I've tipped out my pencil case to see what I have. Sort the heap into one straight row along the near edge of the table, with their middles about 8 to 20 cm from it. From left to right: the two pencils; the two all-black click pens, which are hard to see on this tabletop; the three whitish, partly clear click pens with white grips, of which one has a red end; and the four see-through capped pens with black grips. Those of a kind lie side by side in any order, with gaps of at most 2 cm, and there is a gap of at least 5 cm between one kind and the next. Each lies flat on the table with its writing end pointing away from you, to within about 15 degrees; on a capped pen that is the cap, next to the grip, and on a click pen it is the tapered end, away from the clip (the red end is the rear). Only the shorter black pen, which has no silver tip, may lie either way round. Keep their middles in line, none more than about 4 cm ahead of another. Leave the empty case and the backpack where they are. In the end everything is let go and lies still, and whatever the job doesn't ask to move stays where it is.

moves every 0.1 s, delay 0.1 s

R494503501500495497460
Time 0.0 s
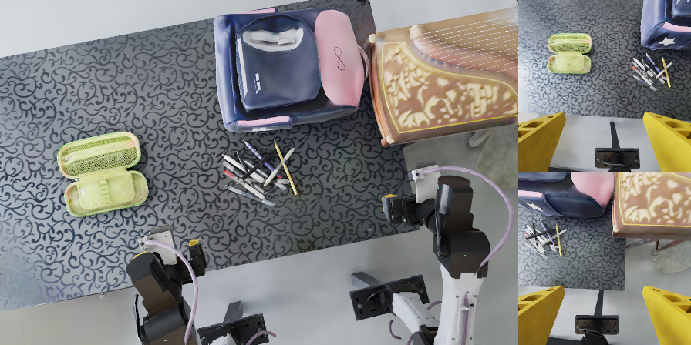C584 R582773270489589544597500524094 L447770237485586549597502524094

R489505503500491494460
R483510504499485490460
R480514506499481488474
R476519507498478486486
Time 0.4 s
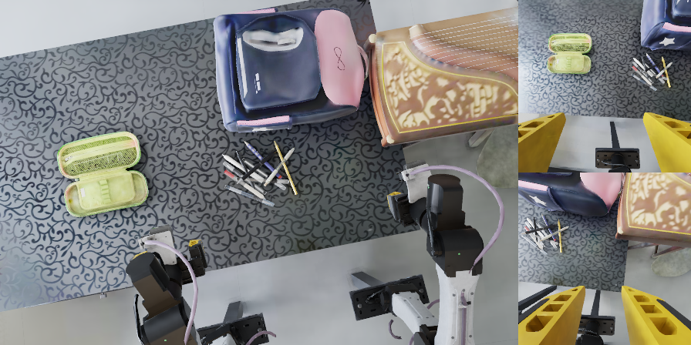C584 R578774271489590543594495534037 L447770237485586549597502524094

R473522508499478486500
R469525508499478486500
R469526508498479486500
R478520506499485489500
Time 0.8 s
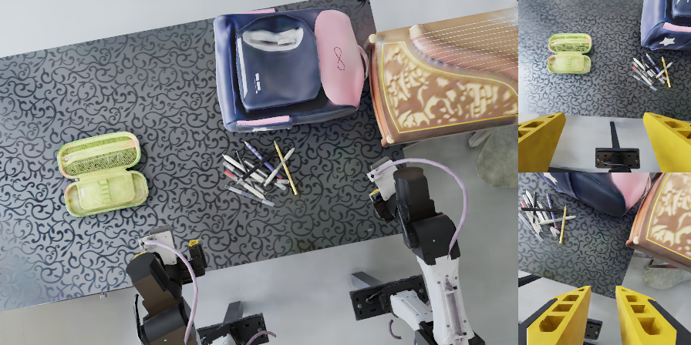C584 R567781273491592539582485556029 L447770237485586549597502524094

R478521507499485489500
R475522507499484489500
R476520506499485491500
R475523506498484490500
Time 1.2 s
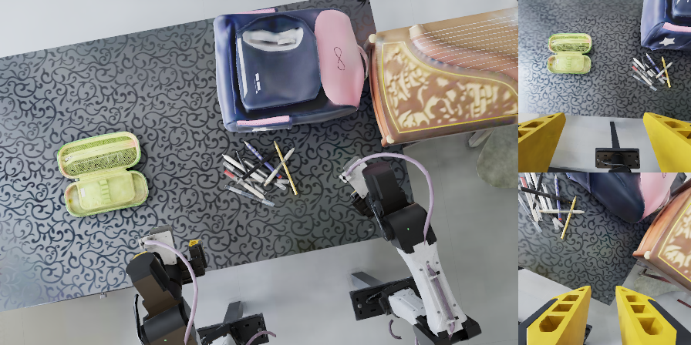C584 R558788275493593536569478569029 L447770237485586549597502524094

R472523507499483490500
R476520505499485491500
R476522505498484491500
R474523506499482490500
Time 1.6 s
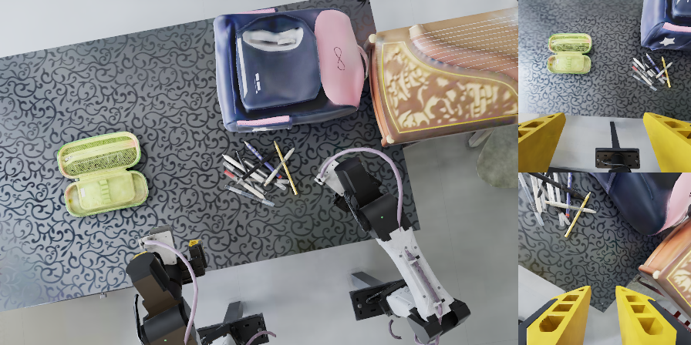C584 R549795277495594533555474580029 L447770237485586549597502524094

R477519506499485492500
R476520506499483491500
R473519508499480491500
R477512507500484493500
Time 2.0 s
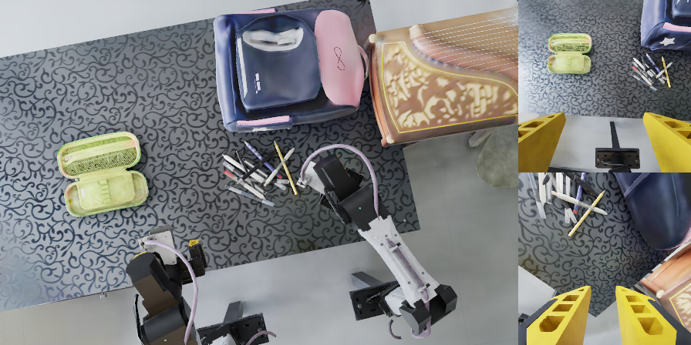C584 R542803278499596530538473588029 L447770237485586549597502524094

R475512508500482494500
R472510511501480494500
R466515512500476492500
R465519510499475491500
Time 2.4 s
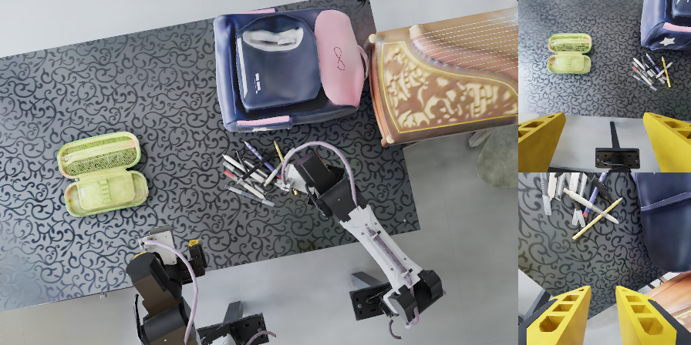C584 R534810279501596526519474595029 L447770237485586549597502524094

R467518510499474492500
R469516510499474492500
R470514510499473493500
R471515509498473492500
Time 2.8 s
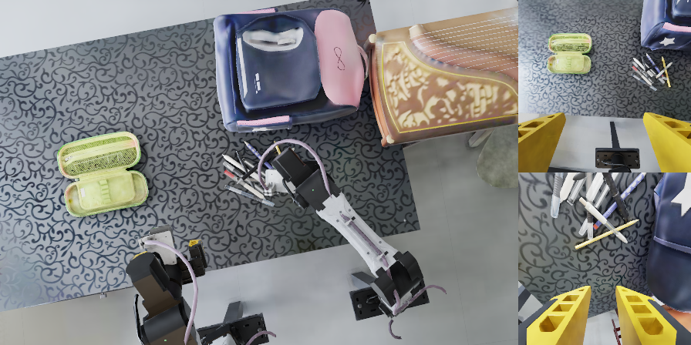C584 R524818281504597523492477597029 L447770237485586549597502524094

R473515507497472492500
R474515507497472492500
R476514506496472493500
R478513505496472493500
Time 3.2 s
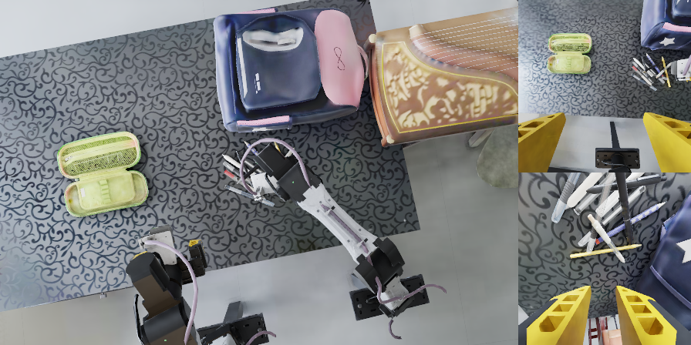C584 R517824283506598520466483592029 L447770237485586549597502524094

R479512504496472493500
R480511503495472494500
R482510503495471494500
R483510502495471495500
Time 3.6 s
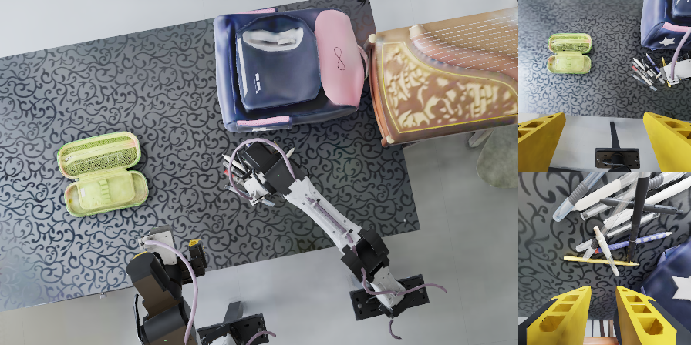C584 R512828284509598516442492581029 L447770237485586549597502524094

R486509501495473495500
R488508500495476496500
R491511500496483498500
R493514500498489500500
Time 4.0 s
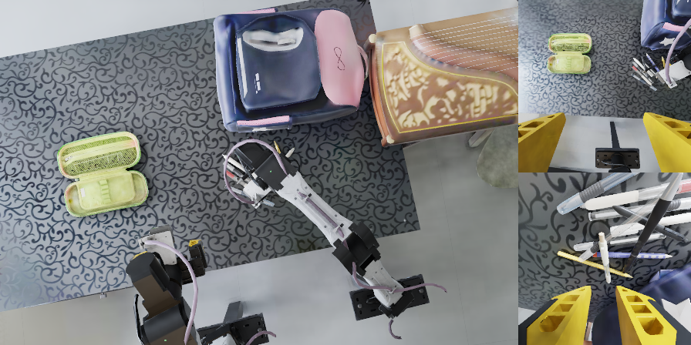C584 R510831285511598514425499566029 L447770237485586549597502524094

R495515500498494500500
R498517497498496499500
R499517496497497499500
R500518496497498499500
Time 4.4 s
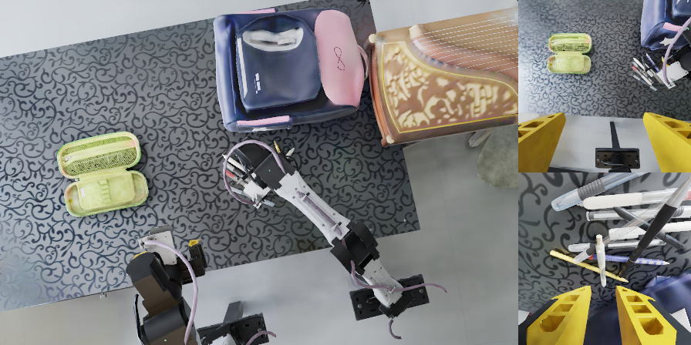C584 R509834286510598515421499561029 L447770237485586549597502524094

R500516497
R501517497
R501515497
R501512497
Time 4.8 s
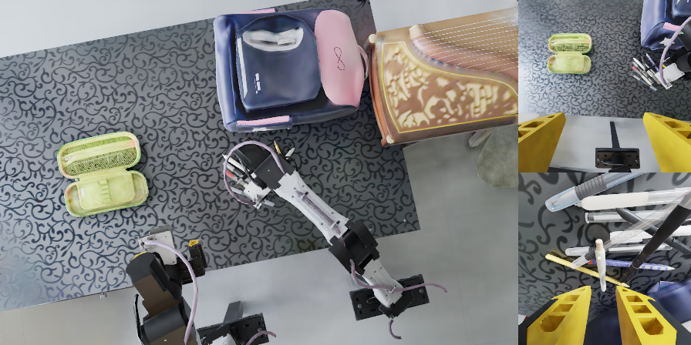C584 R509837286510598515420499560029 L447770237485586549597502524094

R500510497
R500509497
R500509497
R500508497
R500505498
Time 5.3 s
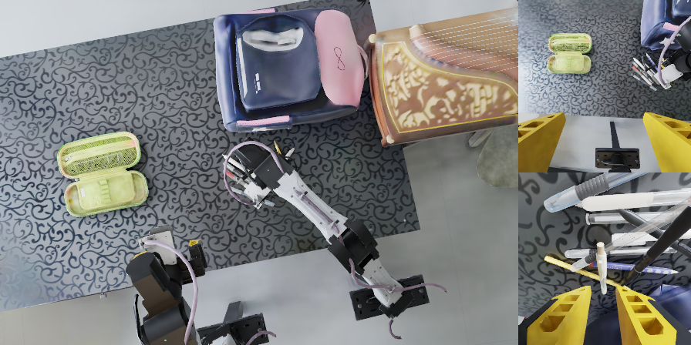C584 R509838285511598514420500560029 L447770237485586549597502524094

R499502498
hold
hold
hold
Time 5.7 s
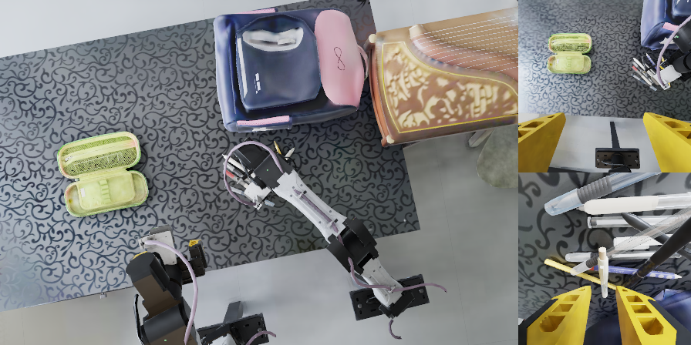C584 R509839285511599512420501560029 L447770237485586549597502524094

hold
R500504501
R501507501
R501508501
R502508500
R501508501
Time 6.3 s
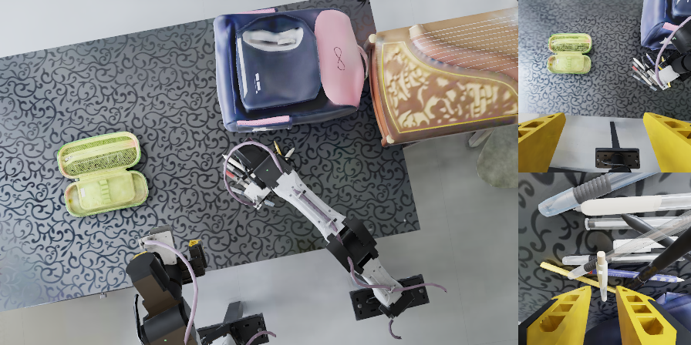C584 R509841285510599513420501560029 L447770237485586549597502524094

R502509500
R501509501
R501507500
R501505500
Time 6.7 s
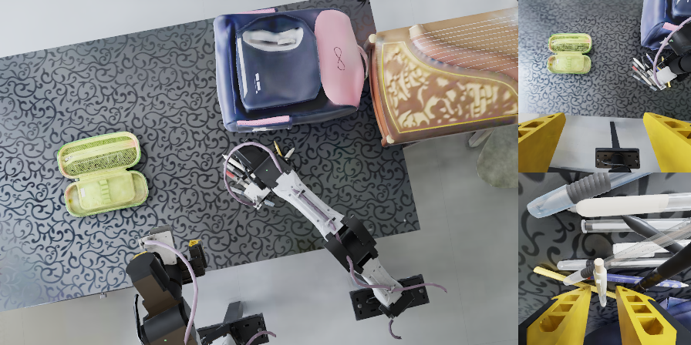C584 R509844285510599513419501559029 L447770237485586549597502524094

R501502500
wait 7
R501502501
R502503502
R502503502
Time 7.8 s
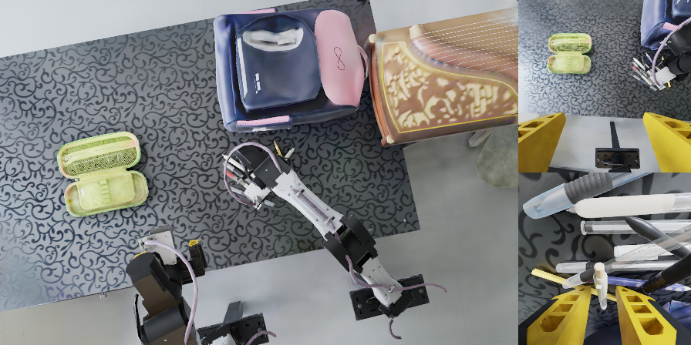C584 R509845285511599513419501559029 L447770237485586549597502524094

R502501501
R502500501500500500471
R502500501500500500471
R502500501500500500491
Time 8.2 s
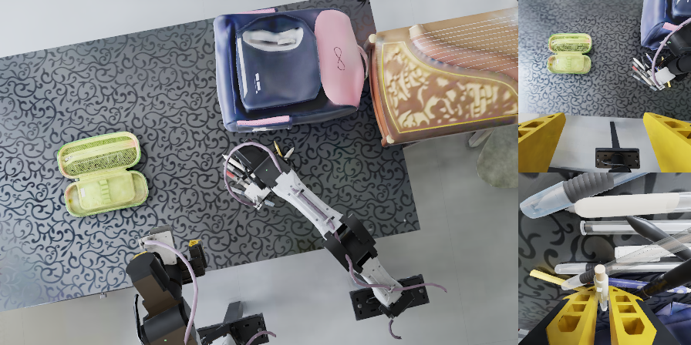C584 R509845285511599513419501559010 L447770237485586549597502524094

R501500501500500500491
R501500501500500500491
R500493502501500501491
R499485503503500503491
R497477503504500504491
R496468503505500506491
R495449503505500506491
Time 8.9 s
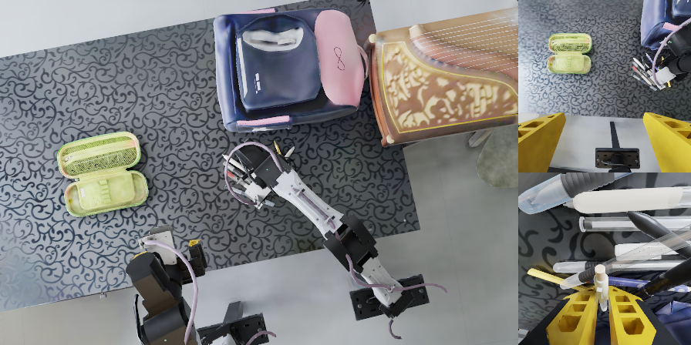C584 R509846285511599513419501559010 L447770237485586549597502524094

R495431503505500505491
R491436506507500507491
R487451510509500509491
R492468505506500506491
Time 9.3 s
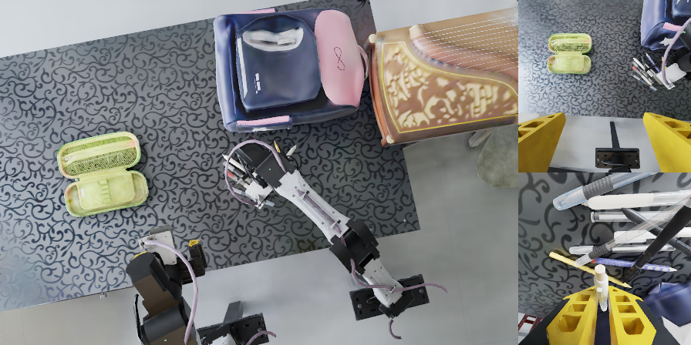C584 R510835285510599513419500559010 L447770237485586549597502524094

R493474504505500505491
R493474504505500505491
R493475504505500505491
R495477503504500504491
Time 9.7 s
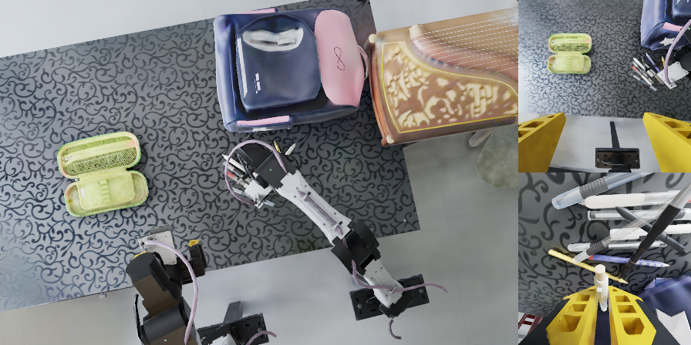C584 R509833286508599515419498559010 L447770237485586549597502524094

R496481501503500503491
R497489500
R499497500
hold
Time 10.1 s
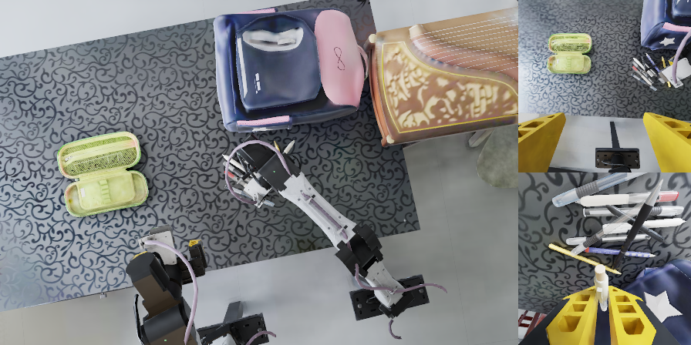C584 R508828287505598518419493559010 L447770237485586549597502524094

R500502499
R500502500
R500502500
R500502500
R500503500
R500503500
R500503500
R500503500
R498501493501495499491
R495500487502490498491
R493501475503483496491
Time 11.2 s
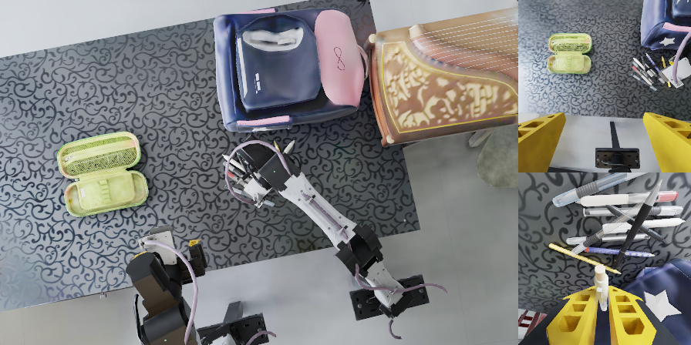C584 R508828287505598518419493558010 L447770237485586549597502524094

R488498466505477495491
R486498460506475494491
R486500459507475493491
R492502469506481493491
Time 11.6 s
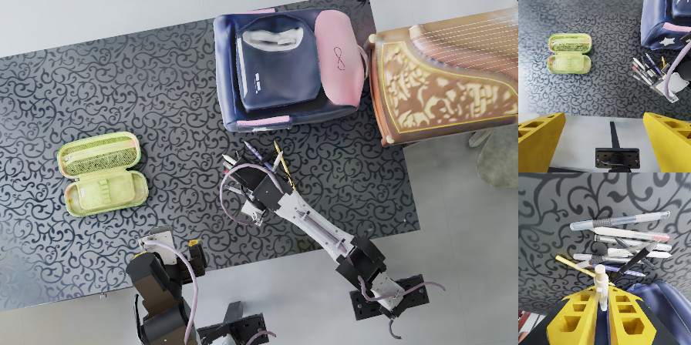C584 R503829276503598522409493540010 L447770237485586549597502524094

R494505470506482493491
R493506469506482493491
R494505470506484493491
R491505467506482493491
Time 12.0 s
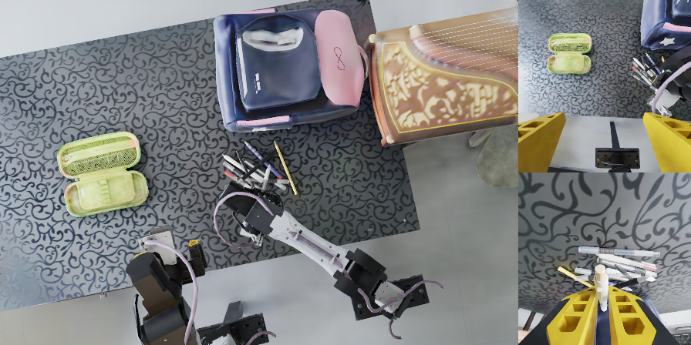C584 R499831265503596526402497522010 L447770237485586549597502524094

R491507467507481493491
R495506473507484493491
R494507471507483493491
R493508470508481492491
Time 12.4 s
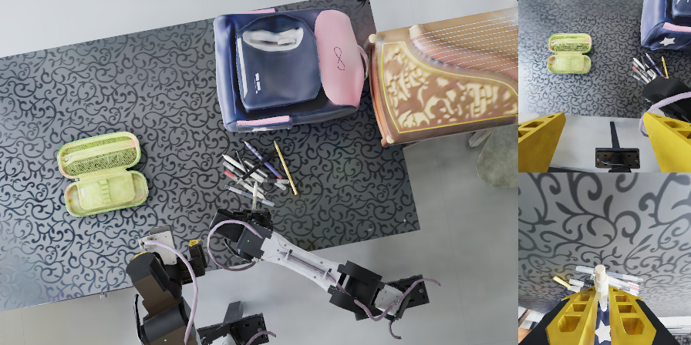C584 R494834254502595530400501504010 L447770237485586549597502524094

R495506476507484493491
R495509475507485493491
R496511478507486493491
R499511482506489493491
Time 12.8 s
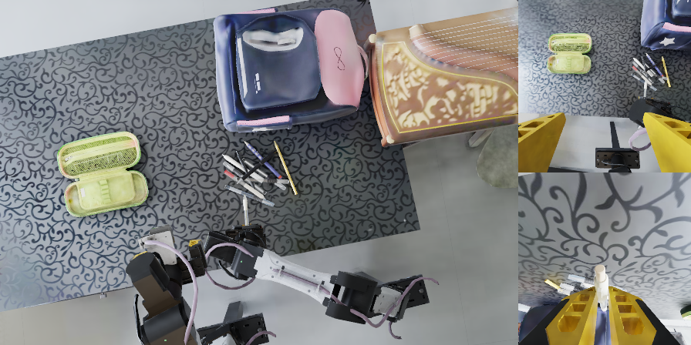C584 R490837245501594535401505488010 L447770237485586549597502524094

R502517487504492494491
R506523494503496495491
R509526496503497494491
R510525495503498494491
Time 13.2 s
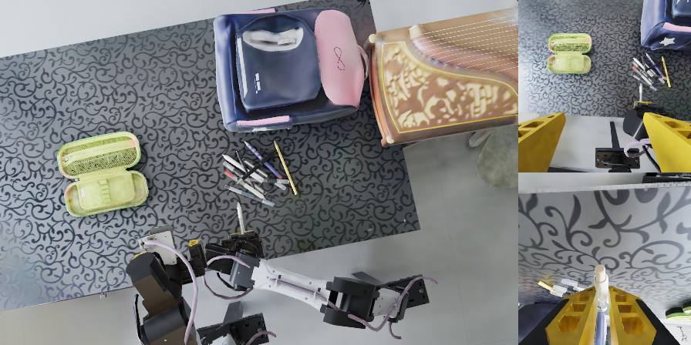C584 R488839241498593537402505482010 L447770237485586549597502524094

R509525496502498494505
R509525497502498494500
R509525499502498494500
R510526498502498493500
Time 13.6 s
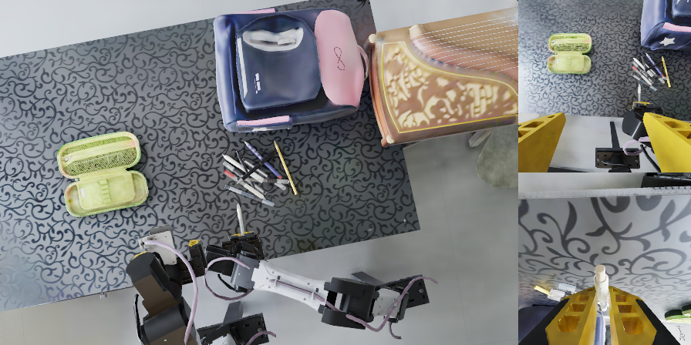C584 R488841240497592538402505481010 L447770237485586549597502524094

R511526498501499493507
R511525498501499493500
R510522498502499493500
R510520498502498494500
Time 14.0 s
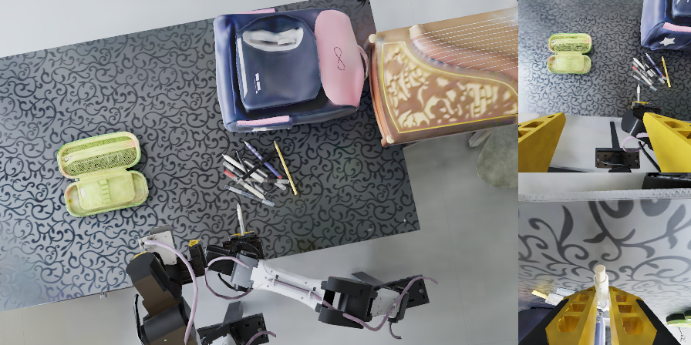C584 R488844240498592538402505481010 L447770237485586549597502524094

R510518498502498494500
R510517498501498494500
R510515498502499494500
R510515498502499494500
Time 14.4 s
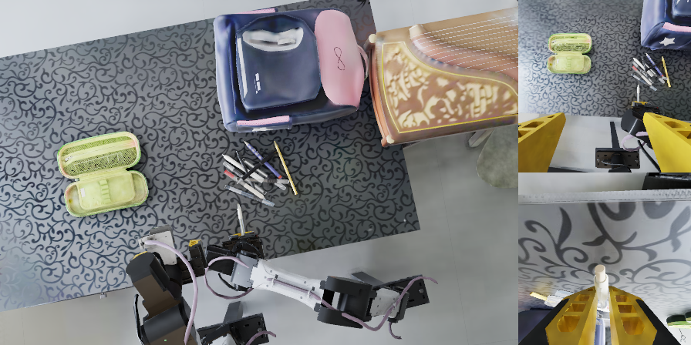C584 R488845240498592538402506481010 L447770237485586549597502524094

R508513499501499495500
R505509500501499496500
R502503501
hold
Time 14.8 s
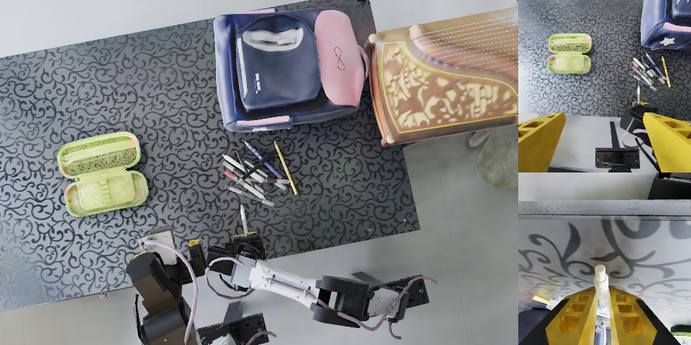C584 R490849239502592539402511481010 L447770237485586549597502524094

hold
hold
hold
R500500500499500500514
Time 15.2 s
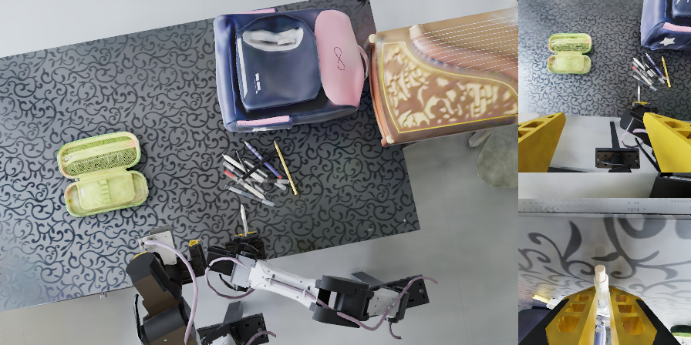C584 R491849240503592540403511480010 L447770237485586549597502524094

hold
R497492501500500503500
R495484501501500505492
R493473502501500507492
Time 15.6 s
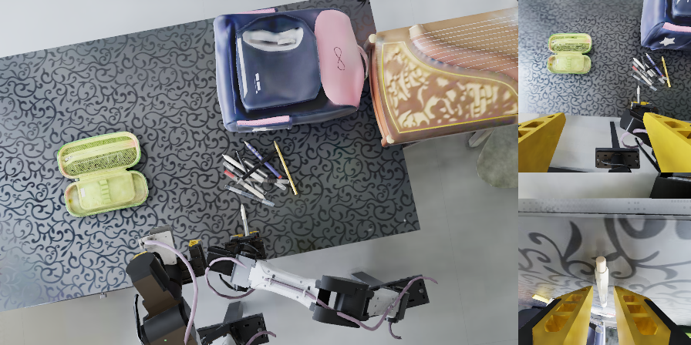C584 R491849240503592540403511480022 L447770237485586549597502524094

R491463502502500510500
R493460509500504513500
R496461515498508515500
R501469521494513516500
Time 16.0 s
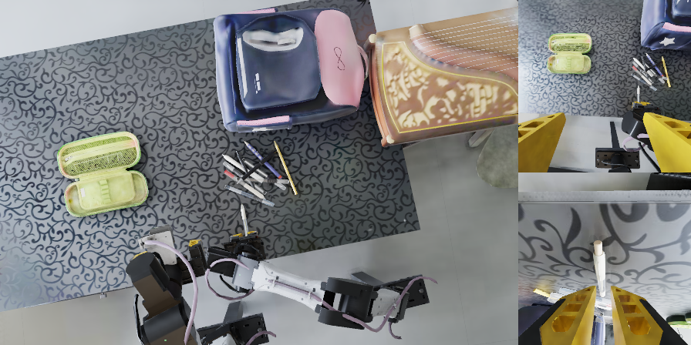C584 R489844240498591541402507480016 L447770237485586549597502524094

R504475526491517517500
R507477531488520518512
R507476533487521519512
R506474536487521519506
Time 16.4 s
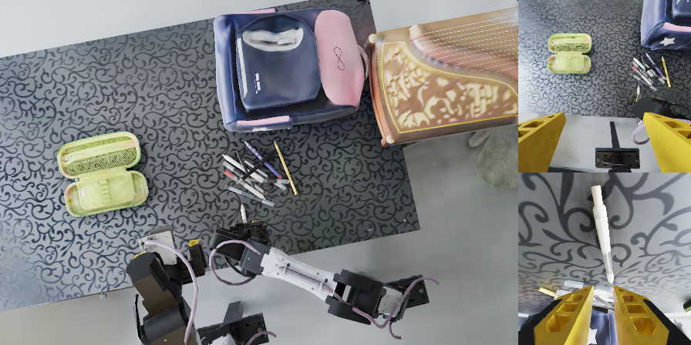C584 R492840249494594535400496496024 L447770237485586549597502524094

R504472538487520519500
R497471526491514517500
R496472527491515517500
R499474531489516517500
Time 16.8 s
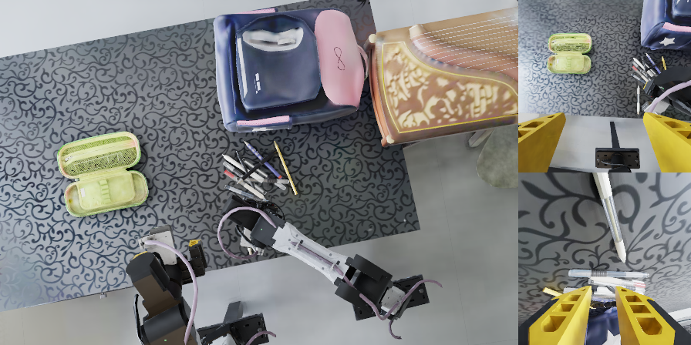C584 R496838261490596526402486515027 L447770237485586549597502524094

R495475524491513515500
R499480529490515514500
R501486529487517513500
R500489530485519514500
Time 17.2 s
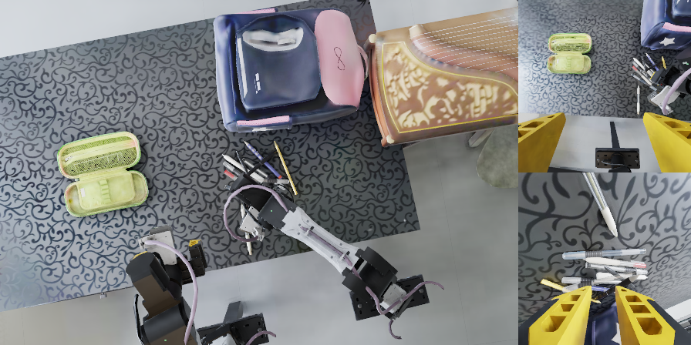C584 R497832269484597520407478529027 L447770237485586549597502524094

R502490534484521514500
R501490530484521514500
R498490527484521514500
R497491522483521513500
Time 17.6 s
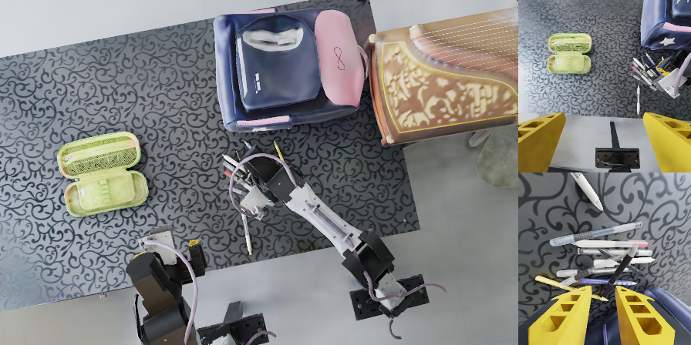C584 R499832280479597510416477550027 L447770237485586549597502524094

R497492520483522512500
R496494516485520512500
R495494513486519511500
R493499507490514509500
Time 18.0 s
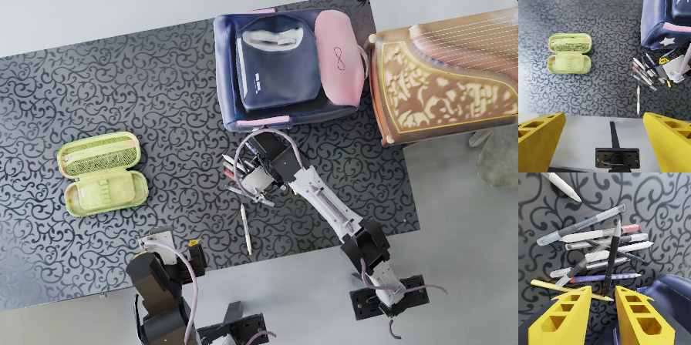C584 R500832286474597501429480568027 L447770237485586549597502524094

R490503505493509507500
R490505502496506506500
R490505503497505506500
R492503502497504505500
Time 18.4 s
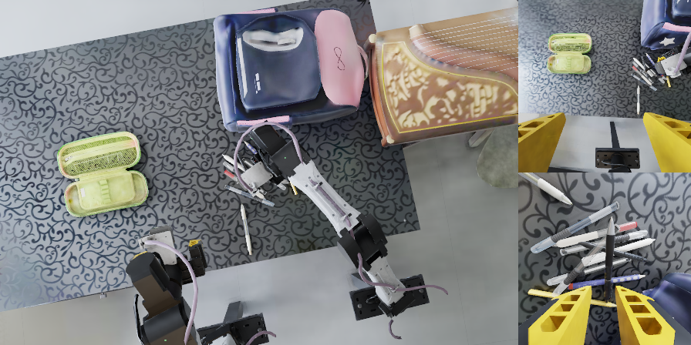C584 R498834287471596498435482573027 L447770237485586549597502524094

R495506499496503503500
R495508499496503503500
R495508500497503504500
R495506499497503504500
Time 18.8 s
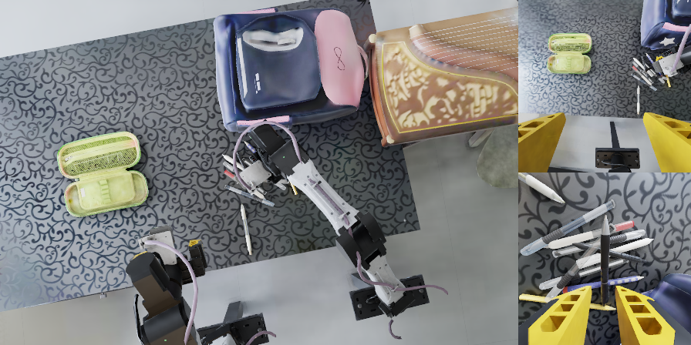C584 R497836288470596499435481574027 L447770237485586549597502524094

R497504497496503503500
R497501497496503503500
R497501497496503503500
R497501497496503503500
R497501497496503503500
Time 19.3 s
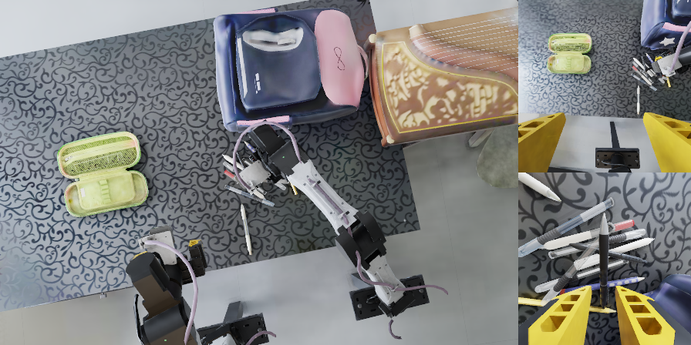C584 R497837288470595499436481575027 L447770237485586549597502524094

R497500498497502502500
R499500499498501502500
hold
hold
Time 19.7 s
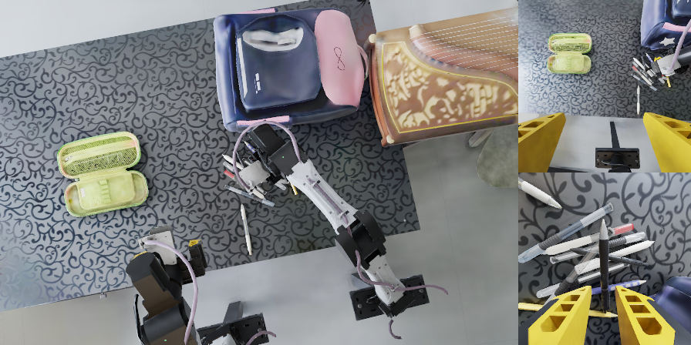C584 R496838287468595497438482576027 L447770237485586549597502524094

hold
hold
hold
R498504501
R496508501500498500500
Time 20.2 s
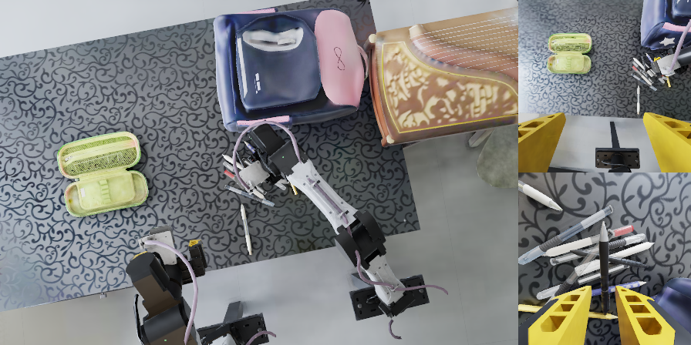C584 R496838287467594496438481576027 L447770237485586549597502524094

R496509500
R497511500
R496508502
R495506502
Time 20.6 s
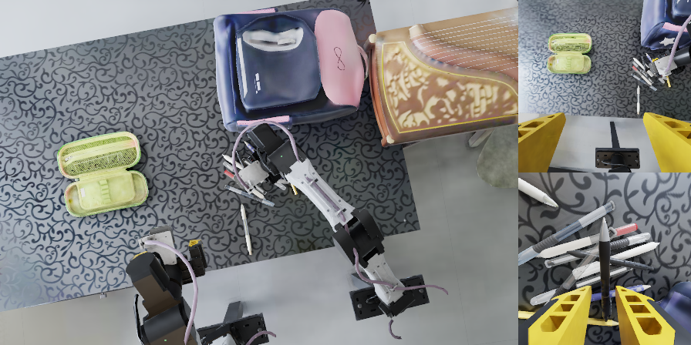C584 R496841287468595496438482576027 L447770237485586549597502524094

R495508500
R495509499
R496506498
R497504497
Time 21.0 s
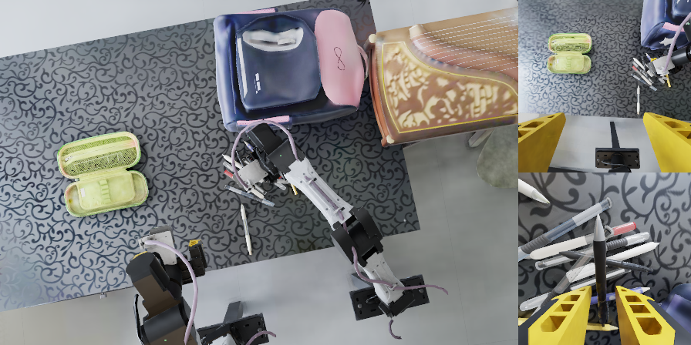C584 R495842288467594496438481576027 L447770237485586549597502524094

R498504497
R497503497
R497503497
R498503497
R498502498
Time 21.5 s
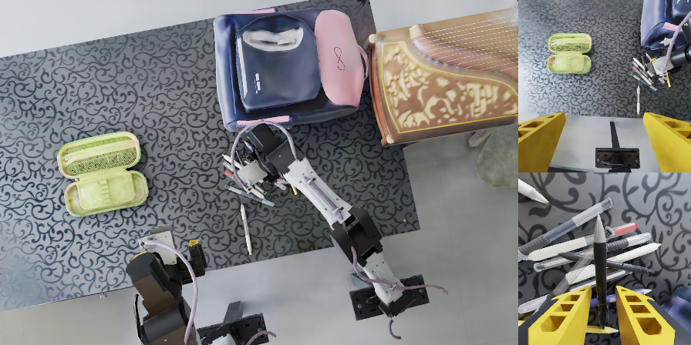C584 R494843288467594496437482576027 L447770237485586549597502524094

hold
hold
hold
R500500500500499500472
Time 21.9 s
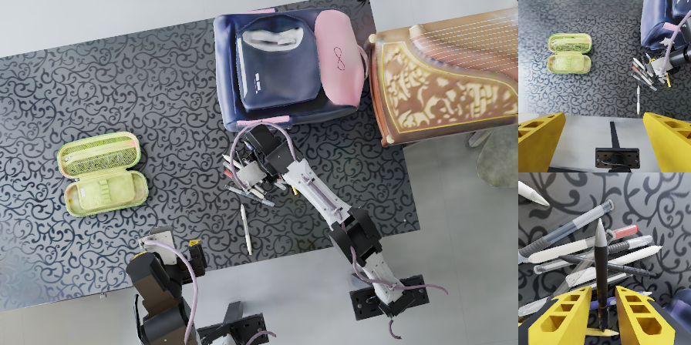C584 R494843288467594496437482576027 L447770237486586549597502524094

R500500500501499500472
R499492501502499501490
R499485502503500502490
R498477503504500503490
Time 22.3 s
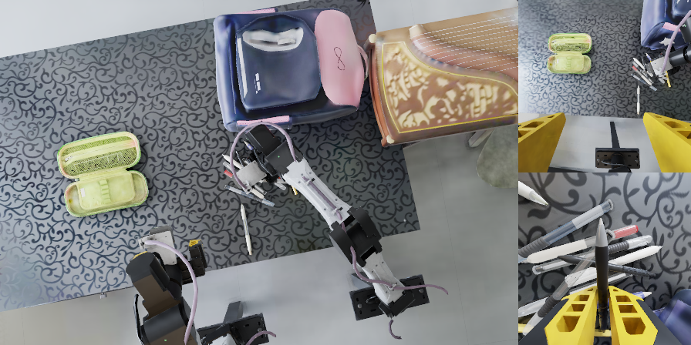C584 R494844288467594496437482576011 L447770237485586549597502524094

R497468504506500504490
R498457503506500504490
R499446503506499504490
R497448505506500504490
R494453509508500506490
R494460509508500506490
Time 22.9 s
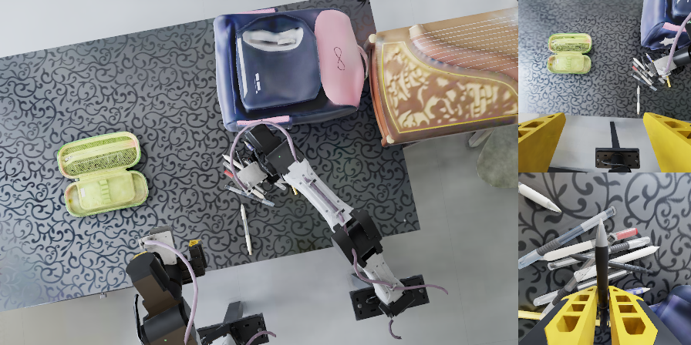C584 R495839287468595495437483576011 L447770237486586549597502524094

R496465507507500505490
R496466506506500505490
R496466506506500505490
R496469506506500504490
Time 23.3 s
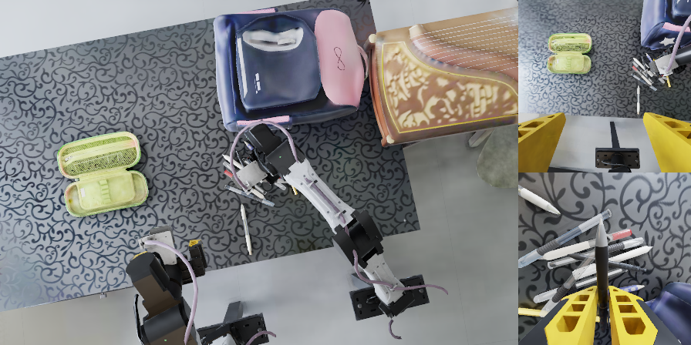C584 R494837287467594496437481575011 L447770237486586549597502524094

R498478505504500503490
R500492502
R502503500
R502506500
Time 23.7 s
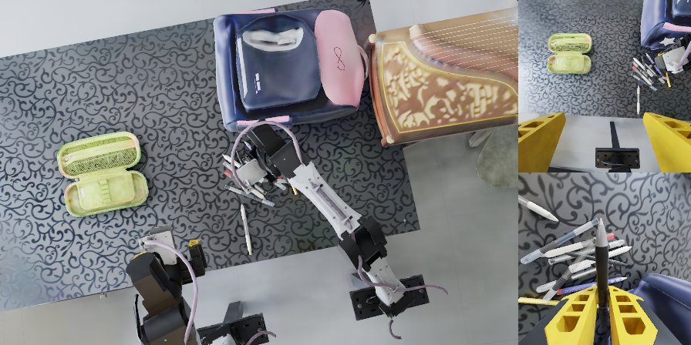C584 R493829289463593501438475574011 L447770237486586549597502524094

R502506500
R501505500
R501505500
R501505500
R501505500
R501505501
R501505500
R501505500
R498504495498505499490
R494503491495510498490
R491503486492518498490
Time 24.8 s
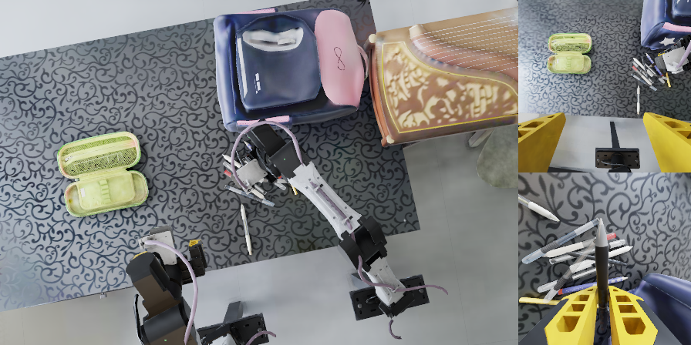C584 R493829288463593501439475575011 L447770237486586549597502524094

R489502482490523498490
R487502480489527498490
R487502478488529497490
R485502475488531497490
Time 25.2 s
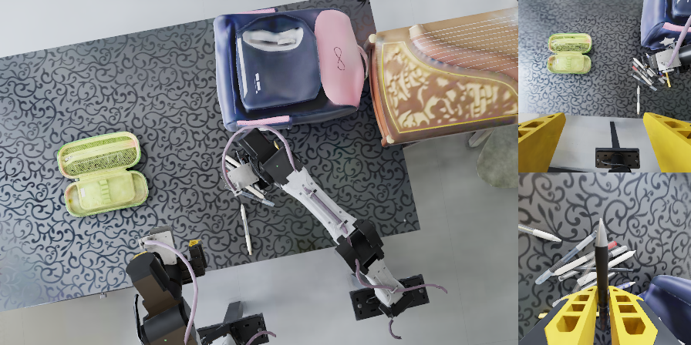C584 R489829284465594500453483587011 L447770237486586549597502524094

R484503472488531497490
R484503470488532496490
R485503471489532496490
R483502470489532497490
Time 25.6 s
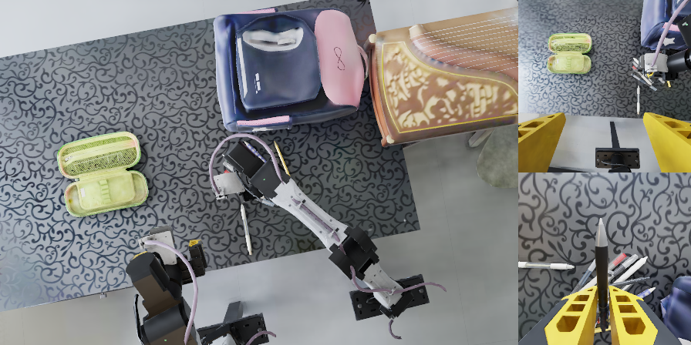C584 R483830275468595499478494597011 L447770237486586549597502524094

R483503468489532497490
R482505467490533496490
R482505468490533496490
R483506471490533496490
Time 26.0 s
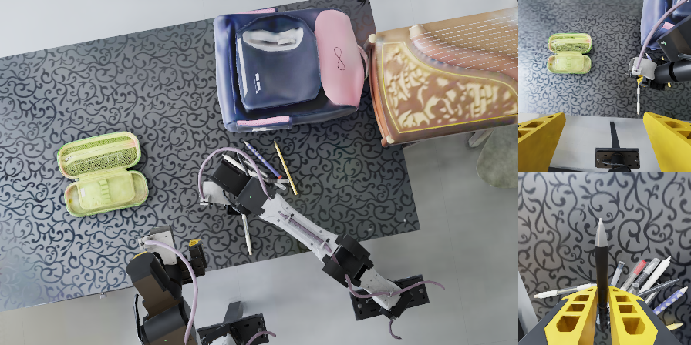C584 R476831265471596498505503600011 L447770237486586549597502524094

R484507474490533496490
R484509477491534496490
R483510478491533496490
R484511479491533496490
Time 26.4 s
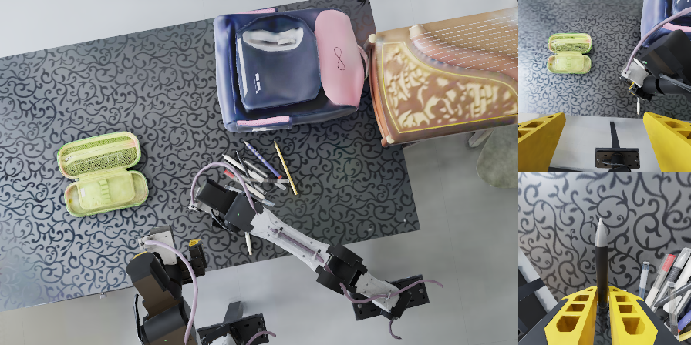C584 R471832256474596497533512594011 L447770237486586549597502524094

R485510481492533496490
R486509483492533496490
R487509484492533496490
R488509486493533496490
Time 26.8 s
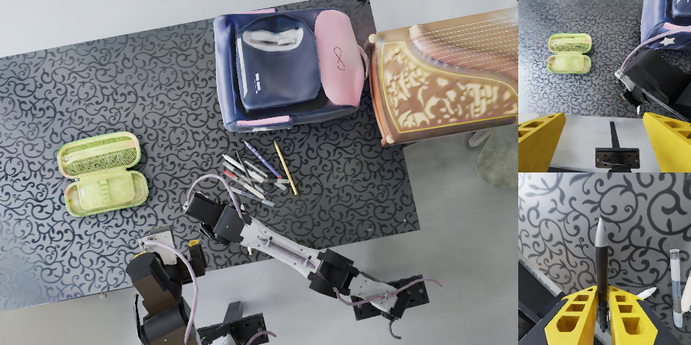C584 R466834250476597496558518579011 L447770237486586549597502524094

R489509487493533496490
R490509489493532496490
R491509491494532496490
R493509493494532496490
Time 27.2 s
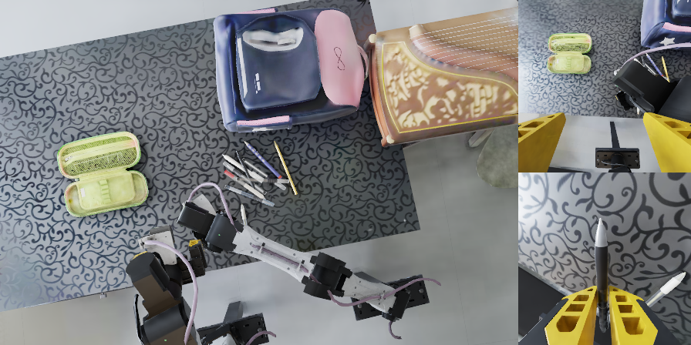C584 R463835245479598495579520558011 L447770237486586549597502524094

R494509494494532496490
R495509496495530496490
R496509498496527496490
R497516498498519497490
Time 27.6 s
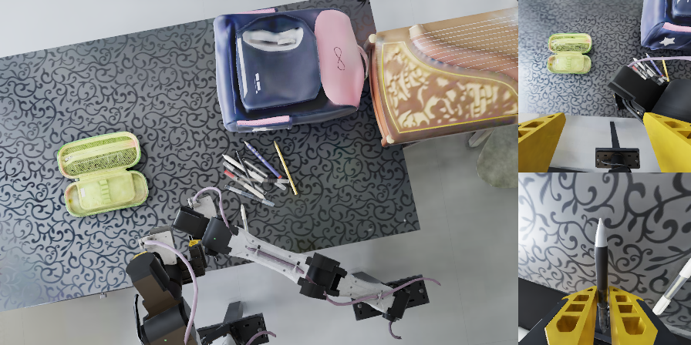C584 R462837244481598494592520532011 L447770237486586549597502524094

R498520499499512498490
R499523498500507498490
R503521497500504496490
R503518497500503497504
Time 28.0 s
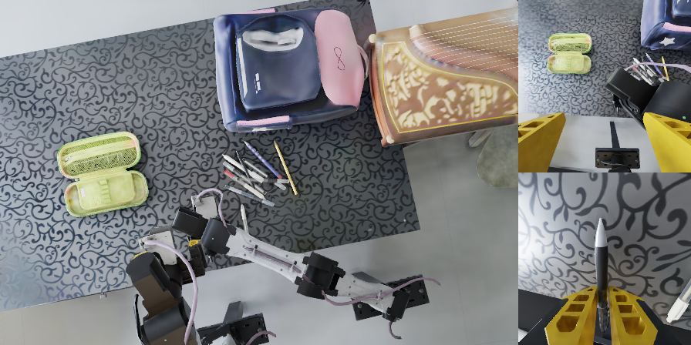C584 R461840244480598495595521522011 L447770237486586549597502524094

R503518498500502497500
R504520498500502496500
R503518498501502497500
R503520498501502497507
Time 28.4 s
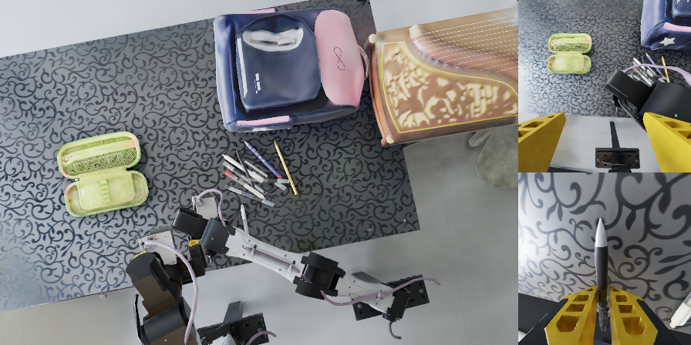C584 R461842244480598495596521521011 L447770237486586549597502524094

R505521497500502496500
R504515498500502497500
R503513498501502497500
R504512498500502497500
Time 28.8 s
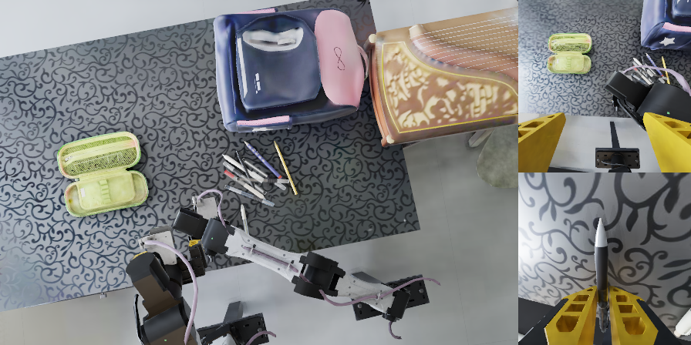C584 R461845244480598495596520521011 L447770237486586549597502524094

R503511498501502497500
R503511498501502497500
R503511498501502497500
R503510498
R502508500
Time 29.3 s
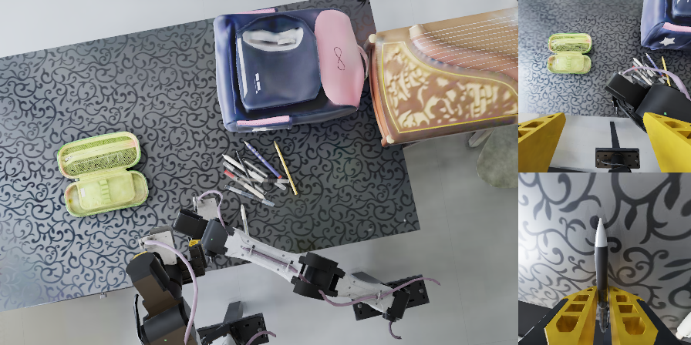C584 R461846243481598496596519520011 L447770237486586549597502524094

R502505500
R501503501
hold
hold
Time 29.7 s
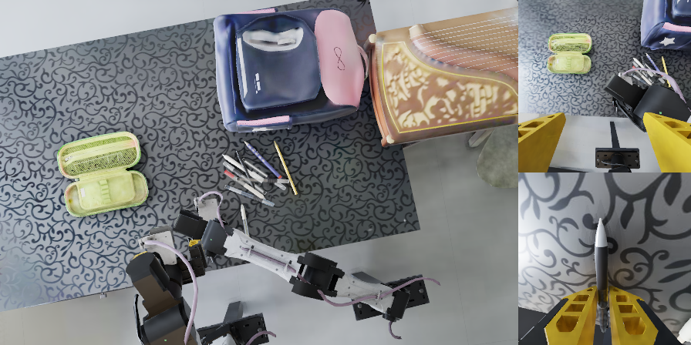C584 R462848243483598496597517519011 L447770237486586549597502524094

hold
R500501500
R500502500
R501502500499499500514
hold
R500500500499499500496
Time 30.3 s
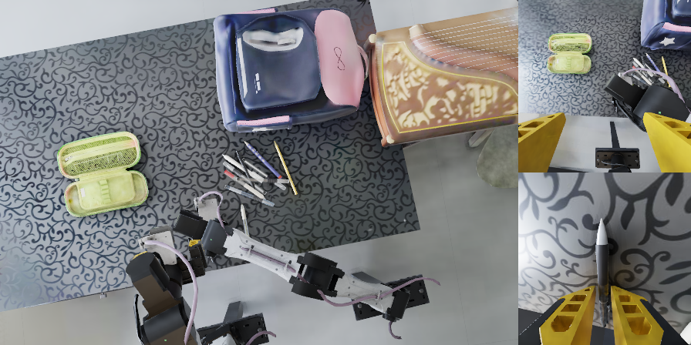C584 R462848243483598496597518519020 L447770237486586549597502524094

R500500500499499500489
R500500500499499500495
R499498500
R499497500
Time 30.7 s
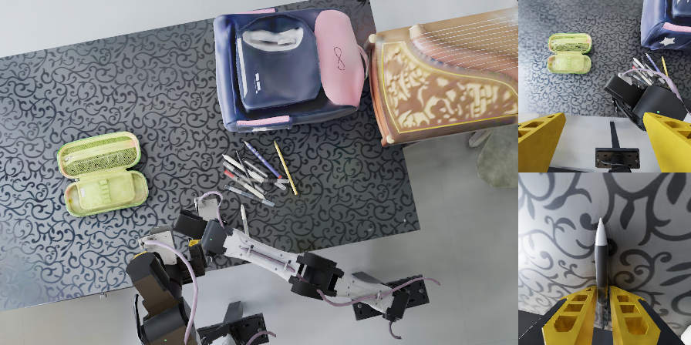C584 R462849243483599496597517519014 L447770237486586549597502524094

R499497500
R497489501501500503500
R495481502502500505500
R494471503502500507500
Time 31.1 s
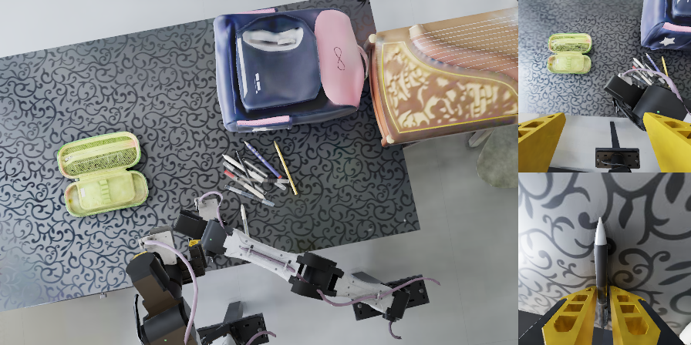C584 R462849243484599496597517519014 L447770237486586549597502524094

R493460503503500509500
R501457503503502508500
R508455502502504508500
R522458501501505507500 L504503503498504502460
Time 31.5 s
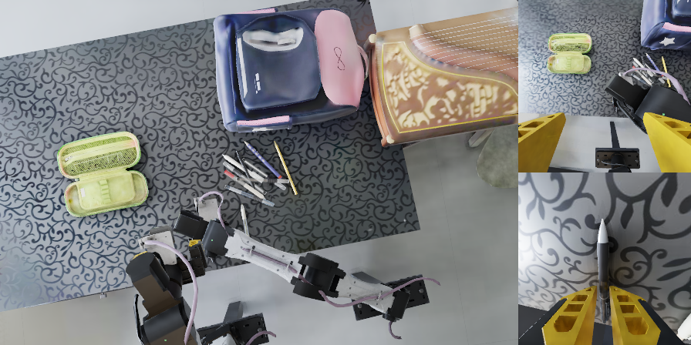C584 R462845243481598497596519519014 L447770237486586549597502524094

R533463500500507505500 L508506507496508505460
R530469502500507504500 L508507507496508505460
R530469505500507504500 L507511508494510507475
R534471504500507504500 L507514509493512508487
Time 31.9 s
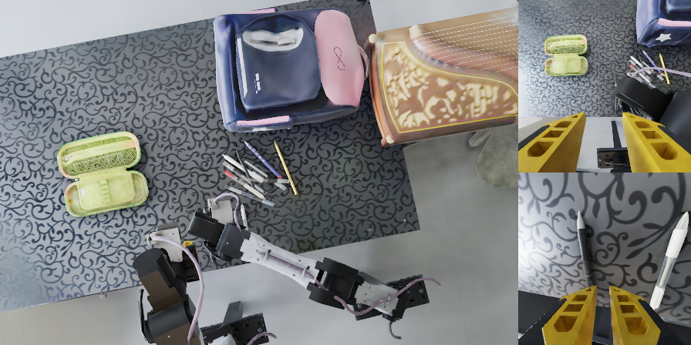C584 R471839242480598497597520516014 L450771238487586549598505518038

R541471502499508504500 L509517511492514509500
R541469503499509505500 L511520512491514509500
R541469502499509505500 L513521513491515510500
R541471501499509505500 L514522514491515510500
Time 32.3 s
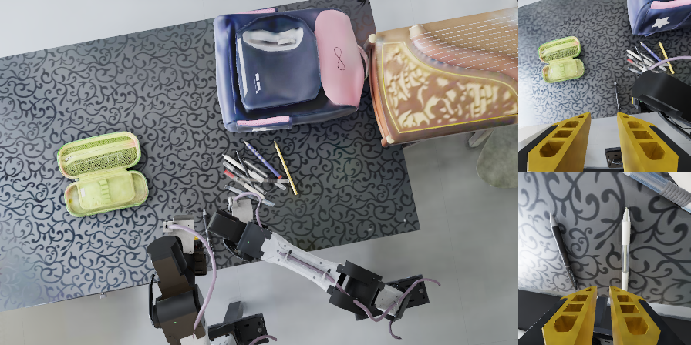C584 R485835243480598497597520510014 L455775242487589545599512504031

R542473500499508505500 L515525516491515510500
R542475501499508504500 L517528517491515510500
R542476500500508504500 L518529517491515509500
R543478500500508504500 L518529517491515509500
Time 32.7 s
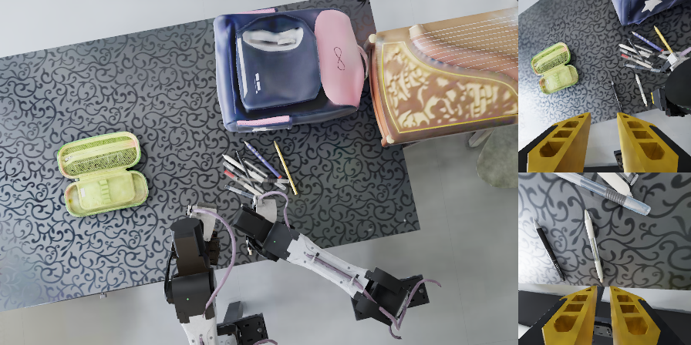C584 R499830243479598497598521503014 L461782248487591540597520486031

R544479499499508504500 L518529517491515509500
R544480499499508504500 L518529516491515509500
R545481498499507503500 L518530516491515509500
R545482497499507503500 L517529516491515509500
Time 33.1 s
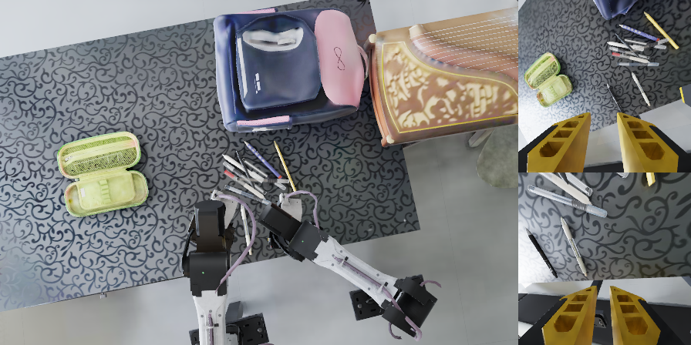C584 R513825244478598497597522494014 L469790254487593535592525469031

R544483497499506503500 L517529516491516508500
R544485497499505503500 L517528515491516508500
R544486497500505503500 L517527515492517507500
R543487496500504503500 L517526515493517507500
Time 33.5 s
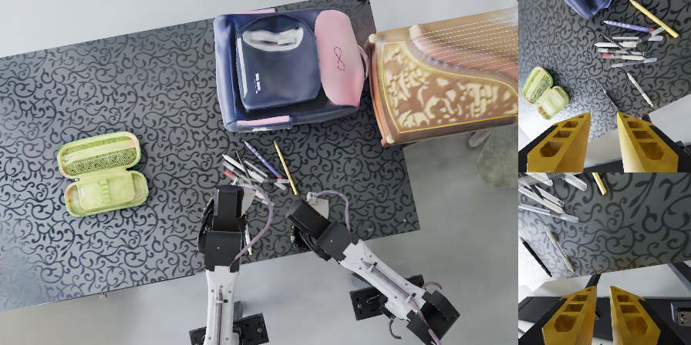C584 R528821244478597497597521485014 L475799260486595529584526452031

R543487496500504502500 L517524516493517507500
R543488496500504502500 L517524516492517507500
R543489496500504503500 L517522517493517506500
R543490495500503503500 L516517519495518506500
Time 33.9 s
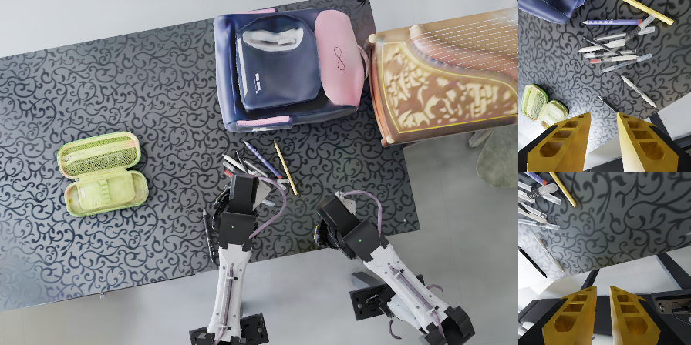C584 R542818244478597497595521477014 L481808264486597521573525437031

R542490495500503503500 L517515520496518505500
R541491495501502503500 L517515520496518505500
R541492495501501503500 L516516519495519504500
R541493495501500502500 L516516518495519504500
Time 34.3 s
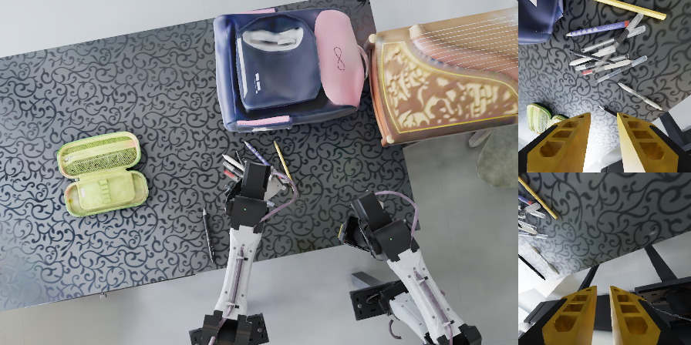C584 R557815245477597496593521469014 L487815268485598516561522424031

R540493495502499502500 L515515517495519504500
R540494495502499502500 L516515516494519504500
R540493495503499503500 L515515514493519503500
R538493496503498502500 L514515513493519503500
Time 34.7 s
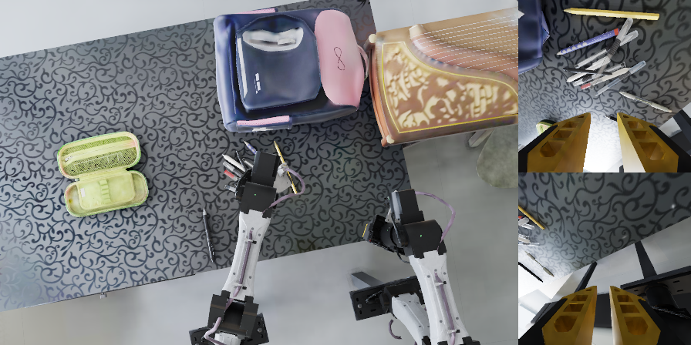C584 R572813244477597495591520463014 L491820273485598513546518413031

R523494498505496502500 L516517514492522502500
R509494500506495502500 L518519515491525502500
R501494501505496502500 L518520514490527502500
R499494501505498501500 L517520512490528501500
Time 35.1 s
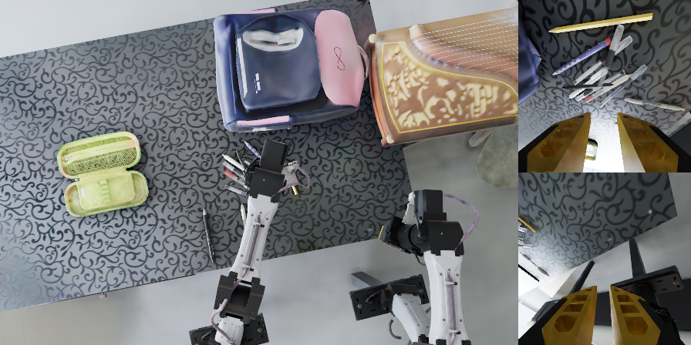C584 R580813244476597494591520464014 L496826278484598507527511404031

R499494501504499501500 L515517510491526500500
R499494501504500501500 L513514509492524499500
R499495501504500501500 L509515506495517499500
R499496500503500501500 L506517503497511498500
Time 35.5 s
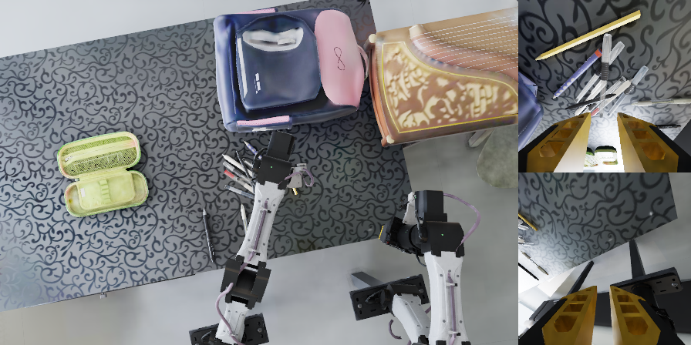C584 R580812244476597496591522466014 L499831280484599501505502400031

R500498500 L504517500498507499500
L502519497497504499500
L501519495496503500500
L501517496497502500500
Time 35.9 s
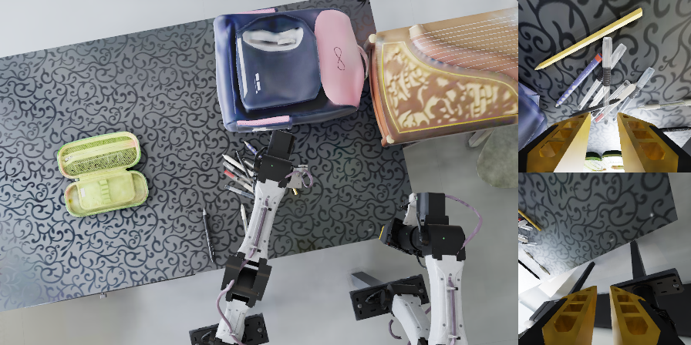C584 R580812244475597498591523466014 L499834282484599503499502400031

L501518496497502500500
L500518496496502500500
L500516496496502500500
L500514496497501500500
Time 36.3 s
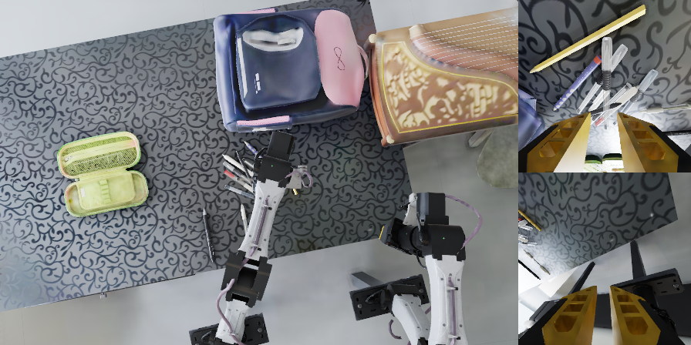C584 R580811244475597498591523466014 L499837282484599503498503400031

L500513496497501500500
L500512495496501500500
L500510496497501500500
L501510496497501499500
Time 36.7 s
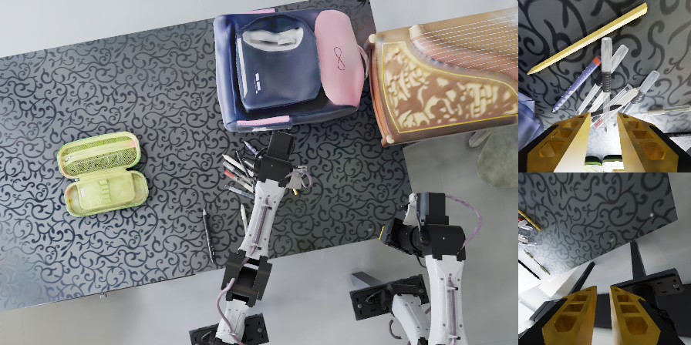C584 R580811244475597498591523466014 L499838282484599503498502400031

L501509496497501499500
L501507497
L501504499
hold
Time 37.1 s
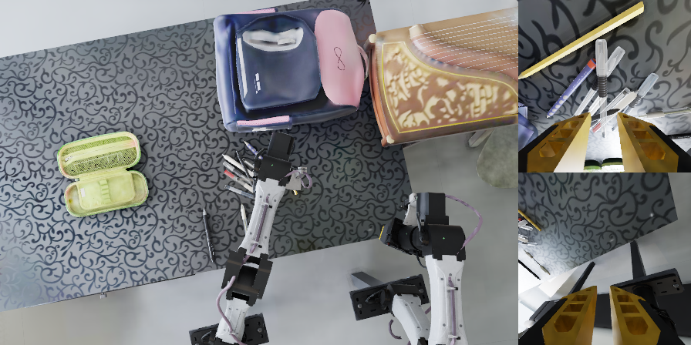C584 R580811244475597498591523466014 L500840281485599500497500400031

hold
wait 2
L502504501
L504508502
L504510501
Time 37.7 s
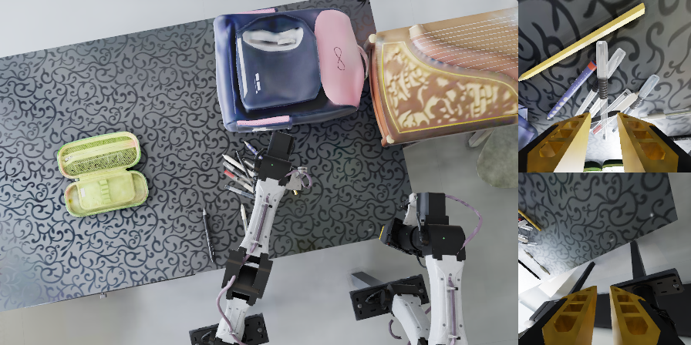C584 R580811244475597498591523466014 L500841281485599501497500400031

L503510499
L502509499
L501508499
L500509499
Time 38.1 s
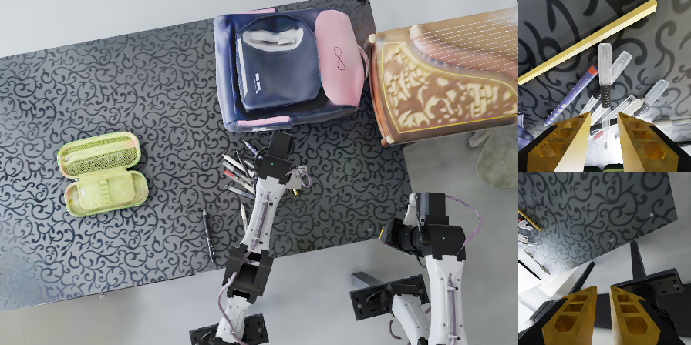C584 R580811244475597498591523466014 L500844282485599501497500400031

L500508498
L500505498
L500502498
hold
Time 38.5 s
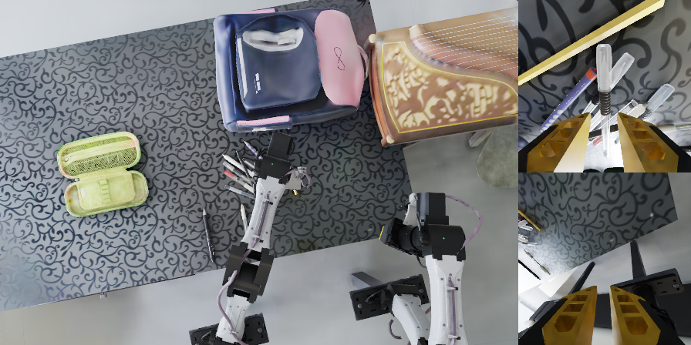C584 R580811244475597498591523466014 L500846281485599500497500400031

hold
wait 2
L501500500500499500470
L501499500500499500470
L502492502502499500491
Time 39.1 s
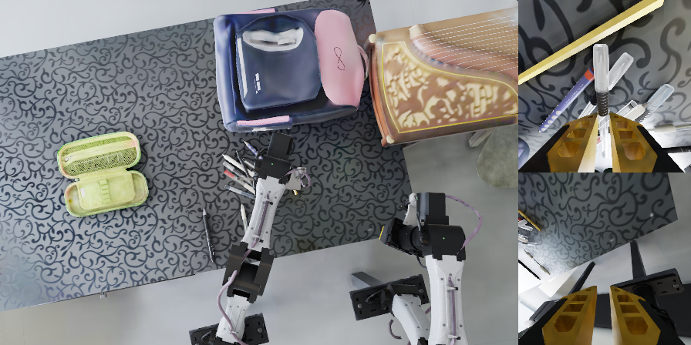C584 R580811244475597498591523466014 L500846281485599500497499400011

L502485504504499499491
L502476505506499499491
L503467507508499498491
L501463506508499498491
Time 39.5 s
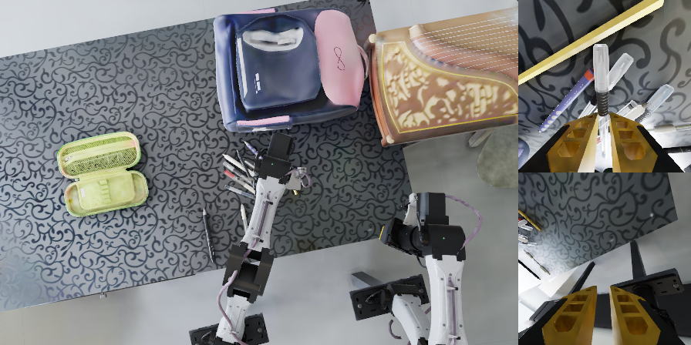C584 R580811244475597498591523466014 L500846281485599500497499400011

L500459506508500498491
L500463506508500498491
L500469507507500498491
L500473507507499499491
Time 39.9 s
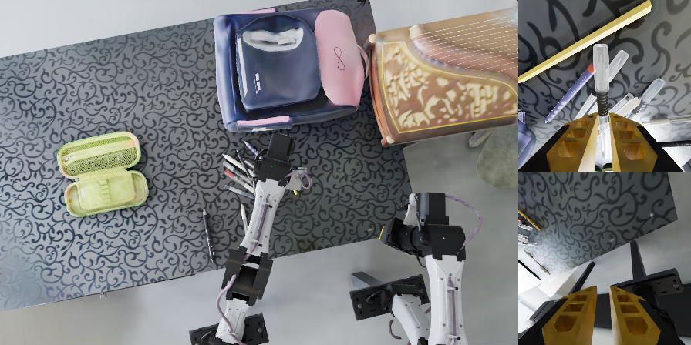C584 R580811244475597498591523466014 L500842281486599502497501400011

L500475507506499499491
L500475507506500499491
L500475507507500499491
L501477508507500499491
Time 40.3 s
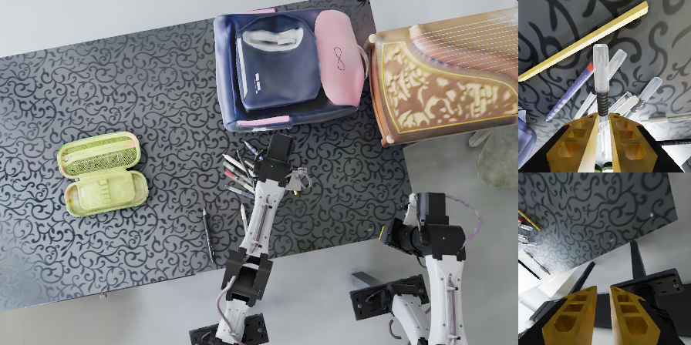C584 R580811244475597498591523466014 L500841281486599502497502400011

L500482507505500499491
L500492504
hold
L499504498
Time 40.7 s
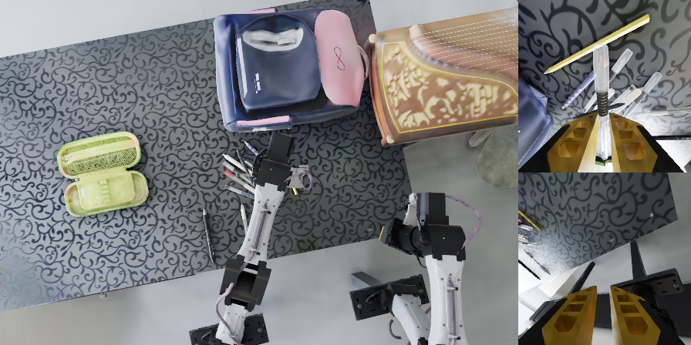C584 R580811244475597498591523466014 L501835283487599509497508400011

L499503499
L499503499
L499503499
L500503499
L500503499
L500503499
L500503499
L500503499
L504501496500494499491
L509500493500488499491
L513499490500481498491
L517498488501476497491
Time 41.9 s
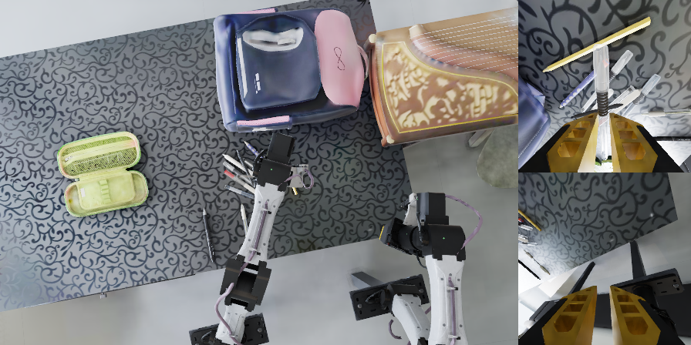C584 R580811244475597498591523466014 L501835283487599507503508400011

L522498486502473496491
L526498483502471496491
L530497479502470495491
L531495479502469495491
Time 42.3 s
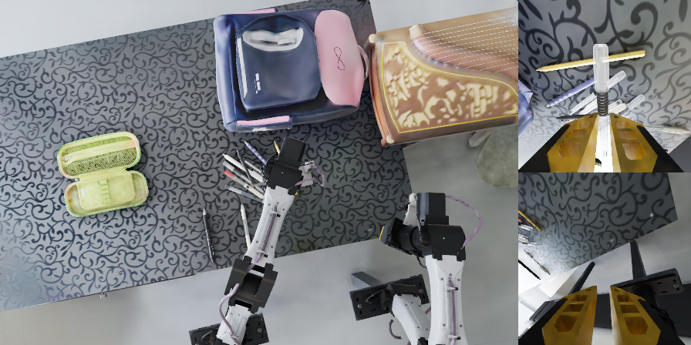C584 R580811244475597498591523466014 L507836279487599505526509404011

L532494478502468494491
L532495478502468495491
L533497476502468495491
L533498476502468495491
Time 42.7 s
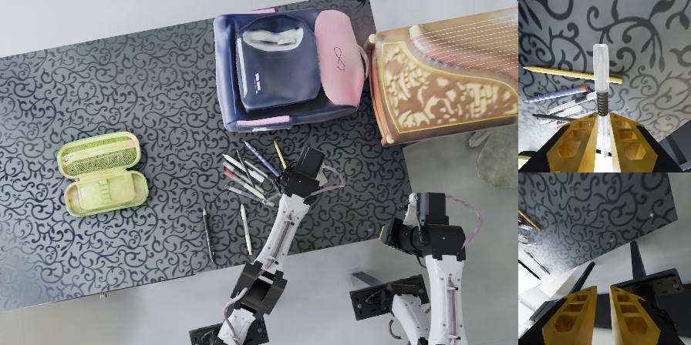C584 R580811244475597498591523466014 L517836273489599504552509415011

L532499476501467495491
L530499479501467495491
L528499481501467495491
L526500481501467496491
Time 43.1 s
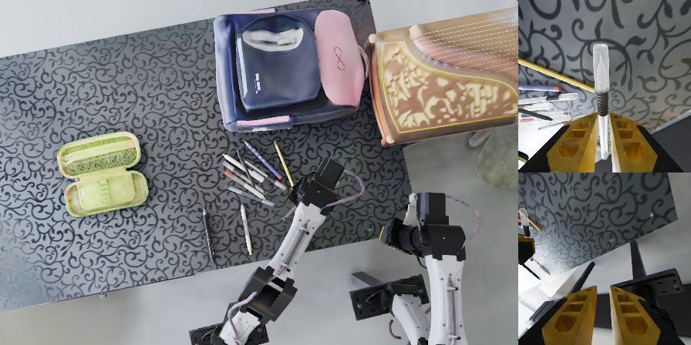C584 R580811244475597498591523466014 L527836266491600502574508433011

L524501483501467496491
L523502484501468496491
L520503485501468496491
L518504486500468497491
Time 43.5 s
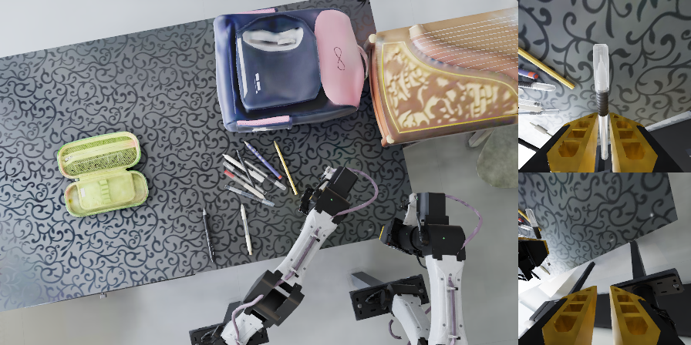C584 R580811244475597498591523466014 L535837261493600501590506458011

L515503487499468497491
L514503489500468497491
L512505490499468497491
L510506491499469498491
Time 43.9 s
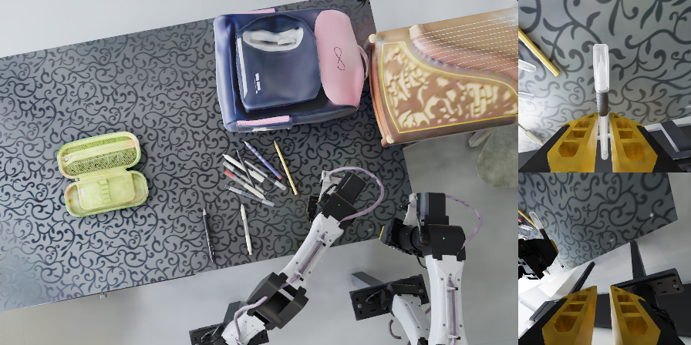C584 R580811244475597498591523466014 L539838258496600500599504486011

L507507491498472498491
L505508493498474498491
L503515495498482499491
L502520496499489500491
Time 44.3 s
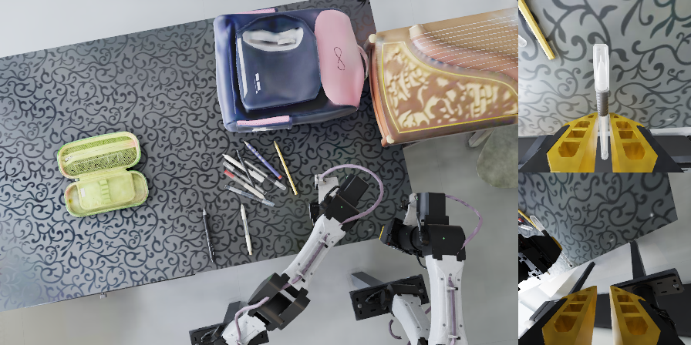C584 R580811244475597498591523466014 L542839256499600499599501512011

L500522496498494501491
L498522495497497502491
L499522495497498502505
L498524494497499502500
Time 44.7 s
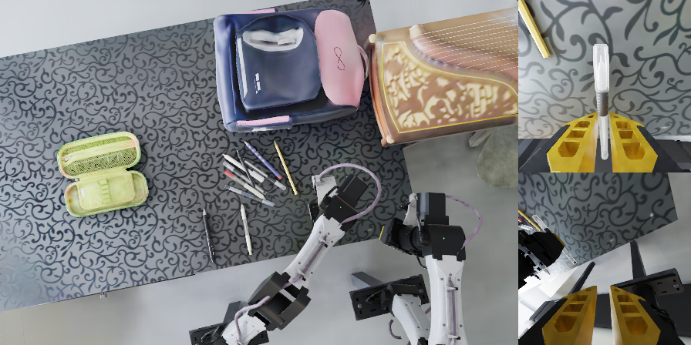C584 R580811244475597498591523466014 L543841257501600501598499519011

L497525493497499502500
L497524493496499503500
L497523493496499503507
L498523494497499502500
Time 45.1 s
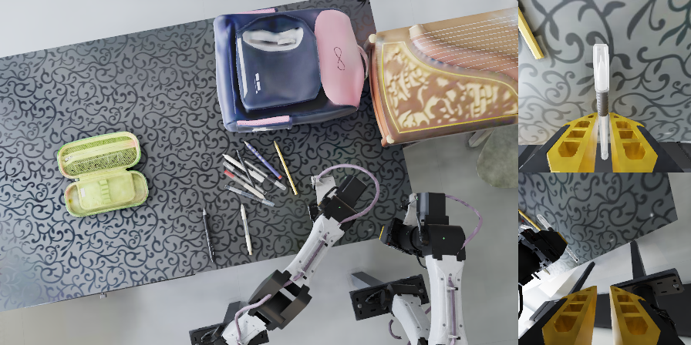C584 R580811244475597498591523466014 L543844257501600501598499519011

L498520494497500502500
L497518493496500503500
L497516493496500503500
L497515493496500502500
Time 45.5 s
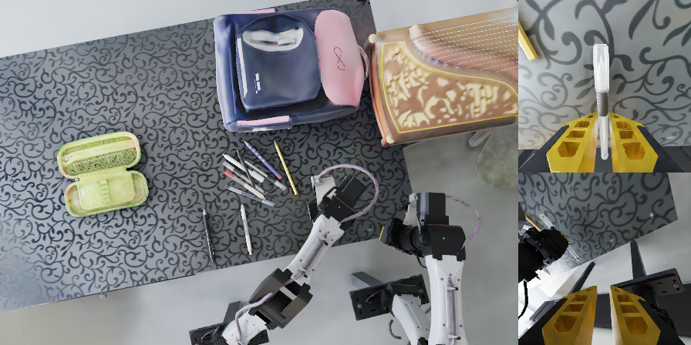C584 R580811244475597498591523466014 L543846257501600501598499519012

L498514494497500502500
L498514494497500502500
L498513494497500502500
L499509496
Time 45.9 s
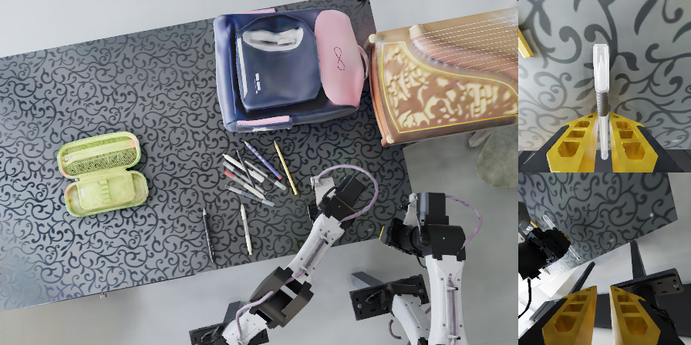C584 R580811244475597498591523466014 L542848256500600499598501519012

L500503498
hold
hold
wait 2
L501499500500499500514
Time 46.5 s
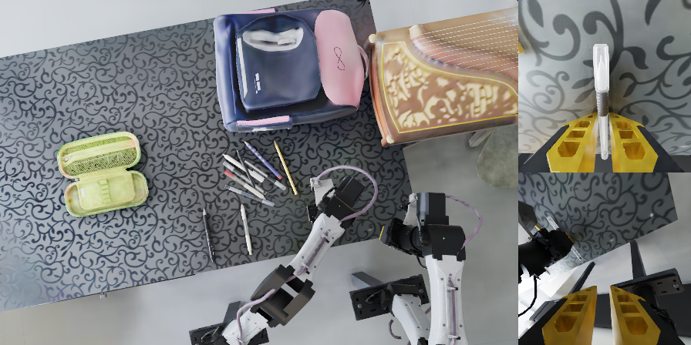C584 R580811244475597498591523466014 L542850255499600497598502519012

hold
L502491502502500499500
L503483504504500497492
L504472506506500495492
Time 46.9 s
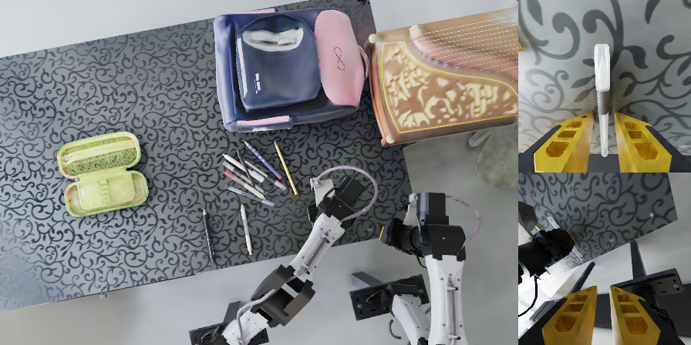C584 R580811244475597498591523466014 L542850255499600497598502519023

L505461508509500494500
L501459512508498494500
L495463515505496496500
L485471523502494498500
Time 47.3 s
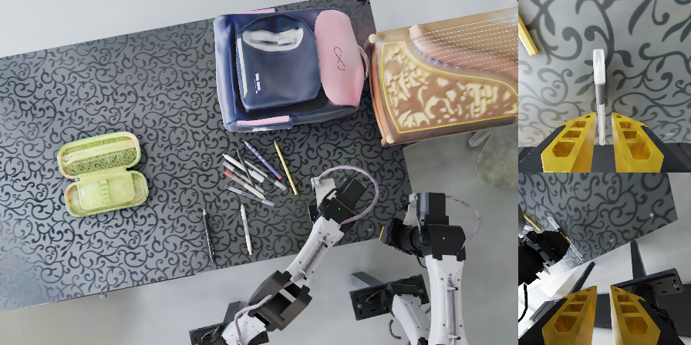C584 R580811244475597498591523466014 L543844256502600501598498520017

L479473533502492498500
L473477542502491499505
L470485541500492500505
L475493533500495501500
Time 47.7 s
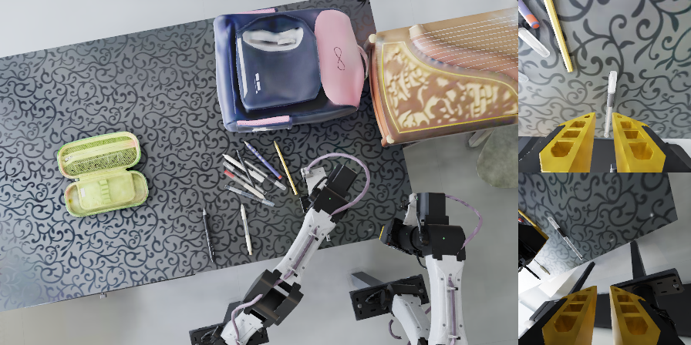C584 R580811244475597498591523466014 L536837264502600501596498529020

L474495532500497501500
L472494534500497501500
L475493533
L472496533501498500500
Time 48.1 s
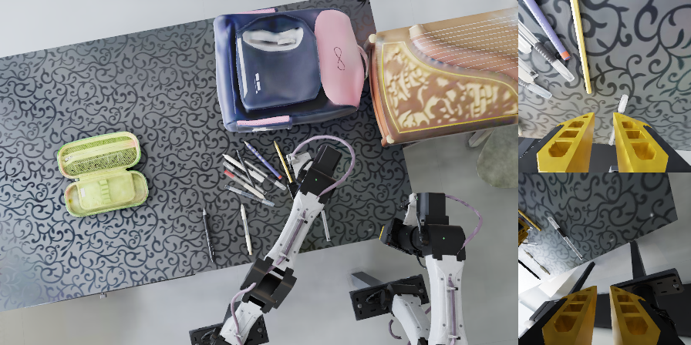C584 R580811244475597498591523466014 L528836272500600498594500535021

L474497530501498501500
L475498529
L480498523501499501500
L487504515
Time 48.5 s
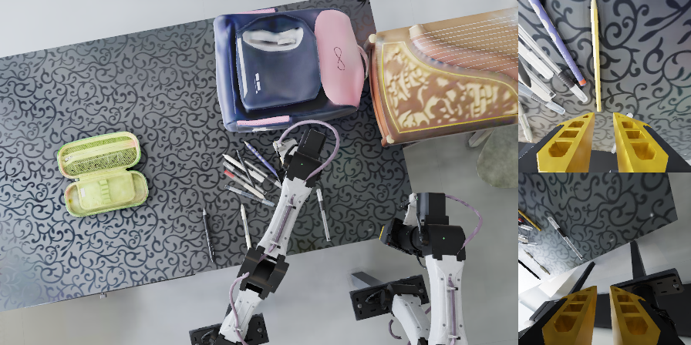C584 R580811244475597498591523466014 L521837280500600497592501539021

L492508510
L494510507
L493513503
L492513501
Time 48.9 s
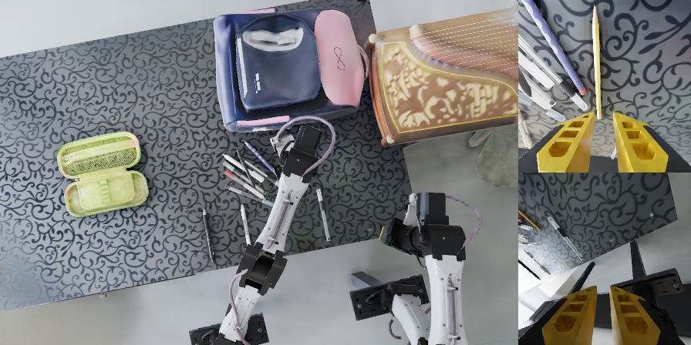C584 R580811244475597498591523466014 L520838283501600498592500540021

L492513501
L492511502
L492511502
L492510501
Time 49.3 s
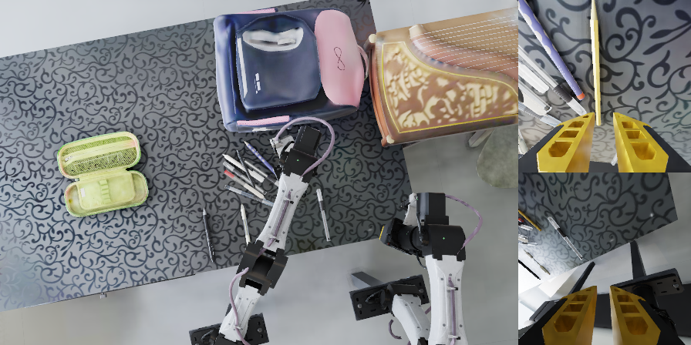C584 R580811244475597498591523466014 L520842283500600498592500540021

L492507501
L492503502
L493502503
L493502503
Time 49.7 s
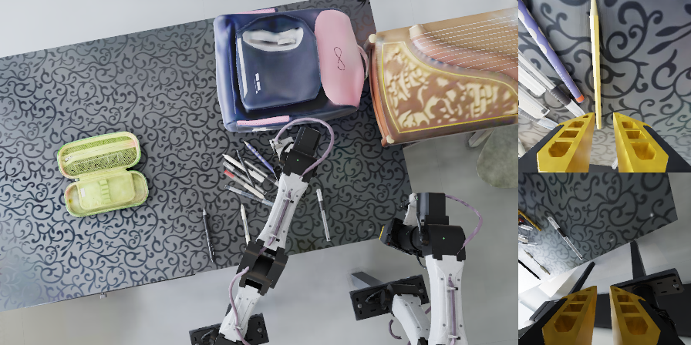C584 R580811244475597498591523466014 L520843282500600497592501540021

L493502503
L494502502
L496501502
hold
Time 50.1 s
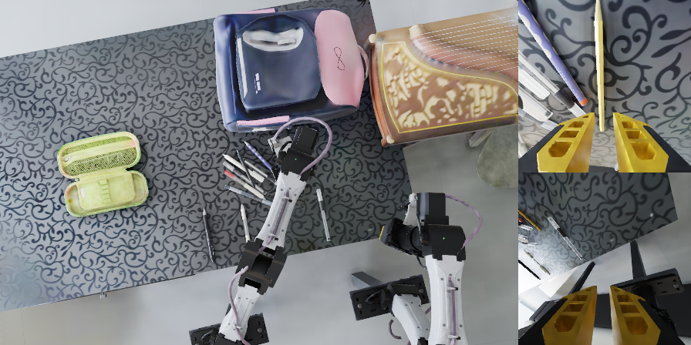C584 R580811244475597498591523466014 L518844283499600497592502539021

hold
hold
hold
L501498501
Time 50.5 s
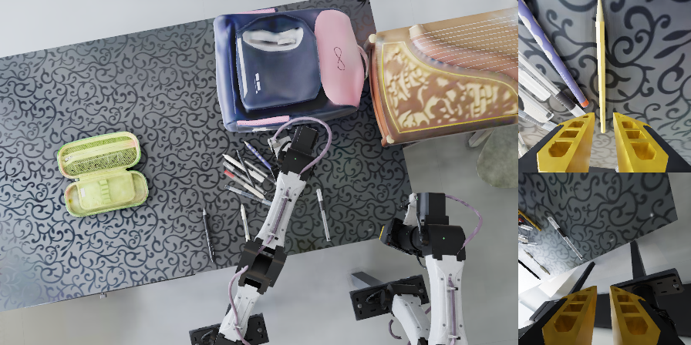C584 R580811244475597498591523466014 L518844283499600497592502539021

hold
L501498501
L501498501
L501498501
L501498501
L499503501
L498508501
L497510500
L496513497
L495515495
L496516495
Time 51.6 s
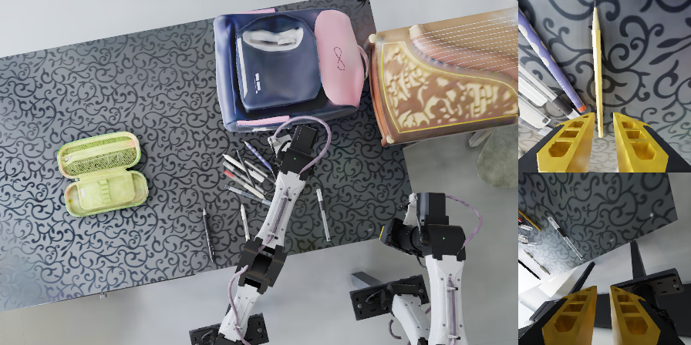C584 R580811244475597498591523466014 L518845285500600500592500539021

L496518493497501501500
L496517493497501501500
L496514493497501501500
L496510494497501501500
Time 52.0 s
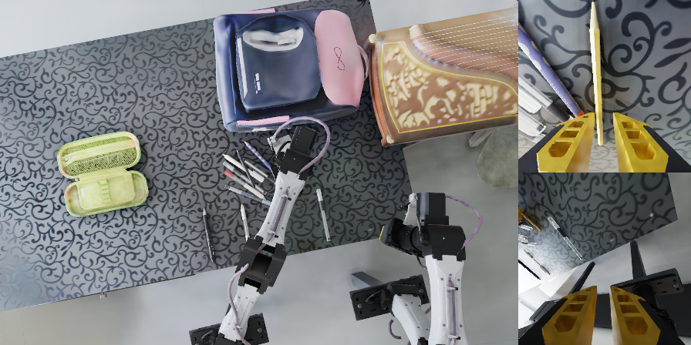C584 R580811244475597498591523466014 L518848285500600500592500539021

L497508494
L497508494
L497508494
L497507494
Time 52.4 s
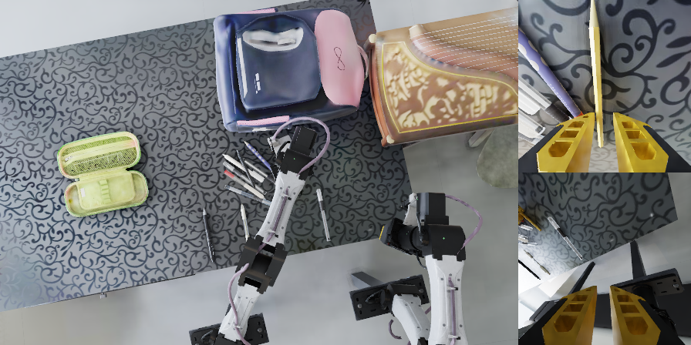C584 R580811244475597498591523466014 L518848284500600500592500538021

L497506495
L498504497
L499502499
hold
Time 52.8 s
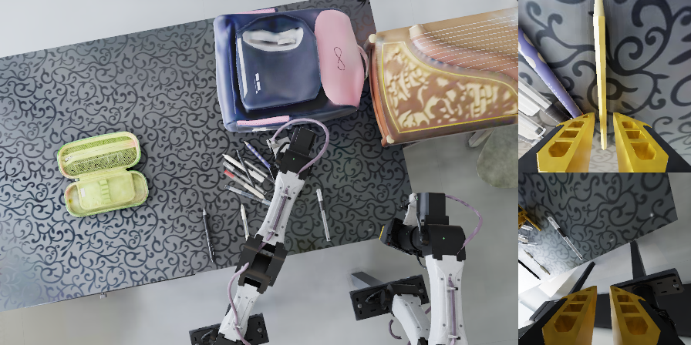C584 R580811244475597498591523466014 L517850283499600498593502538021

hold
hold
L500501500500500500479
L500501500500500500479
L500494501501499499495
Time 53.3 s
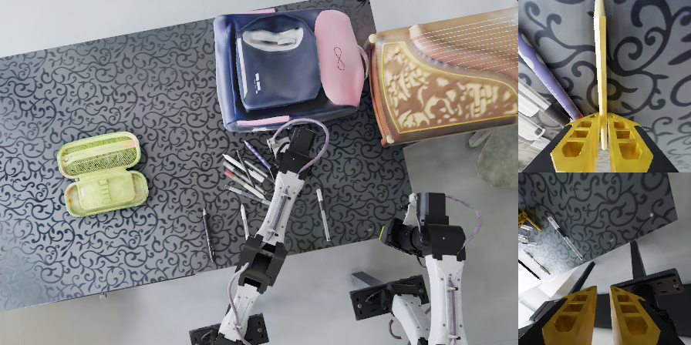C584 R580811244475597498591523466014 L517850283499600498593502538007

L500487502503499499495
L501478504505500498495
L502469506507500497495
L503464505507499497495
L505459505507500497495
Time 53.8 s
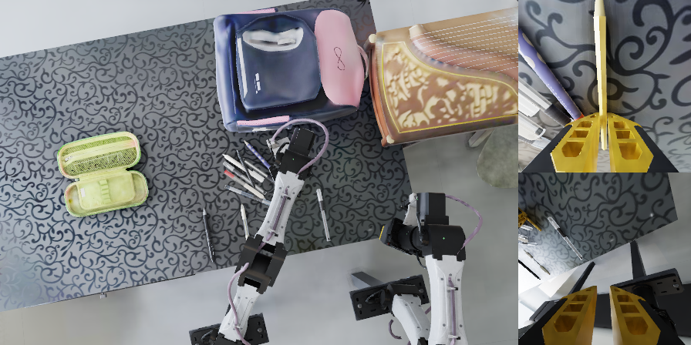C584 R580811244475597498591523466014 L517850283499600498593501538007

L505461505507500497495
L506464507507500497495
L506466509508500497495
L506466509508500497495
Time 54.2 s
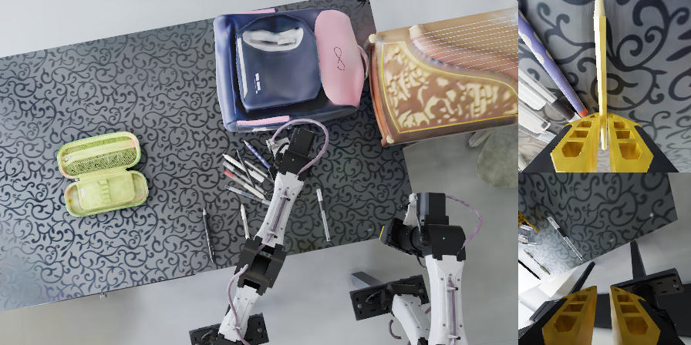C584 R580811244475597498591523466014 L517848282499600497593502538007

L507467510508500497495
L507467510508500497495
L506470509507500497495
L505479505505500498495
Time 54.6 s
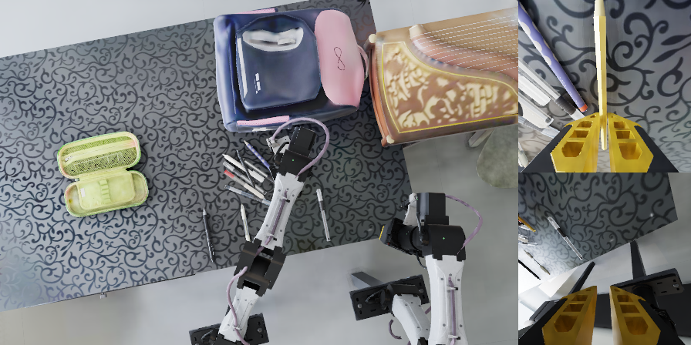C584 R580811244475597498591523466014 L518843284501600501593499538007

L503492501
L501502499
L500506498
L500505499
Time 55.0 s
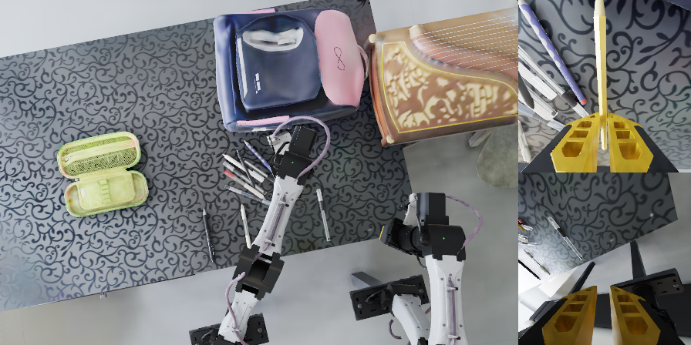C584 R580811244475597498591523466014 L518838286502600505593496538007

L500505499
L500505499
L500505499
L500505499
L500505499
L500505499
L500505499
L493503495
L487501490498501501495
L476499481498503501495
L467490479500503500495
L471481486503503499495
R495499503501498499507 L470479486504504499495
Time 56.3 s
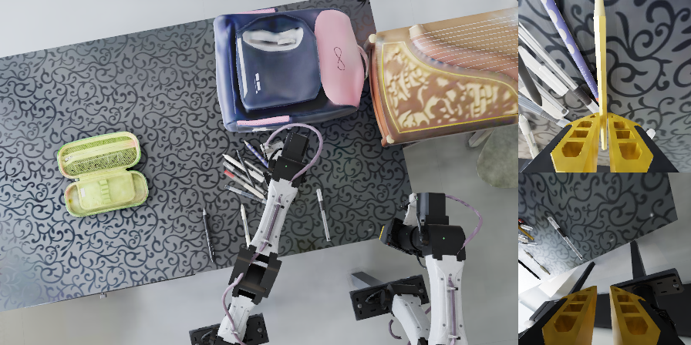C584 R580811244475597498591523466014 L512842279500600499593500538007

R490499505503496499507 L470485482503505499495
R487499506504495498500 L465489475501505500495
R481500510505494497500 L461489476501505499495
R476501512506493497500 L461489476501506499495
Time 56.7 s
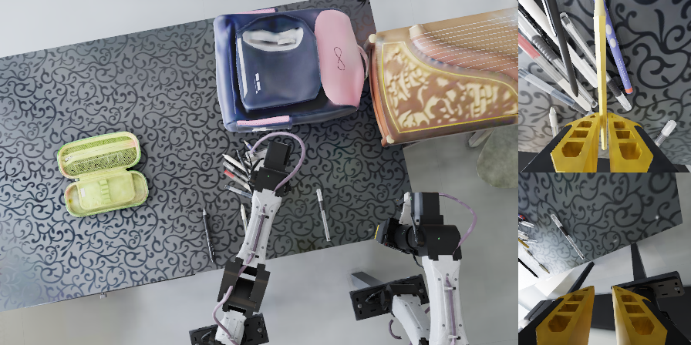C584 R577812245476597499593523471020 L502840273500600500593500536007

R474502513505494497500 L463489476502506499495
R470504516505494496500 L465491475502507499495
R466506518505494495500 L465492474501507499495
R463506520505494495500 L465493475501507499495
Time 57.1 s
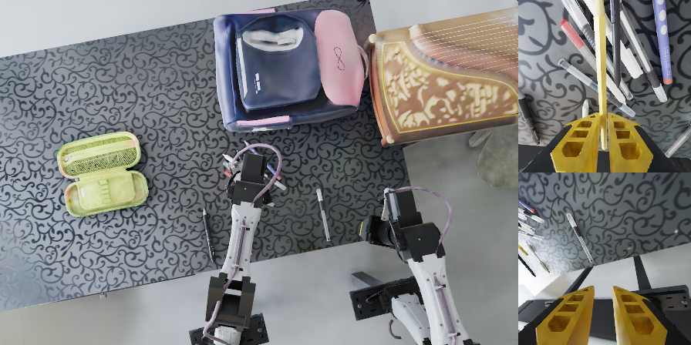C584 R567813248477597503596523484020 L489838265500600500594500534007

R463505521505495495500 L464494475501507499495
R463505522506495495500 L464495474501507499495
R463505522506494495500 L465495474502508499495
R462505522507494494500 L466496475502508499495
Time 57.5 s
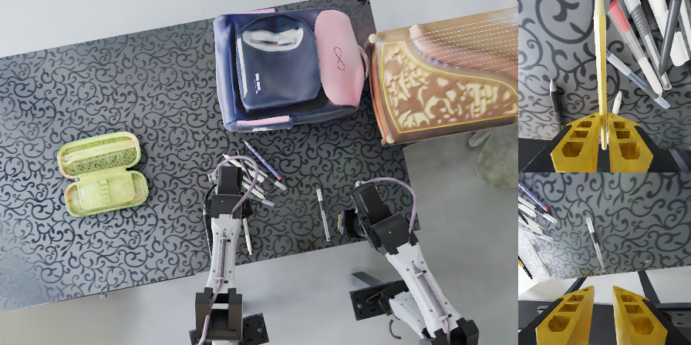C584 R554815254481598506598520496020 L477838257500600498595501532007

R461506523507494494500 L466496474501508499495
R461506523507493494500 L466497474501508499495
R462507523507493494500 L466499474501508499495
R461507523508493494500 L467499474502508500495
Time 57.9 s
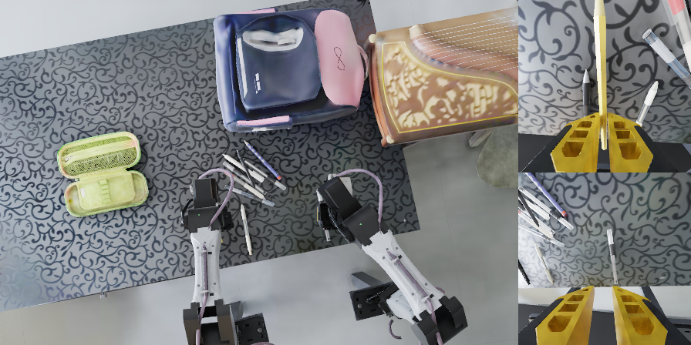C584 R541818260485598510599515507020 L465838249500600497596501529007

R461508523508492494500 L467499474502507500495
R460508523508492494500 L467500473502507500495
R460509523507492494500 L466500473501507500495
R459509523508491494500 L466501473501508500495
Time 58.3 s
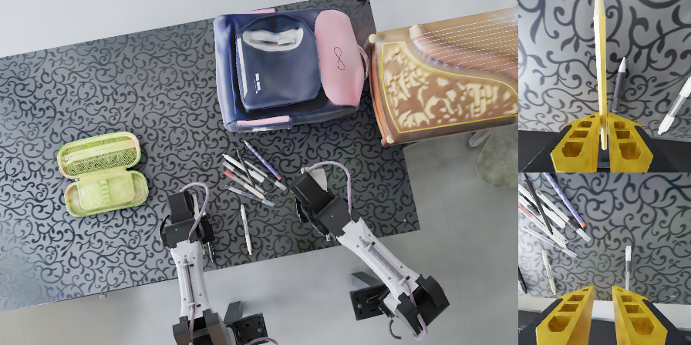C584 R528820266489598514598509517020 L453838241500600498596501527007

R458511523508490494500 L466502473501508500495
R458511523508489494500 L466503473501509500495
R458511522507489493500 L467504473501509500495
R459512522507489493500 L479509481501508501495
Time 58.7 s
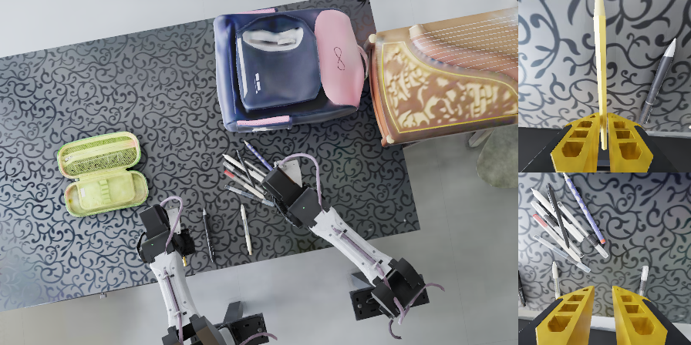C584 R515824272492598519597503526020 L441839233501600497597500526007

R459513520507489493500 L491514489501507501495
R460515519506489493500 L500518493501506500495
R473511513505492494500 L502514493500504499495
R473512513504493494500 L503514492498503498506
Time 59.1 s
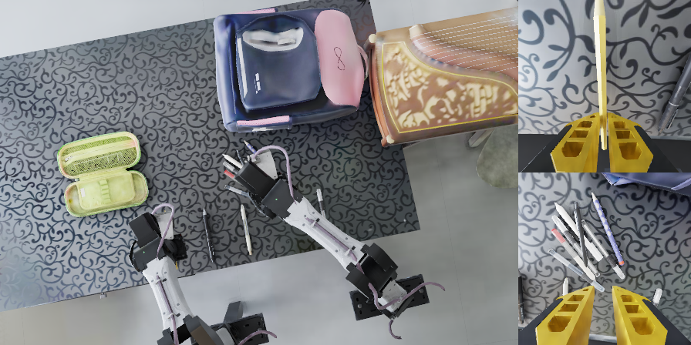C584 R502827278495597523593497535020 L437843231499600500598501521007

R471512514504494494500 L502515493
R465514516505493496500 L502516492
R470517511504493495500 L503515491
R481512506503495496500 L503511492
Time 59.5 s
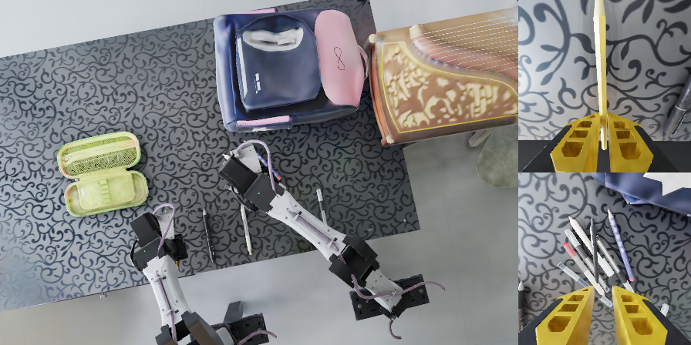C584 R493830283497597526591492540020 L437845231499600499598501520007

R489513506503497497500 L503510492
R494515505502498498500 L503509493
R495519505502498498500 L503509493
R496520505501498498500 L503509493
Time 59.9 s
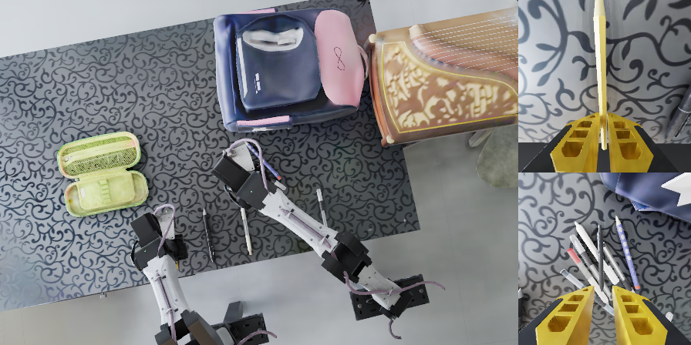C584 R490832284497596527590491542020 L437846231499600499598501520007

R499522503500498496500 L503509493
R501524502500499496500 L503509492
R500525502500499496500 L503509492
R502524502500499496500 L503509492
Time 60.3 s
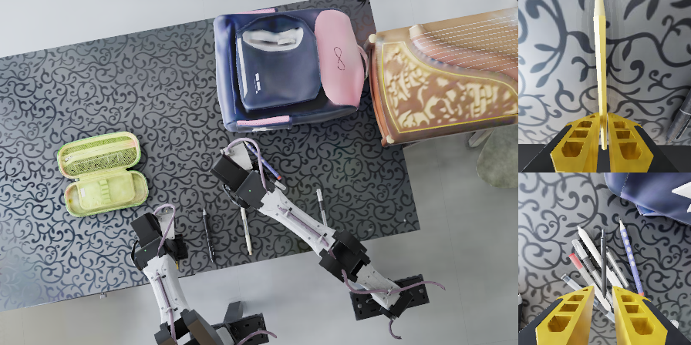C584 R488834286495596528590492543020 L437847231499600499598501520007

R503523501499499496500 L503508492
R503521500499499495500 L503508492
R502519499499499496500 L503507493
R502517499499499496500 L503507493
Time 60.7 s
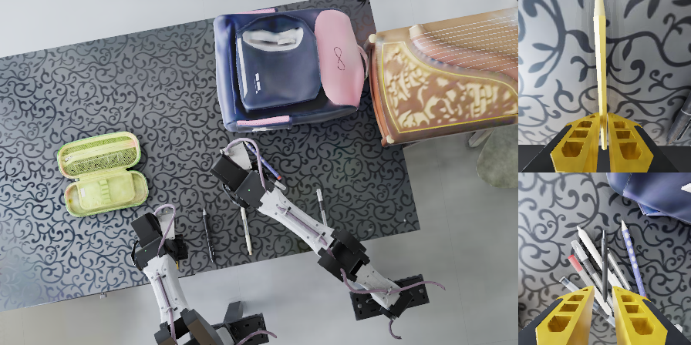C584 R488836286496596528590491543020 L437847231499600499598501520007

R502515499500499496500 L502506494
R502515499500499496500 L501503497
R502513500500499497500 L501501499
R502510500 L500500500
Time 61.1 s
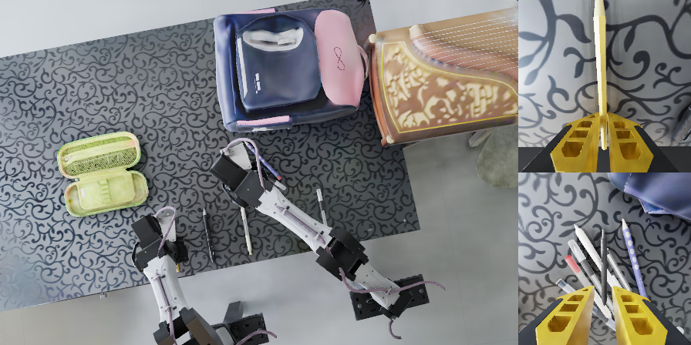C584 R488838286497596528590490543020 L437849229500600498598500519007

R501504500
hold
hold
hold
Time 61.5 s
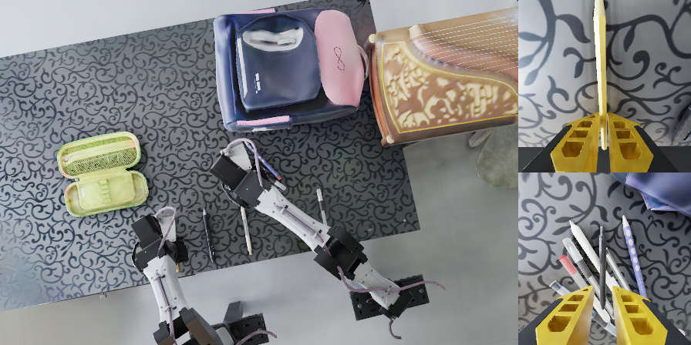C584 R489840286499596528589489544020 L437849229500600498598500519007

L500500500500499500514
hold
L498492502503499502500
L496484505506499504492
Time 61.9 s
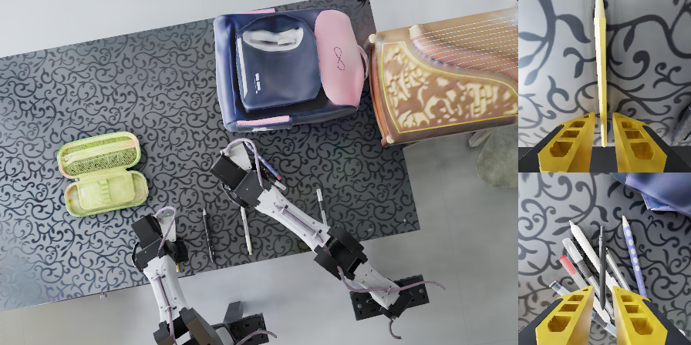C584 R489840286499596528589488544020 L437849229500600498598500519020

L495473508510499507492
L493462512514500509500
L487466510511500508500
L483476507507500505500
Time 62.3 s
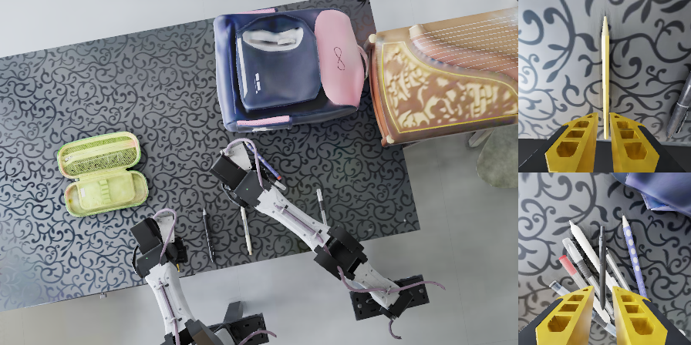C584 R489840286499596528589488544020 L436843231495600505598504519013

R501505499 L473480504503500502500
R501509499 L468477506503501502500
R502508499 L470479509504502502500
R501503501 L476484508503503502500
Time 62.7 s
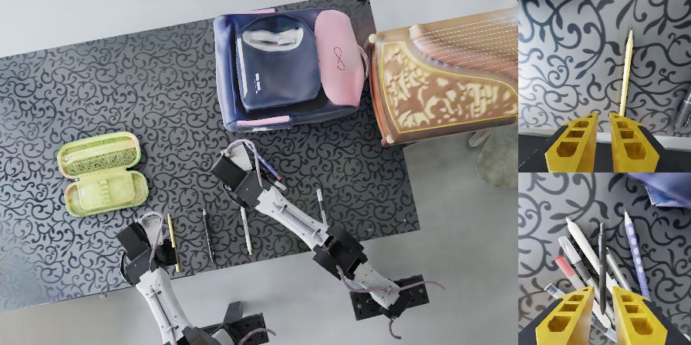C584 R489843286499596528589488544020 L428838230492599507597506522013

R500502502 L480486508503503501500
R500503501 L481487508503502501500
R499503501 L483487508503502501500
R500503501 L485488508503502501500
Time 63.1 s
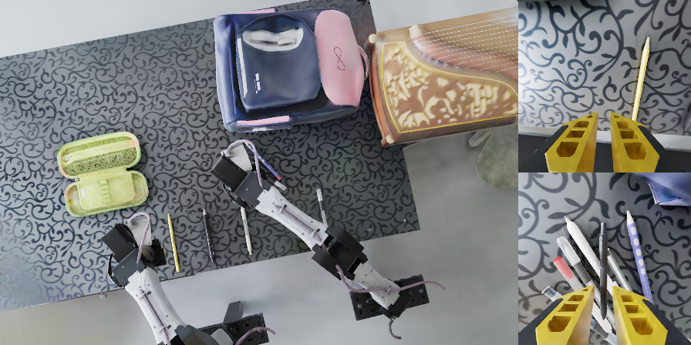C584 R489844286498596528589489544020 L422836230492599508598506521013

R500504501 L487489508502502501500
R500505501 L488489507502502501500
R501506501 L488489507503502501500
R501506501 L488489507503501501500
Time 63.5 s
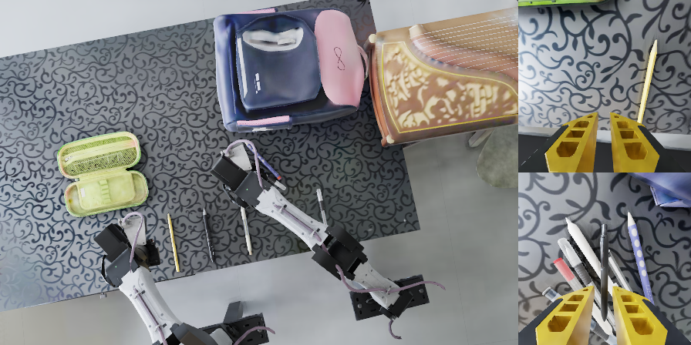C584 R489844286498596529589489544020 L419835230492599507598506521013

R501506500 L490489507503501501500
R501505500 L493490508
R501505500 L496491507
R501504501 L496491507
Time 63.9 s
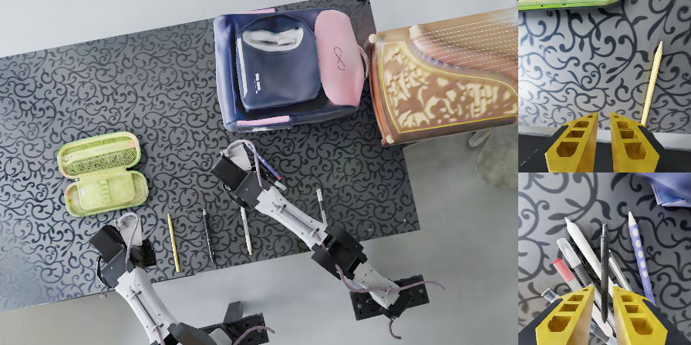C584 R489845286498596529589489544020 L417834230492599508598506520013

R501504500 L496492507
R501503500 L496492507
L497493506
L499496503
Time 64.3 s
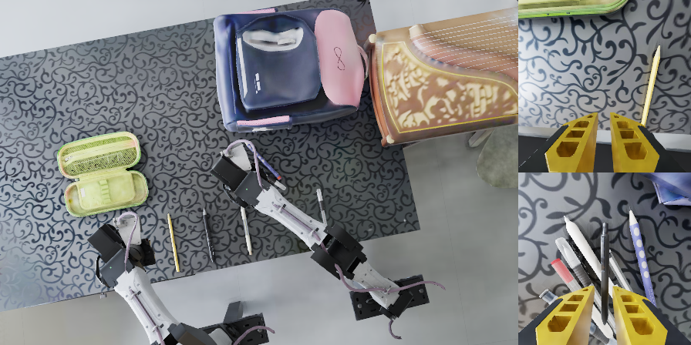C584 R489845286498596528589489544020 L416833232492599509598506520013

L500498502
hold
hold
hold
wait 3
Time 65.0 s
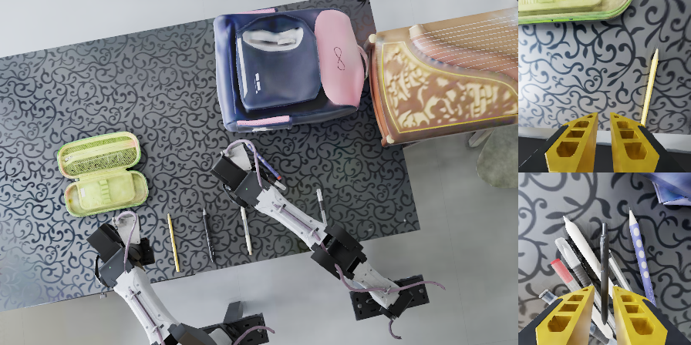C584 R489845286498596528589489544020 L416832232492599510598506520013

hold
R501501501499500500479
R501501501499500500479
R499494501501500501493
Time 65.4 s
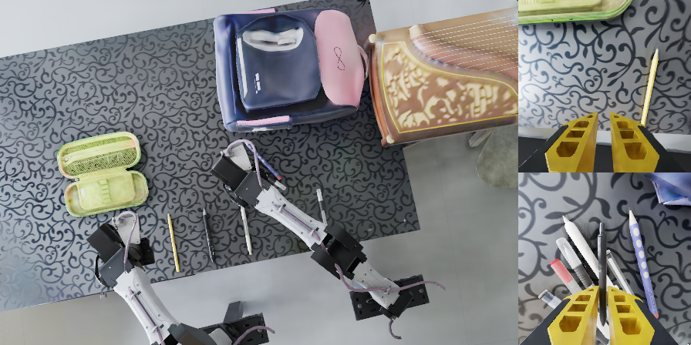C584 R489845286498596528589489544008 L416832232492599510598506520013

R498486502502500502493
R497478503503500504493
R496469504504500505493
R496464503504500505493
R496459503504500505493
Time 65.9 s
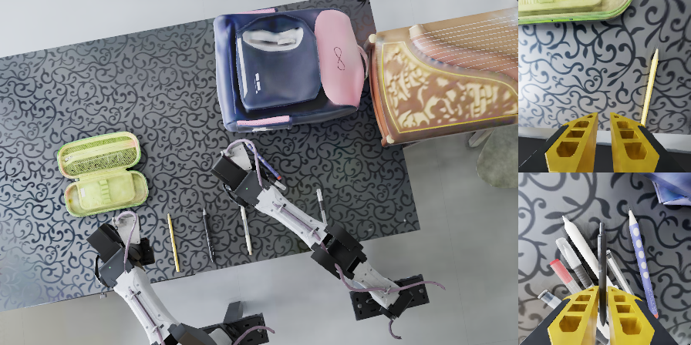C584 R489845286498596528589489544008 L416832232492599510598506520013

R494459504504500506493
R491460506506500507493
R490462506506500508493
R491463505506500507493
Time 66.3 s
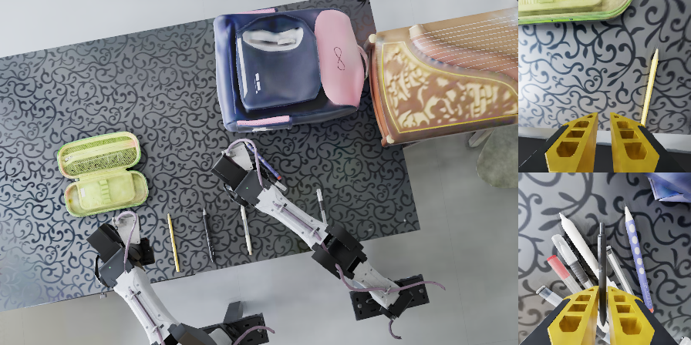C584 R490845286500596527589488544008 L416832232492599510598506520013

R491463505505500507493
R491463505506500507493
R492465505505500507493
R493472504504500506493
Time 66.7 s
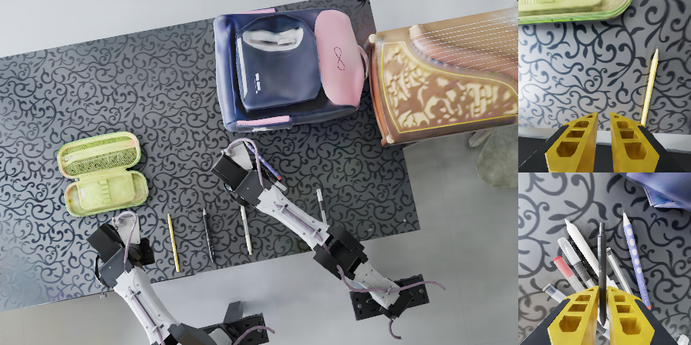C584 R489841287498596528589489544008 L416832232492599510598506520013

R495485502502500503493
hold
R501506498
R501507498
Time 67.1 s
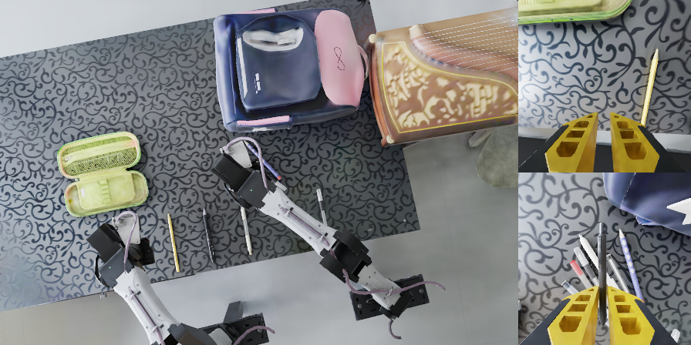C584 R488834288493594532590492544008 L416832232492599510598506520013

R501506498
R501506498
R501506499
R500506499
R500506499
R500506499
R500505499
R498503493499502500493
R495500487498504500493
R490499475497507501493
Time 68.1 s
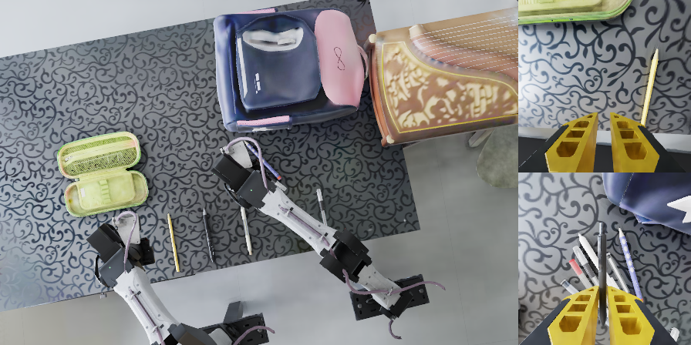C584 R488834287494595531590491543008 L416832232492599510598506520013

R482498465498508502493
R477498458498508503493
R478498457498509503493
R483497463499510503493
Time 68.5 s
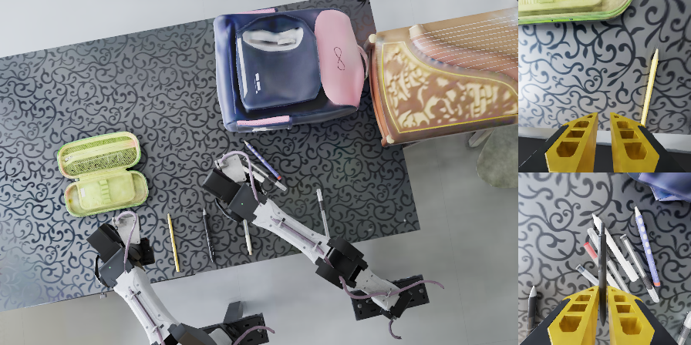C584 R484834276496596528592493540008 L416832232492599510598506520013

R484498464499511503493
R484499463499511503493
R485499465499511502493
R484501464499510502493
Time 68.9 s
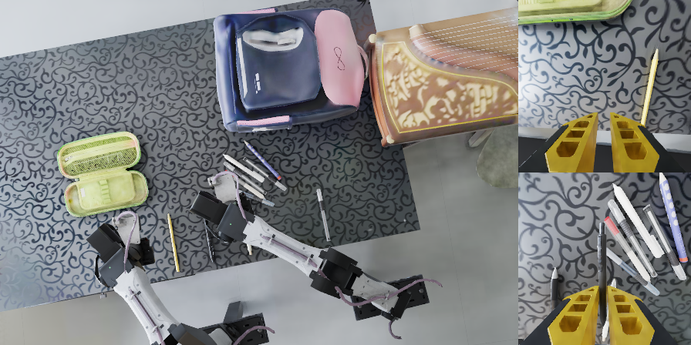C584 R478835264496597525594495533008 L416832232492599510598506520013

R482504464499510502493
R483508465499509501493
R483512463499508501493
R484513465500508501493
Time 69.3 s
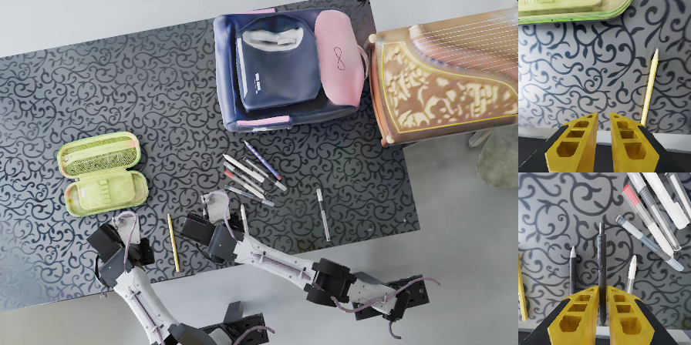C584 R473835252496597524596497527008 L416832232492599510598506520013

R486511469500508501493
R489509477500507501493
R494513487501506500493
R497516494501504500493
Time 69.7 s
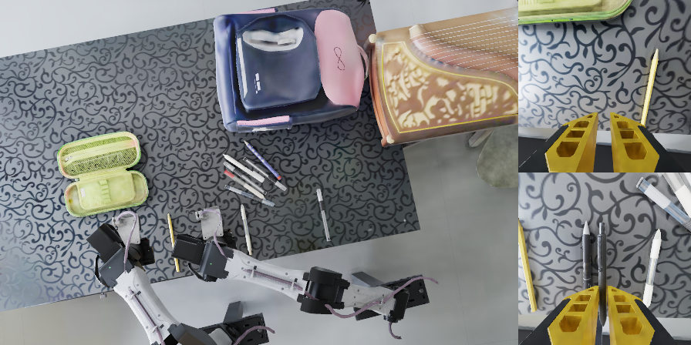C584 R469838242496597523597498523008 L416832232492599510598506520013

R499519497501503500493
R502517497
R505518496500502497506
R504517497501501497500
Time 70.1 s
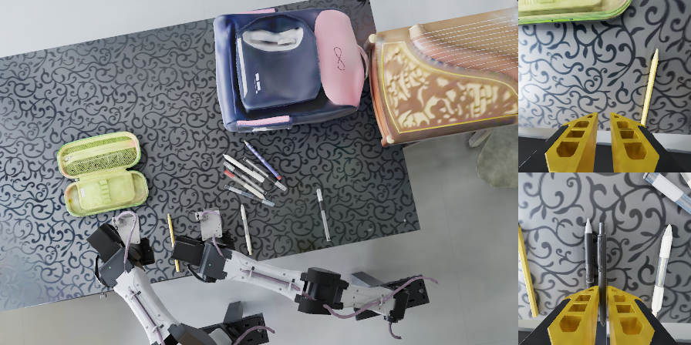C584 R468840241495597523598500521008 L416832232492599510598506520013

R504519497501501497500
R505521496501501497500
R505521496501501497507
R506520496500501496500
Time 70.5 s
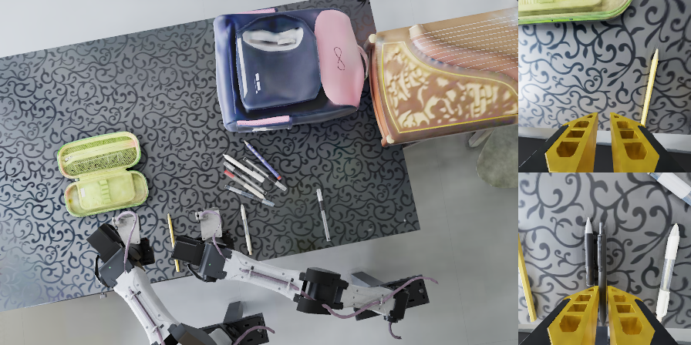C584 R467842242494597523598501520008 L416832232492599510598506520013

R505516496501501496500
R505514497501501497500
R504511497
R504510497
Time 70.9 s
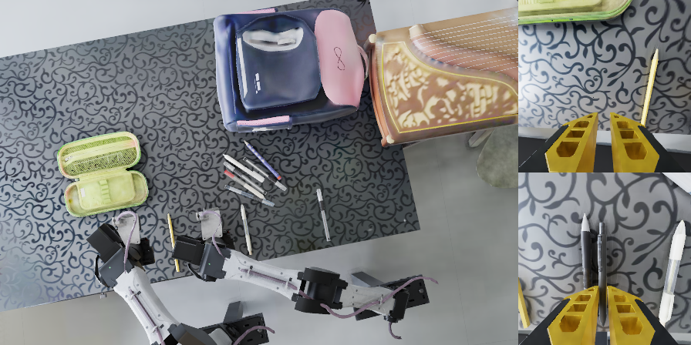C584 R467844241495597523598500520008 L416832232492599510598506520013

R505509497
R505509497
R504507498
R502504499
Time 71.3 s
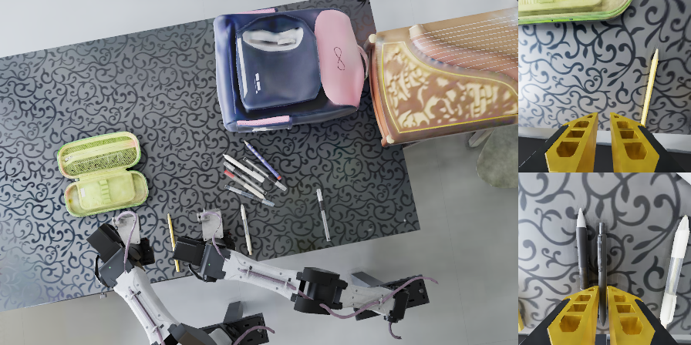C584 R468846241496597523598499520008 L416832232492599510598506520013

R501503501
R501502501
hold
hold
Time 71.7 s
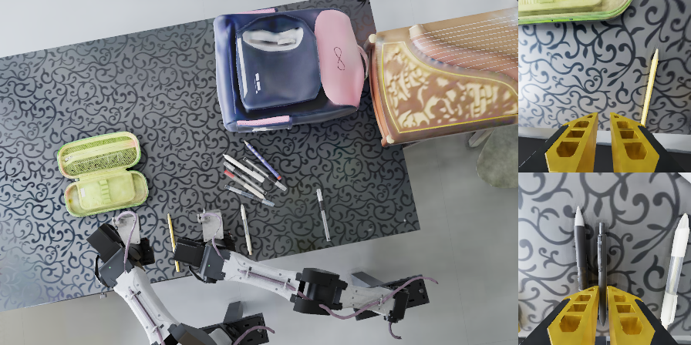C584 R468847241497597524598498520008 L416832232492599510598506520013

hold
hold
hold
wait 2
R500500500499500500514 L500499500499506500513
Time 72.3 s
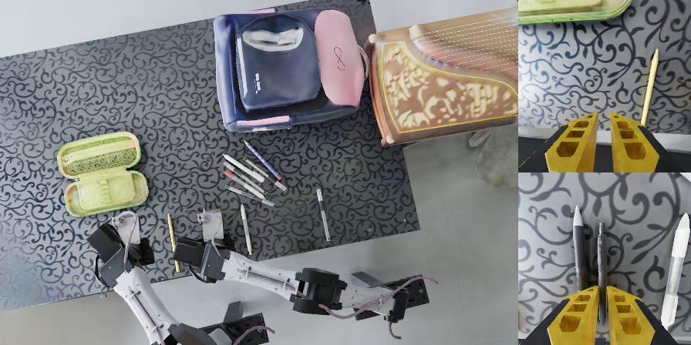C584 R469847241497597524598498519008 L416832232492599510598506520013

L500498500498511499513
R498491500500500502500 L499497501497518499507
R496483501501500504492 L499498502497523499500
R494472501501500506492 L499499501497527499500
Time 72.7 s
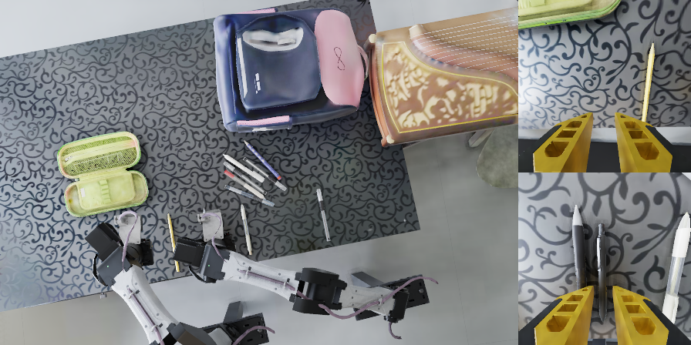C584 R469847241498597524598498519020 L416831232494599508599505510025

R493461502502500509500 L499499501498528499500
R500458503502500509500 L499499502498529499500
R508455504502500508500 L499499502498529498500
R522456507501500507500 L500499501499528498500
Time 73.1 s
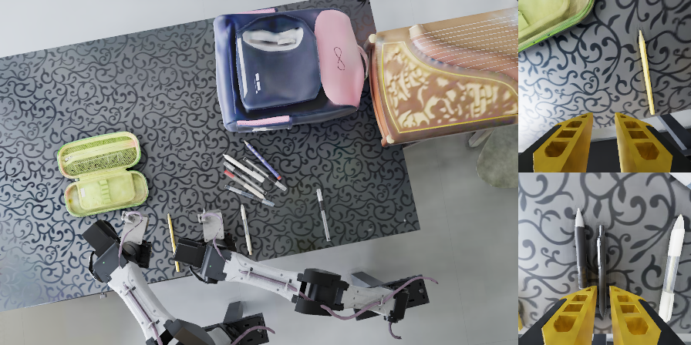C584 R469844240496597525598499519014 L416831233497600506599504484025

R531461510501499506500 L500500501499528498500
R527467510501499505500 L500500501500522498500
R529468512501499504500 L500500502500519498500
R533470511500499504500 L500500501500518497500
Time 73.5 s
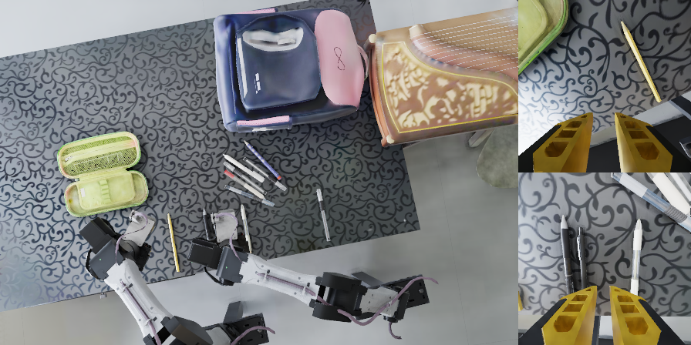C584 R478838241494597525598501519014 L416830233499600503592502460025

R539469511500498504500 L500500501500519497500
R526470510500498505500 L500501502501514497500
R526471509500498505500 L500501501501514497500
R530474508500498505500 L501501501501515497500
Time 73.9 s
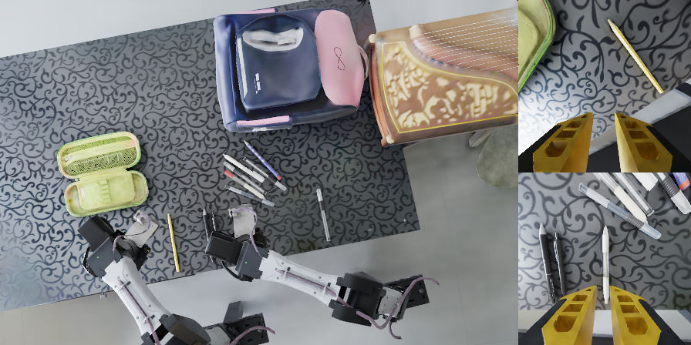C584 R489834244494596526598501518014 L416830233501600502584500446025

R539474509500498504500 L500501501501517496500
R526475508500498505500 L500501501501513497500
R526475508500498505500 L500501501501514497500
R531478506500497505500 L501501501501515496500
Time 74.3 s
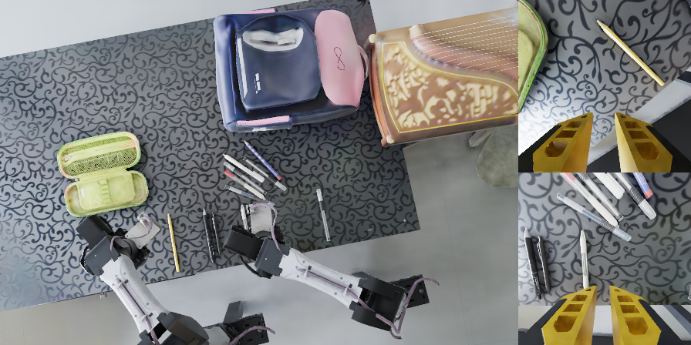C584 R500830247494596526598501518014 L416830234503600501576498435025

R540477508499498504500 L501501501501517496500
R526477507500498505500 L501502501501513497500
R526478506500497505500 L505501503502514497500
R532481504499496503500 L509501506501515496500
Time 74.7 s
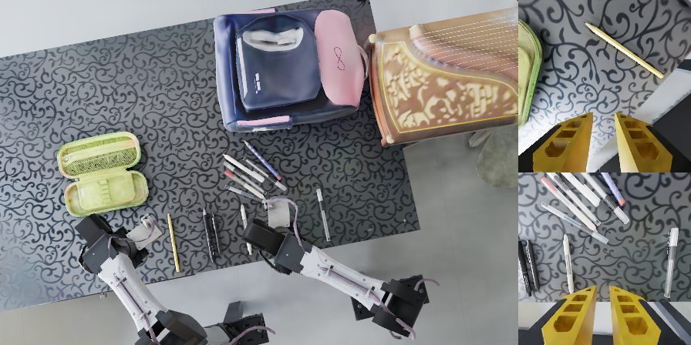C584 R510826250493596526598502517014 L416830234505600500567497425025

R541480507500497503500 L513501508501518495500
R528481505500497504500 L510501508502514496500
R528482504500497504500 L517502512502515496500
R533484503499496503500 L523501515502516496500
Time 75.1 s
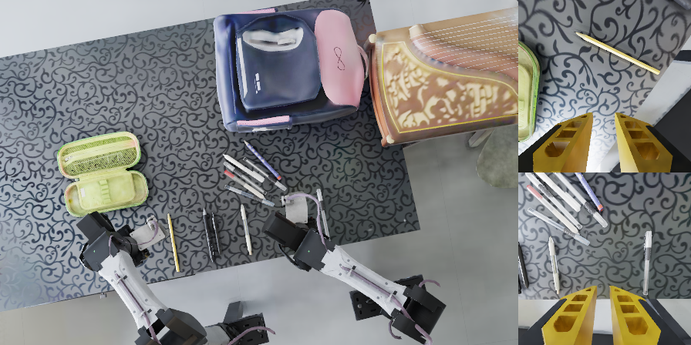C584 R520823252493596526598503517014 L418830235507600499556495417025

R542483505499497503500 L529502519501518495500
R543481506500496504500 L534502521501518495500
R541482505500496503500 L537503523502518495500
R541484504500495503500 L539503524502518495500
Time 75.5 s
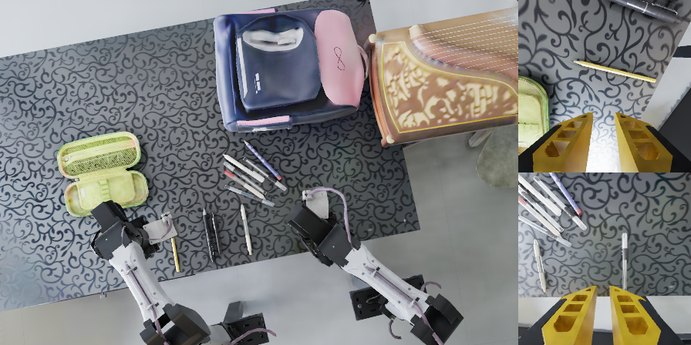C584 R534820255493596526599503516014 L427830241509600497541494409025

R541485504500495503500 L540504523502518494500
R542485503500494503500 L540504523501517494500
R540485503500494503500 L539504523501517494500
R539486503500494503500 L540504523502517494500
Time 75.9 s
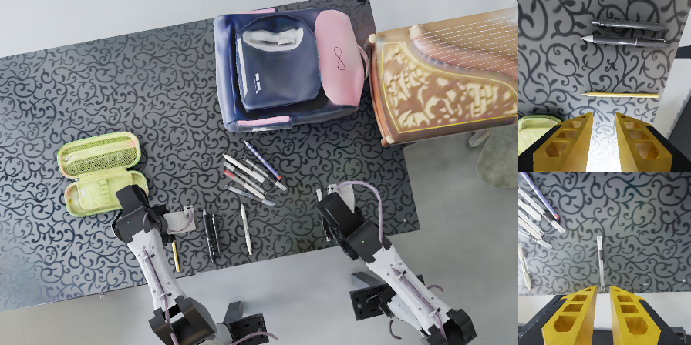C584 R549817259493597525599503515014 L439830248511599496523494403025

R539487503501493503500 L540504523502517493500
R539487502501493503500 L540504522501517493500
R539488502501493503500 L540505523501517493500
R538489502501492504500 L541505522502517494500
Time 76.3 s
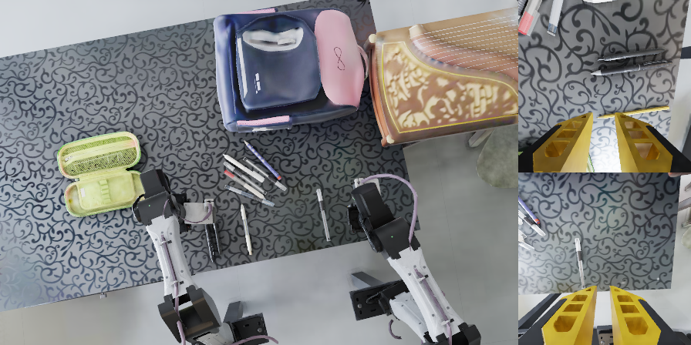C584 R564814262494597525599503513014 L451831256514599495505494400025

R536489502501492504500 L540505522502517493500
R521490500502492504500 L541505522502518493500
R505490499503492504500 L542507523502518493500
R496489499504493504500 L541507521501518493500
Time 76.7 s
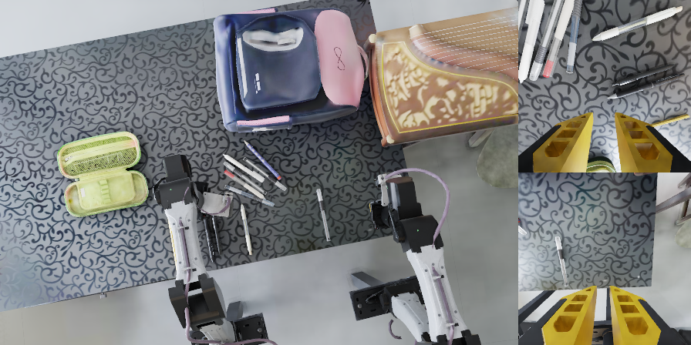C584 R575814263494597522599503515014 L463833264516598494487496401025

R496490498504495504500 L541507520501516493500
R497490499504497504500 L538508519501513494500
R497490499503497504500 L535507517501511494500
R498492499503498503500 L529506513500509495500
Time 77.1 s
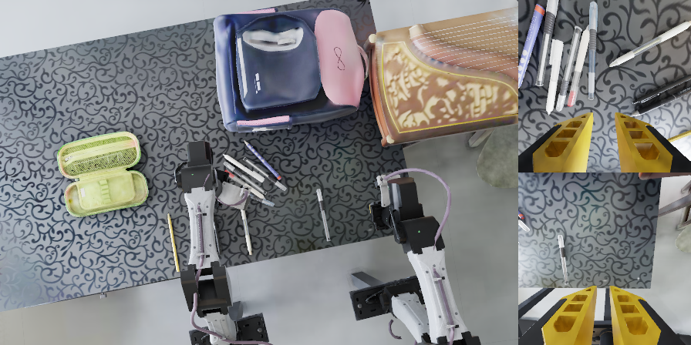C584 R575813263492597523598504519014 L475834271519598493471498404025

R498495499 L520511506500505496500
R499496500 L514514501500503496500
R500498501 L510517497499502497500
L510519492497501497500
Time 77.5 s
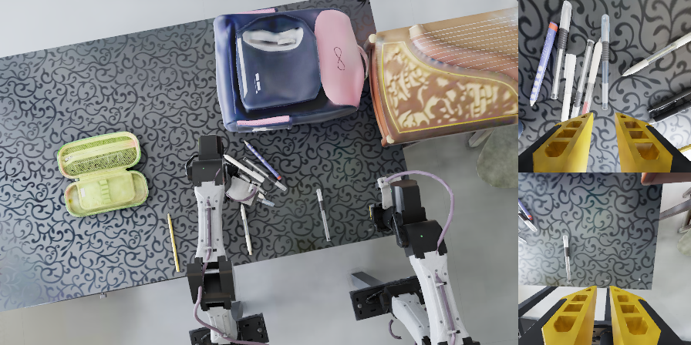C584 R574811262489596525598506520014 L479836275520598494466501406026

L510519491496501497500
L510518491496501497500
L509518491496501497500
L510519491496501497500
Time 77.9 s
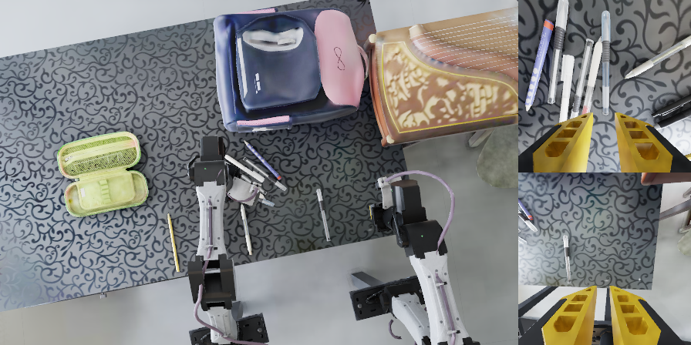C584 R574811262489596525598506520014 L480839275520598494466502406026

L509517491496501497500
L509514491496501497500
L508512491496500497500
L507511492497500497500
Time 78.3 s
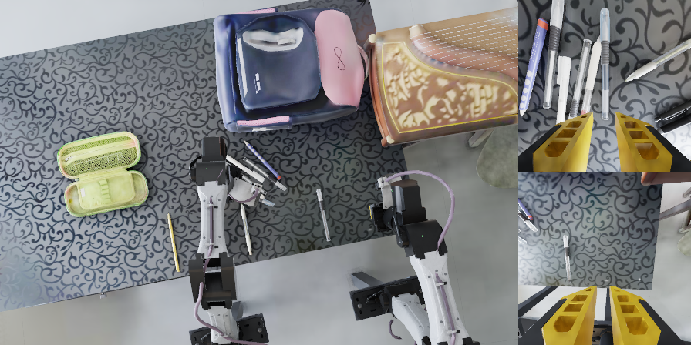C584 R574811262489596525598506520014 L481841275520598494465501406026

L508510492497500497500
L506507494497500497500
L504504497
L502503498
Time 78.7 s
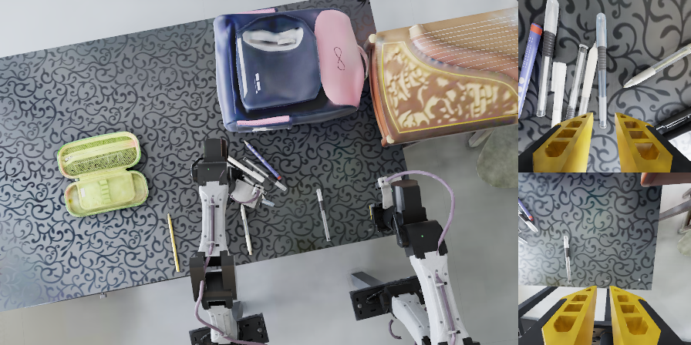C584 R574811263489596525598506520014 L482843273522597492465500406026

hold
hold
hold
hold
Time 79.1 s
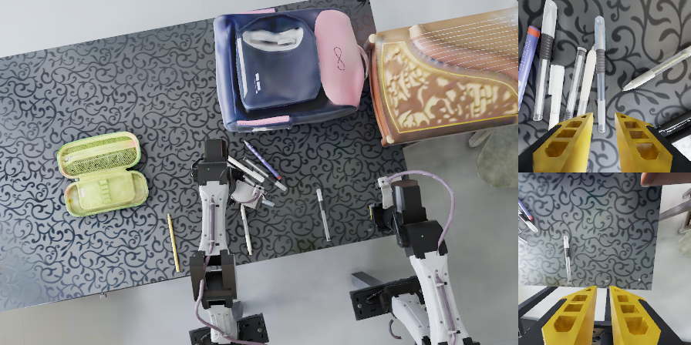C584 R574811263489596525598506520014 L483844272523597491465499406026

L500504501
L501508501
L501510500
L502510499
L502510498
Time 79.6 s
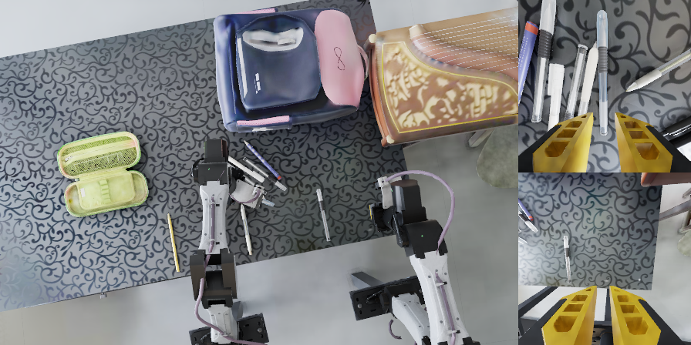C584 R574811263489596525598506520014 L483846273523597492465500406026

L503509498
L503509498
L502509498
L501506498
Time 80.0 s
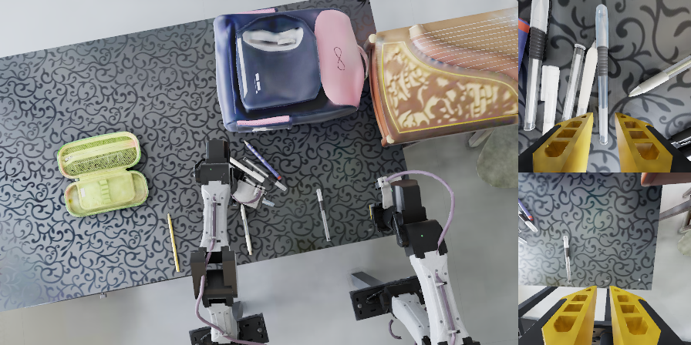C584 R574811263489596525598506520014 L484848273523597492465500406026

L501503498
L501502499
L501501500
hold
L500501500500500500475
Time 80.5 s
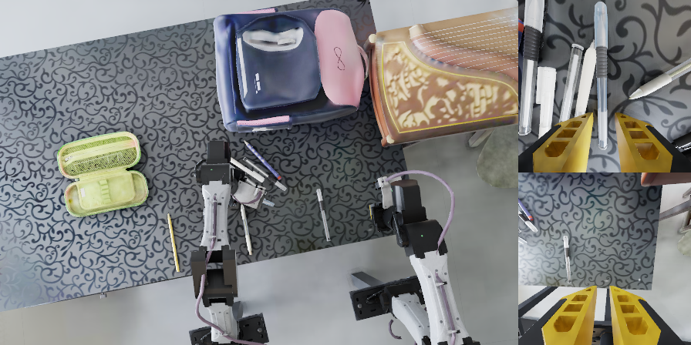C584 R574811263489596525598506520014 L484849273523597491465500406026

L500501500500500500475
L500494502502500500492
L500487504504500501492
L500478506506500501492
L499469508509500501492
L499464508509500501492
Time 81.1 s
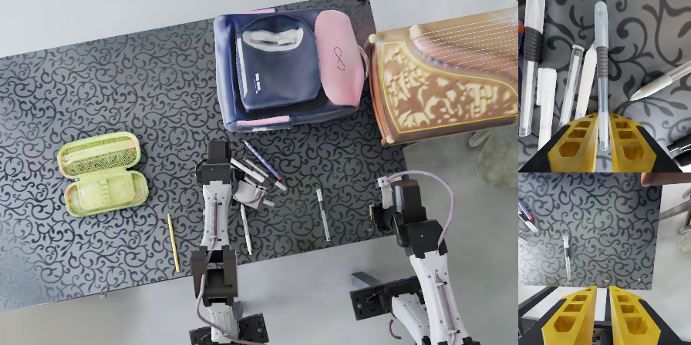C584 R574811263489596525598506520014 L484849273523597492465500406010

L498460507509500501491
L498467506507500501491
L498474506506500501491
L498478508506500501491
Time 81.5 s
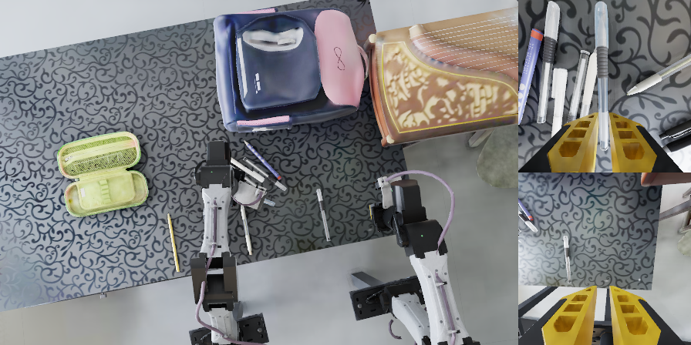C584 R574811263489596525598506520014 L484845273523597494465503406011

L498478508506500501491
L498478508506500501491
L498478509507500501491
L498480509507500501491
L498485507505500501491
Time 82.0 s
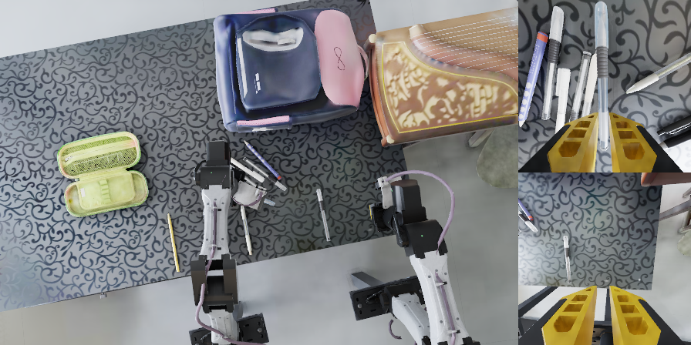C584 R574811263489596525598506520014 L484842274523597497465505406011

L499493504
hold
L499502498
L499502499
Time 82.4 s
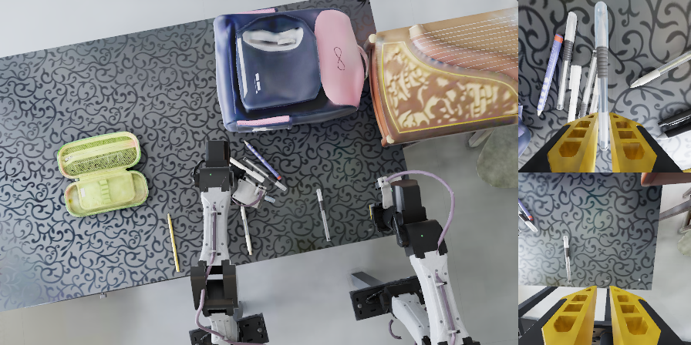C584 R574811263489596525598506520014 L484838275522598500465508407011

L499502499
L500502499
L500502499
L500502499
L500502499
L500502499
L500502499
L505500497499495500491
L510498494498489501491
L515498491497482502491
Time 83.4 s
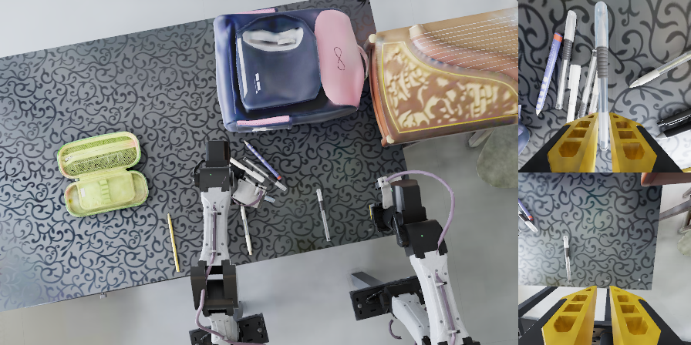C584 R574811263489596525598506520014 L484838275521598500467507406011

L517496489498478502491
L520495488498474503491
L522496485497472503491
L525497483497471502491
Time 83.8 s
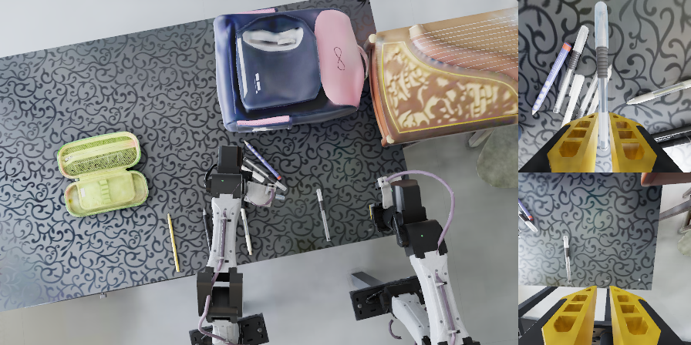C584 R574811263489596525598506520014 L490837273519598502485505401011

L526498482497470502491
L527498482497469502491
L529498482498468502491
L530499481498468502491
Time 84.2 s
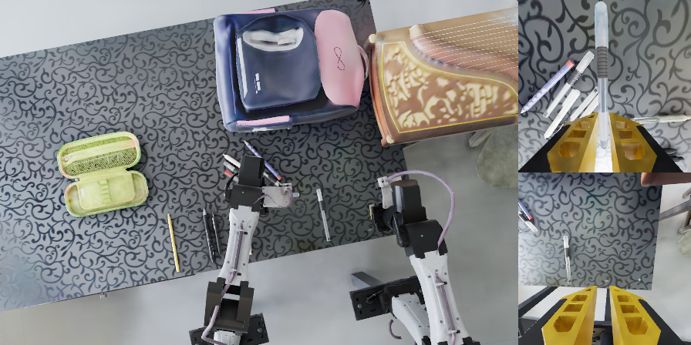C584 R574811263489596525598506520014 L500836268516599505511503401011

L530500480498468502491
L529501481498468502491
L528501481499468502491
L526501482500467501491
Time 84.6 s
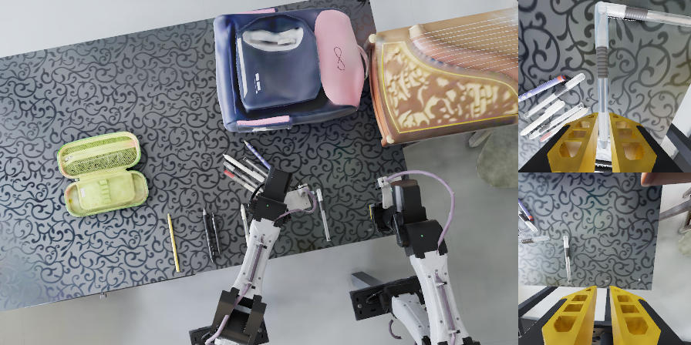C584 R574811263489596525598506520014 L511836262512599508537503407011

L524501483500467501491
L522502485500467501491
L521503486501467501491
L519503486501468501491
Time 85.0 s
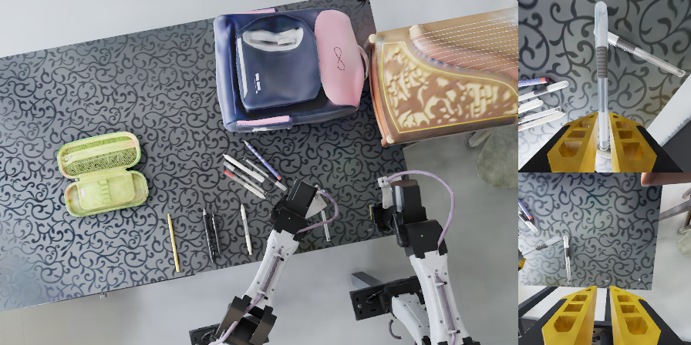C584 R574811263489596525598506520014 L521836257509599510562503421011

L517502487501468501491
L515502489502468501491
L514502491503468500491
L513503492503468500491
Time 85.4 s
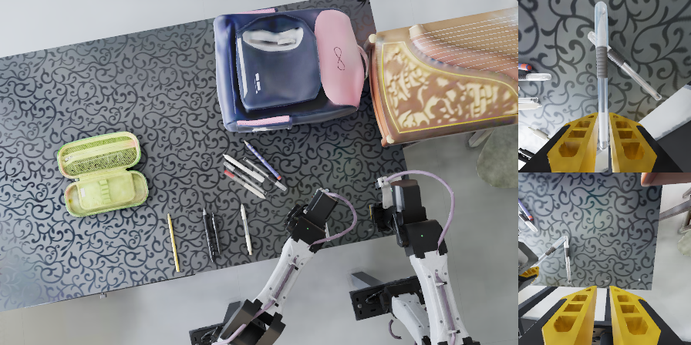C584 R574811263489596525598506520014 L529837252505599512581503441011

L512504492503468500491
L510505493503468500491
L509506495504469500491
L507507497504469500491
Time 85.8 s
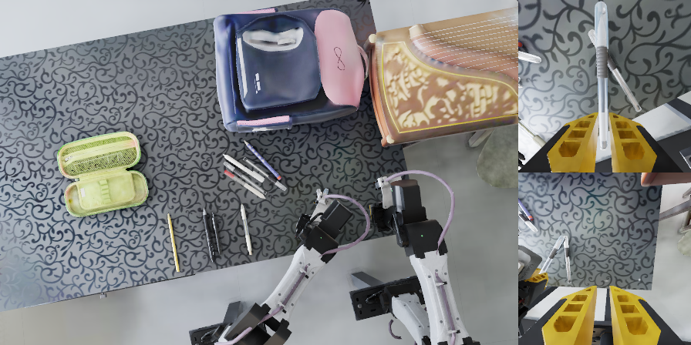C584 R574811263489596525598506520014 L534836249502599516594503467011

L505508497504469500491
L504509498504469500491
L503510499504469500491
L501512501504472501491
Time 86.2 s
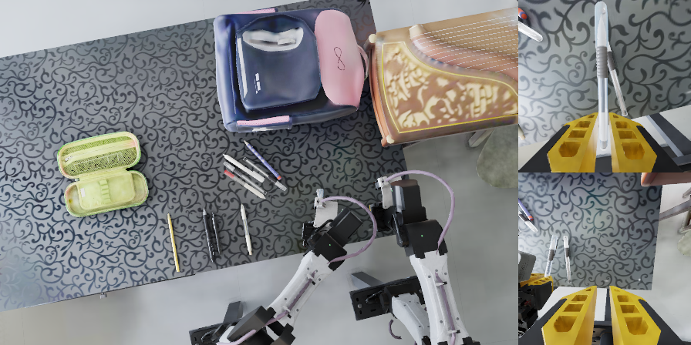C584 R574811263489596525598506520014 L537836246500598519600501494011

L499513502503475501491
L498519503503483502491
L498523503502489502491
L496526500501494503491
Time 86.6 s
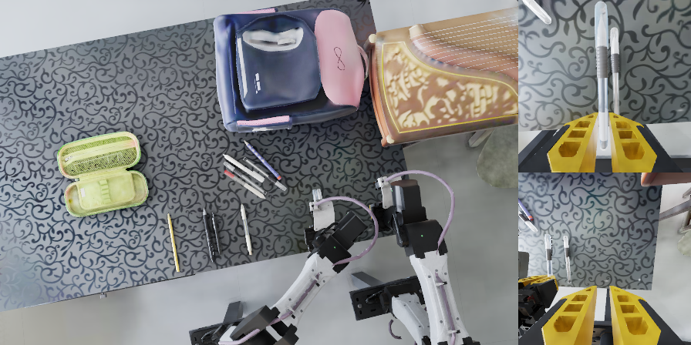C584 R574811263489596525598506520014 L539837246498597523599498516011

L493526496499497505491
L492524496498498505505
L493523497499499505500
L492523497499499505500
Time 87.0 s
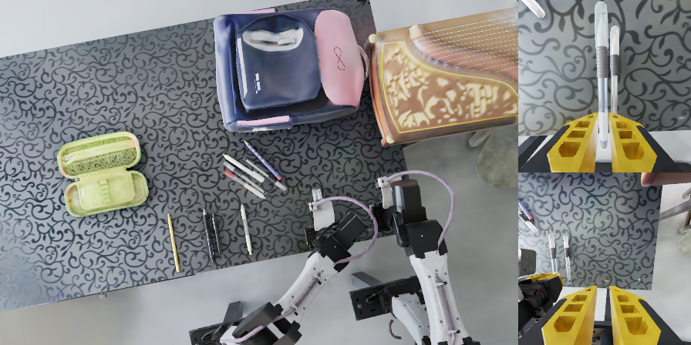C584 R574811263489596525598506520014 L540841247498597523598497519011

L491524496498499505500
L492523497499500505507
L492523497499500505500
L492520497499500506500
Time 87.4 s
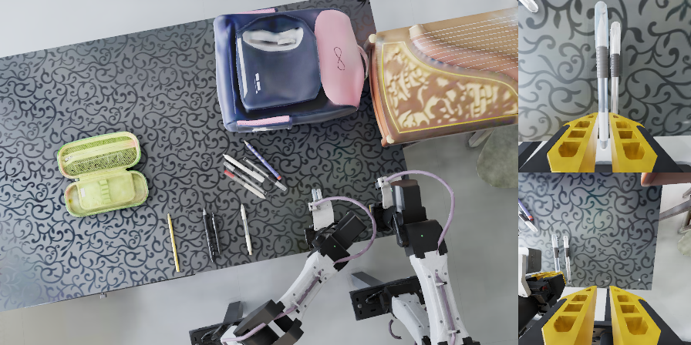C584 R574811263489596525598506520014 L540843247499597524598497519011

L491518496498500506500
L492516497499500505500
L492515497499500505500
L492515497499500505500
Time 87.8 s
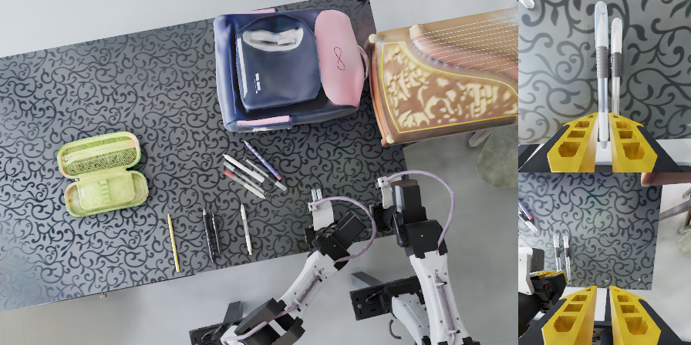C584 R574811263489596525598506520014 L540845247498597523598497519011

L492514497499500505500
L493512497499500504500
L496507498
L499503500
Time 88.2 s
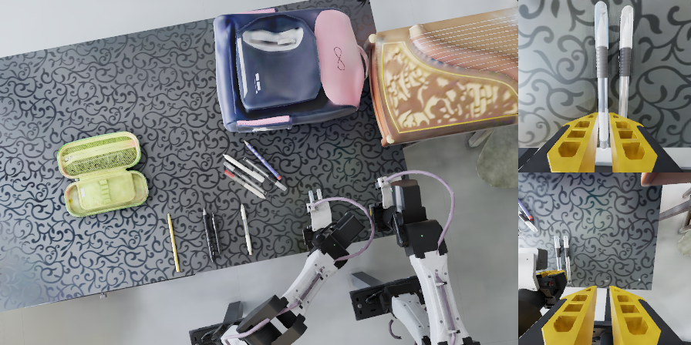C584 R574811263489596525598506520014 L538848246495597522598501519011

hold
hold
hold
hold
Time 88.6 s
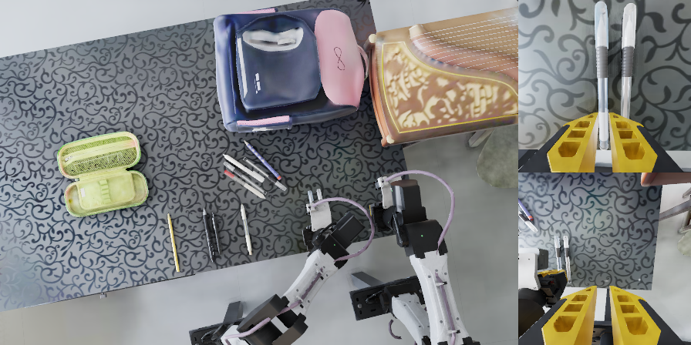C584 R574811263489596525598506520014 L537848246494597522598502519011

hold
L500499500500500500514
hold
L502491502501500498500
L504483504503500497492
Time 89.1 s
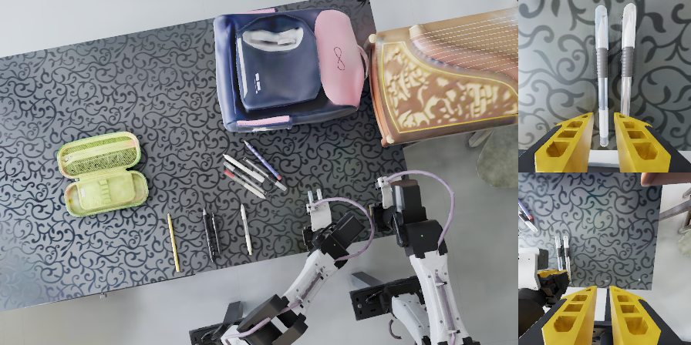C584 R574811263489596525598506520014 L537848246494597522598502519024

L506473505506500494492
L507462507508500492500
L504462509507505494500
L500469510504510497500
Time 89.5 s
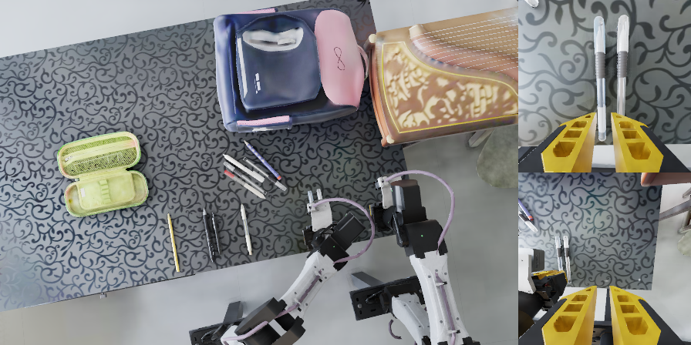C584 R574811263489596525598506520014 L538844247497597525598498519017

L496479510501517502500
L495481512500522503500
L497479516500525503514
L498480516500527503514
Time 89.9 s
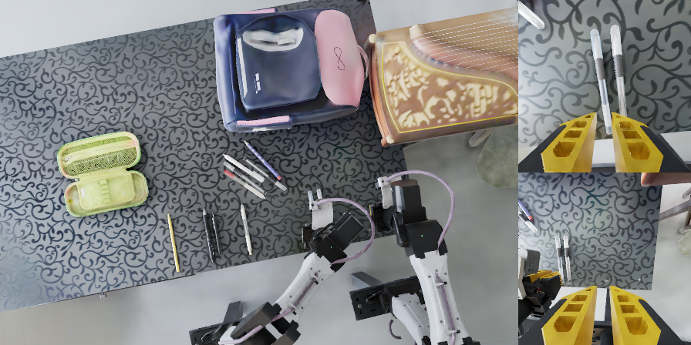C584 R574811263489596525598506520014 L536842248496597525600503504020

L498481516499528503507
L496484516498529503500
L494485519498529503500
L493488519498529503500
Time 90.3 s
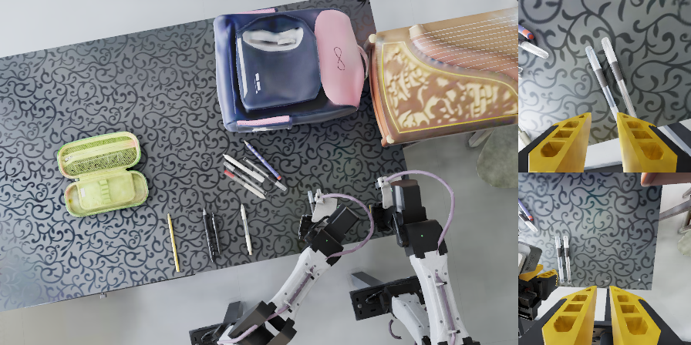C584 R574811263489596525598506520014 L534838251497597523597508479030

L492489519497529504500
L491490518497530504500
L492490519497530503500
L492490519497530502500
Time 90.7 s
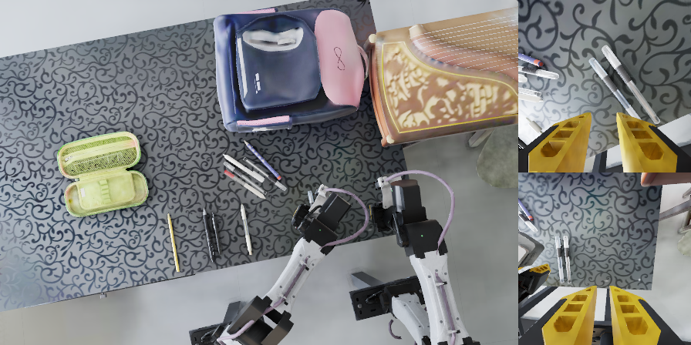C584 R574811263489596525598506520014 L530837256496598520588513454030

L492491520497530502500
L491491520497530502500
L490491520497530502500
L490491520497530501500
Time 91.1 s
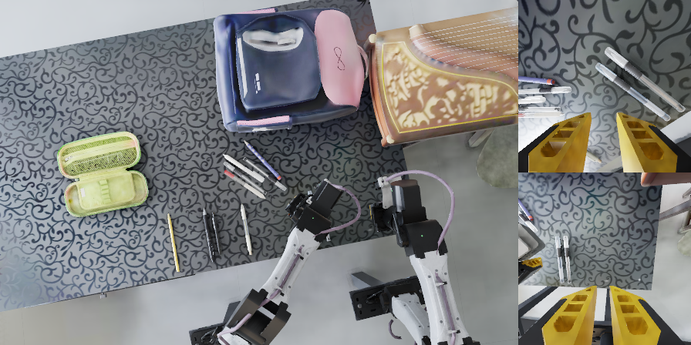C584 R574811263489596525598506520014 L526836261496599517571515431030

L491491520497530501500
L491491519497530500500
L492492518497530500500
L492492517497530500500
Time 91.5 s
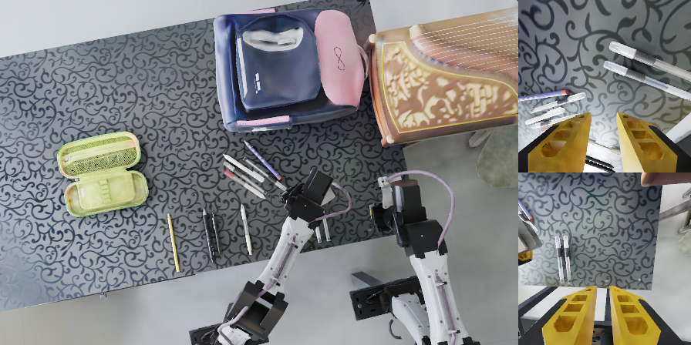C584 R574811263489596525598506520014 L522836266495599513549514414030

L493493517498530499500
L493493516497530499500
L494493515497530499500
L495494515497530498500
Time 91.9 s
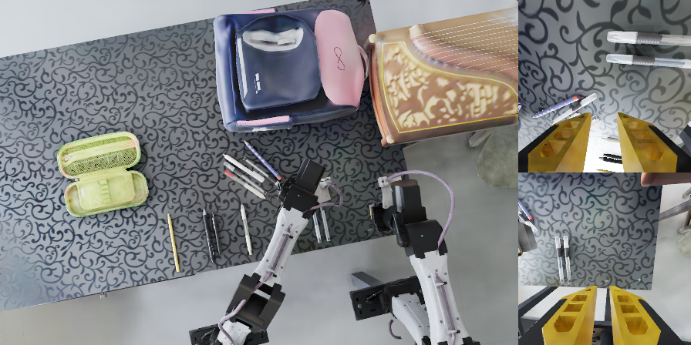C584 R574811263489596525598506520014 L519836270495599510523511403030

L495494514497530498500
L495494513497530498500
L496494512497529498500
L497494511497529497500
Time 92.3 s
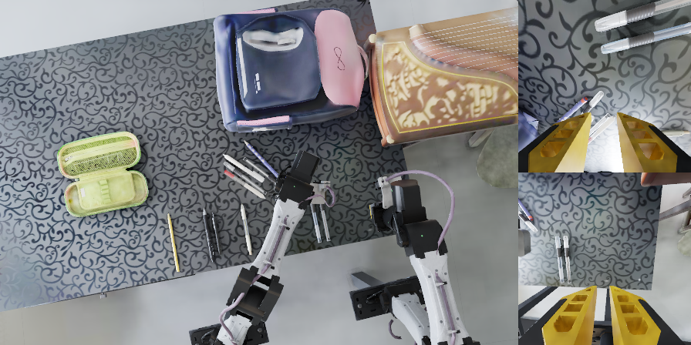C584 R574811263489596525598506520014 L516836273495600507495507400030

L498495510497529497500
L498495510497529496500
L499495509497529496500
L499496508497529496500
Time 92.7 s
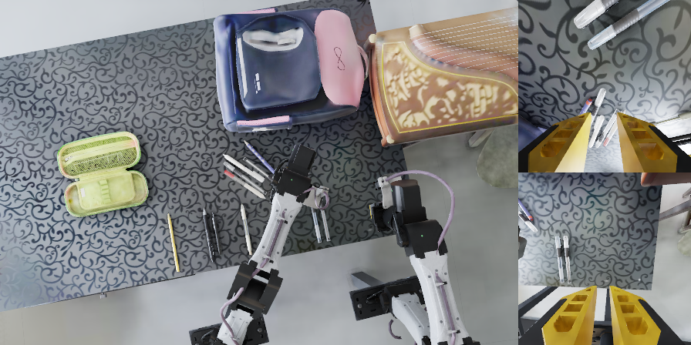C584 R574811263489596525598506520014 L515836275495600504468502405030

L500496507497527496500
L501496506497524496500
L502502506498516495500
L502507505499510495500
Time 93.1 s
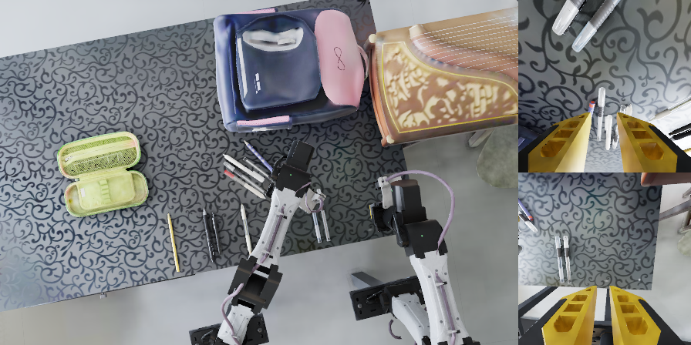C584 R574811263489596525598506520014 L515837275495600501445498416030

L501509504500505495500
L500510501499502496500
L499511497497501497500
L499510498497500497500
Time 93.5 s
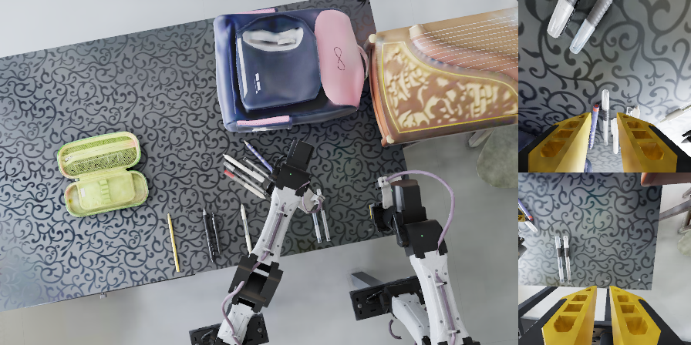C584 R574811263489596525598506520014 L516840277496600502440499420030

L499511498497500497500
L499512498497500497500
L499510498498500497500
L499507498498500496500
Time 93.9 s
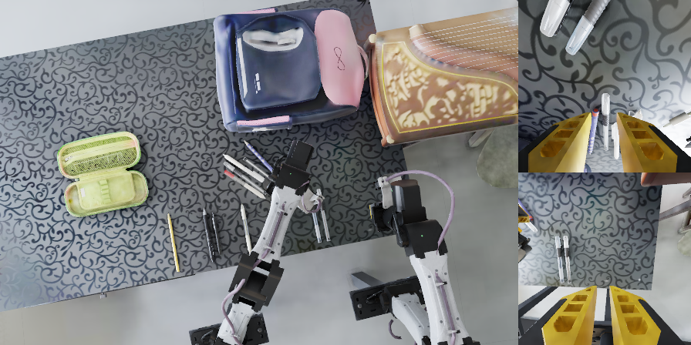C584 R574811263489596525598506520014 L516842277496600502440499420030

L499504497497500497500
L499502498497500497500
L499501499498500496500
L500501500498500496500
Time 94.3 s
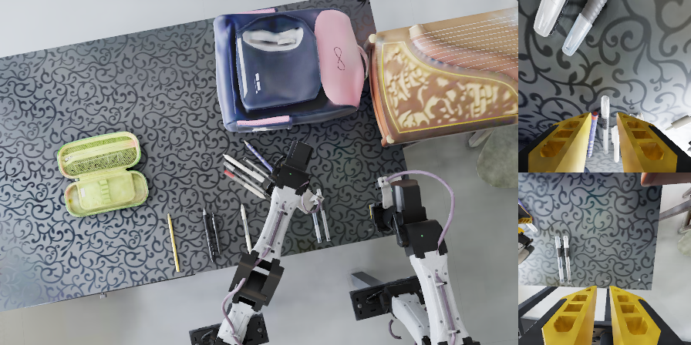C584 R574811263489596525598506520014 L516844276496600502440499420030

L499500499498500497500
hold
hold
hold
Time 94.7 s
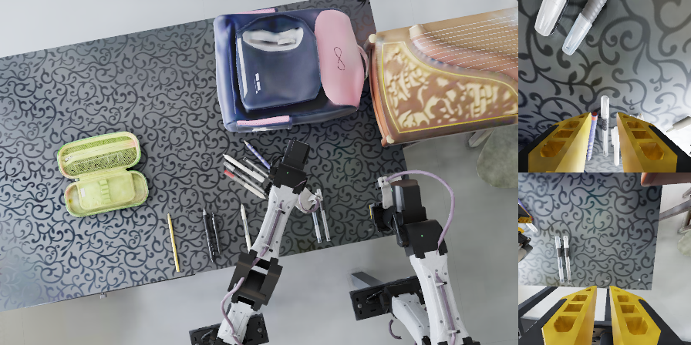C584 R574811263489596525598506520014 L515844277499600501440500420030

hold
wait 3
L499504500
L498508501
L497510500
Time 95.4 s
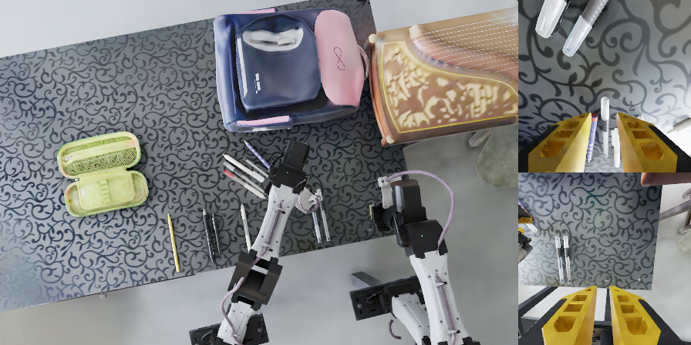C584 R574811263489596525598506520014 L516844277499600500440500420030

L497513498
L498514497
L499514497
L499513497
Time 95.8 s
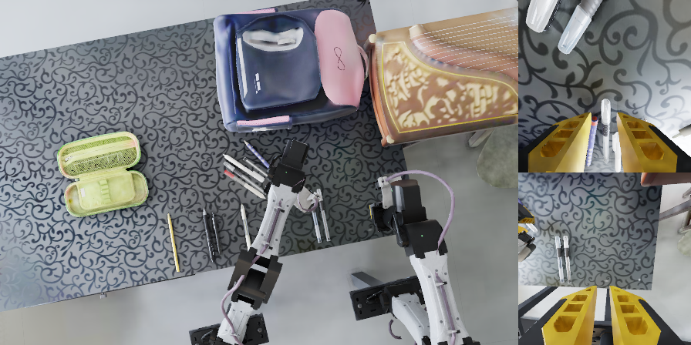C584 R574811263489596525598506520014 L515847277500600501440500420030

L499512496
L499509497
L499506497
L499505497
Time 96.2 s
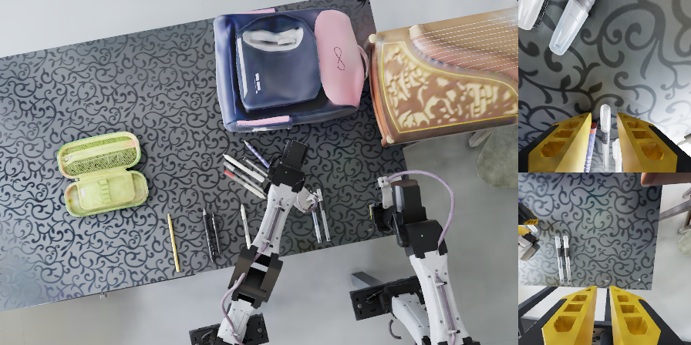C584 R574811263489596525598506520014 L515849277499600500440500420030

L499504497
L499504497
L499503498
L500502498
hold
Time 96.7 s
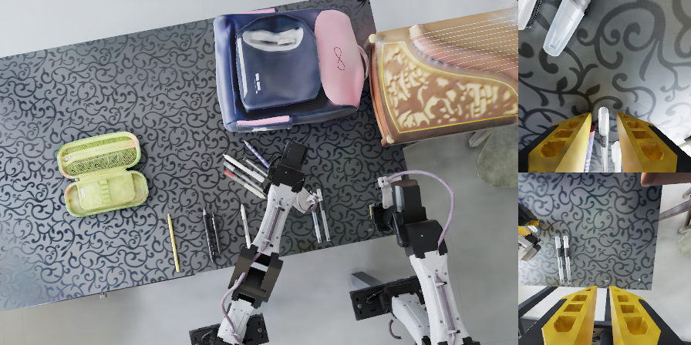C584 R574811263489596525598506520014 L515850276499600500440499420030

hold
L500501499500500500471
L500501499500500500471
L498501497499500501491
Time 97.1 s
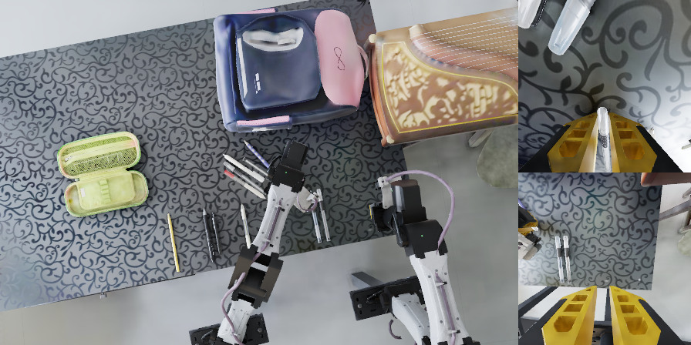C584 R574811263489596525598506520014 L515850277500600501440501420010

L498501496499500501492
L499501497499500501492
L499494499501500500492
L500486501503500500492
L501478504505500499492
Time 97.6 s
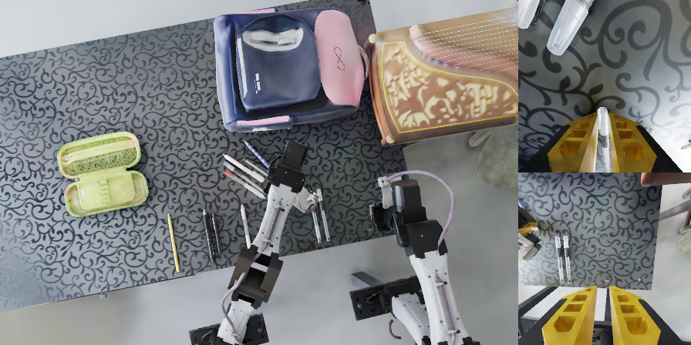C584 R574811263489596525598506520014 L515850277500600501440501420010

L502469507508500498492
L504463508508500498492
L505459509508500498492
L506463511508500498492
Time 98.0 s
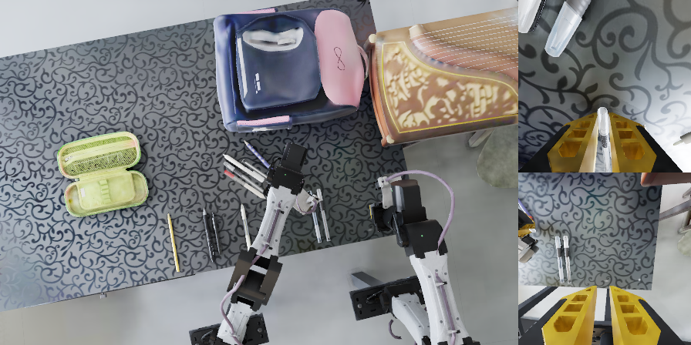C584 R574811263489596525598506520014 L515848275500600500440500420010

L506468514509500497492
L506470516509500497492
L507470515509500497492
L507470515509500497492
L507470516509500497492
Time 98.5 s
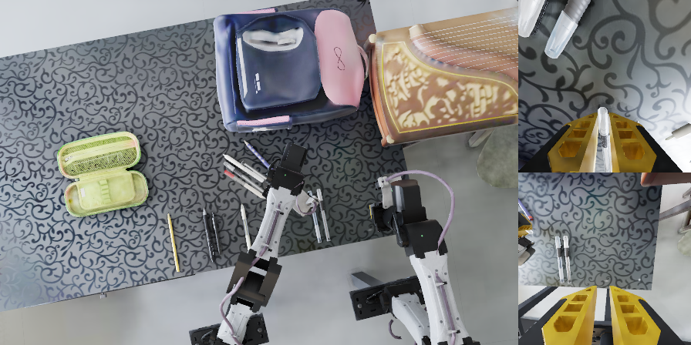C584 R574811263489596525598506520014 L514846275499600500440499420010

L506474513508500497492
L504484508505500499492
L501496503
L499503500
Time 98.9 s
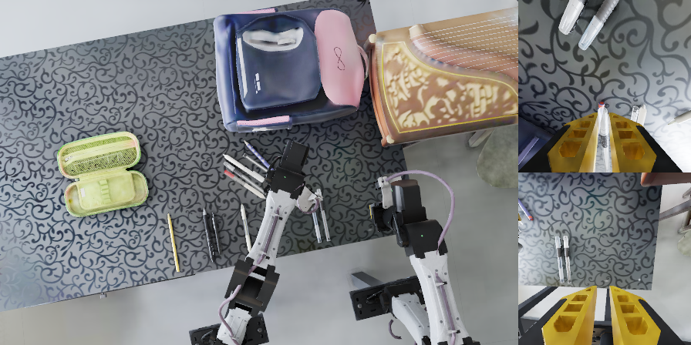C584 R574811263489596525598506520014 L516838279502600508440508420010

L499504499
L500504499
L500504499
L500504499
L500504499
L500504499
L500504499
L500503499
L500503499
L502503498499494499492
L504502497499489499492
L505502496498481499492
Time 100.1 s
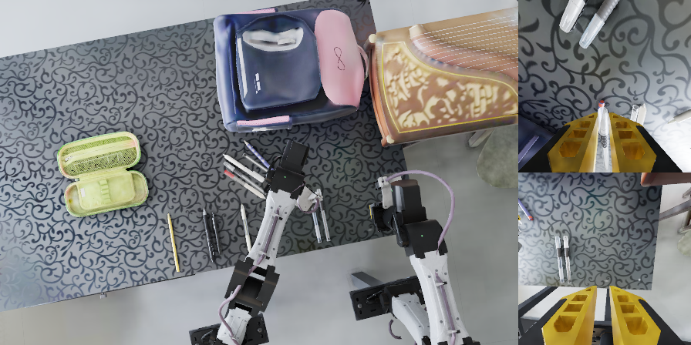C584 R574811263489596525598506520014 L516838279502600508442508419010

L506502496498476498492
L506501496498472498492
L505501497498470498492
L506501497498470498492
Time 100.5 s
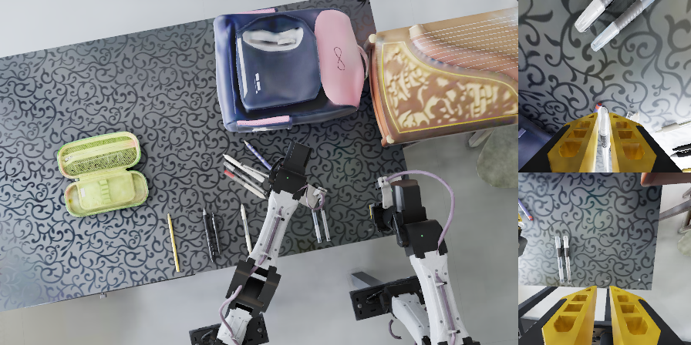C584 R574811263489596525598506520014 L517838278501600507461507408010

L506501499499469498492
L506501499499469498492
L506502498498469498492
L507502497498469498492
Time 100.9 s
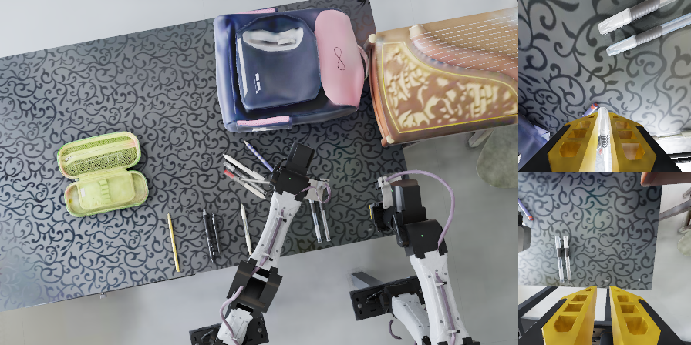C584 R574811263489596525598506520014 L517838277501600506489506401010

L507502497498469499492
L508503496498469499492
L509503497498469499492
L509504496498469499492
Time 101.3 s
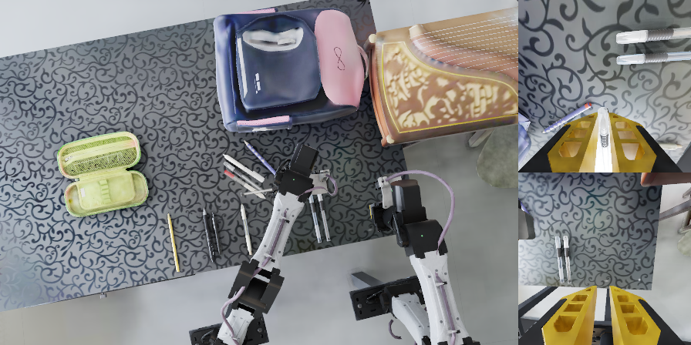C584 R574811263489596525598506520014 L519837276500600505518505402010

L509504496498469499492
L508504496498468499492
L508504496499468499492
L508504497499468499492
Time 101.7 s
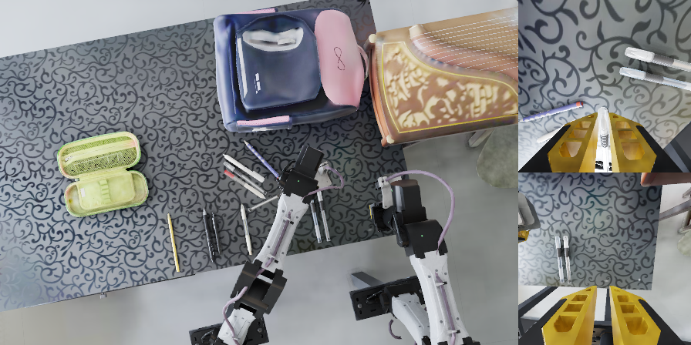C584 R574811263489596525598506520014 L521838274500600504546504411010

L507504496498469499492
L507504495498469499492
L507504496498469499492
L507505496498469500492
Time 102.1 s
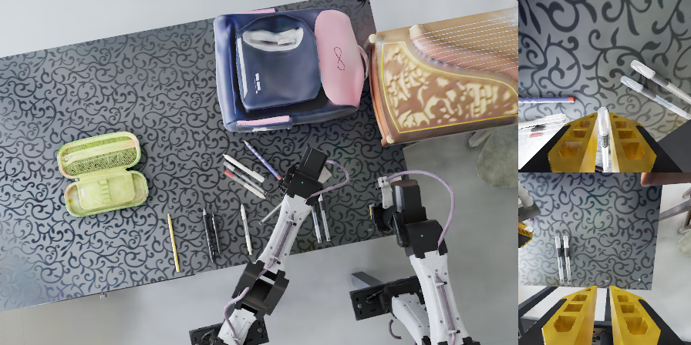C584 R574811263489596525598506520014 L522838273499600503570503428010

L507505496498469500492
L508505497498469499492
L508504497498468499492
L507504497499468499492
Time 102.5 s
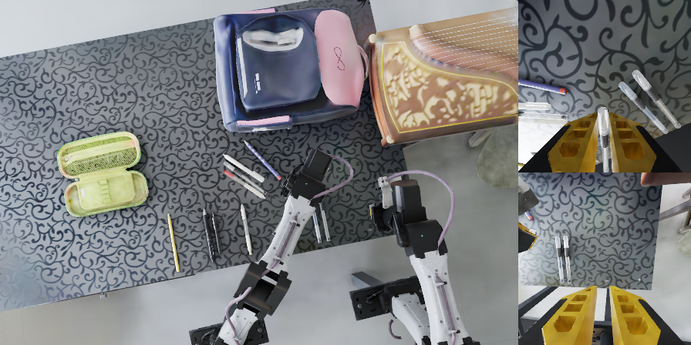C584 R574811263489596525598506520014 L524838271499600502587502451010

L507504497499469500492
L506505496498469500492
L505505497498469500492
L505505498498469499492
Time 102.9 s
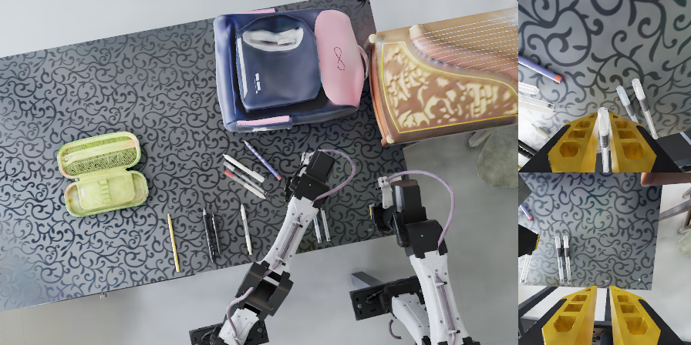C584 R574811263489596525598506520014 L525838270499600501598501479010

L505505498498469499492
L505505498498471499492
L504505498499474500492
L504512499499482500492
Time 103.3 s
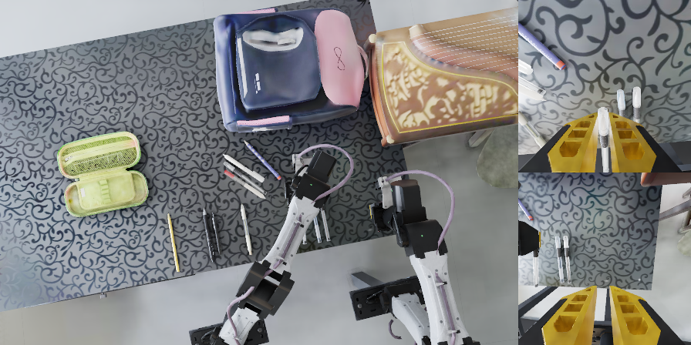C584 R574811263489596525598506520014 L526839269499600499600501507010

L503517499499489500492
L502522498498494500492
L500522495497497501492
L499522493496498501505
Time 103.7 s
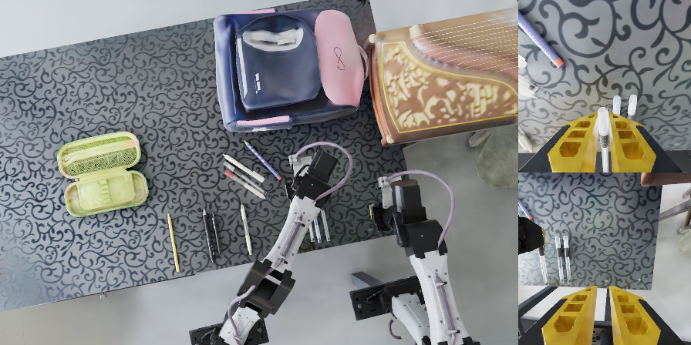C584 R574811263489596525598506520014 L527841270500600501598500518010

L499521493496499501500
L499521493497499501500
L499521493497500501500
L498520492496500501507
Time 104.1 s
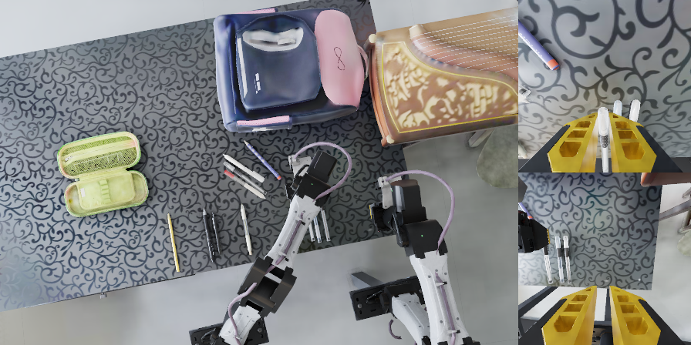C584 R574811263489596525598506520014 L527844270500600501598500519010

L498519492496500501500
L498517493497500501500
L498515493497500501500
L498513493497500501500
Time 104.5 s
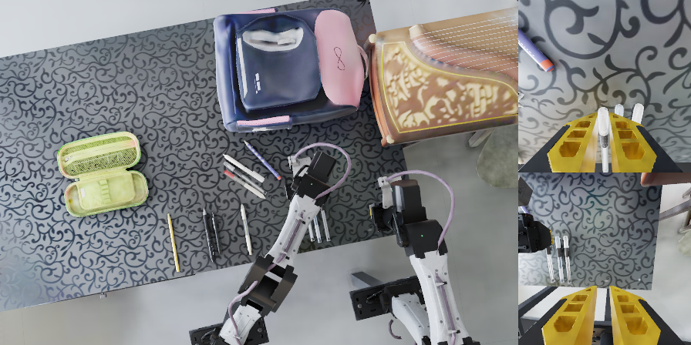C584 R574811263489596525598506520014 L527846270500600501598500519010

L498512493497500501500
L498512493497500501500
L499512493497500501500
L499510494497500501500
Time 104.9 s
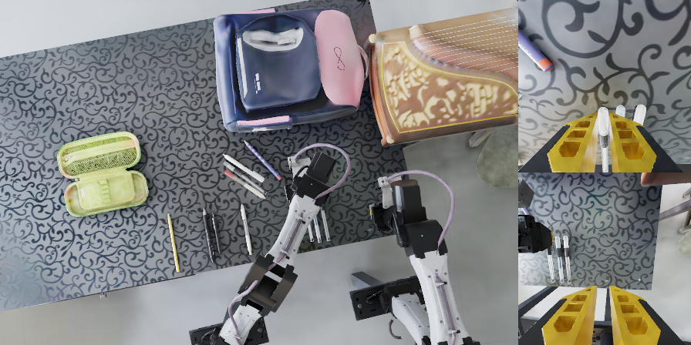C584 R574811263489596525598506520014 L527847269500600500598500519010

L500506496
L500502498
hold
hold
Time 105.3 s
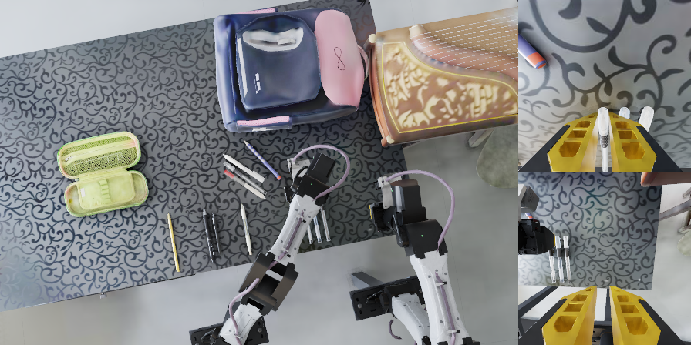C584 R574811263489596525598506520014 L527849268499600498598501519010

hold
L500500500500499500514
hold
L500500500500500500496
L500500500500500500489
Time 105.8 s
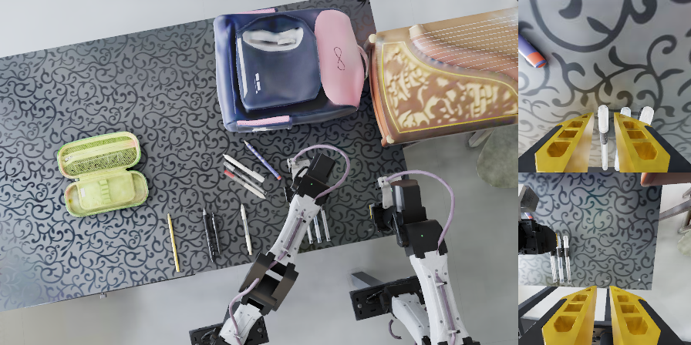C584 R574811263489596525598506520014 L527849268499600498598501519021

L500500500500500500495
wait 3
L501492502502500499500
L502484504504500498500
L503473506507500497500
L504462508509500496500
L497459512510495497500
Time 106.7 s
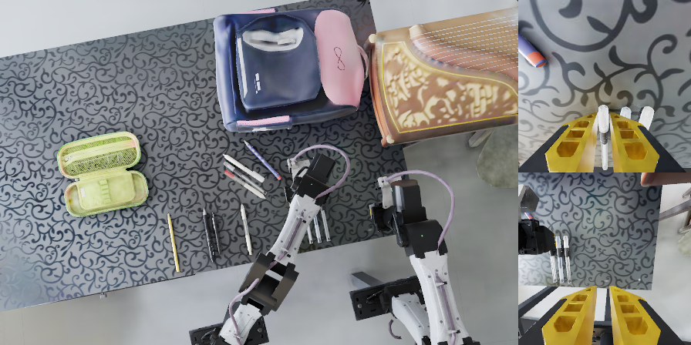C584 R574811263489596525598506520014 L527849268499600498598501519013

L490460517510490499500
L482467520509483502500
L476470525510478505500
L469470533512474506516
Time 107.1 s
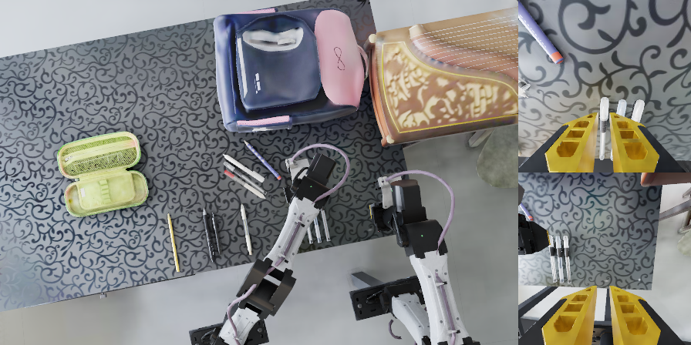C584 R574811263489596525598506520014 L526843269499600502596501527013

L464472536513473506516
L462477535513473507507
L461482532512473507500
L472485525510480506500
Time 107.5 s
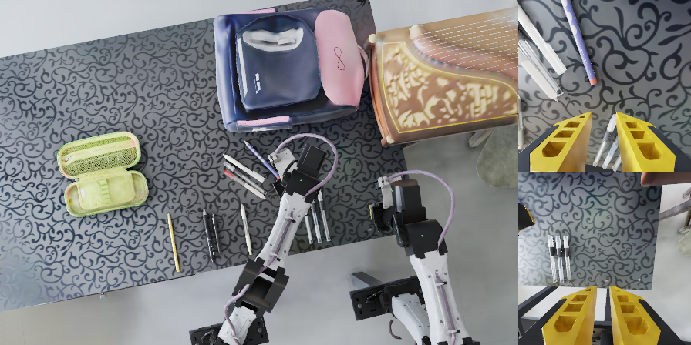C584 R574811263489596525598506520014 L517839277492599509586502550028

L476490521508482505500
L479494519508483505500
L481500517506487504500
L483504515505491504500
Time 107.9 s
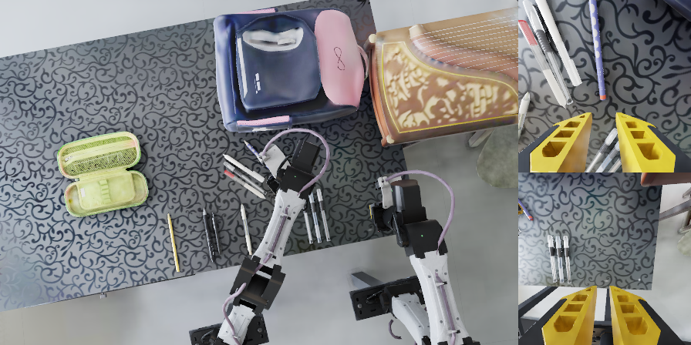C584 R574811263489596525598506520014 L512838280486598512577503564028

L486506514504495503500
L488506511503497502500
L488506508502497502500
L487507506502497502500
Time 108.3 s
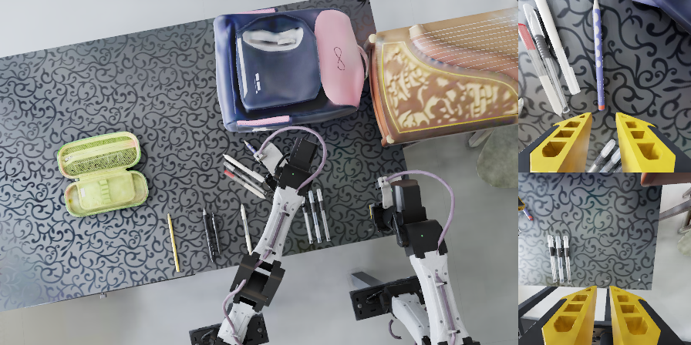C584 R574811263489596525598506520014 L511840283485598515574501567028

L487509505501498503500
L487510504500498503500
L488508504500498503500
L488505504500498503500
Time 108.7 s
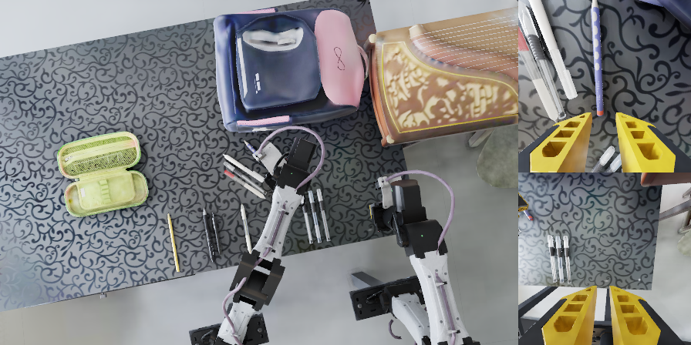C584 R574811263489596525598506520014 L510843284485598515573501568028

L488502504501498503500
L488500504501498503500
L488500504501498503500
L489499504501498502500
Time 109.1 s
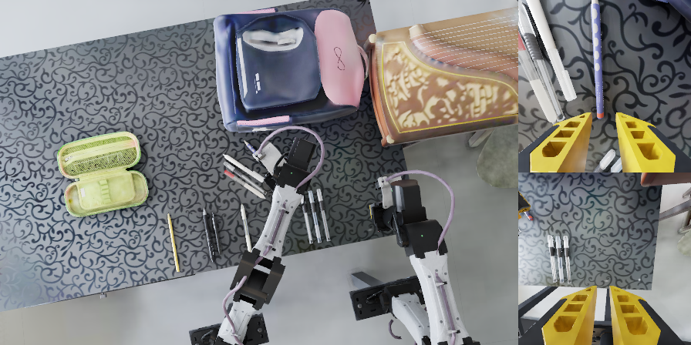C584 R574811263489596525598506520014 L510844284485598515573501568028

L490499503
L494500502
L498500501
hold
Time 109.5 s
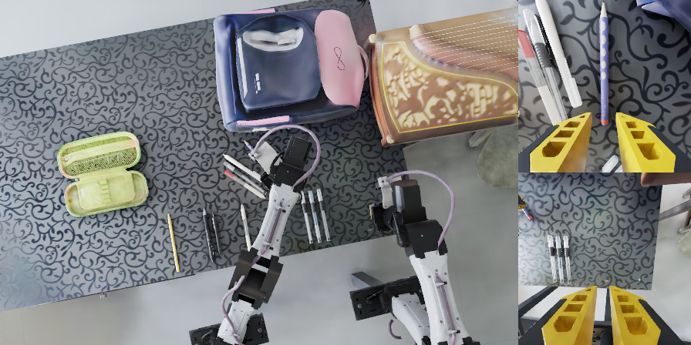C584 R574811263489596525598506520014 L507844284483597515572502569028

hold
hold
L499504501
L498508503
L496509503
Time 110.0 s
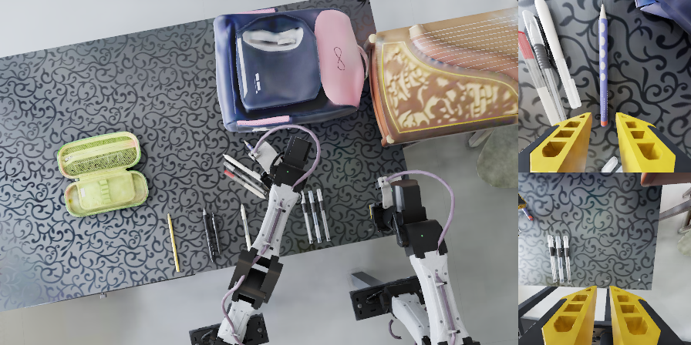C584 R574811263489596525598506520014 L507844285483597516572501569028

L496511501
L497511501
L498510501
L498510501
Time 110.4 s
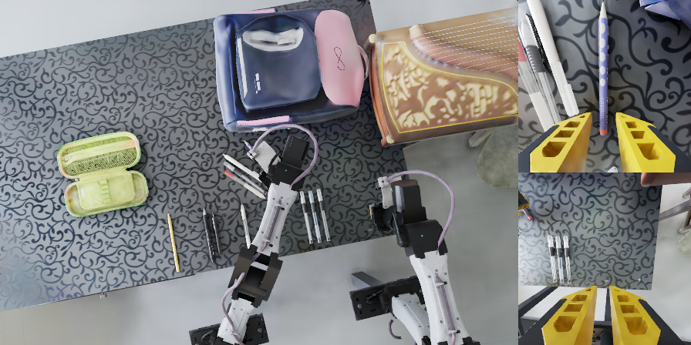C584 R574811263489596525598506520014 L506847286483597516571501570028

L497510500
L498507500
L499504499
L499502500
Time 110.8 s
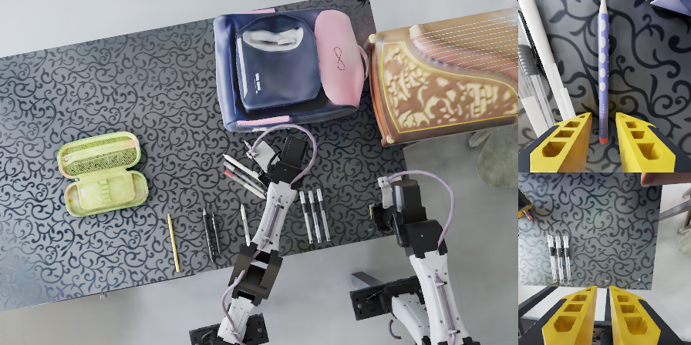C584 R574811263489596525598506520014 L506849286483597516571501570028

hold
hold
hold
hold
hold
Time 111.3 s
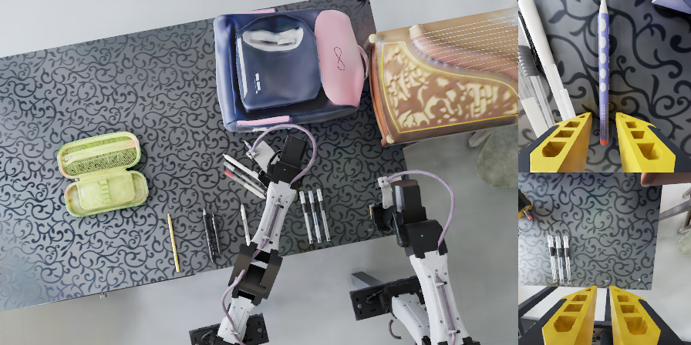C584 R574811263489596525598506520014 L505849286483597516572502570028

L501500500500500500473
L501500500500500500473
L501493501501500500492
L502486503503500499493
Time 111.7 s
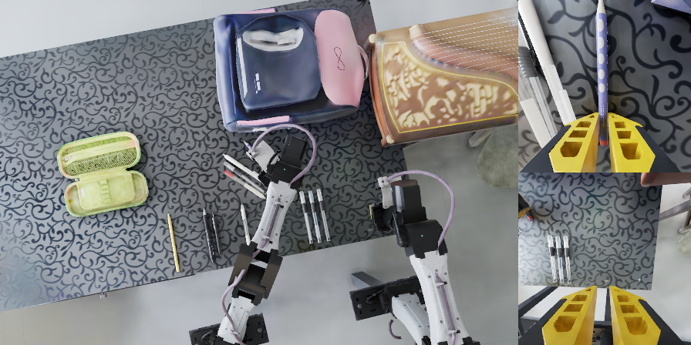C584 R574811263489596525598506520014 L505850286483597516572502569009

L502477505505500498493
L503468507507500497493
L504464505507500498493
L506459503507500497493
L506460504507500497493
L506465506508500497493
L507469507508500497493
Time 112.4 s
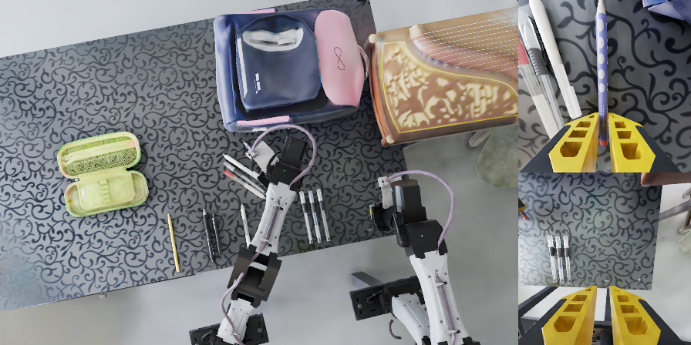C584 R574811263489596525598506520014 L505846286483597516572501569009

L506472506507500498493
L506472506506500498493
L506472506506500498493
L505475507507500498493
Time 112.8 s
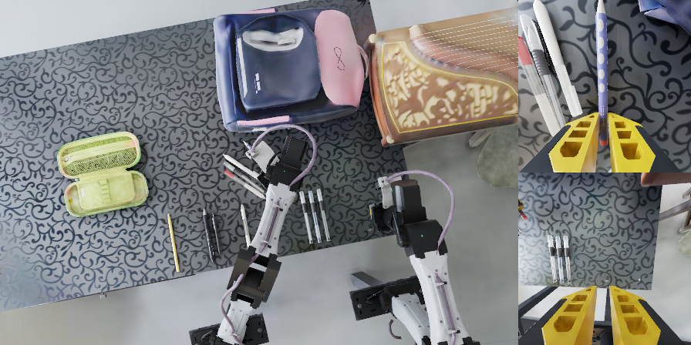C584 R574811263489596525598506520014 L505845286483597517572501569009

L504481506506500498493
L503491504503500499493
L502500501
L501504500
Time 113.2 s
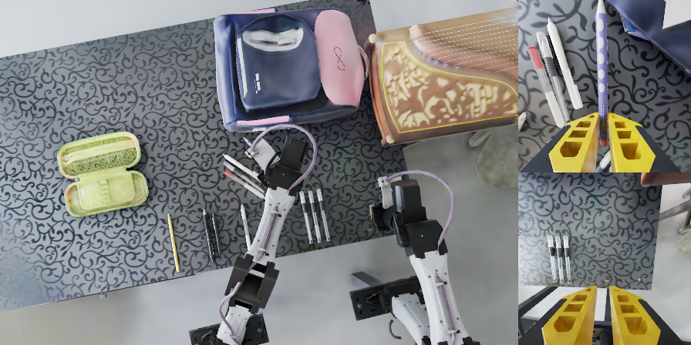C584 R574811263489596525598506520014 L506838287485596522572495569009

L501504500
L501505500
L501505500
L501505499
L500506499
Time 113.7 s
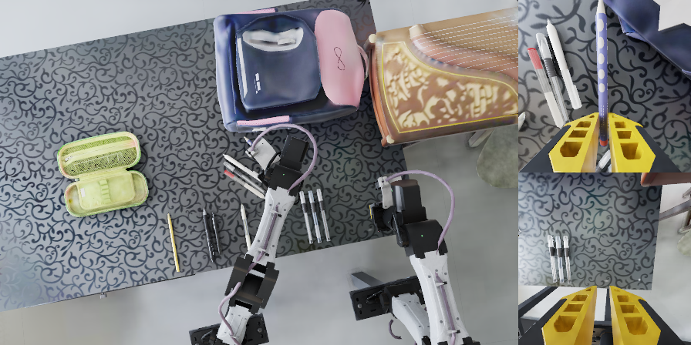C584 R574811263489596525598506520014 L506838288485596523572495569009

L500506499
L499506498
L499506499
L494503493498502501493
L489500488498505501493
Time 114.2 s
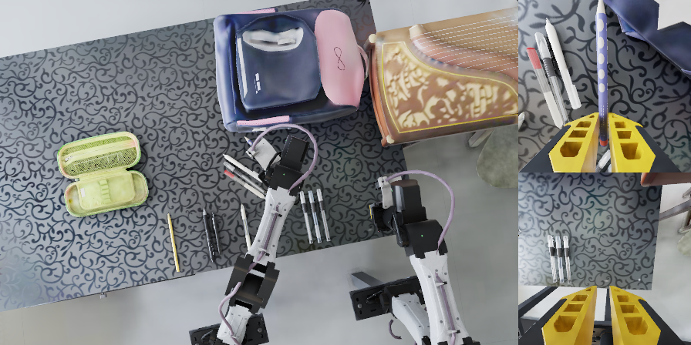C584 R574811263489596525598506520014 L506838288485596523572495569009

L478498478498508501493
L470492470498510501493
L474482478501508499493
R495500501499498500508 L472480479502509498493
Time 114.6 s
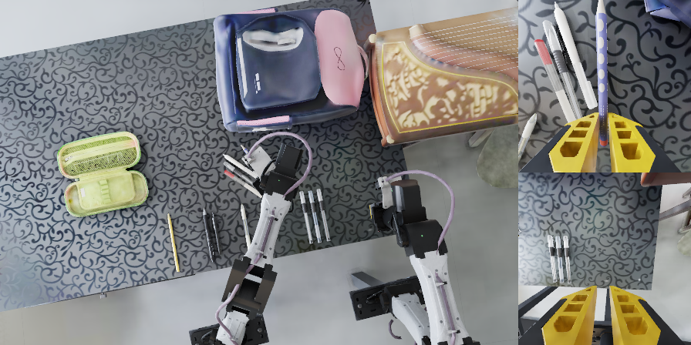C584 R574811263489596525598506520014 L501841281484597519576500565009

R491500502498495499508 L472485475501510498493
R488499504498493499500 L468490467499511499493
R480498507499490498500 L466490467500511499493
R473498510500489498500 L467490466500512499493
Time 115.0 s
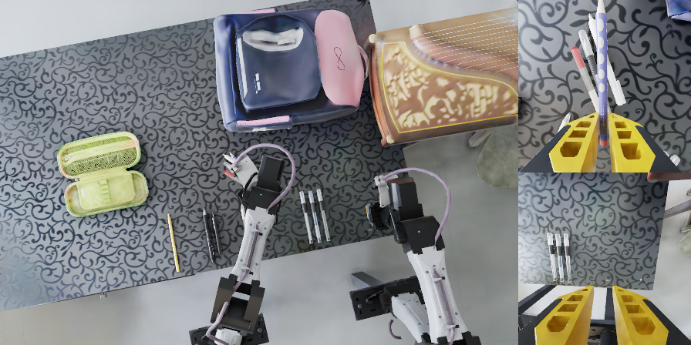C584 R572812263489597522597506523021 L492839273486597520580499560009

R471500510499488498500 L468491467500513499493
R468502512499489498500 L468492467500513499493
R464503514500488498500 L468494466500513499493
R461503515500488498500 L469495466500513499493
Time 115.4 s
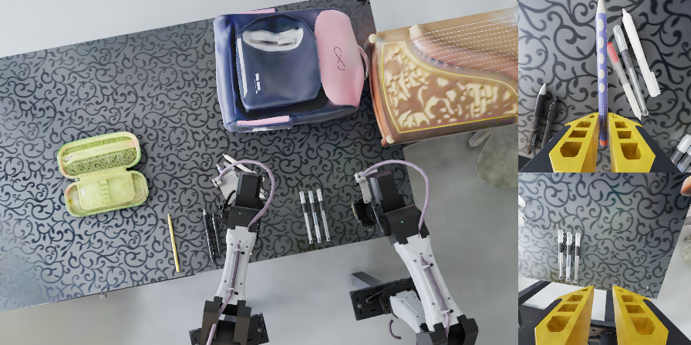C584 R563814265488598517593505535021 L481837263487597521585500552009

R460504515500489499500 L470496466500514499493
R460505516500490499500 L470497465500514499493
R460505515500490499500 L471498465500514499493
R460506515499490499500 L472499466500515499493
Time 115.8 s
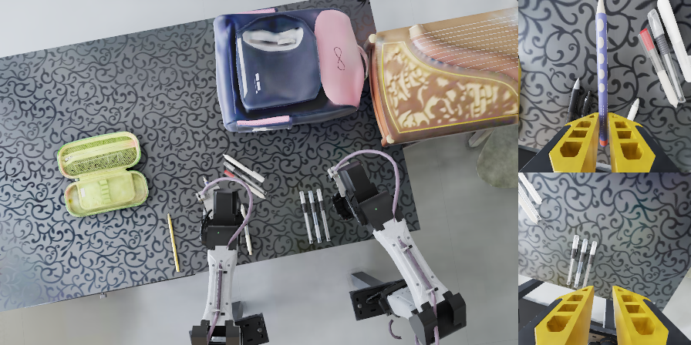C584 R550817269488598513588505548021 L470837253488597520589501545009

R459506515500489500500 L472499466500515499493
R459507515500489500500 L473500466500515499493
R458508513499488500500 L473501467501515498493
R457508513499487500500 L474503466501514498493
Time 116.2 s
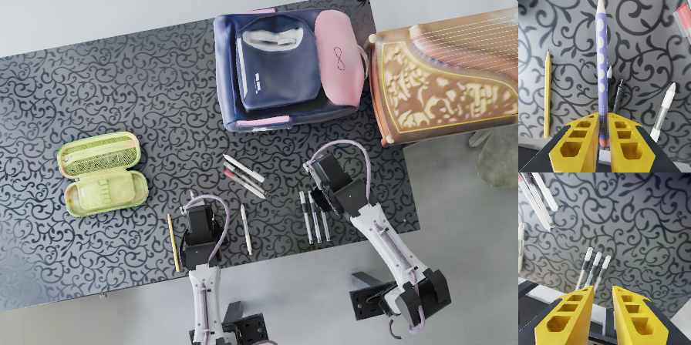C584 R538820273488599510582505556021 L459837243490597520593502537009

R458509512499486500500 L475503466501514498493
R458510510498486500500 L476504467502514499493
R458511510498486501500 L477505468502514499493
R457512509498485501500 L477506467502514499493
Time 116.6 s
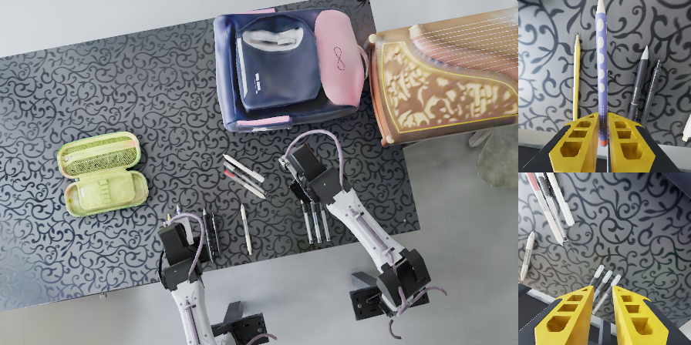C584 R525824278489599507575504566021 L448838233491598519595503530009

R456513508497485501500 L487511479502512498493
R454513508497485502500 L498515490503510499493
R455514507497486502500 L506518497503508498493
R456515506497487502500 L508520494501505497506
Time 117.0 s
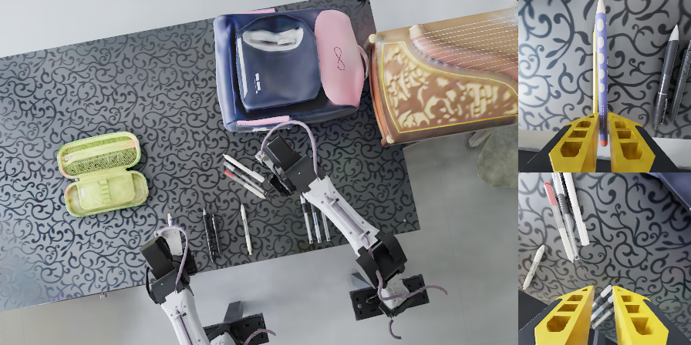C584 R512828282489599503566505575021 L441841228491597522597504523009

R458515505497488502500 L508519493500504496500
R461514504498490503500 L507516493500503496500
R467512502498491503500 L507514494500502496500
R477514499498494502500 L507511494500501496507
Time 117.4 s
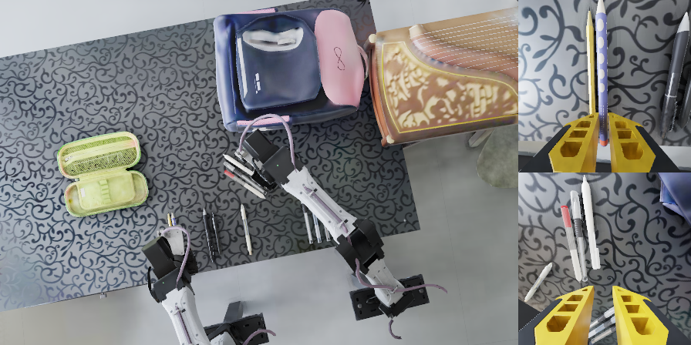C584 R501833285488599500559507580021 L441845228492597522598504521009

R484515497498495502500 L507509493500501496500
R489516495498496501500 L507508494501501497500
R489515495499497502500 L506508494501501497500
R491515494498497501500 L507508494501501497500
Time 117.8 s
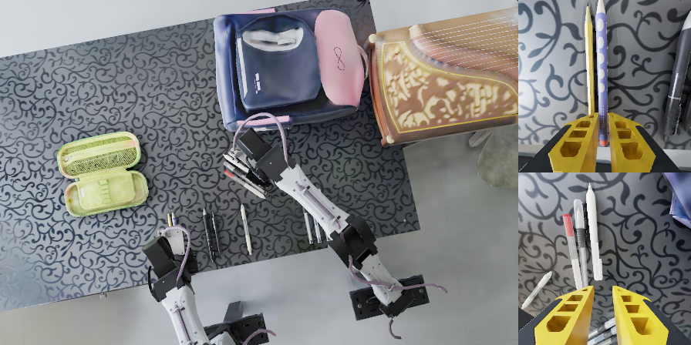C584 R497836286487599501557507582021 L441846228492597522598504520009

R494518491497497500500 L507507494501501497500
R494519490496497500500 L507507493500501496500
R495520490496497499500 L507507494500501496500
R495518490496497499500 L506507494500501497500
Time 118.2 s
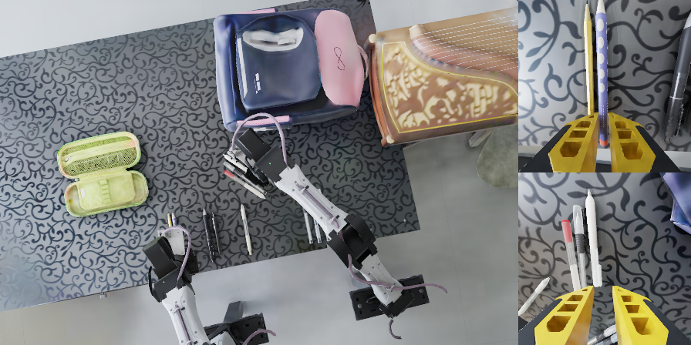C584 R496838287486599502557507582021 L442847228492597522598503520009

R495516490497497499500 L505505495
R495514490497497500500 L503502497
R496513489497497499500 L502501499
R496511490497497499500
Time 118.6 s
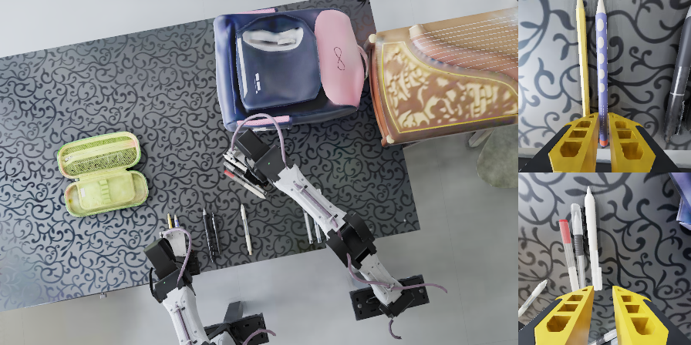C584 R496840287486599501557507582021 L443848226494598521598502520009

R496509491497498500500
R496508492497498500500
R498507495
R499504497
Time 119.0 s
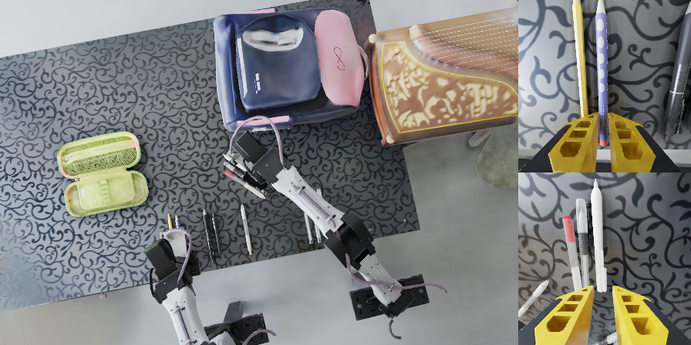C584 R495842285486599499555508583021 L443849226495598521598501520009

hold
hold
hold
hold
L499499500501500500514
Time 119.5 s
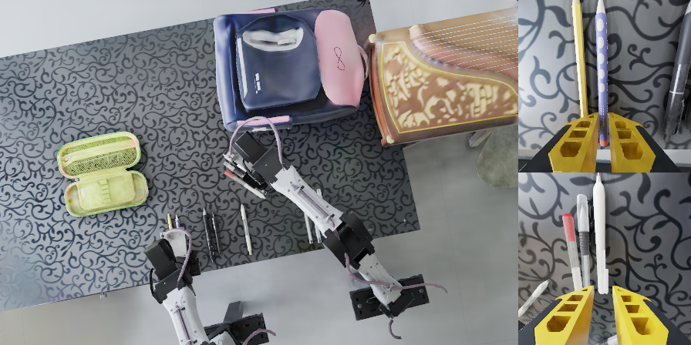C584 R495842284486599498555509583021 L443849226495598521598501520009

hold
R499505500 L498491503504500502500
R498509499 L497485506506500504492
R498509499 L496485506506500504492
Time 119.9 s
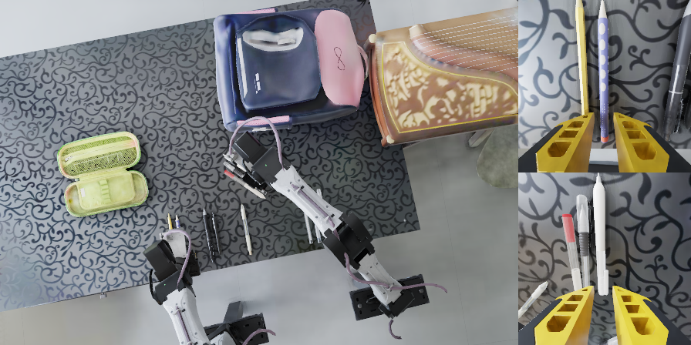C584 R495843284486599498555509583021 L443847227494597524598502520021

R499508499 L497487505505500503500
R499508500 L498490503504500502500
R500509500 L498490503504500502500
R500509499 L498491503503500502500
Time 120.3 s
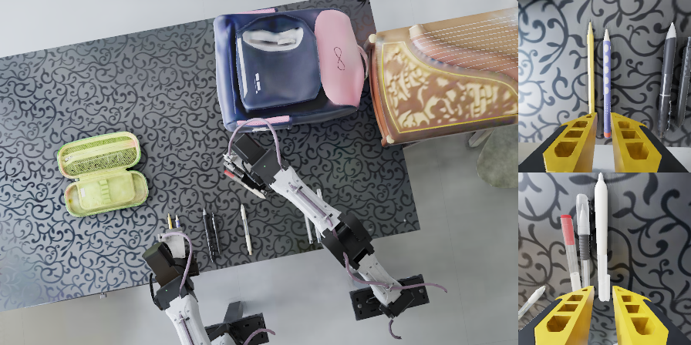C584 R494845284486599499554509583021 L442843228490595530598504520015

R500508499 L499492502502500502500
R500508500 L499492502503500502500
R500508500 L498491503503500502500
R500507500 L499494502
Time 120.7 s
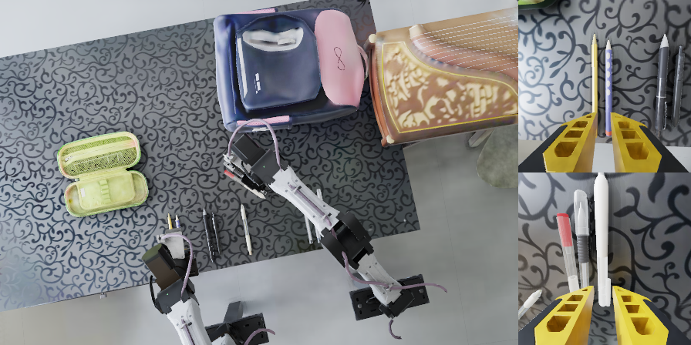C584 R494847284486599498554509583021 L441840229487593534598506520015

R501505500 L500497501
R500503500
R500503500
R500502500
R500502500
R501502500
hold
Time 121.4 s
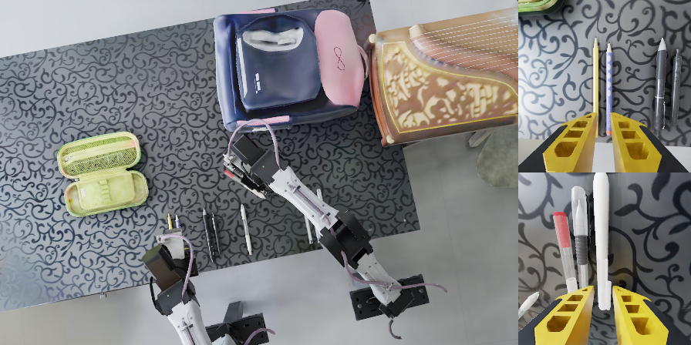C584 R494848284486599498554509584021 L441839229487593535598506520015

hold
L499498501
L499498501
L499498502
L499498502
L499498502
R500500501500501500478 L499498502
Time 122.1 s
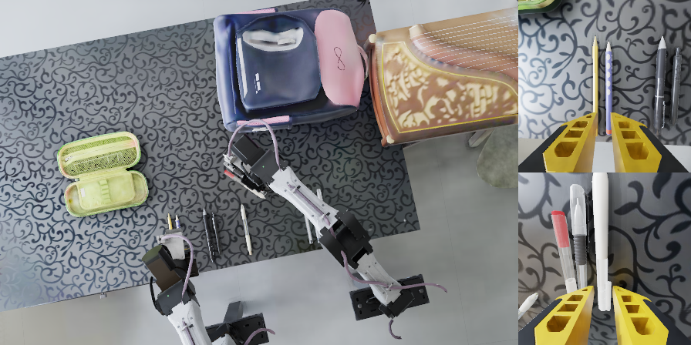C584 R494848284486599498555509583021 L441839229487593534598506520015

R500500501500500500478 L499498502
R500500501500500500490 L499499501
R500500501500500500490
R500500501500500500490
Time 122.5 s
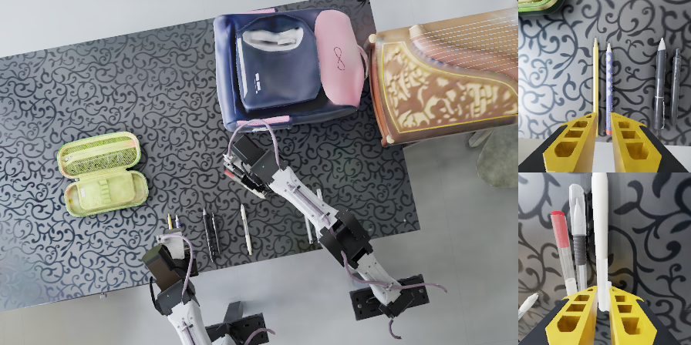C584 R494848284486599498555509583010 L441839229487593534598506520015

R499493502501500501490
R498486503502500502490
R496477504504500504490
R495468505505500505490
R496463506505500505491
R496458506505500505490
R495458508506500505490
R493461509507500506490
R494464509507500506490
R495466508506500506490
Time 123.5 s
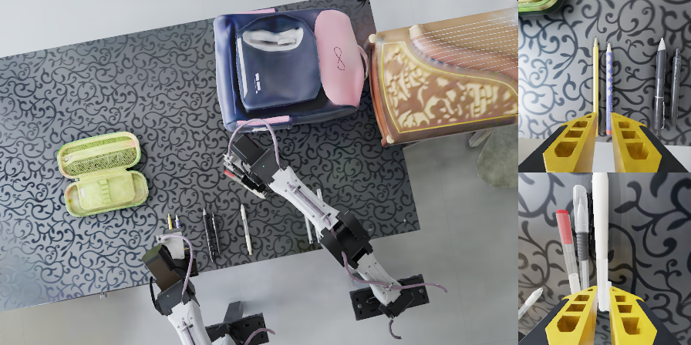C584 R494847283487599497555510583010 L441839229487593534598506520015

R495466508506500506490
R495466508506500506490
R495469507506500505490
R496477506504500504490
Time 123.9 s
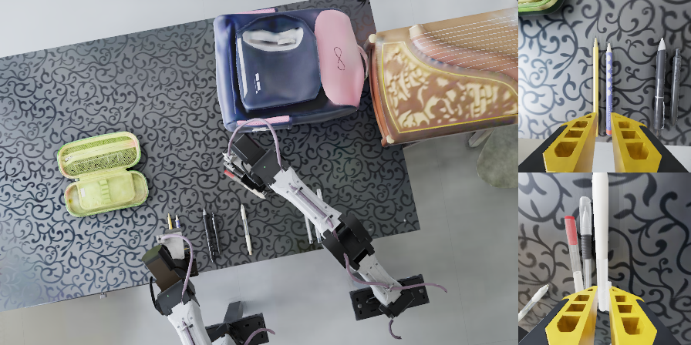C584 R494842284484599500555509583010 L441839229487593534598506520015

R499490503
hold
R502504499
R502504499
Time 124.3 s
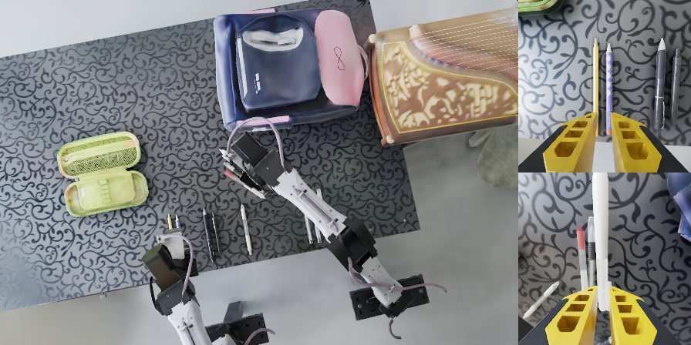C584 R492837285481598503554508583010 L441839229487593534598506520015

R501504499
R501504499
R501504499
R501504499
R501504499
R501504499
R501503499
R501501493499505498490
R502498486499510497490
R503496476499516496490
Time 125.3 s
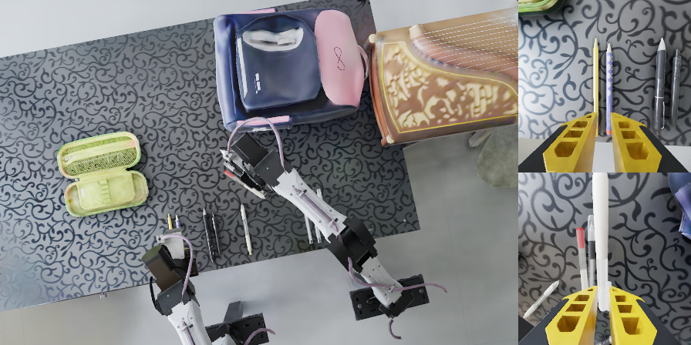C584 R493838285482598502556509583010 L441839229487593535598506520015

R500490467500521497490
R498484462502523498490
R499484459502525498490
R501489471502521498490
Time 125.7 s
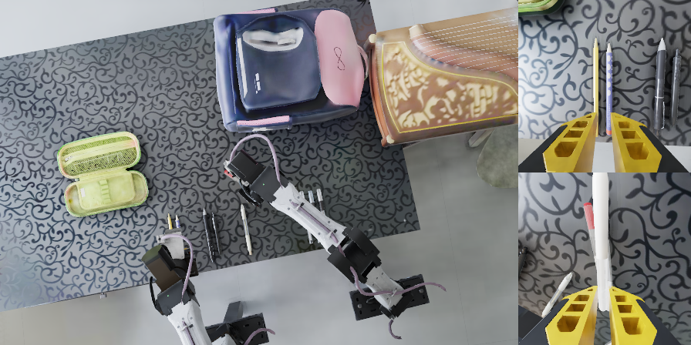C584 R494838273487599502569507572010 L441839229487593535598506520015

R502493471502521498490
R503496468502522497490
R503496471502519498490
R500494468503520499490
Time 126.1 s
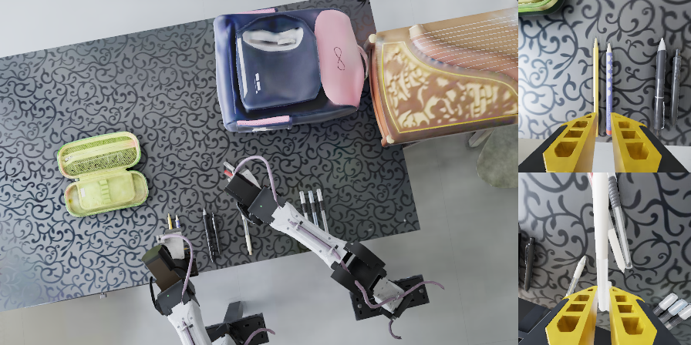C584 R495837262492600503580505559010 L441839229487593535598506520015

R502495466504523498490
R503496473503520498490
R501498471504521499490
R503500469504524499490
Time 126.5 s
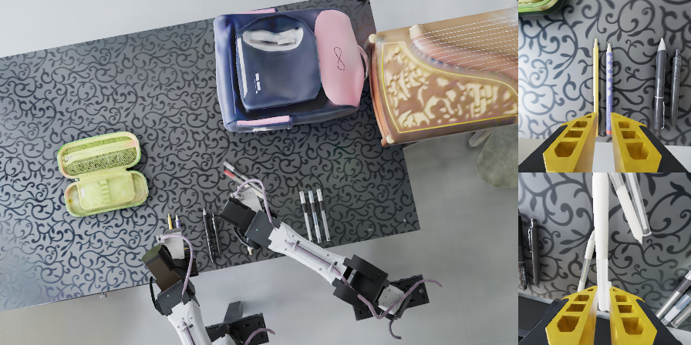C584 R495837251495600505589502545010 L441839229487593535598506520015

R503499476504519499490
R501499476504518499490
R502501479505518499490
R502501482505515499490
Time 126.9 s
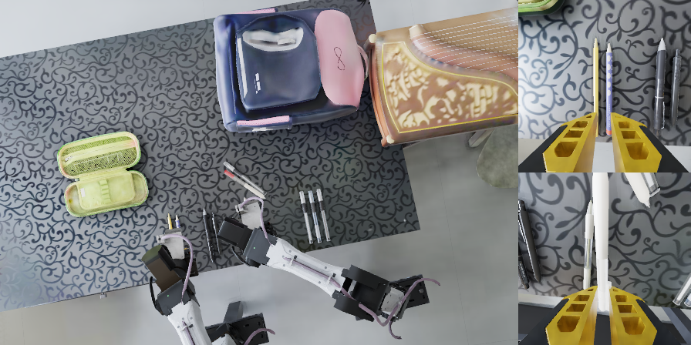C584 R496838241499600507595499530010 L441839229487593535598506520015

R501506490504510500490
R501509499504507501490
R502511502504505501490
R503509501503503500490
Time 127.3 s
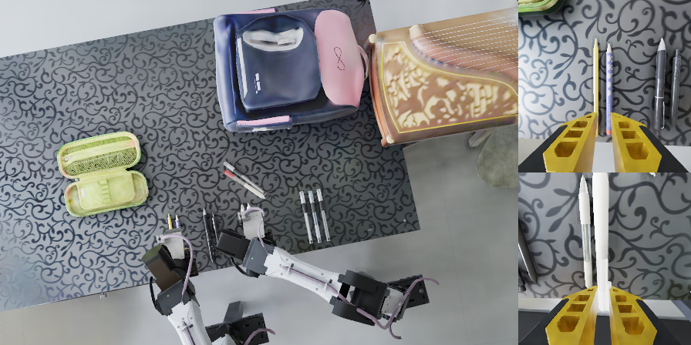C584 R496841238499600509597499522010 L441839229487593535598506520015

R502508501503503499505
R502509501503502499500
R502511501503502499500
R504512500502501498500
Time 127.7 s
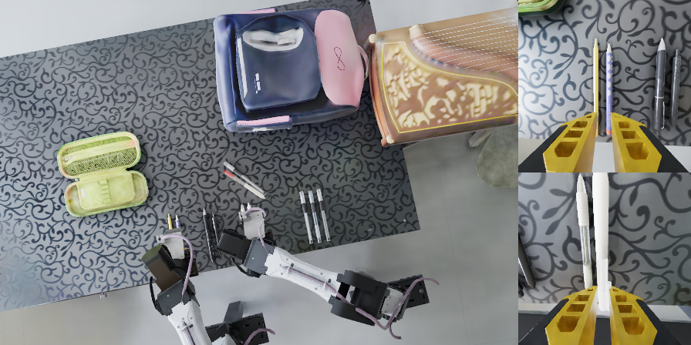C584 R496843238498600509598500521011 L441839229487593535598506520015

R504513500502501498507
R503513500502501498500
R504512500502501497500
R504510500501501497500
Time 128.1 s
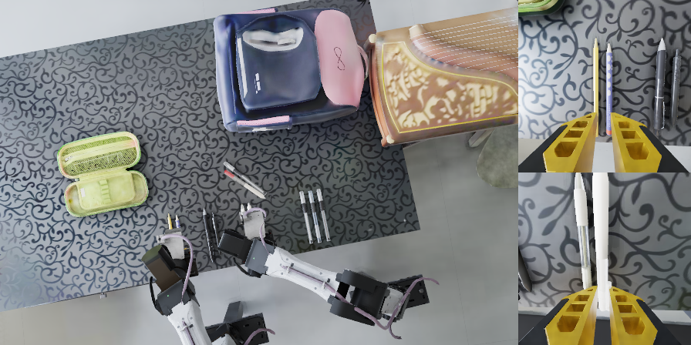C584 R496845238497599510598501521011 L441838229487593535598506520015

R504510500501501497500
R504510500501501497500
R504510500501501497500
R504510500501501497500
R504509500501501497500
R503507500501501497500
R501504500
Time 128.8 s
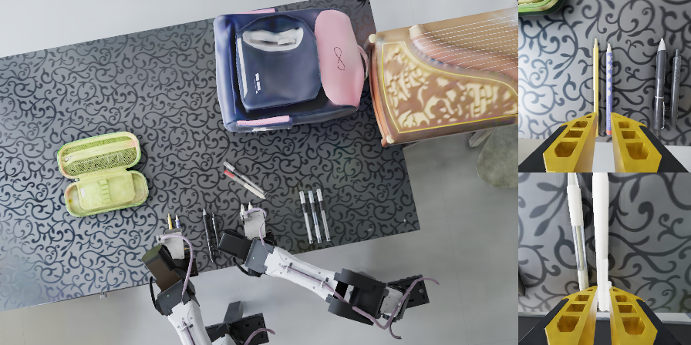C584 R497847238499599510598499520011 L441838229487593535598506520015

hold
hold
hold
hold
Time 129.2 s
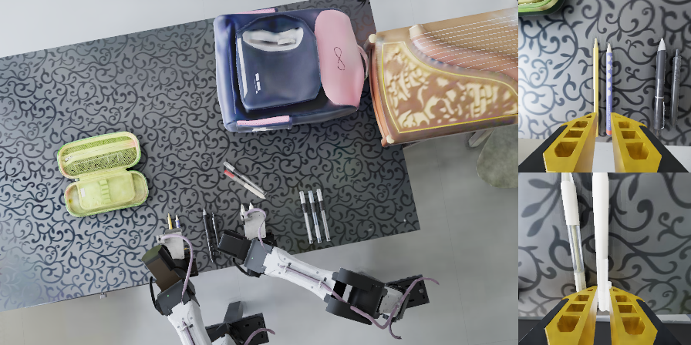C584 R497847238500599511598498520011 L441838229487593535598506520015

R499499499500500500514 L500499500498505502507
R499499499 L500497500497511504507
R497491500501500503500 L500497501495517506500
R495483502502500505492 L499495502494522508500
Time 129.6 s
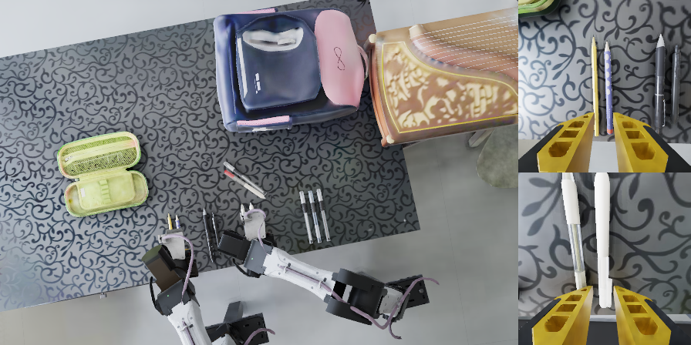C584 R497847238500599511598498520024 L441839229487593534599508515021

R493472503503500508492 L497494504493526509500
R491461504504500511500 L497496503492527509500
R499459503503504511500 L498498503491528509500
R509464502502508509500 L498499502491528509500
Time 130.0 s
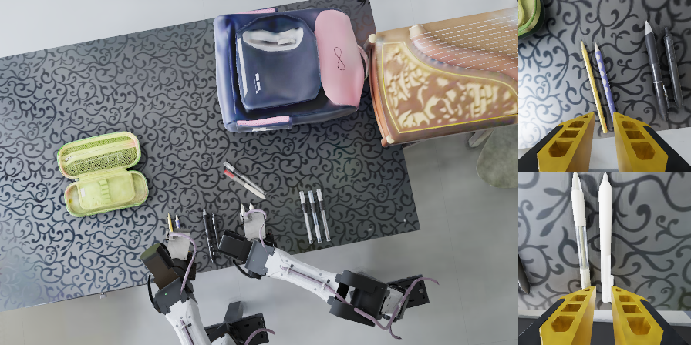C584 R496843238496599513598501520016 L441837229489594531599515492021

R526473500500512507500 L498498503492528509500
R538479500499515505500 L499498503492528508500
R530481501500513505500 L499499503493522506500
R529481504500513506500 L499499504494520505500
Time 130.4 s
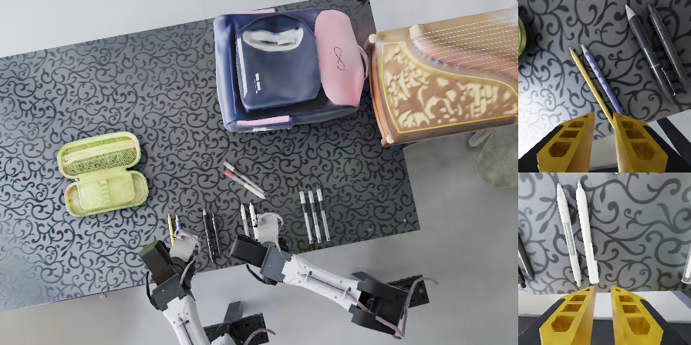C584 R504838236494599513599505511016 L441836229489596527592520467021

R534483503500513506500 L500500503494519505500
R542483503499514506500 L500499503494520505500
R542483503499515507500 L500500503494521505500
R541485501499515507500 L500500503494521505500
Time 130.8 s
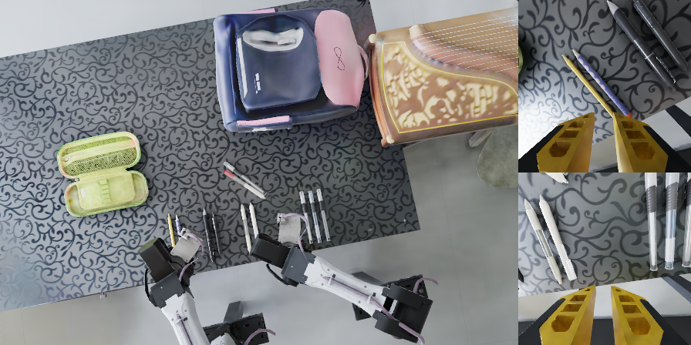C584 R517835237494599514600506498016 L441836230490596525584521450021

R540488499499514506500 L500500503494521504500
R541490498498513506500 L500500503493521504500
R542491498498513506500 L500499503494521504500
R543492497497513505500 L500500503494521504500
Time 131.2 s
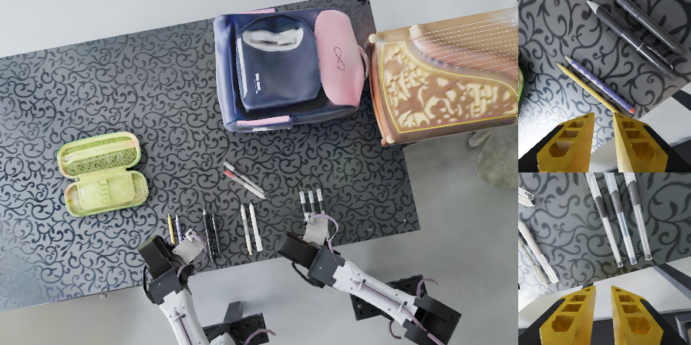C584 R531832237493599515598510483016 L441836230492597522573521435021

R542495496498511505500 L500500503494521504500
R542498496498510505500 L500500503494521504500
R542499496498509505500 L501500503494521504500
R527499496498505504500 L501500502493523504500
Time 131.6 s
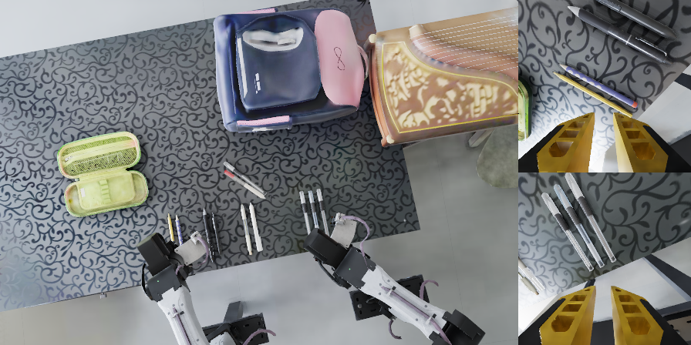C584 R546831237493599515594512469016 L441836230493598520558520421021

R512498496498500504500 L501500502493526504500
R502499496498497503500 L507500507493528504500
R501499497499498503500 L514499511493530503500
R501499497499498502500 L525499517493529503500
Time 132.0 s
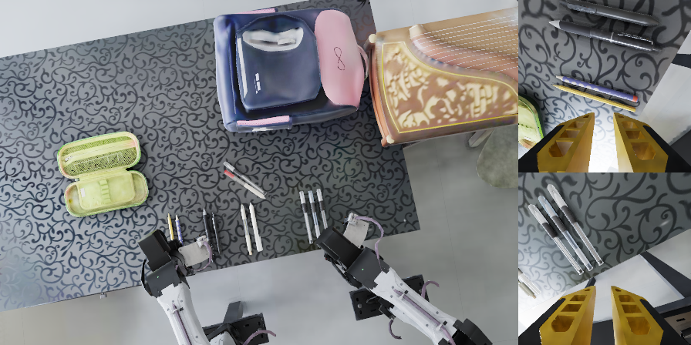C584 R551831237492599515593513466016 L443835231494598516537517409021

R501498497499498502500 L532498520493527503500
R501498498 L527499517494520502500
R501499498 L527499517495517502500
L530500518495516502500
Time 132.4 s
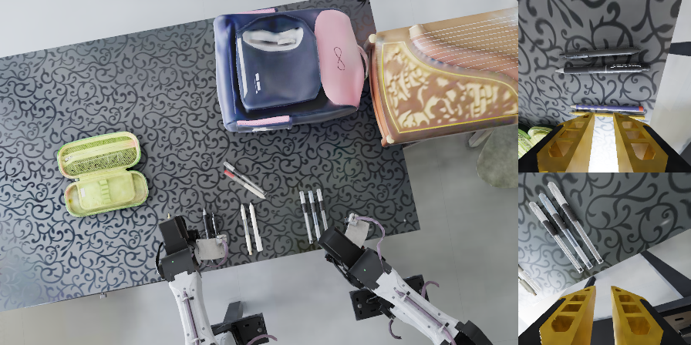C584 R551831236490598514593514467016 L453834237496599513512513402021

L536500521495517502500
L526501516495511502500
L525501516495511502500
L529501517495512502500
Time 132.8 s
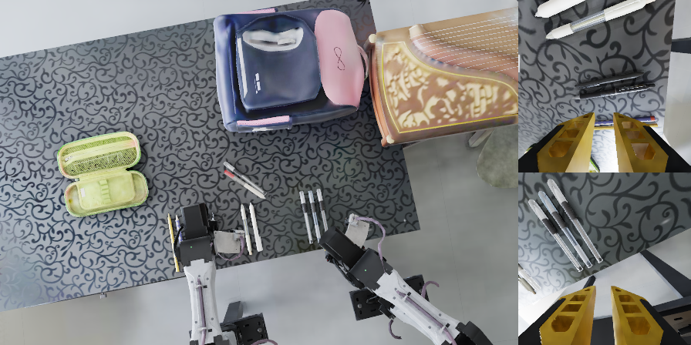C584 R551831236490599514594514468016 L464834243497599511494510401021

L536501521495514501500
L527501515496510501500
L527502516496510501500
L530502517496511501500
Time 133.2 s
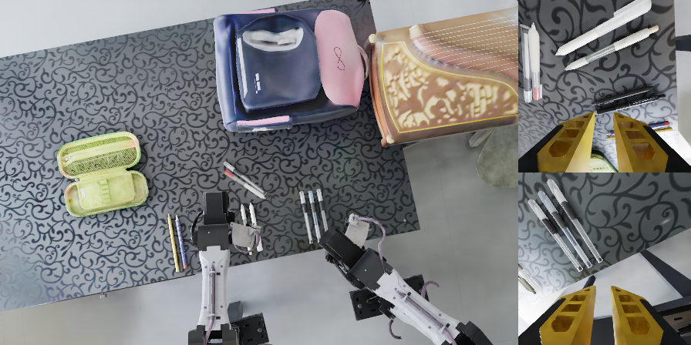C584 R551831236490599514594514468016 L474833249498600508480508402021

L538503521496514501500
L528504514496511501500
L528504514496511501500
L531504516495513501500
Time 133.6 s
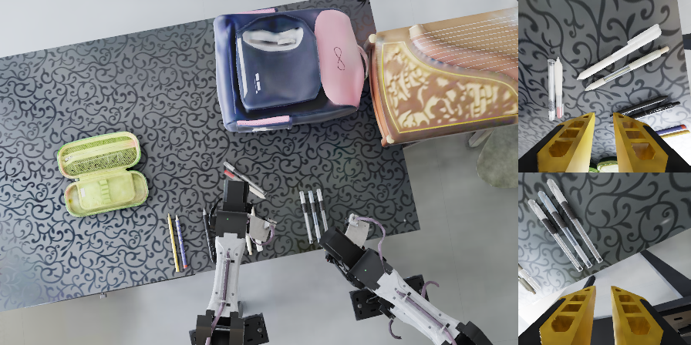C584 R551831236490599514594514468016 L484833255499600506468506405021

L539504521496516501500
L530505515496513501500
L530506514496511501500
L531507515496511500500
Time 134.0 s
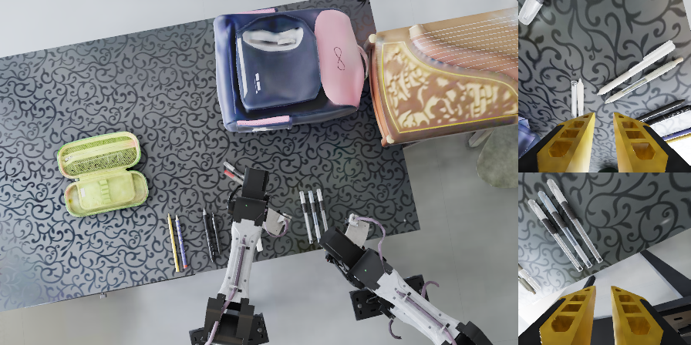C584 R551831236490599514594514468016 L494833261499600504456503410021

L534508516497511500500
L530509512496510500500
L521507507496506500500
L512513503497504500500
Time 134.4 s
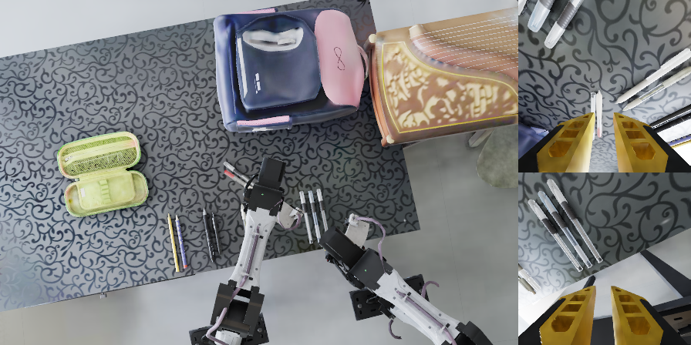C584 R551831236490599514594514468016 L503834266499600503447502415021

L507518499497503500500
L506521497497502500500
L505524494495502501500
L504525490494502501500
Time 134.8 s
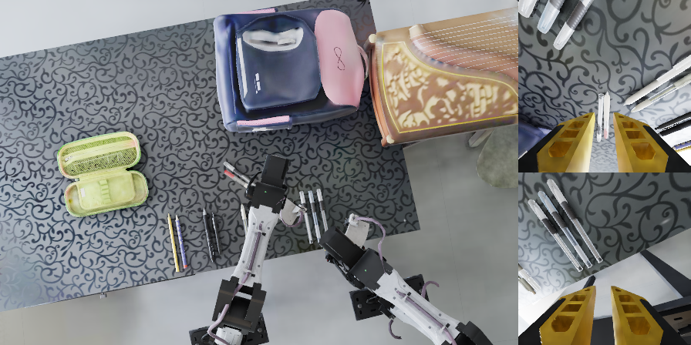C584 R551831236490599514594514468016 L504835269500600505446505416021

L504525490494502501500
L504524490494502501500
L504524490494502501500
L504522490494502501500
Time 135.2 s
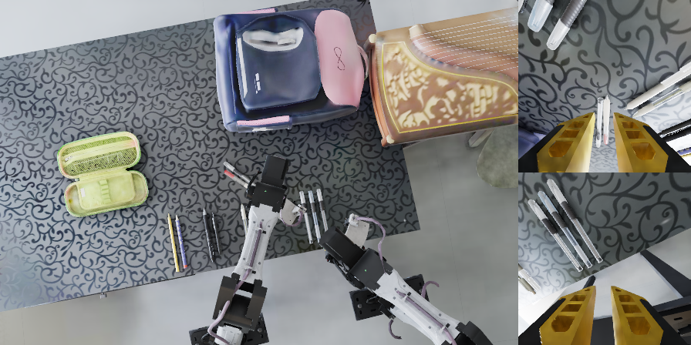C584 R551831236490599514594514468016 L504838269500600505446504416021

L504519490494502501500
L504516491494502501500
L504516491495502501500
L504515491495502501500
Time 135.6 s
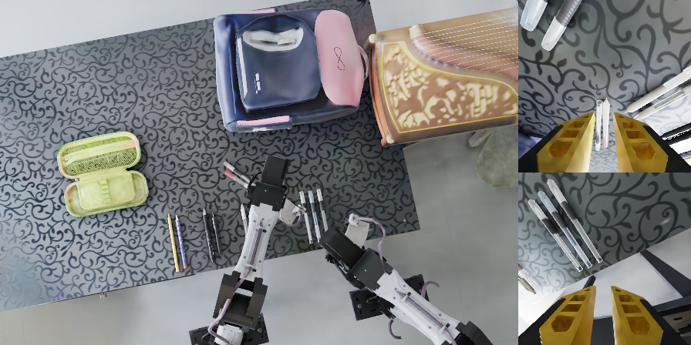C584 R551831236490599514594514468016 L504840268500600504446504416021

L504515491495502501500
L503512492495502501500
L502507494497501500500
L501502497
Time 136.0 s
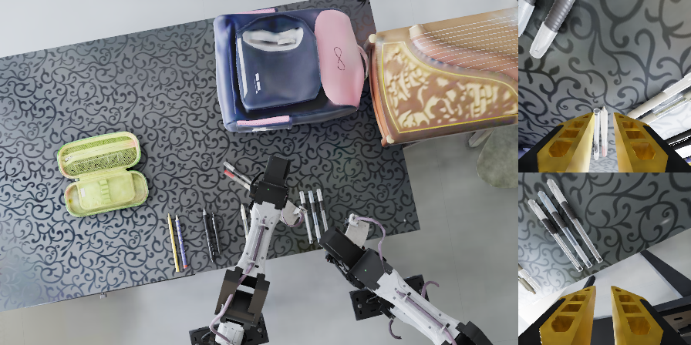C584 R551831236490599514594514468016 L505843267499600501445500416021

hold
hold
hold
L500505500
L501511501
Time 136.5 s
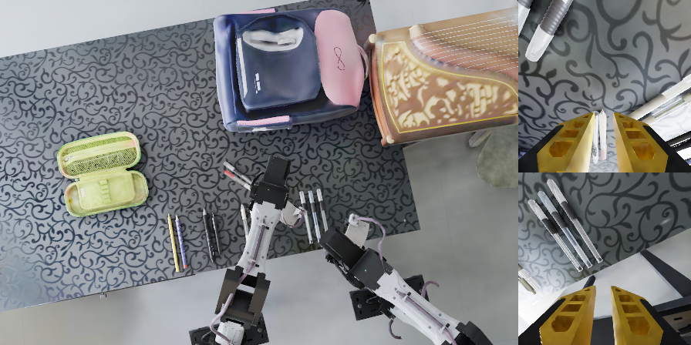C584 R551831236490599514594514468016 L505844266499600500445500416021

L501516500
L500520500
L498515499
L496509501
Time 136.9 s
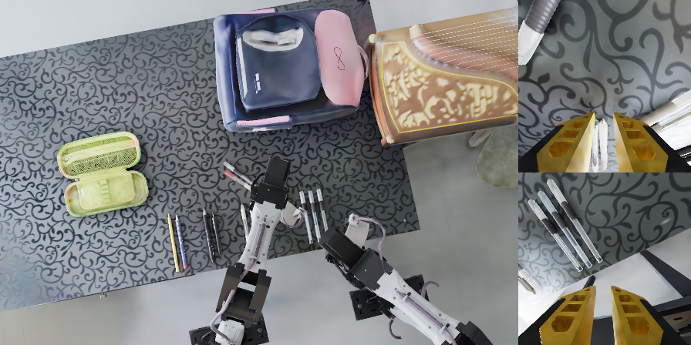C584 R551831236490599514594514468016 L505848266500600500445500417021

L492503505
L490501508
L491501508
L489500510
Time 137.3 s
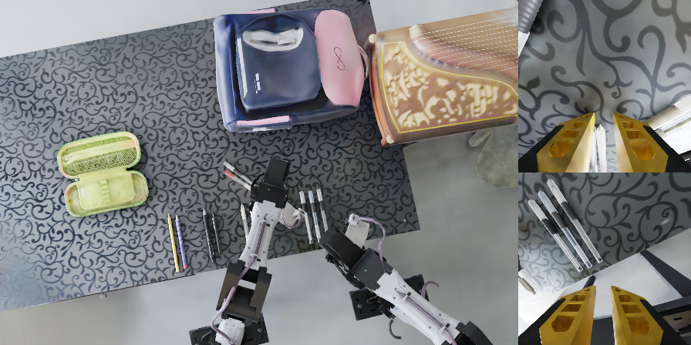C584 R551831236490599514594514468016 L505850265500600499444499417021

L487500512
L485499514
L485499514
L486499514
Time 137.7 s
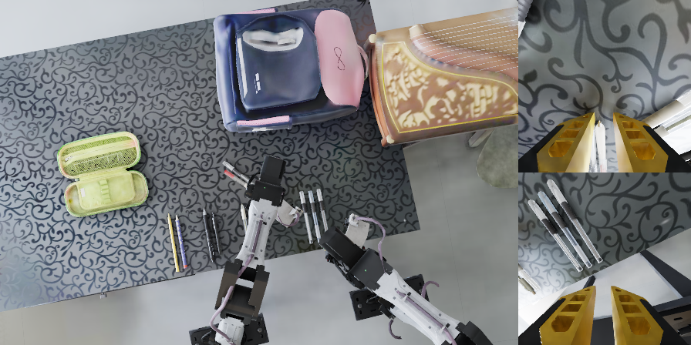C584 R551831236490599514594514468016 L503850267501600499443500418021

L489499512
L491499511
L492499510
L492499510
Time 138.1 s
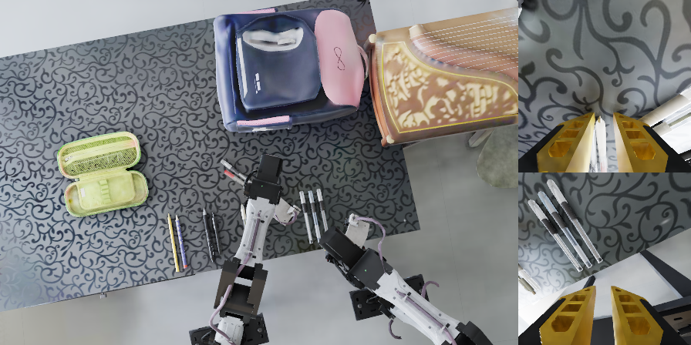C584 R551831236490599514594514468016 L502850267501600499443500418021

L492499510
L492499509
L493499507
L495499505
L497499503
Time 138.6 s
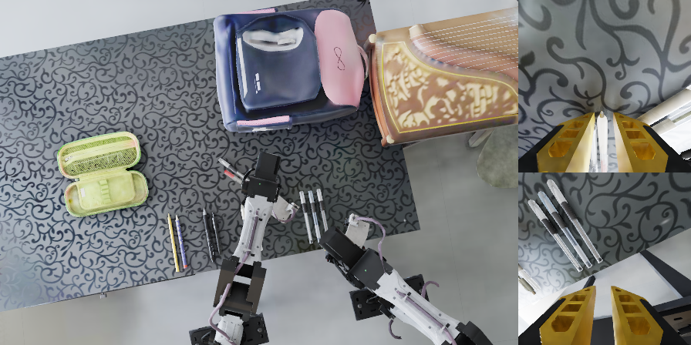C584 R551831236490599514594514468016 L501850269501600500444500417021

L499499502
hold
hold
L500499501500500500479
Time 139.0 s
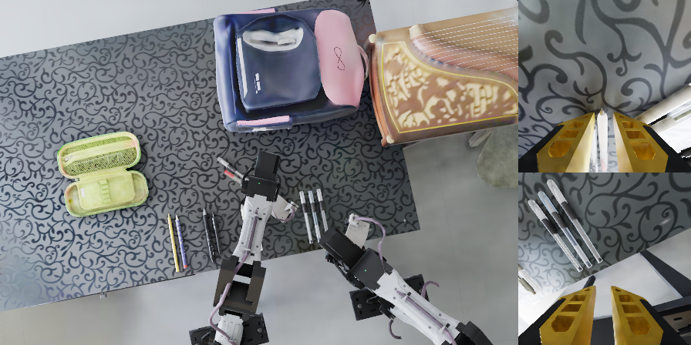C584 R551831236490599514594514468016 L500850270500600500445500417021

L500500501500500500479
L501493502502500499492
L502486503504501499492
L502477505507501498492
L503468507509500498492
L503463506508500498492
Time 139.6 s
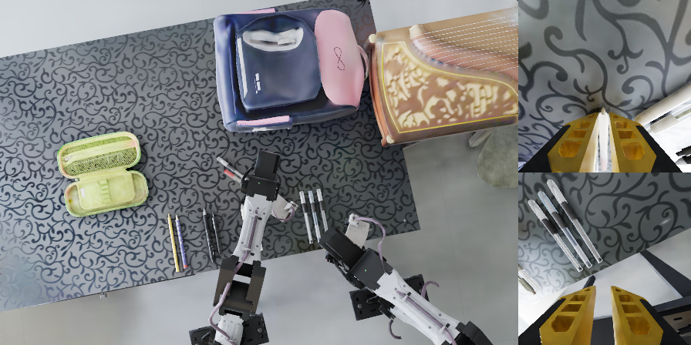C584 R551831236490599514594514468016 L500849270499600501444501417010

L503462504507500498492
L503470504506500498492
L503477504505500499492
L503481503505500499492
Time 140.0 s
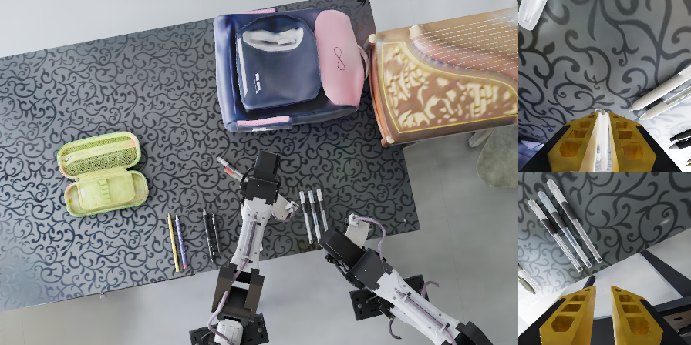C584 R551831236490599514594514468016 L500844271500600504444504417010

L503483503505500499492
L503483502505500499492
L503483502504500498492
L503486501503500499492
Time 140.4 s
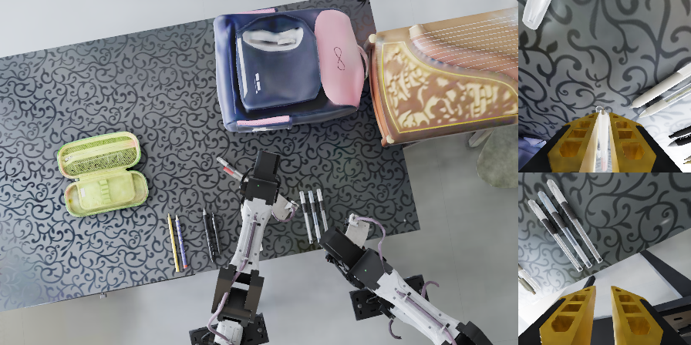C584 R551831236490599514594514468016 L500842272500600506444505417010

L503492500
L502497500
L501499500
hold
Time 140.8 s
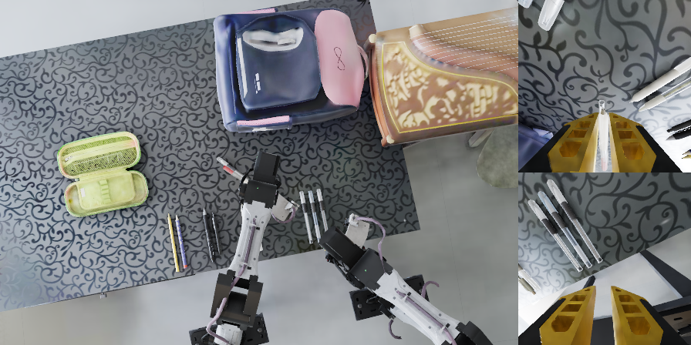C584 R551831236490599514594514468016 L500839272500600508444507417010

hold
hold
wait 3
L500500498500494499492
L500500497500489499492
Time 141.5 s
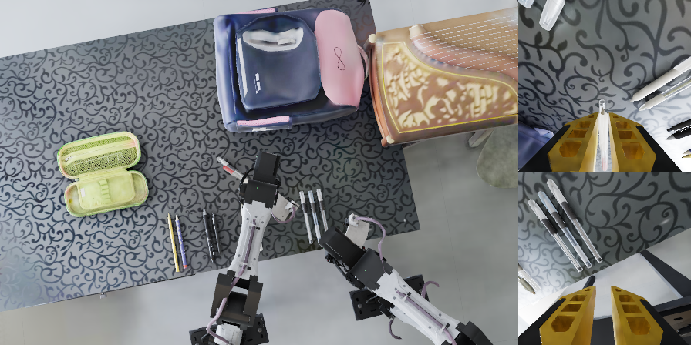C584 R551831236490599514594514468016 L500839272500600508445507417010

L500499496499482498492
L500501494498477498492
L500502493498473498492
L500502492498471498492
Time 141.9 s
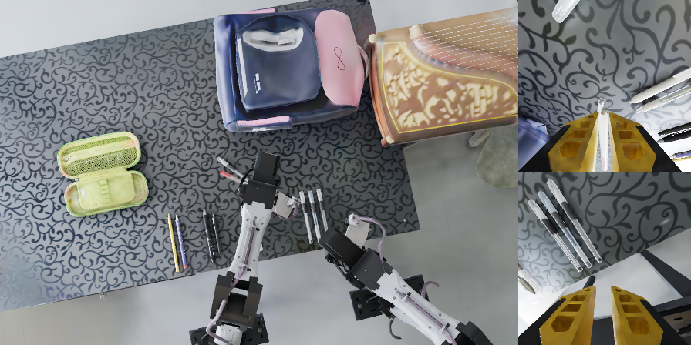C584 R551831236490599514594514468016 L500838272500600509459508409010

L500502491498471498492
L500504490497471498492
L500506488496471498492
L500507487495470498492
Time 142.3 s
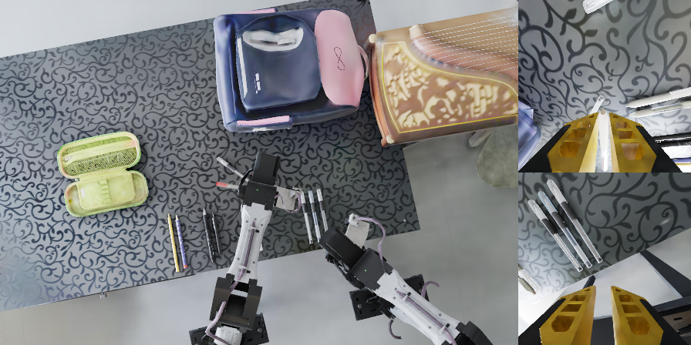C584 R551831236490599514594514468016 L499837273500600510486510401010

L500507487495470498492
L500507487496470498492
L500507487496471498492
L500507487496471498492
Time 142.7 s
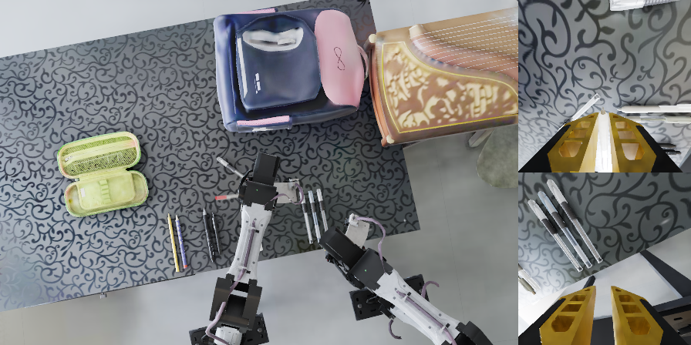C584 R551831236490599514594514468016 L499837271500600508515508401010

L501508487496471498492
L501508487496470499492
L500508486495470499492
L501508486495471499492
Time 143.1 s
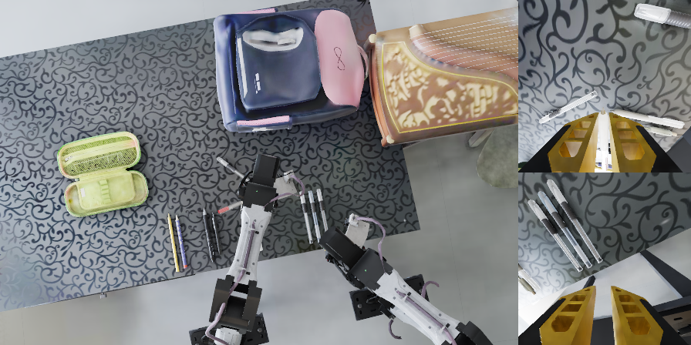C584 R551831236490599514594514468016 L498837270499600507543507410010

L500508485496471499492
L500508485496471499492
L500507484496471499492
L501507485496471499492
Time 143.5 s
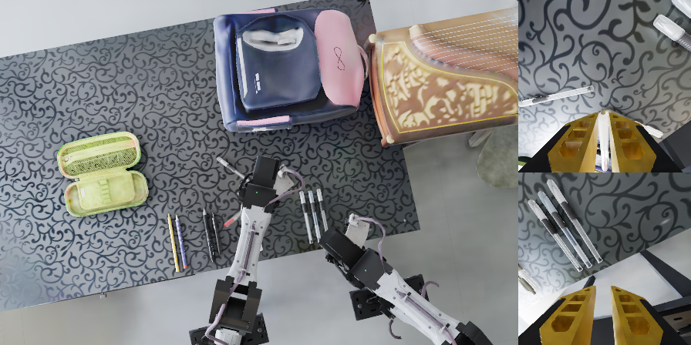C584 R551831236490599514594514468016 L497837268499600505567504425010

L501508485496471499492
L501508486496470499492
L501509486495470499492
L501508486496471499492
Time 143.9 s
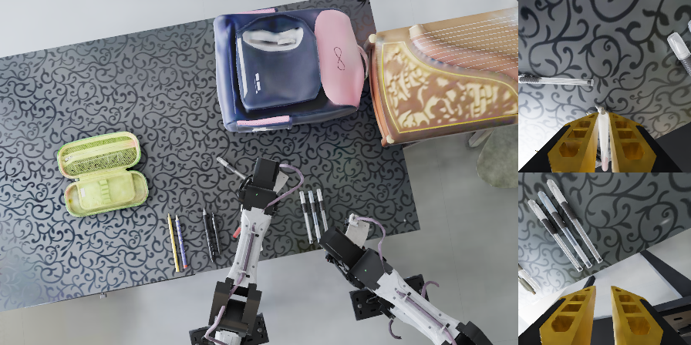C584 R551831236490599514594514468016 L497837266499600504585503447010

L501508486496471500492
L501508486496471500492
L501508487496471500492
L500508487496470500492
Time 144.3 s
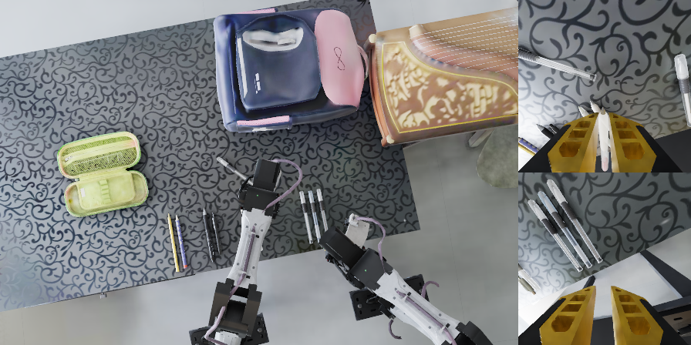C584 R551831236490599514594514468016 L497837265499600503596502474010

L499508488496470500492
L500508488496471500492
L500508489496473500492
L499508489496476500492
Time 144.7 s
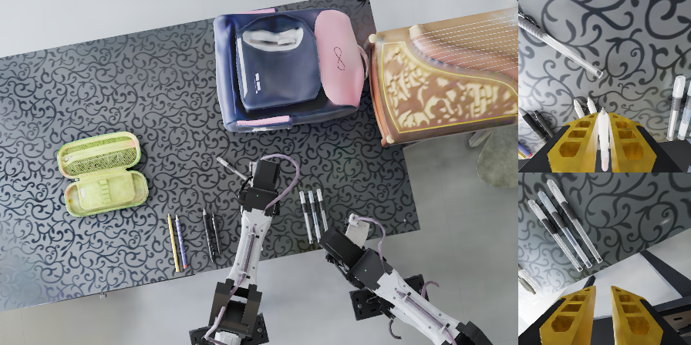C584 R551831236490599514594514468016 L497838264499600502600501502010

L499516490496484501492
L499522491496490501492
L499526491496495501492
L499525492496498501492
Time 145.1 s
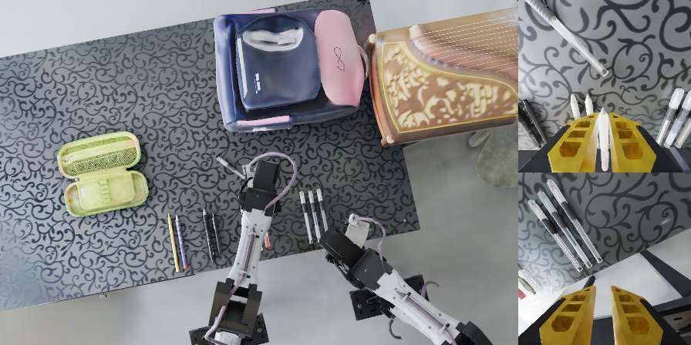C584 R551831236490599514594514468016 L497839263500600502598500518010

L499526490495499501505
L499527489494500502500
L498529488493500502500
L498530488493500502500
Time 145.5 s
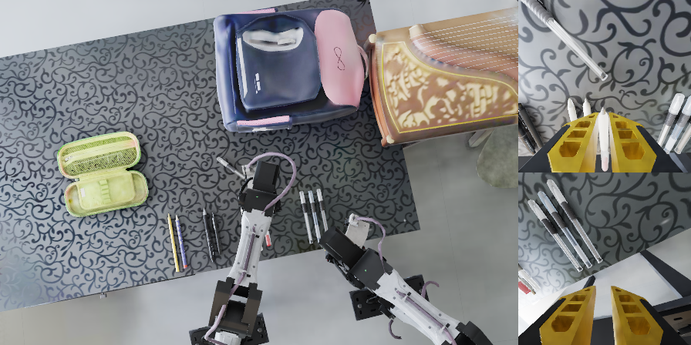C584 R551831236490599514594514468016 L497840264500600504598499519010

L498531487493500502507
L498531487493500502500
L498527487493500502500
L499525487493500502500
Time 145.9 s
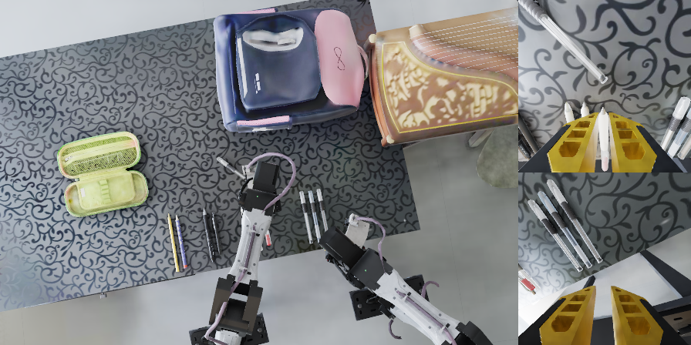C584 R551831236490599514594514468016 L498843264501600504598499520011

L499523488493500502500
L499523488493500502500
L499523488493500502500
L499522488494501502500
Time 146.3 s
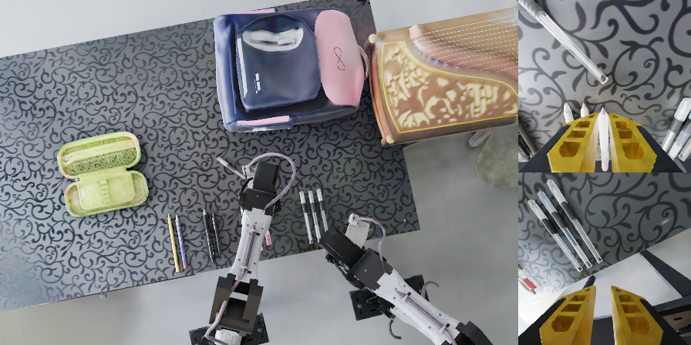C584 R551831236490599514594514468016 L497844264500600503598499520011

L499518490495501501500
L499510494497500501500
L499504498
hold
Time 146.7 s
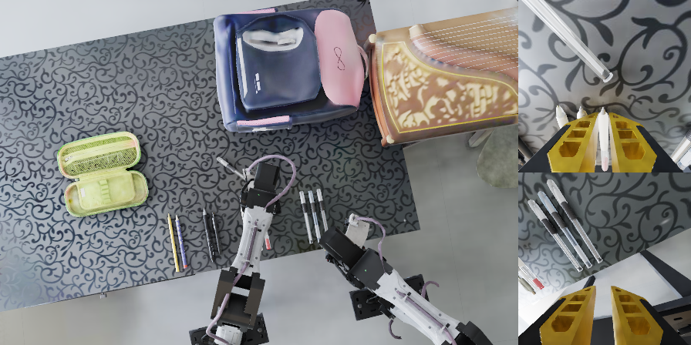C584 R551831236490599514594514468016 L497849261499600498598501520011

hold
hold
hold
hold
R507498502 L500500500500500500514
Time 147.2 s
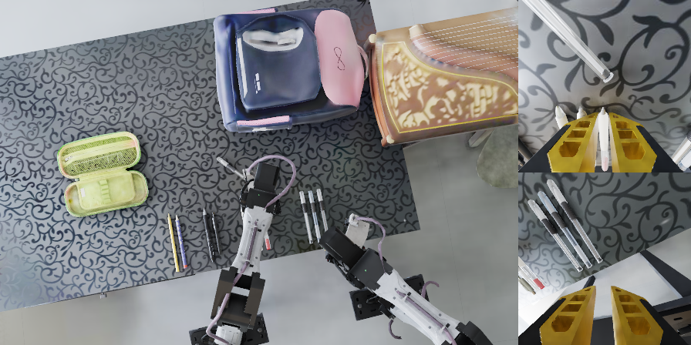C584 R551831236490599514594514468016 L497849261499600498598501520011

R514496504
R527496506 L500492502502500499500
R534497507 L501484505505500499492
R526500503499495501500 L501484505505500499492
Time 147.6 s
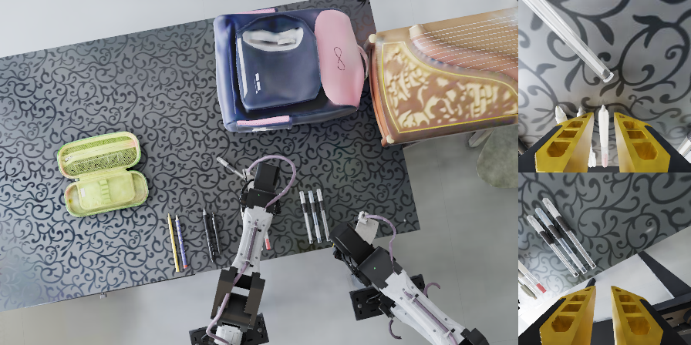C584 R558830238491598515592514463016 L497849261499600498598501520022

R524503503499493501500 L501477507507500498500
R529506503498493501500 L502469508510500498500
R535506504498493501500 L502463510511500497500
R521504502499492501500 L498466513509495498500
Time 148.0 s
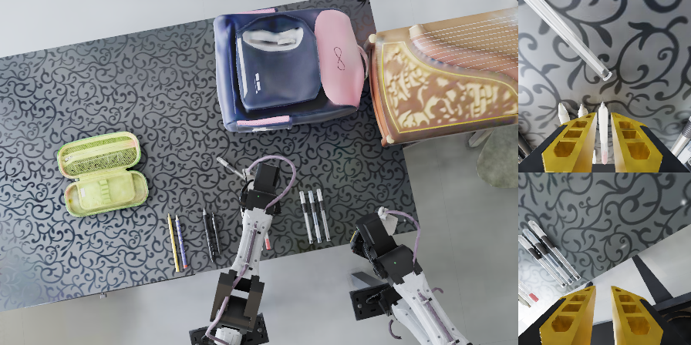C584 R570830241492598516591514460016 L497846262500600501598500520016

R505503498499490502500 L494473515505490498500
R496502496499491502500 L489476521503482498500
R496501497499494502500 L486477528502477498500
R496501498499496502500 L481483532501474498514
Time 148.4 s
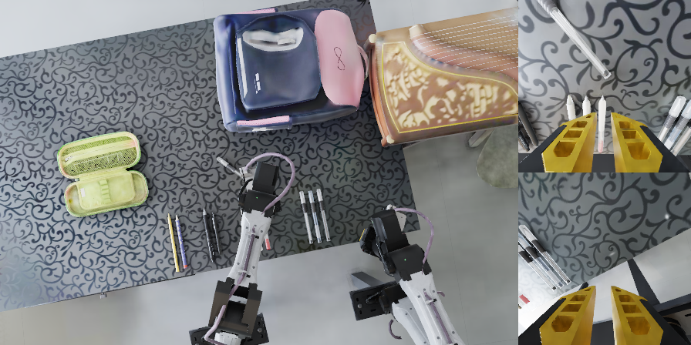C584 R574831242492599515593513465016 L497840264501600504596498528016

R496501498499497502500 L479488531499473498514
R497501498 L477489532499472499507
R498501498 L476488535500472499500
L476489534500472499500
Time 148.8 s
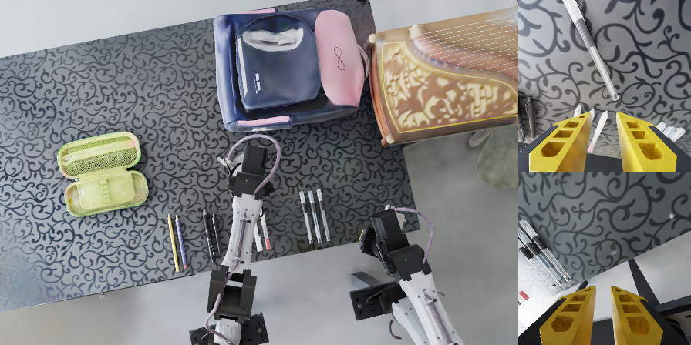C584 R573831242490598514593514467016 L491838272500600500585500552029

L477491532500472500500
L481494526500474500500
L484496522500477500500
L488501515501484500500
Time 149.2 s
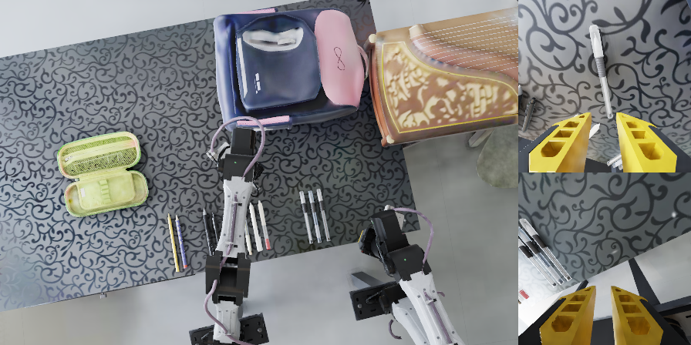C584 R573831241490598514593514467016 L485837280500600497569502572029

L491505511502490500500
L493507506502494500500
L494508504501496500500
L493510500
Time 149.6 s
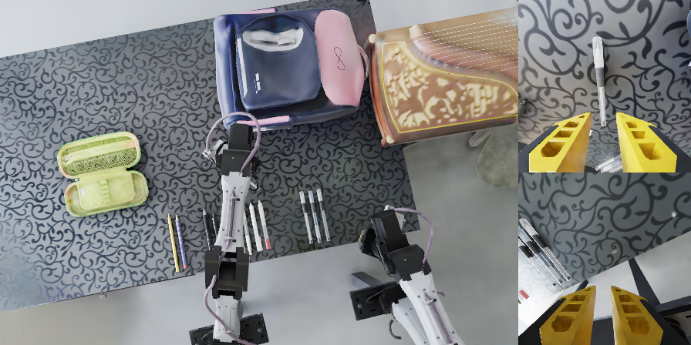C584 R573831241490598514593514467016 L484839283500600498562501579029

L493511500
L493511499
L493511499
L493509499
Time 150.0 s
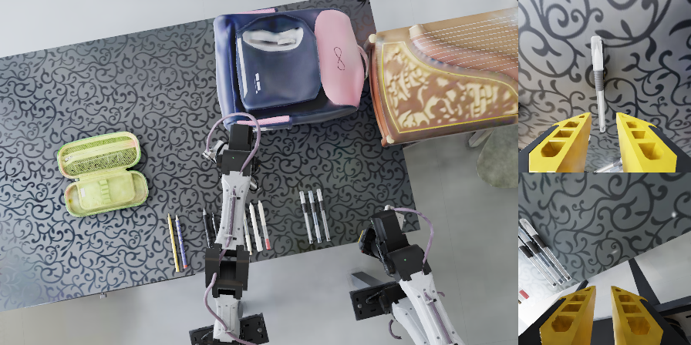C584 R573831241490598514593514468016 L484842283500600498561501579029

L493506499
L493504499
L494503499
L494502500
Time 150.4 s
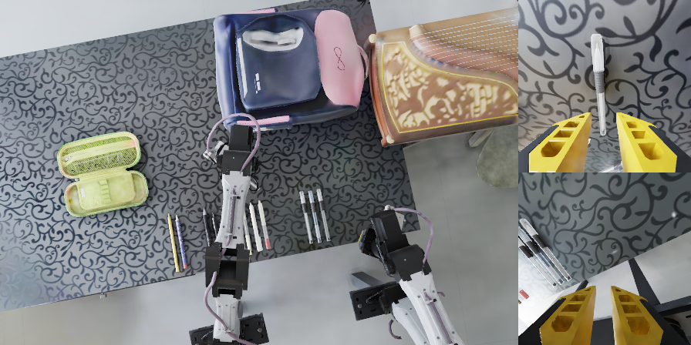C584 R573831241490598514593514468016 L484843282500600498561502579029

L494502500
L494502500
L496501500
hold
hold
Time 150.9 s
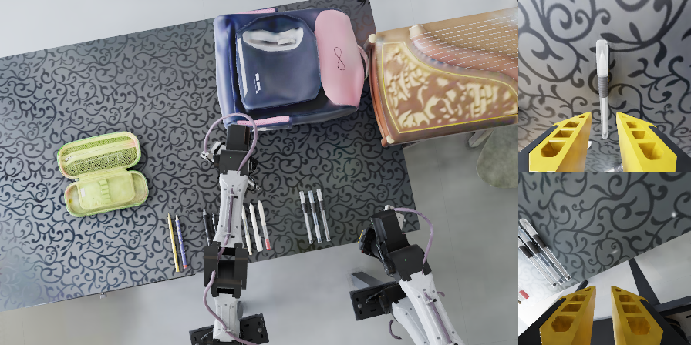C584 R573831241490598514593514468016 L483844282500600497560502580029

hold
L499504500
L498508500
L498511500
L498511499
L499510499
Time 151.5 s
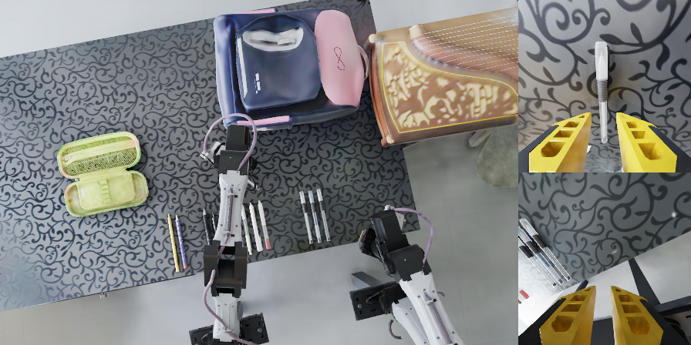C584 R573831241490598514593514468016 L483846283500600497560502580029

L499510499
L499510499
L499509499
L499506499
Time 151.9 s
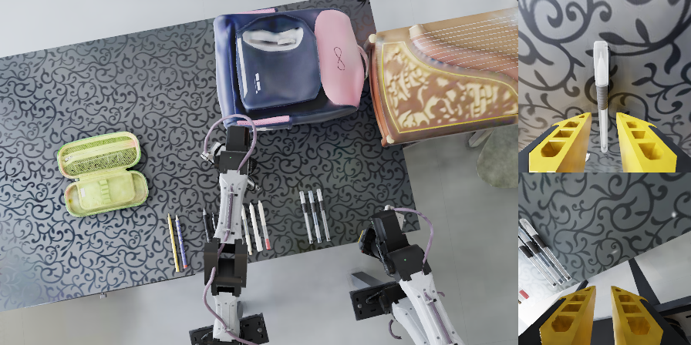C584 R573831241490598514593514467016 L482849283500600497560502580029

L499503499
hold
hold
hold
L500501499501500500471
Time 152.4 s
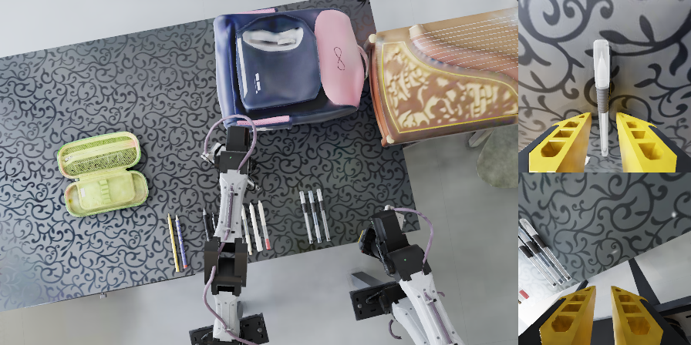C584 R573831241490598514593514467016 L482850283500600497560502580029

L499501499500500500471
L499501496499500501491
L499501496499500501491
L498501496499500501491
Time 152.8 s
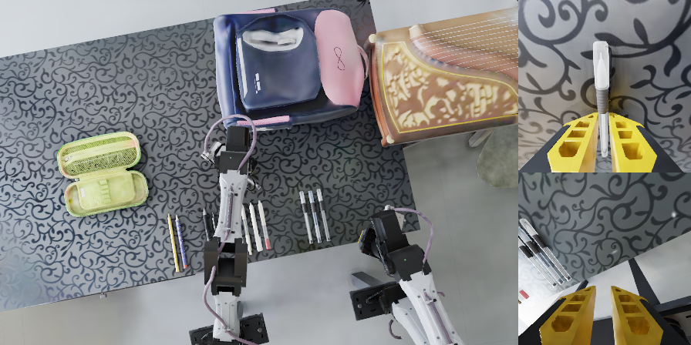C584 R573831241490598514593514467016 L483850284501600499560500580011

L499494498501500501491
L499487501502500500491
L499478503505500500491
L500469508508500500491
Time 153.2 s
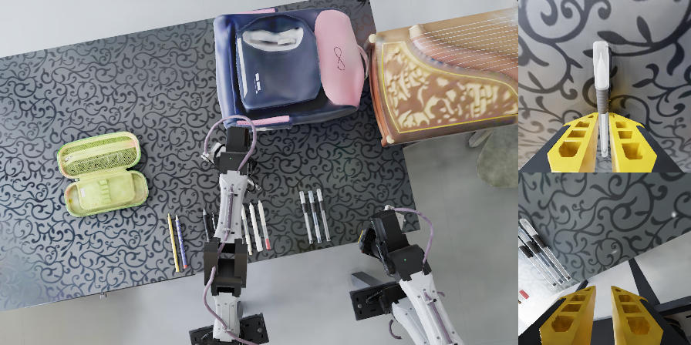C584 R573831241490598514593514467016 L483850283501600498560501580011

L501464507508500500491
L502459509508500500491
L502463509508500500491
L502467512508500500491
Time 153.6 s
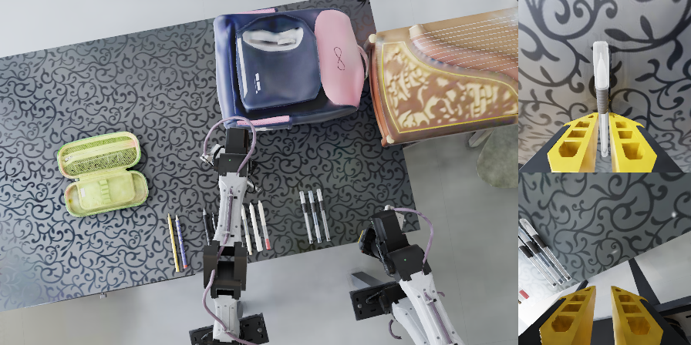C584 R573831241490598514593514467016 L482847281501600498559501580011

L502470514509500500491
L502470515509500500491
L502470516510500500491
L502470516510500500491
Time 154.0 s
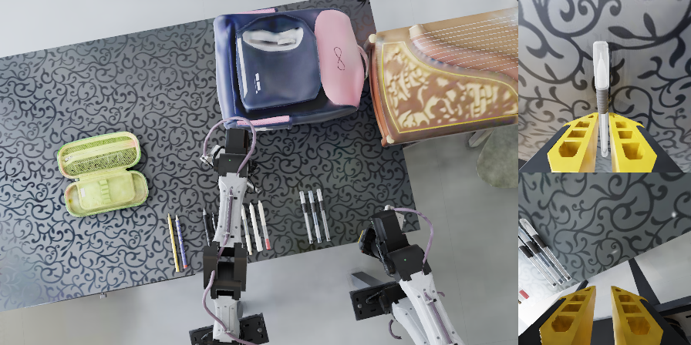C584 R573831241490598514593514467016 L482847281501600497559502580011

L502474514508500500491
L502482509505500500491
L502494503
L501502499
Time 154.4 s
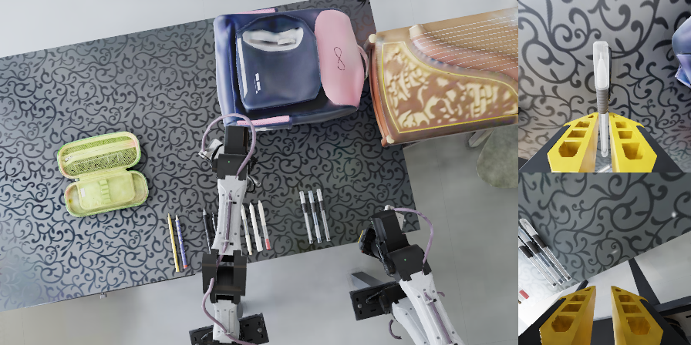C584 R573831241490598514593514467016 L482839285501600506559495580011

L501503498
L501503499
L500503499
L500503499
L500503499
L500503499
L500503499
L500503499
L500503499
L506500494499506501491
L511497490499511501491
L522496480498518501491
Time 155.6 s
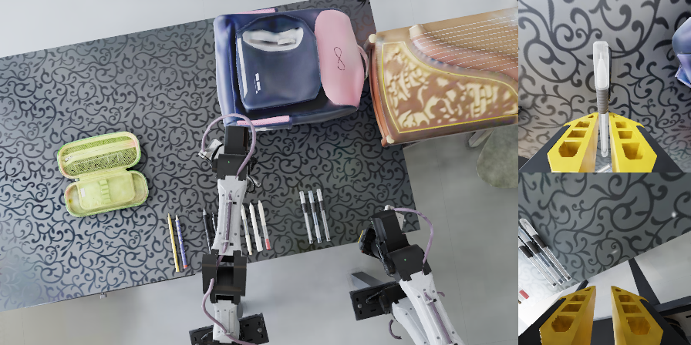C584 R573831241490598514593514467016 L483839285501600505560495580011

L531493472497524501491
L526490478499520501491
L526490478500519501491
L527494474499518501491
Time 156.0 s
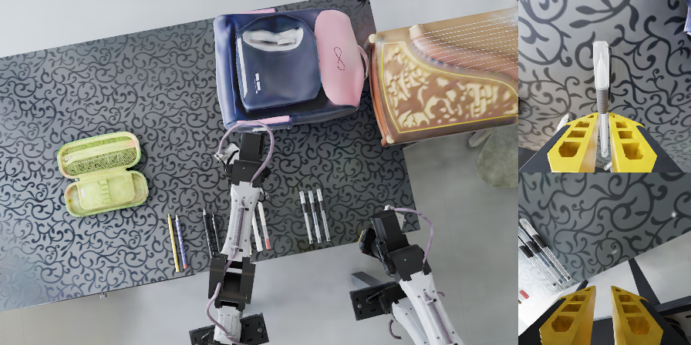C584 R573831241490598514593514467016 L491838279500600502573498568011

L529496471499518501491
L533496471500519500491
L533496471500519500491
L532497471500519500491
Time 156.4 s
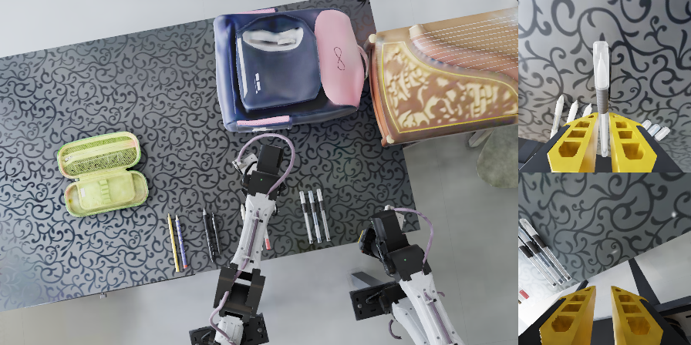C584 R573831241490598514593514467016 L501838270499600500584501554011

L533499471500519500491
L533501470499519500491
L531501471499519500491
L531503472499517500491
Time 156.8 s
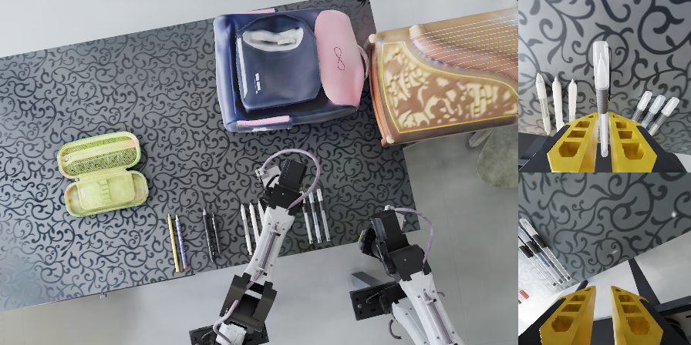C584 R573831241490598514593514467016 L512838261499600498593502538011

L530504472500515499491
L528504474500513499491
L521502479500510499491
L512508487500506499491
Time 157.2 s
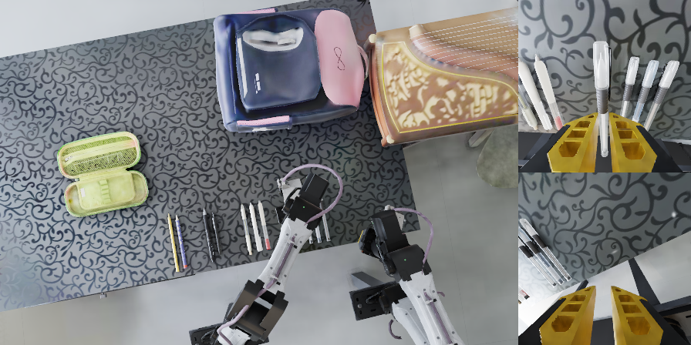C584 R573831241490598514593514467016 L522840254498600497597503524011

L505512493500503499491
L501515494
L501513494
L500514493498502500505
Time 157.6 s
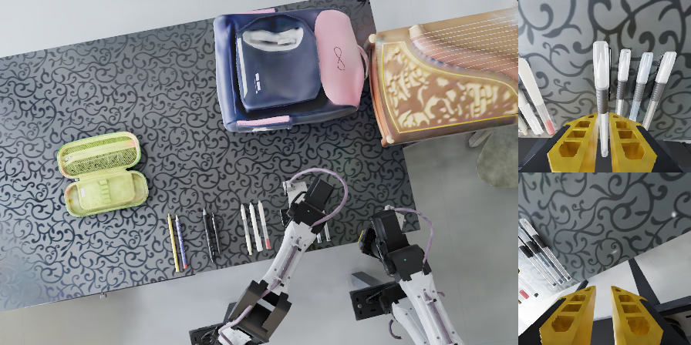C584 R573831241490598514593514467016 L524842253499600499598501521011

L500515493
L500517493
L500517492497502501500
L499518492497502501507
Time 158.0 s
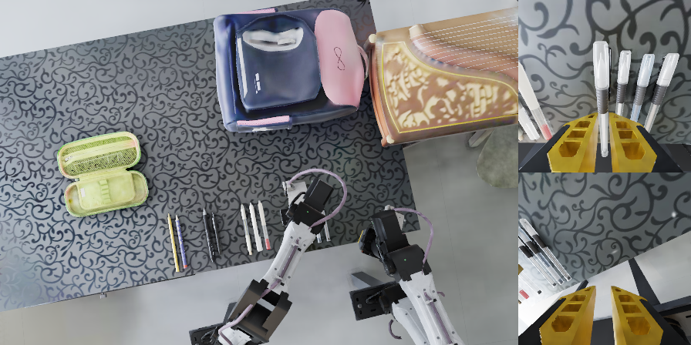C584 R573831241490598514593514467016 L524844253500600501598500521011

L499520491497502501500
L499518491496502501500
L498516490496502502500
L499514491496502502500
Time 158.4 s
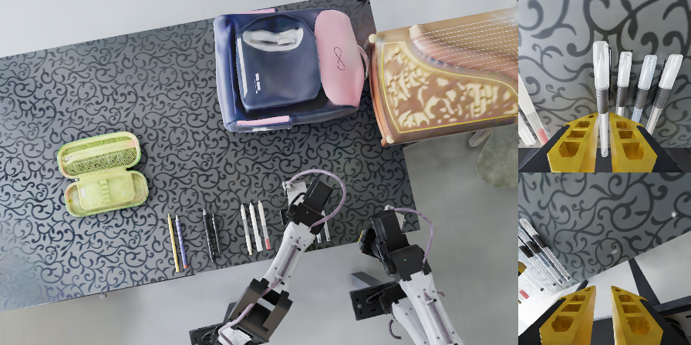C584 R573831241490598514593514467016 L524846253500600501598500521011

L499514491496502501500
L499514491496502501500
L499514491496502501500
L499511493497502501500
L501506496
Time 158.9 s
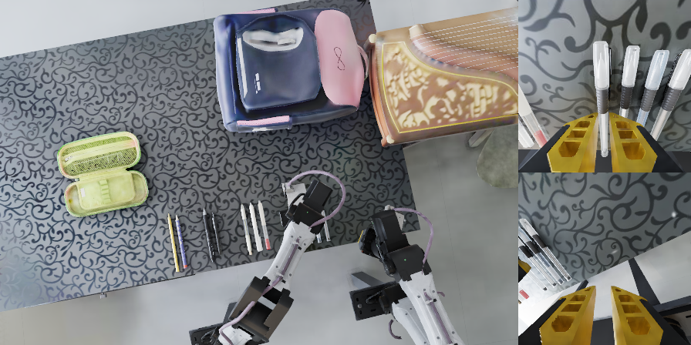C584 R573831241490598514593514467016 L524848252499600499598501521011

L501502498
hold
hold
hold
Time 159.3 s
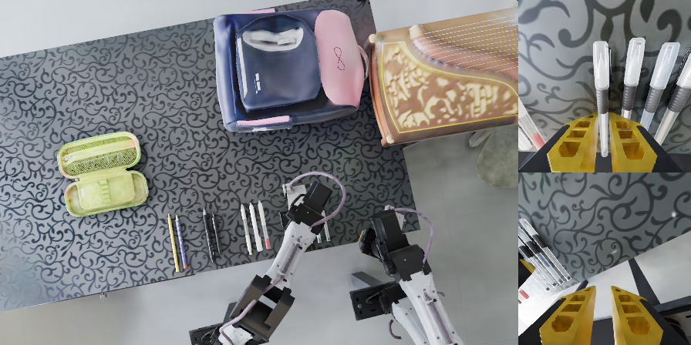C584 R573831241490598514593514467016 L524849251499600498598502520011

L501499500500500500514
hold
L500499501500499500496
L500499501500499500489
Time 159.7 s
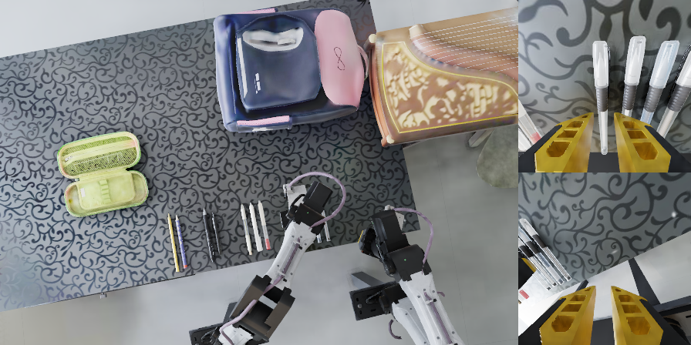C584 R573831241490598514593514467016 L524849251499600498598501519021

L500499501500499500495
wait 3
L502491503502500499500
L503483506505500497500
L505472509508500495500
L506461510510500494500
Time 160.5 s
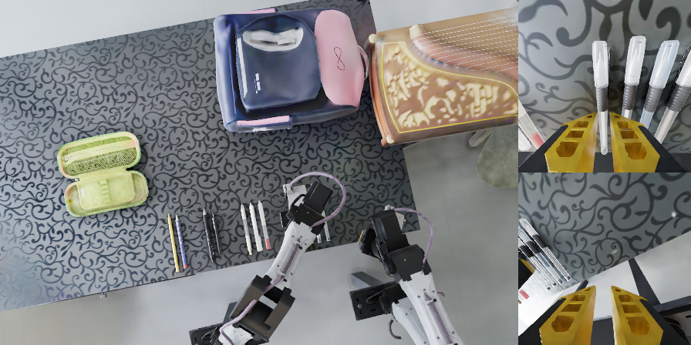C584 R573831241490598514593514467016 L524849251499600498598501519013

L504445507514500491500
L501435503518500489500
L493433490518500489513
L487437480517499490513
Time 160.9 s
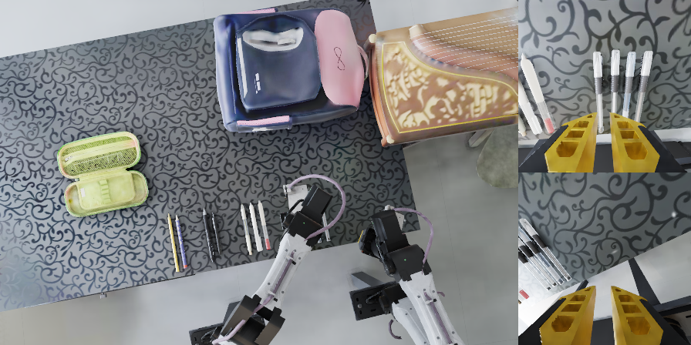C584 R573831241490598514593514467016 L525835252507599511598491519016

L482446471514499491526
L479453466513499492520
L484470476509500495509
L491485487504500498500
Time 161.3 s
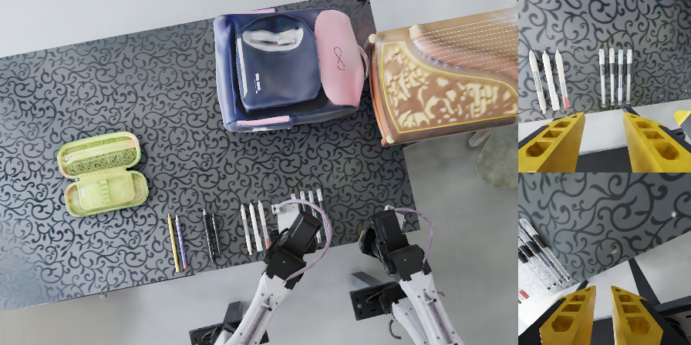C584 R573831241490598514593514467016 L520818244516595527596479516045

L496497495
L497501496
L497501497
L497501497
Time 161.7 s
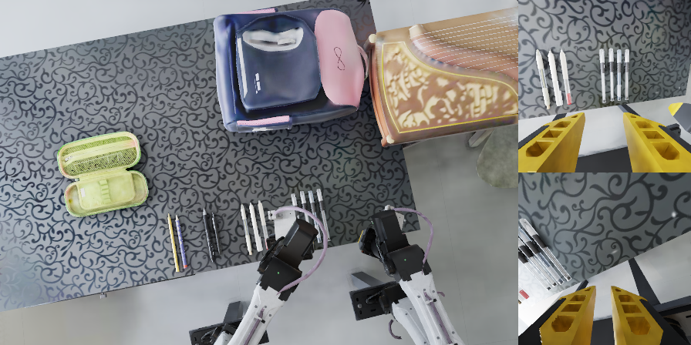C584 R573831241490598514593514467016 L519815242517594529596478516045

L498500498
L498499499
L499498500
L499498500
L499497500
L499497500
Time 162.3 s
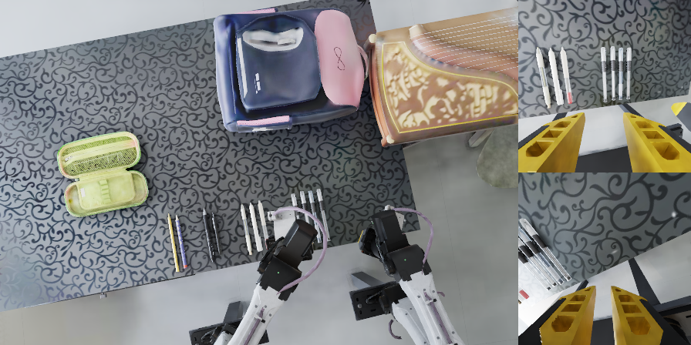C584 R573831241490598514593514467016 L519816242517595528596478516045

hold
hold
hold
hold
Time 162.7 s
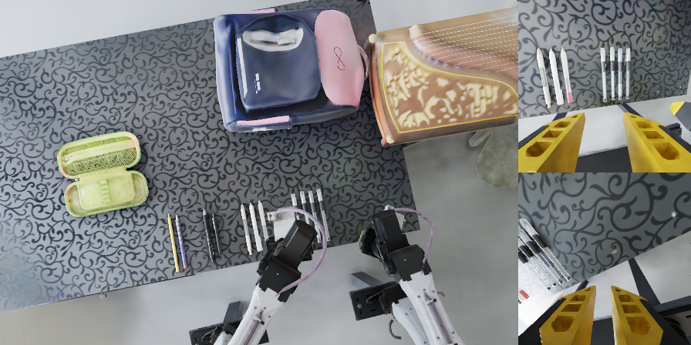C584 R573831241490598514593514467016 L519815242517594528596478516045

hold
hold
hold
hold
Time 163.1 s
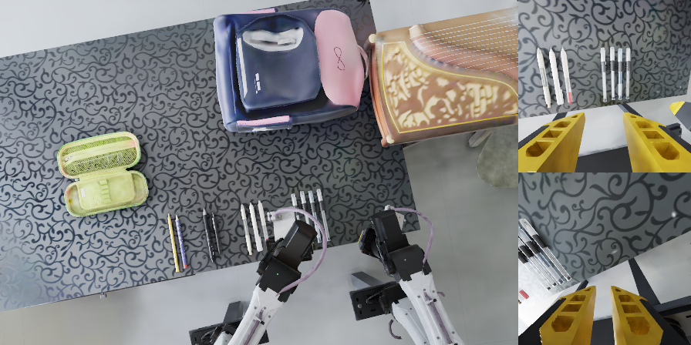C584 R573831241490598514593514467016 L519815241517594528596478516045

hold
hold
hold
hold
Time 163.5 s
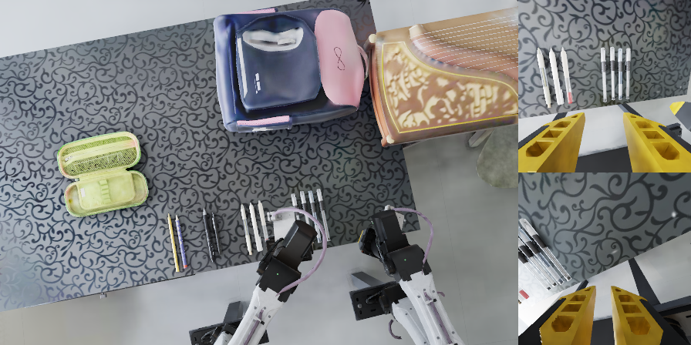C584 R573831241490598514593514467016 L518815241517594528596478516045

hold
hold
hold
hold
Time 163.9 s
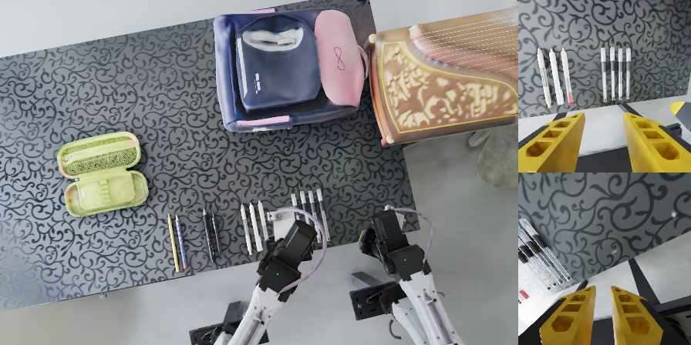C584 R573831241490598514593514467016 L518815242517594528596478516045

done
